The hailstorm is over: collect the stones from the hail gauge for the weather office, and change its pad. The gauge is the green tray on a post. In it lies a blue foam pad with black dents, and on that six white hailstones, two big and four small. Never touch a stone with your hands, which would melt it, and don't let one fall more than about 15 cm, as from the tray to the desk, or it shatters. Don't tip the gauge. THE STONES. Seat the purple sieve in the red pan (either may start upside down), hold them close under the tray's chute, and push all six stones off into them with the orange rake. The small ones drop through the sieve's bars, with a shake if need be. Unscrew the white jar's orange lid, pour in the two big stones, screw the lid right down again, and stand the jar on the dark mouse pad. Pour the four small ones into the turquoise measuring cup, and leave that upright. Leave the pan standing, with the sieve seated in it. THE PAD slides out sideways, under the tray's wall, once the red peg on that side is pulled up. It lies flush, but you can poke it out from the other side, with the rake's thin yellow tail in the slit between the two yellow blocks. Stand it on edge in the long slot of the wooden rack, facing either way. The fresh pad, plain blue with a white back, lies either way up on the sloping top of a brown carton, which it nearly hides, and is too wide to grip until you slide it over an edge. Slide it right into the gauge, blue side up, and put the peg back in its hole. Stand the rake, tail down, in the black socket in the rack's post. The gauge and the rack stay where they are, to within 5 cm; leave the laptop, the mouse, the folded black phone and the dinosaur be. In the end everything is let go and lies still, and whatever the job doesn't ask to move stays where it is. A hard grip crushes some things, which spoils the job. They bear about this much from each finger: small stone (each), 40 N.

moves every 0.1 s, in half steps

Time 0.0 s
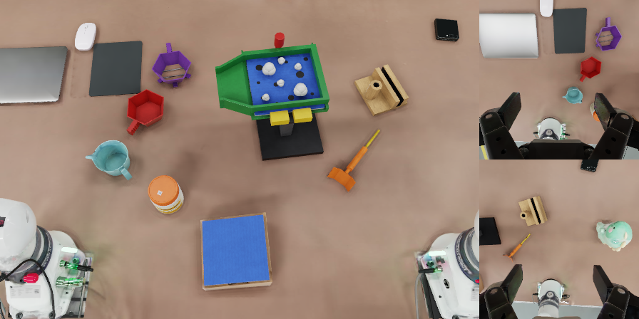C567 R644638415501600492600500508084e640592304 L388636417499600500600501504085e378591301

R482510485500496500460 L511520506500500500460
R466520472500490500460 L520540514498498499460
R431538444500482500460 L542578526496496499460
R405550418503474499460 L558606539496494499475
R384558393504470500460 L574632547494492498490
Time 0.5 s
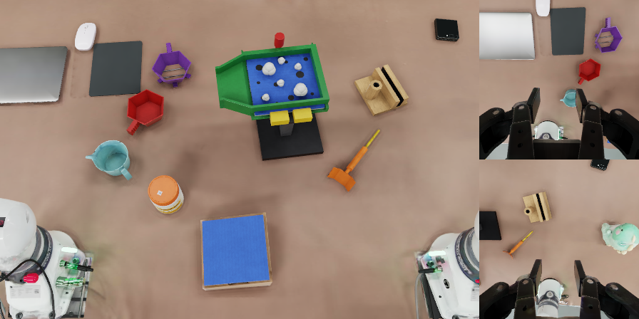C567 R637643413501600491599500514042e639591302 L391644419499600498600501504044e378591303

R374562374504466500460 L583646552493492497500
R373566365506466500473 L585650553493492497500
R377568365506466502489 L582648554493492497500
R380572368506466502500 L580644553494490498500
R383572373506466502500 L580642553494490498500
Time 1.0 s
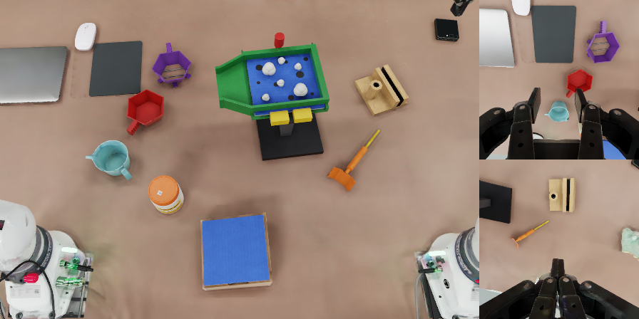C567 R612655394504600492594499535000e635590282 L406672428500600494600500508042e381595315

R383574378506466502500 L580640553494490498500
R384572382504466501500 L580640555494492498500
R384572382504466501500 L579640557494492500500
R384570387503466503500 L580640562494492500500
R384570388503466503500 L580640566496490500500
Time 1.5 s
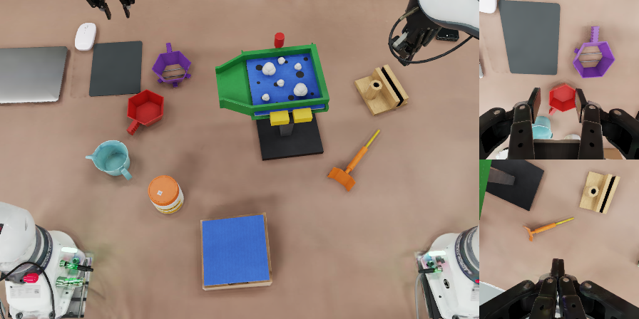C567 R585670372507600493582498557000e635591269 L422703436503599488599499513042e385605332

R385568389503466503500 L580640570496492500500
R385568391504466501500 L580642572495492502500
R384568393504468501500 L579642574495492502500
R383568395504470501500 L573634572497492503500
R383570397501470503500 L570626571497492503500
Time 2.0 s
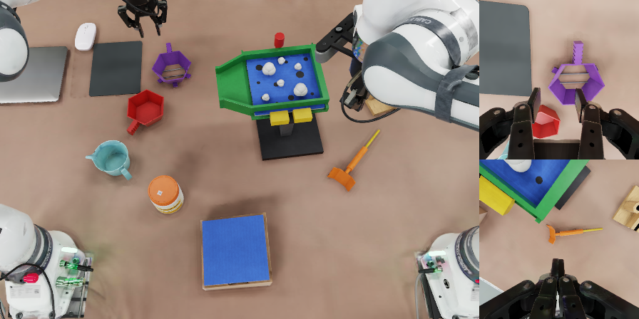C567 R564683354509600496568497573000e634592266 L435727443504599484599498517042e391621348

R379572400499472502500 L554600563499494504500
R374576402497472501500 L541574556500496504500
R369580404496472500500 L523540543502496505500
R367582406494472500500 L509512529502498505500
R365580409494470500500 L497494518502498507500
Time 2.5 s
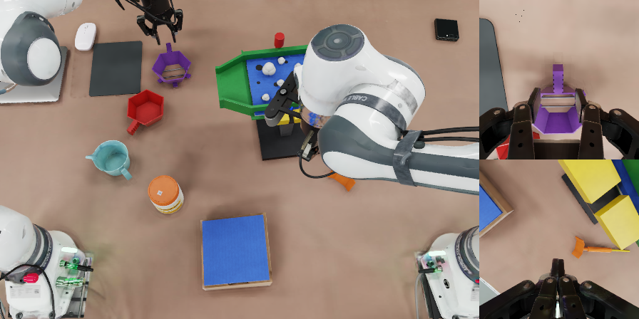C567 R540698333510600499550496587000e629591272 L443743450506598483598497519042e396637356

R361576414494470498500 L493488512502498507500
R357574415494470498500 L493488508500500506500
R353576413494470498500 L493492506500500506500
R349578412492470499500 L492494504500500506500
R348582409490470498500 L494496504500500506500
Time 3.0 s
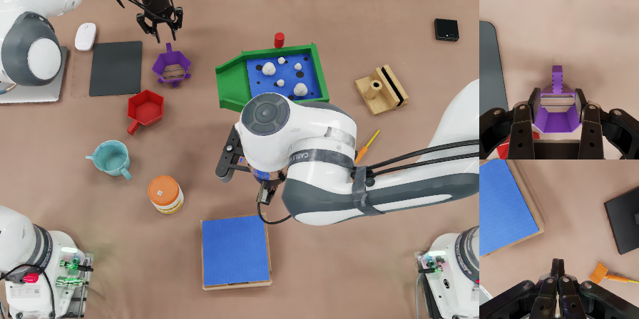C567 R518712316511599503529494595000e616594293 L443742451506598483598497520042e396637357

R346586409488470498500 L492496504500500506500
R346588409489472496500 L492496504500500506500
R347590413491472495500 L492496504500500506500
R352590417494472493500 L492496504500500506500
R353588420496472494500 L492496504500500506500
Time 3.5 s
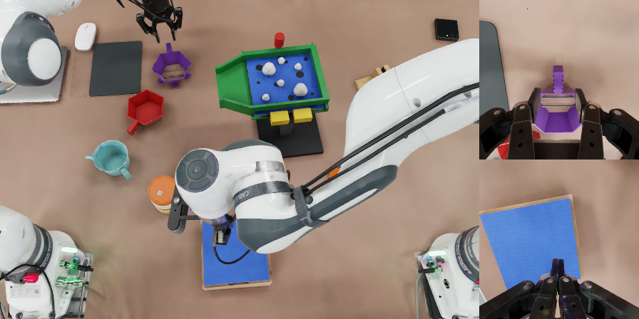C567 R492728298512599500508499600000e593611312 L443742451506598483598498519042e396637357

R354584422498474493500 L496496505500500506500
R371574435498476493500 L498498506
R384566444500478494500 L500502504
R418562467500484496500 L500504504
R447558487501488498500 L501506503
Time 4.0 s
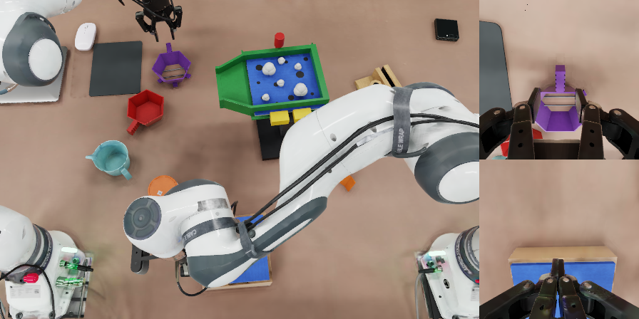C567 R474742285514599500495501600000e574630310 L442741451504598483598500519042e397637357

R473552505501494498500 L501506503
R491544514 L501504503
R493526514 L500504504
R490510509 L500504504
R487500506 L501504503
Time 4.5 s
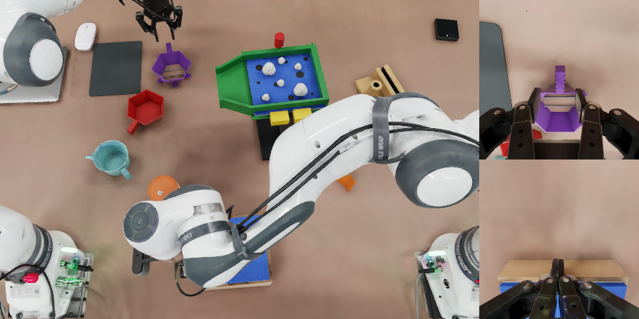C567 R473751285516599500494501600000e570637310 L442741451504598483598500519042e397637357

R487494506503496503500 L499504502
R489494502
R491496501
R493498502
R493498502
R493498502
R493498502
R493498502
R493498502
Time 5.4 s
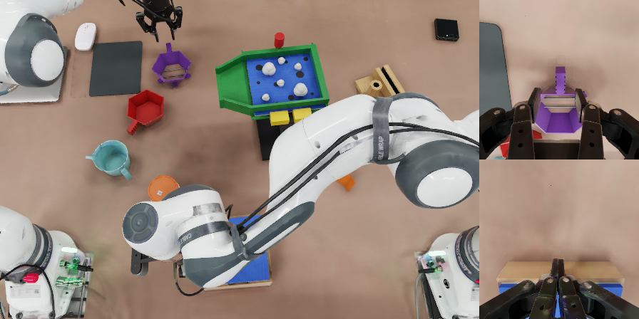C567 R472750286515599501492500600000e570637310 L442741451503598483598500519042e397638357

R496498500
hold
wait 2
R507498505 L503518499
R514496507501498498500 L503536497
R525496507 L503556497
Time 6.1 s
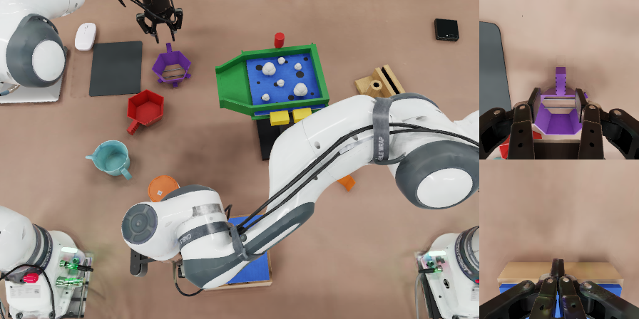C567 R471750286515599501492500600000e570636310 L442743451503598482598501519042e397639357

R537494509 L505568498
R548492509 L506568502
R558488511 L506564502
R564484511 L503540503
R567480510 L502520505
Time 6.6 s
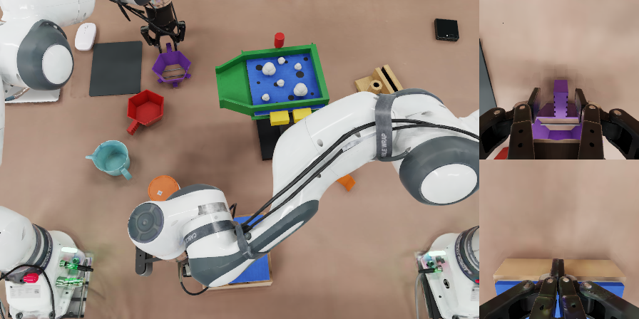C567 R474751286514599501491501600000e572635311 L443755449503598481598501519042e398644359

R562480510 L502504507
R563480508 L501496509
R561480508 L502496507
R562482506 L502498507
R560484505 L502498505
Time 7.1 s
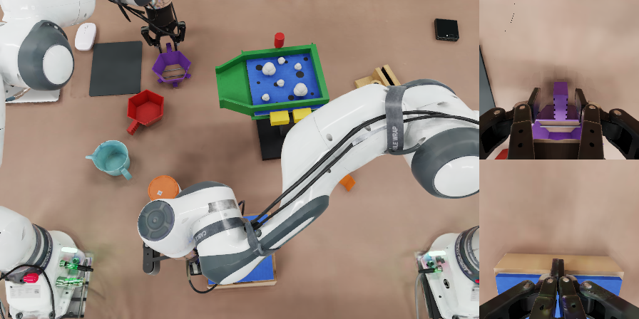C567 R478749287514599501490500599000e574631312 L443755450503598481598501519042e398644359

R560486505 L502498505
R556486504 L502498505
R556486504 L502498505
R551488502 L502498505
R546488502
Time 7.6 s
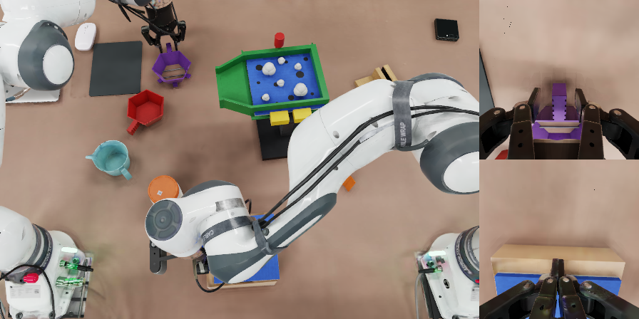C567 R482749288514599502489500599000e576628313 L443755450503598482598501519042e398644359

R540488500
R538488501
R536490501 L497500497
R536490501 L498500495
R536490501 L498500495
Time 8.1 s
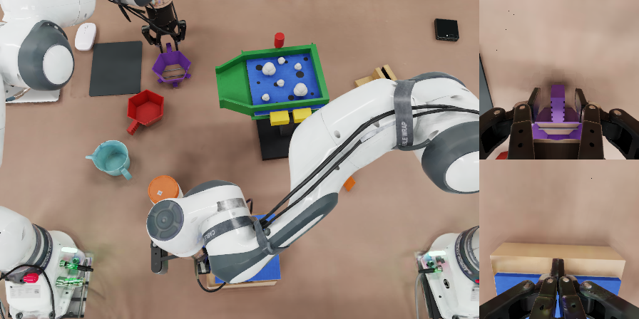C567 R482749288514599502489500599000e577628313 L443755451503598483598500519042e398644359

R536488501 L498500495
R536488501 L498498495
R536488501 L498498495
R536488501 L498496495
R536488501 L498496495
R534490500 L497496497
R529494496 L497496497
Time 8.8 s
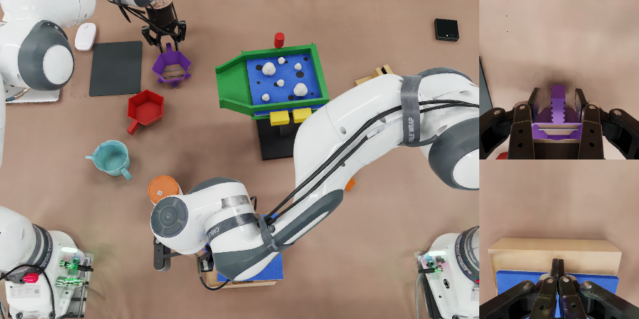C567 R484747289514599502491499600000e579626313 L443755451503598483598500519042e398644359

R522500491 L497496497
R512504490 L500496496
R505508491 L500496496
R501508492 L500496496
R498510493 L500496496
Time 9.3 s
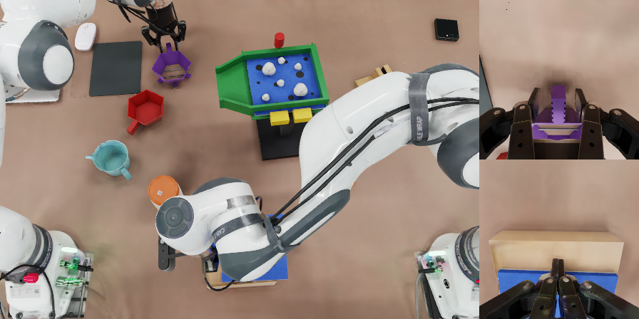C567 R487746288515599502491499600000e580623313 L443755451503598483598500520042e398644359

R498508493 L500496496
R498508493 L500496496
R498508495 L500496496
R498508495 L499496497
R498508495 L499496497
R498508495
R498508495
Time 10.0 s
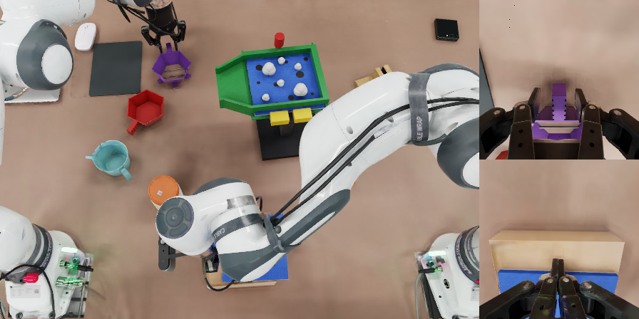C567 R487746288515599502491499600000e580623313 L443755450503598483598500519042e398643359

R498508495
R498508495
R498508495
R497508497 L499500502500500500460
R497508497 L499500502500500500460
R497508497 L499500502500500500460
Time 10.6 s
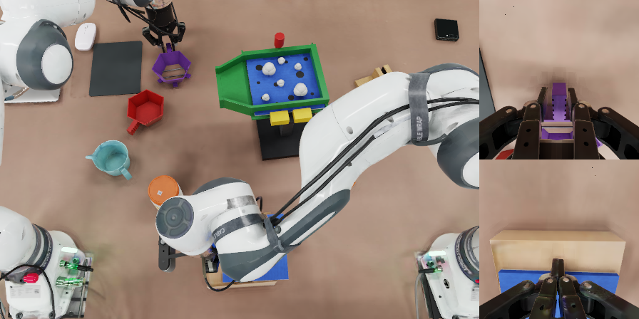C567 R487746288515599502491500600000e580623313 L443755450503598483598500519020e398643359

R497508497 L499500502500500500475
R497508497 L499500502500500500485
R495508496 L499500502500500500485
R495506496 L499500502500500500485
R494506498
R496504499
R496504499
R496504499
R490482498 L499478502
R486462497 L500456500
R486434503497498501500 L495430490500490500490
R488408510499494502500 L488412476500480500490
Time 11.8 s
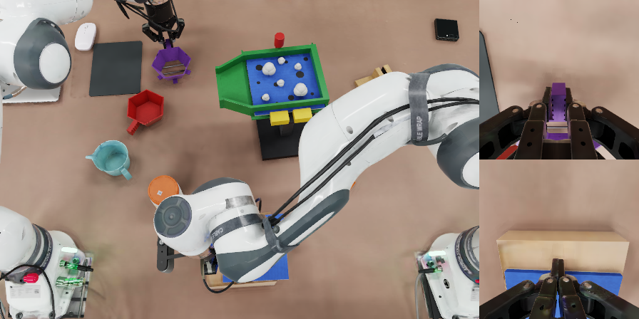C567 R486745286515599500492502600000e581623313 L443750452503599485598500521015e397640357

R509376533499490504500 L466408436499452502490
R535352556496486505500 L448410398499428502490
R562336574495482509500 L434426362501408498490
R588334586495478509500 L422440337501400496490
R614342589498476510500 L415458317500396496490
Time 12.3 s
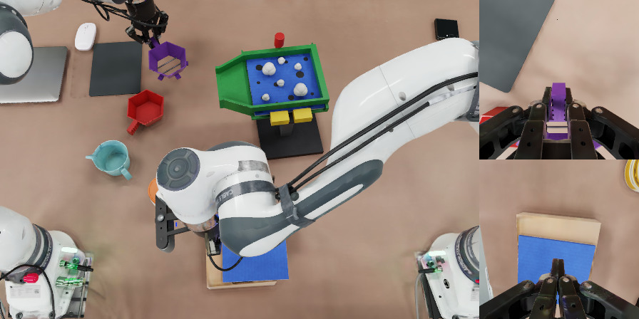C567 R490721293511599491484511598000e594611313 L434737439506599490577501564015e393618344

R630352587501476509500 L412472307500394494490
R640364584503476510539 L415486304498394493490
R645374586505476510539 L416494307499394491490
R656388592508476512538 L424498320499402491490
R664402597513476511525 L431498336500408489490
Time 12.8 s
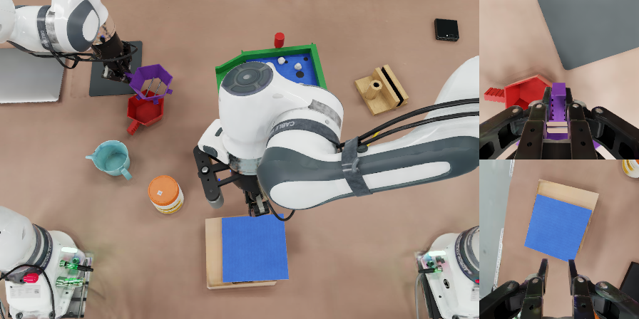C567 R510696304505597478468523592032e619594293 L417737408513599496523501597015e385599321

R672416600516476514513 L449504372501430492490
R672420594513476516500 L467510406501446492490
R674442584506474519500 L484518445500468494490
R672466577499472521500 L498528476502480494490
R666504570494470521500 L507520494501488496490
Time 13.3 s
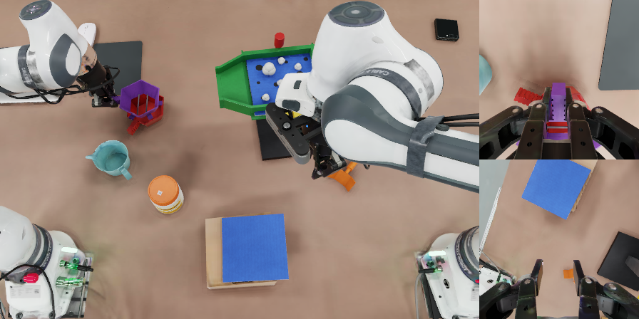C567 R541686322499598479452518586039e632593262 L410740393515599500497500600015e382594311

R661532566492470521500 L510512502501492496490
R646566561492472521500 L513508505500494496490
R632586558492472521500 L514506507500496496490
R609608558496474522500 L514506507500496496490
R592622558497476520500 L514506507500496496490
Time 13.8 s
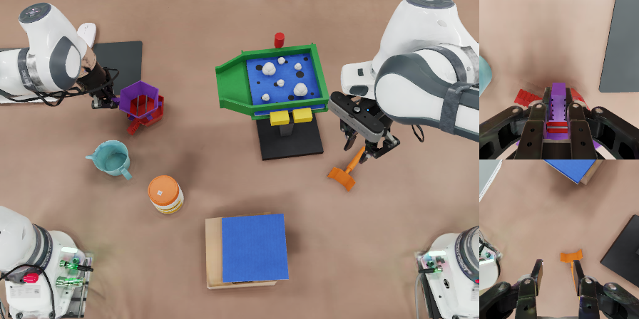C567 R567701334492596472437517575039e637593263 L410741392515599501496500600015e382594311

R571636561496478518500 L514506507500496496490
R560644563494478517500 L514506507500496496490
R546654566492480516500 L512506507
R536658569490482515500 L511506506
R524654567491484514500 L508504507
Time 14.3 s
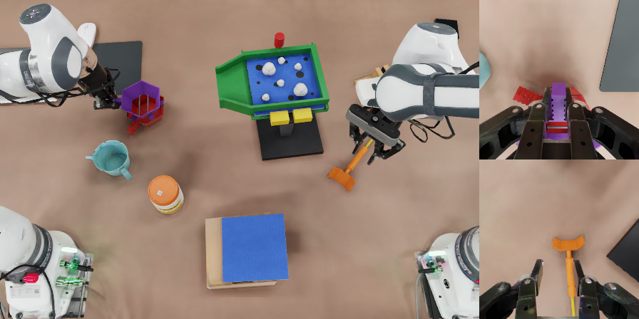C567 R578725343487594469428512568039e633590280 L411741392516599501493501600015e383594311

R517648562491484514500 L505502508
R508618554493486512500 L504500508
R498588551494488511500 L504500506
R493548542497492507500 L502500505
R489516534500492504500 L502500505
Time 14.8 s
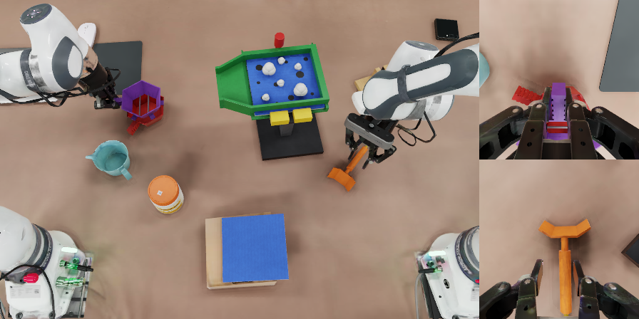C567 R582749349483591463424512563039e627594309 L411741393516599501493501600015e383594311

R492498527503494503500 L502500505
R494488523505494504500 L502500505
R497488520506494502500 L502500505
R497488518506494502500 L502502505
R498488516504494501500 L503502503
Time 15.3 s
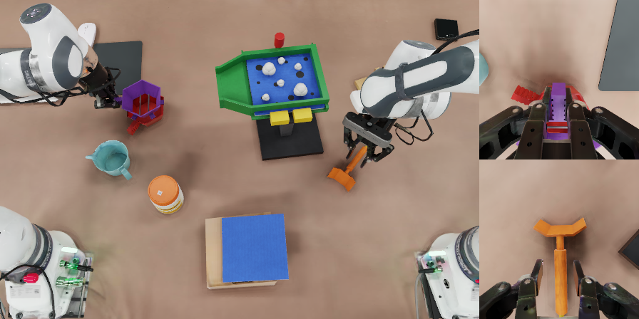C567 R581750350483591462423512563039e627595311 L411741393517599501493500600015e383594312

R498488516504494501500
R498488516504494501500
R498488516504494501500
R498488516504494501500
R501490515504494501500
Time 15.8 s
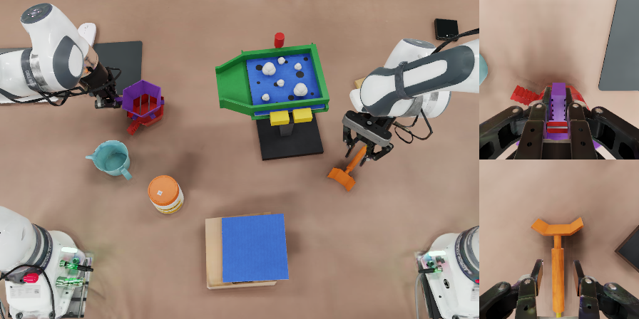C567 R580749352483591463423511563039e627595311 L412742393517599501494500600015e383594312

R503492510
R505494504
R508496501
R508496501
R506496500
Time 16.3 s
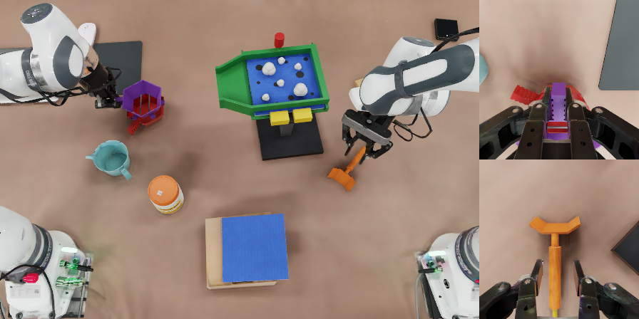C567 R580749352483592464422510562039e627595311 L412742393517599501494500600015e383594312

R506496500
R506496500
R506496500
R506496500
R504496500
R503496499
R503496499
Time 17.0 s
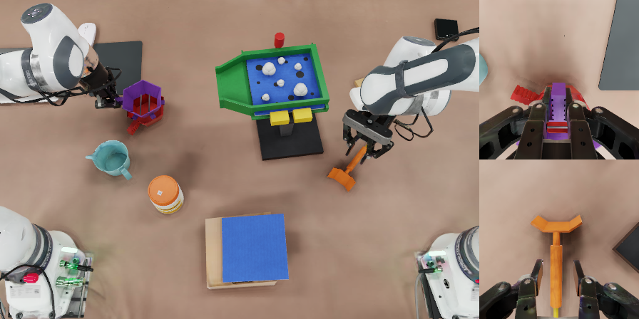C567 R581749353483592463422510561039e627595311 L412742393517599501494500600015e383594312

R500496500
hold
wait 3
R500512494 L497502501
R500524489 L497504503501500498490
R497538484 L497506503
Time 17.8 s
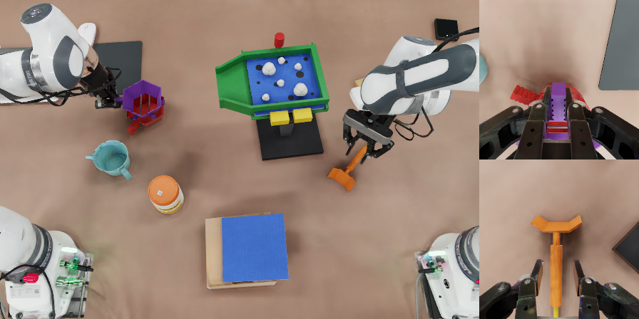C567 R581749352483592463422510561039e627595311 L412742393517598501494500600015e383594312

R495550479 L495508502501502496490
R492550480 L495508502
R489554479 L495504502
R486552480 L496502500
R485546484
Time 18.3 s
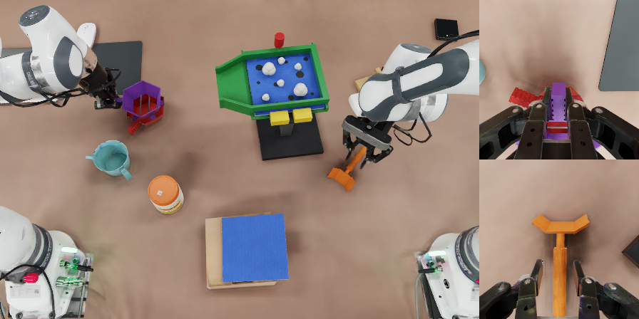C567 R581753351484592463421511561039e626596314 L411743394519598501495500600015e383595313

R484538486
R485530488
R485524490 L497504501
R485522490 L497506501
R486520491 L497510501
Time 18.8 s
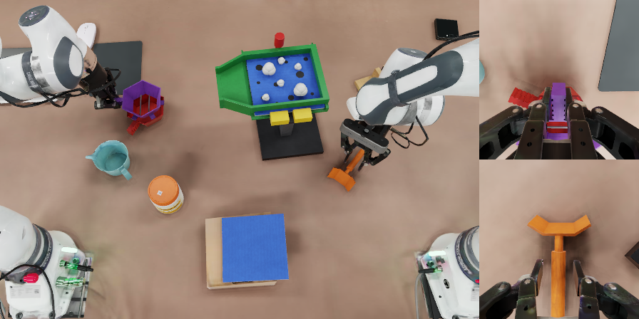C567 R580756350484592464421510561039e625597316 L411743394519598501495500600015e383595314

R491516490 L500514500
R494510493 L500516500
R495506496 L500516500
R495506496 L500514500
R495506496 L499514502
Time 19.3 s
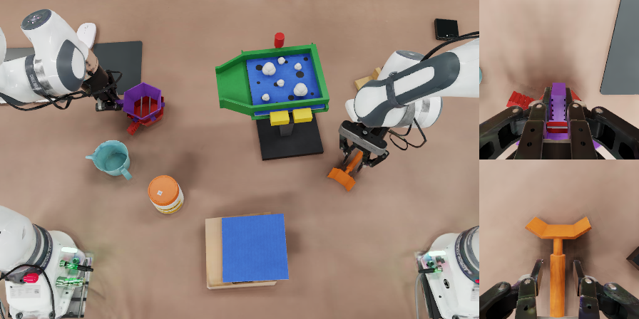C567 R580757349484592463421510561039e625598317 L411746394519598501495500600015e384595315

R497506497 L499510502
R497506497 L499506502
R497506497
R497506497
R497504497
R500504496
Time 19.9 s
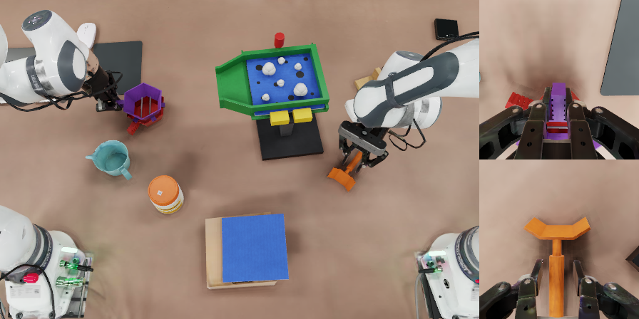C567 R580757349483592464422510561039e625598317 L411746394519598501495500600015e384596316

R499504497
hold
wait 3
L498504499499500502526
L498504499499500502526
L498502499499500502526
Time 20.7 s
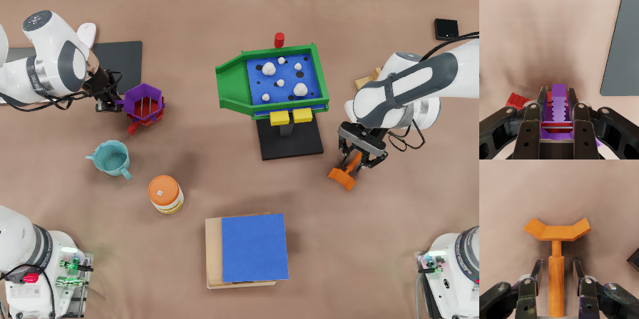C567 R579758349483592464422510561039e625598318 L411747394519598501495500600031e384596316

L500502500497500501516
hold
L501494498
L499492497
L500490496
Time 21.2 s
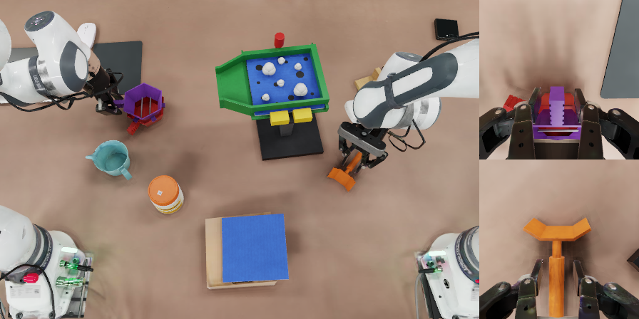C567 R579758349483592464422510561039e625598318 L411748394519598501495500600041e384596317

L500490496
L500490496
L500490496
L500490496
L496466494
L494444493
L491414490500504500500
L488388487502508501500
L494396466509536503500
L501412447517564506500
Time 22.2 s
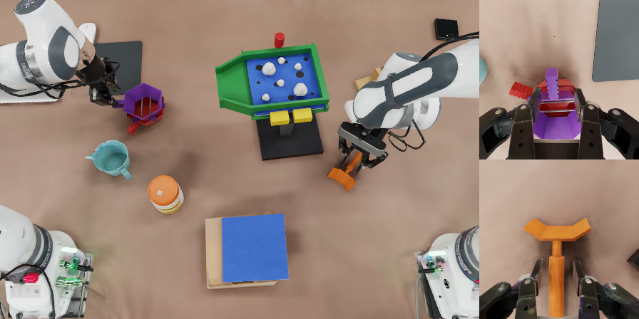C567 R579758349483592464422510561039e625598318 L412736396519598501505498600041e382593309

L504436425522586508500
L510456410524598511500
L511464402525602514500
L512464404527604514500
L510466410527606514500
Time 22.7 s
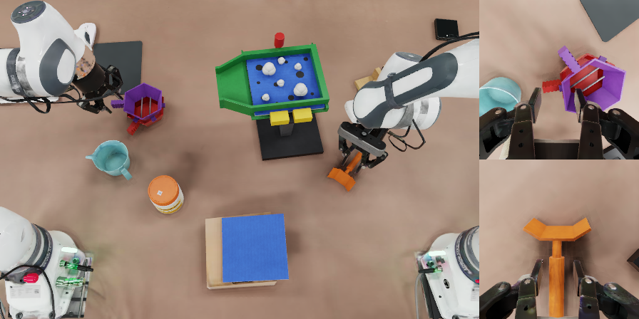C567 R579758349483592464422510561039e625598318 L415730384515599503562488578041e379590295

L508468415527606512500
L508478426527606514500
L509486435527606514500
L511504453526606516500
L513518466524606515500
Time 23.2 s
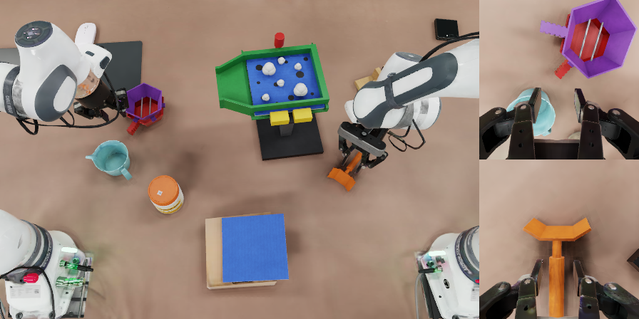C567 R579758349483592464422510561039e625598318 L417728374511599508596487527041e376589285

L514542490522606517500
L518562509519606518500
L518572521515588516500
L519578529512572515500
L515560523505546508500
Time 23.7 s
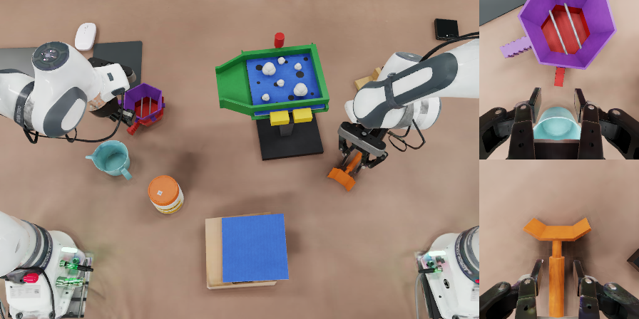C567 R579758349483592464422510561039e625598318 L420737375508599515593498464041e380590294

L513536518502526505500
L508516512501514503500
L506502507502508501500
L504496501504506501500
L503496499
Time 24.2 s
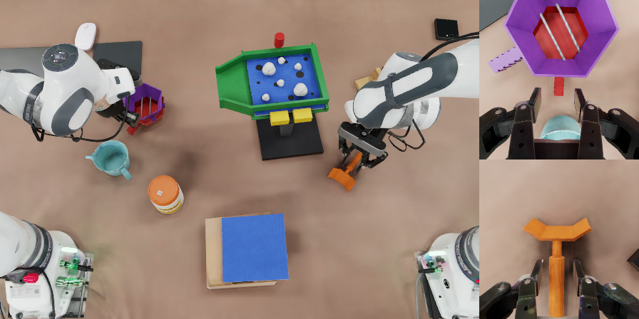C567 R579758349483592464422510561039e625598318 L421741377507599514590499457041e383591300

L503496499
L503496499
L501496498
L501496498
L501496498
L501496498
L501496498
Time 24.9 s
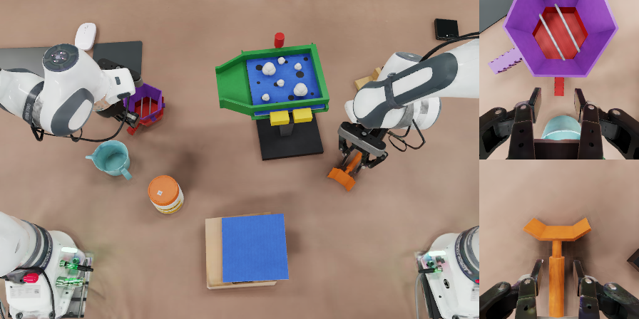C567 R579758349483592464422510561039e625598318 L421741377507599514590500456041e383591300

L503496499
L503496497
L504498495
L502498494
L500498496
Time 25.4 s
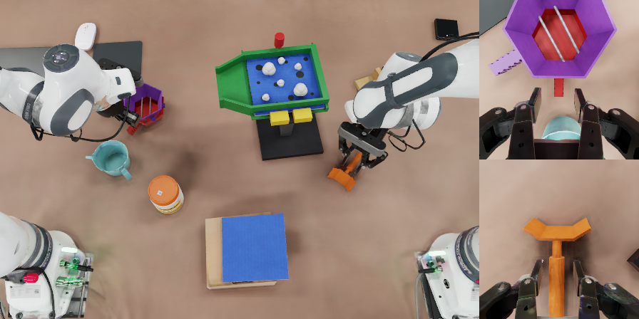C567 R579758349483592464422510561039e625598318 L421741378507599515590500456041e383591300

L500498496
L500498496
L500498496
L500498496
L500498496
L500498496
L500498496
L500498496
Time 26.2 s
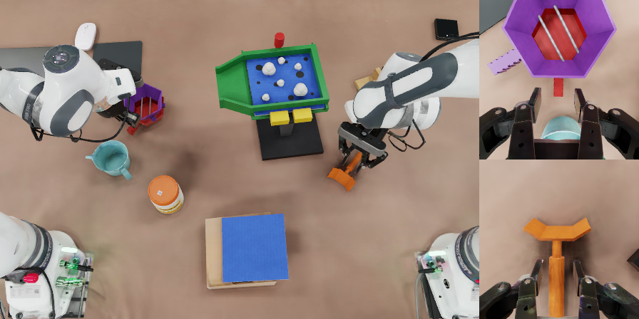C567 R579758349483592464422510561039e625598318 L421741377507599515590500456041e383591300

L499498497
hold
L498496499
L498496499
L498510499
L499524497
L501538498
L502552501
L500548504
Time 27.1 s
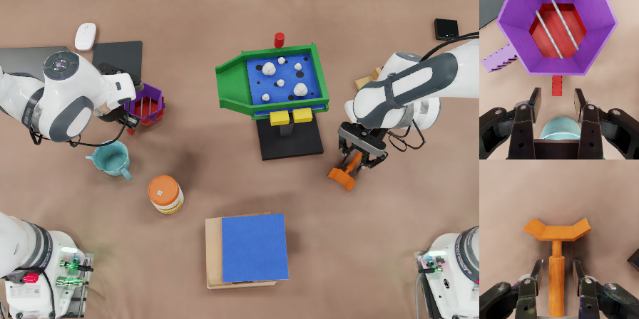C567 R579758349483592464422510561039e625598318 L421743376508598517590500456041e383591302

L502550507
L500546511
L501542513
L503538514
L504536517
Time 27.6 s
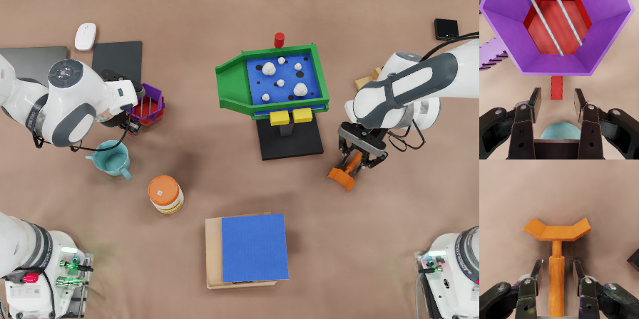C567 R579758349483592464422510561039e625598318 L421749375508598516590500456041e386593308

L505536515
L505536515
L505534515
L505528515
L505522515
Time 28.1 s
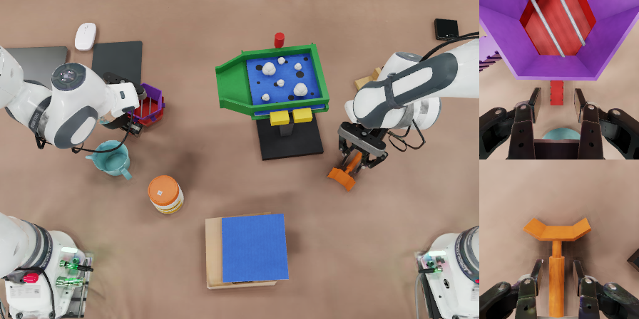C567 R579758349483592464422510561039e625598318 L421752376508598516590500456041e388595312

L506518513
L504514512
L505514510
L503512510
L502510507
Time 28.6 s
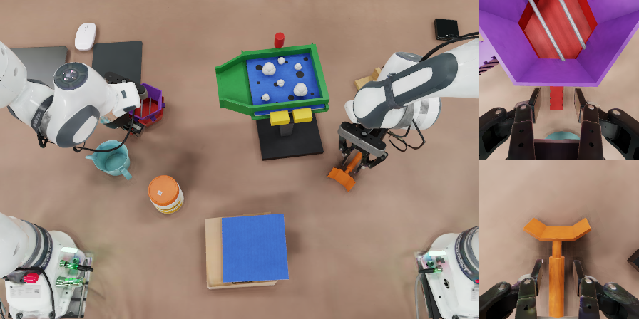C567 R579758349483592464422510561039e625598318 L421753377507598516590500456041e389595314

L502510507
L502510507
L502510507
L502510507
L502510507
L502508505
L500508504
L501504503
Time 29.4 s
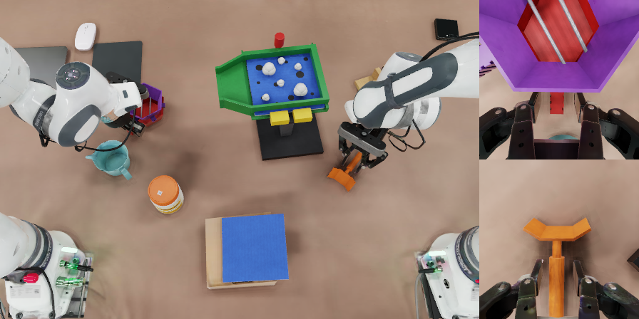C567 R579758349483592464422510561039e625598318 L422754377507599515590500456041e389596315

hold
hold
hold
hold
R500498500500500500461 L498498499500500500460
R500498500500500500461 L498498499500500500460
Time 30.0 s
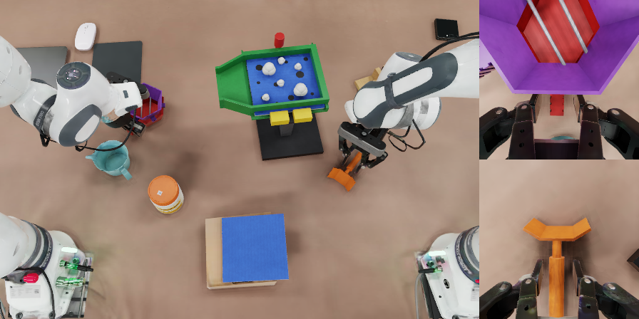C567 R579758349483592464422510561037e625598318 L422755377507599515590500456040e390596315

R500498500500500500462 L498498499500500500461
R500498500500500500478 L498498499500500500477
R500498500500500500483 L498498499500500500485
R500498500500500500483 L498498499500500500485
R500498500500500500483 L498498499500500500485
R500498500
R500498500
R500498500
R500498500
R508478501 L498476499
R516458504 L498454499
R524430511501502498490 L511426500498510499490
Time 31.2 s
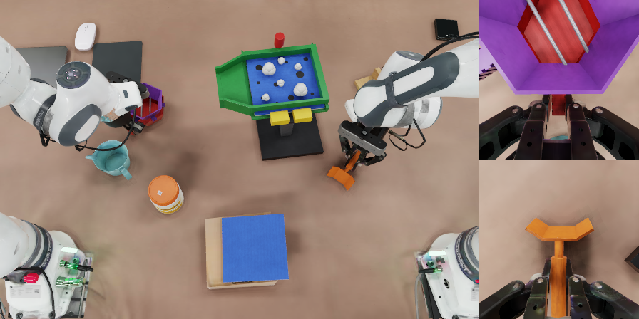C567 R579756349483592463422510561017e625597315 L422754378507599515590500456015e389596314

R530408516501506496490 L522400499497522501490
R534380530506514489490 L553382501497552501490
R537362539508522484490 L582374498497576501490
R539344544512526479490 L605372494497594501490
R542334548512528479490 L620378487496602500490
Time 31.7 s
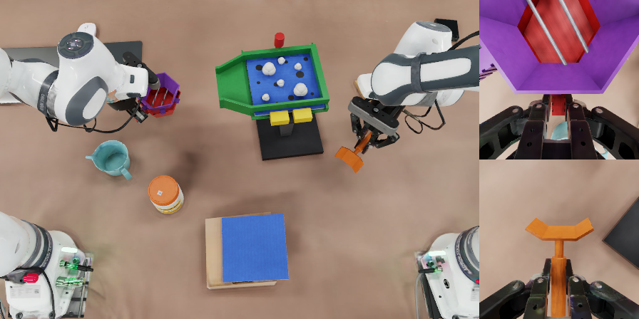C567 R582734355483593468428511569017e630591297 L432736379509599510566502425015e385591301

R541328551512528479490 L631382480496606499490
R539326555512530479490 L634386477496606494490
R536328558512530479490 L632390472496604492490
R533330559510530480490 L629392469495602492490
R526332561510530480490 L607410470495584492490
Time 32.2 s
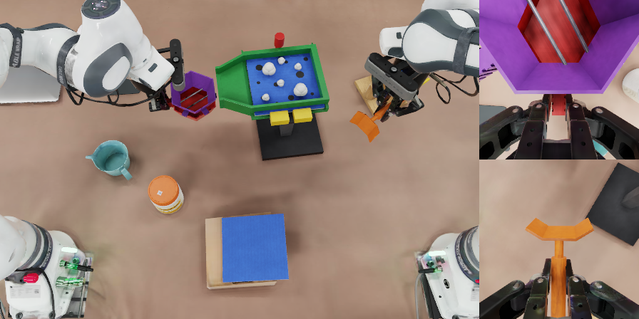C567 R586703363488597478442511580017e635590275 L454718377513599503507502400015e384590295

R519332565510532480490 L590424470495566490490
R504334570511534481490 L560450475495542492490
R492336574511538481490 L536470477495524492490
R458358578514540480490 L523482479494512493490
R428380584517542478490 L518488479494508493490
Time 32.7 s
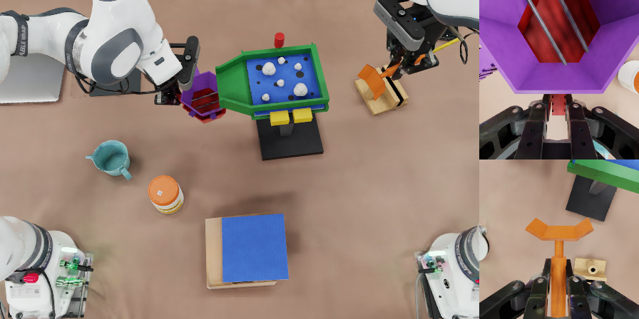C567 R582673372492599489460507592017e635591270 L461711377514599500486502401015e384590295

R392430584514542480490 L518488479494506493490
R366472585511540481490 L518488479494506493490
R365516582507534486490 L518488479494504493490
R369544583506528489490 L518488479494504493490
R395548576503522493490 L518488479494504493490
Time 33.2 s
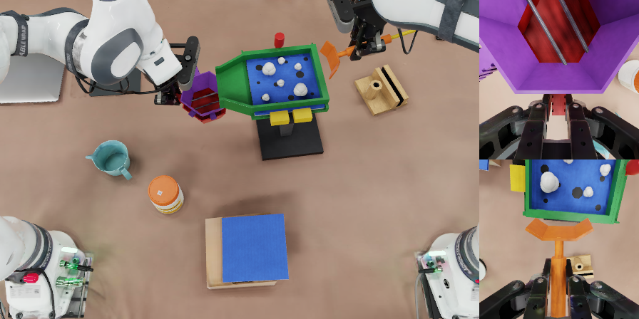C567 R561668378499600500479500598017e630590279 L461711377514599500486502401015e384590295

R418542566501518496490 L518488479494504493490
R449524556501512498490 L518488479494504493490
R472510547501508498490 L517488483495504496490
R487500540501506498490 L511488487
R491496535503506497490 L507488492
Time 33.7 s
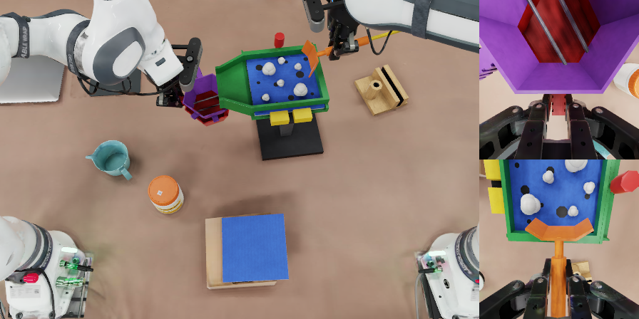C567 R552673382500600499484501599017e627591290 L463711374516599498484500401015e384590294

R493498531503506497490 L504490495
R495500530501506496490 L501492496
R495502530501506496490 L501492496
R495502530501506496490 L501492496
R495502530 L501494498
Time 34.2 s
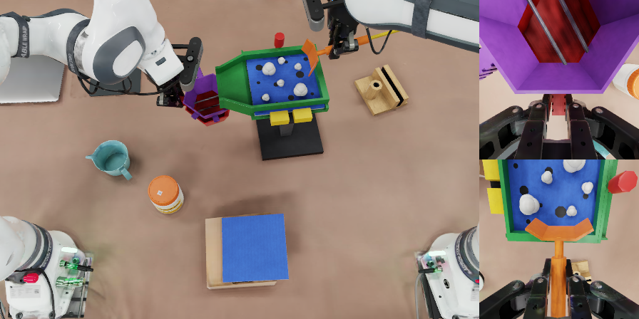C567 R552673383500600500484500599017e627591290 L463710374516599497484500401015e384590294

R493502530 L501494498
R493502530
R493502530
R493502530
R493502530
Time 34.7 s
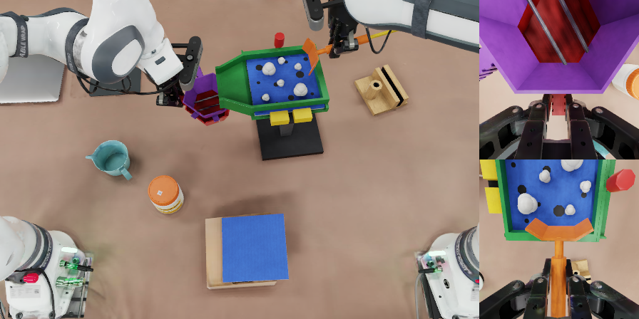C567 R552672384501600501485499599017e627591290 L463710374516599497484500401015e384590294

R493504525
R494506517
R497506509
R500504504
hold
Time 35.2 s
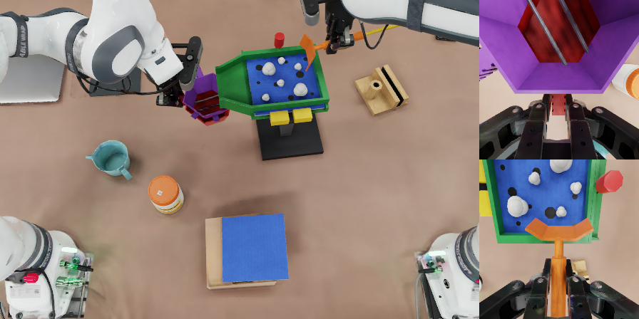C567 R551673386501600501487500599017e627591294 L463710374516599497484500401015e384590294

hold
hold
hold
hold
hold
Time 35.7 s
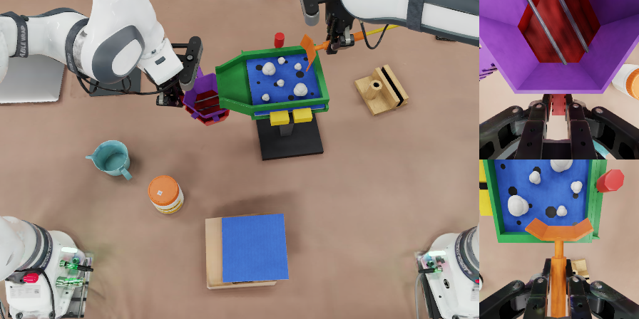C567 R551673386502600500487500599017e627591294 L463710374516599497484500401015e384590294

hold
R504508501490502498490
R506514502480502497490
R503530503482502497490
R497544507487502501490
R493550506493502502490
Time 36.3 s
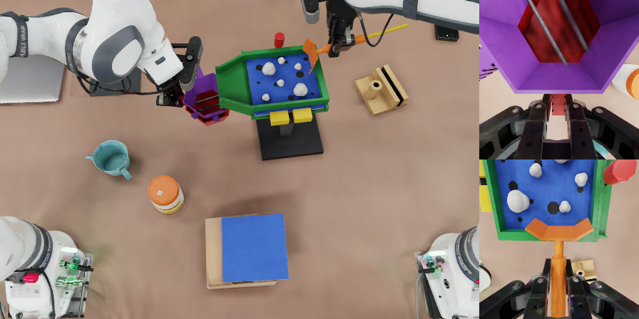C567 R553677386504600492488509599017e626592299 L463710374516599497484500401015e384590294

R495548502
R493532502
R496518500
R498510499
R501506498
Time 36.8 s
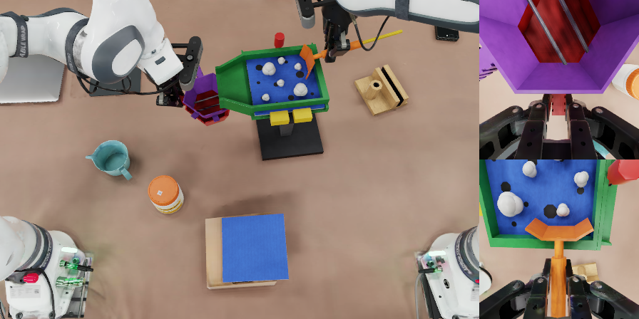C567 R552681387504599489488511599017e626593303 L463710374516599497484500401015e384590294

R482504497
R463504497
R444506496
R429504497
R420504498
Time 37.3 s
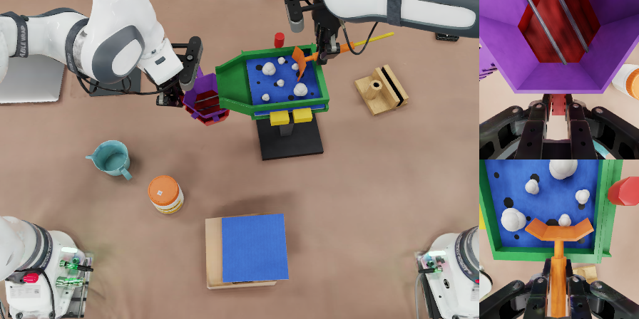C567 R546682385505599491489509599017e624594305 L463710374516599497484500401015e384590294

R417504499
R418502497
R420500498500498506490
R420498496
R423498495
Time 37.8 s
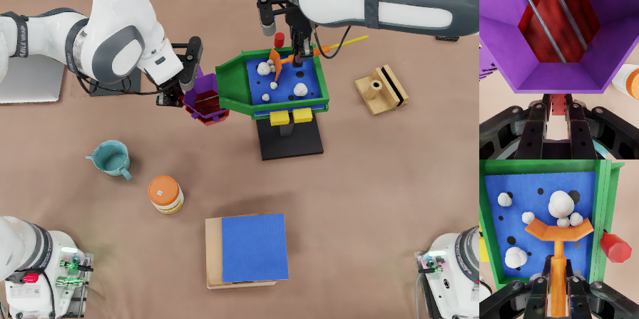C567 R532682384503600492488508599017e620597312 L463710374516599497484500401015e384590294

R422496492
R423496489
R424496480
R426496475
R428496469
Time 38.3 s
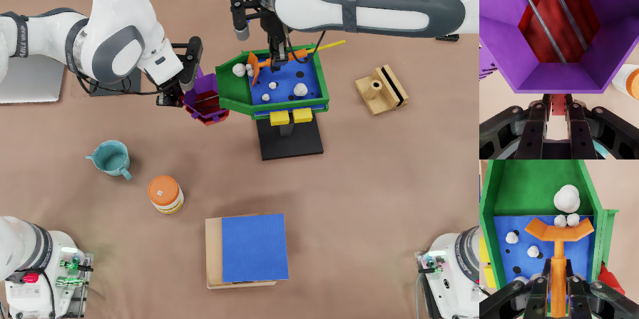C567 R519683381503600492488508599017e615601317 L463710374516599497484500401015e384590294

R430496463498500506490
R431496462
R433496462
R430494470
R427496473498498506490
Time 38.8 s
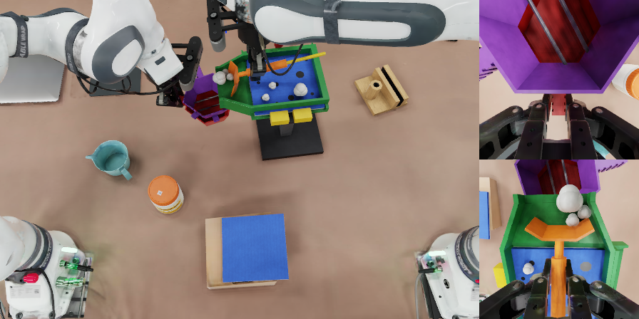C567 R509683376502600492489508599017e611603319 L463710374516599497484500401015e384590294

R429496480497498507490
R430496487497498509490
R452494493497498507490
R469494497496498505490
R482492497
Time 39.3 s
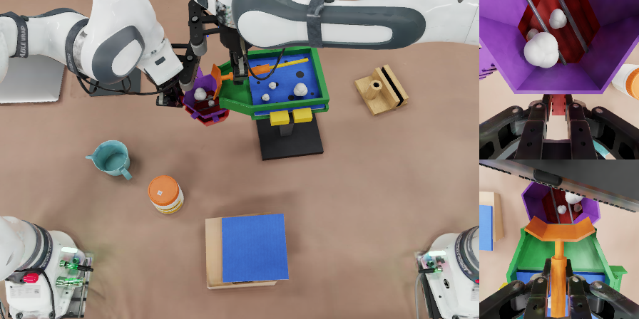C567 R500684373500600491488508599017e606607322 L463710374516599497484500401015e384590294

R489492496
R500470496
R508448496
R529424496499498502490
R548408497
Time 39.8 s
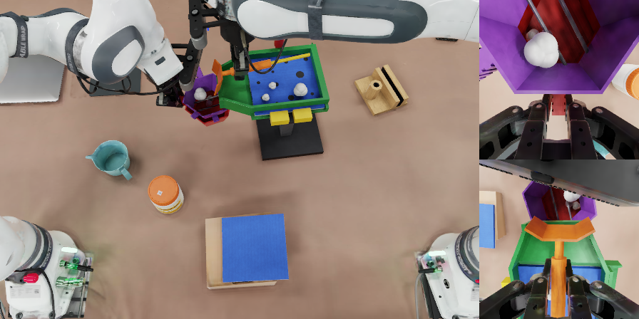C567 R500681374500600491489509599017e606608323 L463710374516599497484500401015e384590294

R575422494499498502490
R596442489
R609464483499496502490
R619484478
R620494474
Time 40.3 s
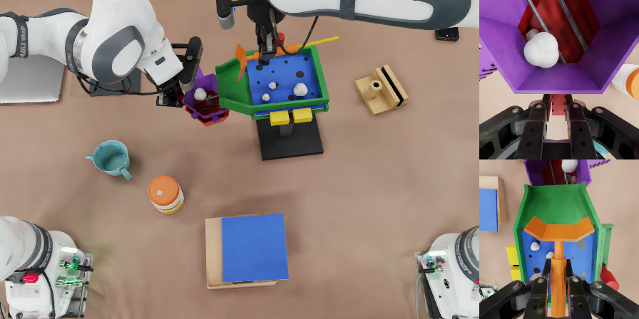C567 R516671377502600491490510599017e614601316 L463710374516599497484500401015e384590294

R619498474
R588500475
R589502478503496503490
R592502481
R602502483
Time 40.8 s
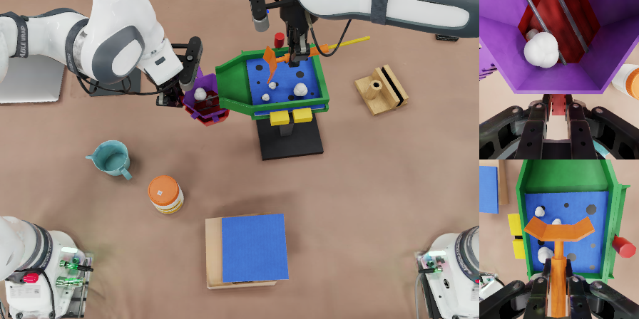C567 R529671376504599490489510599017e621595307 L463710374516599497484500401015e384590294

R582502486
R580500485502498505490
R572500484502498505490
R566502482502498505490
R562502483502498505490
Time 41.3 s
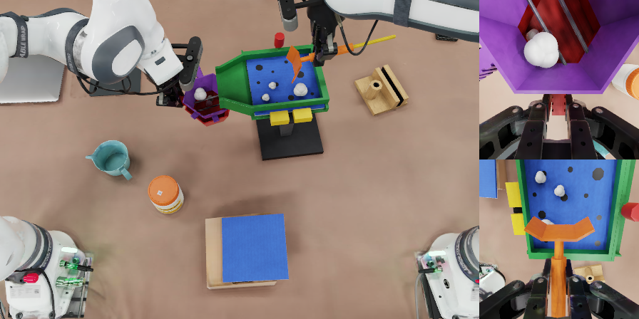C567 R543671376505599490490510599017e625592298 L463710374516599497484500401015e384590294

R555502484502498505490
R544502484502498507490
R536506484502496507490
R532508484502496507490
R529512485504498508490
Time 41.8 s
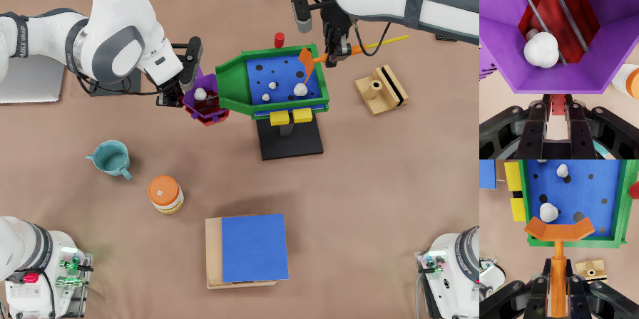C567 R549671376506599490489510599017e626591294 L463710374516599497484500401015e384590294

R528512487503498510490
R528512487503498510490
R526508486504498508490
R520506486504498508490
R516502487502498507490
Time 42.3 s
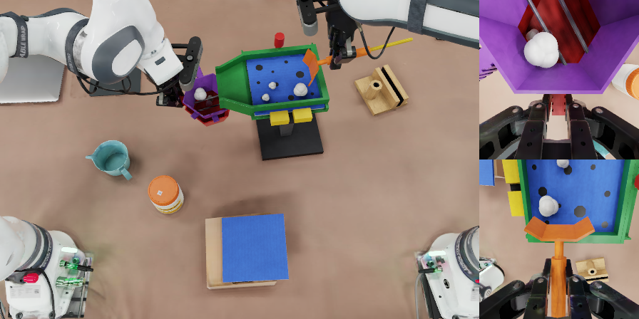C567 R552673375506599490490510599017e627591292 L463710374516599497484500401015e384590294

R511502487502498507490
R511502487501498509490
R511502487501498509490
R511502487501498509490
R511502489502498507490
R511502489502498507490
R512500490502498505490
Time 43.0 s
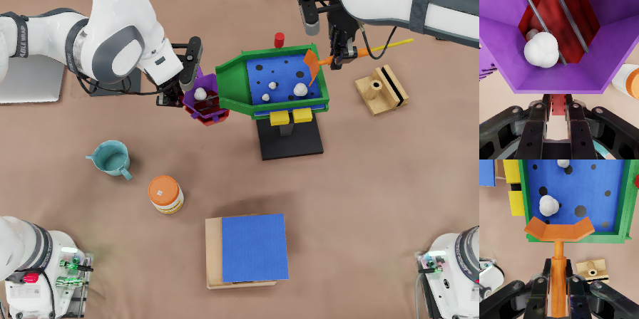C567 R552673375505599490489510599017e627591292 L463710374516599497484500401015e384590294

R509500488502498505490
R507502488502498505490
R507502488502498505490
R509502488
R509502488
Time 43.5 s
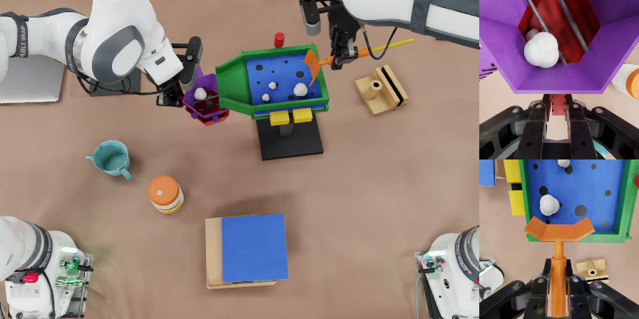C567 R552673375505599491489510599017e627591291 L463710374516599497484500401015e384590294

R508502490
R506502489
R506502489
R506502489
R506502489
R506502489
R508502490
R507502492
R505500493
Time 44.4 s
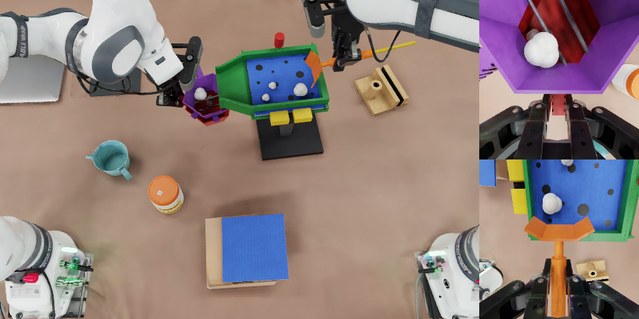C567 R553673374503600491489509599017e628590288 L463710374516599497484500401015e384590294

hold
hold
hold
R496502500
hold
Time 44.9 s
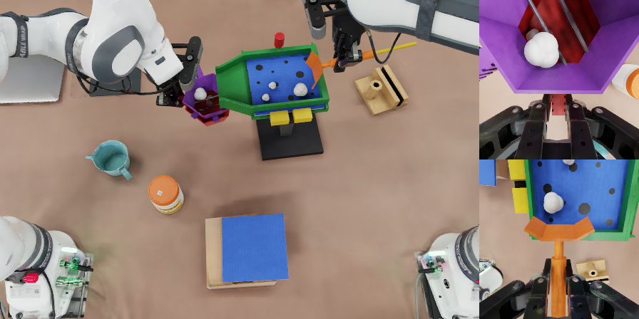C567 R554673374503600492488509599017e628590287 L463710374516599497484500401015e384590294

R496512500502498494490
R495520502507496488490
R497536503507496488490
R497546507507498488490
R500550511503500491490
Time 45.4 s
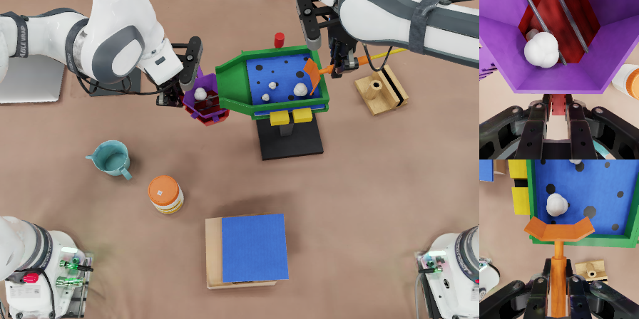C567 R553677372506600494485507599017e628590287 L463710374516599497484500401015e384590294

R501550513503502493490
R500536517502502494490
R496524516502502494490
R496514516502502494490
R494508515502502494490
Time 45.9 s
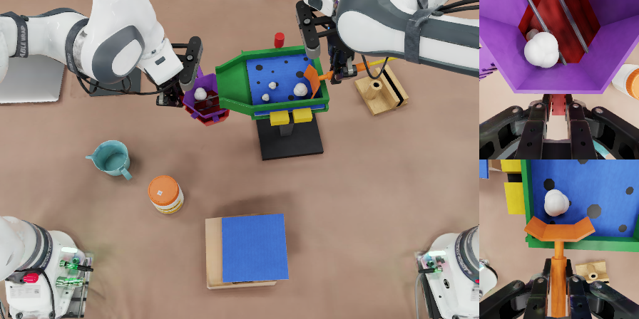C567 R554681372506600494486507599017e627590287 L463710374516599497484500401015e384590294

R477508511502502494490
R457508506502502494490
R439508503502502494490
R423506501
R414506502
R408506502
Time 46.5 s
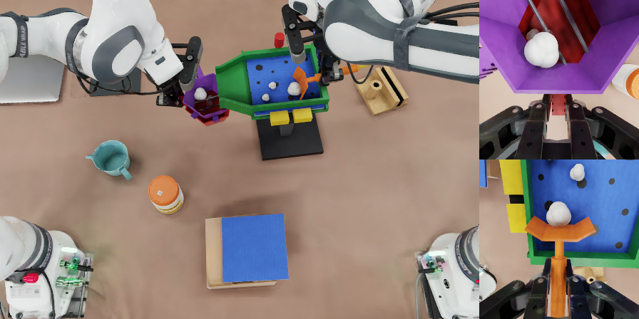C567 R546681371507600496486505599017e626591290 L463710374516599497484500401015e384590294

R406506501
R408506502
R409506503495502496490
R411504503495502496490
R411504503495504496490
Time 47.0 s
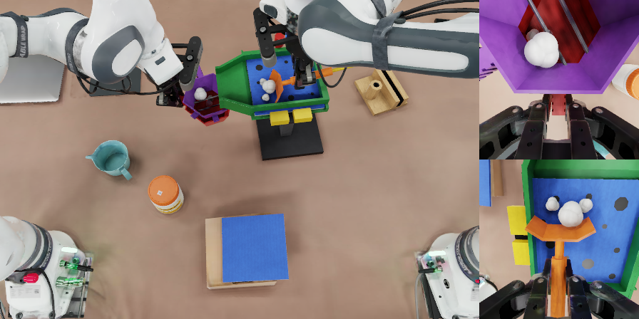C567 R532682369506600496485505599017e623593299 L463710374516599497484500401015e384590294

R411504503495504496490
R413506510497504497490
R412506519498504495490
R414508526498504495490
R413510532496504494490
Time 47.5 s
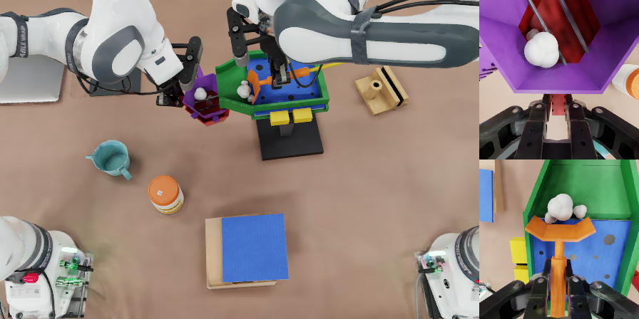C567 R520681369506600496485505599017e618596308 L463710374516599497484500401015e384590294

R413512534495504496490
R401518536496506499490
R398528528496506499490
R404528522496506499490
R415528515496506499490
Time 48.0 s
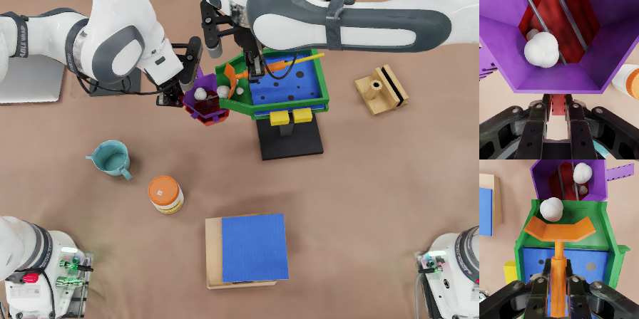C567 R507680372503600495484505599017e611603318 L463710374516599497484500401015e384590294

R422524509496506499490
R441520504497506497490
R458518504500506496490
R476518508500506494490
R486518514501506492490
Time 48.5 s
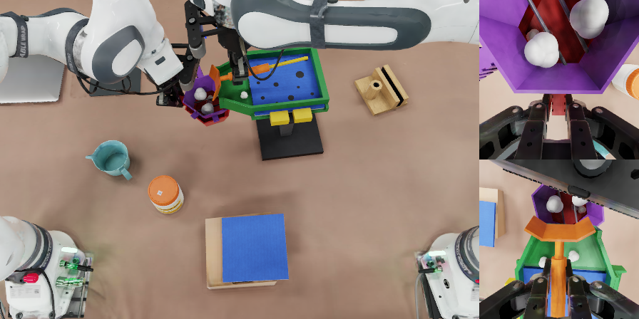C567 R499681371501600493484507598017e607607322 L463710374516599497484500401015e384590294

R496502516501506492490
R502490518502506490490
R506470517503506491490
R513456518503506491490
R513456516503504491490
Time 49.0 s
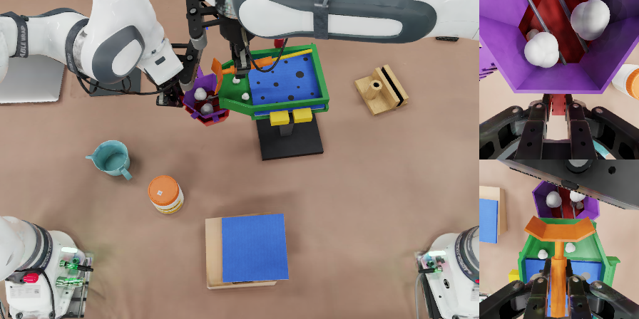C567 R501675372502600493485507599017e607607322 L463710374516599497484500401015e384590294

R515460512503504491490
R509478510503504493490
R504494508503502493490
R502506507501502492490
R500510504501502492490
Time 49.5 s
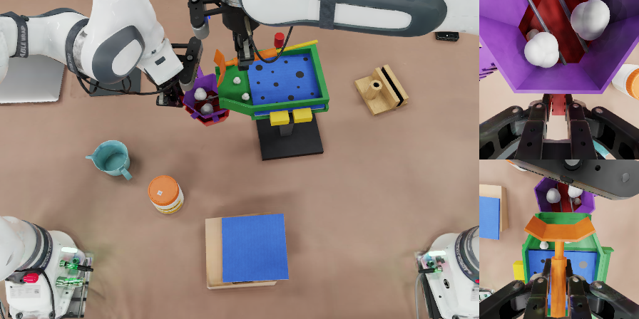C567 R503670373502600493485507599017e607606321 L463710374516599497484500401015e384590294

R500510506501502492490
R499510508502502494490
R499510508502502494490
R499510508502502494490
R499510508502502494490
R499510508502502494490
R499510508502502494490
R497510507502502494490
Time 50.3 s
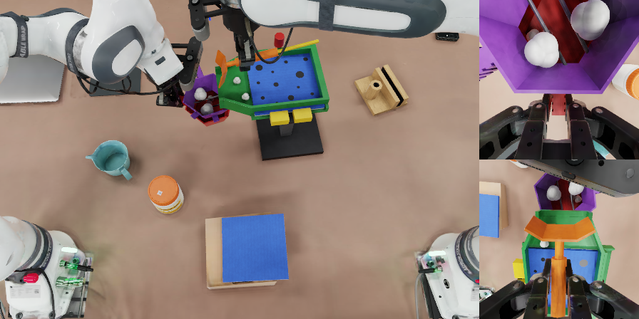C567 R503670373504600494485507599017e607606321 L463710374516599497484500401015e384590294

R493508506
R492506505
R492506505
R493504506
R494504504
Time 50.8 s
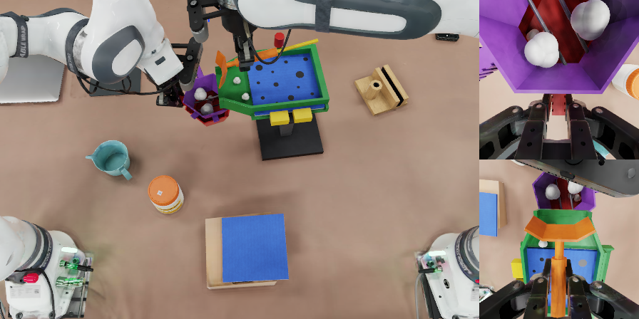C567 R503671373505600495485506599017e606607321 L463710374516599497484500401015e384590294

R494504504
R494504504
R494504504
R494504504
R494504504
R495504502
R495502502
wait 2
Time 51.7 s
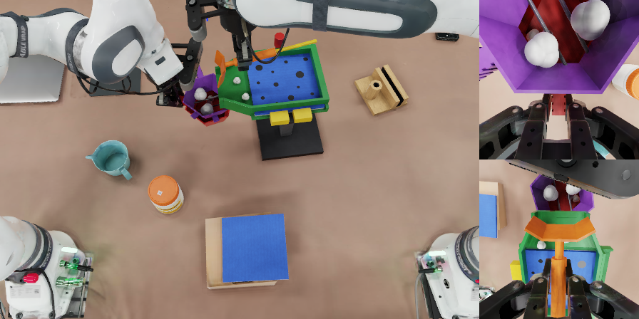C567 R503672374506600494486506599017e605608322 L463710374516599497484500401015e384590294

hold
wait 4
R519504501
R535506502
R552508504501500498490
R563508502
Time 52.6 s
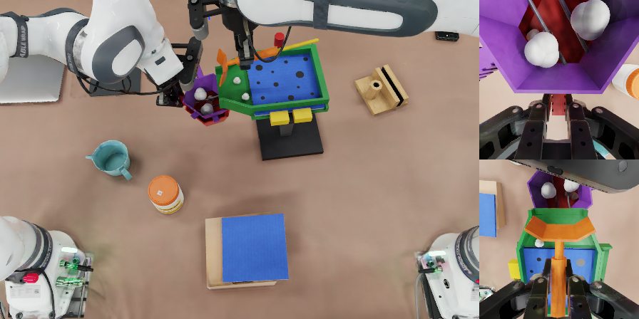C567 R504672375506600494487507599017e606608322 L463710374516599497484500401015e384590294

R565506498501498496490
R560504493
R551502489
R540502485
R535504485499494504490
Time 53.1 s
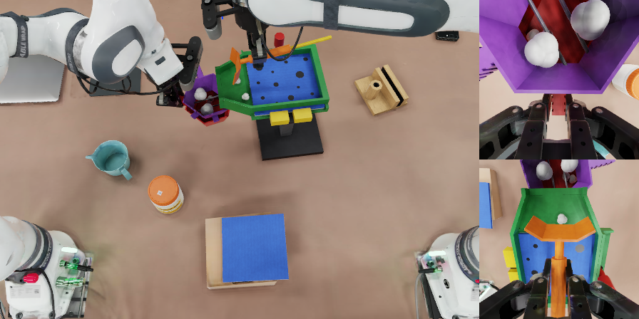C567 R511673377509599495488506599017e609605321 L463710374516599497484500401015e384590294

R535504487499494504490
R536506488
R538506489
R536504488
R530502488
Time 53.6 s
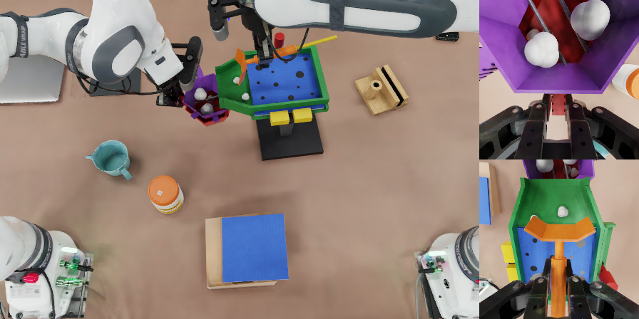C567 R514673377510599496487506599017e611603319 L463710374516599497484500401015e384590294

R526502486
R520502486
R518502485
R518502487
R518502487
R518502487
R518502487
R518502487
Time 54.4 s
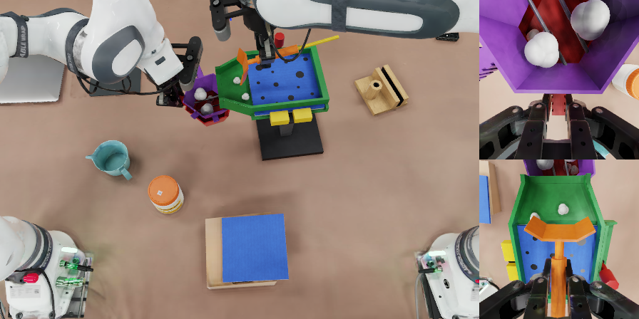C567 R515673377510599496487505599017e611603318 L463710374516599497484500401015e384590294

R518502487
R519504488
R520506486
R516510487
R509514486
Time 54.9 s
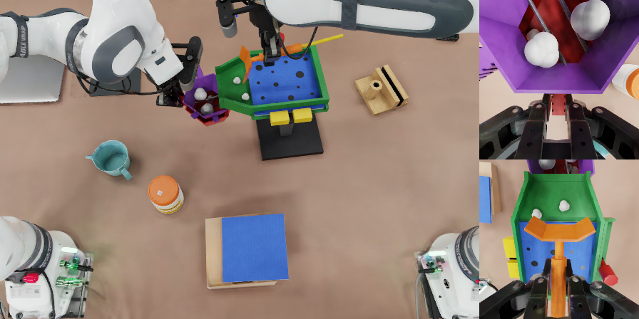C567 R516671377507600496486505599017e614601316 L463710374516599497484500401015e384590294

R505516487
R504518489
R503516491
R503512493
R503508493
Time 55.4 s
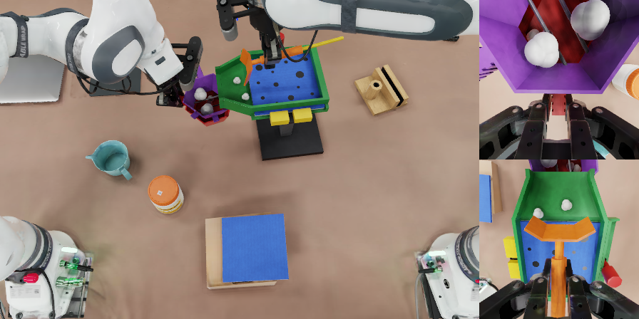C567 R517672376507600496486505599017e614600315 L463710374516599497484500401015e384590294

R500508494
R500508494
R500508494
R502508494
R502508494
R500506494
R500504496
R500504496
R500504496
R500518494501498503490
R503534493501498509490
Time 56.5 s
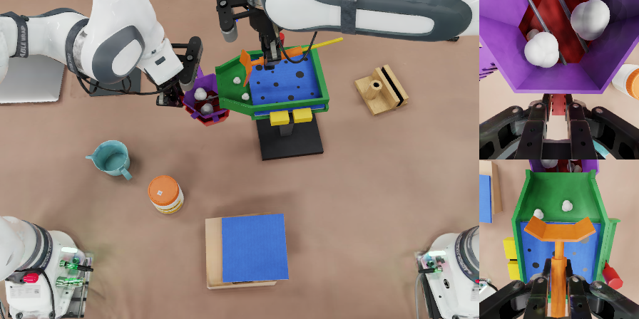C567 R516674376506600496485505599017e614600315 L463710374516599497484500401015e384590294

R505546491502498507490
R512554492
R512550492
R505546491
R503530493
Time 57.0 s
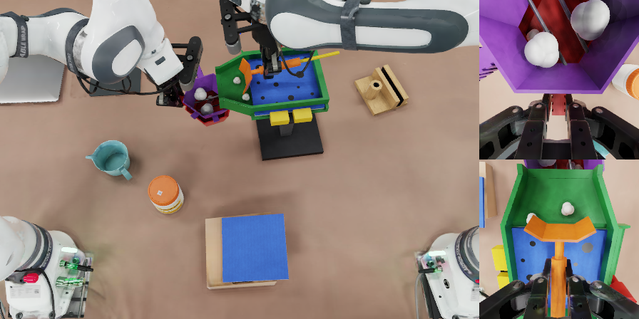C567 R516681376503600497485504599017e616599314 L463710374516599497484500401015e384590294

R505518493
R504508495
R501502496
R483502494499500502490
R465502491500498504490
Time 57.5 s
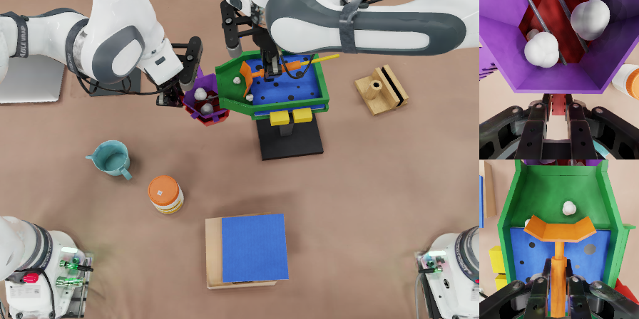C567 R517683375503600497485504599017e616599314 L463710374516599497484500401015e384590294

R447504487
R433506484498500506490
R421510483497500507490
R411512488495502507490
R411514493495502507490
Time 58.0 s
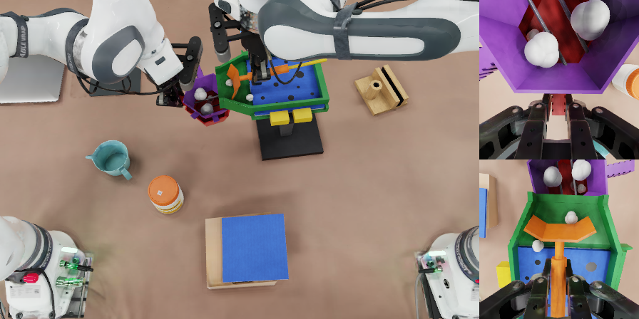C567 R510683373499600498483502599017e614600314 L463710374516599497484500401015e384590294

R413514498495504507490
R431514502496504505490
R445514499
R456514497
R468510499
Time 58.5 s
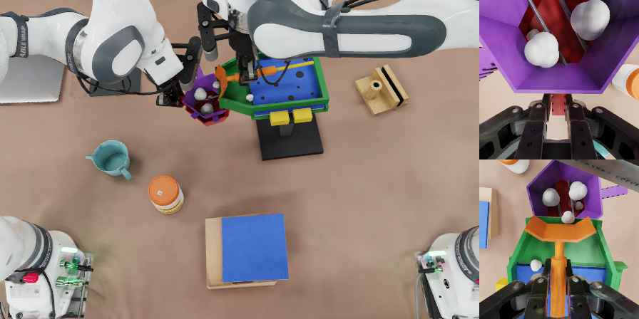C567 R503684372495600496483503599017e612602318 L463710374516599497484500401015e384590294

R477494500
R485480501
R493460502500502496490
R504444501498502493490
R509442499498502493490
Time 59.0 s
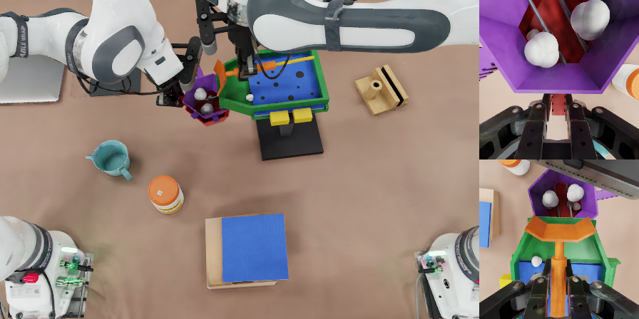C567 R503679373495600496483503599017e612602318 L463710374516599497484500401015e384590294

R509446499498502493490
R505464498498502493490
R502482494498502495490
R498494495
R496500494
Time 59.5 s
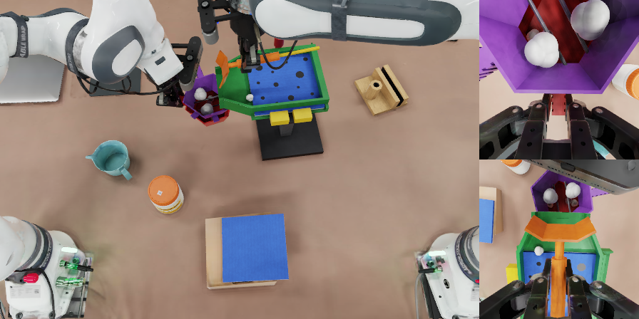C567 R504673374496600497484503599017e612602317 L463710374516599497484500401015e384590294

R496500494
R496500494
R496500494
R495500496
R492500499
R491502501
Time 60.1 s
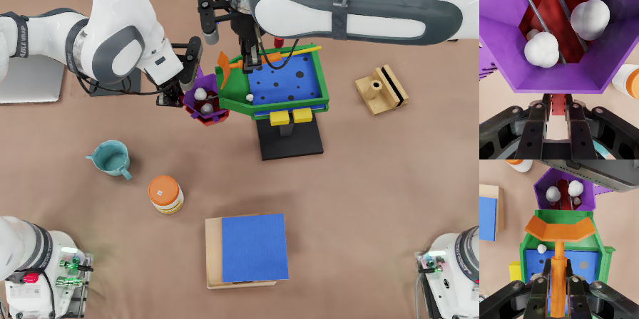C567 R505672373498600496484504599017e612602317 L463710374516599497484500401015e384590294

R490506503
R490506503
R490506503
R490506503
R490506503
R490506503
R490506503
R492506504
R496504505
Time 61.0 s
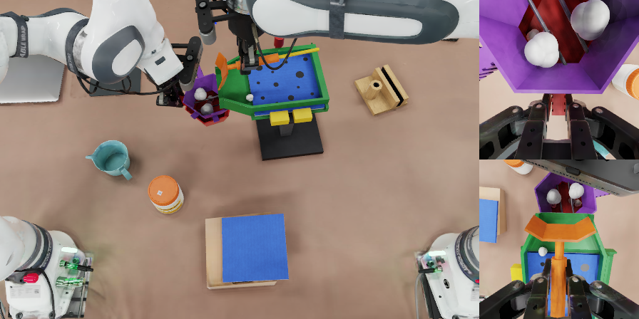C567 R504673372498600495485505599017e611602318 L463710374516599497484500401015e384590294

R500502506
R500500504
hold
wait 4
R527500495501498496490
R552502492502498494490
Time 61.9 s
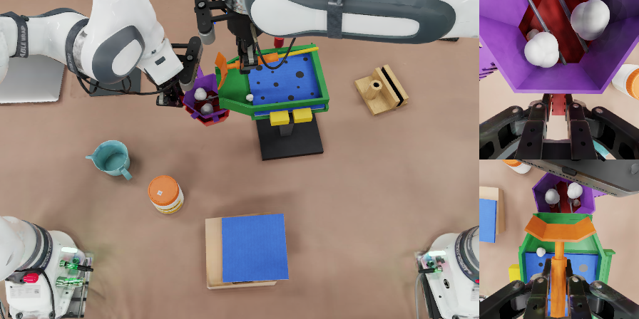C567 R504673373498600495485505599017e611603318 L463710374516599497484500401015e384590294

R576502490502498490490
R591502489503498491490
R595500486503496491490
R590498482503496493490
R579500478500496494490
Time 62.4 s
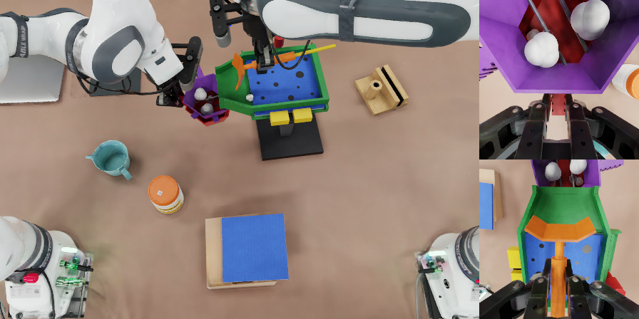C567 R513673373505600497485504599017e614600314 L463710374516599497484500401015e384590294

R562500478
R554502480
R549504482
R549504484
R548502486498496499490
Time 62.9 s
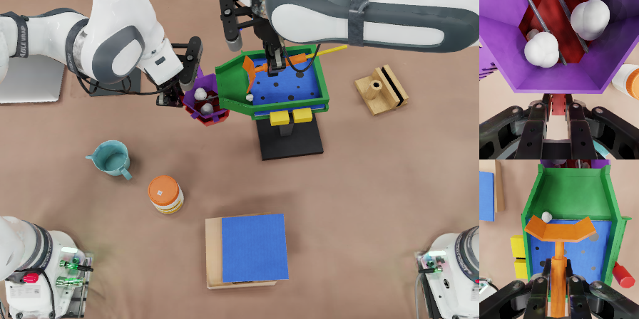C567 R518673372507600497485504599017e616598311 L463710374516599497484500401015e384590294

R545502487
R546502485
R542502486
R537500486
R532500488
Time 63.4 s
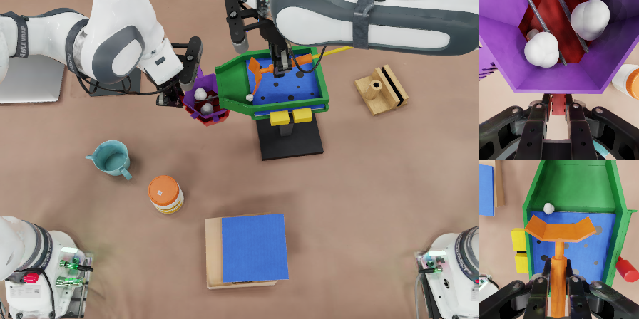C567 R521674371508600497484504599017e617597309 L463710374516599497484500401015e384590294

R528500489
R525502490
R525502490
R524502494
R520502492
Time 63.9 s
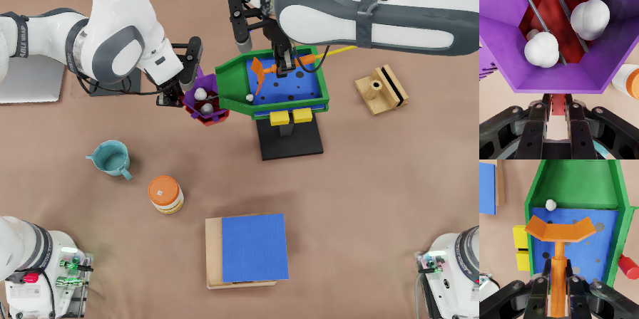C567 R523673371508600496484505599017e618596308 L463710374516599497484500401015e384590294

R516502491
R514502492
R514504492
R514504492
R514504492
R513504494
R513502494
R515502495
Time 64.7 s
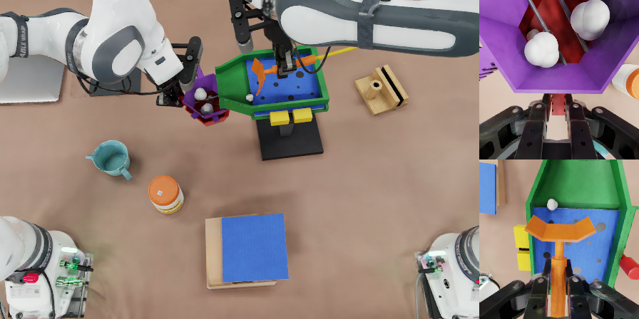C567 R523673370508600496483505598017e619596307 L463710374516599497484500401015e384590294

R512502496
R512502496
R510502497
R510502497
R510502497
R510502497
R510502497
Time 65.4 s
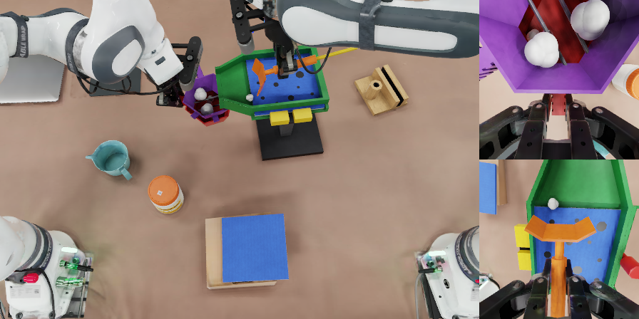C567 R524673370507600496483505598017e619595306 L463710374516599497484500401015e384590294

R510502497
R508502496
R505500498
hold
hold
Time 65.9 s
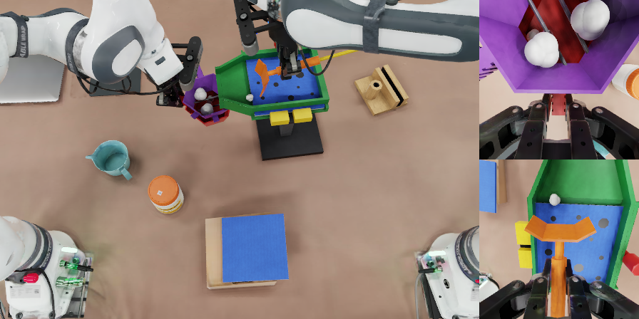C567 R525674370507600497483505598017e620595304 L463710374516599497484500401015e384590294

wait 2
R496502500
R496514500500502500490
R496528500502504501490
R496542500
R498550499
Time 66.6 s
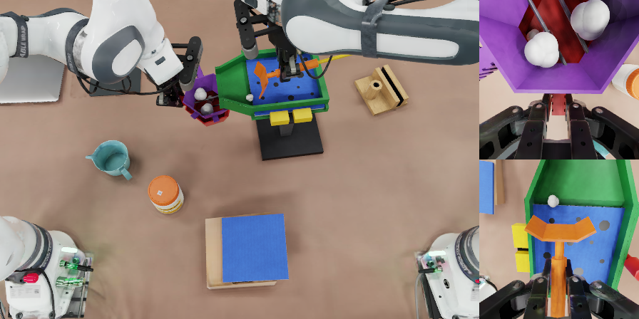C567 R525677370506600497483504598017e620595304 L463710374516599497484500401015e384590294

R499546497
R498542499
R496526500
R496514500
R495506502
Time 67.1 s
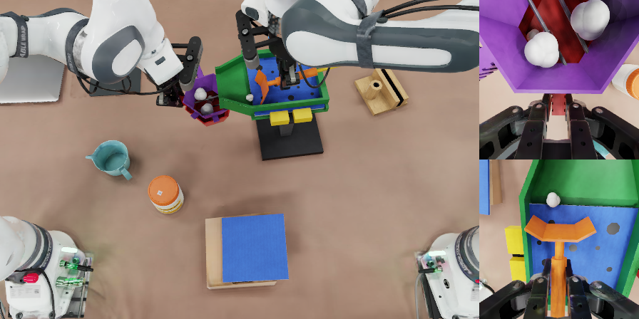C567 R526683369506600497483504598017e620595304 L463710374516599497484500401015e384590294

R493502502
R478504501
R464504499501504503490
R448504502
R436506506499504504490
R426508509
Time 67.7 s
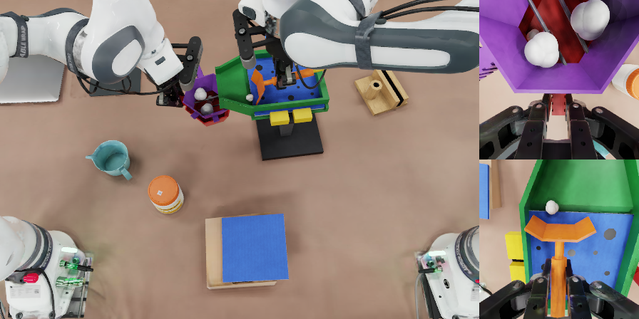C567 R523682369504600498483503599017e620595305 L463710374516599497484500401015e384590294

R421510518497502503490
R418512525499502504490
R417514527
R416514524499504504490
R416514520
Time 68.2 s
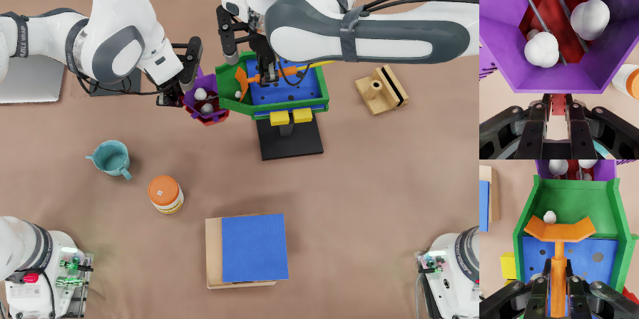C567 R513683371500600497483503598017e616598312 L463710374516599497484500401015e384590294

R417512516499504504490
R419512512499504504490
R424512510499504504490
R425512506499504504490
R437512502
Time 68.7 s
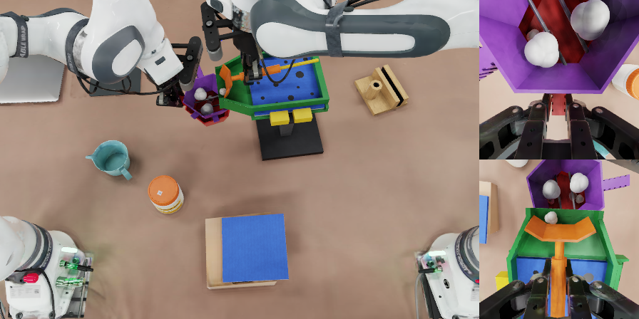C567 R505683373497600496483503598017e612602317 L463710374516599497484500401015e384590294

R449512500
R460512500
R470512501
R478496502
R483480504
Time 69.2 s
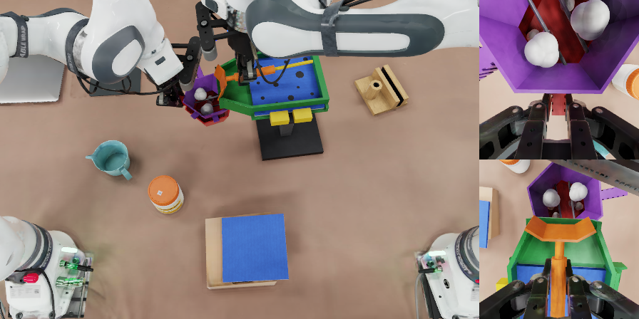C567 R502683372495600496483503598017e611603318 L463710374516599497484500401015e384590294

R492460505500504496490
R502442505500504494490
R506440502501504492490
R506446500500504494490
R503464497500502494490
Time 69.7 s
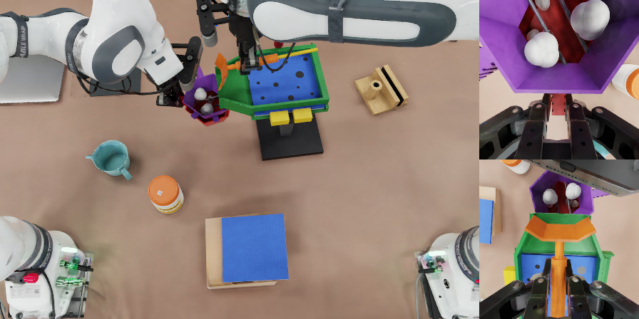C567 R503674374496600496483503599017e611602317 L463710374516599497484500401015e384590294

R499482497500502494490
R497494497
R494500498
R494502498
R494500498
R494500498
R494500498
R494500498
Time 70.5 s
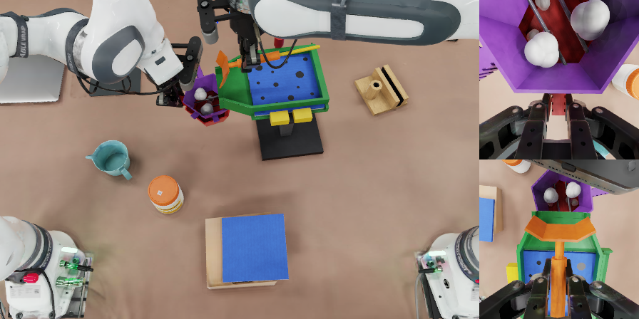C567 R504673373497600497483503599017e611602317 L463710374516599497484500401015e384590294

R494500498
R492500499
R490502503
R489506507
R491508507
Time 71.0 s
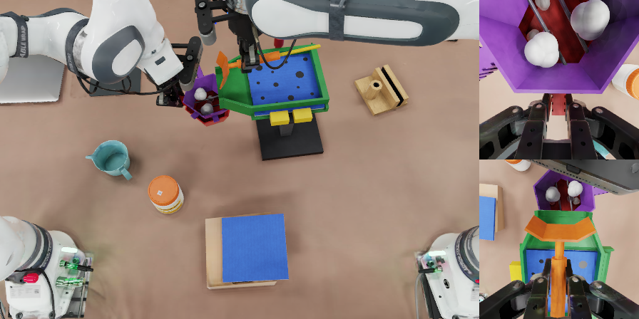C567 R504672373499600497484503599017e611602317 L463710374516599497484500401015e384590294

R493508506
R496506505
R497502503
hold
hold
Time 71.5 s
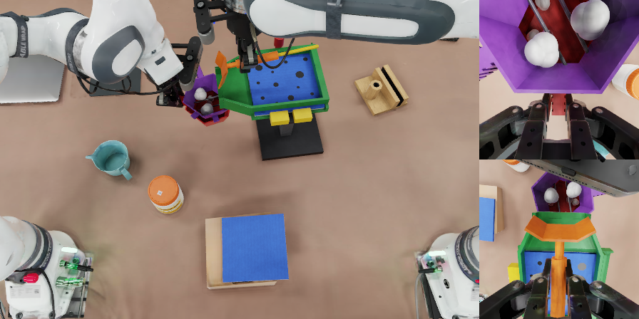C567 R503673373499600496484503599017e610603318 L463710374516599497484500401015e384590294

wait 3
R511492483496488492490 L480512497
R520480463496476483490 L460524494
R533468440493458472490 L437538492
R537460424492444465490 L421548490
R540466415487438461490 L413564498
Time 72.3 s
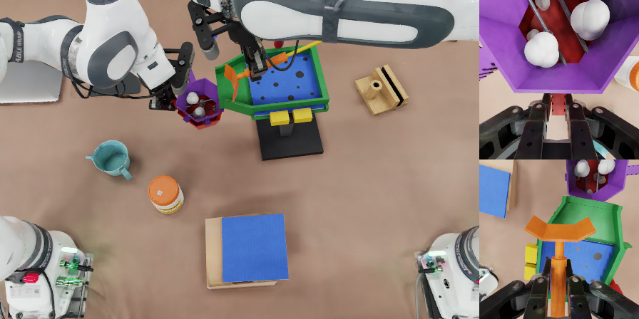C567 R510668364516599495468510594017e607605318 L456715374515599497484499401015e384590295

R539474412480434461490 L412574506
R540490415476434461490 L407598521502502494490
R539502418472436460490 L406622533502500494490
R541516419466438460490 L408636541502500494490
R541522417464438459490 L411644544
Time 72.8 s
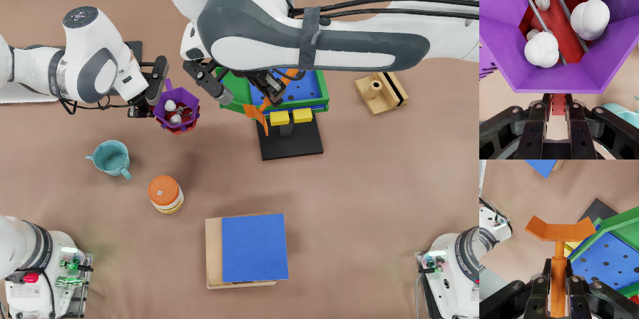C567 R519666347546589493442536573017e598609317 L438733379516599499484501401015e385592301

R540530417460440459490 L431620536
R541534417457442461490 L447594527
R542536415453444461490 L471554504
R544538416449446460490 L486522486
R546540417447450459490 L501502509
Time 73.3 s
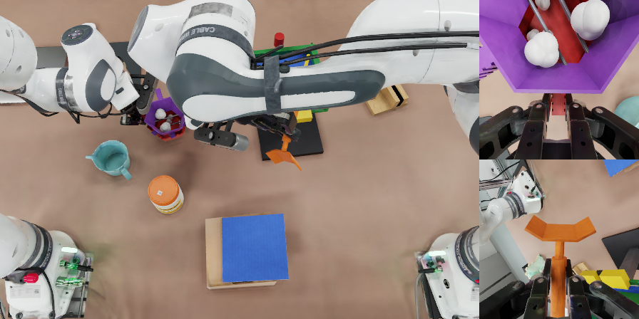C567 R528673331571570492438568539017e589617317 L430748383515599498484500401015e391596314

R547544415445452458490 L508494535
R547546415443456459490 L503494510
R549546414438460460490 L495500474
R543546431447468465490 L494506487
R538546448453476472490 L499504515
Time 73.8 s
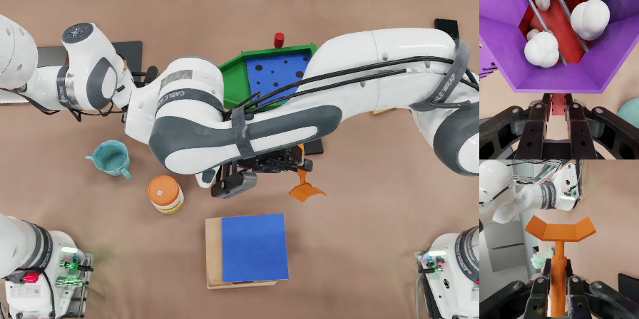C567 R535682318588547494453588502017e580626318 L431748384516599498484501401015e391596314

R527542474466486483490 L498500510
R520538492476492491490 L496500494
R516520497482496496490 L493514485
R513506499487496500490 L494526481
R513498499489496500490 L494536483
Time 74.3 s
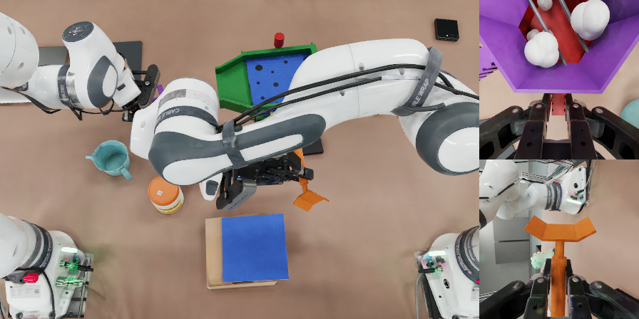C567 R536688316591540493459591493017e578632319 L431748385516599499484501401015e391596315

R511494498490496503490 L494542487
R511494498490496503490 L493542491
R511494498490496503490 L494540493
R511494498491496501490 L495528496
R511494498491496501490 L496516499
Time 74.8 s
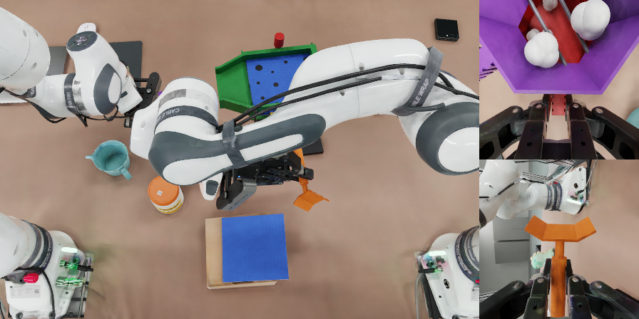C567 R536688316591540493459591493017e578632320 L430754384516599498483501401015e393599319

R511494498491496501490 L498508499
R511494498491496501490 L497506497
R511494498491496501490 L497506497
R511494498493498502490 L497504497
R511494498 L497504497
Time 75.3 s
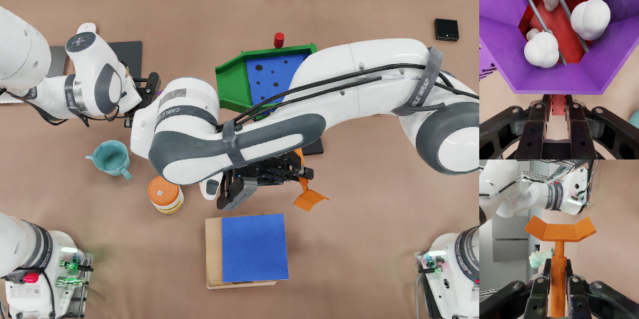C567 R537688316591540493459591489017e578632320 L431755384517599498484501401015e393599320

R512494496 L497504497
R510496495 L497504497
R511496493 L497504497
R509496493 L497504497
R509496493 L497504497
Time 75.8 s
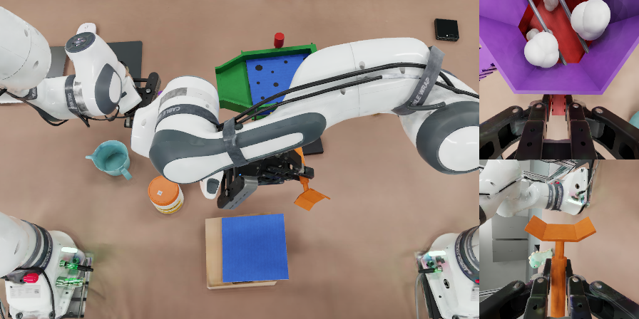C567 R537688317591540492459591489017e578631320 L431755384517598499484501401015e393599320

R509496493 L495504496
R509496493 L495502496
R509496493 L495502496
R509496493 L495502496
R509496493 L495502496
R509496493 L495502496
R506498496 L495502496
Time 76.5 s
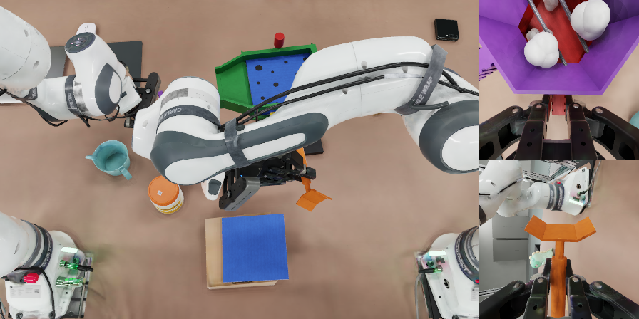C567 R538687316591540493459591489017e579630320 L431755384517598499484502401015e393599320

R503500497 L495502496
L495502496
R499504497 L495502496
R499504497 L495502496
R497504497 L497502497
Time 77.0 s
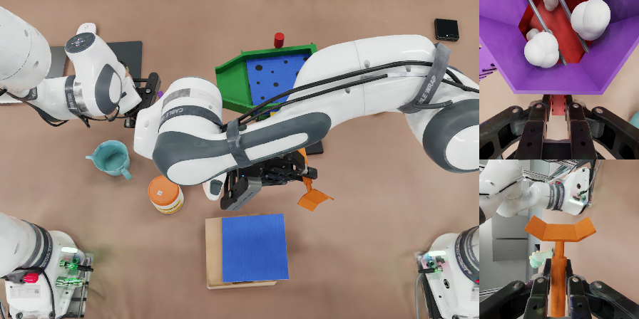C567 R538687316591540493459591489017e579629320 L431755384517598499484502401015e393599320

L497502497
L497502497
L497502497
L497502497500500500525
L497502497500500500525
L497502497500500500525
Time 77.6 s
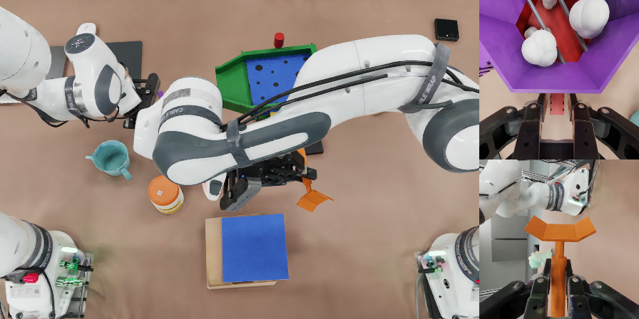C567 R538687316591541493459590488017e579629320 L430755384517599498484501401031e393599320

L500500500500500500516
L507496505
L509492505
L509492505
L509492505
L509492505
L509492505
L509492505
L509492505
L506468507
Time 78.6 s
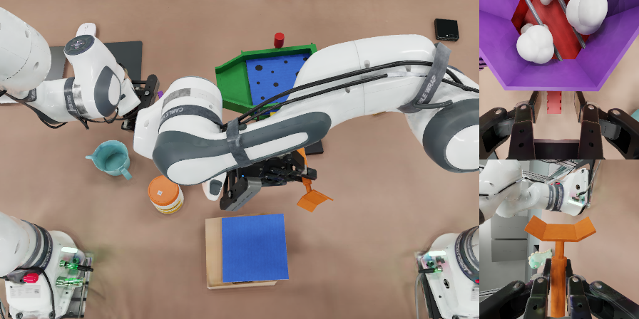C567 R538687316591541493459590488017e579629320 L429756383517599498484501401040e393599320

L502446505
L490416503
L480394497
L438390507499504502500
L401394514501508503500
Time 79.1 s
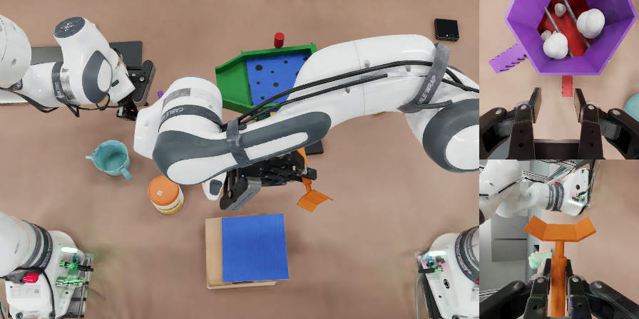C567 R538687316591541492459590488017e579629320 L429745387518598500483503402040e389596314

L358410522502512505500
L329422528502516507500
L320424531504520508500
L325422533504522508500
L346400536505528508500
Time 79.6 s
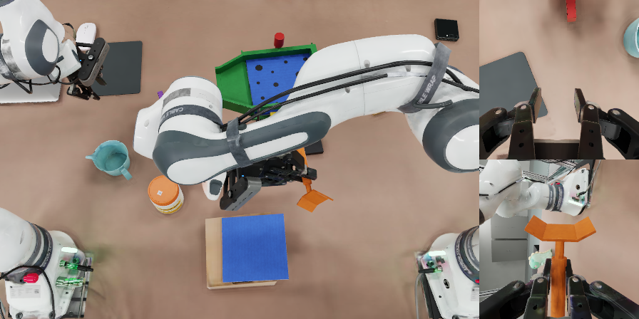C567 R538687316591541492459590488017e579629320 L399729397516599503472507404040e378591302

L364380539507534509500
L397352536511540511506
L424332532512544513506
L487328512512544513505
L538332495512544515500
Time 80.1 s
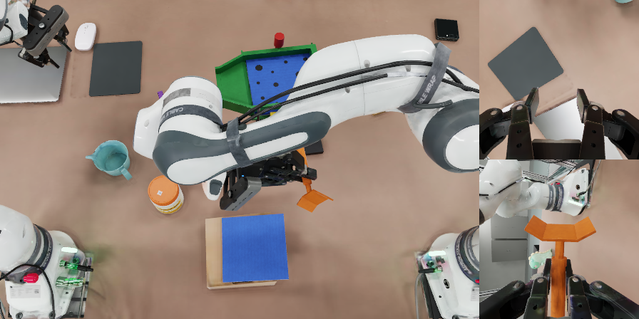C567 R538687316591541492459590488017e579629320 L385703406513599508449514415046e373590291

L589352480509542516500
L620370470507538515500
L637390465507534515500
L638402468506530517500
L640416469506526517500
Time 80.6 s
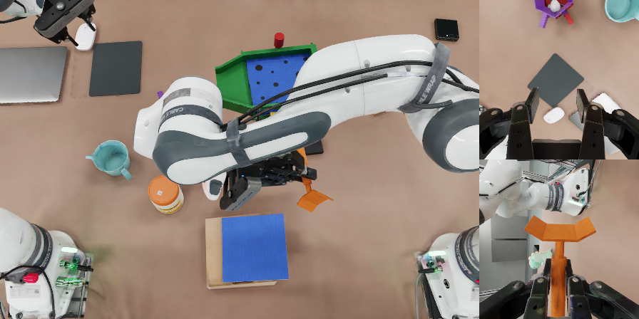C567 R538687316591541492459590488017e579629320 L411680402511599512428516432046e373590280

L641424471504522517500
L645432473504520517500
L646438475504518517500
L649448483504518517500
L655456491504518517500
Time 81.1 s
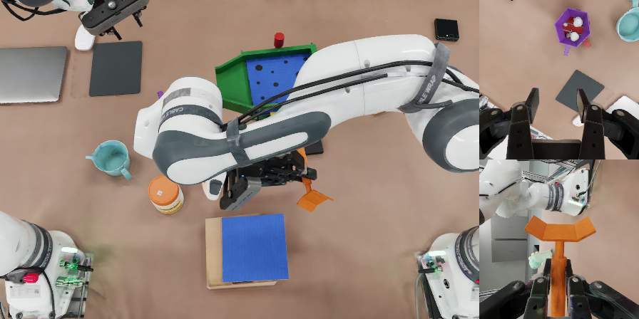C567 R538687316591541492459590489017e579629320 L443667394509598516417516447046e376590281

L659468502504518518500
L664474508504518518500
L669484511504518518500
L672488515504518518500
L674498520504518518500
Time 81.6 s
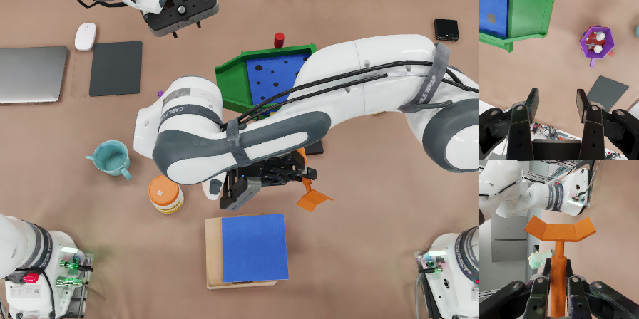C567 R538687316591541492459590489017e579629320 L472663390506598518409513461046e385590291

L676504525506518517500
L677516534506518517500
L679528541506520517500
L668540548506520519500
L659550555506518517500
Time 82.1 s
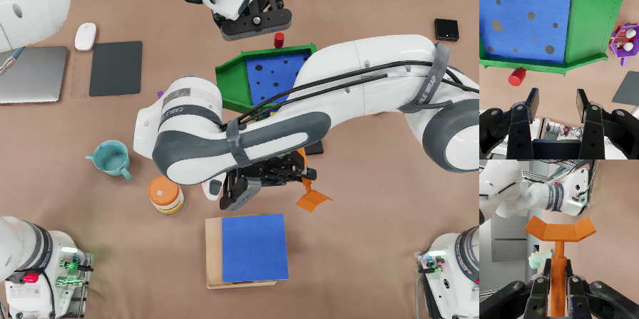C567 R538687316591541492459590489017e579629320 L508666391501598521402506480046e404599311

L627548554507512515500
L598540551506508513500
L555522542507504511500
L524504534505500508500
L502490529506498507500
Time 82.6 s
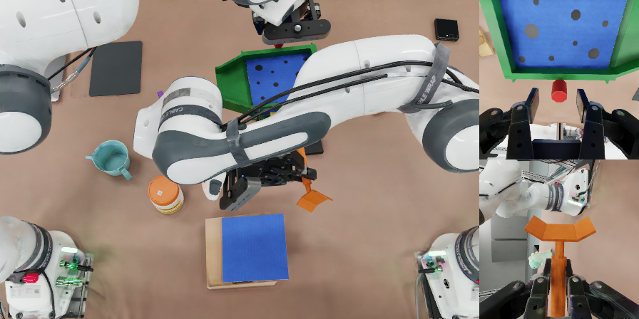C567 R538687316591541492459590489017e579629320 L524674395500598521401502487046e419612322

L492486522508498507500
L489488519508498507500
L487494517507498509500
L488496515507498509500
L488496515507498509500
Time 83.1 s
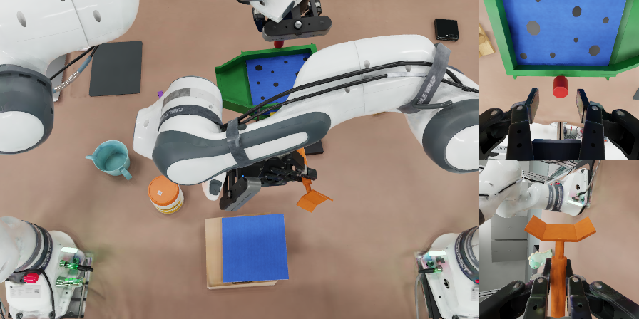C567 R538687316591541492459590489017e579629320 L524673396500598521401503487046e420613322

L490496515508498507500
L490496515508496507500
L490496515508496507500
L490496515508496507500
L490496515508496507500
L490496515508496507500
L491496512506496507500
L497498507502496505500
L500502504
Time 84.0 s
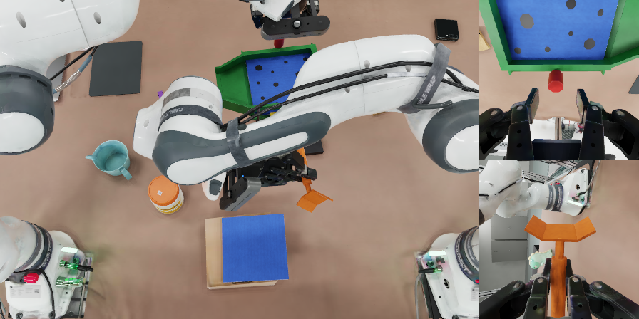C567 R538687316591541492459590489017e579629320 L523672397497597524401500487046e420613322

L502504505
L504506506
L504506506
L502504505
L503504503
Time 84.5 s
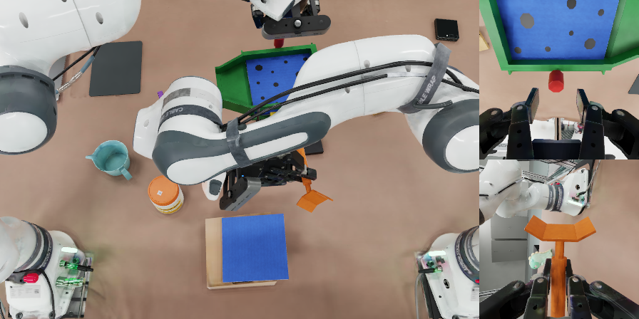C567 R538687316591541492459590489017e579629320 L523672397496597524401500487046e421614323

L503504503
L503504503
L501504503
L500504504
L500504504
L504518508
L505530510
L505530510
L505534510
L505534510
L505532510
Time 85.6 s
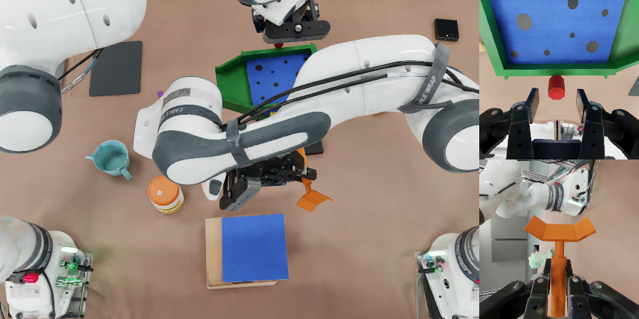C567 R538687316591541492459590489017e579629320 L523676398495597523401498487046e421615323

L503530510
L501528509
L500526511
L500526511
L498526510
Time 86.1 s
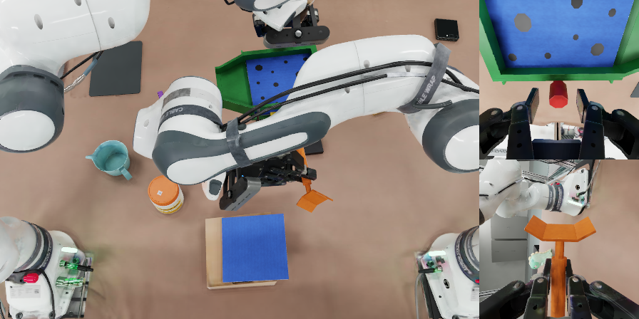C567 R538688316591541492459590489017e579629320 L523680398495597523401498487046e422615324

L498522510
L499516508
L499512508
L499508508
L498508510
L499508508
L499508508
L499508508
L499508508
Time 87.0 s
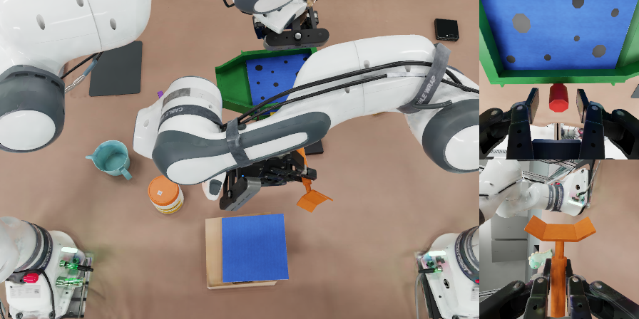C567 R538687316591541492459590489017e579629320 L524681398495597523401498487046e422616324

L499508508
L497508507
L496506505
L495502502
L496498499
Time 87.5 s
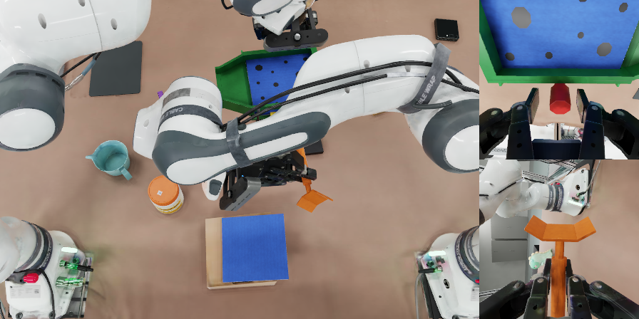C567 R538687316591541492459590489017e579629320 L524683400496597524401499486046e421616324

L497494497
L497494497
L497494497
L497494497
L497494497
L497494497
L497494497
L497494497
L497494497
L497496497
L497498497
hold
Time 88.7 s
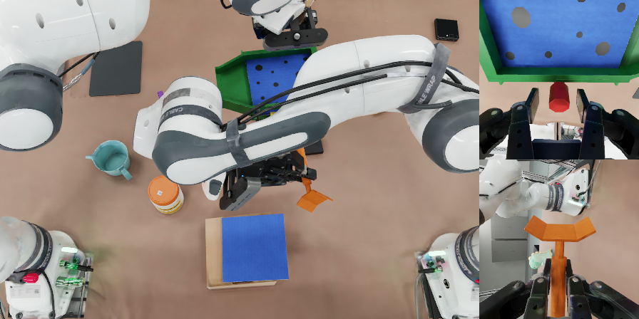C567 R538687316591541492459590489017e579629320 L524682400496597524401500486046e421615324

hold
hold
hold
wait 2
L500500500500500500460
L500500500500500500460
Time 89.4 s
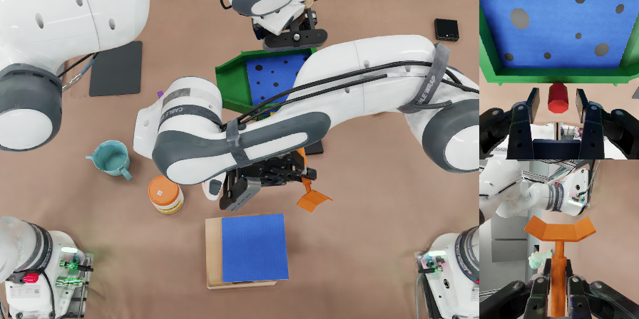C567 R538687316591541492459590489017e579629320 L523682399496597524401499486045e421615324

L500500500500500500460
L500500500500500500471
L498500499500500500479
L498500499500500500479
L498500499500500500479
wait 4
L497482501
L497462501
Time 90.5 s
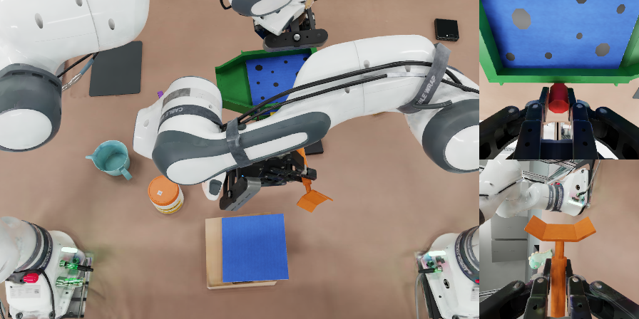C567 R538687316591541492459590489017e579629320 L524682399497597524401500486021e421615324

L497440501
L498426499
L500418500
L504416500
L487436501
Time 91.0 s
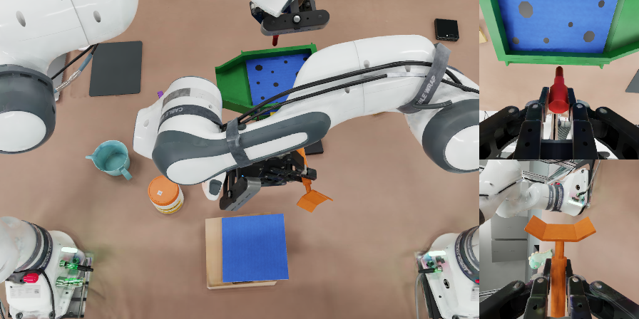C567 R538687316591541492459590489017e579629320 L521669400496597526401500484021e419613322

L469454503497506501490
L424488510496506500490
L384510514496506500490
L352526513494506500490
L333534508494506498490
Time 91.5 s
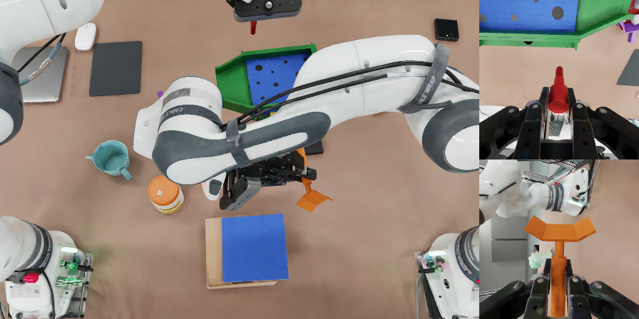C567 R538687316591541492459590489017e579629320 L505667406495596527401499484021e410605319

L325536501494506498490
L327534495494504498490
L329534494495504496490
L336530499495504496490
L350526502496504494490
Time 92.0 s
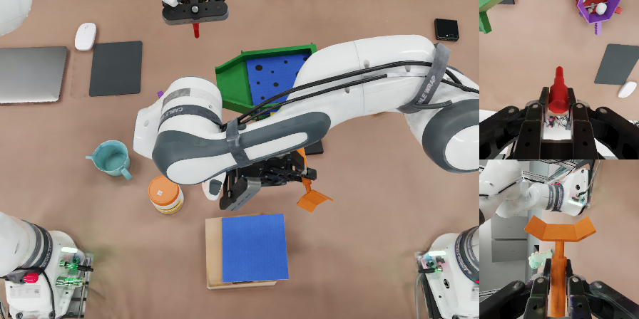C567 R538687316591541492459590489017e579629320 L472674409493597525401497484021e393594307

L364522505498506493490
L399516501498506493490
L430510499498506493490
L470500495498506493490
L500494496496506492490
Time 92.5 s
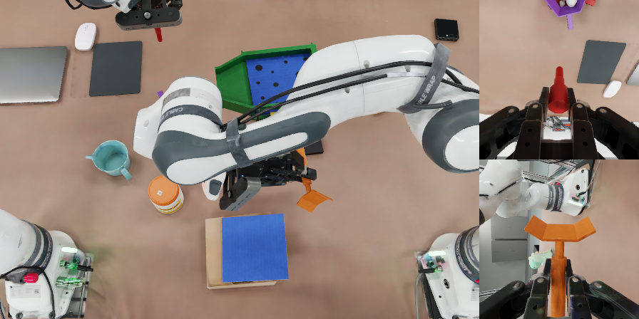C567 R538687316591541492459590489017e579629320 L451679410492596525401496484021e386591298

L516490497497506490490
L523488500497506490490
L523488502497506490490
L521488501498504493490
L520486503498504493490
L520486503498504493490
L520486503498504493490
L520486503498504493490
L520486503498504493490
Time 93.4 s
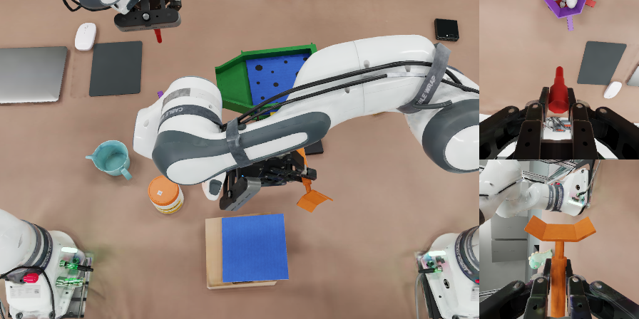C567 R538687316591541492459590489017e579629320 L451679409493597525401497484021e386591297

L518488503498504493490
L516490504498504495490
L509492503
L507496503
L505496504
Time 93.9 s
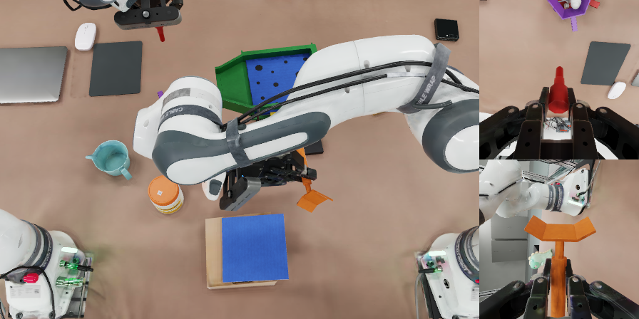C567 R538687316591541492459590489017e579629320 L453678409496597525401499485021e386591297

L505498504
L505498504
L505498504
L505498504
L505498504
L505498504
L503500503
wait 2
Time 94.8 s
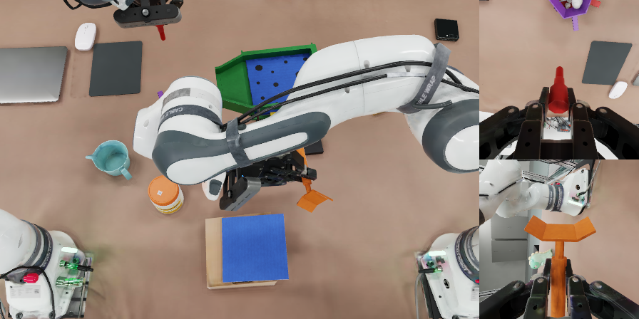C567 R538687316591541492459590489017e579630320 L453677410497597525401500486021e386591297

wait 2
R501502503502498501490
R501506503502496501490
R501512503
R501518503
R501520503
R501524503
R501526503
R501522503
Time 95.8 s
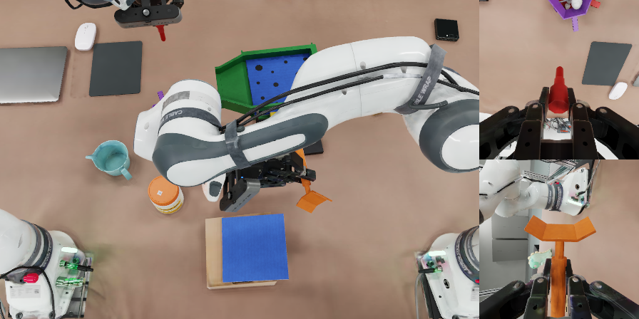C567 R538689316591540493459591488017e579631320 L453677410496597524401500486021e386591298

R501518503
R502514501
R502512501
R504510501
R504510501
R504510501
R504510501
R504510501
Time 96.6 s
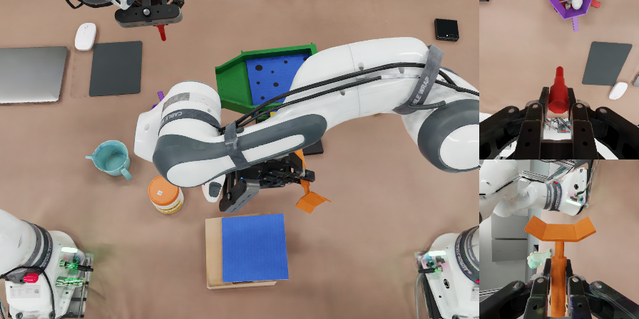C567 R538690316591540493459591488017e579631320 L454677410496597524401500486021e386591298

R504508501
R504504501
R504500501
hold
hold
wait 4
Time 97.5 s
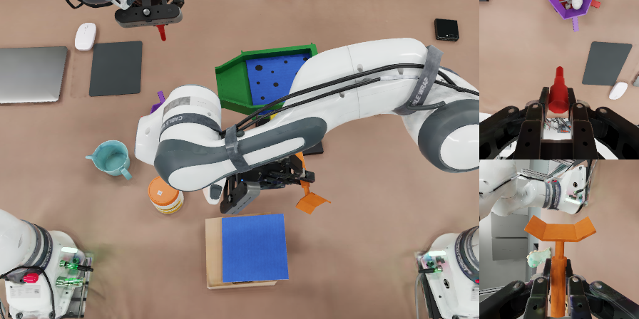C567 R538692316591540494459591489017e579631320 L454677410496597524401500486021e386591298

hold
R503498503
R503498503
R503498503
R503496503
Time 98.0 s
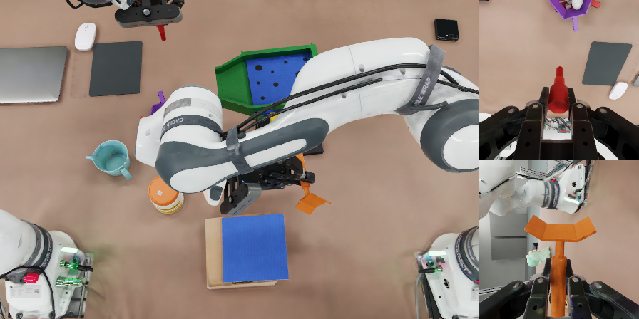C567 R538692316591541495458590489017e579630320 L454677410496597524401500486021e386591298

R503496503
R503498503
R503498503
R503498503
R503498503
R501498515
R498498527500498500490
R496498539
R495496543
R492496544
R490494545
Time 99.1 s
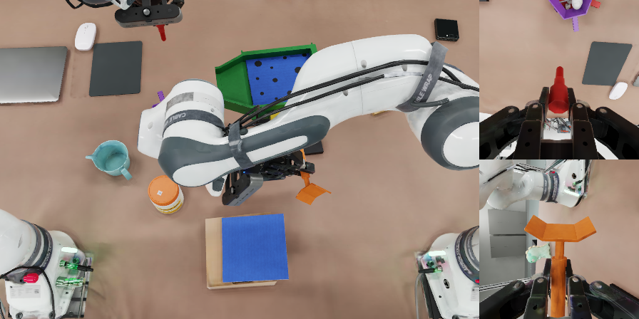C567 R538692322591542497458590489017e580630321 L454677410496597524401500486021e386591298

R489494534
R489494530
R488494526
R489496524
R489498519
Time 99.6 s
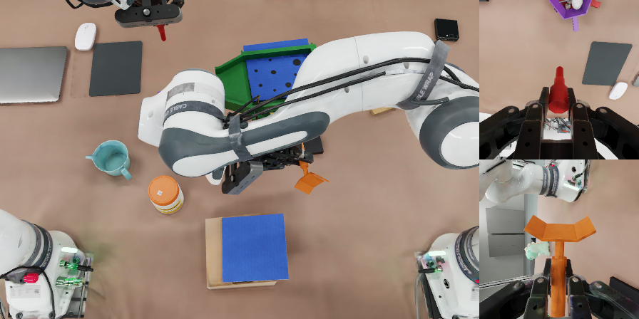C567 R538692327590543497456589489017e580630321 L454677410496597524401500486021e386591298

R489498519498502495490
R488498521498502495490
R487500523498504495490
R489500517498504495490
R489500511496504494490
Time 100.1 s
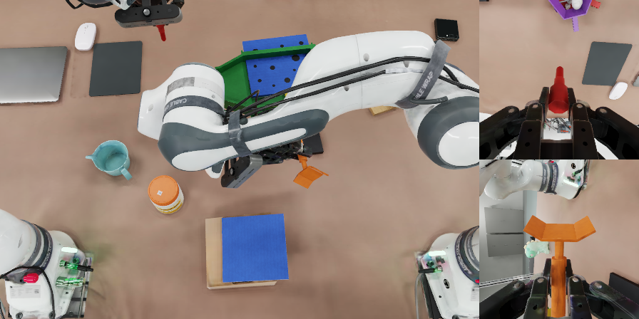C567 R537691330590544497456589489017e580631322 L454677410496597524401500486021e386591298

R491500507496504492490
R492500504496502492490
R492500504498502493490
R492500504498502493490
R493500502498502493490
R493500502498502493490
R493500502498502493490
R493500502498502493490
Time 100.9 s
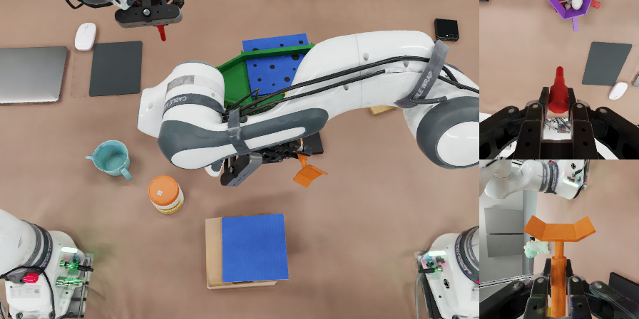C567 R537691331590544497456589489017e579631322 L454677410496597524401500486021e386591298

R493500502498502493490
R491500501498502495490
R491502501
R490502503
R490498503
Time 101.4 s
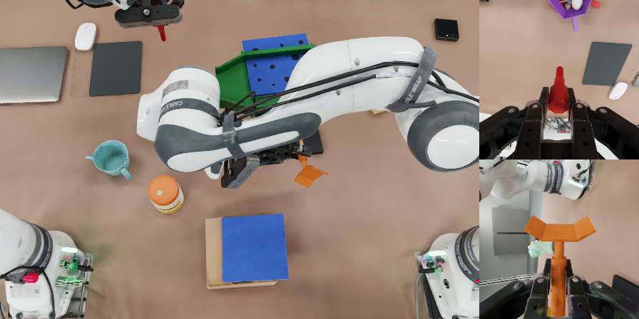C567 R537692331592540497460591488017e577634322 L454677410496597524401500486021e386591298

R489498502
R490498503
R490498503
R490498503
R490498503
R490498503
R490498503
R491498501
R492500499
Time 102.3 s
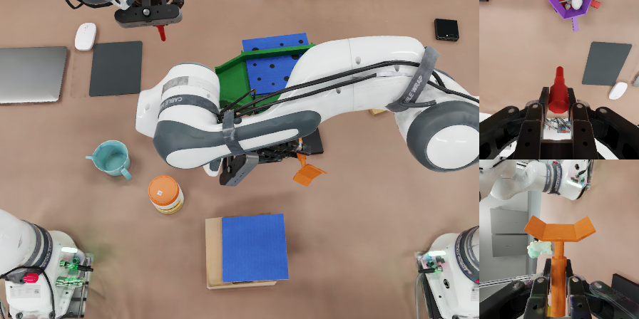C567 R537691331591541496459590489017e577635322 L454677410496597524401500486021e386591298

R494502498
R494502498
R497502497
R497502497
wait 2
R500500477
R504500455
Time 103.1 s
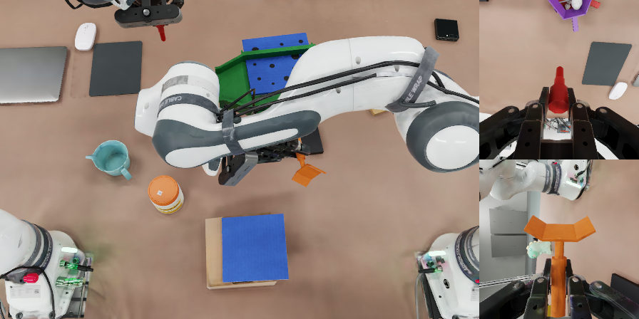C567 R536691331591541496459590489017e577635321 L454677410496597524401500486021e386591298

R509500431
R514498411
R519496398
R523494393
R525486392
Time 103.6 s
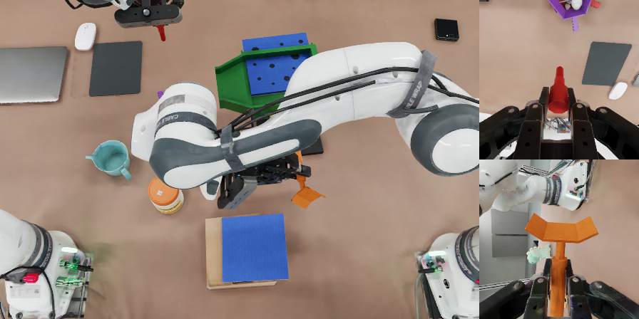C567 R536691317591540496460590487017e577632320 L454677410496597524401500486021e386591298

R530482392
R549458420498510506490
R568438449490520509490
R599432488480534514490
R622436517472546517490
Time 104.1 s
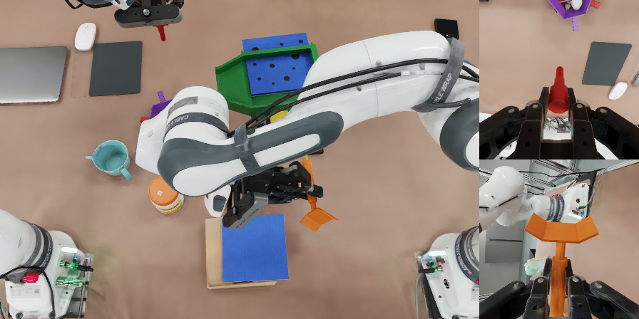C567 R540685305590542489457588483017e582625319 L454677410496597524401500486021e386591298

R635450538466552522490
R640464542466554524490
R635478539466552524490
R627486532468550524490
R615494530469550525490
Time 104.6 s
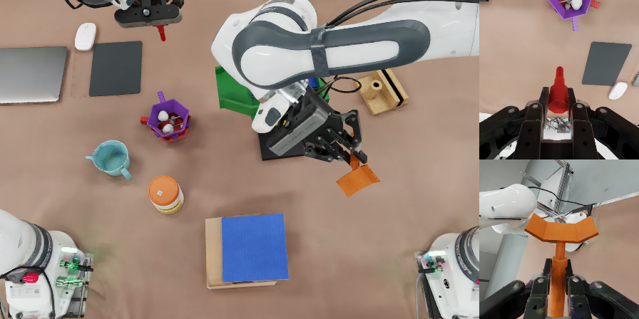C567 R560675319575546452439576477017e610607324 L454677410496597524401500486021e386591298

R606498531469550527490
R595504537471552527490
R588506544470554529490
R577510550472556530490
R569512556472556530490
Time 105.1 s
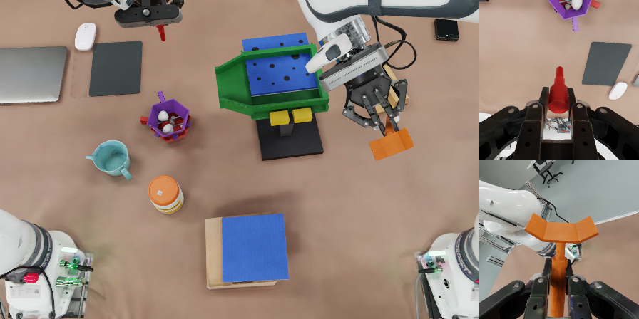C567 R579674333546543422419556483017e626600322 L454677410496597524401500486021e386591298

R559516560471558532490
R551518564471558532490
R542520571470556534490
R535524579470556534490
R525528588472556536490
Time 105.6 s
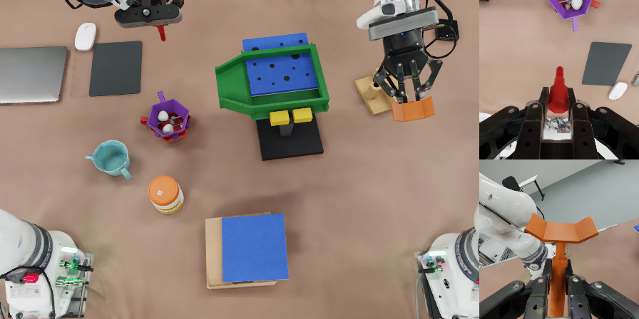C567 R591676349510534406407537503017e637603328 L454677410496597524401500486021e386591298

R518528601472558536490
R515528610473558537490
R512528617473558537490
R510528623475558538490
R508528627477558538490
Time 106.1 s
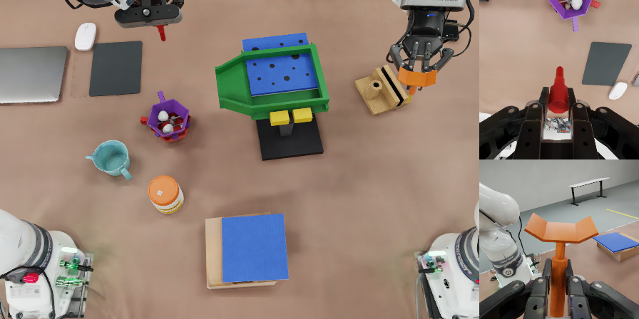C567 R596682366476520405406520528017e649613340 L454677410496597524401500486021e386591298

R506530628477558538490
R504532632479560539490
R504534634482560538490
R503534636482562536490
R501534635483560534490
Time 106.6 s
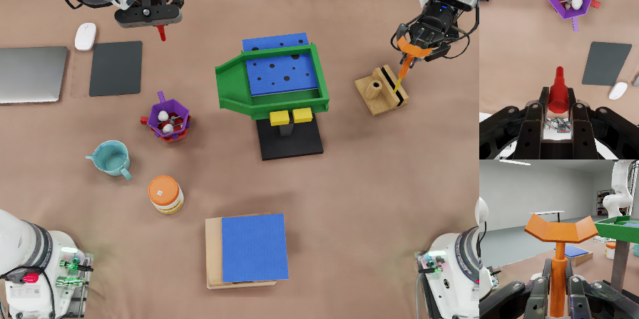C567 R599690390440498420420503560017e662631351 L454677410496597524401500486021e386591298

R500532632486558533490
R499534606488546526490
R499536583490536520490
R496536552493524512490
R494534534495516507490
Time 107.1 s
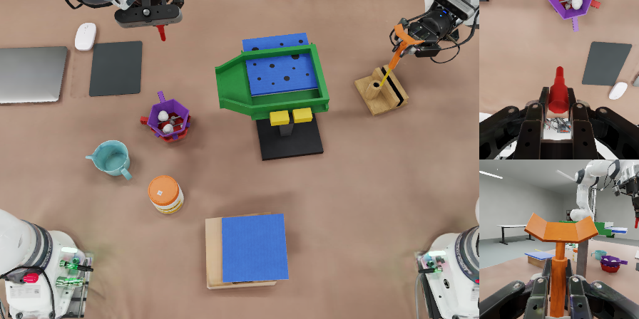C567 R600700405425486435435497576017e669644356 L454677410496597524401500486021e386591298

R494518523496512505490
R495504519495510502490
R496494518497508501490
R494490517497508501490
R494490517497508501490
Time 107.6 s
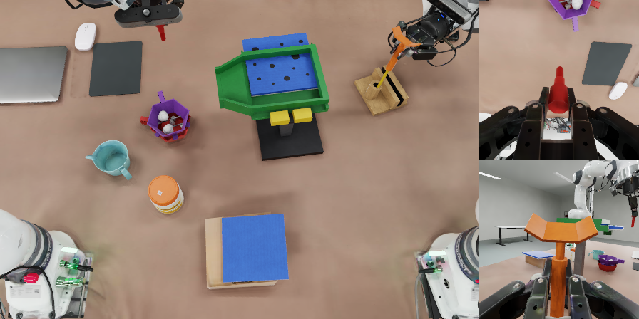C567 R600702406424485436436497577017e669647357 L454677410496597524401500486021e386591298

R493490514496508500490
R493490512496506500490
R493490512496506500490
R493490512496506500490
R493490512496506500490
R493490512496506500490
R493490512496506500490
R495494509496506499490
R498496506496504499490
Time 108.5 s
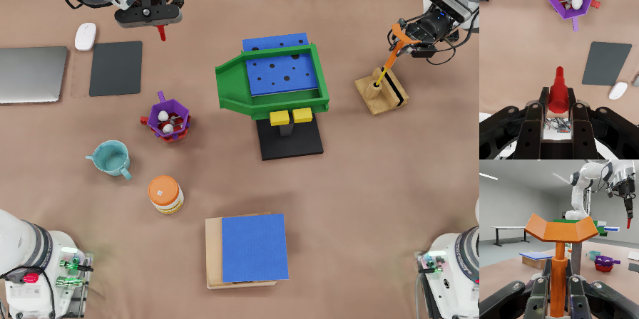C567 R599701407423484438438496578017e669647357 L454677410496597524401500486021e386591298

hold
hold
hold
hold
hold
hold
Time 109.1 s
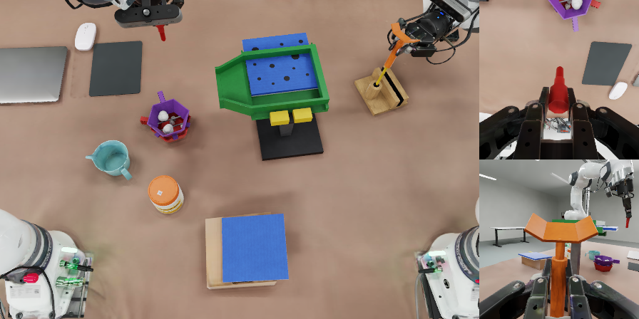C567 R599701408423484439438497579017e669647357 L454677410496597524401500486021e386591298

hold
R501498496
R500498496
R500498496
R497498497
R497498497
R497498497
R496498494503500499490
R494500493
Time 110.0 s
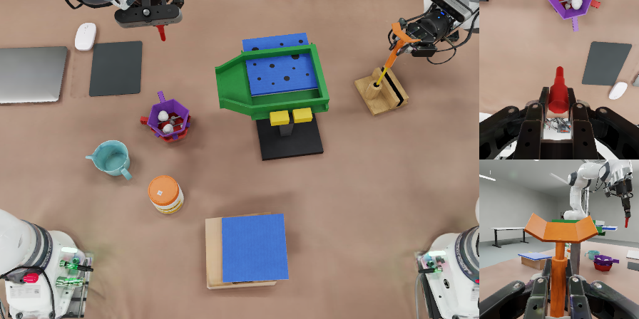C567 R599701408422484439439498579017e670647356 L454677410496597524401500486021e386591298

R490500492505502498490
R489500489508502496490
R490498488510500495490
R491496484512500496490
R495494485512500496490
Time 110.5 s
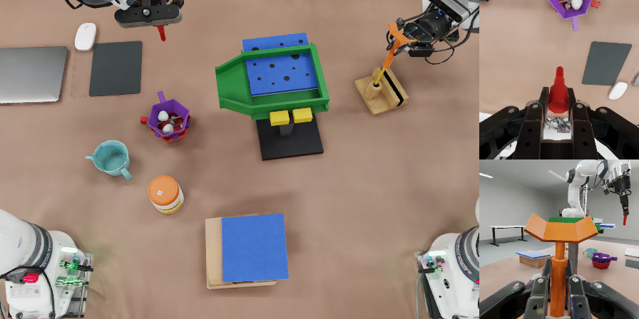C567 R598702408421486440440498580017e669646356 L454677410496597524401500486021e386591298

R497496484511500498490
R499498485509498499490
R502500484509498499490
R501508485509498499490
R501514485509498499490
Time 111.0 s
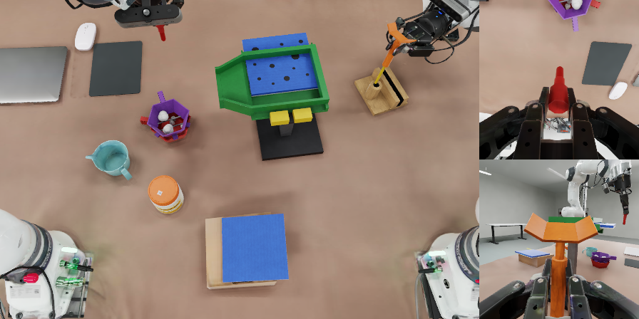C567 R597702408421487440440497580017e669645356 L454677410496597524401500486021e386591298

R503512486509498499490
R503516486506498500490
R506520485506498500490
R505524487508498501490
R505528487508496501490
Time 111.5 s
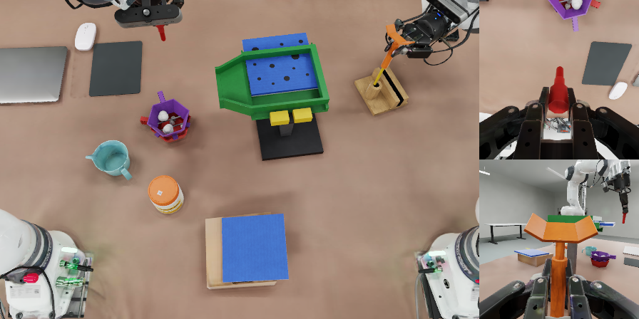C567 R597703408420487441441498580017e669645356 L454677410496597524401500486021e386591298

R507524488508496501490
R507522488508496501490
R507522488509496499490
R507522488509496499490
R507522488509496499490
R507522488509496499490
R507522488509496499490
R506522489507496498490
R506522489507496498490
R506522489507496498490
R508518490507496498490
R510516491507496498490
R512512492507496498490
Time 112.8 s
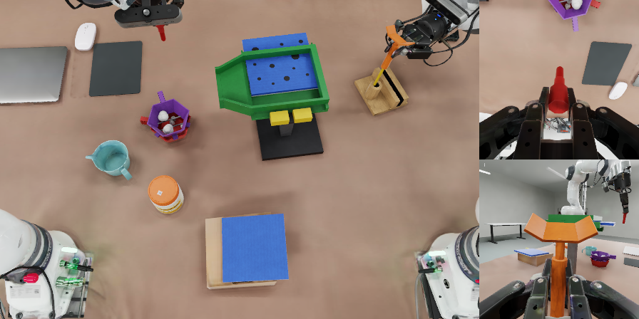C567 R597703408420487441441497580017e669645356 L454677410496597524401500486021e386591298

R515508495507496498490
R512506496506498500490
R510506495506496500490
R508506495504496500490
R508506495504496500490
R507510494504496500490
R507514494504496500490
R505518493504496500490
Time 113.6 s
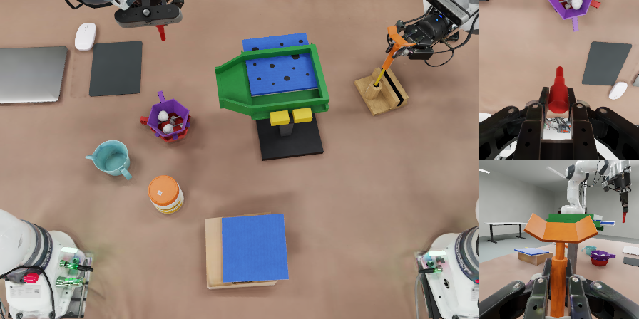C567 R598704408420488441441497581017e670645356 L454677410496597524401500486021e386591298

R503520493504496500490
R502520494506496500490
R502516494506496500490
R502514494506496500490
R504512495504496500490
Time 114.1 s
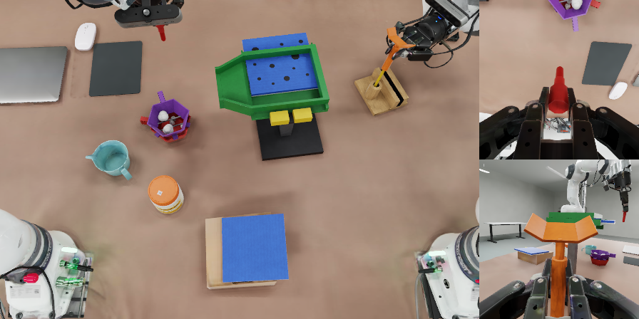C567 R598705407420488441441497581017e670645356 L454677410496597524401500486021e386591298

R504512495504496500490
R504512495504496500490
R504512495504496500490
R504510495504496500490
R501508496504496500490
R501506498
R500504500
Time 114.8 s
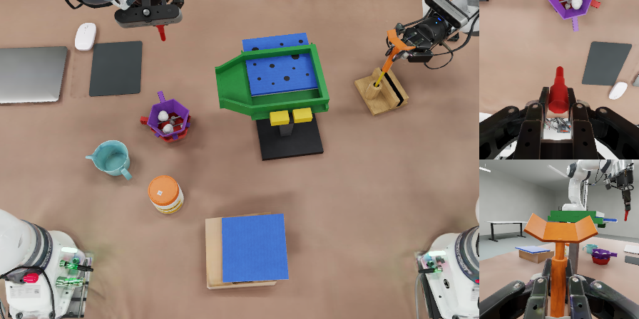C567 R598706407421489440440496580017e670646356 L454677410496597524401500486021e386591298

hold
hold
hold
hold
hold
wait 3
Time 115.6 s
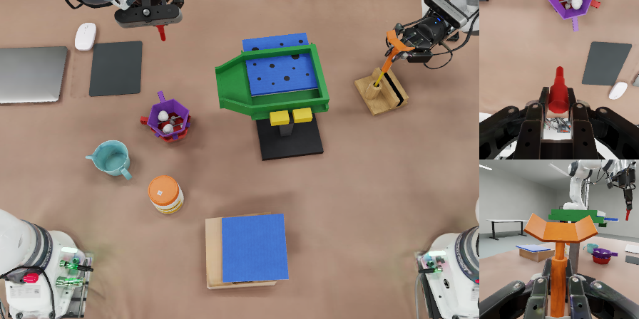C567 R598706407421490440440495580017e669646356 L454677410496597524401500486021e386591298

hold
hold
hold
hold
hold
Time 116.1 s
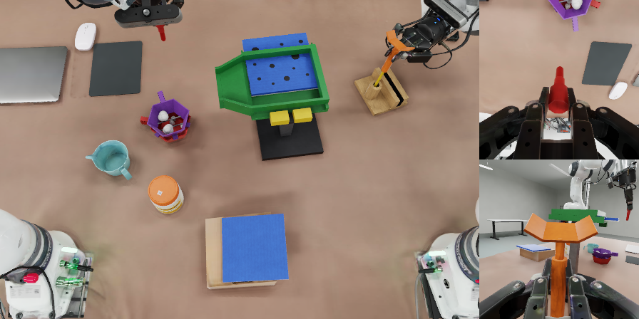C567 R598706407421490439439495579017e669646356 L454677410496597524401500486021e386591298

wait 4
R500514500
R499528497
R499526497
R499534497
R498534499
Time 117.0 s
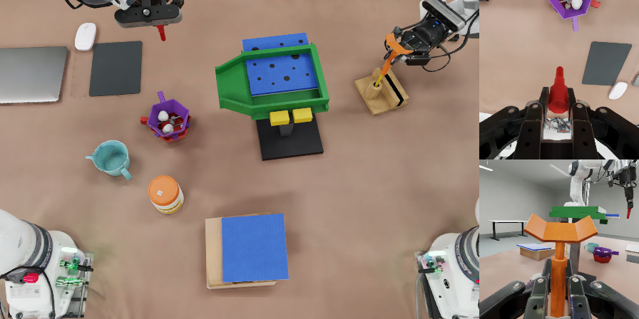C567 R598710406421489439439496579017e669648357 L454677410496597524401500486021e386591298

R497534501
R497530501
R497528501
R497526501501502498490
R496526500
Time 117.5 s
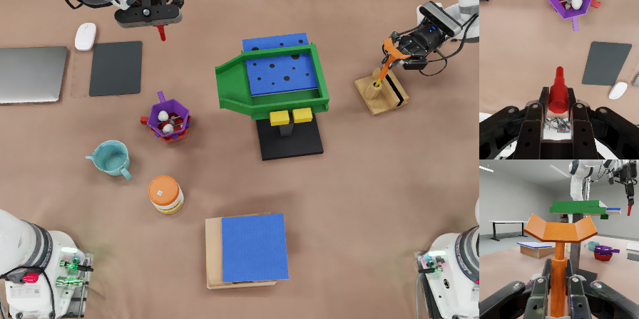C567 R598714406421488439439496579017e669652358 L454677410496597524401500486021e386591298

R496526500
R496522500
R496516500
R496512500
R496508500
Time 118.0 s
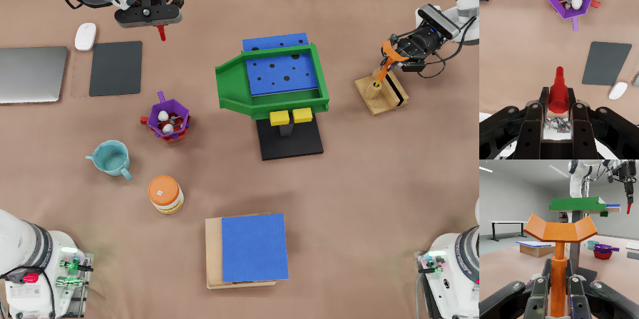C567 R598716406421488440440496580017e669653358 L454677410496597524401500486021e386591298

R498508499
R498506499
R498506499
R498504499
R498504499
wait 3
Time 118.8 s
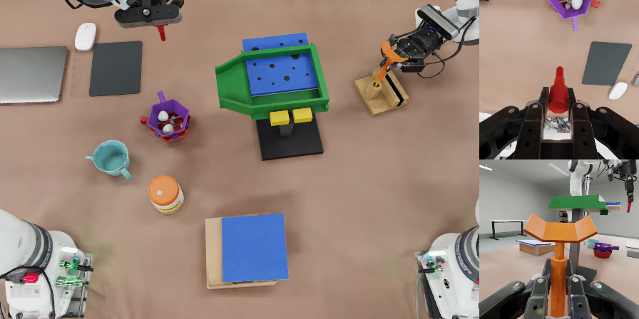C567 R598717407421489440440496580017e669653358 L454677410496597524401500486021e386591298

hold
hold
hold
hold
R499498497499500502533
R499498497499500502533
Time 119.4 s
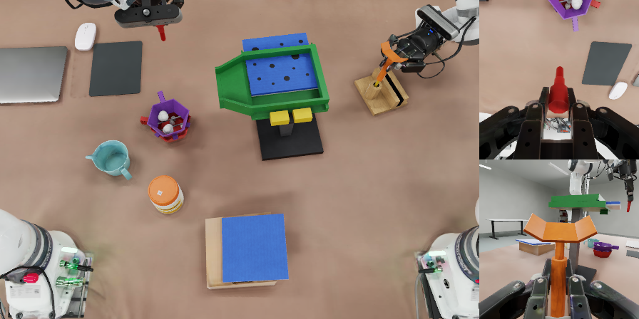C567 R598717407421489440440496580017e669653358 L454677410496597524401500486021e386591298

R499498497499500502533
R499498497499500502523
R499498497500500500511
hold
hold
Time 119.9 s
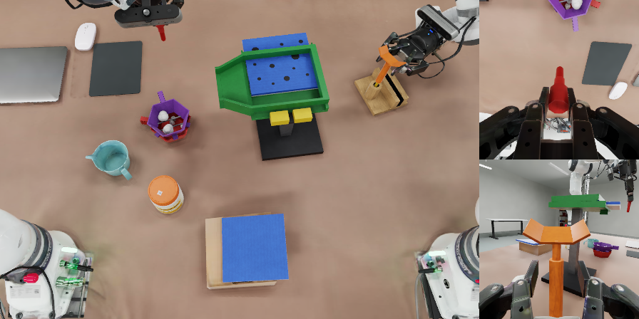C567 R598717407421489440440496580050e669653358 L454677410496597524401500486021e386591298

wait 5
R520494514
R540490530
R564474547
R582458560
R570420552
R552390538
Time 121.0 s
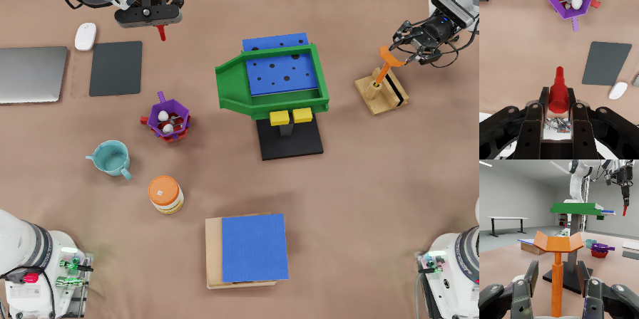C567 R607710412421491440440494580050e671653358 L454677410496597524401500486021e386591298

R519364529490500498500
R494346523487502495500
R439380533465502474500
R391422541443504458500
R347456528425506444500
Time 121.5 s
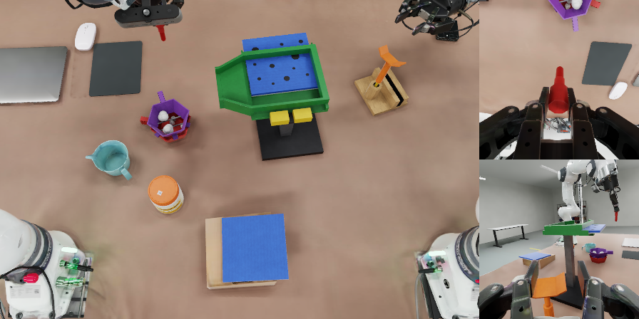C567 R600690419419492442441515580050e668645356 L454677410496597524401500486021e386591298

R319474512416508439500
R316474483412508438500
R328464464410510437500
R353460454410512437500
R375460451410514437500
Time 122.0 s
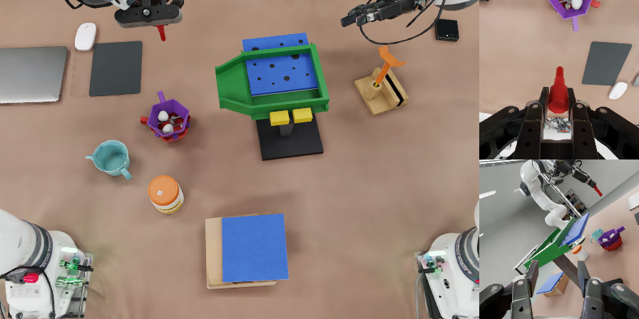C567 R568687417416493447457567560050e656634355 L454677410496597524401500486021e386591298

R405476463410518439482
R426492475407520440482
R451520499411520446483
R468538518416520452500
R468528518441516469500
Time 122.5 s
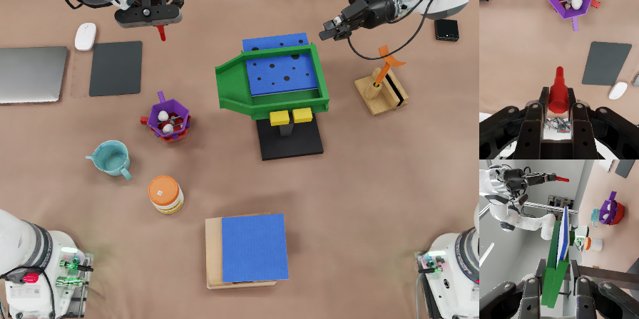C567 R551690411410501456495599512031e648622349 L454677410496597524401500486021e386591298

R460512511463512484500
R465496508481508495500
R475488510488506498500
R488482515492506499500
R497480520494508500500
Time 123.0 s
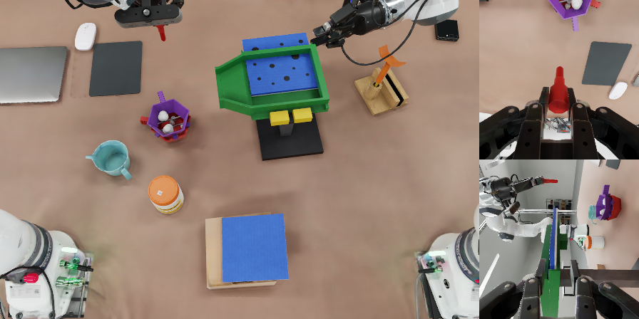C567 R546693409410501457500600503031e646622349 L454677410496597524401500486021e386591298

R501480522494508500500
R501480522494508500500
R501480520493508502500
R501478520493508502500
R499478519493508502500
R499480519494506500500
R502480518494506500500
R502480518494506500500
R500480517494506500500
R500480517494506500500
R500480517494506500500
R502480518494506500500
R502480518494506500500
R501482515496506500500
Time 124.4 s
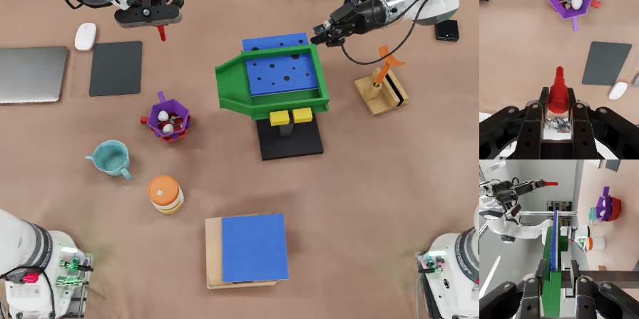C567 R546693411409501458500600501031e646622349 L454677410496597524401500486021e386591298

R500482513496506500500
R500484513
R500484511
R500486511
R500486511
R500486511
R500486511
R500486511
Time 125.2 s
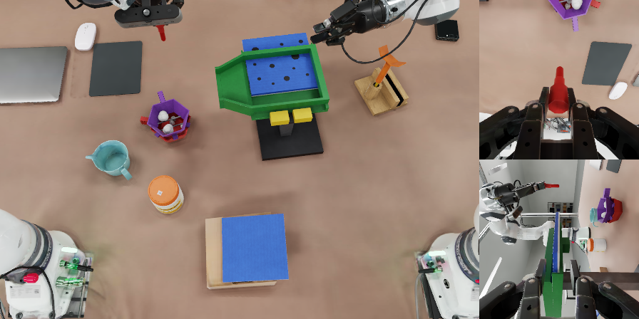C567 R546692412409500459500600500031e646622349 L454677410496597524401500486021e386591298

R501488509
R501492503
R498496499
R497498497
R497500497
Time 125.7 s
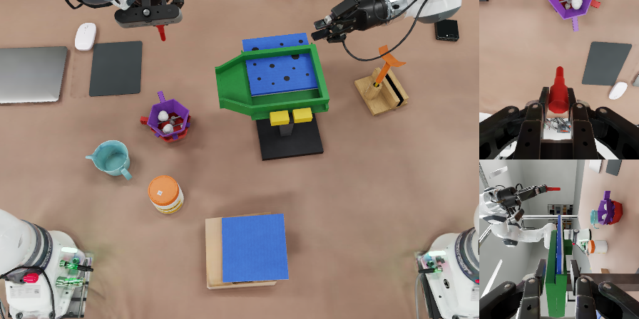C567 R546691413408500460500600500031e645621348 L454677410496597524401500486021e386591298

hold
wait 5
R488498491
R474500484
R474500484
R470502483
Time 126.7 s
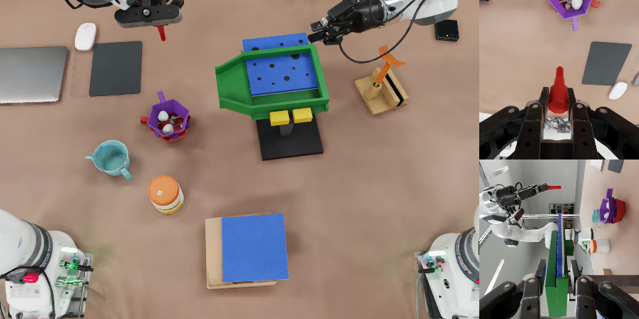C567 R544690411408499460500600498031e644621348 L454677410496597524401500486021e386591298

R469502486
R472502490
R474502490
R477502494
R477502494
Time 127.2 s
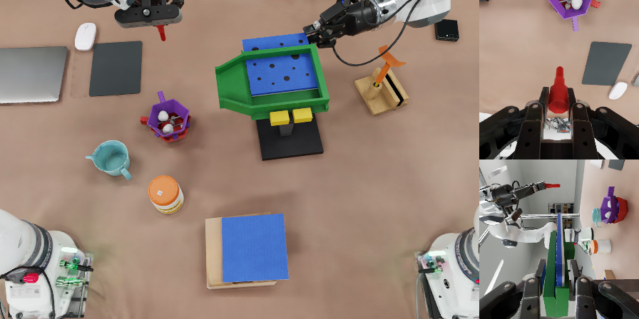C567 R539691408409500460501600498031e642620348 L454677410496597524401500486021e386591298

R479502494
R477500494
R482500496
R486500497
R492500499
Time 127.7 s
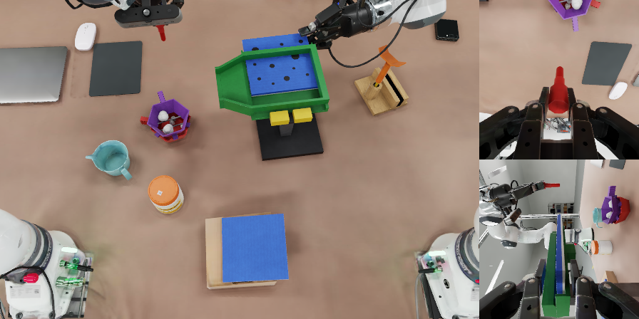C567 R537691407409500460501600498031e641619347 L454677410496597524401500486021e386591298

R494502500
R496500500
hold
hold
hold
hold
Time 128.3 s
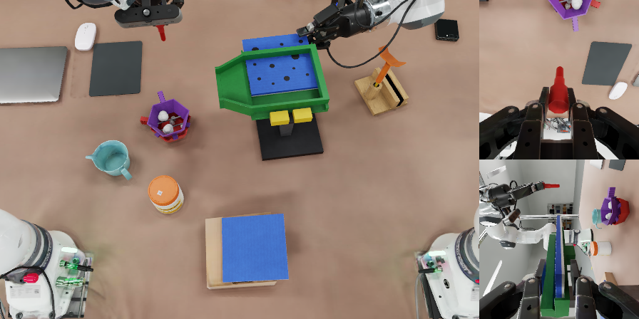C567 R536691407408500460501600499031e641619347 L454677410496597524401500486021e386591298

hold
hold
R504500501
R504500501
hold
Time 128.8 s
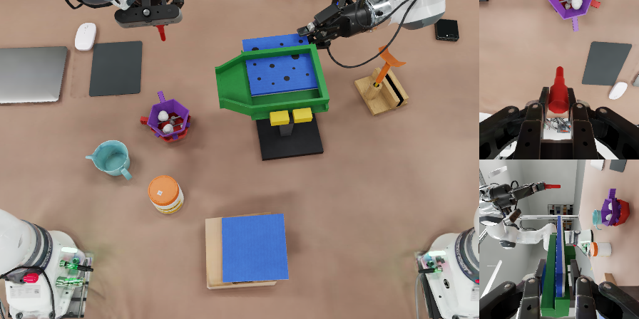C567 R536691407408500460500600500031e641619347 L454677410496597524401500486021e386591298

hold
hold
hold
R500502500499500502468
R500502500499500502468
R500502500500500500469
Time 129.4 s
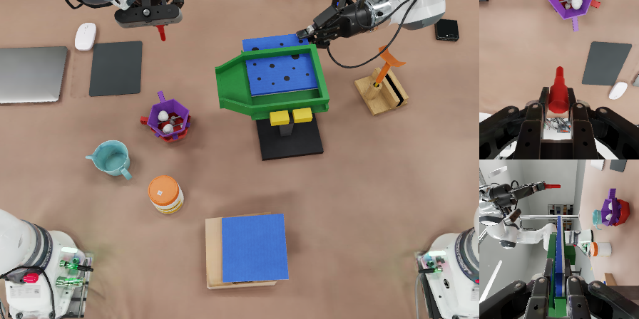C567 R536691407408500460500600500014e642619347 L454677410496597524401500486021e386591298

R499500502500500500485
R499500502500500500490
R499500502500500500490
R499500502500500500490
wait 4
R497500526
R493500548
R489500581
R484500607
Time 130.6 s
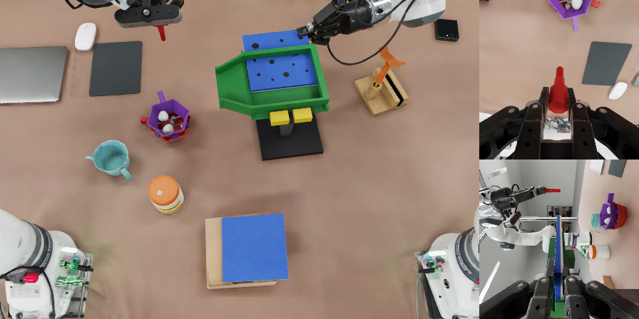C567 R536690411408501462500600501010e641621349 L454677410496597524401500486021e386591298

R479502626496496500490
R477502641496496500490
R478504645496496500490
R478506639494494500490
R480514627494492500490
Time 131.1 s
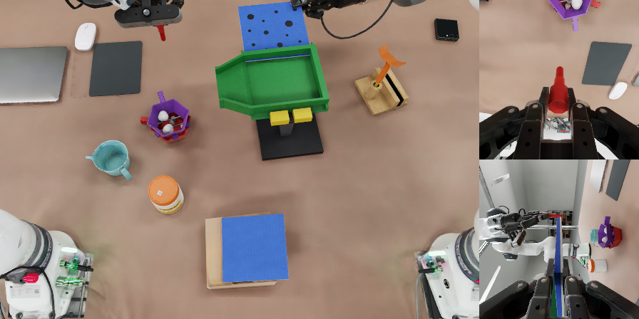C567 R533688433407500464499600501010e639636358 L454677410496597524401500486021e386591298

R483524620494490498490
R510566589498486489490
R535608560501486481490
R581616513503484469490
R617602477503484463490
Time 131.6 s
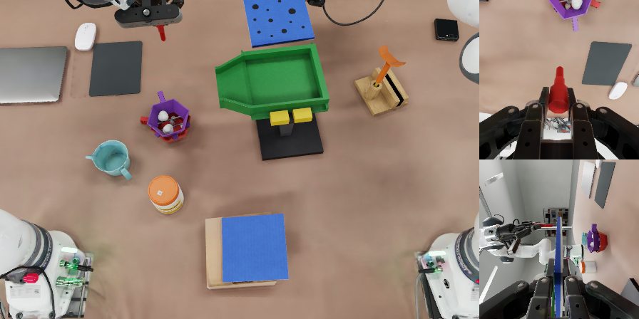C567 R538698447408506461505600502010e635655364 L454677410496597524401500486021e386591298

R645548449503484458490
R660498431505484457490
R667460417505484457490
R668442404506486455490
R662430398505486457490
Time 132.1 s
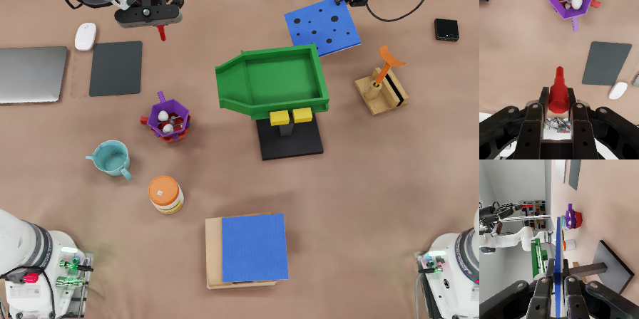C567 R563696442413524457523597506010e644642360 L454677410496597524401500486021e386591298

R654428397505488459490
R646424399504488461490
R643422404504490461490
R643420408504490461490
R643418413505492459490
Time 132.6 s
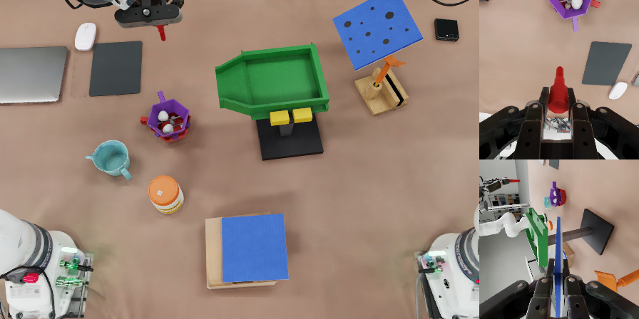C567 R590678429422544455543589513010e650618346 L454677410496597524401500486021e386591298

R646414418506492455490
R646412422507492453490
R642410427506494449490
R640412433507494447490
R621438451508494443490
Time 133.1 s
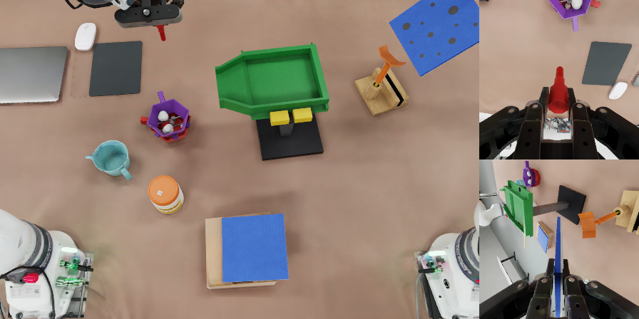C567 R618659416441568456565572523010e650605330 L454677410496597524401500486021e386591298

R604462468510496440490
R567510497511496436490
R539550517512496434490
R502592539514498435490
R476622547513498437490
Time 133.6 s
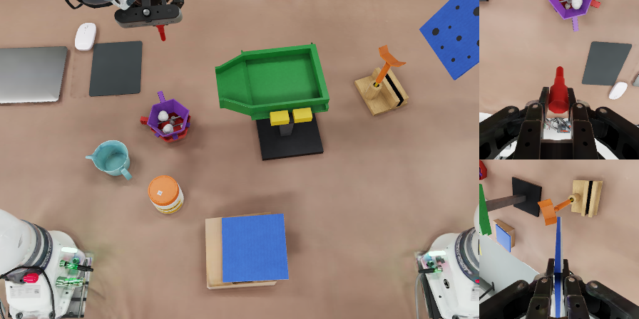C567 R627662417470588464585542532010e645601325 L454677410496597524401500486021e386591298

R457642548510498444490
R446650548509500454490
R442652553508500460490
R443654562509502465490
R452640561508502467490
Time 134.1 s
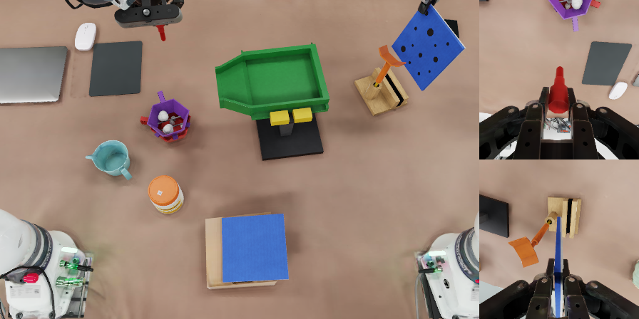C567 R614689426493595471592518536010e638603329 L454677410496597524401500486021e386591298

R457626559507502470490
R474598546505502476490
R489578536503502482490
R503558527501502485490
R511550523502504488490
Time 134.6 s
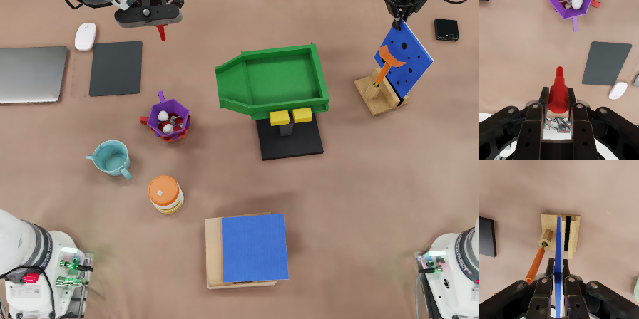C567 R607707431501596472592510537010e634609337 L454677410496597524401500486021e386591298

R512532519502504488490
R513522516502504488490
R513512511500502487490
R513508511500502489490
R513506511500502489490
R511506511500502489490
R511506511500502489490
R511506511500502489490
R511506511500502489490
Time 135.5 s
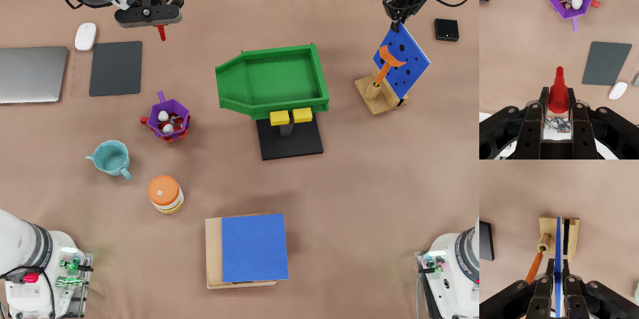C567 R608709432501596473593509536010e634610338 L454677410496597524401500486021e386591298

R511506511500502489490
R509506510501502492490
R507504509500502494490
R505502508
R505500508
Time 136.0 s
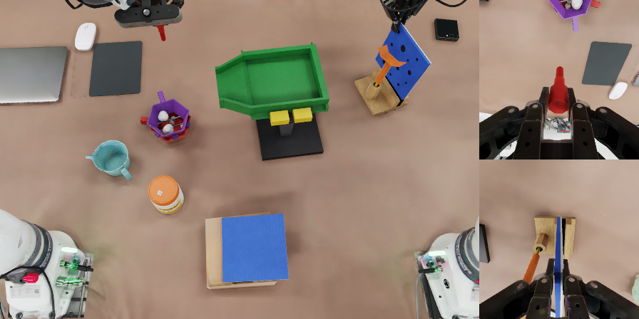C567 R609710432504596473593506536010e634610338 L454677410496597524401500486021e386591298

R504498508
R504498508
R502498507
hold
hold
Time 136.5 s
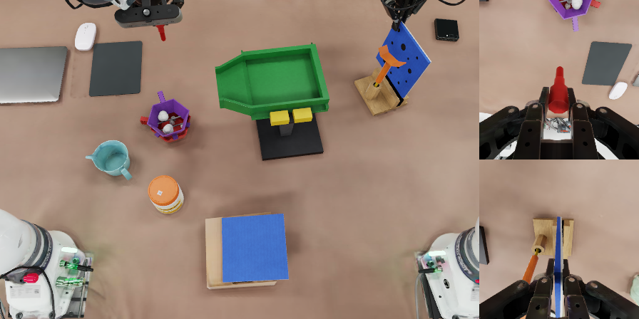C567 R609710433505596474593505536010e633611339 L454677410496597524401500486021e386591298

hold
hold
hold
hold
hold
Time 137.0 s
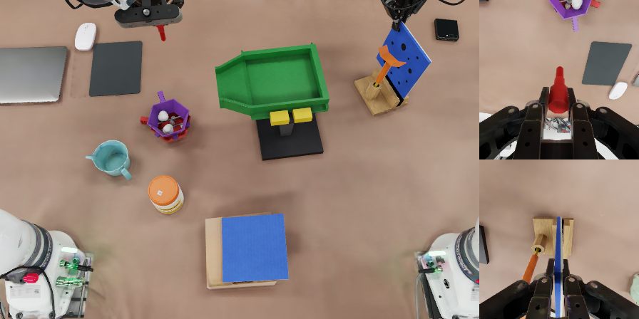C567 R609710433505596473593505535010e633611339 L454677410496597524401500486021e386591298

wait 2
R503500499
R504502500502500501490
R507502498503500503490
R507502498
R505508498
R503516497
R501522496505498504490
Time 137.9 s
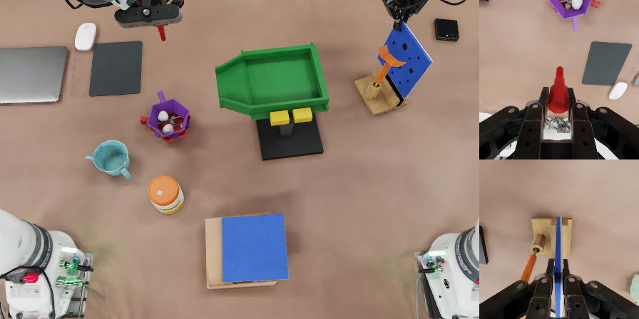C567 R610710434505596473594505535010e633611339 L454677410496597524401500486021e386591298

R500528496
R500524494
R503524493
R502522494
R502520494
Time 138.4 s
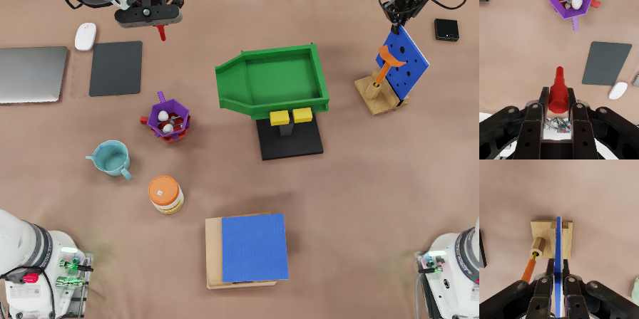C567 R610714434505596474594505535010e633612340 L454677410496597524401500486021e386591298

R502520494
R502522494
R503518493
R505514493
R505510493
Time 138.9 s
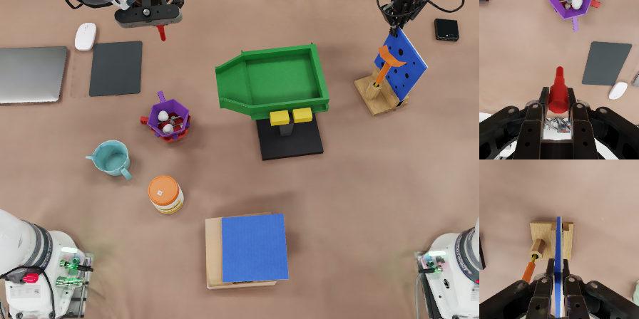C567 R610716434505596474594505535010e633612340 L454677410496597524401500486021e386591298

R504508495
R504506495
R502506494
R502506494
R504506495
R502506494
R502506494
R502506494
R502506494
R502506494
R503506493
R505502491
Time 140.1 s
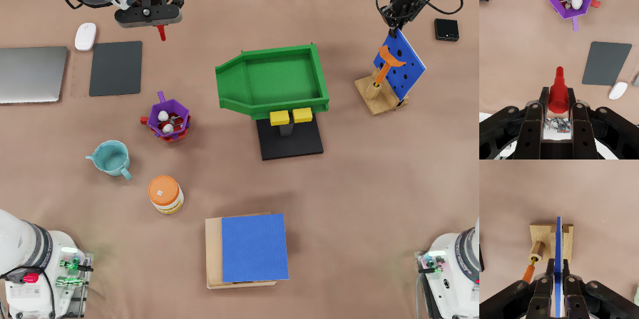C567 R609718434504597475593505535010e633612340 L454677410496597524401500486021e386591298

R505496491
R505492493
R505490493
R505490493
R505490493
R505490493
R505490493
R505490493
R502490494
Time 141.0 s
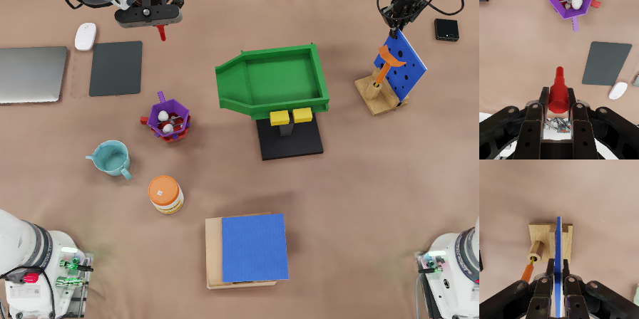C567 R610717434504597475593505536010e634612340 L454677410496597524401500486021e386591298

R500494496
R499496497
hold
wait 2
R498512499
R498518499
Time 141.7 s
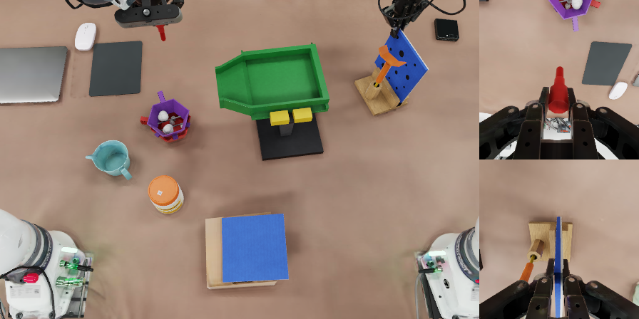C567 R610717433504597475593505536010e634611339 L454677410496597524401500486021e386591298

R498524499
R497522501
R497524501498502499490
R495524502
R494526504
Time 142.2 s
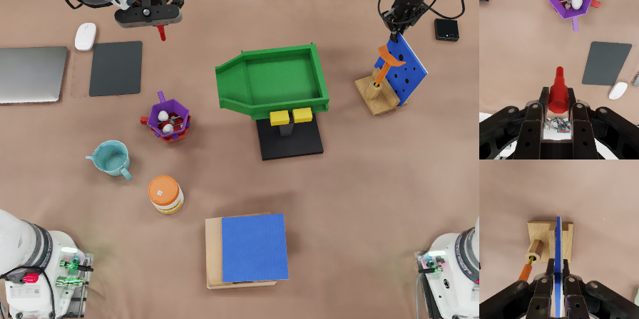C567 R611720432504597475593505536010e634611339 L454677410496597524401500486021e386591298

R495526509
R495522509
R494518511
R496516511
R495514513
R495514513
R495514513
R495514513
R495514513
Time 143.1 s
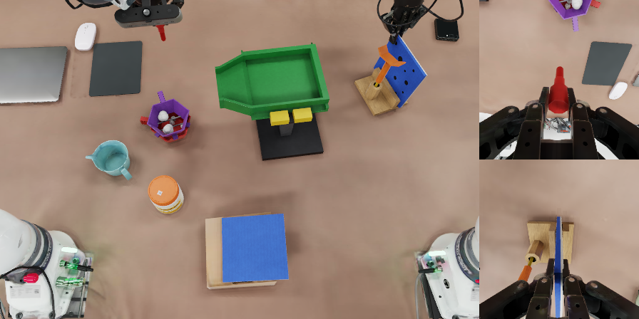C567 R611721431504597475593505536010e634611339 L454677410496597524401500486021e386591298

R495514513
R496510511
R496504511
R497504509
R497504509
R497504509
R497504509
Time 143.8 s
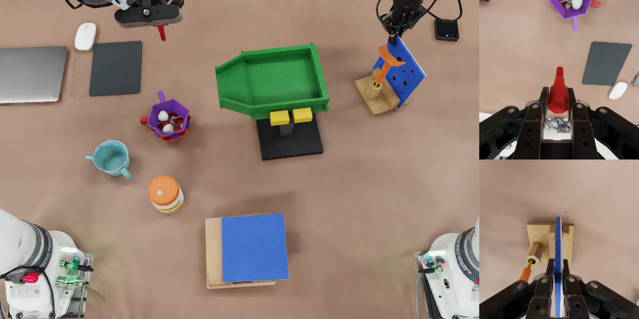C567 R611722432504597475593505536010e634612340 L454677410496597524401500486021e386591298

R497504509
R497504507
R496504505
R497504503
R497504501
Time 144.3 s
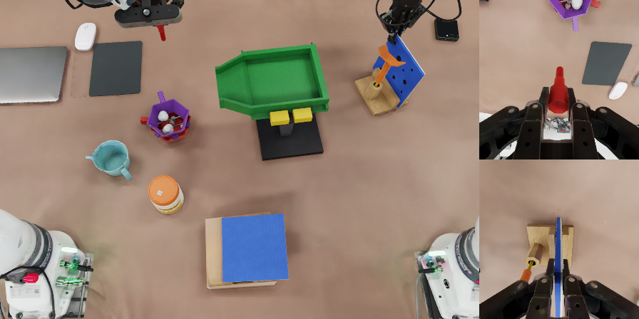C567 R610722433504597475593505535010e634612340 L454677410496597524401500486021e386591298

R497504501
R497504501
R497504501
R497504501
R498504499
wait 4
R498504499498498499522
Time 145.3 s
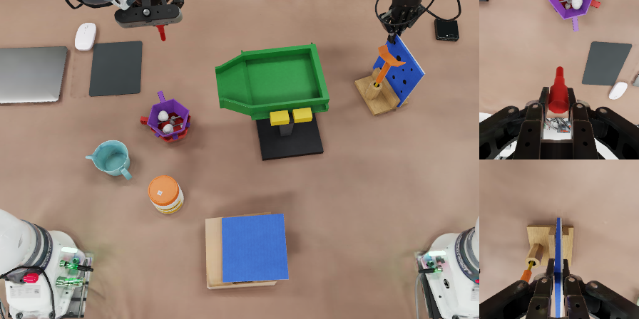C567 R610722433504597475593505535010e634613341 L454677410496597524401500486021e386591298

R498504499498498499522
R498504499498500499522
R501500498500500500511
R500494500
R501488498
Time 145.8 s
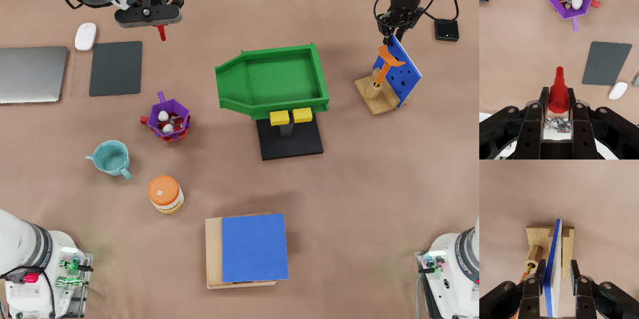C567 R610724433504596474593506535032e634614342 L454677410496597524401500486021e386591298

R500486500
R501486498
R501486498
R501488498
R501488498
R499464504
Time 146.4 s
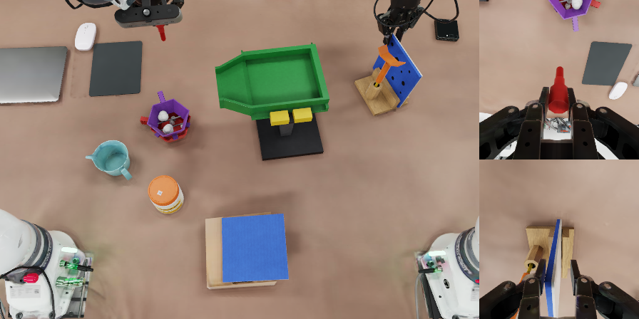C567 R610724433504596474593505535032e634614342 L454677410496597524401500486021e386591298

R498440510
R486408508499500502500
R476386502496500505500
R441372476493500512500
R408368449490502522500
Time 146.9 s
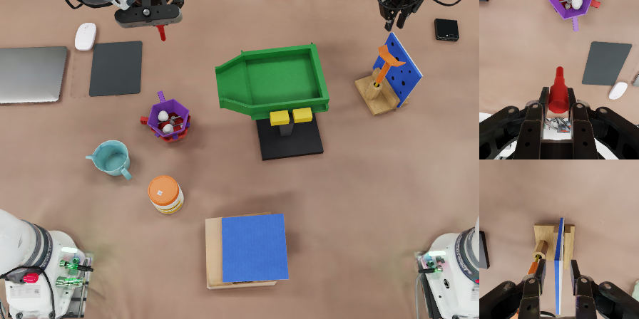C567 R606711436502596473593508535032e633613341 L454677410496597524401500486021e386591298

R381372417488504532500
R373378395486504537500
R375394372485504541500
R383410356484504543500
R395440335483506545500
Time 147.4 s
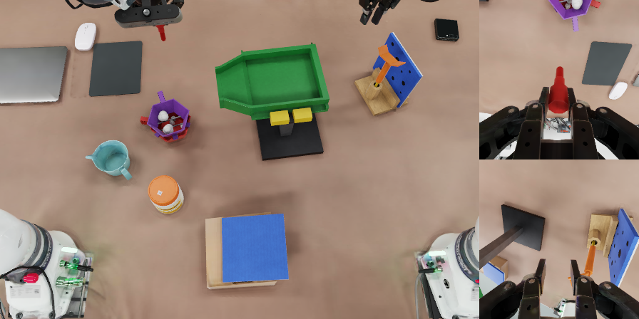C567 R581693421479591465589532531032e632606333 L454677410496597524401500486021e386591298

R407462320483506547500
R425494312484504548500
R437518308488506549500
R452542307491508548500
R460556308491510546500
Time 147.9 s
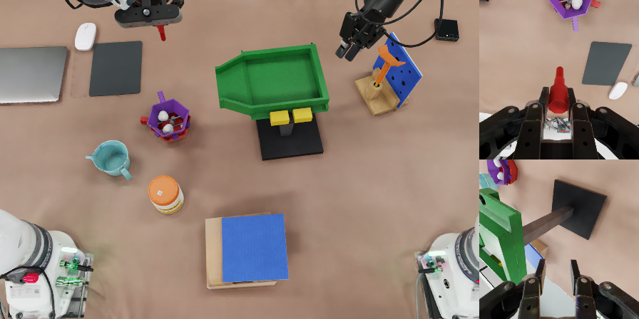C567 R562694392453575454576561523032e633598319 L454677410496597524401500486021e386591298

R472570312495510543500
R478578319495512541500
R481584327497512542500
R483588334498514540500
R483590338498514540500
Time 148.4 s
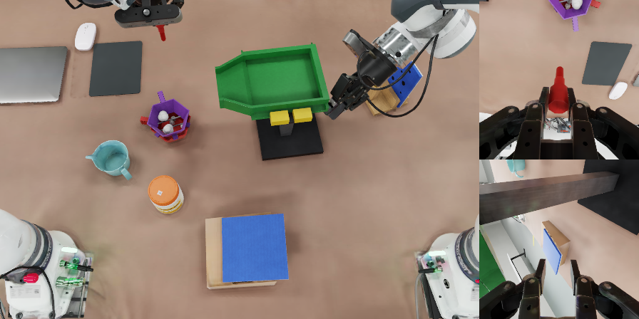C567 R554711361433555450557581514032e632594310 L454677410496597524401500486021e386591298

R482592342499514538500
R478592347497514537500
R473598349497514537500
R465600353496514539500
R460602355494514540500
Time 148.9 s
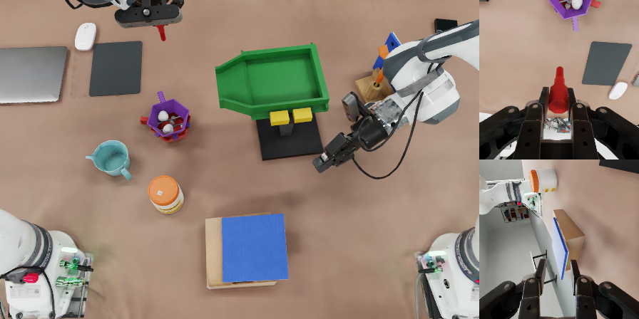C567 R548725335421536451537592508032e630596315 L454677410496597524401500486021e386591298

R453592363494516540500
R447584372492516538500
R448564404494514528500
R451544431497512518500
R467522468500510511500
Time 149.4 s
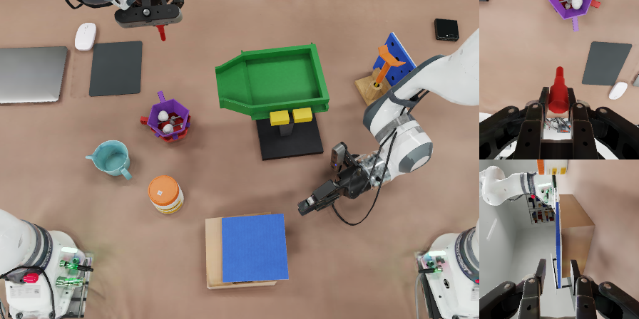C567 R538740311412514454516599499032e626613340 L454677410496597524401500486021e386591298

R481506493505508504500
R494498504506506500500
R502494507509506499500
R506494502507506498500
R507494498507506498500
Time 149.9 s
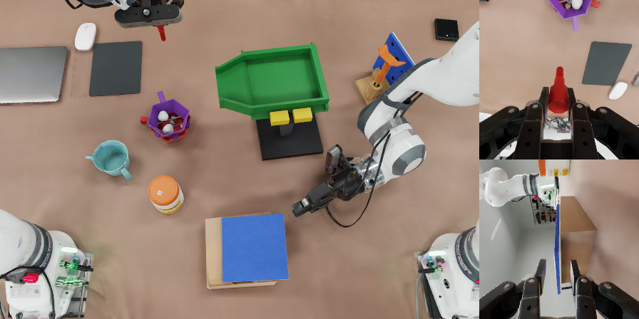C567 R535741311412512455514599498032e625616343 L454677410496597524401500486021e386591298

R507494498507506498500
R507494498507506498500
R509494499507506498500
R509496499507506498500
R509496499507506498500
R509496499507506498500
R509496499507506498500
R509496499507506498500
R510494495505504498500
R512494492505502498500
R512494492
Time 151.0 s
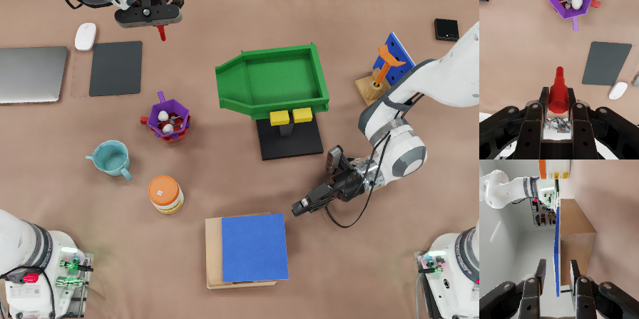C567 R535741311411512457513599499032e625616343 L454677410496597524401500486021e386591298

R510492495
R510492497
R510492497
R510492497
R510492497
R510494497
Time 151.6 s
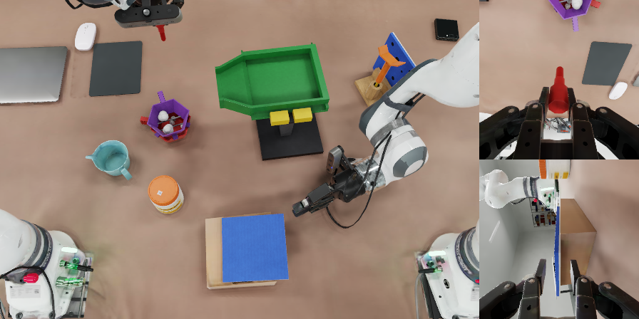C567 R535741311411512457514599500032e625616342 L454677410496597524401500486021e386591298

R508494496
R507496498
R504500500
hold
hold
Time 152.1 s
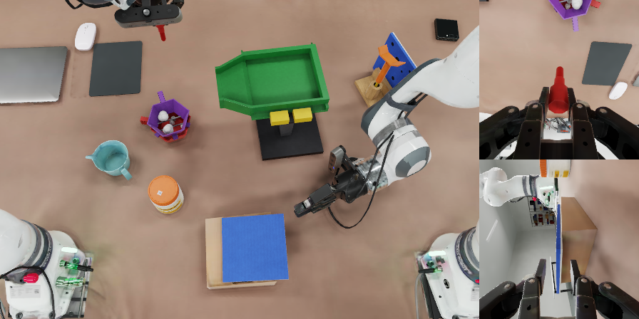C567 R536740310411514457515599502032e625613340 L454677410496597524401500486021e386591298

hold
R487504500
R474504495
R460506487
R451508482
R457508484
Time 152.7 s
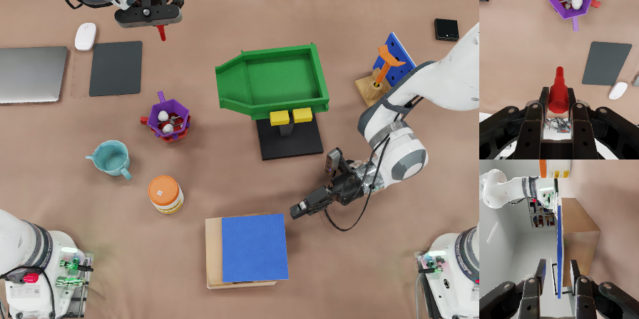C567 R533739309410514458515599501032e622613339 L454677410496597524401500486021e386591298

R458510487
R460514492
R463518495
R465518496
R465520496
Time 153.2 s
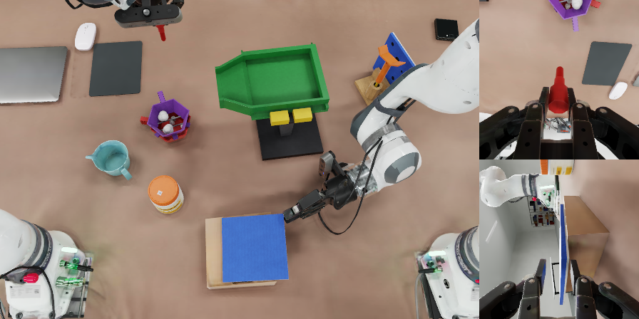C567 R529739306411514457515599502032e620613338 L454677410496597524401500486021e386591298

R465520496
R463522495
R464522493
R470522495
R475522499
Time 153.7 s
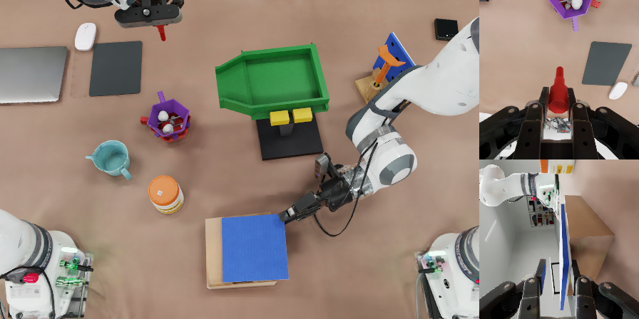C567 R526739305411515457515599502032e618614338 L454677410496597524401500486021e386591298

R478522501
R480520503
R480520503
R480520503
R480520503
R480520503
R482520502
R483518500
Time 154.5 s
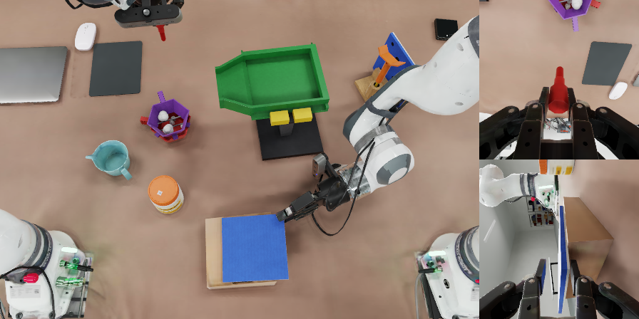C567 R524740306411515457515599503032e618615339 L454677410496597524401500486021e386591298

R488514498
R495512496
R498510495
R500508496
R500508496
R500508496
R500508496
R500508496
R500508496
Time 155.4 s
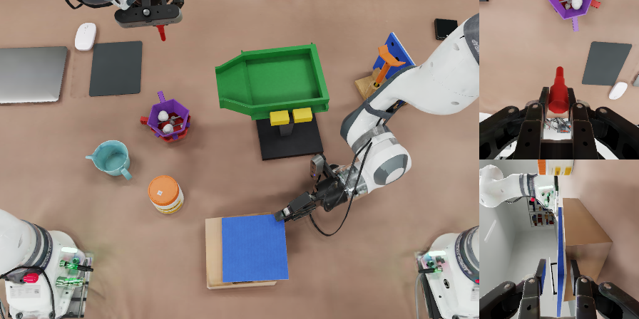C567 R524741306411514457515599503032e617616340 L454677410496597524401500486021e386591298

R499506497
R498504499
hold
hold
hold
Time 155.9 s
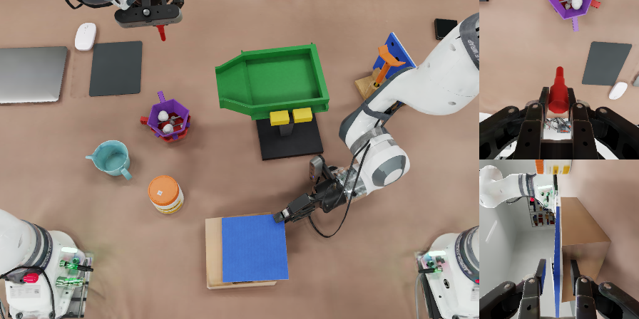C567 R523742305411514457515599501032e617618342 L454677410496597524401500486021e386591298

R503498503
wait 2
R503500497
R503500497
R503500497
R503498497
R503498497
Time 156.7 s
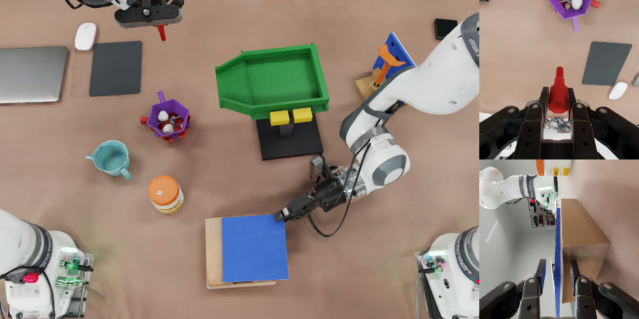C567 R523742306411514457515599501032e618618342 L454677410496597524401500486021e386591298

R503498497500498500468
R503500497500498500468
R503500497500500500470
R503500497500500500485
R503500497500500500490
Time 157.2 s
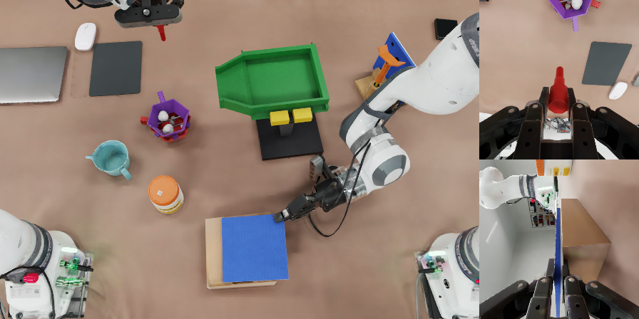C567 R523742306411514457515599501010e618618342 L454677410496597524401500486021e386591298

R503500497500500500490
R503500497500500500490
R503500497
R503500497
R503498497
R503498497
R503478497
R503458497
R508436501
R516418508
R537390527
R556370540
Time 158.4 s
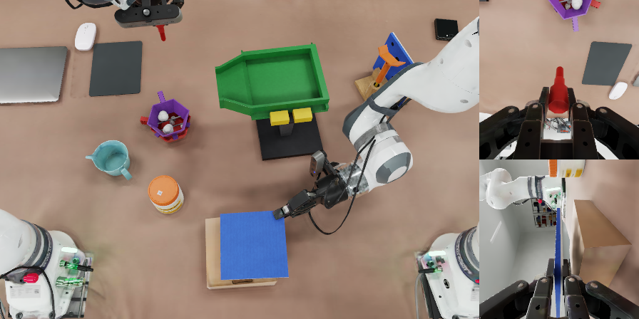C567 R523733307410511458512599500010e621612336 L454677410496597524401500486021e386591298

R575350556501498496490
R593338560501496496490
R597334566504496495490
R594336569504496495490
R586340573505496493490
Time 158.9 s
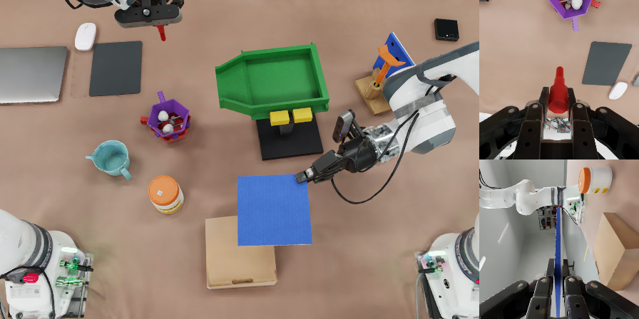C567 R535707323409508460509600500010e628594308 L454677410496597524401500486021e386591298

R577342575502496494490
R567344583
R559346588501496498490
R546350600
R538352610500496500490
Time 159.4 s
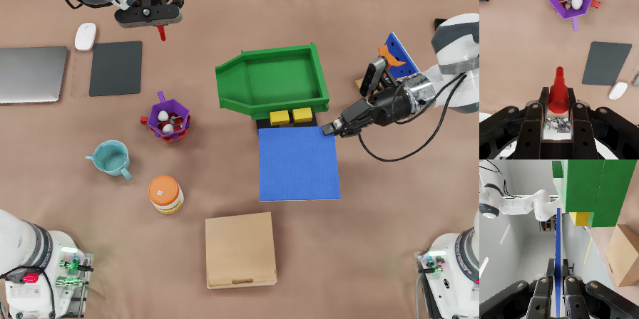C567 R545685339408509461509600502010e630590287 L454677410496597524401500486021e386591298

R528358619
R524362624497494501490
R517374632497492501490
R510386640497492503490
R500406654495492502490
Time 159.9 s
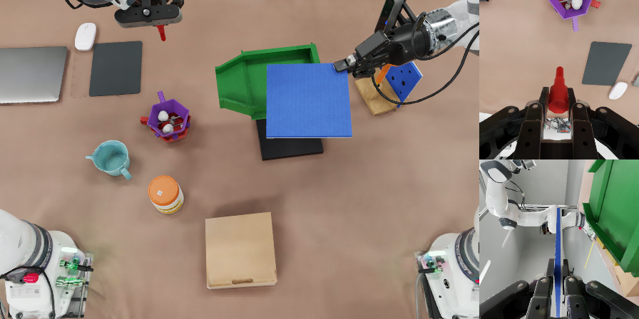C567 R549661366407509464508600505010e633591292 L454677410496597524401500486021e386591298

R494422664494490504490
R488448675492490504490
R481466683492490504490
R474494685494492504490
R466514684495492502490
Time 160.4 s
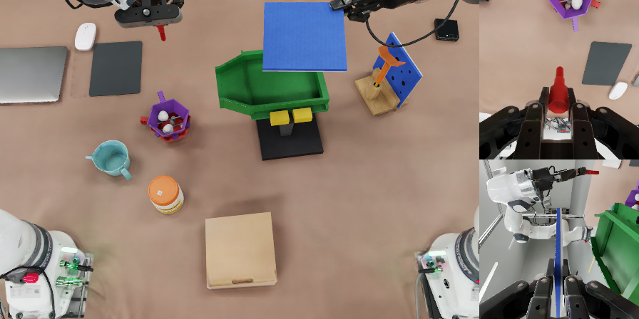C567 R547653397407505465503600505010e638597317 L454677410496597524401500486021e386591298

R456540676496492500490
R448558668496490500490
R443576658496490499490
R444590652496490499490
R448604641499492497490
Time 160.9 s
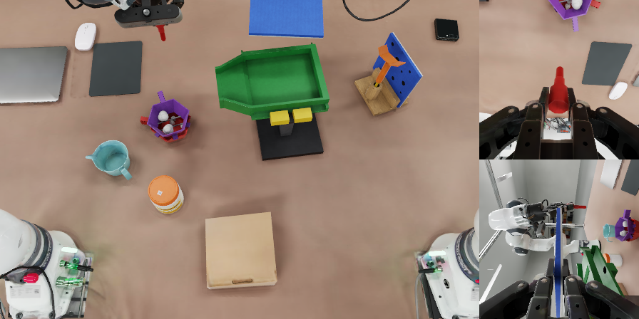C567 R540666426406500465499600504010e639617345 L454677410496597524401500486021e386591298

R450614629499492497490
R455606605500492496490
R460592585498492493490
R468564539499492491490
R477540498499490491490
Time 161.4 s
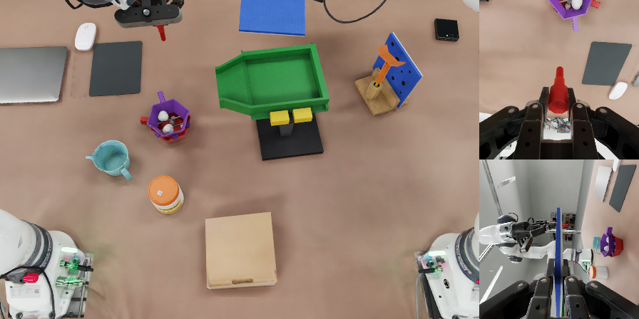C567 R536685442406497466496600504010e636642360 L454677410496597524401500486021e386591298

R486518469500490489490
R490502452502490490490
R493494455502490490490
R493494457502492490490
R494490464502492490490
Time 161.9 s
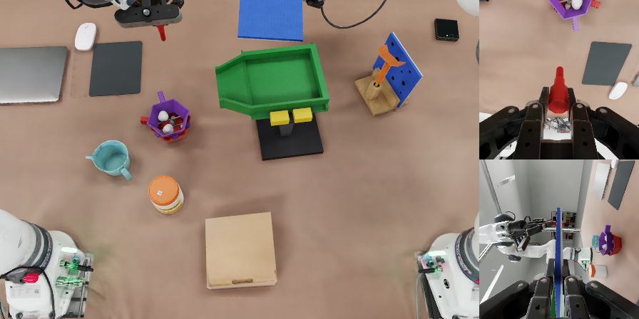C567 R535688441407497465496600503010e635643361 L454677410496597524401500486021e386591298

R495490468502492490490
R496490471502494490490
R497490473502494490490
R497492473502494490490
R497490473502494490490
R497492473502494490490
R497492473502494490490
R496492475502494490490
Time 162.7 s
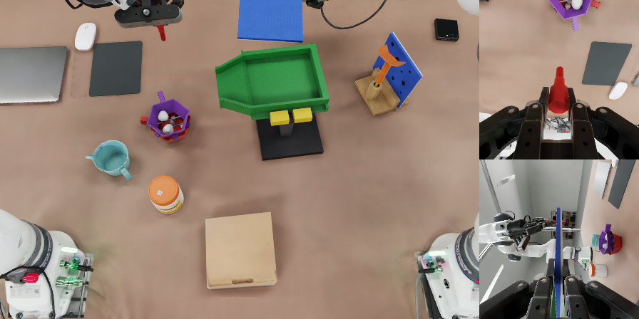C567 R534688440407497464496600503010e635643361 L454677410496597524401500486021e386591298

R496490475502494490490
R498492478503494491490
R499494480503494491490
R498496482501494492490
R498498482501496492490
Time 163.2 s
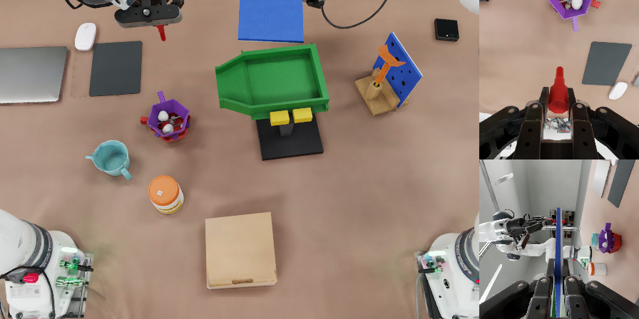C567 R534688439407498464497600503010e635641360 L454677410496597524401500486021e386591298

R498498482501496492490
R498498482501496492490
R497496484501496492490
R497496484501496492490
R497496486502496494490
R496498488500496494490
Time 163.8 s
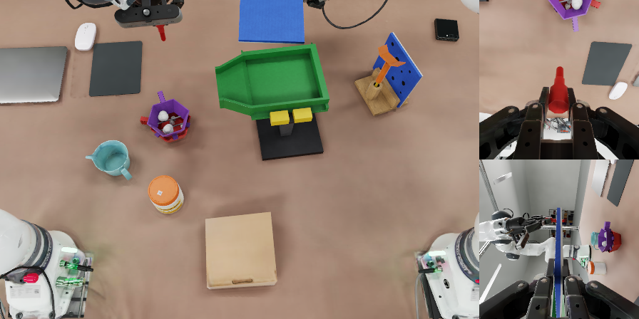C567 R535687438407499463498600503010e635640360 L454677410496597524401500486021e386591298

R496500488500496494490
R495500490500496494490
R495500490500496494490
R495498490500496494490
R495498490500496494490
R495504485503494493490
R495510479504494489490
R494516481503494491490
R496520483505494491490
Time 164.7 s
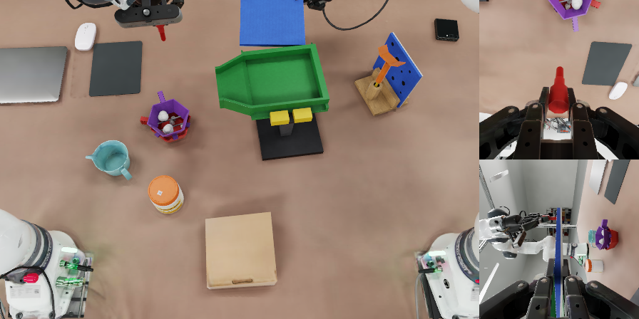C567 R535688437407501462500600504010e635640359 L454677410496597524401500486021e386591298

R494516487505496493490
R493512489502496494490
R493508491502498494490
R493508491502498494490
R503508493502498494490
R513508494502498494490
R519508494502498494490
R526508493502496494490
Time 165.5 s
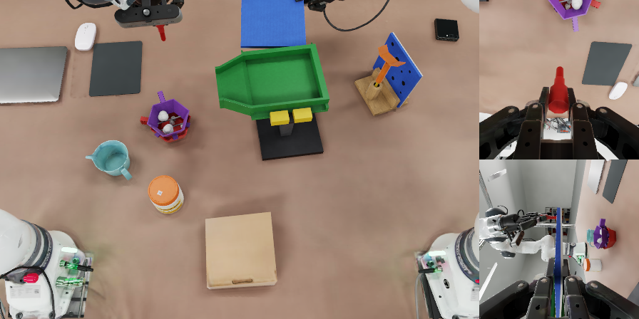C567 R536690437408502462501600505010e635640359 L454677410496597524401500486021e386591298

R524508492502496494490
R518506492501496496490
R503506486503490497490
R488506481504482495490
R478506479504476495490
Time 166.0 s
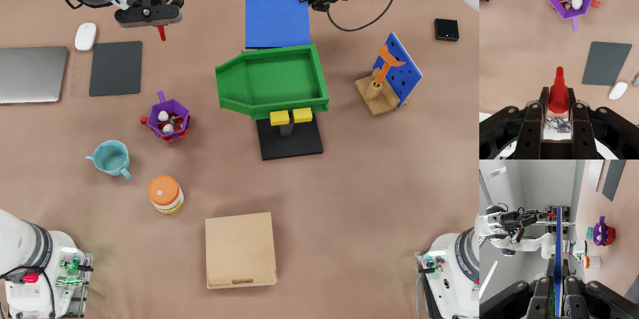C567 R538689436409503460501600505010e636640360 L454677410496597524401500486021e386591298

R470508484504474495490
R467512486501474496490
R469516486500476496490
R477518487497482497490
R486516486498488495490
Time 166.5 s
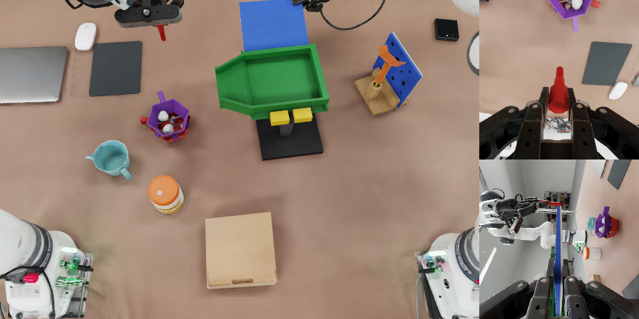C567 R534689433413503450500600507010e632646361 L454677410496597524401500486021e386591298

R490516481498492495490
R491514478498492495490
R491514471498492495490
R490514469498494495490
R491512473498494493490
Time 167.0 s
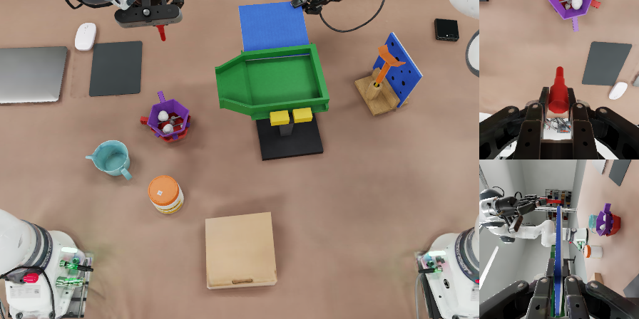C567 R534690431414502449499600505010e632646362 L454677410496597524401500486021e386591298

R491510478500494494490
R492508480500496494490
R494508481500496494490
R494508483500496494490
R494508483500496494490
R494508483502496494490
R494508483502496494490
R493508485502496494490
R493508485502496494490
R496508471499494497490
R499510457496494499490
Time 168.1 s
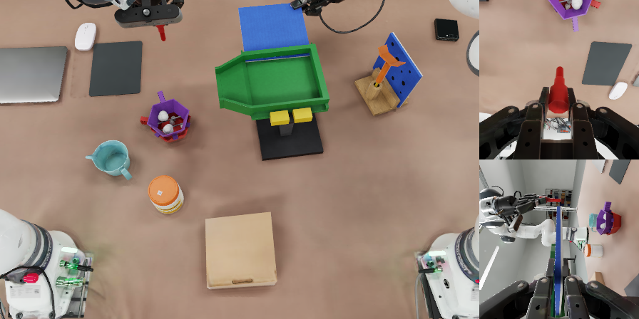C567 R534690430414502449500600504010e632645361 L454677410496597524401500486021e386591298

R501510439496494500490
R505508429496496500490
R508504422
R510502422
R507500441
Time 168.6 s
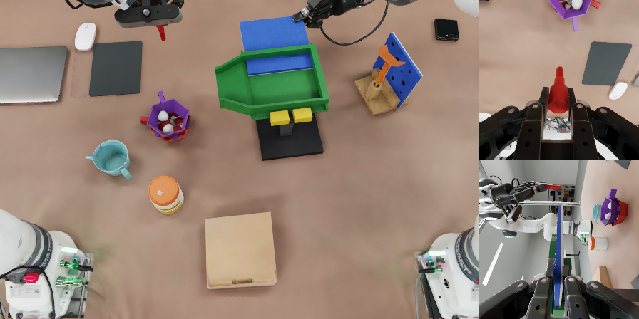C567 R535691421416499446498600502010e634639359 L454677410496597524401500486021e386591298

R506500449
R504500455
R503500458
R501500464
R501500468
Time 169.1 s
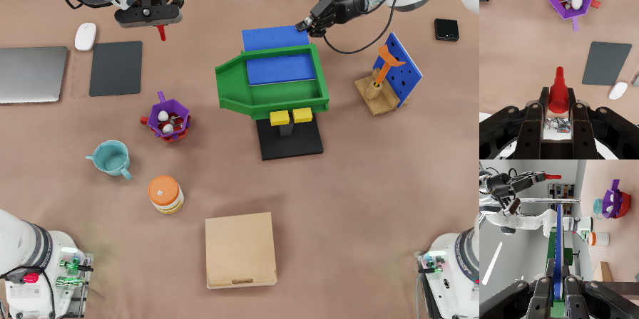C567 R536691414416500446499600501010e635632356 L454677410496597524401500486021e386591298

R500500472
R499500474
R499500470
R500500466
R499500468
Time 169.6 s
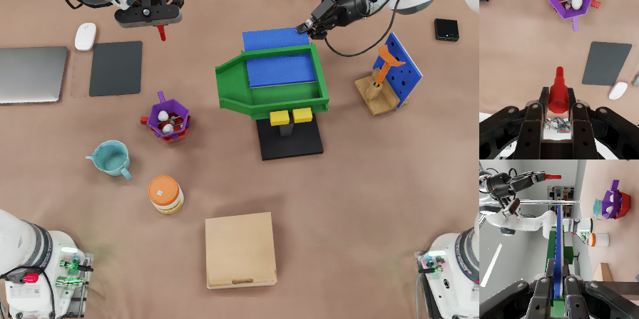C567 R536691411415500447499600502010e636629354 L454677410496597524401500486021e386591298

R499500470
R498500478
R499500487
R497500490
R498500493
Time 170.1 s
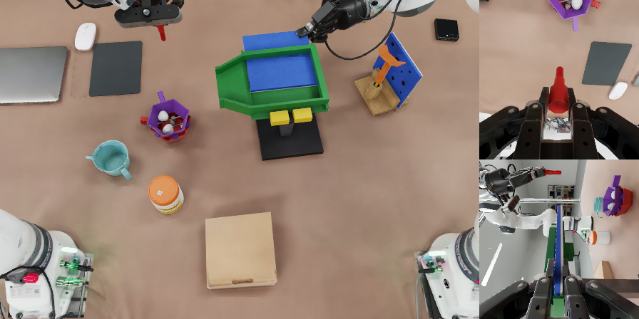C567 R536691409415500447499600501010e636627353 L454677410496597524401500486021e386591298

R498500493
R498500493
R498500493
R498500493
R498500495
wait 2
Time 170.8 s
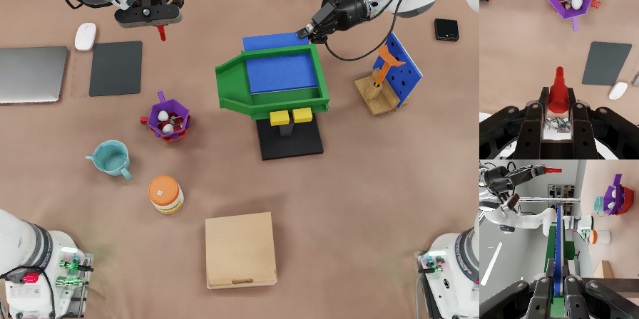C567 R536691408415500447499600502010e636627353 L454677410496597524401500486021e386591298

hold
hold
hold
R497502501500500500520
R497500501500500500520
R497500501500500500520
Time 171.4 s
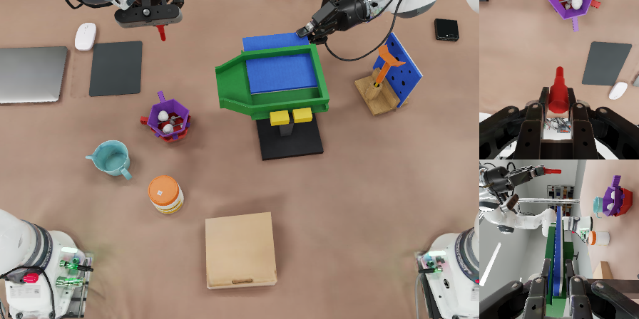C567 R536691408415501447499600503025e636627352 L454677410496597524401500486021e386591298

R500498500498498499509
R502496501
R504494501
R504494501
R504494501
R504494501
R504494501
R504494501
R501494522
R497494542
R494494562499498497500
R489498577498498495500
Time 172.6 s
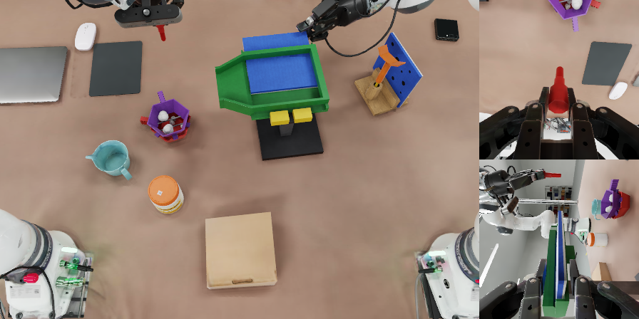C567 R536690411415502448500600504030e636627353 L454677410496597524401500486021e386591298

R483506562499496478500
R478512543503496463500
R471512526506496449500
R467508515510498440500
R469500508514502435500
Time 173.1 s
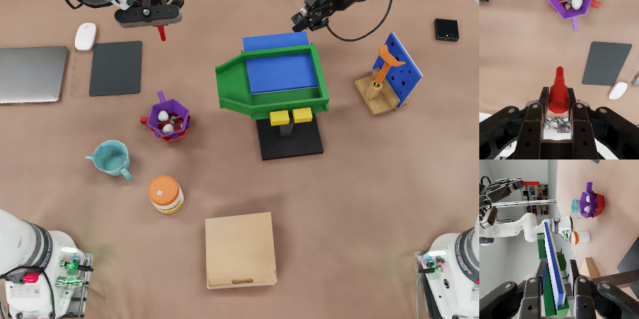C567 R534691418419525446525597507030e632627352 L454677410496597524401500486021e386591298

R473494505514504433500
R477494504516506433500
R482494504516508435500
R483498506515512437470
R483502506517512438470
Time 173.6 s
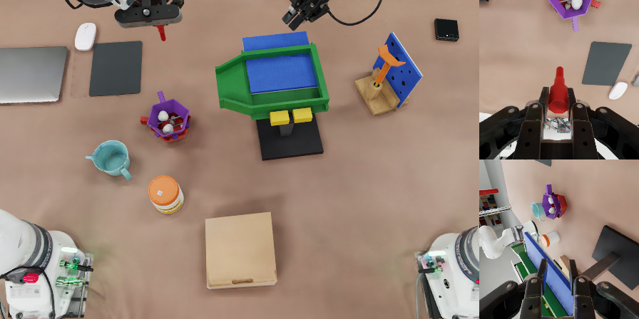C567 R530690417436561453562577515020e623618343 L454677410496597524401500486021e386591298

R482502508516514440472
R480500508518516440488
R480498508520516441500
R480498508520518441500
R480498508520518446500
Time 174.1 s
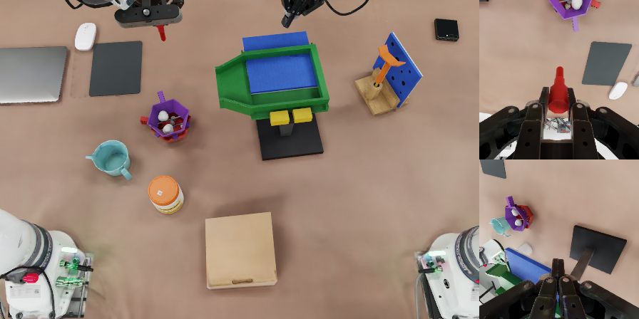C567 R528690417459584466585549517000e616614337 L454677410496597524401500486021e386591298

R479498509521518450500
R484504503515514465500
R489510494508510478500
R497512497504506489500
R502510501502504494500
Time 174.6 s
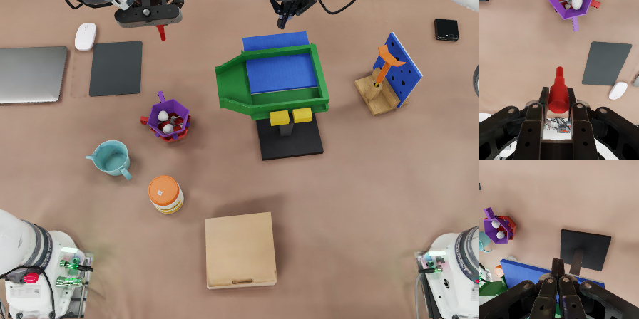C567 R526689416476594476595528515000e610613333 L454677410496597524401500486021e386591298

R504508501
R502508501
R499508497
R498508495
R498508495
R498508495
R498508495
R498508495
R498506495
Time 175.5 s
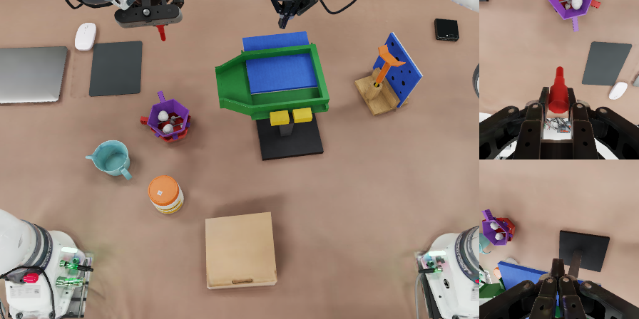C567 R526690417476594477595527514000e610613333 L454677410496597524401500486021e386591298

R497504497
hold
hold
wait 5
R502498488
R504500478
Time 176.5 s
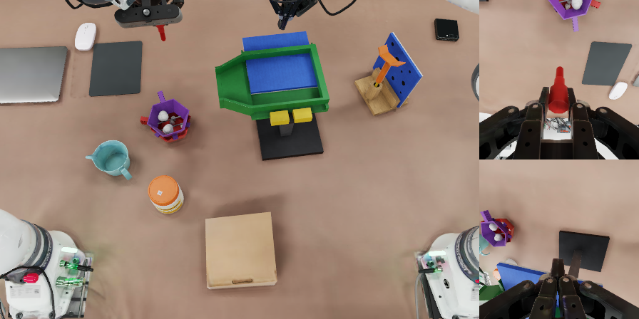C567 R526691417477595477595527514000e609613333 L454677410496597524401500486021e386591298

R506500468
R506500462
R504500467
R505498470
R504500472
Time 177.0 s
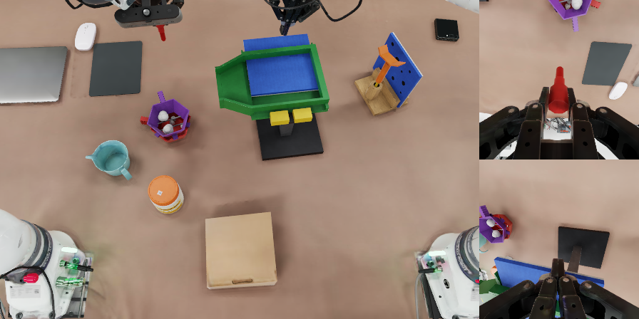C567 R527690412478595477596526514000e611610329 L454677410496597524401500486021e386591298

R503500474
R500502477
R498500476
R499500474
R496500475
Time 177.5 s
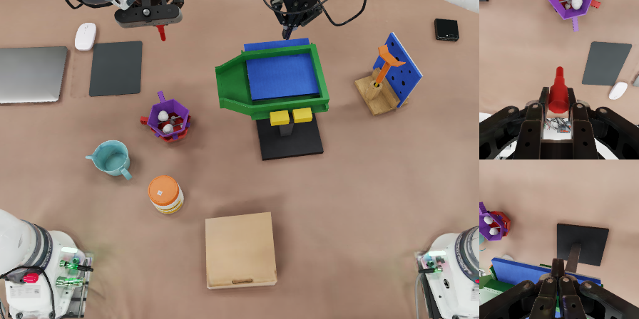C567 R529691409478595478596525514000e612607327 L454677410496597524401500486021e386591298

R497498480
R495498485
R493498489
R490498492
R490500492
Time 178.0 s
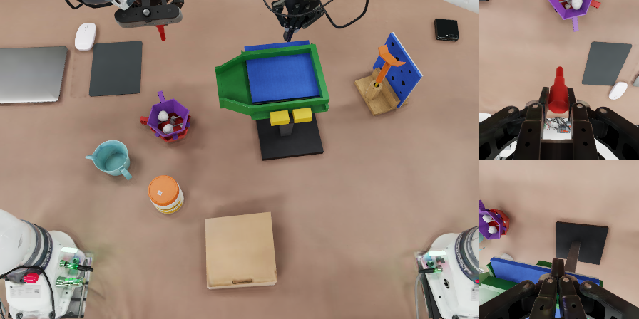C567 R529691407478595478596525514000e613606325 L454677410496597524401500486021e386591298

R489498494
R489498494
R489498494
R489498494
R489498494
R491498495
R493498495
R495498496
hold
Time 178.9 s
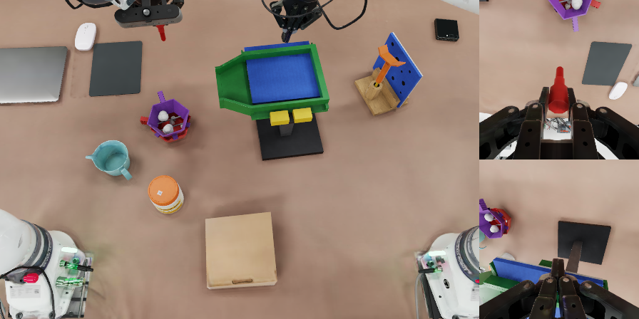C567 R528691407478595477596526514000e613606325 L454677410496597524401500486021e386591298

hold
hold
hold
hold
hold
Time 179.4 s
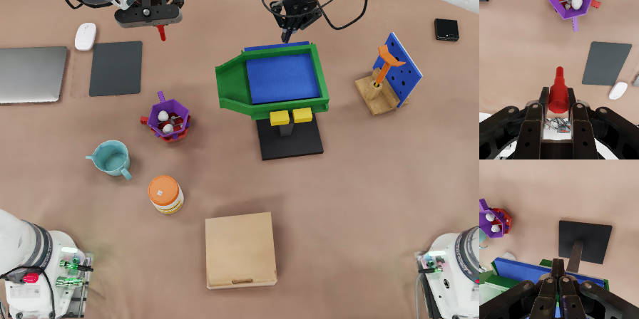C567 R528691406477595477595527514000e613606325 L454677410496597524401500486021e386591298

hold
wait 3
R501502492
R502502484
R502500477
R503500474
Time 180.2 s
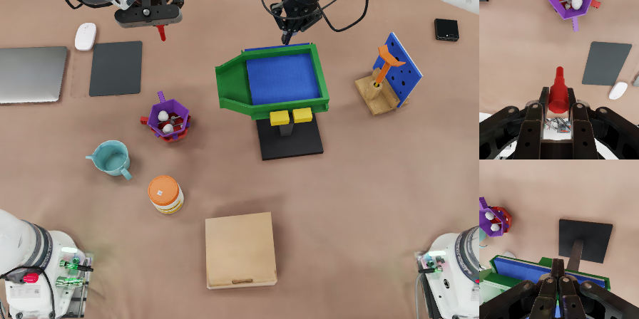C567 R528691405477594477595527514000e613605324 L454677410496597524401500486021e386591298

R504498478
R503500480
R503500480
R503500482
R503500482
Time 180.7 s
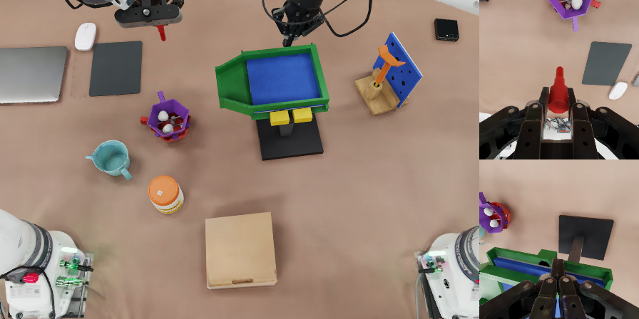C567 R529691401477594477595527514000e615603322 L454677410496597524401500486021e386591298

R501500481
R500500483
R500500489
R500500494
R500500494
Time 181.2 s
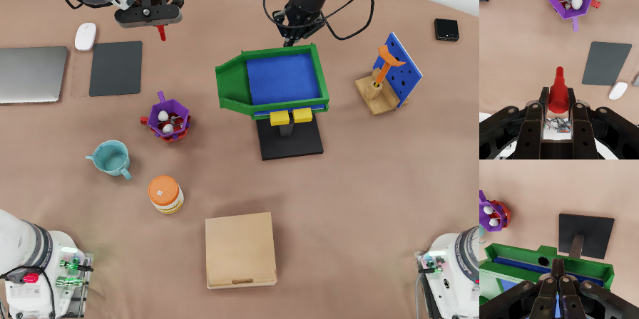C567 R529691400476594477595527514000e615602320 L454677410496597524401500486021e386591298

R498500493
R498500493
R498500493
R498500493
R498500493
R498500493
R498500493
R498500493
R500500494
R500500494
R502500494
R502500494
R500490513
R498478529
R495454543
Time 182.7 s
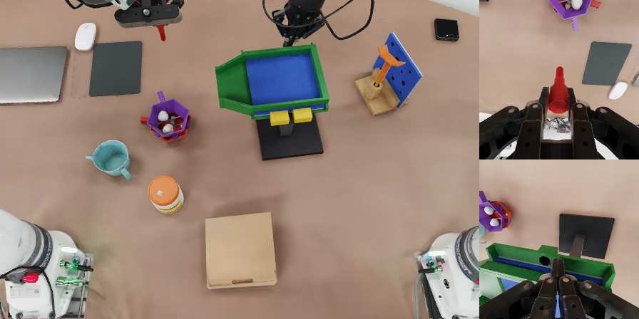C567 R529690400477594477595527514000e615602320 L454677410496597524401500486021e386591298

R492430555
R472412536509502499500
R453404517519504501500
R431414472532504499500
R418420433544506497500
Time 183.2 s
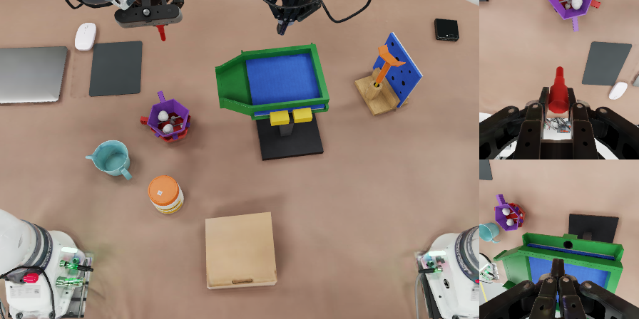C567 R522674398475595484595528513000e616600316 L454677410496597524401500486021e386591298

R410438403553506496500
R414456381556506498500
R421480373558506498500
R425496374558506500500
R425516380556506499540
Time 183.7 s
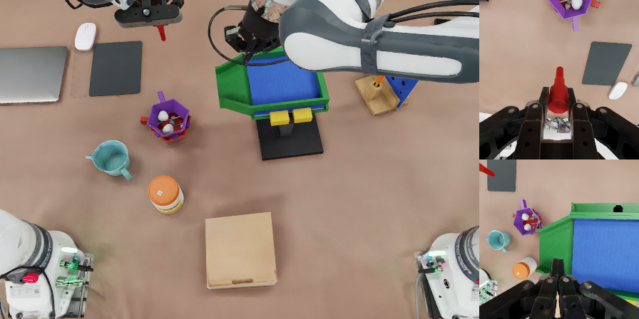C567 R502667371476596516596521516000e620593298 L454677410496597524401500486021e386591298

R421528385553506501540
R416542392553504501540
R411550396551504502540
R405562401549504501540
R395572403548502503540
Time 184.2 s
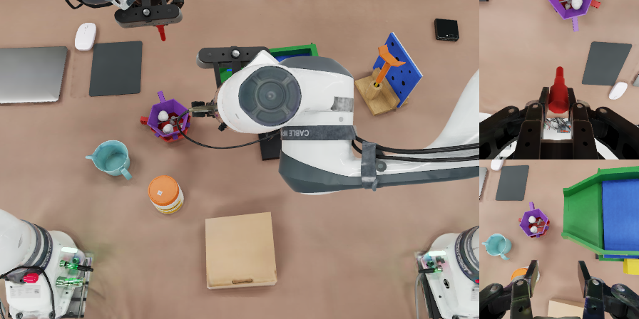C567 R492675348479587545597515517050e619592291 L454677410496597524401500486021e386591298

R390590410544502502533
R386604415542504501521
R384614423542506501509
R375618428542506501500
R372628436542506501500
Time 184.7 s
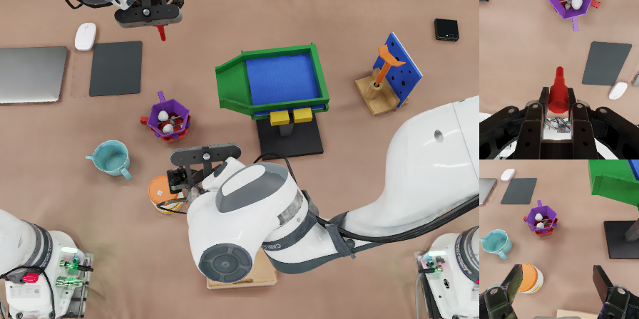C567 R479696325482569570598508518084e599601291 L454677410496597524401500486021e386591298

R372638442540506502500
R377650452540508502500
R382658462540508502500
R386666473540510500500
R392670479542510501500
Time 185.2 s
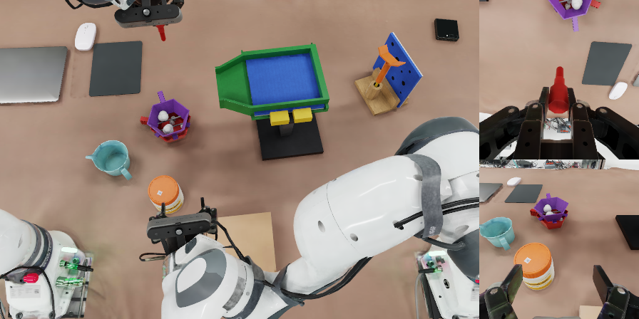C567 R466723312486550586599502515084e573625285 L454677410496597524401500486021e386591298

R400666488540510502500
R408662496537508503500
R423632506531508503500
R436604512524508505500
R450560520518506504500
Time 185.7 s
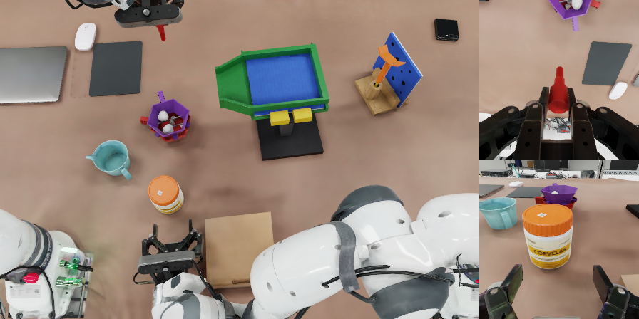C567 R457749307489533594599500512084e560658273 L454677410496597524401500486021e386591298

R460528521512504502500
R469506525508502501500
R476498525
R480498525
R483504522505500498500
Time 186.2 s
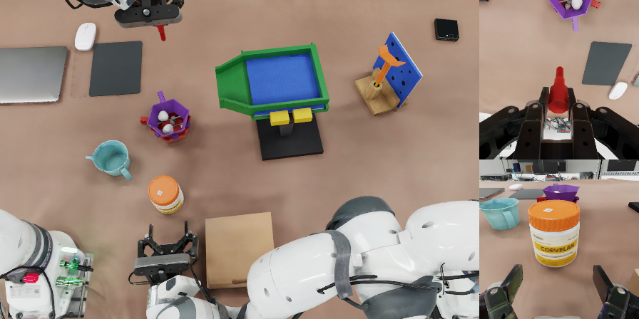C567 R454750308490532594599502510084e559666271 L454677410496597524401500486021e386591298

R485506522506500496500
R487508523506500496500
R488510521506500496500
R488510521505500498500
R488510521505500498500
R488510521505500498500
R488510521505500498500
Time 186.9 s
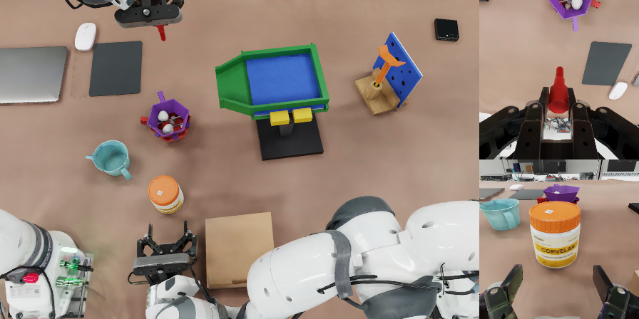C567 R454749308490532594599501510084e559666271 L454677410496597524401500486021e386591298

R488510521505500498500
R486510520
R487508517
R489502513
R488494508
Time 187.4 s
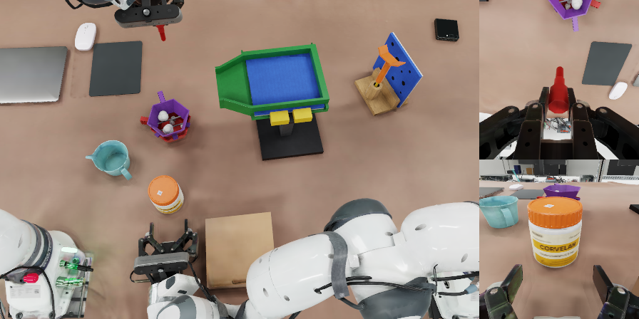C567 R454752309490529595599499511084e559670271 L454677410496597524401500486021e386591298

R489488507
R489486507
R490488505
R492490505
R492490505
R492490505
R492490505
R492490505
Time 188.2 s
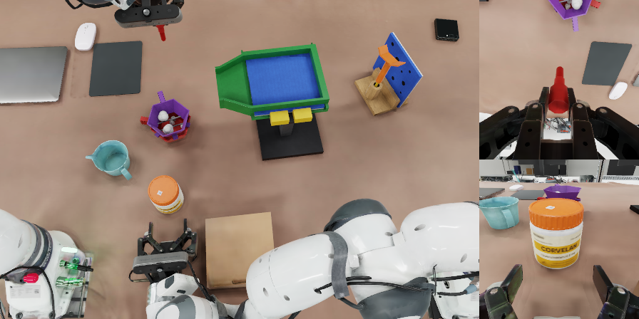C567 R453751310490529595599499511084e559670271 L454677410496597524401500486021e386591298

R492492505
R494496504
hold
hold
hold
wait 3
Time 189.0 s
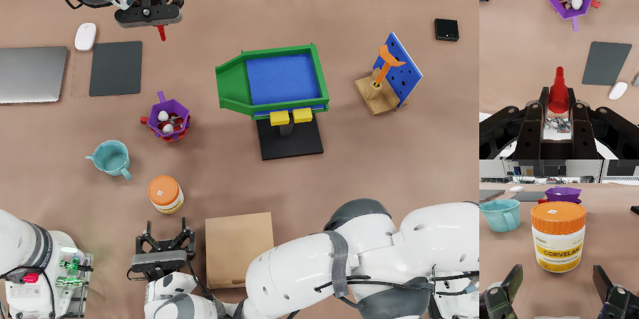C567 R452751310490529595599500510084e559671272 L454677410496597524401500486021e386591298

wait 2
R500500513 L523494496
R498502527 L547490494
R498504540 L592482487
R496506545 L628478482
R493510547 L657474479
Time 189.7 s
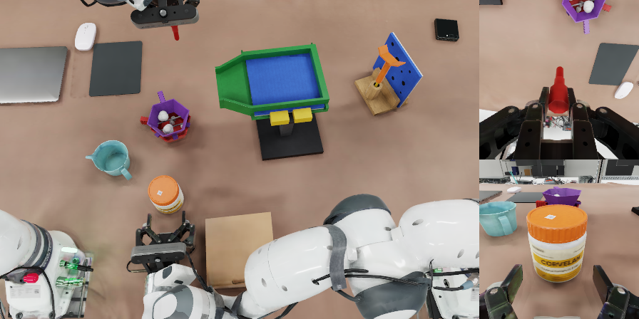C567 R452751316491529595600500509084e559671274 L465674407497597526401501486021e389592300

R493510547 L673474481
R494512545 L680474486
R494510545 L681474490
R494510545 L680476492
R494510545 L682476493
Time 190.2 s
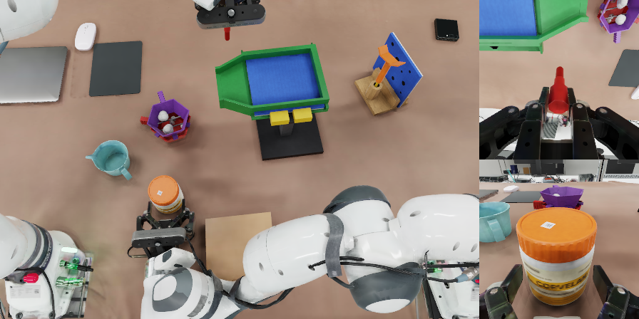C567 R451753324492530595600500509084e558671278 L497667401497596526401500486021e401599313

R494508540 L671478493
R494508538 L660480493
R495504524 L625498497
R495502513 L594514501
R496500505 L555534506
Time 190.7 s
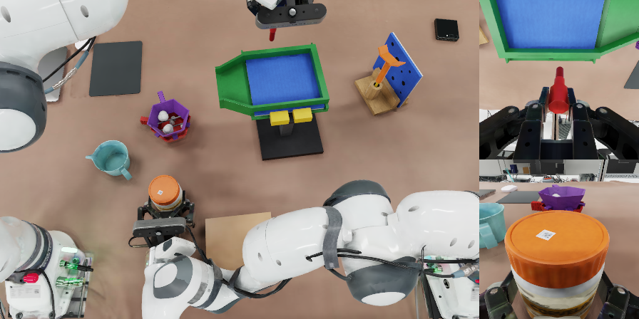C567 R451754330492530595600500509084e558672281 L520665399496597526401500486021e418612322

L530546507
L511546504
L507542503
L506526502
L504516501
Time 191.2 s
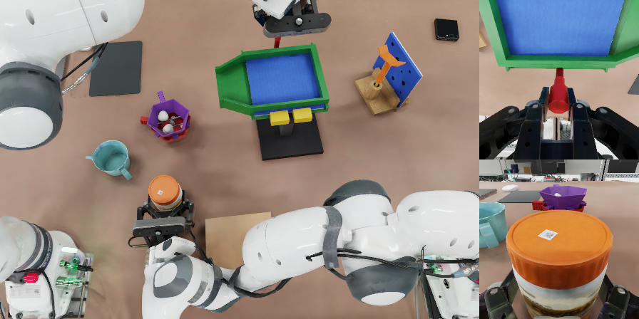C567 R450754330491530595600500509084e558672281 L523674400496597524401499485021e421616325

L502508501
R501498496 L502504501
R504498495
R504498495
R505498498
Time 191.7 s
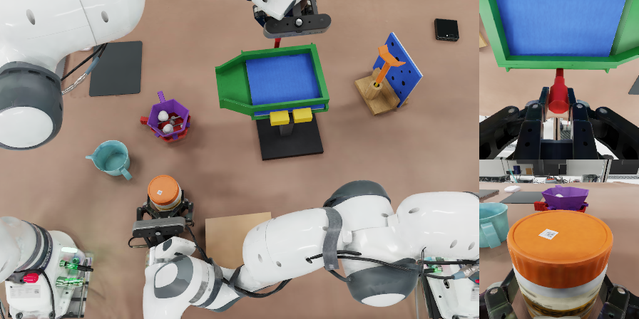C567 R450754330490529595599500511084e558672280 L523674400496597524401499485021e421616325

R505498498
R504498500
R505498498
R505498498 L497498497
R505498498 L497496497
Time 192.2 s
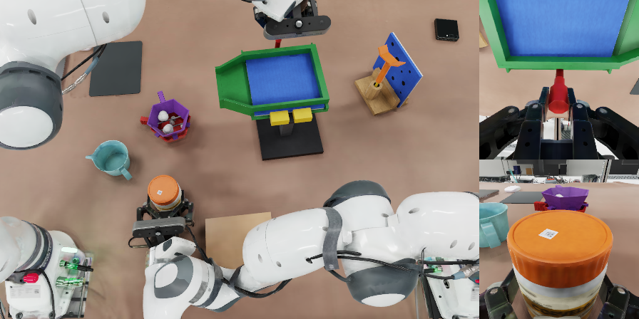C567 R450754330490529595599500511084e558672280 L523675400496597524401500486021e421616325

R504498500 L497496497
R504498500 L497494497
R504498500 L497494497
R504498500 L497494497
R504498500 L497494497
R504498500 L497494497
R503496499 L497494497
R503496499 L497496497
R503496499 L497498497
R503496499
R503496499
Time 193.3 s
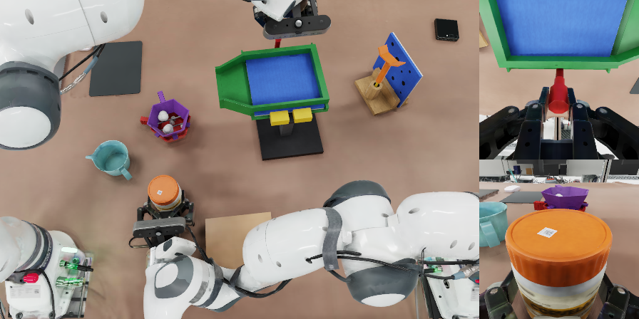C567 R450754330490529595599500511084e558672280 L523674400496597524401500486021e421615325

R503496499
R503496499
R503498499
hold
hold
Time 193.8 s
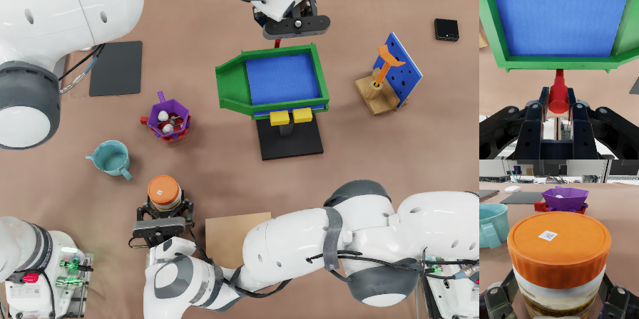C567 R450753330490529595599500511084e558671280 L523674400496597524401500486021e421615325

hold
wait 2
L501502498
L503504497
L503512499
L503520499
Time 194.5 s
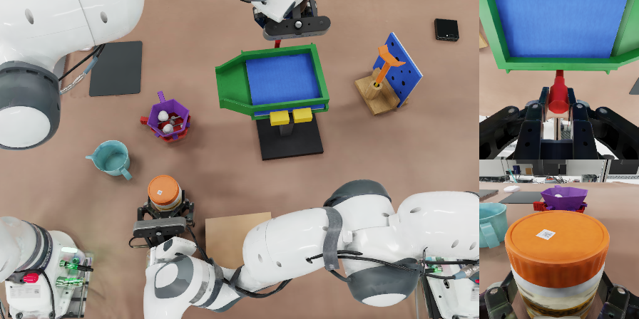C567 R450754330490530595599500510084e558671280 L523675400496597524401500486021e421615325

L502518501
L504520501
L503520503
L505518504
L505520504
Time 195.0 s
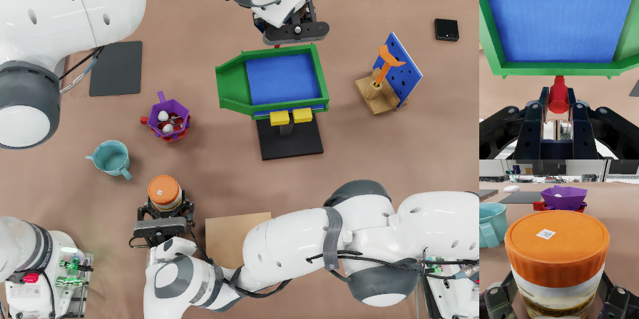C567 R450754330490530595599500510084e558671280 L523678399496597524401499486021e421615325

L503520503
L503522503
L501520503
L499516502
L497512501
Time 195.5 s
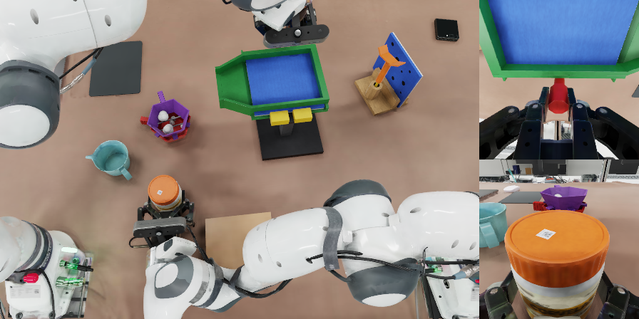C567 R450754330490530595599500510084e558671280 L524680399497597524401500486021e420615325

L497508501
L497506501
L497504501
L497504501
hold
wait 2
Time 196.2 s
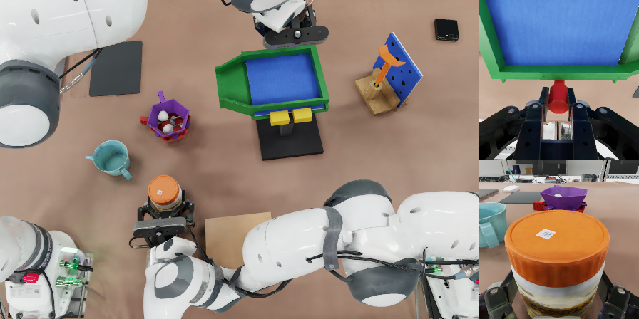C567 R450754330490530595599500510084e558671280 L524681399497597524401500486022e420615325

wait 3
L498506499
L498510499
L498512499
L498510499
L498506499
hold
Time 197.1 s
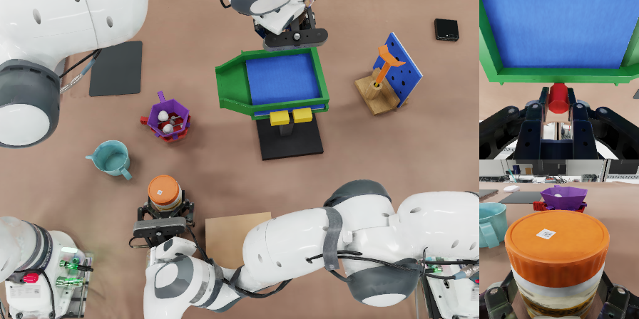C567 R450754330490530595599500510084e558671280 L524682399497597524401500486022e420615325

hold
hold
hold
R500500500500500500460 L498500499500500500525
R500500500500500500460 L498500499500500500525
R500500500500500500460 L498500499500500500525
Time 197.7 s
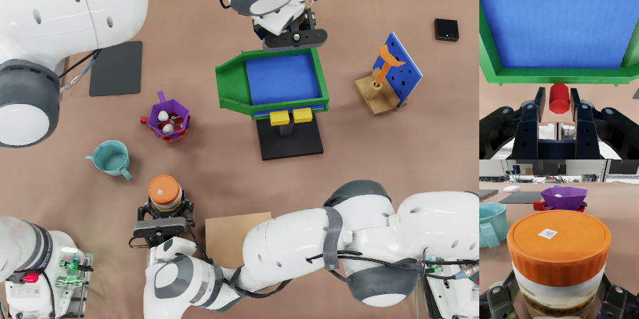C567 R450754330490530595599500510081e558671280 L523683399496597524401500486036e420615325

R500500500500500500460 L500496500500500500516
R500500500500500500460 L504492500
R500500500500500500460 L506490500
L506492500
L507494498
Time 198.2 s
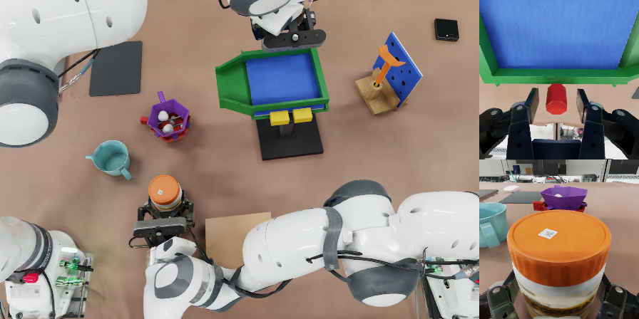C567 R450754330490530595599500510081e558671280 L523683399496597524401499486046e420615325

L507494498
L506494500
L506494500
L506494500
L507470498
L507446498
L494422493501496498500
L486406486499492497500
L447426463496474492500
L411450441494458487500
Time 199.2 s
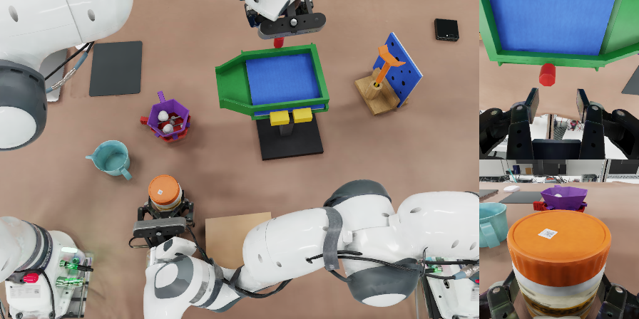C567 R450754330490530595599500510081e558671280 L518671399495597525402501478046e416610321

L377484418490440481500
L350508404491430479500
L340528391491422478500
L338542384491416478500
L348558380493410478500
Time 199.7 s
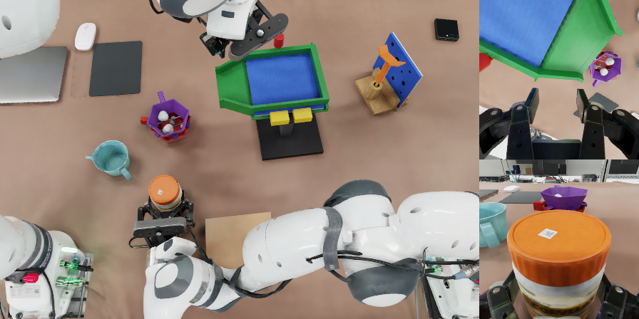C567 R450754330490530595599500510081e558671280 L493673383494598518424507436046e397595305

L361570380494408476500
L382586381494404476538
L398596385494402476538
L416606388494402476538
L432610391494402476525
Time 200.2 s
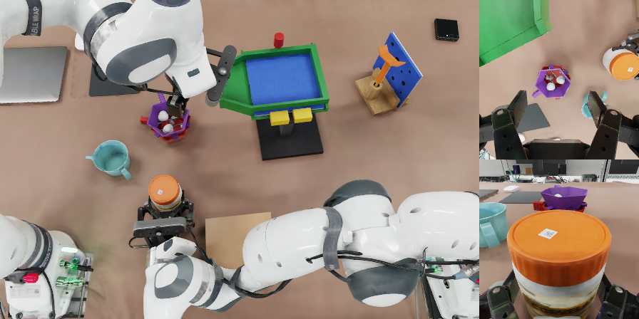C567 R450754330490530595599500510081e558671280 L469692362493599511476509403079e384590284

L445616394493402478512
L457618397494404481500
L469622401494404483500
L476622404496404483500
L483616413495410485500
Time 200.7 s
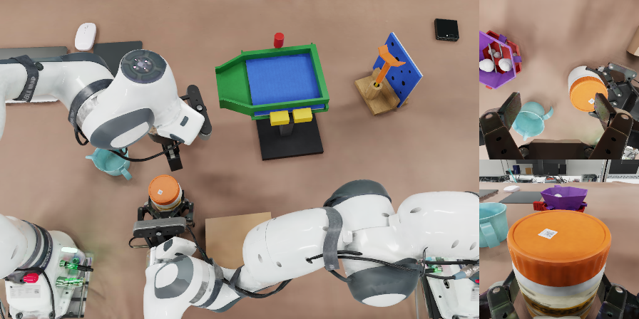C567 R450754330490530595599500510081e558671280 L458719342495600504538505408085e381590276

L489608419494414487500
L501584439496432488500
L512564455495446490500
L528536476495466490500
L536516490493480489500
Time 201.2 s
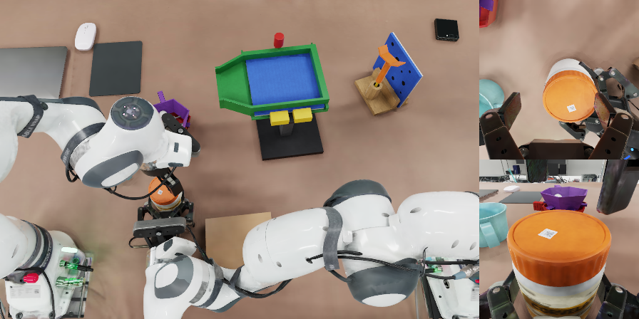C567 R450754330490530595599500510081e558671280 L451734331496600503569505428085e383590275

L541502498493490489500
L542498503495494490500
L542496503495496492500
L542496501495496492500
L542496501495496492500
L542496501495498492500
L542496501495498492500
L542496501495498492500
L542496501495498492500
L542496501495498492500
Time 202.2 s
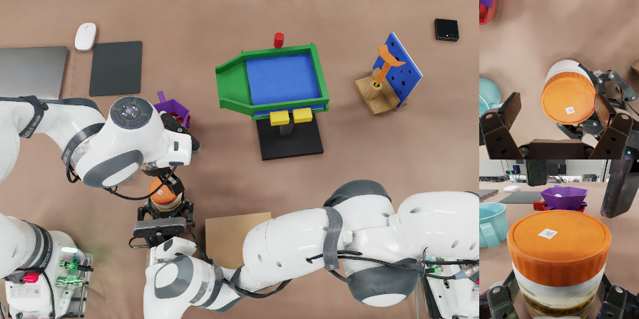C567 R450754330490530595599500510081e558671280 L452734331497600502571503430085e384590276

L539498499495498492500
L530500499496500494500
L518502498
L509500499
L506498500
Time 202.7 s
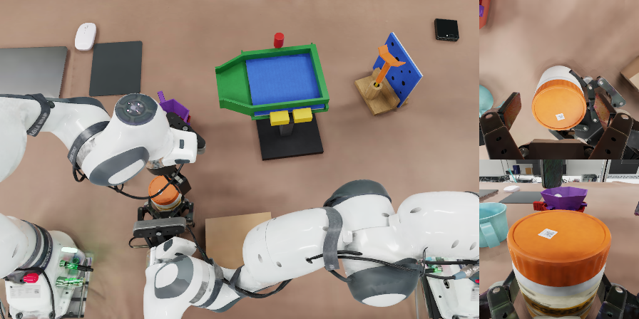C567 R450754330490530595599500510081e558671280 L456734331499600500572500430085e385590279

L504496501
L504496501
L504498501
L504498501
L504498501
L504498501
L504498501
L502498501
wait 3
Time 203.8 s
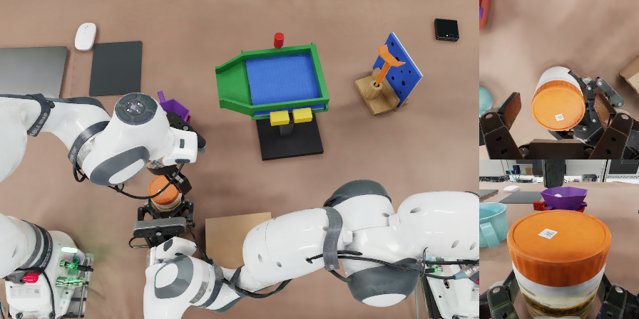C567 R450754330490530595599500510081e558671280 L457734331500600500572500430085e386590279

L500512500
L500526500
L497542497
L492552493
L489544494
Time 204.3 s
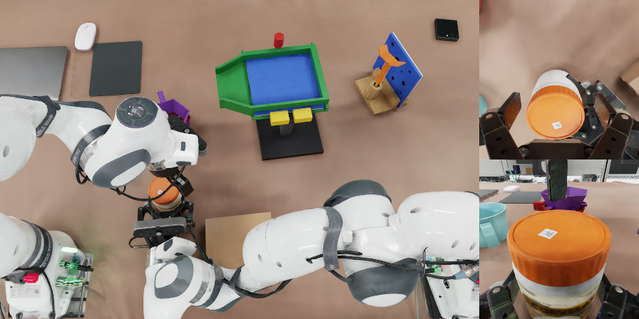C567 R450754330490530595599500510081e558671280 L457738330502600499571498430085e388590283

L481532489
L475520486
L471512485505500504500
L471508485505500504500
L473504481505500504500
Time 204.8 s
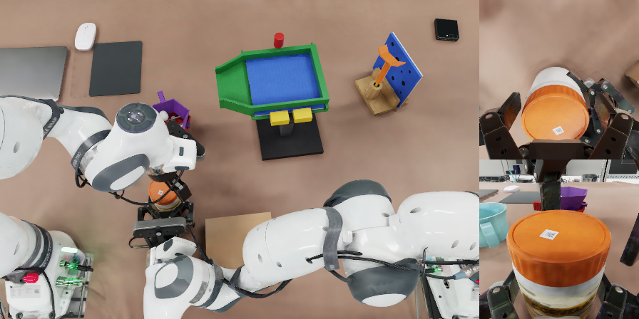C567 R450754330490530595599500510081e558671280 L456742329501600498571497430085e390590286

L473502481506500502500
L472500479
L470498476
L474494478
L475494480
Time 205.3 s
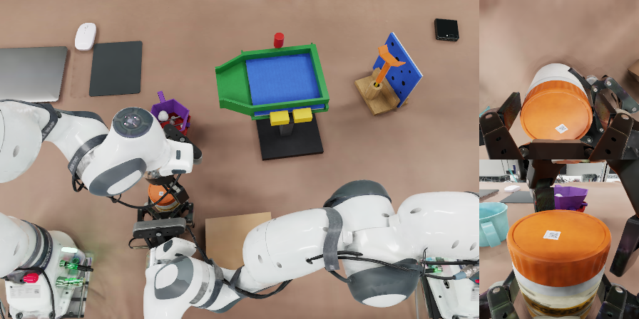C567 R450754330490530595599500511081e558671280 L454743327501600498572497430085e389590286

L478492483
R500500504 L480492486
R500500504 L483490489
R500500504 L483490489
R500500504 L483490489
R500500504 L483490489
R500500504 L483490489
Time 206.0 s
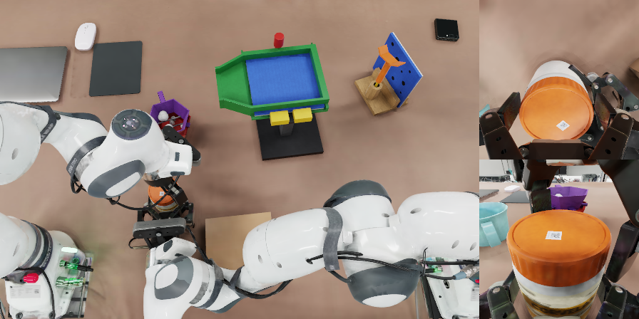C567 R450754330490530595599500511081e558671280 L453744326501600498571498430085e389590284

L485490490
L489490496
L495490502
L500492504
L502496505
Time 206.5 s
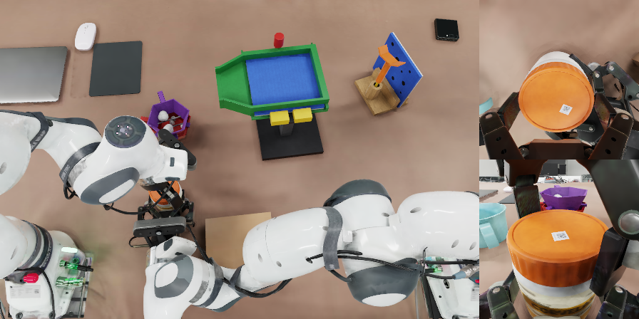C567 R450754330490530595599500510081e558671280 L451742325500600501570500429085e387590280

L504498506
L505500504
L505500504
L505500504
L505500504
L505500504
L505500504
L505500504
L505500504
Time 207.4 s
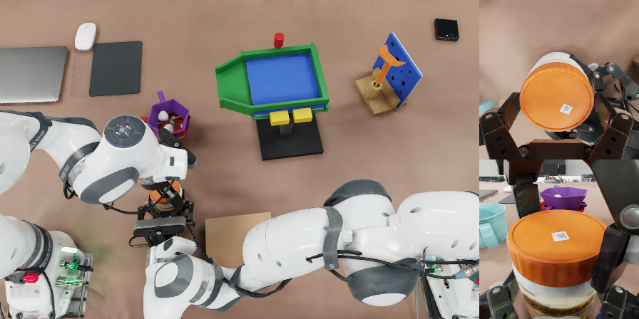C567 R451754330490530595599500510081e558671280 L451742325501600501571500430085e386590280

L503500503
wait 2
L499504497
L499504497
L501504498
hold
L500504500499500502460
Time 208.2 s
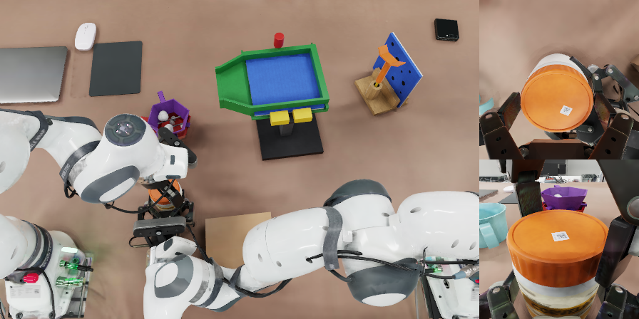C567 R450754330490530595599500510081e558671280 L451742325501600501571500430084e386590280

L500504500499500502460
L500504500499500502460
L498502499499502502460
L498502499499502502460
L498502499499502502460
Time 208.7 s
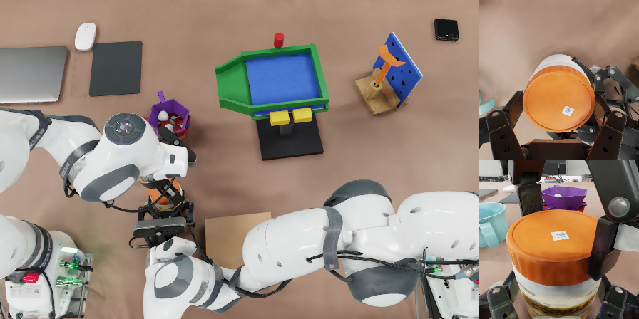C567 R450754330490530595599500510081e558671280 L451742326501600500572500430078e386590280

hold
hold
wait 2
L500502500499490502490
L500502500499478502490
L499502502500464500490
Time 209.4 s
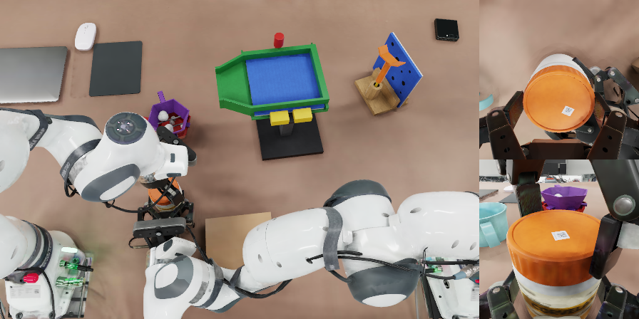C567 R450754330490530595599500510081e558671280 L451742325500600500576500435078e386590280

L501502503500456500490
L501502503500452500490
L501500503500450500490
L501500503500448500490
L501500503500448500490
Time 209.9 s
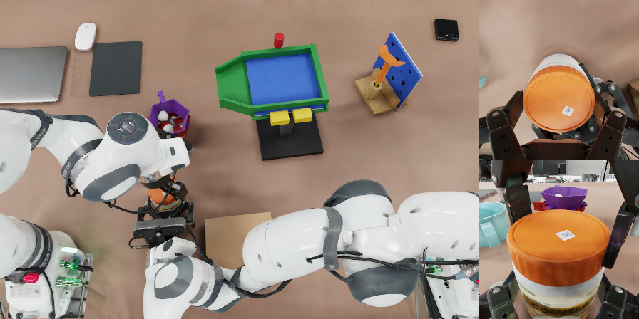C567 R450754330490530595599500510081e558671280 L451742325499600500591501459078e387590280

L501500503501446498490
L501500503501446498490
L501500503501446498490
L501498503501446498490
L502498501499444497490
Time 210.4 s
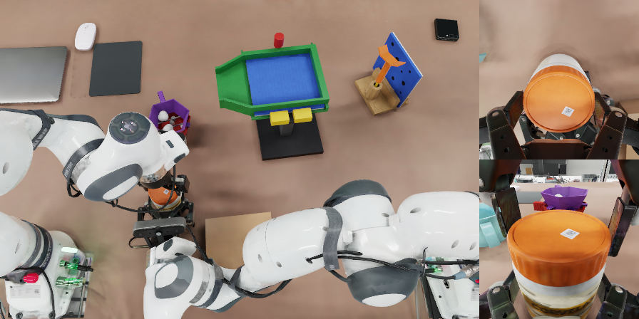C567 R450754330490530595599500510081e558671280 L451742326499600500599501490078e388590279

L502498501500444496490
L504498501501446496490
L504498501501446496490
L504496501501446498490
L504496501501444498490
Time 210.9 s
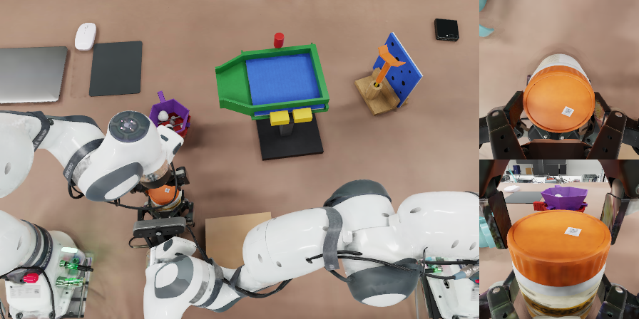C567 R450754330490530595599500510081e558671280 L451742326499600499598501522078e388590278

L504496501501444498490
L504496501501444496490
L504500501501442496490
L504502501501442496490
L504506501501440496490
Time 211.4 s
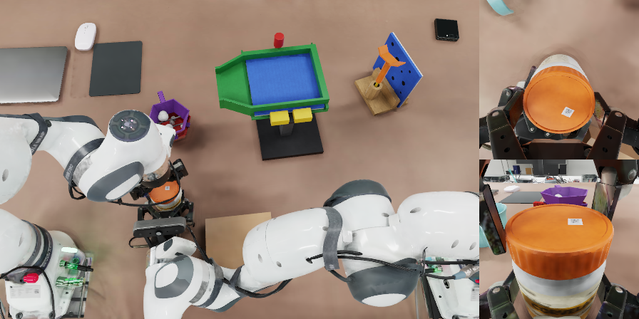C567 R450754330490530595599500510081e558671280 L451740326498600500586502551078e388591275

L504506501500442496490
L504506501500448496490
L504506501500454496490
L504506501500468496490
L504506501500478496490e510504491
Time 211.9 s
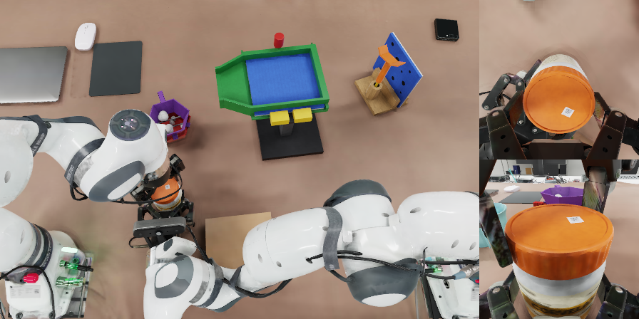C567 R450754330490530595599500510081e558671280 L451740326498600500570502571078e389591274

L504506501500486496490e510502491
L504506501501490496490
L504496501501492496490
L504484501500494496490
L504472501500494496490
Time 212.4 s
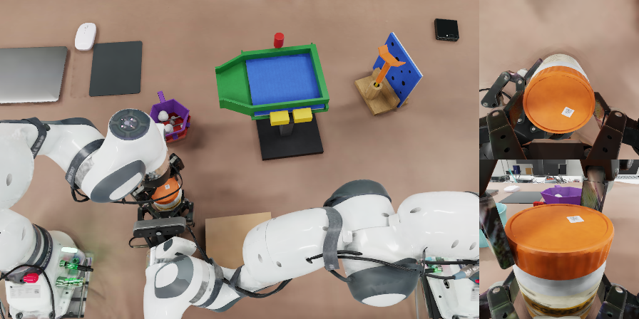C567 R450754330490530595599500510081e558671280 L451740326498600499568502573078e389591272

L504462501501496496490
L506456502
R503502499 L506454502504500495490
R503504499 L506462502505500493490
R503504499 L506472502505502493490
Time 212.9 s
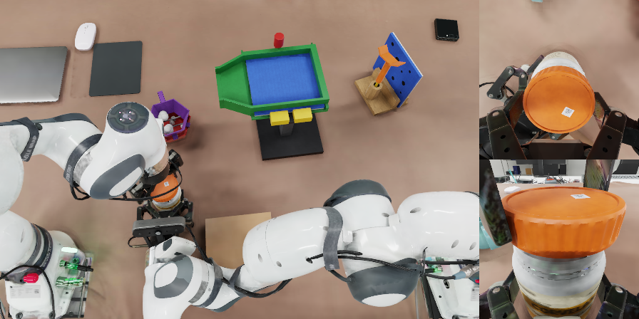C567 R450753330490530595599500510081e558671280 L451736326498600499566503575078e387592267

R503504499 L502482501502502494490
R503504499 L500490500
R503504499 L499492502
R503504499 L499492502
R503504499 L500492500
R503502499 L500492500
L500492500
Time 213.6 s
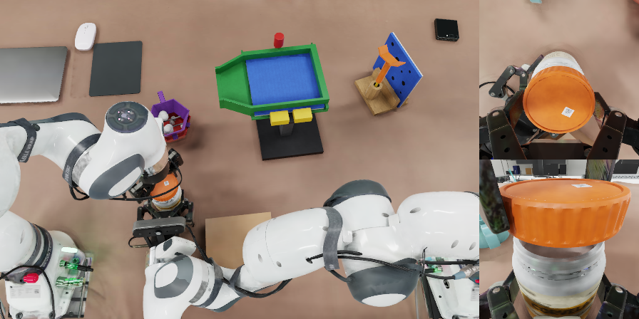C567 R450754330490530595599500510081e558671280 L452734326498600499566502575078e386592265

L500492500
L500492500
L499492502
L497494501
L496498500
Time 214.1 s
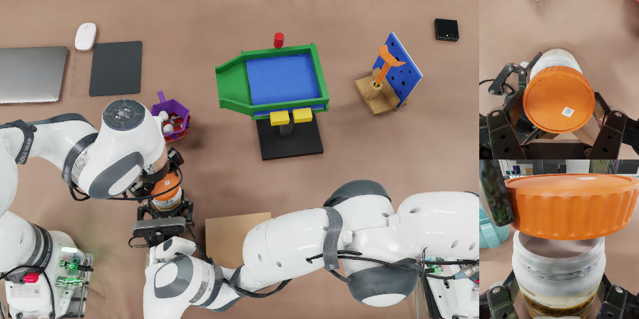C567 R450754330490530595599500510081e558671280 L452733326500600499567501574078e386593264

L494500500
L494502500
L493502502
L493502502
L493502502
L493502502
L493502502
L494502500
L496502500
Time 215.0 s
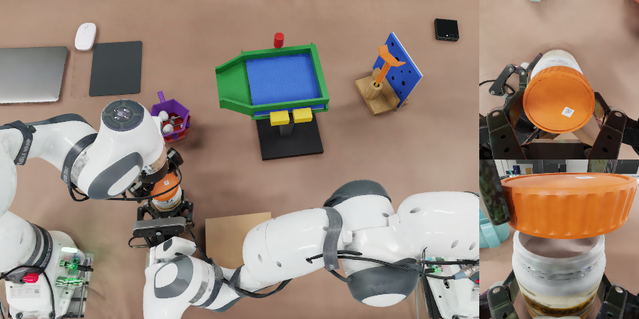C567 R450754330490530595599500510081e558671280 L452733326500600499567501574078e385593263

hold
hold
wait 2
L492490521502506501490
L487478542502510501490
L469462582502520501490
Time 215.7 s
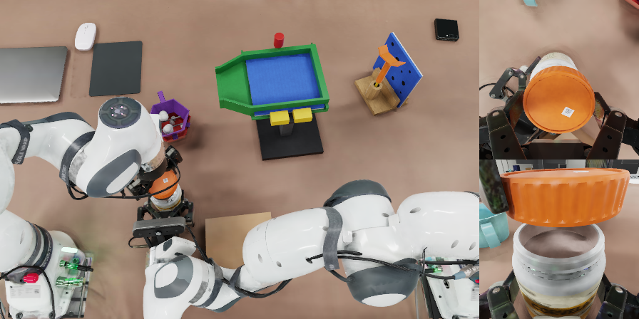C567 R450754330490530595599500510081e558671280 L451733327501600499568500573078e385593263

L455448616502528501490
L441444647503534503490
L435444664502536505490
L429456668500536506490
L426468669498536506490
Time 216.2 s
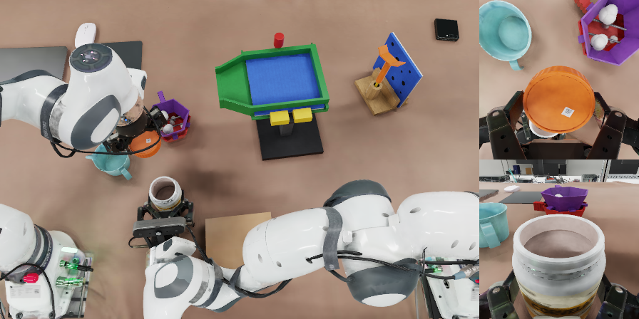C567 R450754330490530595599500510081e558671280 L439721354502600503583497556078e385592266

L423494666496538505490
L423516666493540506490
L422550663492542505490
L423576661490544503490
L429616646491544501490
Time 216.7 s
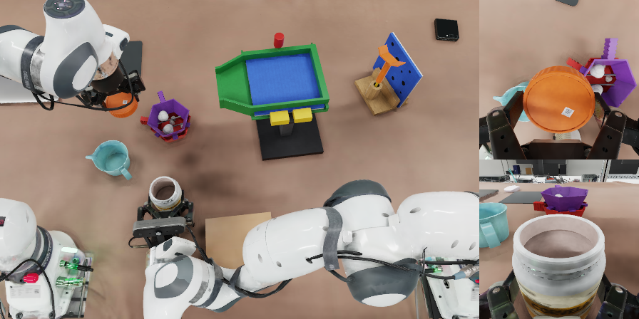C567 R450754330490530595599500510081e558671280 L422720380499600504595500532078e385590284

L431646628494544500490
L446670593494542500490
L459680564494538498490
L479660539494530498490
L492634527495522496490
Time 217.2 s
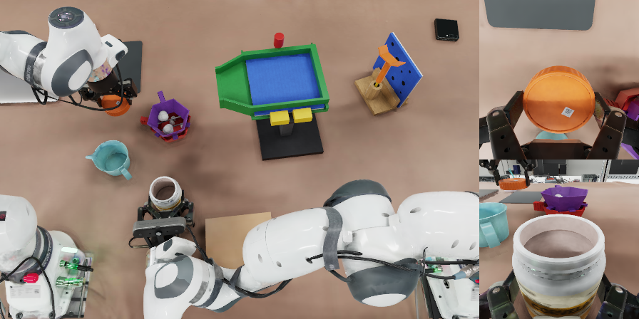C567 R450754330490530595599500511081e558671280 L411744392498600503600501510078e381595313

L501606522497514497490
L505586521499508497490
L506574517
L510570514
L513560511
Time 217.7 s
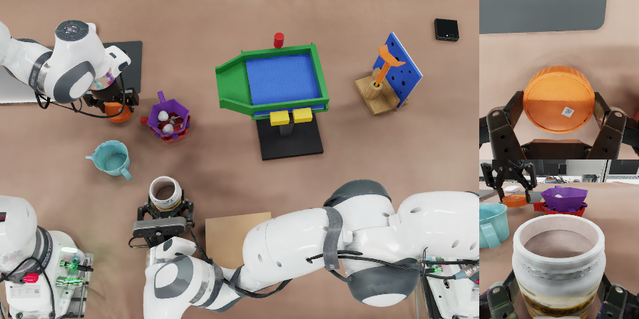C567 R450754330490530595599500510081e558671280 L409754393499600502600501504078e380599324

L515550510
L514540509
L513536511
L511534511
L509534510
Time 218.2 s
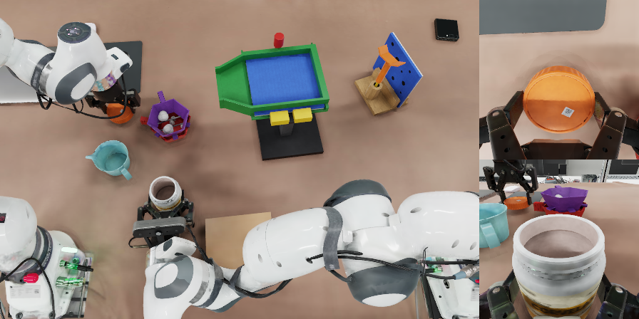C567 R450754330490530595599500510081e558671280 L410756393499600502600501504078e380601326

L510534508
L510534508
L510534508
L510534508
L509534505
L508530501
L505524498
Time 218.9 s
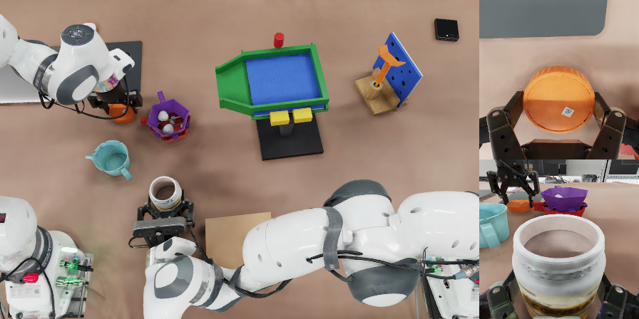C567 R450754330490530595599500510081e558671280 L411759395499600503600501505078e380602329

L503512497
hold
L499496497
L499496497
L499496497500502500514
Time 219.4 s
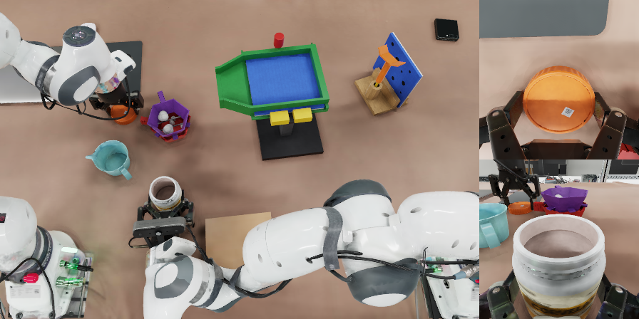C567 R450754330490530595599500510081e558671280 L411761395500600502600500505078e379604331

L499496497500502500507
L499496497500502500507
L499496497500502500505
L498498495
L498498495
L498498495
L498498495
L498498495
L498498495
L498498495
L498478495
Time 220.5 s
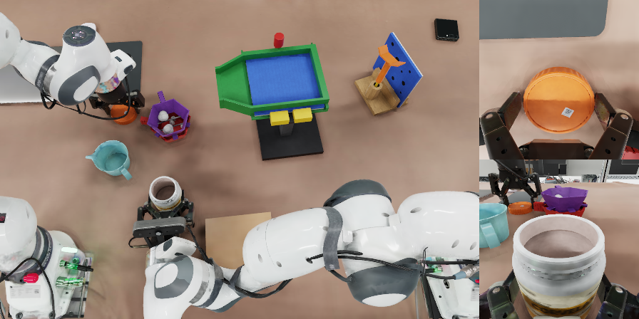C567 R450754330490530595599500510081e558671280 L411760395500600502600500505084e379604331

L498458495
L498432495497500501500
L495410496496498500500
L504398501480490497500
L514394509467486492500
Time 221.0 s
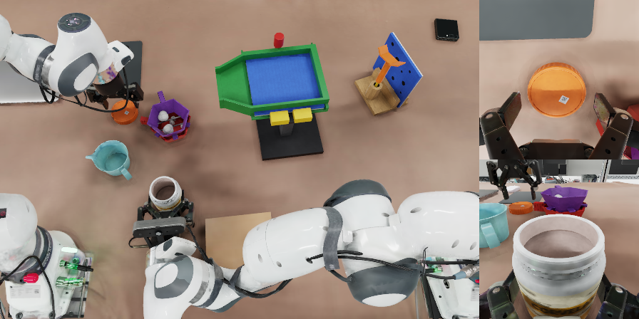C567 R450754330490530595599500510081e558671280 L412751396502600497600499506084e378600326

L532402516454482487500
L549416524449480483500
L567434525443478481500
L585452525439478480500
L600470524437476479500
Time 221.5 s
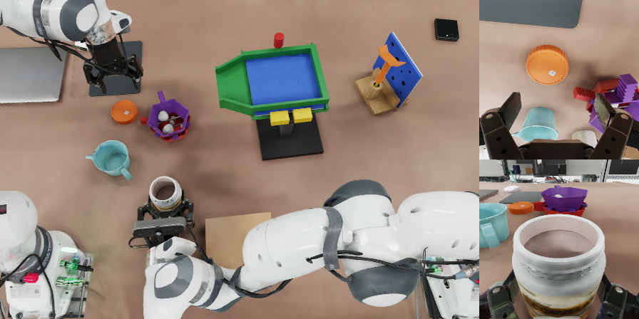C567 R450754330490530595599500510081e558671280 L417735398508595468598498517084e377602329

L612482525436474478500
L622490522435474480460
L630492518434476482460
L622492516441480487460
L612492514449482487475
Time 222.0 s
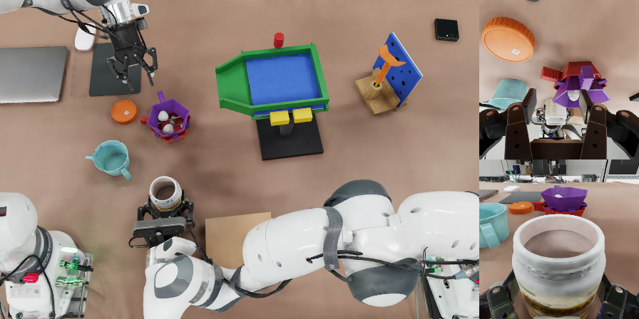C567 R450754330490530595599500510081e558671280 L433734401520577440595499531048e376619348

L585490512463488491490
L559486509478492492500
L541480505486494493500
L532474499491494495500
L529472496491494495500
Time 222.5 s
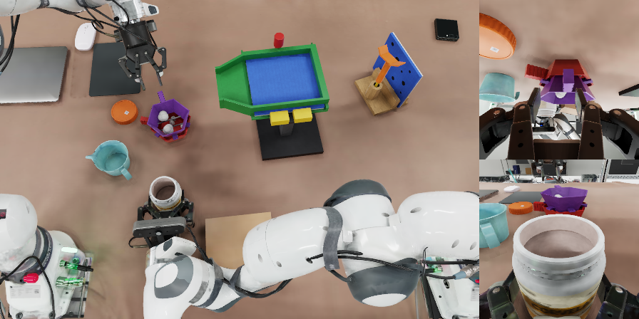C567 R450754330490530595599500510081e558671280 L438736403523571433594501533042e377628355

L530474494491496497500
L529476491491496497500
L529476491493496495500
L531478492493496495500
L531480492493496495500
L531480492493496495500
L531480492493496495500
L531480492493496495500
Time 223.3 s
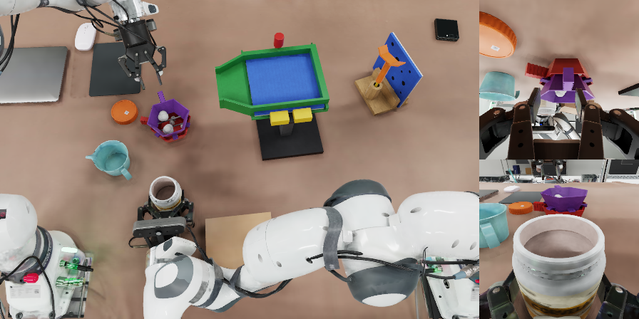C567 R450754330490530595599500510081e558671280 L438735403523571433594501533042e377628355

L531480492493496495500
L524482492493496497500
L517488496
L507494498
hold
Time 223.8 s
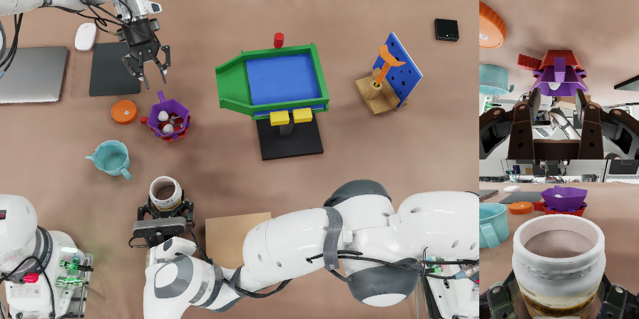C567 R450754330490530595599500510081e558671280 L442733402525568432594500535042e378628355

hold
hold
L503518497498496499500
L505534491498494499500
L503534491
L504544489
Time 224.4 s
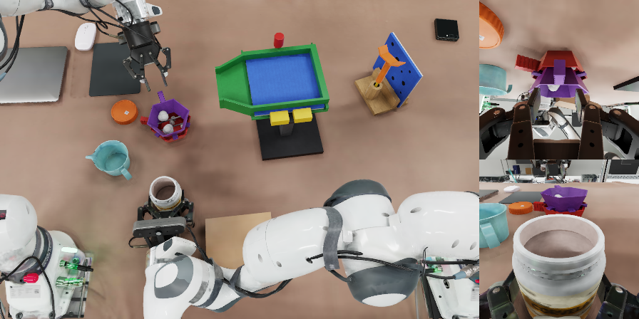C567 R450754330490530595599500510081e558671280 L442734401526567431593501536042e378629355

L504546489
L504544489
L504538489
L503532491
L501530492
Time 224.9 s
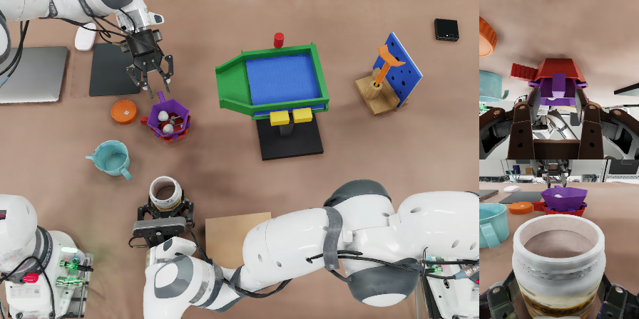C567 R450754330490530595599500510081e558671280 L443740399527566430593501537042e378632357

L501528492
L501530492
L501530492
L500528494
L500522496506500500500
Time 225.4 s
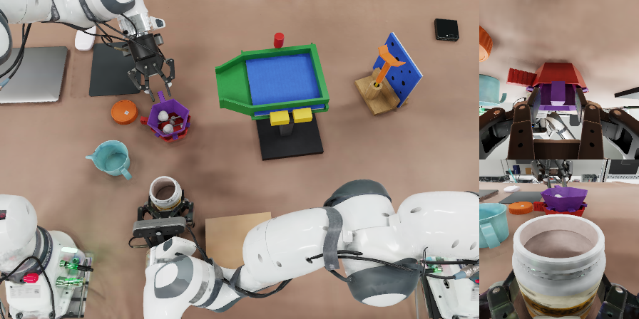C567 R450754330490530595599500510081e558671280 L444743398528566430593501538042e378632357

L499518497506502500500
L497514497506502500500
L496512499
L496512499
L496512499
L496512499
L496512499
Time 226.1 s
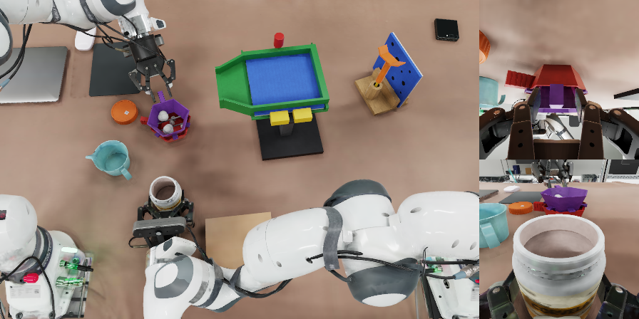C567 R450754330490530595599500510081e558671280 L444744398528567431592501538042e378632357

L495510496
L493506495
L493500497
L492496499
L492496499
L492496499
L494496500
L494496500
L494496500
L494496500
L494496500
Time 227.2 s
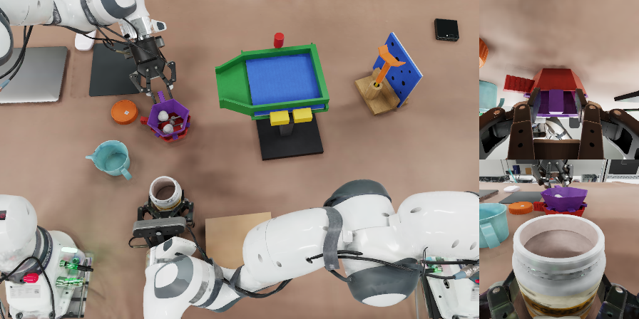C567 R450754330490530595599500510081e558671280 L444746398528567431593500538042e378632357

L494494500
L493494497
L494494498
L494496498
L494496498
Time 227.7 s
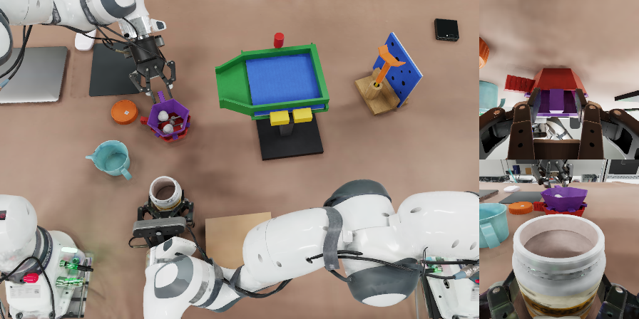C567 R450754330490530595599500510081e558671280 L444746398528568432593500538042e378632357

L495498496
L495498496
L495498496
L494498498
L494496498
L496496499502500501460
L496498499502500501460
L496498499500500500460
L497498497500500500475
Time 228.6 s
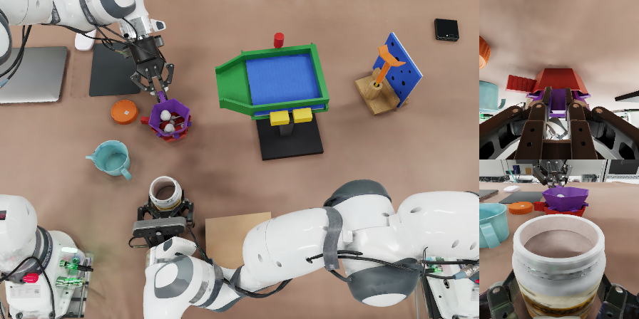C567 R450754330490530595599500510081e558671280 L444746398528568432593500537015e378632357

L497498497500500500485
L499498497500500500485
L499498497500500500485
L499498497
L499498497
L499498497
L499498497
L498476499
L498454499
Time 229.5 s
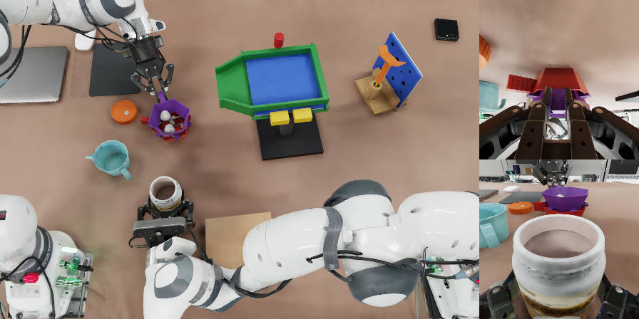C567 R450754330490530595599500510081e558671280 L444745398527568432593500537015e378631357

L498430499
L500408496
L518414464498500495490
L535428434498498489490
L558452389501496481490
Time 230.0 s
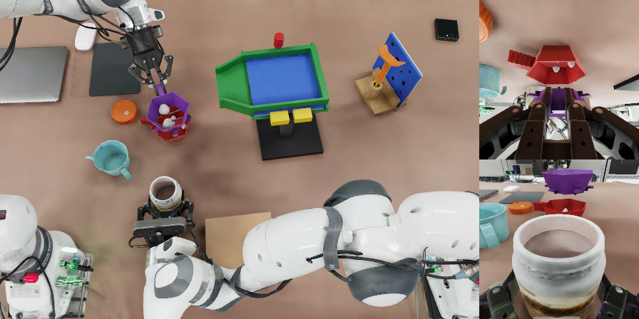C567 R450754330490530595599500510081e558671280 L446734395528569434593497536015e379623351

L571472360503496475490
L578482341506496472490
L577484334508496473490
L573482337510496474490
L570480345511496476490
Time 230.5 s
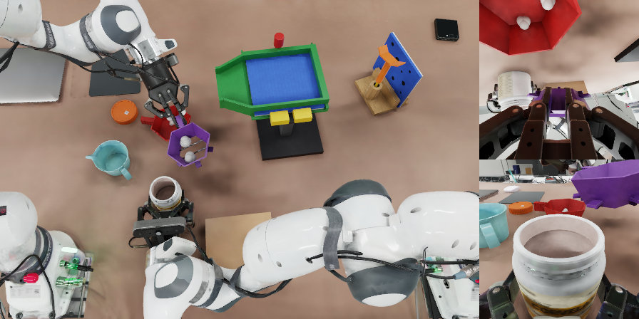C567 R450754330490530595599500510081e558671280 L463732367541565436591479537015e379609339

L550476376514496473490e516430406
L534474404516496470490e514440411
L506470445520496463490
L489466472522496459490
L482464491519498460490
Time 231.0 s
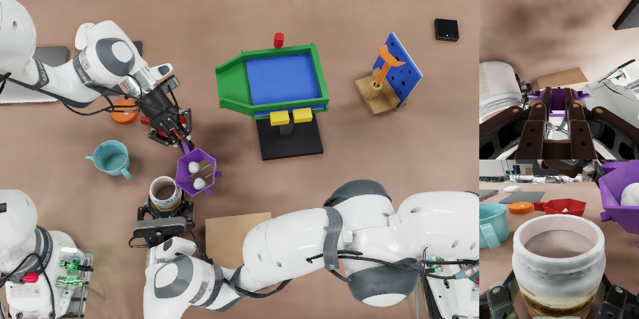C567 R450754330490530595599500510081e558671280 L467730351555561444583457535015e381600326

L483464500516498463490
L497468503510498474490
L510470502504500482490
L517470500500500489490
L519472501499502491490
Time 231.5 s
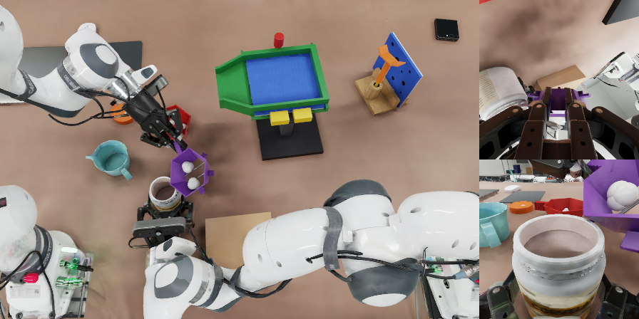C567 R450754330490530595599500511081e558671280 L463730351562559448578446532015e379598322

L519472501498500493490
L519472501498500493490
L519472501498500493490
L519472501498500493490
L519472501498500493490
L519472501498500493490
L515474501498500495490
L509480503
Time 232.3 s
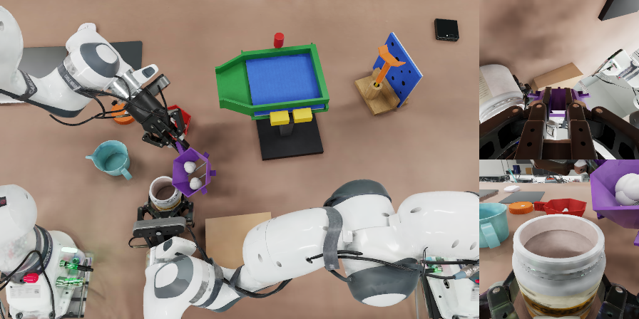C567 R450754330490530595599500510081e558671280 L465728350563557448577444532015e379598321

L506486507
L504490506
L506492507
L507492505
L507494505
L506494507
L504494506
L504494506
L504494506
L504494506
L505494504
L507494505
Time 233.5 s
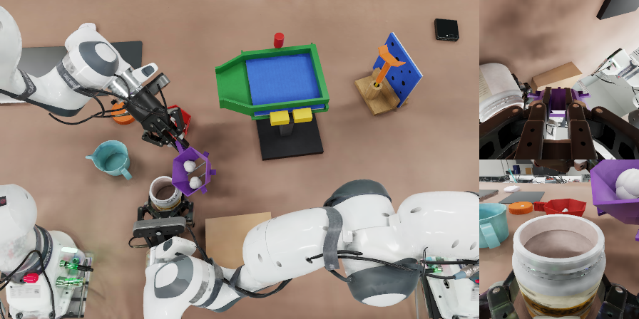C567 R450754330490530595599500510081e558671280 L465727350563557448576444532015e379597321

L507494505
L505496504
L505496504
L505496504
L501494503502500488490
L495492502506500477490
L489492500511500466490
L481496495513500460490
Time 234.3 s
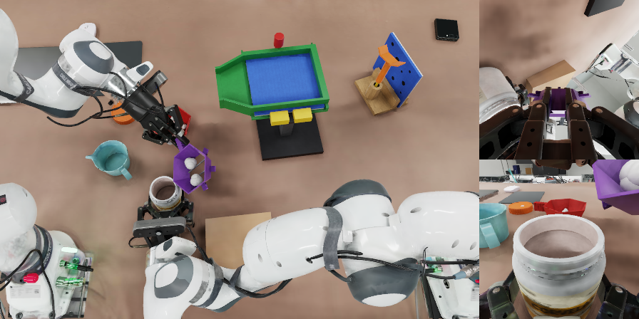C567 R450754330490530595599500510081e558671280 L465725351570551450569434530015e378597321

L480500490515500461490
L481500489514500463490
L487498489513500464490
L490498488511500464490
L493498489511500466490
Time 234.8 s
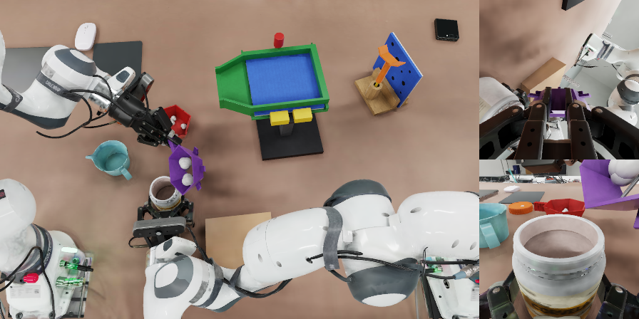C567 R450754330490530595599500510081e558671280 L462723350579540455554419522015e375597321

L493500491508500467490
L495502492508500467490
L495502492506500468490
L495502492506500468490
L493502491506500468490
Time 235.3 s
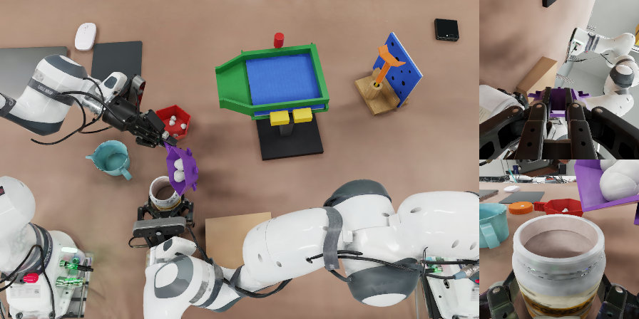C567 R450754330490530595599500510081e558671280 L459721349586528457537408513015e370599324

L493502491506498468490
L493504491504498467490
L493504489504498467490
L492504488504500467490
L492506486506500468490
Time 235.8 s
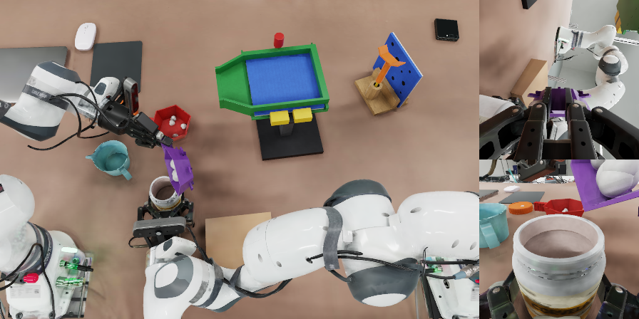C567 R450754330490530595599500510081e558671280 L457719349590516459520402507015e364603329

L490506486506502468490
L488506485506502468490
L485508484506504468490
L483508483508506467490
L481510482508506467490
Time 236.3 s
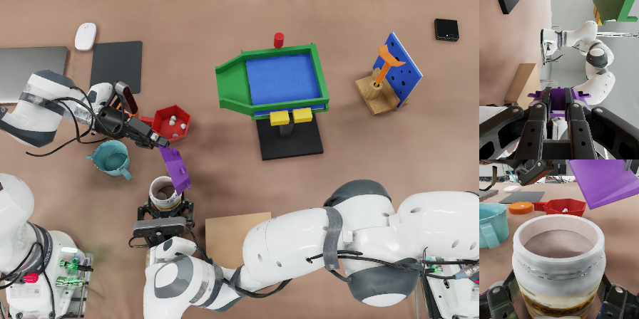C567 R450754330490530595599500510081e558671280 L455717348592503461503400500015e357608334

L481510482509506465490
L481512482509506465490
L487514484503506474490e455566552
L492516486500506483490
L497518486498508489490
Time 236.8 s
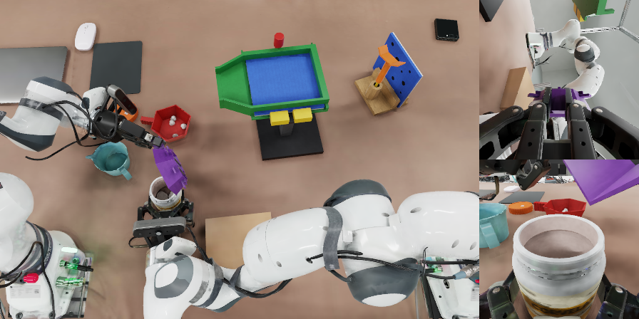C567 R450754330490530595599500510081e558671280 L453716348592491462488401494015e351614338

L498518482498510495490
L499518480499510497490
L498520478499510497490
L498520476499510497490
L498520476499510497490
L498520476499510497490
L498520476499510497490
L498520478499510497490
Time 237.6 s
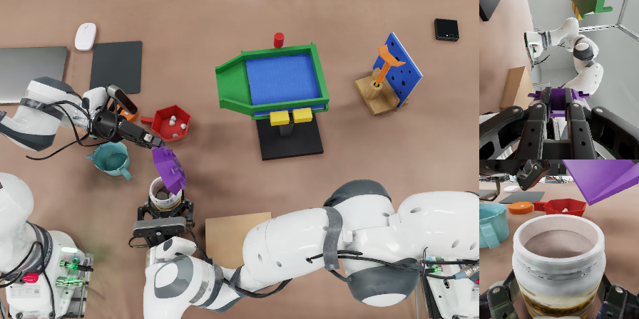C567 R450754330490530595599500510081e558671280 L452717347591490461487401494015e350615339

L500518483496508499490
L503516491
L503512493
L502512494
L502512494
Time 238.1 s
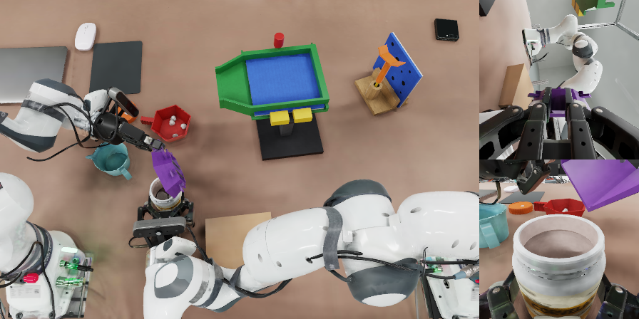C567 R450754330490530595599500510081e558671280 L452717346591489460486401495015e349617341

L502510494
L502510494
L502510494
L502510494
L502510494
L502510494
L501508496
L501506498
L500504500
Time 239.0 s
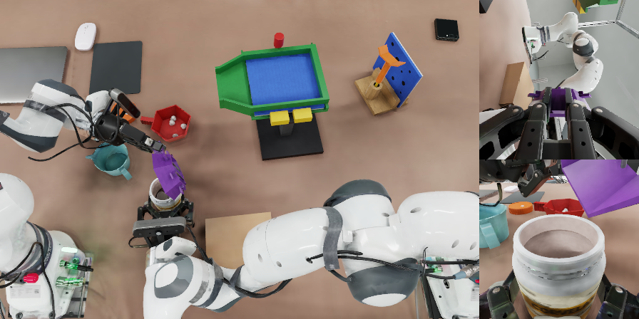C567 R450754330490530595599500510081e558671280 L452718346590489458485401495015e350618342

hold
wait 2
L507500503495500513490
L513496505490500526490
L522490510485500539490
L527482512484498548490
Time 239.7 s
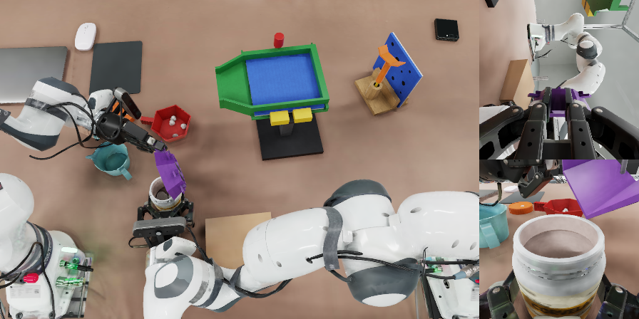C567 R450754330490530595599500510081e558671280 L453719346590492458492400502015e350617341

L528482528481498557490
L523486536479498563490
L510502576471494566490
L502512616466490568490
L496520654460486568490
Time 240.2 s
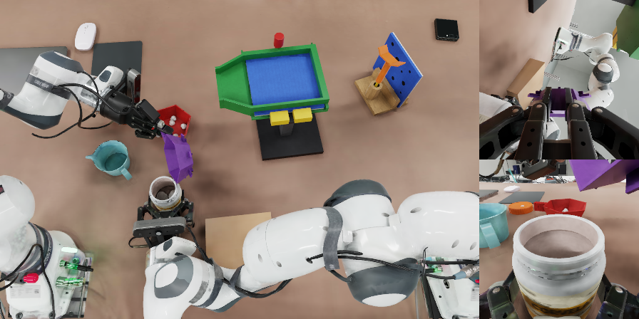C567 R450754330490530595599500510081e558671280 L457719356589516456527406520015e362606333

L491526674456484567490
L490532682452480565490
L493538685451478563490
L496548684450474560490
L497556685450470560490
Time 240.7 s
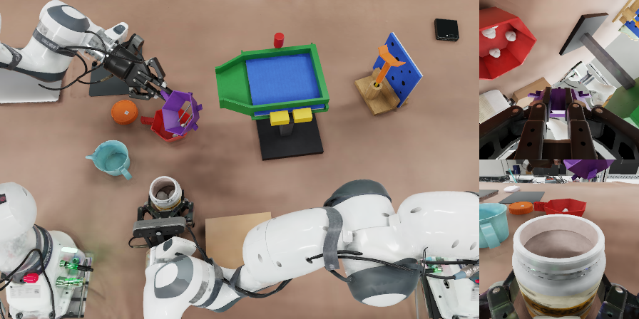C567 R450754330490530595599500510081e558671280 L454724388580542457560437549015e366610339

L497568685452466559490
L496574684454462560490
L491582674457460559490
L490586665461460558490
L492578631468466546490
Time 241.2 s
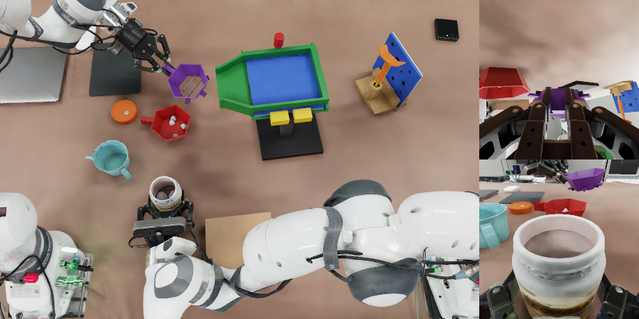C567 R450754330490530595599500510081e558671280 L450741421567563460560486579015e374627354

L494566602477474534490
L499552566484484520490
L499542542489490511490
L499530525494496504490
L500524517
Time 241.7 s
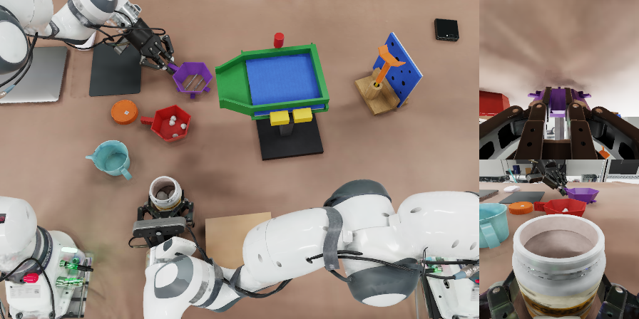C567 R450754330490530595599500510081e558671280 L449754430562568461553500585015e379640361

L501508513
L502496511
L502496511
L503496510
L503496510
L503496510
L503496510
L503496510
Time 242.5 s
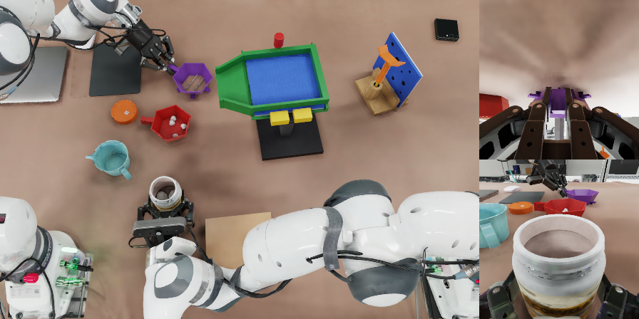C567 R450754330490530595599500510081e558671280 L449755431562568460553501585015e379642362

L503496510
L502496507
L500496504
L499496502
L497496501
L497496501
L497496501
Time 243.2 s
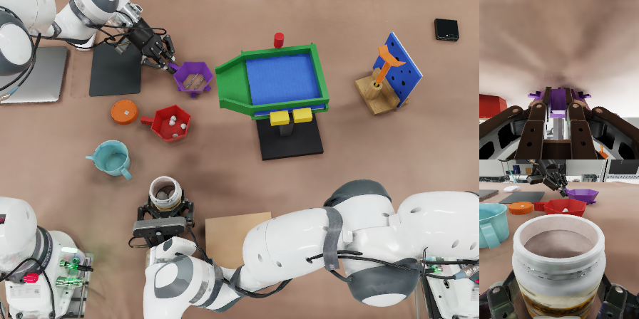C567 R450754330490530595599500510081e558671280 L449755432562568461553500585015e379642362

L500496500
L501496498
L501496498
L501496498
L501496498
L503496499
L503496499
L503496499
L501496498
L501498498
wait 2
L501498498500500500526
L501498498500500500526
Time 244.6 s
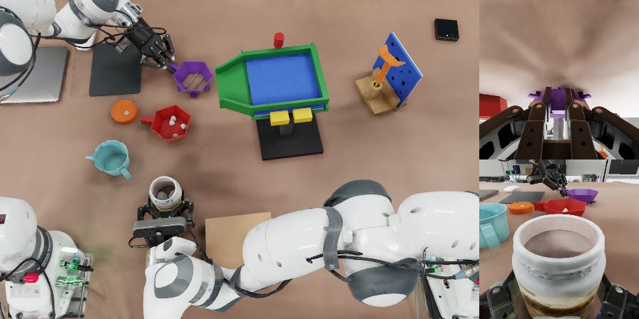C567 R450754330490530595599500510081e558671280 L449754432562568461553500585020e379643362

L501498498500500500526
L501498498500500500516
hold
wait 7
L492478504
L486458508
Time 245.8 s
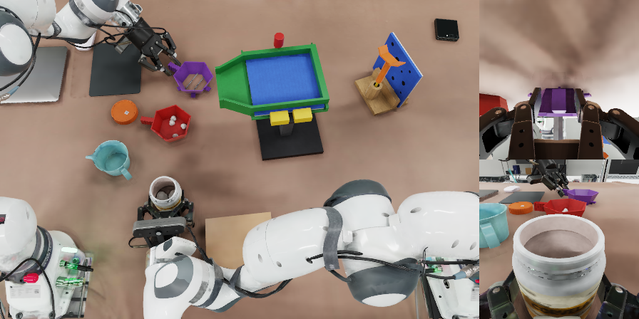C567 R450754330490530595599500510081e558671280 L449754432562568461553501585041e379642361

L474434512
L463414514504502501500
L443432492521514506500
L431458468536526511500
L424488440549538516500
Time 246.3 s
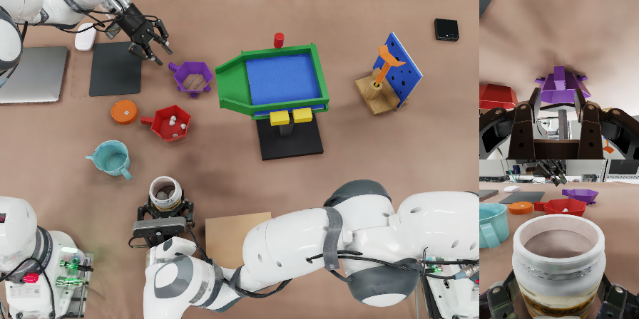C567 R450754330490530595599500510081e558671280 L443744434557573463559494581041e378634358

L422508422554544520500
L422516411556548523500
L420516406554552527500
L420514406552554528500
L419512408551556530500
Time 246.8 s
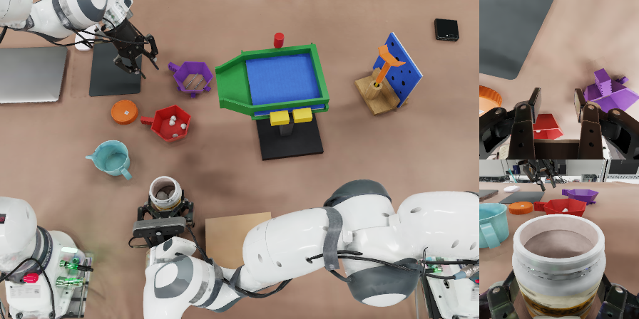C567 R450754330490530595599500510081e558671280 L431748423536590475582482555041e379617346

L418512412548558531540
L417512414546560532540
L417510414541560534540
L418508416538562535531
L430504425531554531518
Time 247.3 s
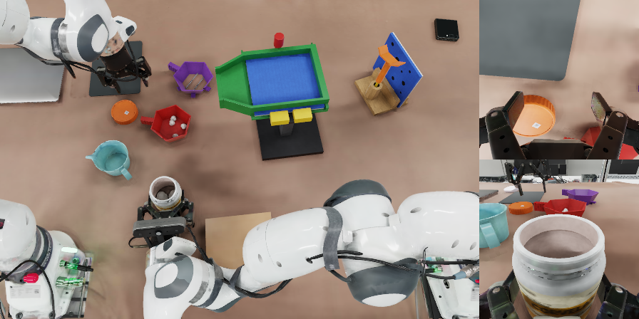C567 R450754330490530595599500510081e558671280 L418752410510599491598492518082e383607335

L441500435527546525505
L460494453518532515500
L473490471510518508500
L481488482507510503500
L486488491506506502500
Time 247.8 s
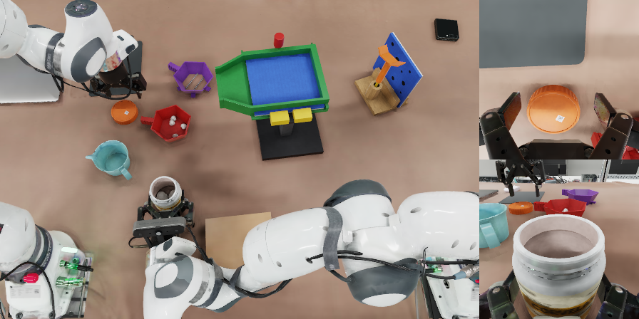C567 R450754330490530595599500510081e558671280 L413753404500600498600500503085e385603329

L488492493504506500500
L488492491504504500500
L488492491
L488492491
L490492492
L491492490
L491492490
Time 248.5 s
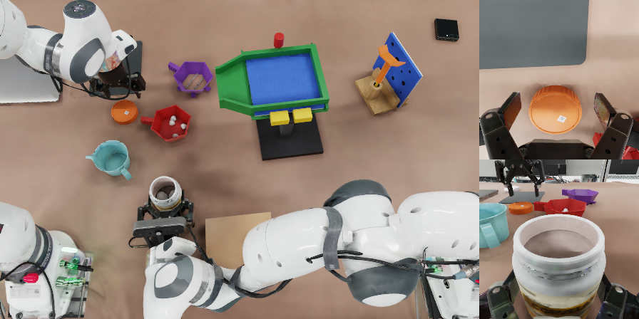C567 R450754330490530595599500510081e558671280 L413753404500600499600500503085e384603329

L493492491
L492492493
L494492493
L494494493
L496494494
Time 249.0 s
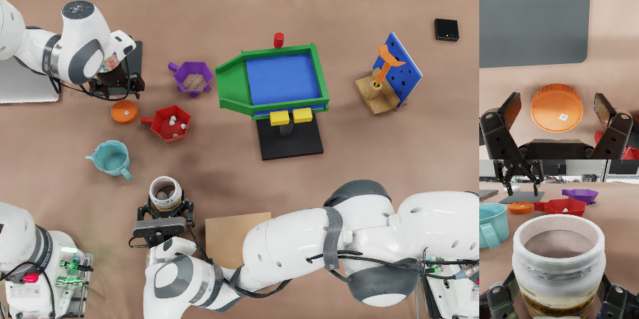C567 R450754330490530595599500510081e558671280 L412752404500600499600500502085e384602328

L497496497
L497496497
L497496497
L497496497
L497496497
L497496497
L497496497
L497496497
L499498497
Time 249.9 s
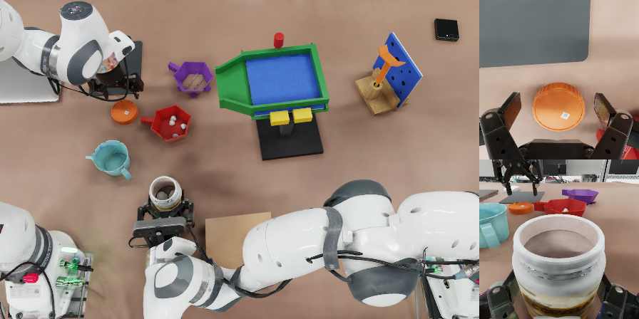C567 R450754330490530595599500510081e558671280 L412752403500600500600500501085e384602328

hold
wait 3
L503516497
L505530493
L504546489
L506558489
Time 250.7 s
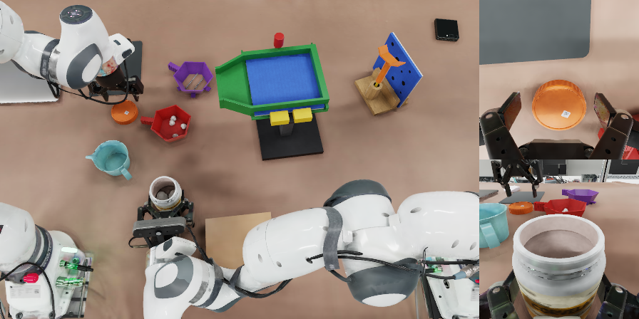C567 R450754330490530595599500510081e558671280 L412753402500600501600500501085e385602327

L505554493
L506548489
L506538485
L504530482
L504524484
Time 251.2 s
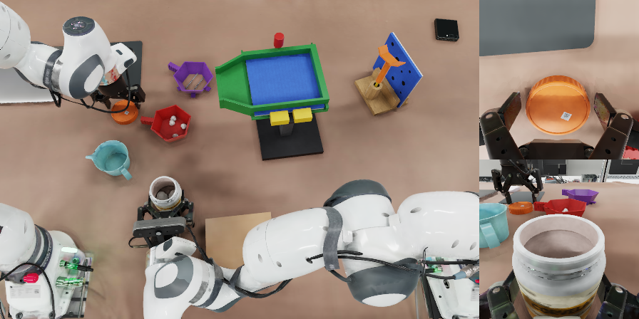C567 R450754330490530595599500510081e558671280 L412758398501600500600499500085e385603329

L503520486
L503516486
L502514484
L502512484
L501510485
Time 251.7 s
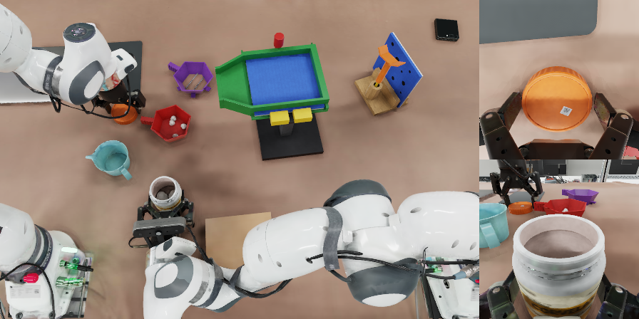C567 R450754330490530595599500510081e558671280 L412760395501600500600499499085e386603329

L501508492
L501504496
hold
hold
hold
hold
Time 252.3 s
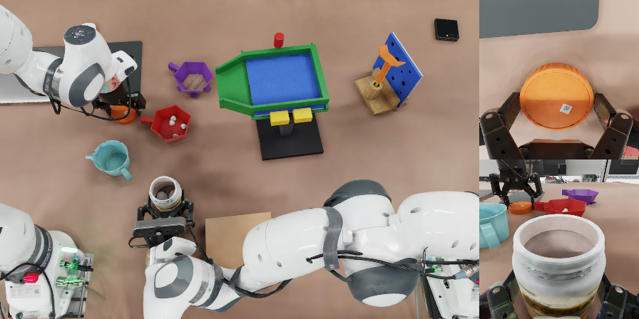C567 R450754330490530595599500510081e558671280 L412761394501600500600499500085e386603329

hold
hold
hold
hold
hold
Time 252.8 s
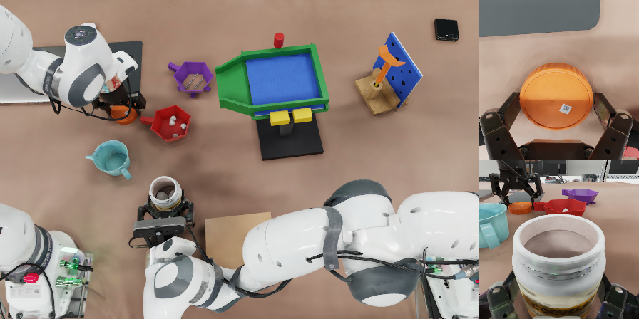C567 R450754330490530595599500510081e558671280 L412761394500600500600500501085e386603329

L500502500499500502460
L500502500499500502460
L500502500500500500460
L502502501500500500460
L500502500500500500460
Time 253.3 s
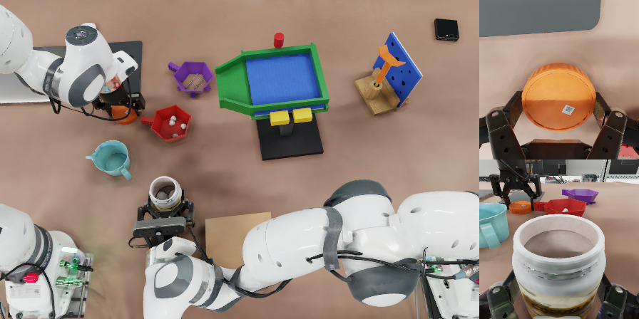C567 R450754330490530595599500510081e558671280 L412761394500600500600500501078e386603329

L500502500500500500460
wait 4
L500480500
L500458500
L507432494498496499490
L512408485498492499490
L533388452496478499490
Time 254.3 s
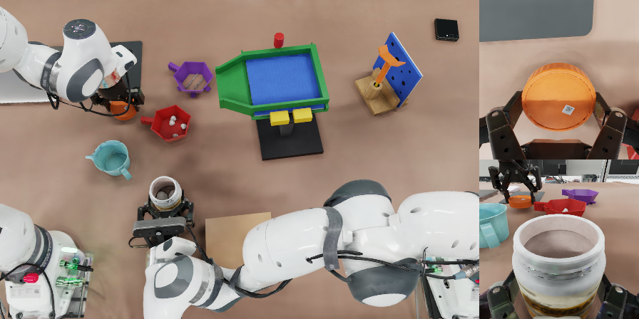C567 R450754330490530595599500510081e558671280 L413754395499600501600501503078e386600324

L553376426496464499490
L575378391496452499490
L589384369496446499490
L597404353497442497490
L596422344499438497490
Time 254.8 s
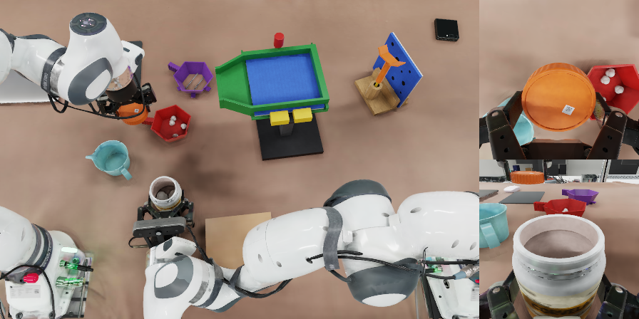C567 R450754330490530595599500510081e558671280 L427737381499600501595501530078e385592304

L592446340499436497490
L586464338496436499490
L580480336496436499490
L574490335496434499490
L563498338498436499490
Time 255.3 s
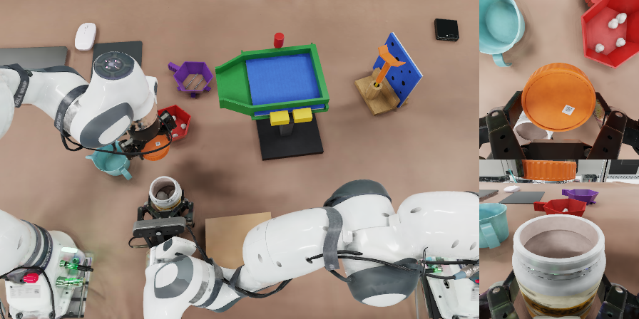C567 R450754330490530595599500510081e558671280 L447732349500600501573500569078e384590283

L553500340498436499490
L534504368498446499490e478506428
L520506394498456499490e479506443
L507516434499472497490
L503526463499482497490
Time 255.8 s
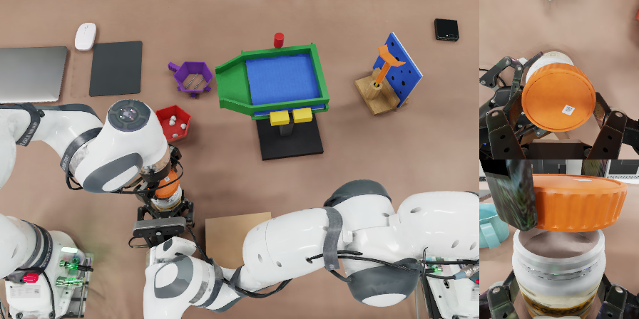C567 R450754330490530595599500510081e558671280 L453734327498600501550500587078e383590274

L502522484499490497490
L504514489497494497490
L509510493495496496490
L511506493495498496490
L511506493495498496490
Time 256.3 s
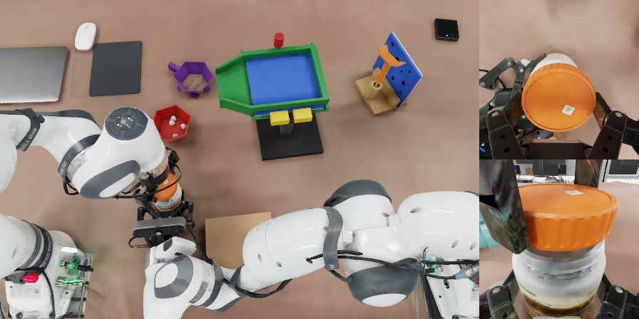C567 R450754330490530595599500510081e558671280 L452736327499600502548499588078e383590273

L512506492494498498490
L512506492494498498490
L512506492494498498490
L512506492494498498490
L512506492494498498490
L511506493494498498490
L510504497
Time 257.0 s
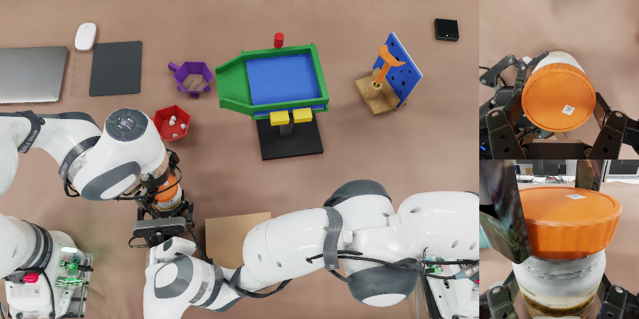C567 R450754330490530595599500510081e558671280 L452736326499600502547499588078e383590273

L508502501
L508500501
L506500502
L506498502
L506498502
L506498502
L506498502
L504498501
L504498501
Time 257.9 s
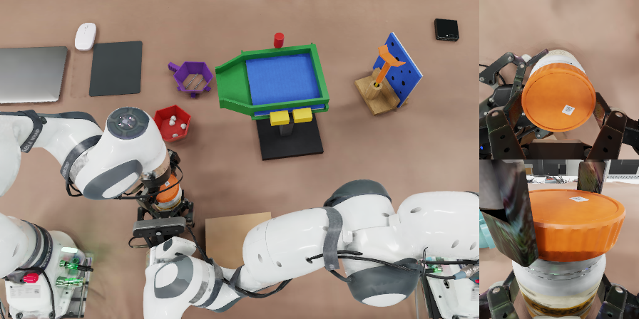C567 R450754330490530595599500510081e558671280 L453737325499600500546500589078e384590274

hold
hold
hold
hold
hold
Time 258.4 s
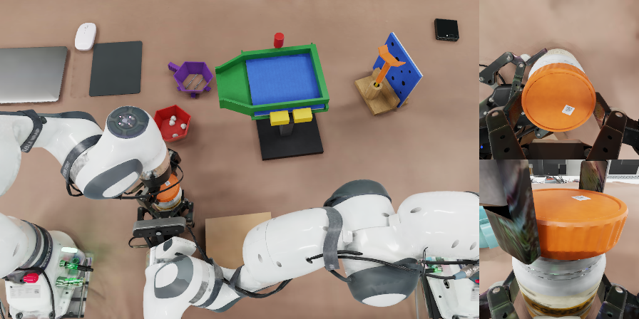C567 R450754330490530595599500510081e558671280 L453737326500600500547500588078e384590274

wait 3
L496504499
L493508495501500503490
L493514495503502503490
L493520497
L494524500504506501490
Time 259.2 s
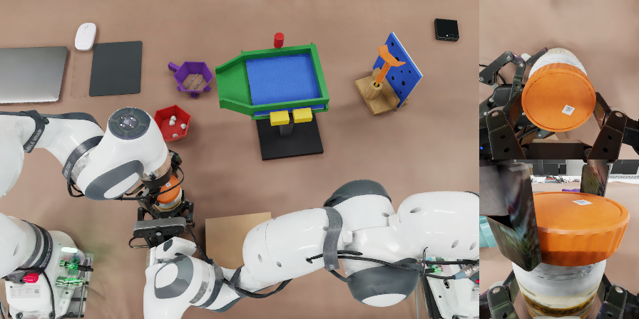C567 R450754330490530595599500510081e558671280 L453738325499600500548500588078e385590275

L491526501504508501490
L490526498503508503490
L489528496503518503490
L489530496501526503490
L489532496501534503490
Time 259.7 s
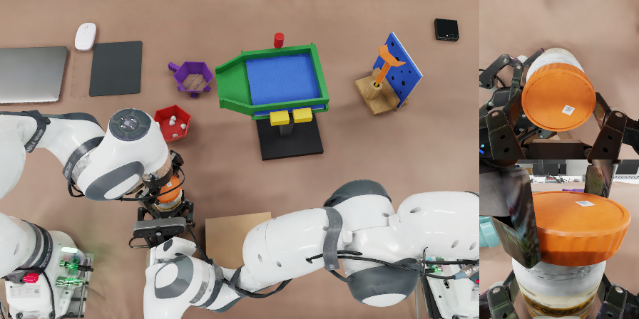C567 R450754330490530595599500510081e558671280 L454738325500600501554500584078e385590275

L488536498501540503490
L488538498501542503490
L489540496502544501490
R498500495 L491540497500540500490
R498500495 L493538495501536498490
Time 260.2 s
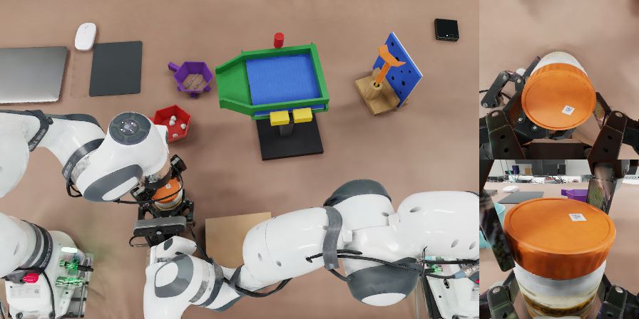C567 R451754331491529595600500510081e558671281 L452740326499600501573500569078e386590277

R498500495 L498528495500526500490
R498500495 L498520493500518500490
R498500495 L498520493500512500490
R498500495 L498520493500508500490
R498500495 L498520493500506500490
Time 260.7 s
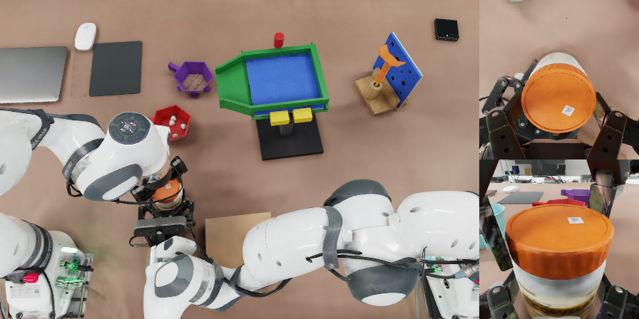C567 R451754331491529595600500510081e558671281 L452741326499600501577500564078e387590279

R498500495 L498520493500506500490
R498500495 L498520493500506500490
R498500495 L498520493500506500490
R498500495 L498520493500506500490
R498500495 L498520493500506500490
R498500495 L498504493500486500490
R498500495 L500490496500464500490
R498500495 L499470497500436500490
R498500495 L499450497500418500490
R498500495 L498444499503418499490
L499442504506424500490
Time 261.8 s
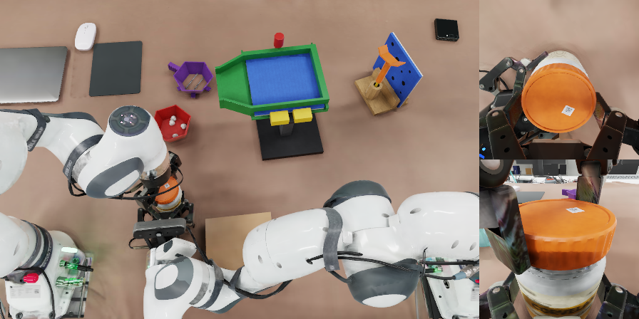C567 R450754329490529595599500510081e558671280 L452739325499600497551503586078e386590277

R500500504 L499464508509448499490
R500500504 L499486508509468499490
R504500508 L490498503507484503490
R507500511 L488500504506490502490
R507500511 L488500504506492502490
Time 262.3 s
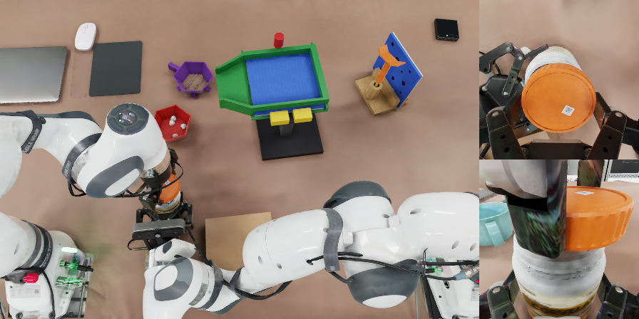C567 R449754329489530595599501511081e558671280 L453736325500600498533502594078e385591274

R507500511 L490498505506494502490
R508502512 L490498503506494502490
R508502512 L491498501506496502490
R508502512 L491498501506496502490
R508502512 L491498501506496500490
R508502512 L490498503506496500490
R508502512 L490498503506496500490
R508502512 L490498503506496502490
R507502509 L489498502506496502490
R508502507 L489498502506496502490
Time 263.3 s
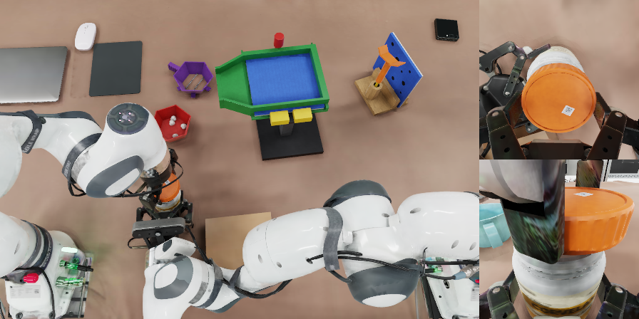C567 R450753330490530595599501511081e558671280 L453736326500600498532501595078e385591274

R505502504 L489498502506496502490
R506502500 L489498502506496502490
R504502500 L489498502506496502490
R504502500 L489498502506496502490
R504502500 L490498503506498500490
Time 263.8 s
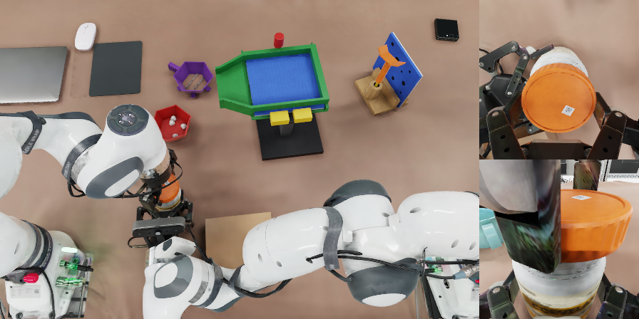C567 R450753330490530595599501511081e558671280 L453737325500600499531501595078e385591274

R504502500 L492496505
R504502500 L493494506
R504502500 L494494504
R504502500 L496494505
R504500500 L494494504
L494494504
L494494504
L494492504
L496492505
L494500504
L492506504506502502490
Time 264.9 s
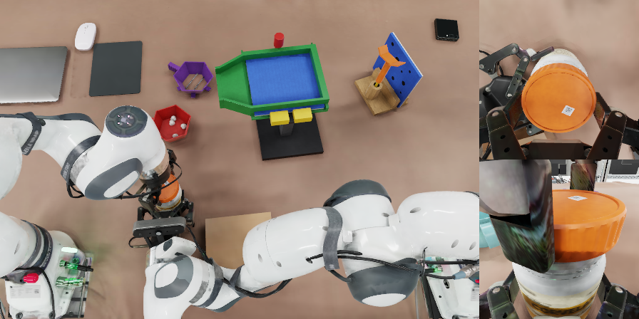C567 R450754330490530595599500510081e558671280 L453737325500600499531501595078e385591273

L493514502506504502490
L493518502506506502490
L494518504504504501490
L496520500501510503490
L497522501501516503490
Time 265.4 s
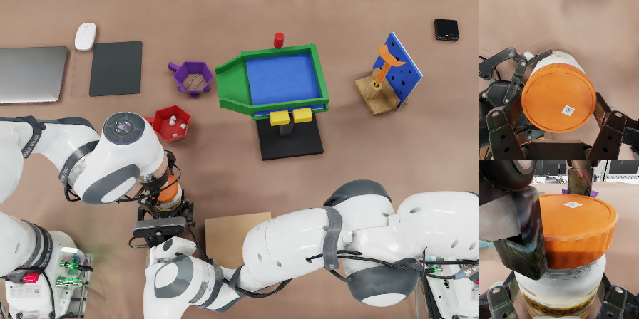C567 R450754330490530595599500510081e558671280 L452738326501600503532497595078e385591273

L498520499499528504490
L498520499497538503490
L498518499497546503490
L497518501497550503490
L497516501497550501490
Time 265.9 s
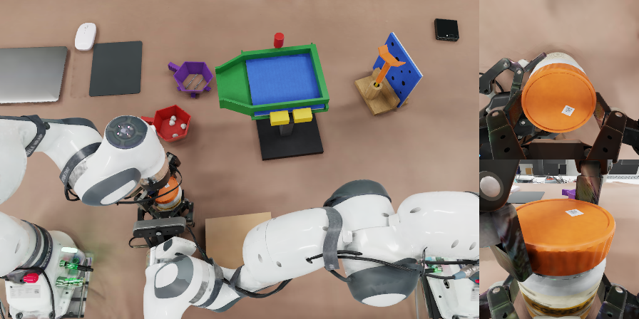C567 R450754330490530595599500510081e558671280 L452740326500600504550497587078e386591275

L497516501496552500490
L498516499497552501490
L496514499497552501490
L498514499497552501490
L498514499497552501490
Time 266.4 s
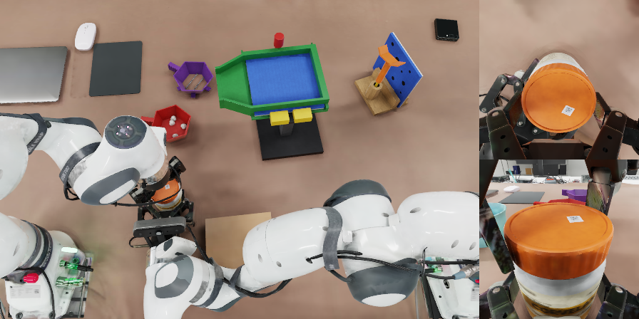C567 R450754330490529595599500510081e558671280 L452741326501600503573497568078e386590277

L498514499497548501490
L497514501497544501490
L497514501497532501490
L497514501498522499490
L497514501498514499490
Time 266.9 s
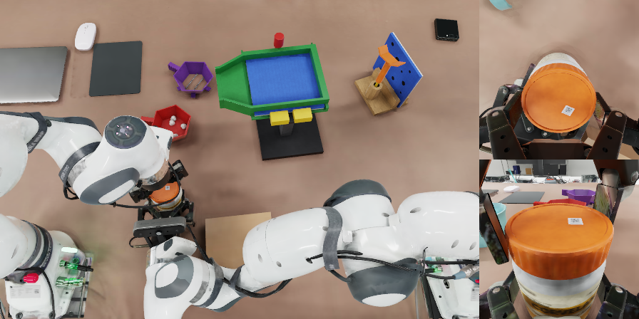C567 R450754330490529595599500510081e558671280 L452741325501600503586498551078e386590278

L497514501498510499490
L497514501497508501490
L497514501497508501490
L497514501497508501490
L497514501497508501490
L497514501497506501490
L497514501497506501490
L497506503497486501490
L497500503497466501490
L497490503497438501490
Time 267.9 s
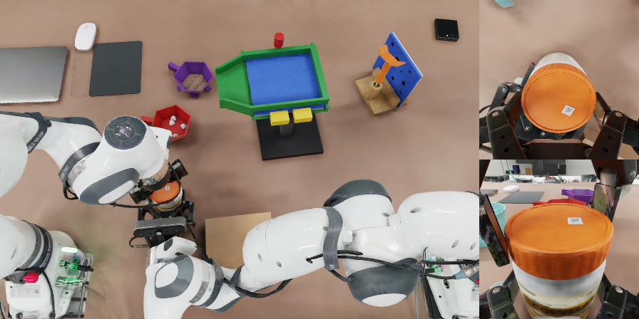C567 R451754330490530595599500510081e558671280 L452741325501600503581497558078e386590278

L499480504497420501490
L498470506497408501490
L497462507499404502490
R500502506 L498454512502402501490
R504506508 L500448513502402501490
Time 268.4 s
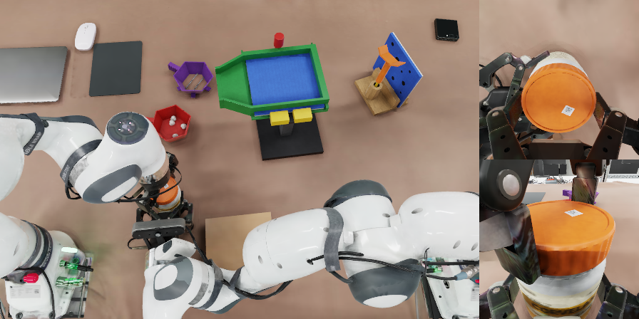C567 R450753329490530595599501511081e558670280 L452739325499600501541500591078e385590275

R504508508 L500454513503408499490
R504508508 L500460513504416500490
R504508508 L499486508502442501490
R505508510 L499508504499466502490
R504508512 L498512499497484501490
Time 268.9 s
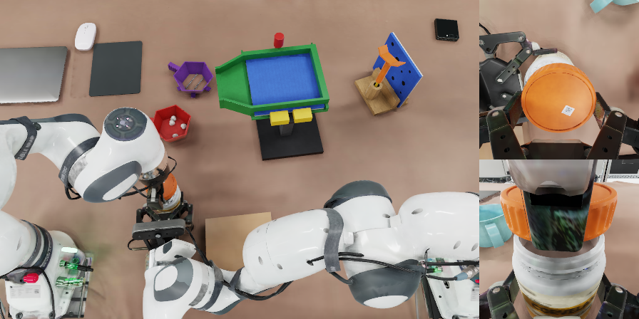C567 R450753328489530595599501511081e558670280 L451735327498600503495496600078e384592267

R504508512 L501510498497492501490e514500503
R504506512 L504508495
R504506512 L506506496
R504506512 L508504496
R504506512 L508502496
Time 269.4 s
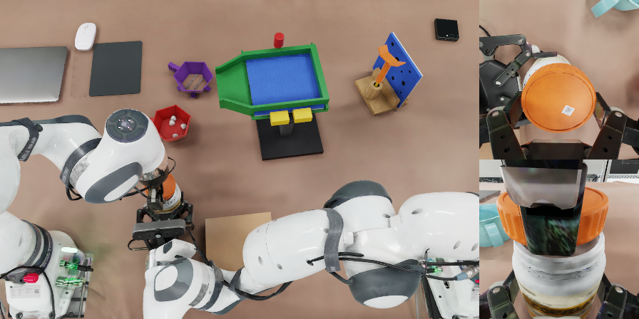C567 R450753328489530595599501511081e558670280 L451736327497600504493496600078e385592267

R504506512 L510502497
R504506512 L510502495
R502506511 L510502495
R501504509 L510500497
R499504504 L510500497
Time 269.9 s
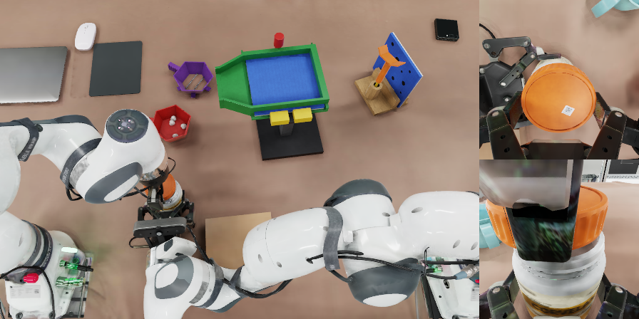C567 R451753330490530595599500510081e558670280 L451736327497600504493496600078e386592267

L510500497
L510500497
L510500497
L510500497
L508500496
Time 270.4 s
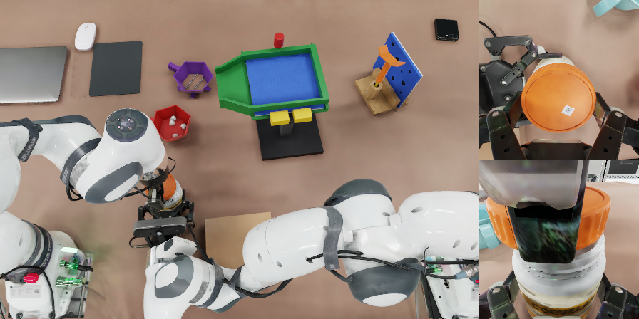C567 R451753330490530595599500510081e558670280 L451736327497600503492496600078e386592267

L507502498
L505502498
L503504497
L503504497
L503504497
L503504497
R496500499 L503504497
R496500499 L503504497
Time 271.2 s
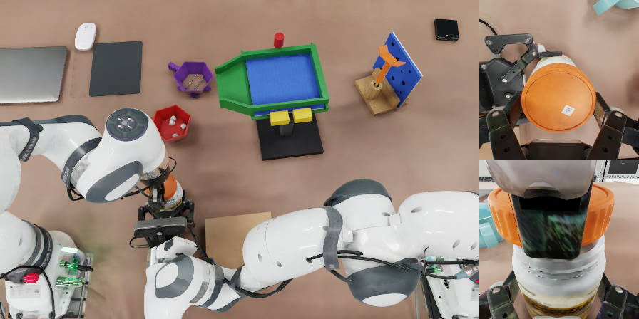C567 R451754330490530595599500510081e558670280 L452736327498600503491497600078e386592267

L501502496
R496500499
hold
hold
hold
hold
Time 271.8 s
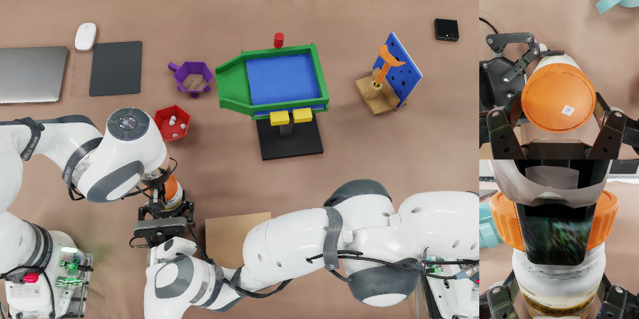C567 R451754330490530595599500510081e558671280 L452736326498600502491498600078e386592268

L502504501499502497490
L503510499500502496490
L503518499
L501524498501502496490
L496530499501504498490
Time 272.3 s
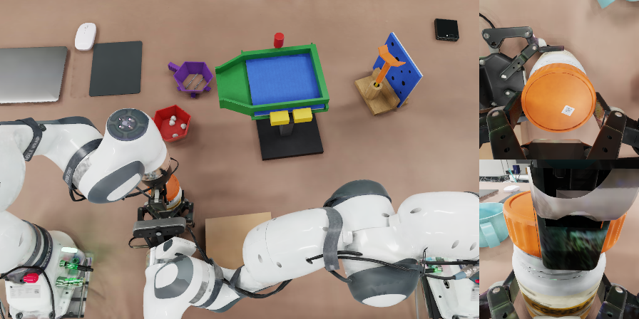C567 R450754330490530595599500510081e558671280 L453737326500600502492498600078e387591270

L494530498
L493526502
L495528502503510499490
L496530500503514499490
L497524501502524501490
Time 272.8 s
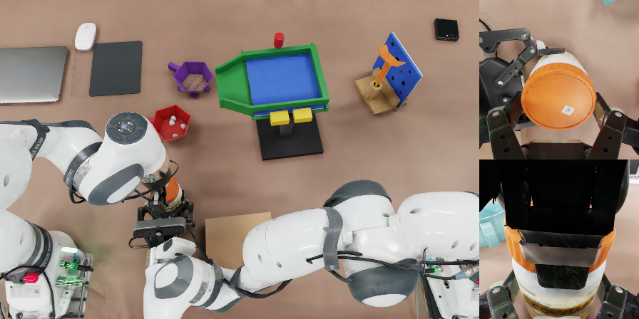C567 R450754330490530595599500510081e558671280 L452740326500600501495499600078e388591273

L498518499502534501490
L498516499502542501490
L498516499502546501490
L498516499502548501490
L498516499502550501490
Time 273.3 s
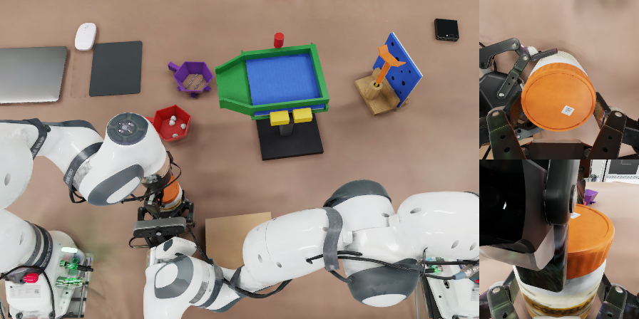C567 R451754330490530595599500510081e558671280 L452741326500600502518498598078e388591274

L498516499500550500490
L498516499501550498490
L497516501501550498490
L497516501503550499490
L496516500503550499490
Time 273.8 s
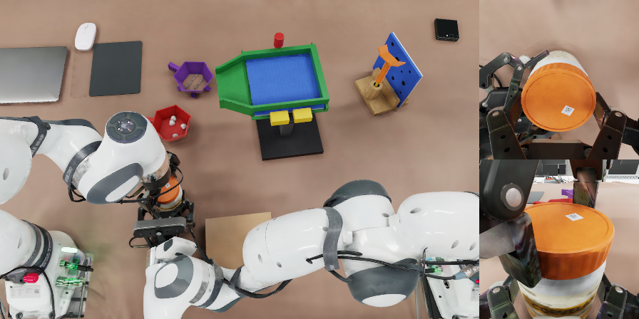C567 R451754330490530595599500510081e558671280 L453741325501600500546499589078e388591276

L497516501504550500490
L497516501503550499490
L497516501503550499490
L497516503503550499490
L497516503504548500490
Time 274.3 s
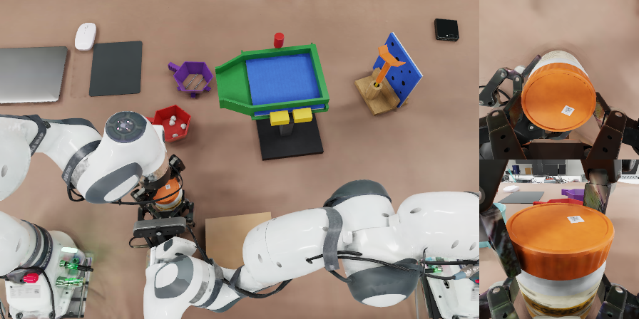C567 R451754330490530595599500510081e558671280 L452741325501600500567499574078e387590277

L497516503504548500490
L497518503504550500490
L497518503503550499490
L499518504503550499490
L499518504503550497490
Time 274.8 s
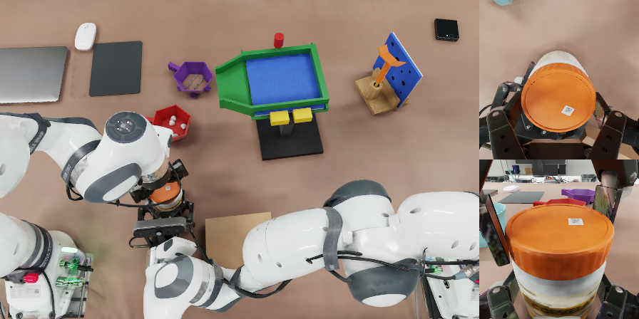C567 R451754330490530595599500510081e558671280 L452741325501600500586499551078e387590278

L499518504503550497490
L499518504503546497490
L499516504503542499490
L499514504503528499490
L500510504504518500490
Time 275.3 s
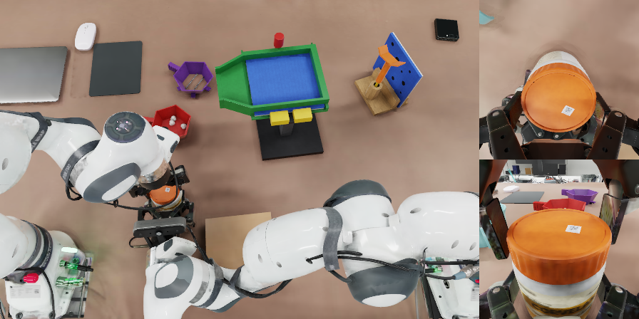C567 R451754330490530595599500510081e558671280 L452742325502600499596499528078e387590280

L500508504504510500490
L500508504504506500490
L500508504
L500508504
L500506504
L500506504
L500506504
L500506504
L500504504503516499490
L499502504501528498490
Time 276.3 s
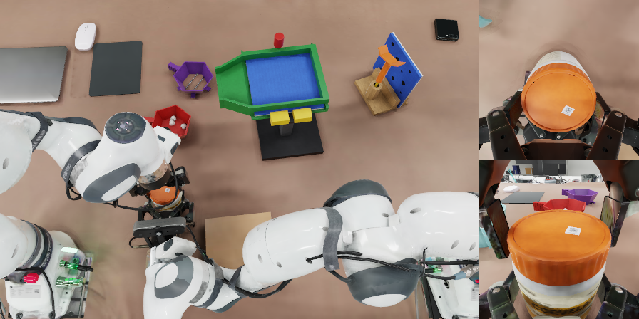C567 R450754330490530595599500510081e558671280 L452743325502600499597499524078e387590281

L499500504499540497490
L499498504498546499490
L499498504498550499490
L500498504498550499490
L502498505500552500490
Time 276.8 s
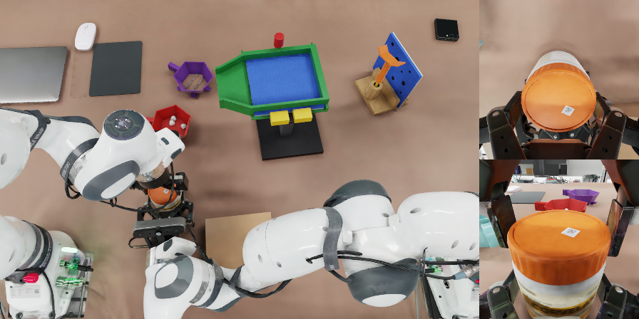C567 R450754330490529595599500511081e558671280 L451742325502600497600498495078e386590282

L502498505500552500490
L502498505500546500490
L504498506502542501490
L504498506502538501490
L504498506502536501490
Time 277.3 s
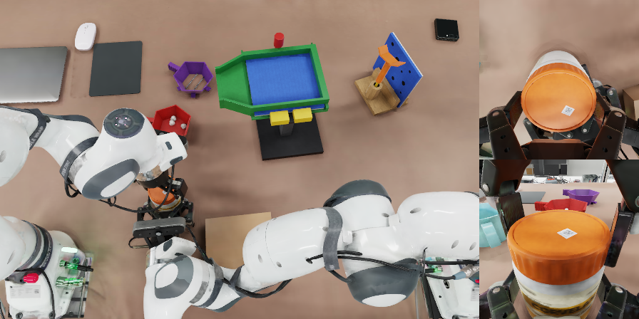C567 R450754330490529595599500511081e558671280 L451742325501600496595497470078e386590282

L504498506502534501490
L504498506502534501490
L504498506502530501490
L504498506502528501490
L504498506502520501490
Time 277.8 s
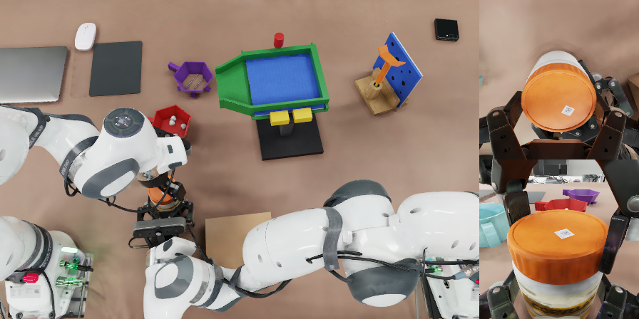C567 R450754330490529595599500511081e558671280 L450742325501600495589497454078e386590283

L504498506502514501490
L504498506501508503490
L506498507503506503490
L504498506503506503490
L506498507
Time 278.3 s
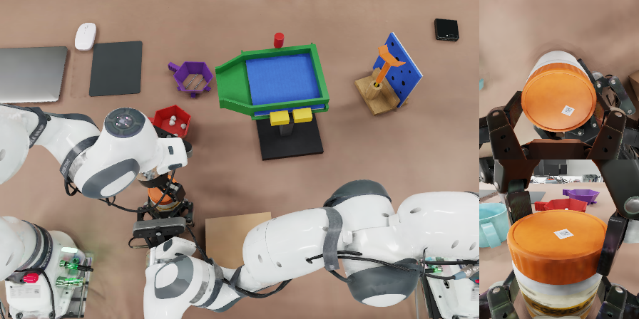C567 R450754330490529595599500511081e558671280 L450742325501600496587497451078e386590283

L506498507
L507498505
L507498505
L506498507
L504498506
L504498506
L504498506
L504498506
L504498506
L504498506
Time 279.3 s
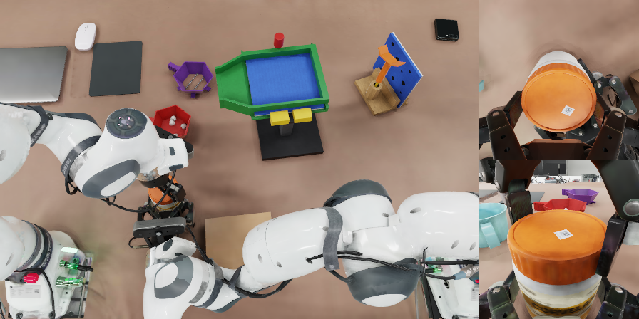C567 R450754330490530595599500510081e558671280 L451742325500600496586498449078e386590283

L504498506
L503498503
L503498503
L503498503
L503498503501504498490
L502498505501512498490
L502498505501516498490
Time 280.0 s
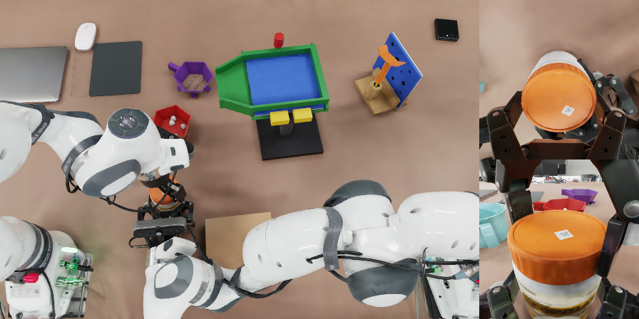C567 R451754330490530595600500510081e558671280 L451742325499600496586498449078e386590284

L502498505501520498490
L502498505501516498490
L502498505501512498490
L502498505501508498490
L502498505501506498490
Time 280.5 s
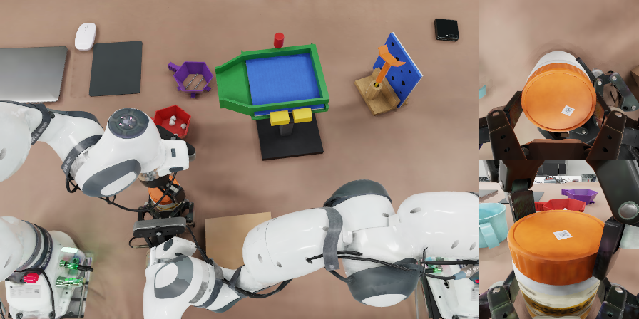C567 R451754330490530595600500510081e558671280 L451742325499600496582498443078e386590284

L503498503501506498490
L503498503
L503498503
L503498503
L503498503
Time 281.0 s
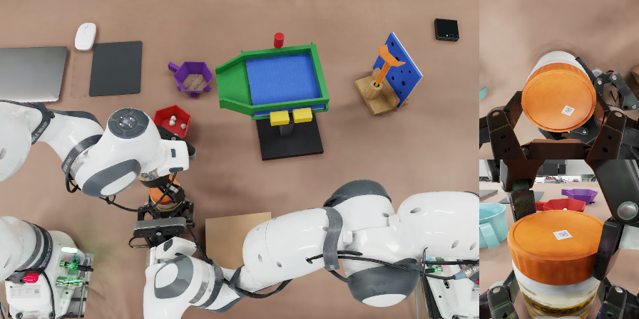C567 R451754330490530595600500510081e558671280 L451742325499600496581498442078e386590284

L503498503
L503498503
L503498503
L503498503501508498490
L503498503501514498490
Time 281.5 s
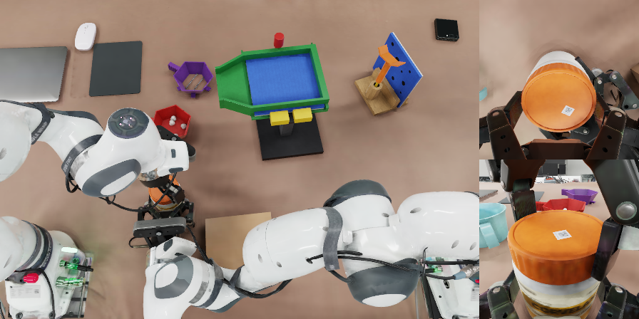C567 R451754330490530595600500510081e558671280 L451742325499600496580498440078e386590284

L503498503501518498490
L503498503501520498490
L503498503502514501490
L503498503502508501490
L503498503
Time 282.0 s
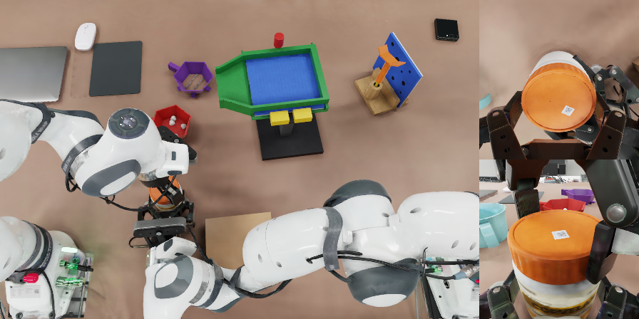C567 R451754330491530595600500510081e558671280 L451742325499600496575498433078e386590284

L503498503
L503498503
L503498503
L503498503
L503498503
L503498503
L503498503
L503498503
L503498503
L503498503501508498490
L503498503501514498490
L503498503501518498490
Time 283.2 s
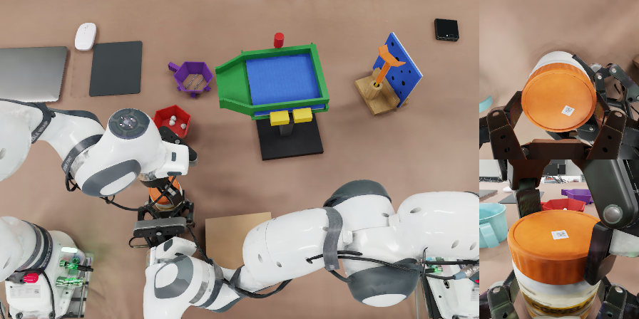C567 R451754330491530595600500510081e558671280 L451742325499600497572498430078e386590284

L503498503500518500490
L503498503500512500490
L503498503500508500490
L503498503
L503498503
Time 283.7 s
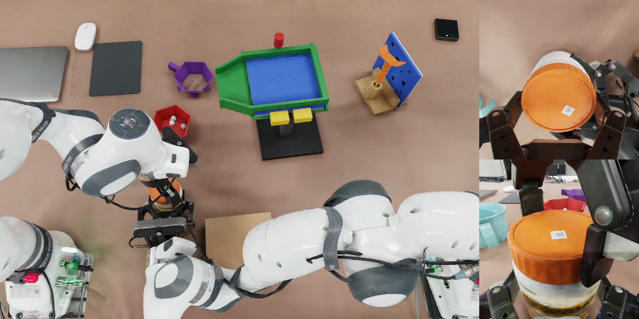C567 R451754330491530595600500510081e558671280 L451742325499600497567498426078e386590285

L503498503
L503498503
L503498503
L503498503
L503498503
L503498503
L503498503
L503498503
L503498503501508498490
L503498503501514498490
L503498503501518498490
L503498503500518500490
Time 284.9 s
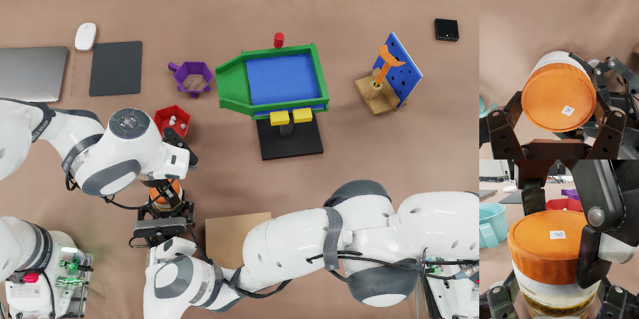C567 R451754330491530595600500510081e558671280 L451742325499600497563498422078e386590285

L503498503500514500490
L504498501500508500490
L504498501
L504498501
L504498501
L504498501
L504498501
L504498501
L504498501
L504498501
L504498501
L504498501
L504498501500508500490
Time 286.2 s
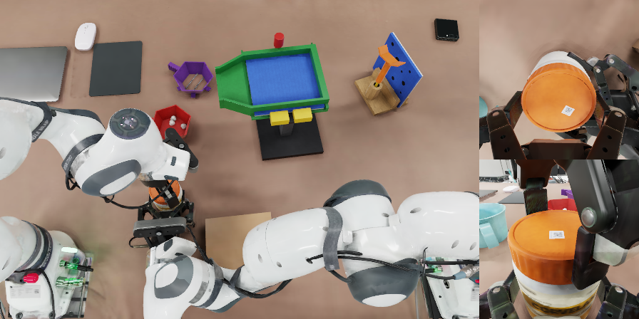C567 R451754330491530595600500510081e558671280 L451742325498600497559498419078e386590285

L504498501500514500490
L504498501500518500490
L504498501500520500490
L504498501500514500490
L504498501500508500490
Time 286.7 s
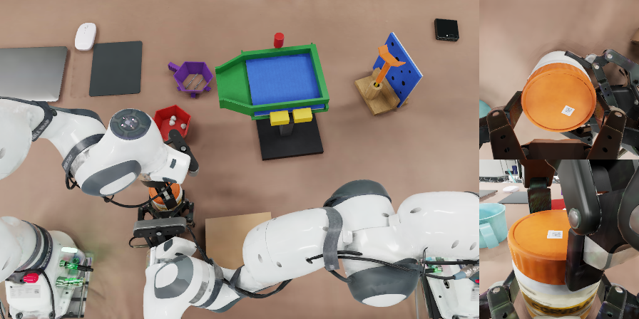C567 R451754330491530595600500510081e558671280 L450742325498600497551499414078e386590285

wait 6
L504498501
hold
hold
hold
L504498501498508499490
L504498501498514499490
L504498501498518499490
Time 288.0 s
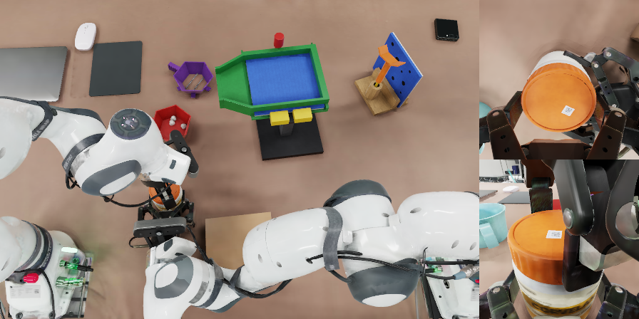C567 R451754330491530595600500510081e558671280 L450742325498600497547498412078e386590285

L504498501501518498490
L504498501501514498490
L504498501500508500490
hold
hold
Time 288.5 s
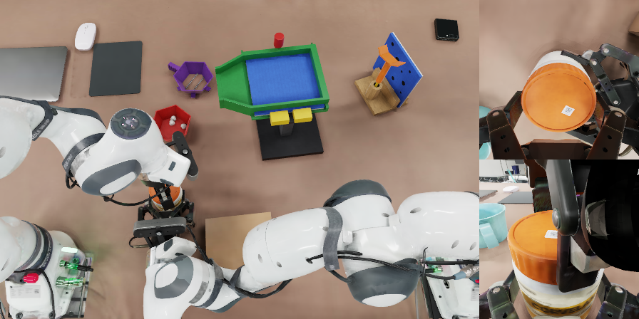C567 R451754330491530595600500510081e558671280 L450742325498600497541498409078e386590285

hold
L504498501
L504498501
hold
L504498501
hold
L504498501
L504498501
L504498501501508498490
L504498501501514498490
L504498501500518500490
L504498501500520500490
L504498501500514500490
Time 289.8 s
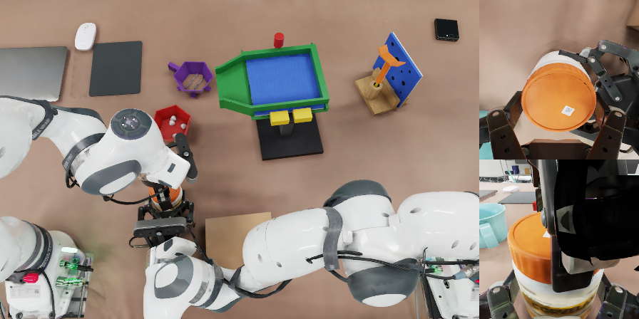C567 R451754330491530595600500510081e558671280 L450742326497600497533498406078e386590285

L504498501500508500490
hold
hold
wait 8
L504498501501508498490
L504498501500514500490
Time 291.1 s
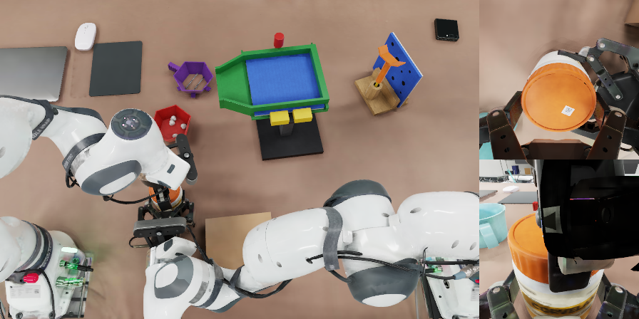C567 R451754330491530595600500510081e558671280 L450742326497600497531498405078e386590286

L504498501500518500490
L504498501500520500490
L504498501500514500490
L504498500500508500490
hold
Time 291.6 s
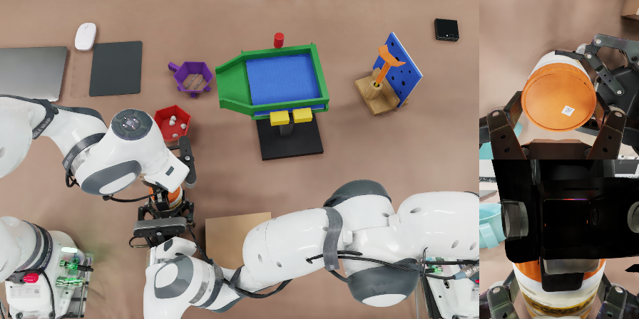C567 R451754330491530595600500510081e558671280 L450742326497600498522498402078e386590286

hold
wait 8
L504498500501508498490
L503498499501514498490
L503498499501518498490
L503498499501520498490
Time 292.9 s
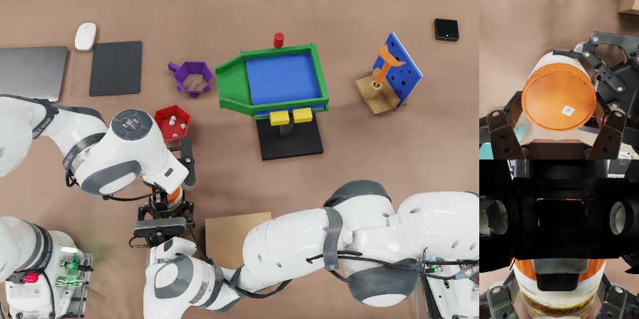C567 R451754330491530595600500510081e558671280 L450742326497600498515498401078e386590286

L502498501500514500490
L504498500500508500490
hold
hold
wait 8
L503498499501506498490
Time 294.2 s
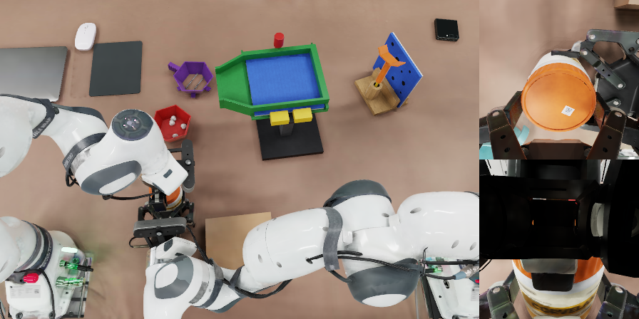C567 R451754330491530595600500510081e558671280 L450742326497600498510498401078e386590286

L503498499501514498490
L502498501501518498490
L502498501500518500490
L502498501500514500490
R496500500 L502498501500514500490
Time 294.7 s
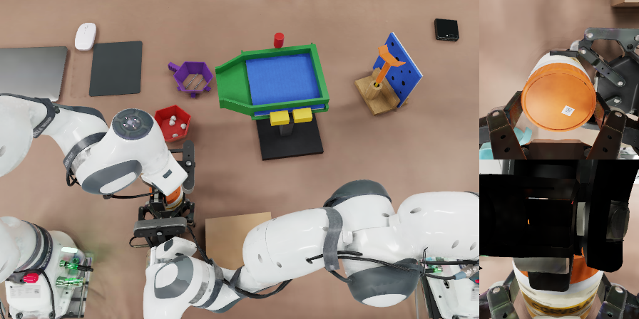C567 R451754330491530595600500509081e558671280 L451742326497600498506498400078e386590286

R494500500 L500498500500514500490
R494500500 L500498500500514500490
R494500500 L500498500500514500490
R494500500 L500498500500514500490
R494500500 L500498500500514500490
R494500500 L500498500500512500490
R492500499 L500498500500512500490
R492500499 L500498500500512500490
R492500499 L500498500500512500490
R492500499 L500498500500512500490
R492500499500496500514 L500498500500512500490
R492500499 L500498500500512500490
R492500499 L500498500500512500490
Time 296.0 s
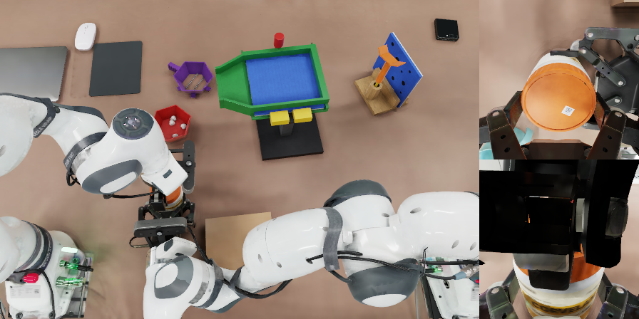C567 R451754330491530595600500509084e558671280 L451742326497600498503498400078e386590286

R494500500 L499498497500512500490
R494496504 L500500496
R495494509 L500500496
R496494511 L500498496
R496494511 L500498496
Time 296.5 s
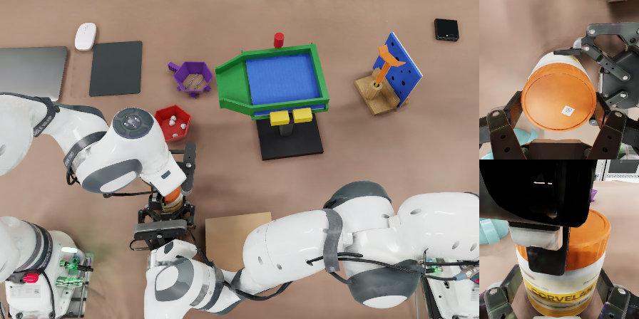C567 R451754328490530595599500510084e558671279 L451742326497600498497498400078e386590286

R495494513 L500498496
R495494513 L500498496
R495494513 L500498496
R498492493 L500498496
R500490472 L500498496
R504486444 L500498496
R507482424 L500498496
R512476415 L501498496
R519472415 L498500495
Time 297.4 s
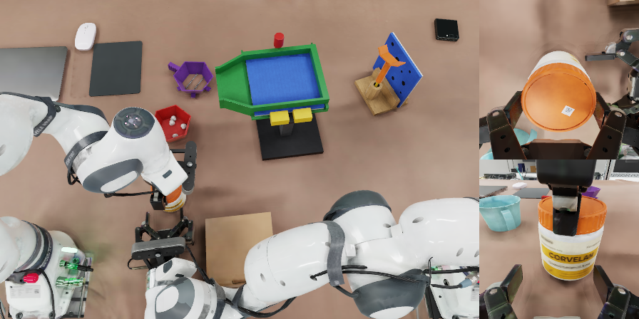C567 R450753315487531594599500514084e559670274 L452742326497600498499498400078e386590286

R522462423502506501500 L493502495
R524452430502508501500 L491504495
R524438436502508501500 L491504495
R524428441502510501500 L491504495
R522434453501508498500 L491504495
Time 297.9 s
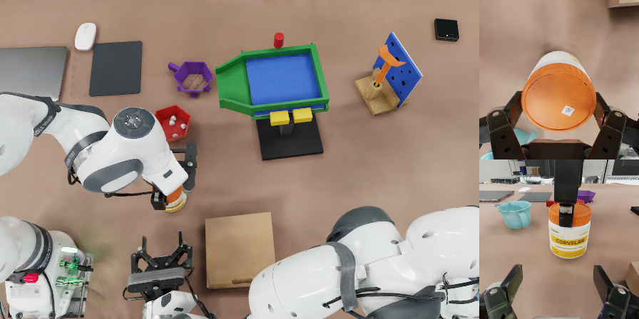C567 R451744298486530594599501514084e560667267 L452742326497600498500498400078e386590286

R521444465501508496500 L491504495
R519464488501506496500 L491504495
R519482507502506494500 L491504495
R518494520502506494500 L491504495
R519498524502508494500 L493502495
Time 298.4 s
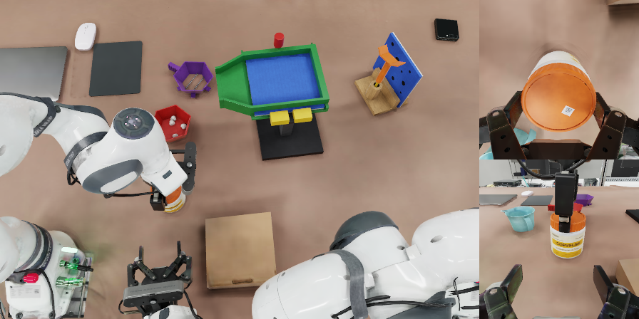C567 R452739292486530594599502514084e561664264 L451742326497600498500498400078e386590286

R517498523502508494500 L497500497
R516496525501508496500
R515498523501508496500
R515498523501508496500
R515498523501508496500
R515498523501508496500
R515498523501508496500
R509498521501506496500
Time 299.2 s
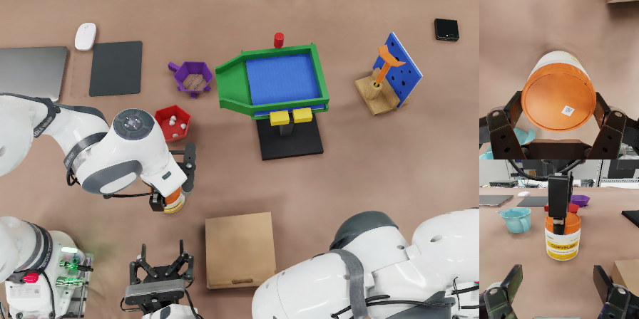C567 R454739294489529595599501512084e561664264 L451742326497600498499498400078e386590286

R504498517
R501498509
R500498504
hold
hold
L499498502501492498490
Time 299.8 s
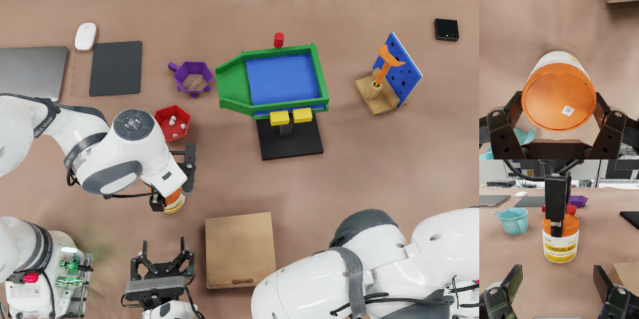C567 R454739295490529595599500510084e561664265 L451742326497600497500497400078e386590286

L499498502501488498490
L499476502503492499490
L497454503503500499490
L488432515502500501490
L480416525502498501490
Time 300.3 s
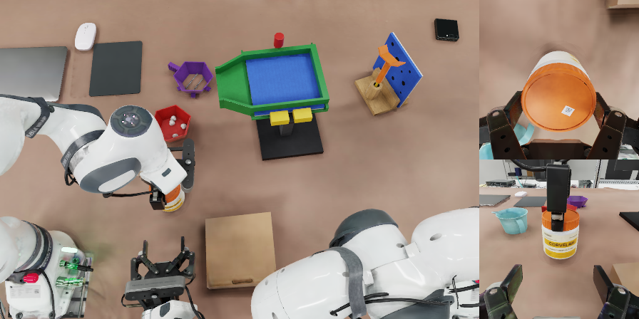C567 R454739295490529595599500510084e561664265 L451738326497600498504498400078e382590283

L460412562500486500490
L443414596501472498490
L424426630499460497490
L415436650498452499490
L408446660499450502490
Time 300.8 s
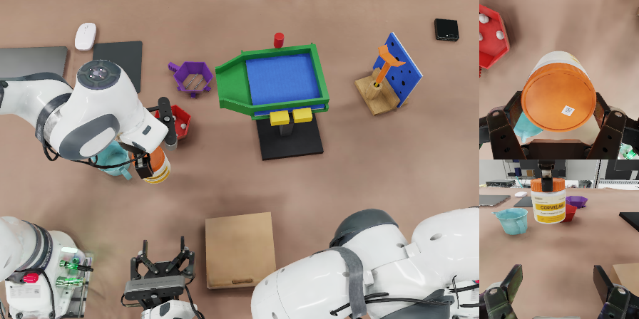C567 R454739295490529595599500510084e561664265 L441724343500600498527498404078e373590274

L408456666499450504490
L411466670498448506490
L412478672497446507490
L417496676495444509490
L418512681493444508490
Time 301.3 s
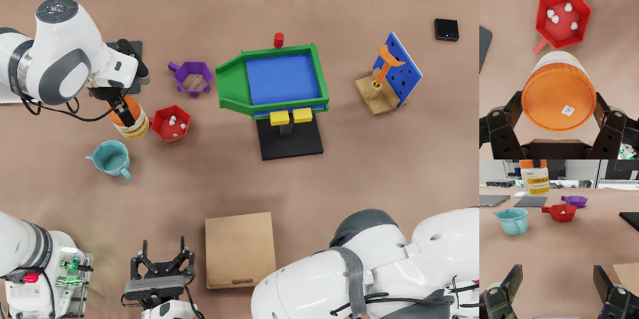C567 R454739295490529595599500510084e561664265 L426715371503600501559499419078e375590280

L420530686493444508490
L419542690490444509490
L418554691490444509490
L418560691490444509490
L416570691492444510490
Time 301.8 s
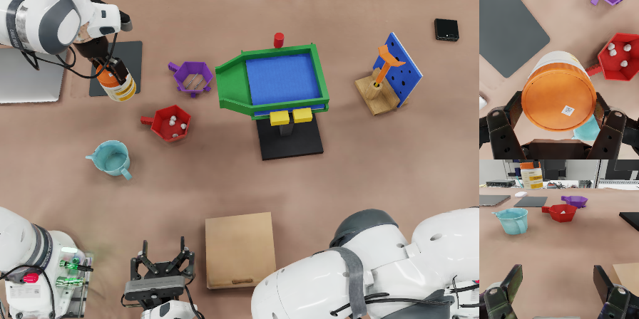C567 R454739295490529595599500510084e561664265 L414718401505600500584496447078e381592302

L415578688492446510490
L419584679492448510490
L419588671491452507490
L431586641491460507490
L441582613491470507490
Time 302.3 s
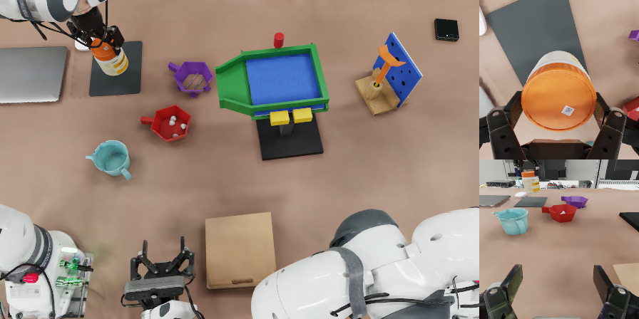C567 R454739295490529595599500510084e561664265 L403728429504600500597496475078e383601326

L457580576493480506490
L469576550493488506490
L474572529494494504490
L475568521496496505490
L476556519
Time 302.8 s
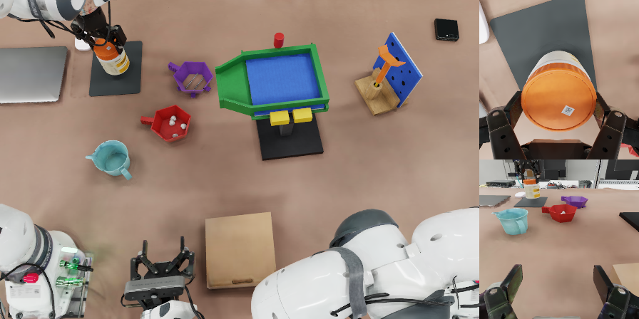C567 R454739295490529595599500510084e561664265 L401736434503600497598496481078e384607335

L476546519
L475536521
L475532521
L475530521
L476532519
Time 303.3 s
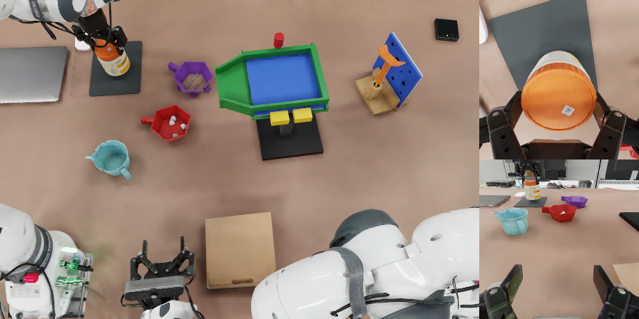C567 R454739295490529595599500510084e561664265 L401737434503600497598496482078e384608336

L475532516
L477532517
L480524514
L486516510
L488510508
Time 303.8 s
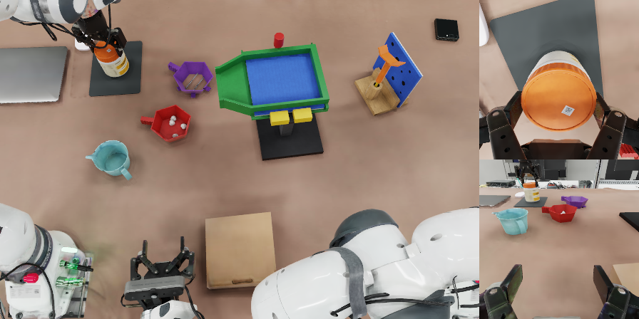C567 R454739295490529595599500510084e561664265 L400740436503600497598497483078e384610338

L489506507
L489506507
L490508505
L488508504
L488508504
L488508504
L488508504
L488508504
L488508504
L490508503
L492506504
L497502503
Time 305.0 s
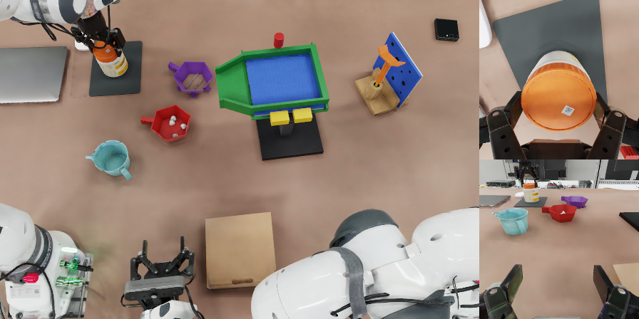C567 R454739295490529595599500510084e561664265 L398741436502600497598498483078e384610339

hold
hold
hold
hold
hold
hold
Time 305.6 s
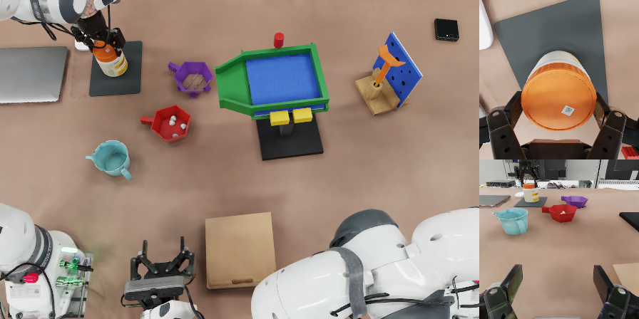C567 R454739295490529595599500510084e561664265 L398741437501600497598498482078e384610339

hold
L501500498500500500514
L501500498500500500507
L501500498500500500507
L501500498500500500505
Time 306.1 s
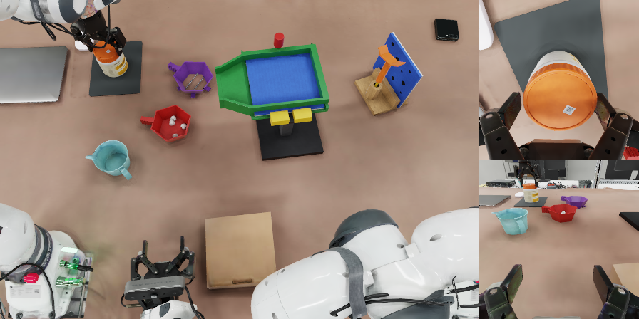C567 R454739295490529595599500510084e561664265 L398741437501600497598498482084e384610339

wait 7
L501476498
L501454498
L507434488498490495500
L512420473496482488500
L526440441490460475500
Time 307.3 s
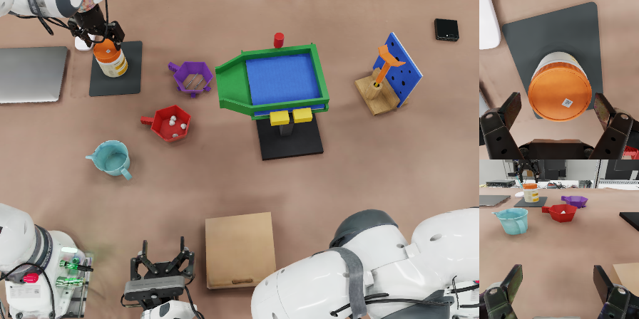C567 R454739295490529595599500510084e561664265 L399735437503600498599497488084e384608337

L541466417484444462500
L549492397478432456500
L551506387472428453500
L553508387470428455500
L553506392467428456500
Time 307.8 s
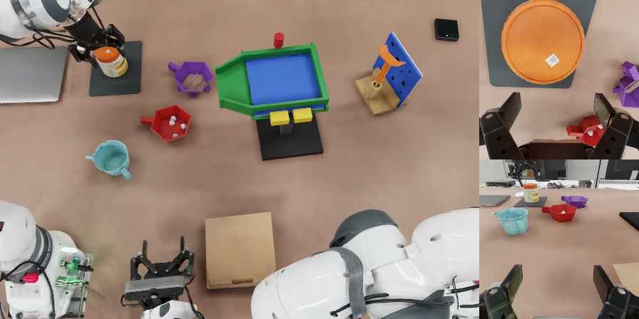C567 R454739295490529595599500510084e561664265 L406736424527596491593476526084e380604332

L554502394463430456500
L555498397461430456500
L557496398457432456460
L557494399454434457460
L556492401450436458460
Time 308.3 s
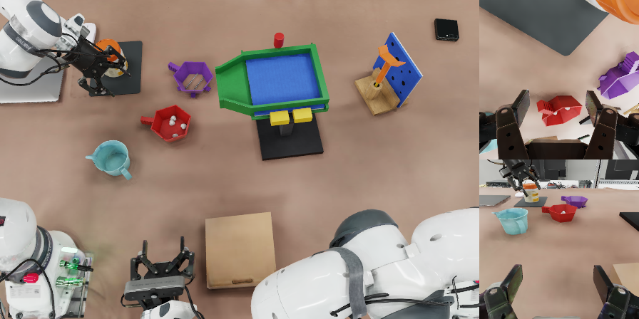C567 R454739295490529595599500510084e561664265 L415741405557581485561470573060e377603330

L557492404447438459475
L556492406443442459490
L557494410441444459500
L551494425446452463500
L545498442452458467500
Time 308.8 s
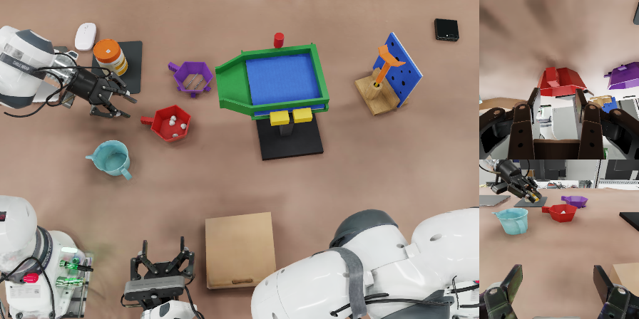C567 R454739295490529595599500510084e561664265 L424743387577561482528493596042e374603331

L533498468470472476500
L525494490485482484500
L518488503494488487500
L515484510497490490500
L515484510499492491500
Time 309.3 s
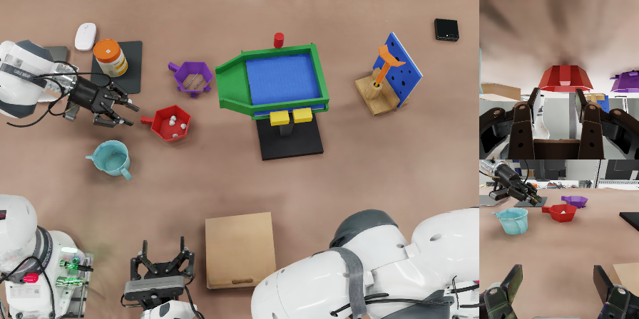C567 R454739295490529595599500510084e561664265 L425744383581555481521501598042e373605333

L515484512501492492500
L515484512502492490500
L515484512502492490500
L513484511502492490500
L513484511502494490500
L514484509502494490500
L510488508503494493500
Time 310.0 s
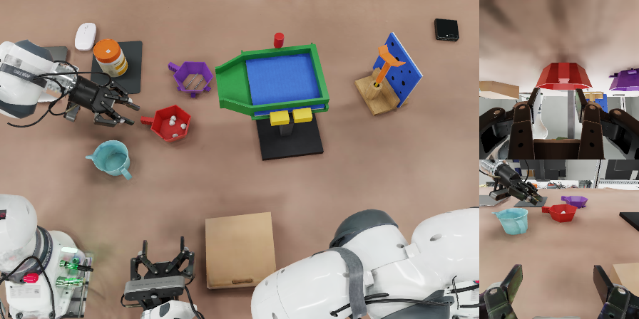C567 R454739295490529595599500510084e561664265 L426743384582554482520502598042e373605333

L510490508502496494500
L508490507502496494500
L508492507502496494500
L508492507502496494500
L508492507502496494500
L508492507502496494500
L508492507502496494500
L507492505
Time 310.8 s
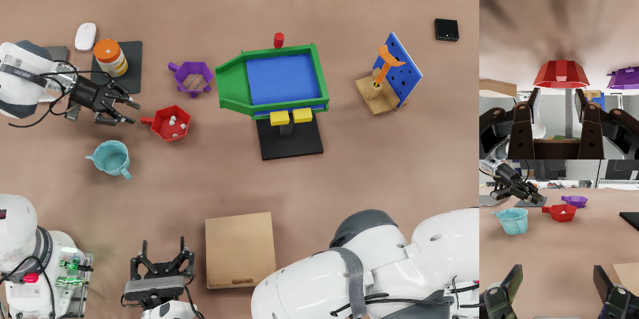C567 R454739295490529595599500510084e561664265 L427743385583553484518502598042e373605333

L504494501
hold
hold
hold
L508514501504498500500
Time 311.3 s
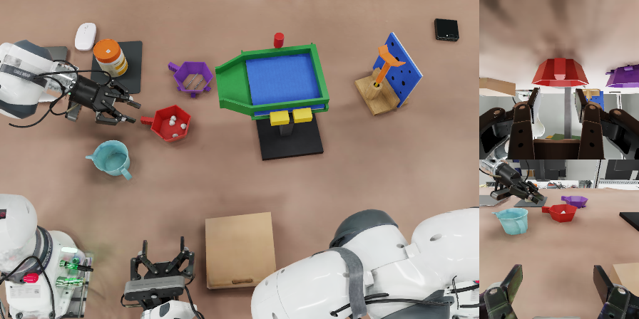C567 R454739295490529595599500510084e561664265 L427742385584552484518501598042e372605333

L517528500503494499500
L515530499502494501500
L515542495
L512546496
L511546498
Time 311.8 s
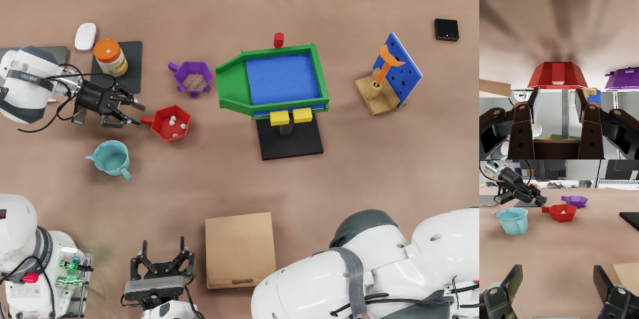C567 R454739295490529595599500510084e561664265 L430745385585550487515500599042e373607336

L509540499
L507536503
L507534505
L508534507
L508534507
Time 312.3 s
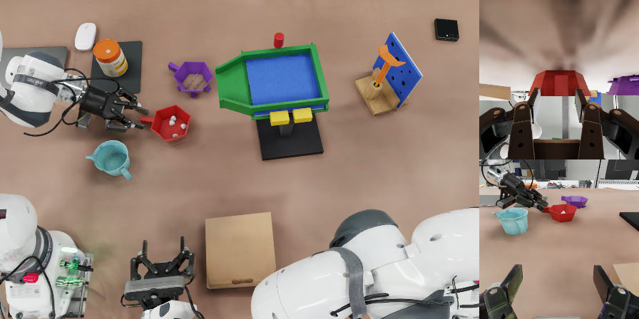C567 R454739295490529595599500510084e561664265 L432749384586550487514500599042e373609338

L509534505
L506530507
L504524506
L504520508
L502518507
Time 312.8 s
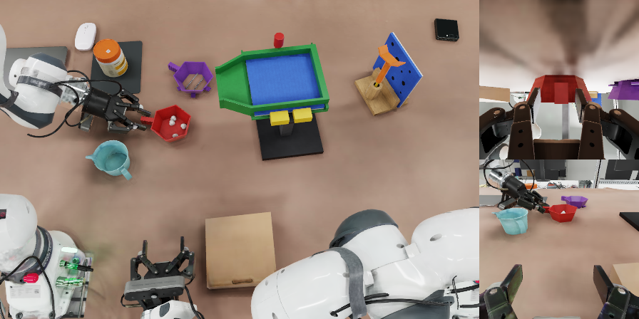C567 R454739295490529595599500510084e561664265 L433751384586550487514500599042e373610340

L502516507
L502518507
L502518507
L500518504
L500518504
L500518504
L500518504
L500518504
L502514505
L503510503
L503506503
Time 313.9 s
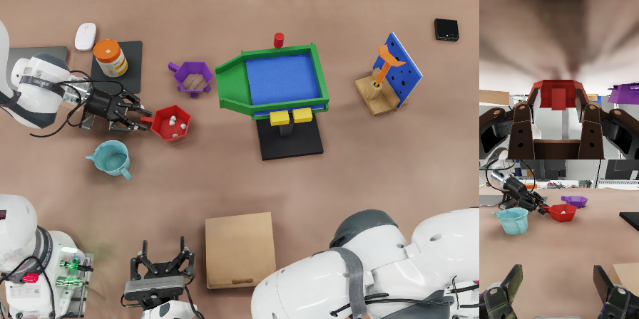C567 R454739295490529595599500510084e561664265 L433753384585552487515500599042e373611341

hold
hold
hold
hold
L498500499500500500460
L498500499500500500460
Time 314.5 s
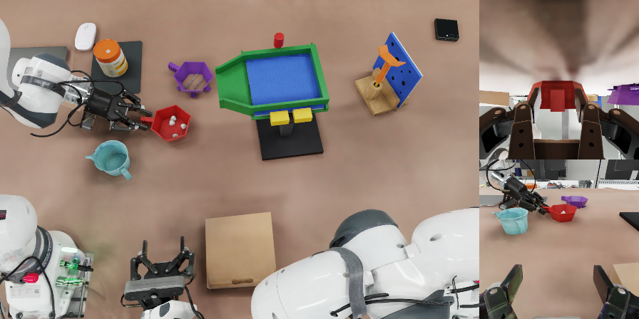C567 R454739295490529595599500510084e561664265 L433753385584552487515500599033e373611341

L498500499500500500460
L498500499500500500475
L498500499500500500485
L498500499500500500485
L498500499500500500485
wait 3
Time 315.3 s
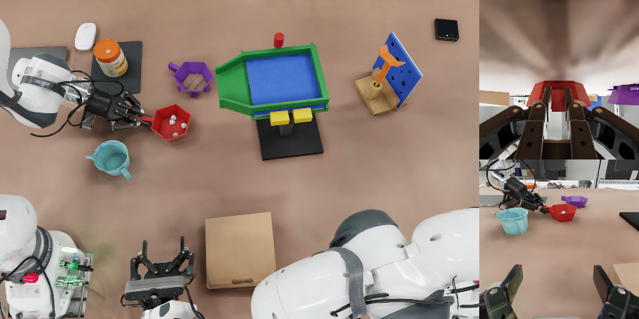C567 R454739295490529595599500510084e561664265 L433753385584552487515500599015e373611340

hold
L498480499
L498458499
L492436499503502499490
L484414498504506500490
L445402492517522496490
L406400484528538493490
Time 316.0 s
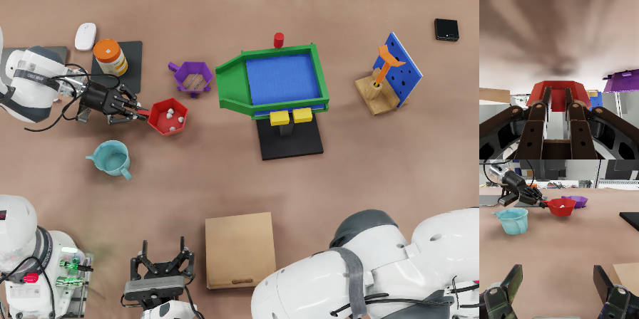C567 R454739295490529595599500510084e561664265 L432748387585552488517496598015e373608338

L374402479536548490490
L358408481540550485490
L384426480540542483490
L415442477539532482490
L452458467539520480490
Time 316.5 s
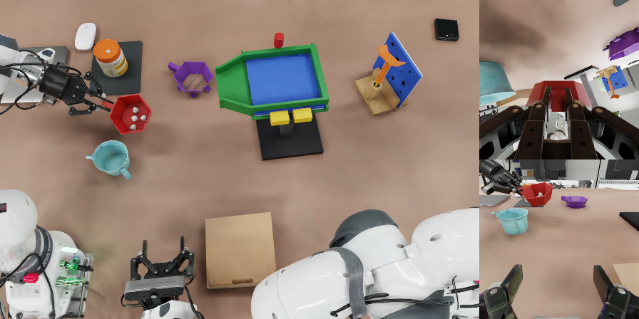C567 R454739295490529595599500510084e561664265 L409735387585549481539465585015e366604331

L475466459539514480490
L486468456537510482490
L492464459532504482490
L497464469522500487490
L498464476512498492490
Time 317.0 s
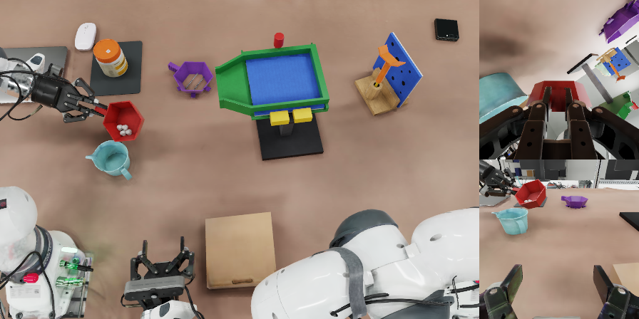C567 R454739295490529595599500510084e561664265 L406735383588544486539445574015e363604330

L501464481504498495490
L503466486
L503468486
L503470486
L503470486
L503470486
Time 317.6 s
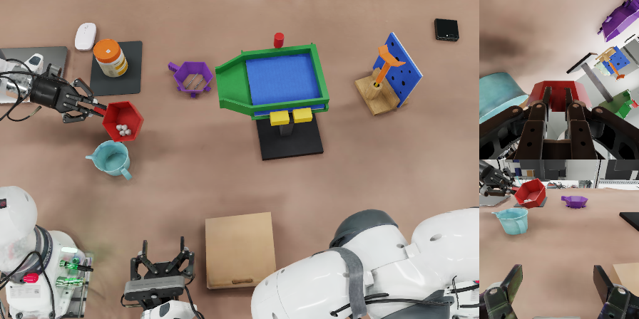C567 R454739295490529595599500510084e561664265 L406734382589544486539444573015e363603329

L503470486
L501472485
L502480490
L501488492
L501496496
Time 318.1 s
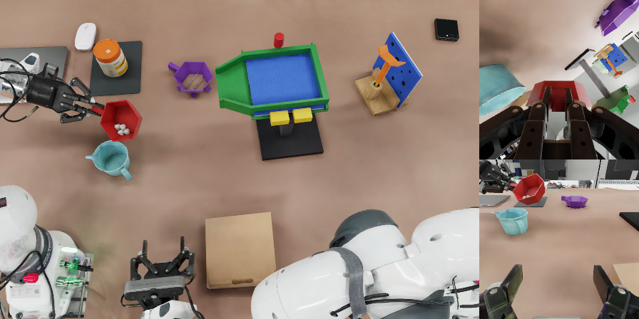C567 R454739295490529595599500510084e561664265 L406730381589543487538443573015e363601326

hold
hold
hold
L501500496508502495490
L500500489519502490490
L497500484529502485490
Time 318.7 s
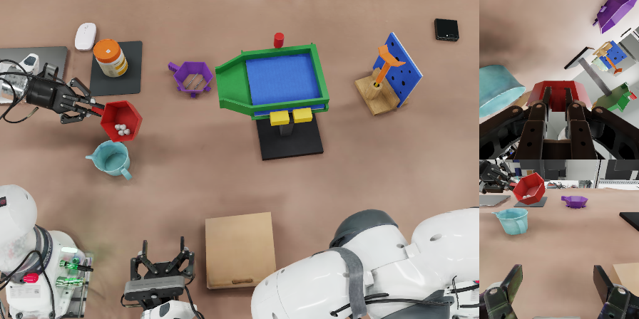C567 R454739295490529595599500510084e561664265 L406730380590541489537438570015e363601325

L495502479535502481490
L493502478535502481490
L494502483535502481490
L494502487533500480490
L495504490533500480490
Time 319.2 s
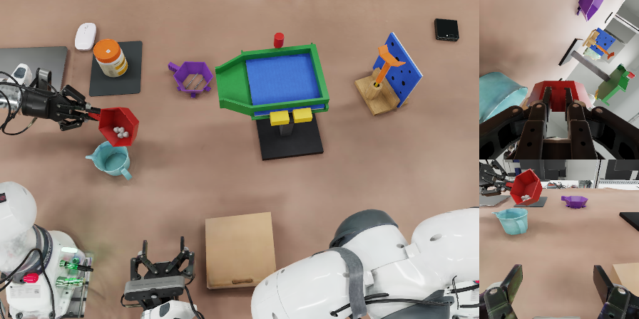C567 R454739295490529595599500510084e561664265 L405729376594534496530422555015e360601324

L495506492530500481490
L495510492530500483490
L496512494528500483490
L496514494525502484490
L494514493523502483490
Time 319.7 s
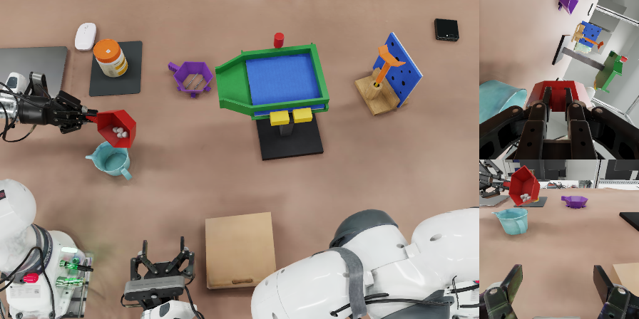C567 R454739295490529595599500510084e561664265 L404727374597524502522410537015e357602325

L494514493523500483490
L494514493523500483490
L494514493523500483490
L492512493523500483490
L492512493523500483490
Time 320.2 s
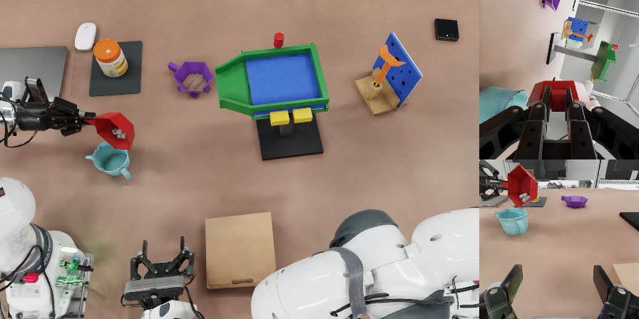C567 R454739295490529595599500510084e561664265 L403727372599516504515404524015e353605327

L492512493523500483490
L490512492523500485490
L490514492523502485490
L490514492523502483490
L488514491523504483490
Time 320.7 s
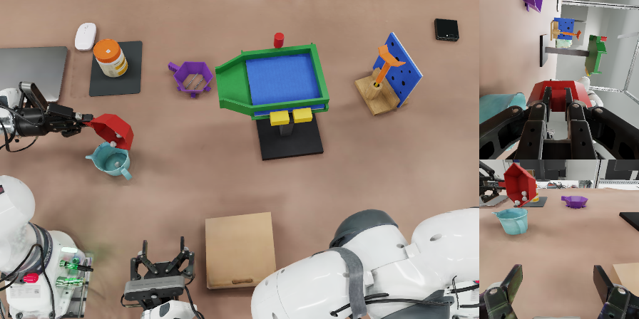C567 R454739295490529595599500510084e561664265 L403725370599506508506400507015e349608329

L487514489523504483490
L487516484526504482490
L486516480528506483490
L486518474530508481490
L485518471532510482490
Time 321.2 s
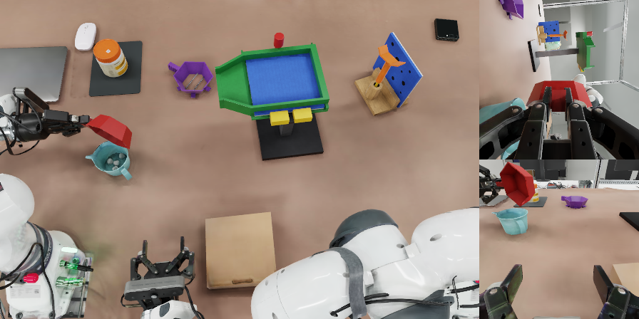C567 R454739295490529595599500510084e561664265 L401724369599497510498400491015e344612332

L486520474525510484490
L486520475525510484490
L488520474525510484490
L491518478520510486490
L492520480511508489490
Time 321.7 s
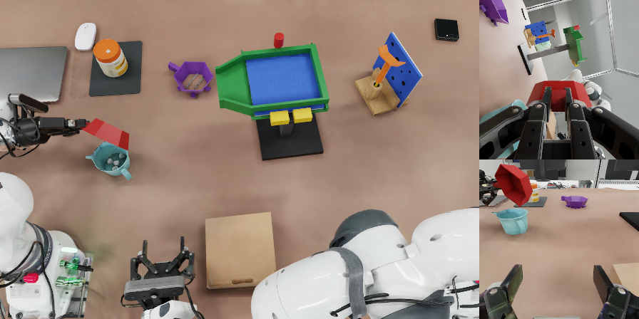C567 R454739295490529595599500510084e561664265 L400724367599488508490404474015e339617334

L496520483505508493490
L496518483501510496490e490528520
L497518484501510496490
L497518484501510496490
L498520482501510498490
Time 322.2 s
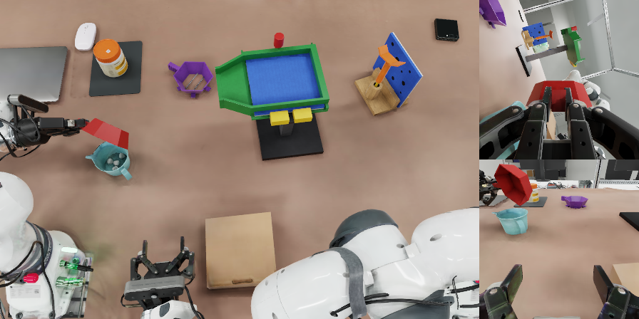C567 R454739295490529595599500510084e561664265 L399724367599486508488404473015e338619335

L498520482501510498490
L498520482501510498490
L498520482501510498490
L498520482501510498490
L498520482501510498490
L497520484501508498490
L497516490501506498490
L500512494
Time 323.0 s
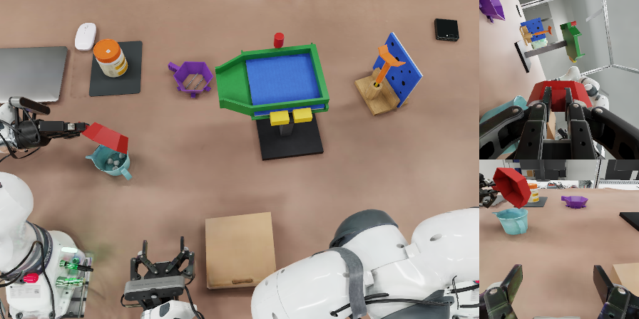C567 R454739295490529595599500510084e561664265 L399726365599485505487405472015e337621336

L500506496
L501502496
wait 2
L501500496
L500500496
hold
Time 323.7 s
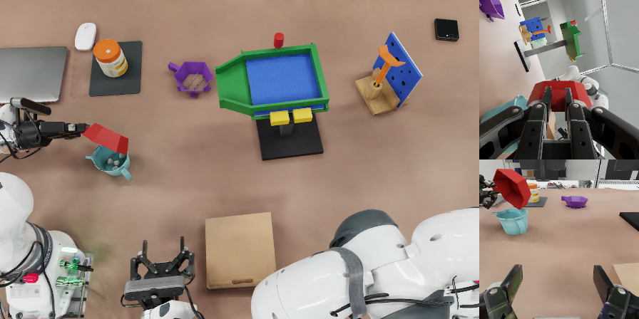C567 R454739295490529595599500510084e561664265 L399727365599484505486405473015e336622337

hold
hold
hold
L504494506487500506490
L508490514476500512490
L511484521463500520490
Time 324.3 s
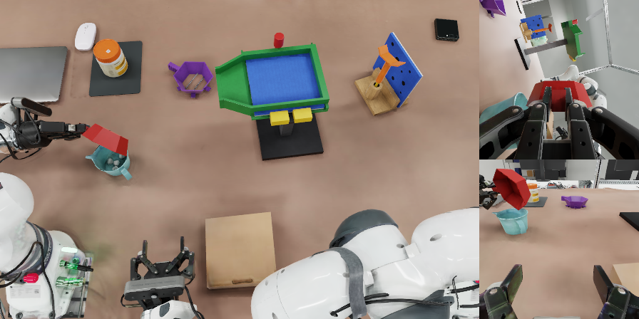C567 R454739295490529595599500510084e561664265 L399727365599485504486403478015e338621337

L515478529453498528490
L521480540444496535490
L529482543437492536490
L539500551425488536490
L546518555412484536490
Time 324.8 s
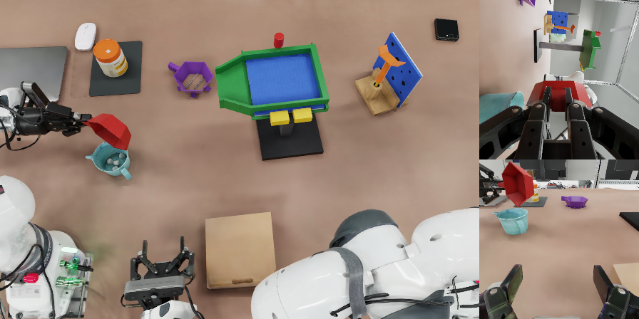C567 R454739295490529595599500510084e561664265 L401726371600501503501400509015e346612333

L549534559405478533490
L550542561403474532490
L549544563402470530490
L547544562402466530490
L544540565404462528490
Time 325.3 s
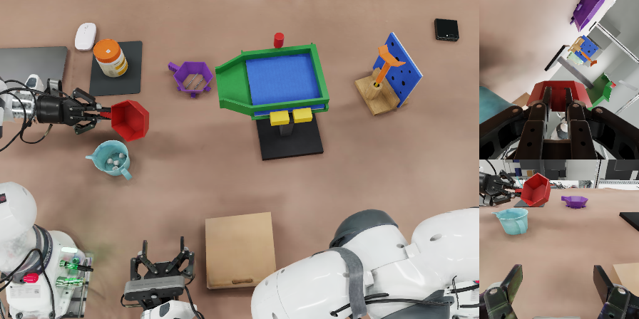C567 R454739295490529595599500510084e561664265 L411735382597525505515429569015e358608334

L541538568406460529490
L539538572407456527490
L539538574409452528490
L536538571416450526490
L531538565423450525490
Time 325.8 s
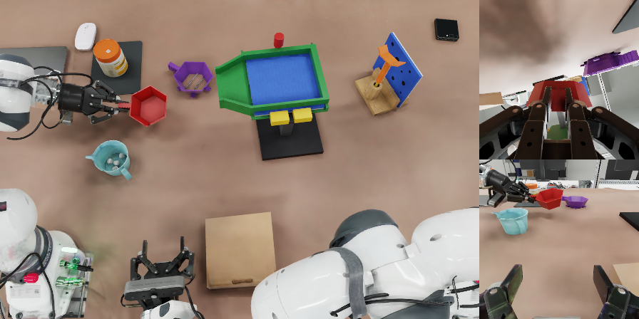C567 R454739295490529595599500510084e561664265 L419743391590542505506475597015e365607335

L520542548446460518490
L510546536465468513490
L500550523481478506490
L495554519487482501490
L495544519491484501490
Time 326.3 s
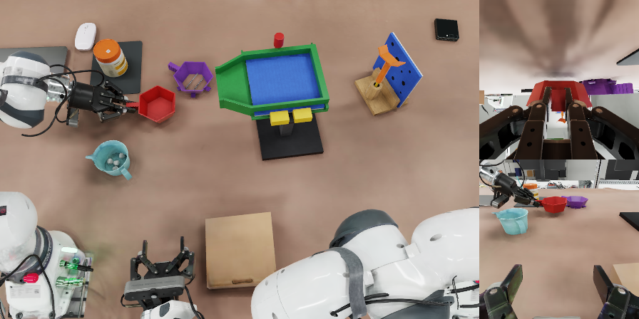C567 R454739295490529595599500510084e561664265 L422749395586551506496496600015e369609338

L494532523493486502490
L494520523495486502490
L494510523497486501490
L493506519497486501490
L493506519497488501490
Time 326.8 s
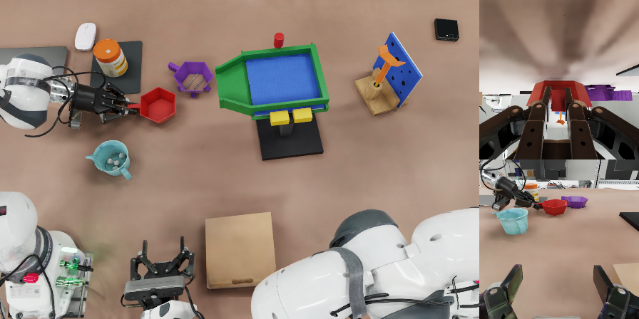C567 R454739295490529595599500510084e561664265 L422753395586551506495498600015e368611340

L494506517497488501490
L494506517497488501490
L494506517497488501490
L494506517497488501490
L494506517497488501490
L495506513497490501490
L497506509497492501490
L499504504
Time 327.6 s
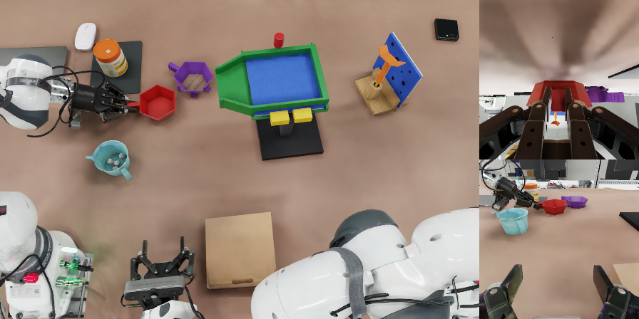C567 R454739295490529595599500510084e561664265 L422753397585551509490499600015e368611340

hold
hold
hold
hold
L500502500497500501525
L498502499499500502525
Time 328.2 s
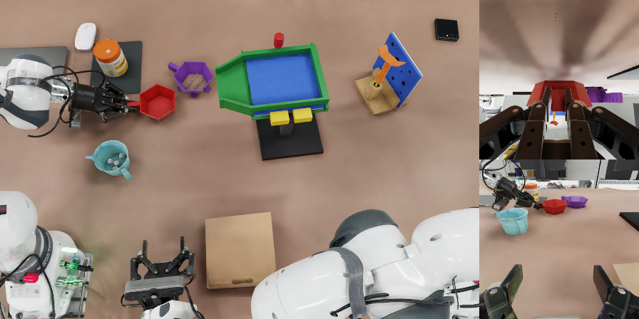C567 R454739295490529595599500510084e561664265 L422753398585551510489499599015e368611341

L498502499499500502525
L501500498500500500516
hold
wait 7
L489478496
L476458495
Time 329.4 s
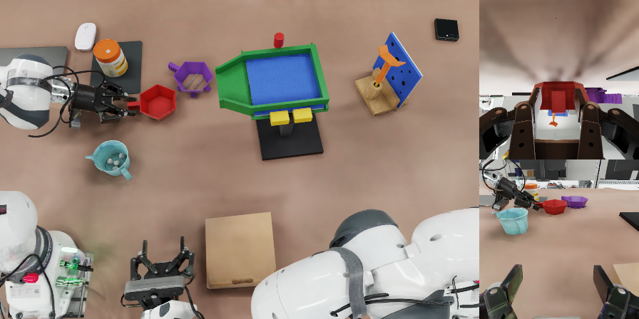C567 R454739295490529595599500510084e561664265 L421754398585552510489499599040e368611340

L468430499500502504500
L465404502503506510500
L495404519509518527500
L527412536514526544500
L555434553517534558500
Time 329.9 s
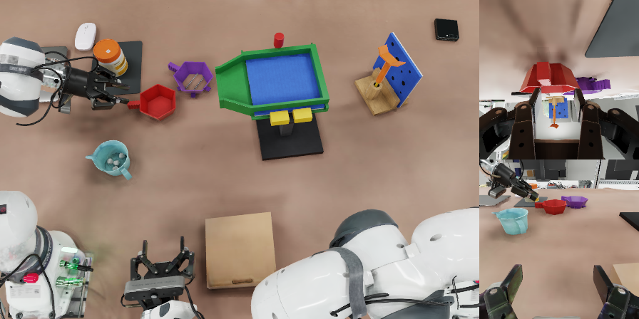C567 R454739295490529595599500510084e561664265 L419743404579560508494494600040e371605333

L578450565517538564500
L585466576517540564500
L577478584517542562500
L569490590514542561500
L565502595513542558500
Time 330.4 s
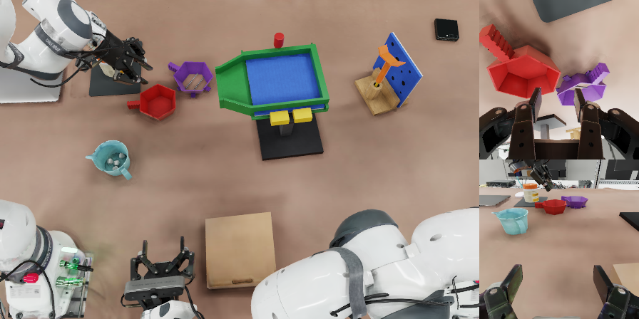C567 R454739295490529595599500510084e561664265 L435736415551586497523489597040e383603329

L562518602508544558500
L565530607506544558500
L558534596503540550500
L549532586501534543500
L525524565501522530500
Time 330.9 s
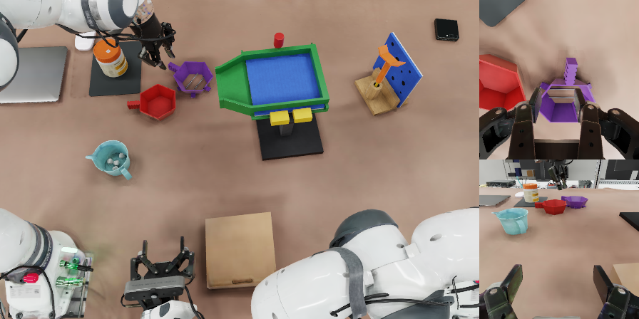C567 R454739295490529595599500510084e561664265 L447739427524597492547496588040e394612338

L504514546501514522500
L489504530501508515500
L482496519500504511500
L482490513502504511500
L488490510503504510500
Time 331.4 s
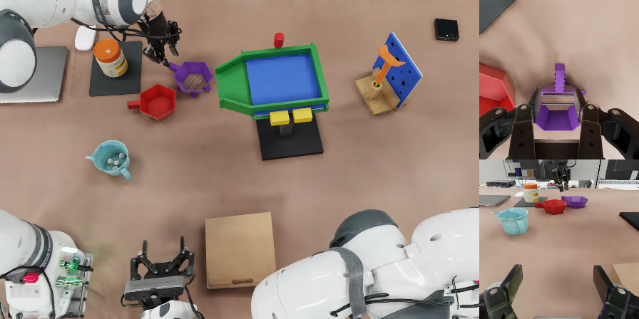C567 R454739295490529595599500510084e561664265 L448742432519598491550498586040e398616342

L488490508501504509500
L490490509501504509500
L490490509501504509500
L490490509501504509500
L490490509501504509500
L490490509501504509500
L490492509501504509500
L495494507502502507500
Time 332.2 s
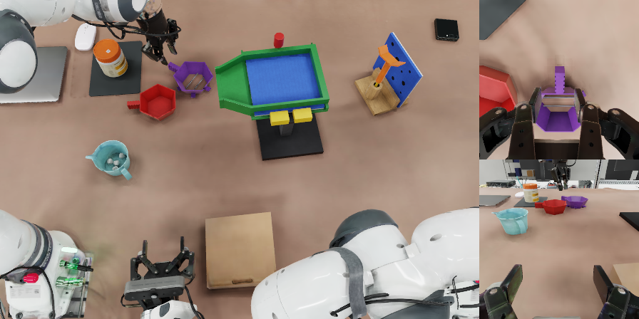C567 R454739295490529595599500510084e561664265 L447741433516598491552500586040e398616342

hold
hold
hold
L498504499
hold
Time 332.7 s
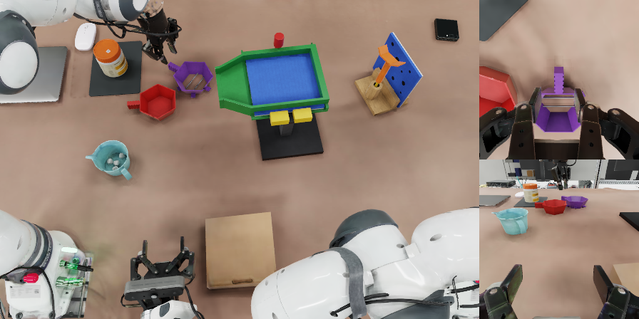C567 R454739295490529595599500510084e561664265 L447740433515598491552500585040e399617342

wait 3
L503516499
L504530500
L504544500
L506552502
L505542508
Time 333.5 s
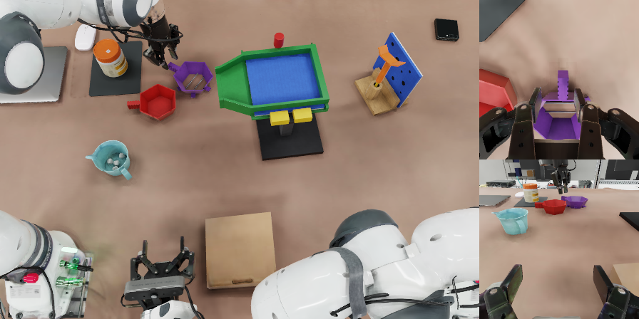C567 R454739295490529595599500510084e561664265 L447746431514598489552502585040e400619343

L507536509
L508530512
L508524512
L508522512
L508522512
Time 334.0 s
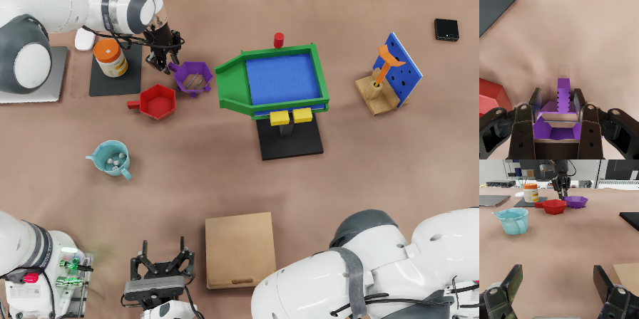C567 R454739295490529595599500510084e561664265 L447752431513599489552502585040e401621345

L507520511
L507520509
L509520510
L509514510
L508508512
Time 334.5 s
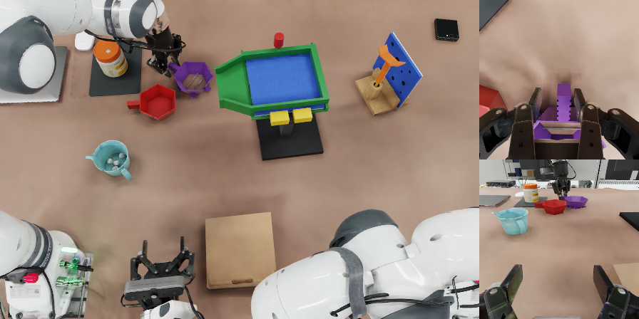C567 R454739295490529595599500510084e561664265 L447755431513599489552502585040e401623346

L508504512504498495500
L507500511504498495500
L507500511504498495500
L507500509
L507500509
L507500509
L507500509
L507500509
L506500507
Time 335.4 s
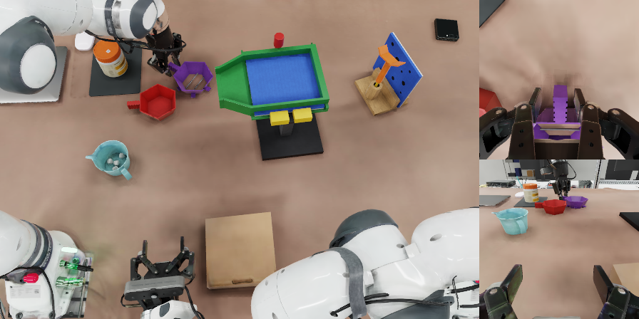C567 R454739295490529595599500510084e561664265 L448755432513599491552501586040e401623346

L506502502
L504502500
L503502497
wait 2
L503498497
L503498497
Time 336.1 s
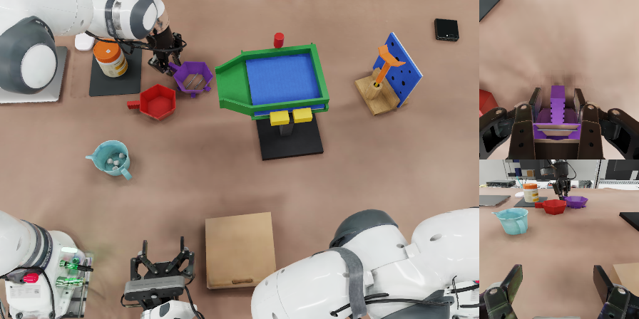C567 R454739295490529595599500510084e561664265 L448755433514599491551500586040e402624347

hold
hold
hold
L501498498500502500460
L501498498500502500460
L501498498500502500461
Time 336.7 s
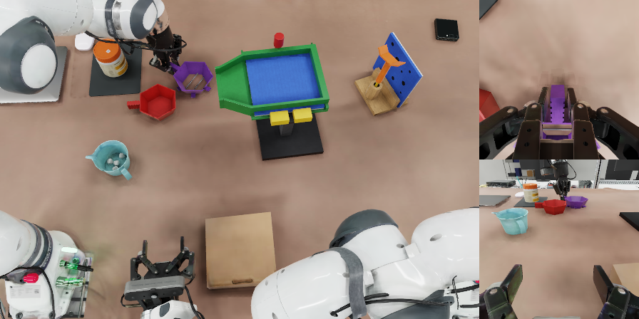C567 R454739295490529595599500510084e561664265 L448755433515599491551500586019e402624347

L501498498500502500477
L501498498500502500485
L501498498500502500485
L501498498500502500485
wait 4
L501478498
L499456497
L498426495
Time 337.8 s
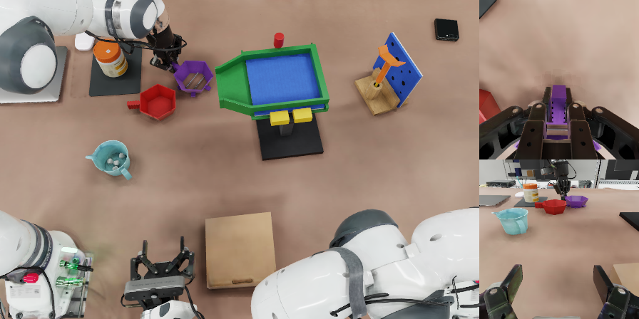C567 R454739295490529595599500510084e561664265 L449754433515599492552499586015e401623346

L495400492500504500490
L479368475497512501490
L463346461497522503490
L426374430497536503490
L391412402498548506490
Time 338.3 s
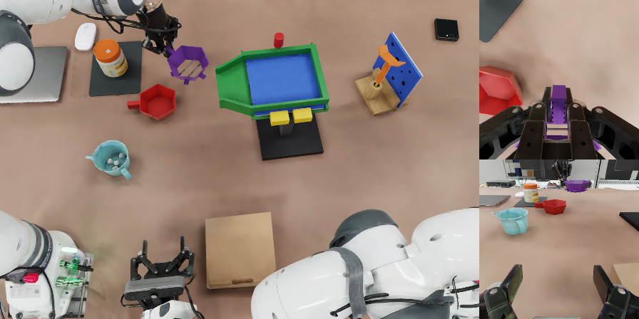C567 R454739295490529595599500510084e561664265 L447734431516598491562498578015e398614339

L375476388498548506490
L374524387498544506490
L399546411500534506490
L427552437502524507490
L459546461502514507490
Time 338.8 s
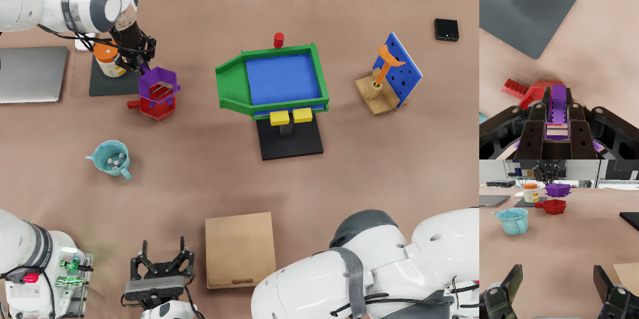C567 R454739295490529595599500510084e561664265 L431738417513598486577499563015e392606332

L476538478502508505490
L485522490502506505490
L488512498502504505490
L489506500502504505490
L489504500
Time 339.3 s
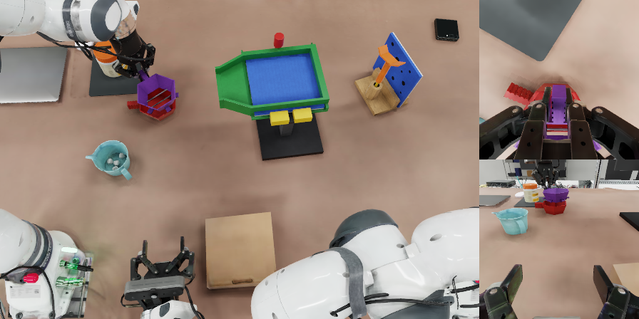C567 R454739295490529595599500510084e561664265 L429742415513598486579499561015e392606332

L489502500
L487502500
L487504500
L487504500
L487504500
L487504500
L487504500
L490502498
L492502499
L496500499
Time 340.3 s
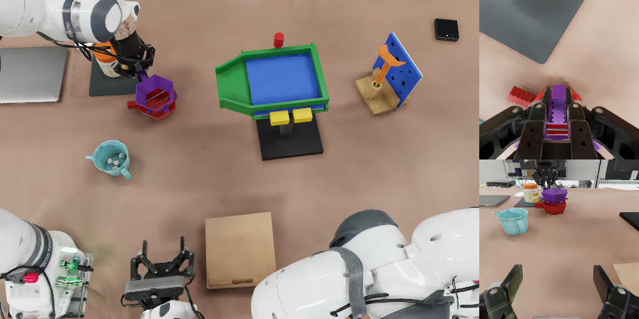C567 R454739295490529595599500510084e561664265 L428742415511599487581499559015e392606332

hold
hold
hold
hold
hold
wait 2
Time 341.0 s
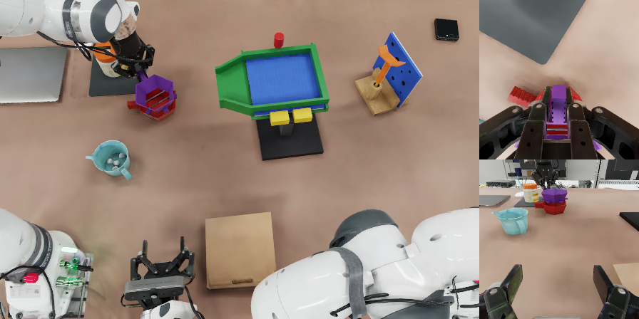C567 R454739295490529595599500510084e561664265 L428743415510599487580500560015e391606332

hold
hold
L498500499
L496502500499500502490
L496502500
hold
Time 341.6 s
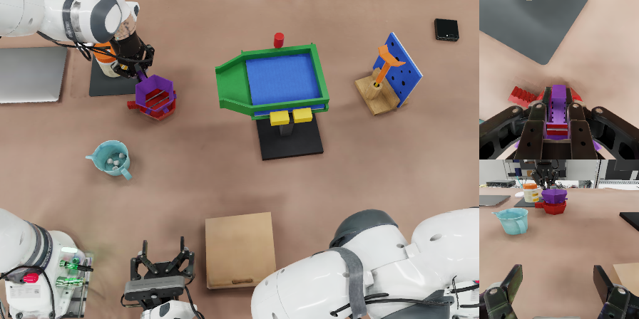C567 R454739295490529595599500510084e561664265 L428743415510599487580500560015e391606332

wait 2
L497504501
L498508499
L498512499
L499514502
L499516502
L500518504
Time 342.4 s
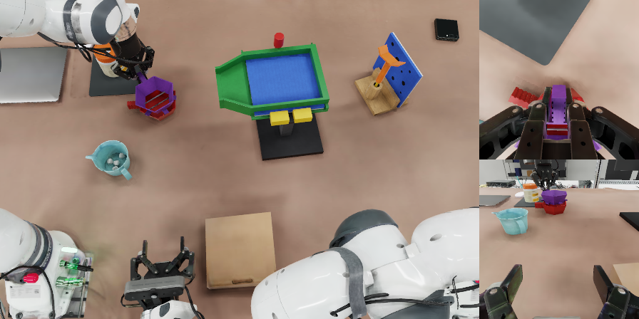C567 R454739295490529595599500510084e561664265 L427744414509599486580501560015e392606333

L500518504
L500518504
L500514504
L500510504
L502506505
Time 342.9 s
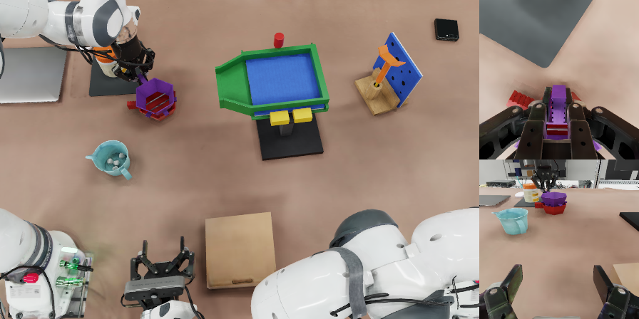C567 R454739295490529595599500510084e561664265 L427746414509599486580501560015e392607334

L502504505
L502502505
L502502505
L502502505
L502502505
L502502505
L502502505
L501502503
L501502503
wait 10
L500500500500500500525
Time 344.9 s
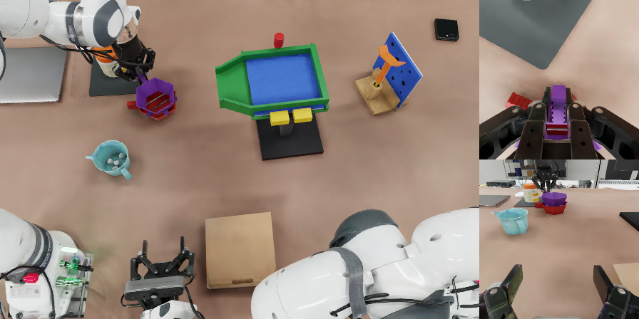C567 R454739295490529595599500510084e561664265 L427746415509599487580501560015e392608334

L500500500500500500525
L500500500500500500525
L501500498500500500516
hold
hold
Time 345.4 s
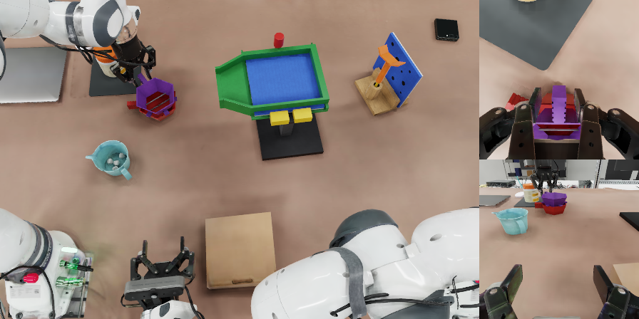C567 R454739295490529595599500510084e561664265 L427747415509599487580501560040e392608334

hold
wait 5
L500480500
L499460502
L497434503
L496410500
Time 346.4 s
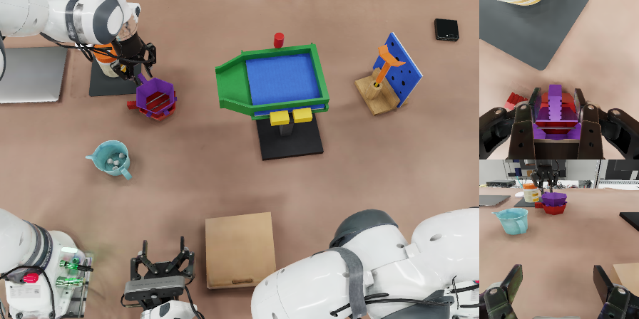C567 R454739295490529595599500510084e561664265 L428744416509599487580500560040e392607333

L493386495
L493374491
L492360488
L490354488
L488356487
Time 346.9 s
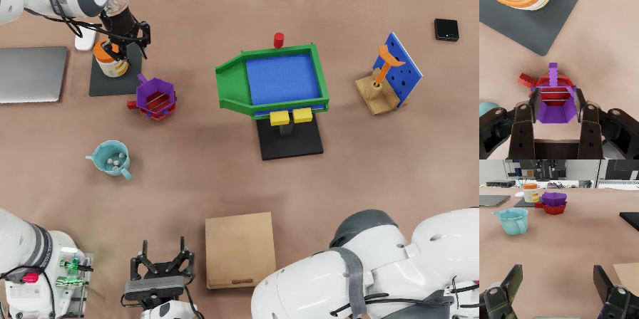C567 R454739295490529595599500510084e561664265 L428725418511599487581499559040e389602326

L485362488
L485388488498498506500
L485412488500498506500
L483446489499496508500
L483472489499496508500
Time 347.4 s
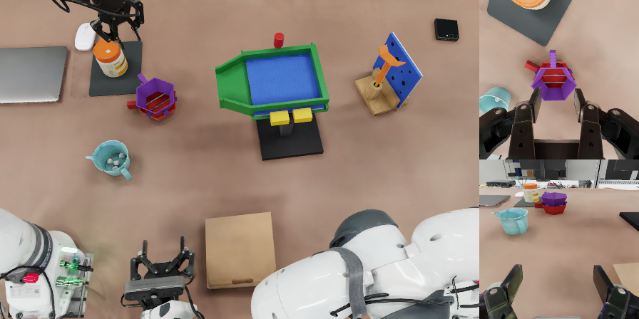C567 R454739295490529595599500510084e561664265 L428706418512598487581497559040e386597319

L483486489497496507500
L483490489497498507500
L483490489497498507500
L484488492499498508500
L484488492499498508500
L484488492499498508500
L484488492499498508500
L484488492499498508500
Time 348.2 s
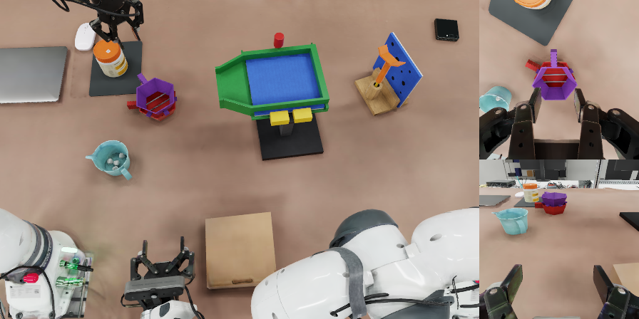C567 R454739295490529595599500510084e561664265 L428706417512598487581498559040e386597318

L484488492499496508500
L488488491498496506500
L494488493
L494490493
L496492494
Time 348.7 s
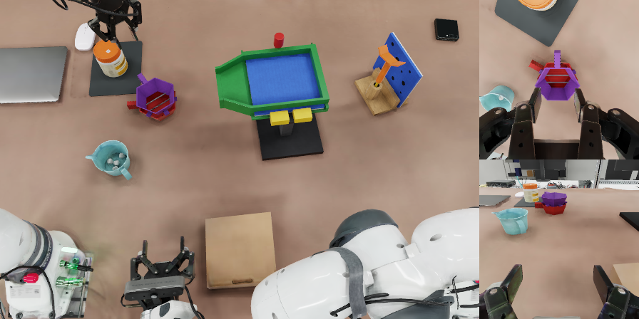C567 R454739295490529595599500510084e561664265 L427705417510599486580500560040e386597318

L495492496
L495492496
L495492496
L495492496
L496494494
L495494496
L497494497
L497496497
L497496497
L497498497
L497498497
L497498497
L497498497
L497498497
L497498497
hold
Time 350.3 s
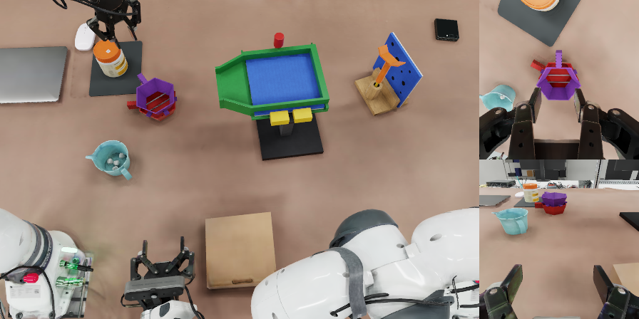C567 R454739295490529595599500510084e561664265 L426704417509599486580501560040e386597318

hold
hold
hold
hold
hold
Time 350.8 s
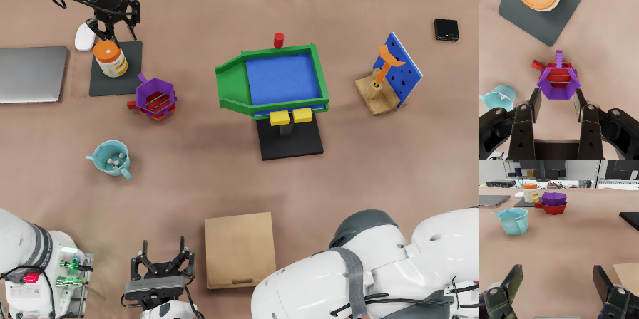C567 R454739295490529595599500510084e561664265 L426704417509599486580501560040e386597318

done
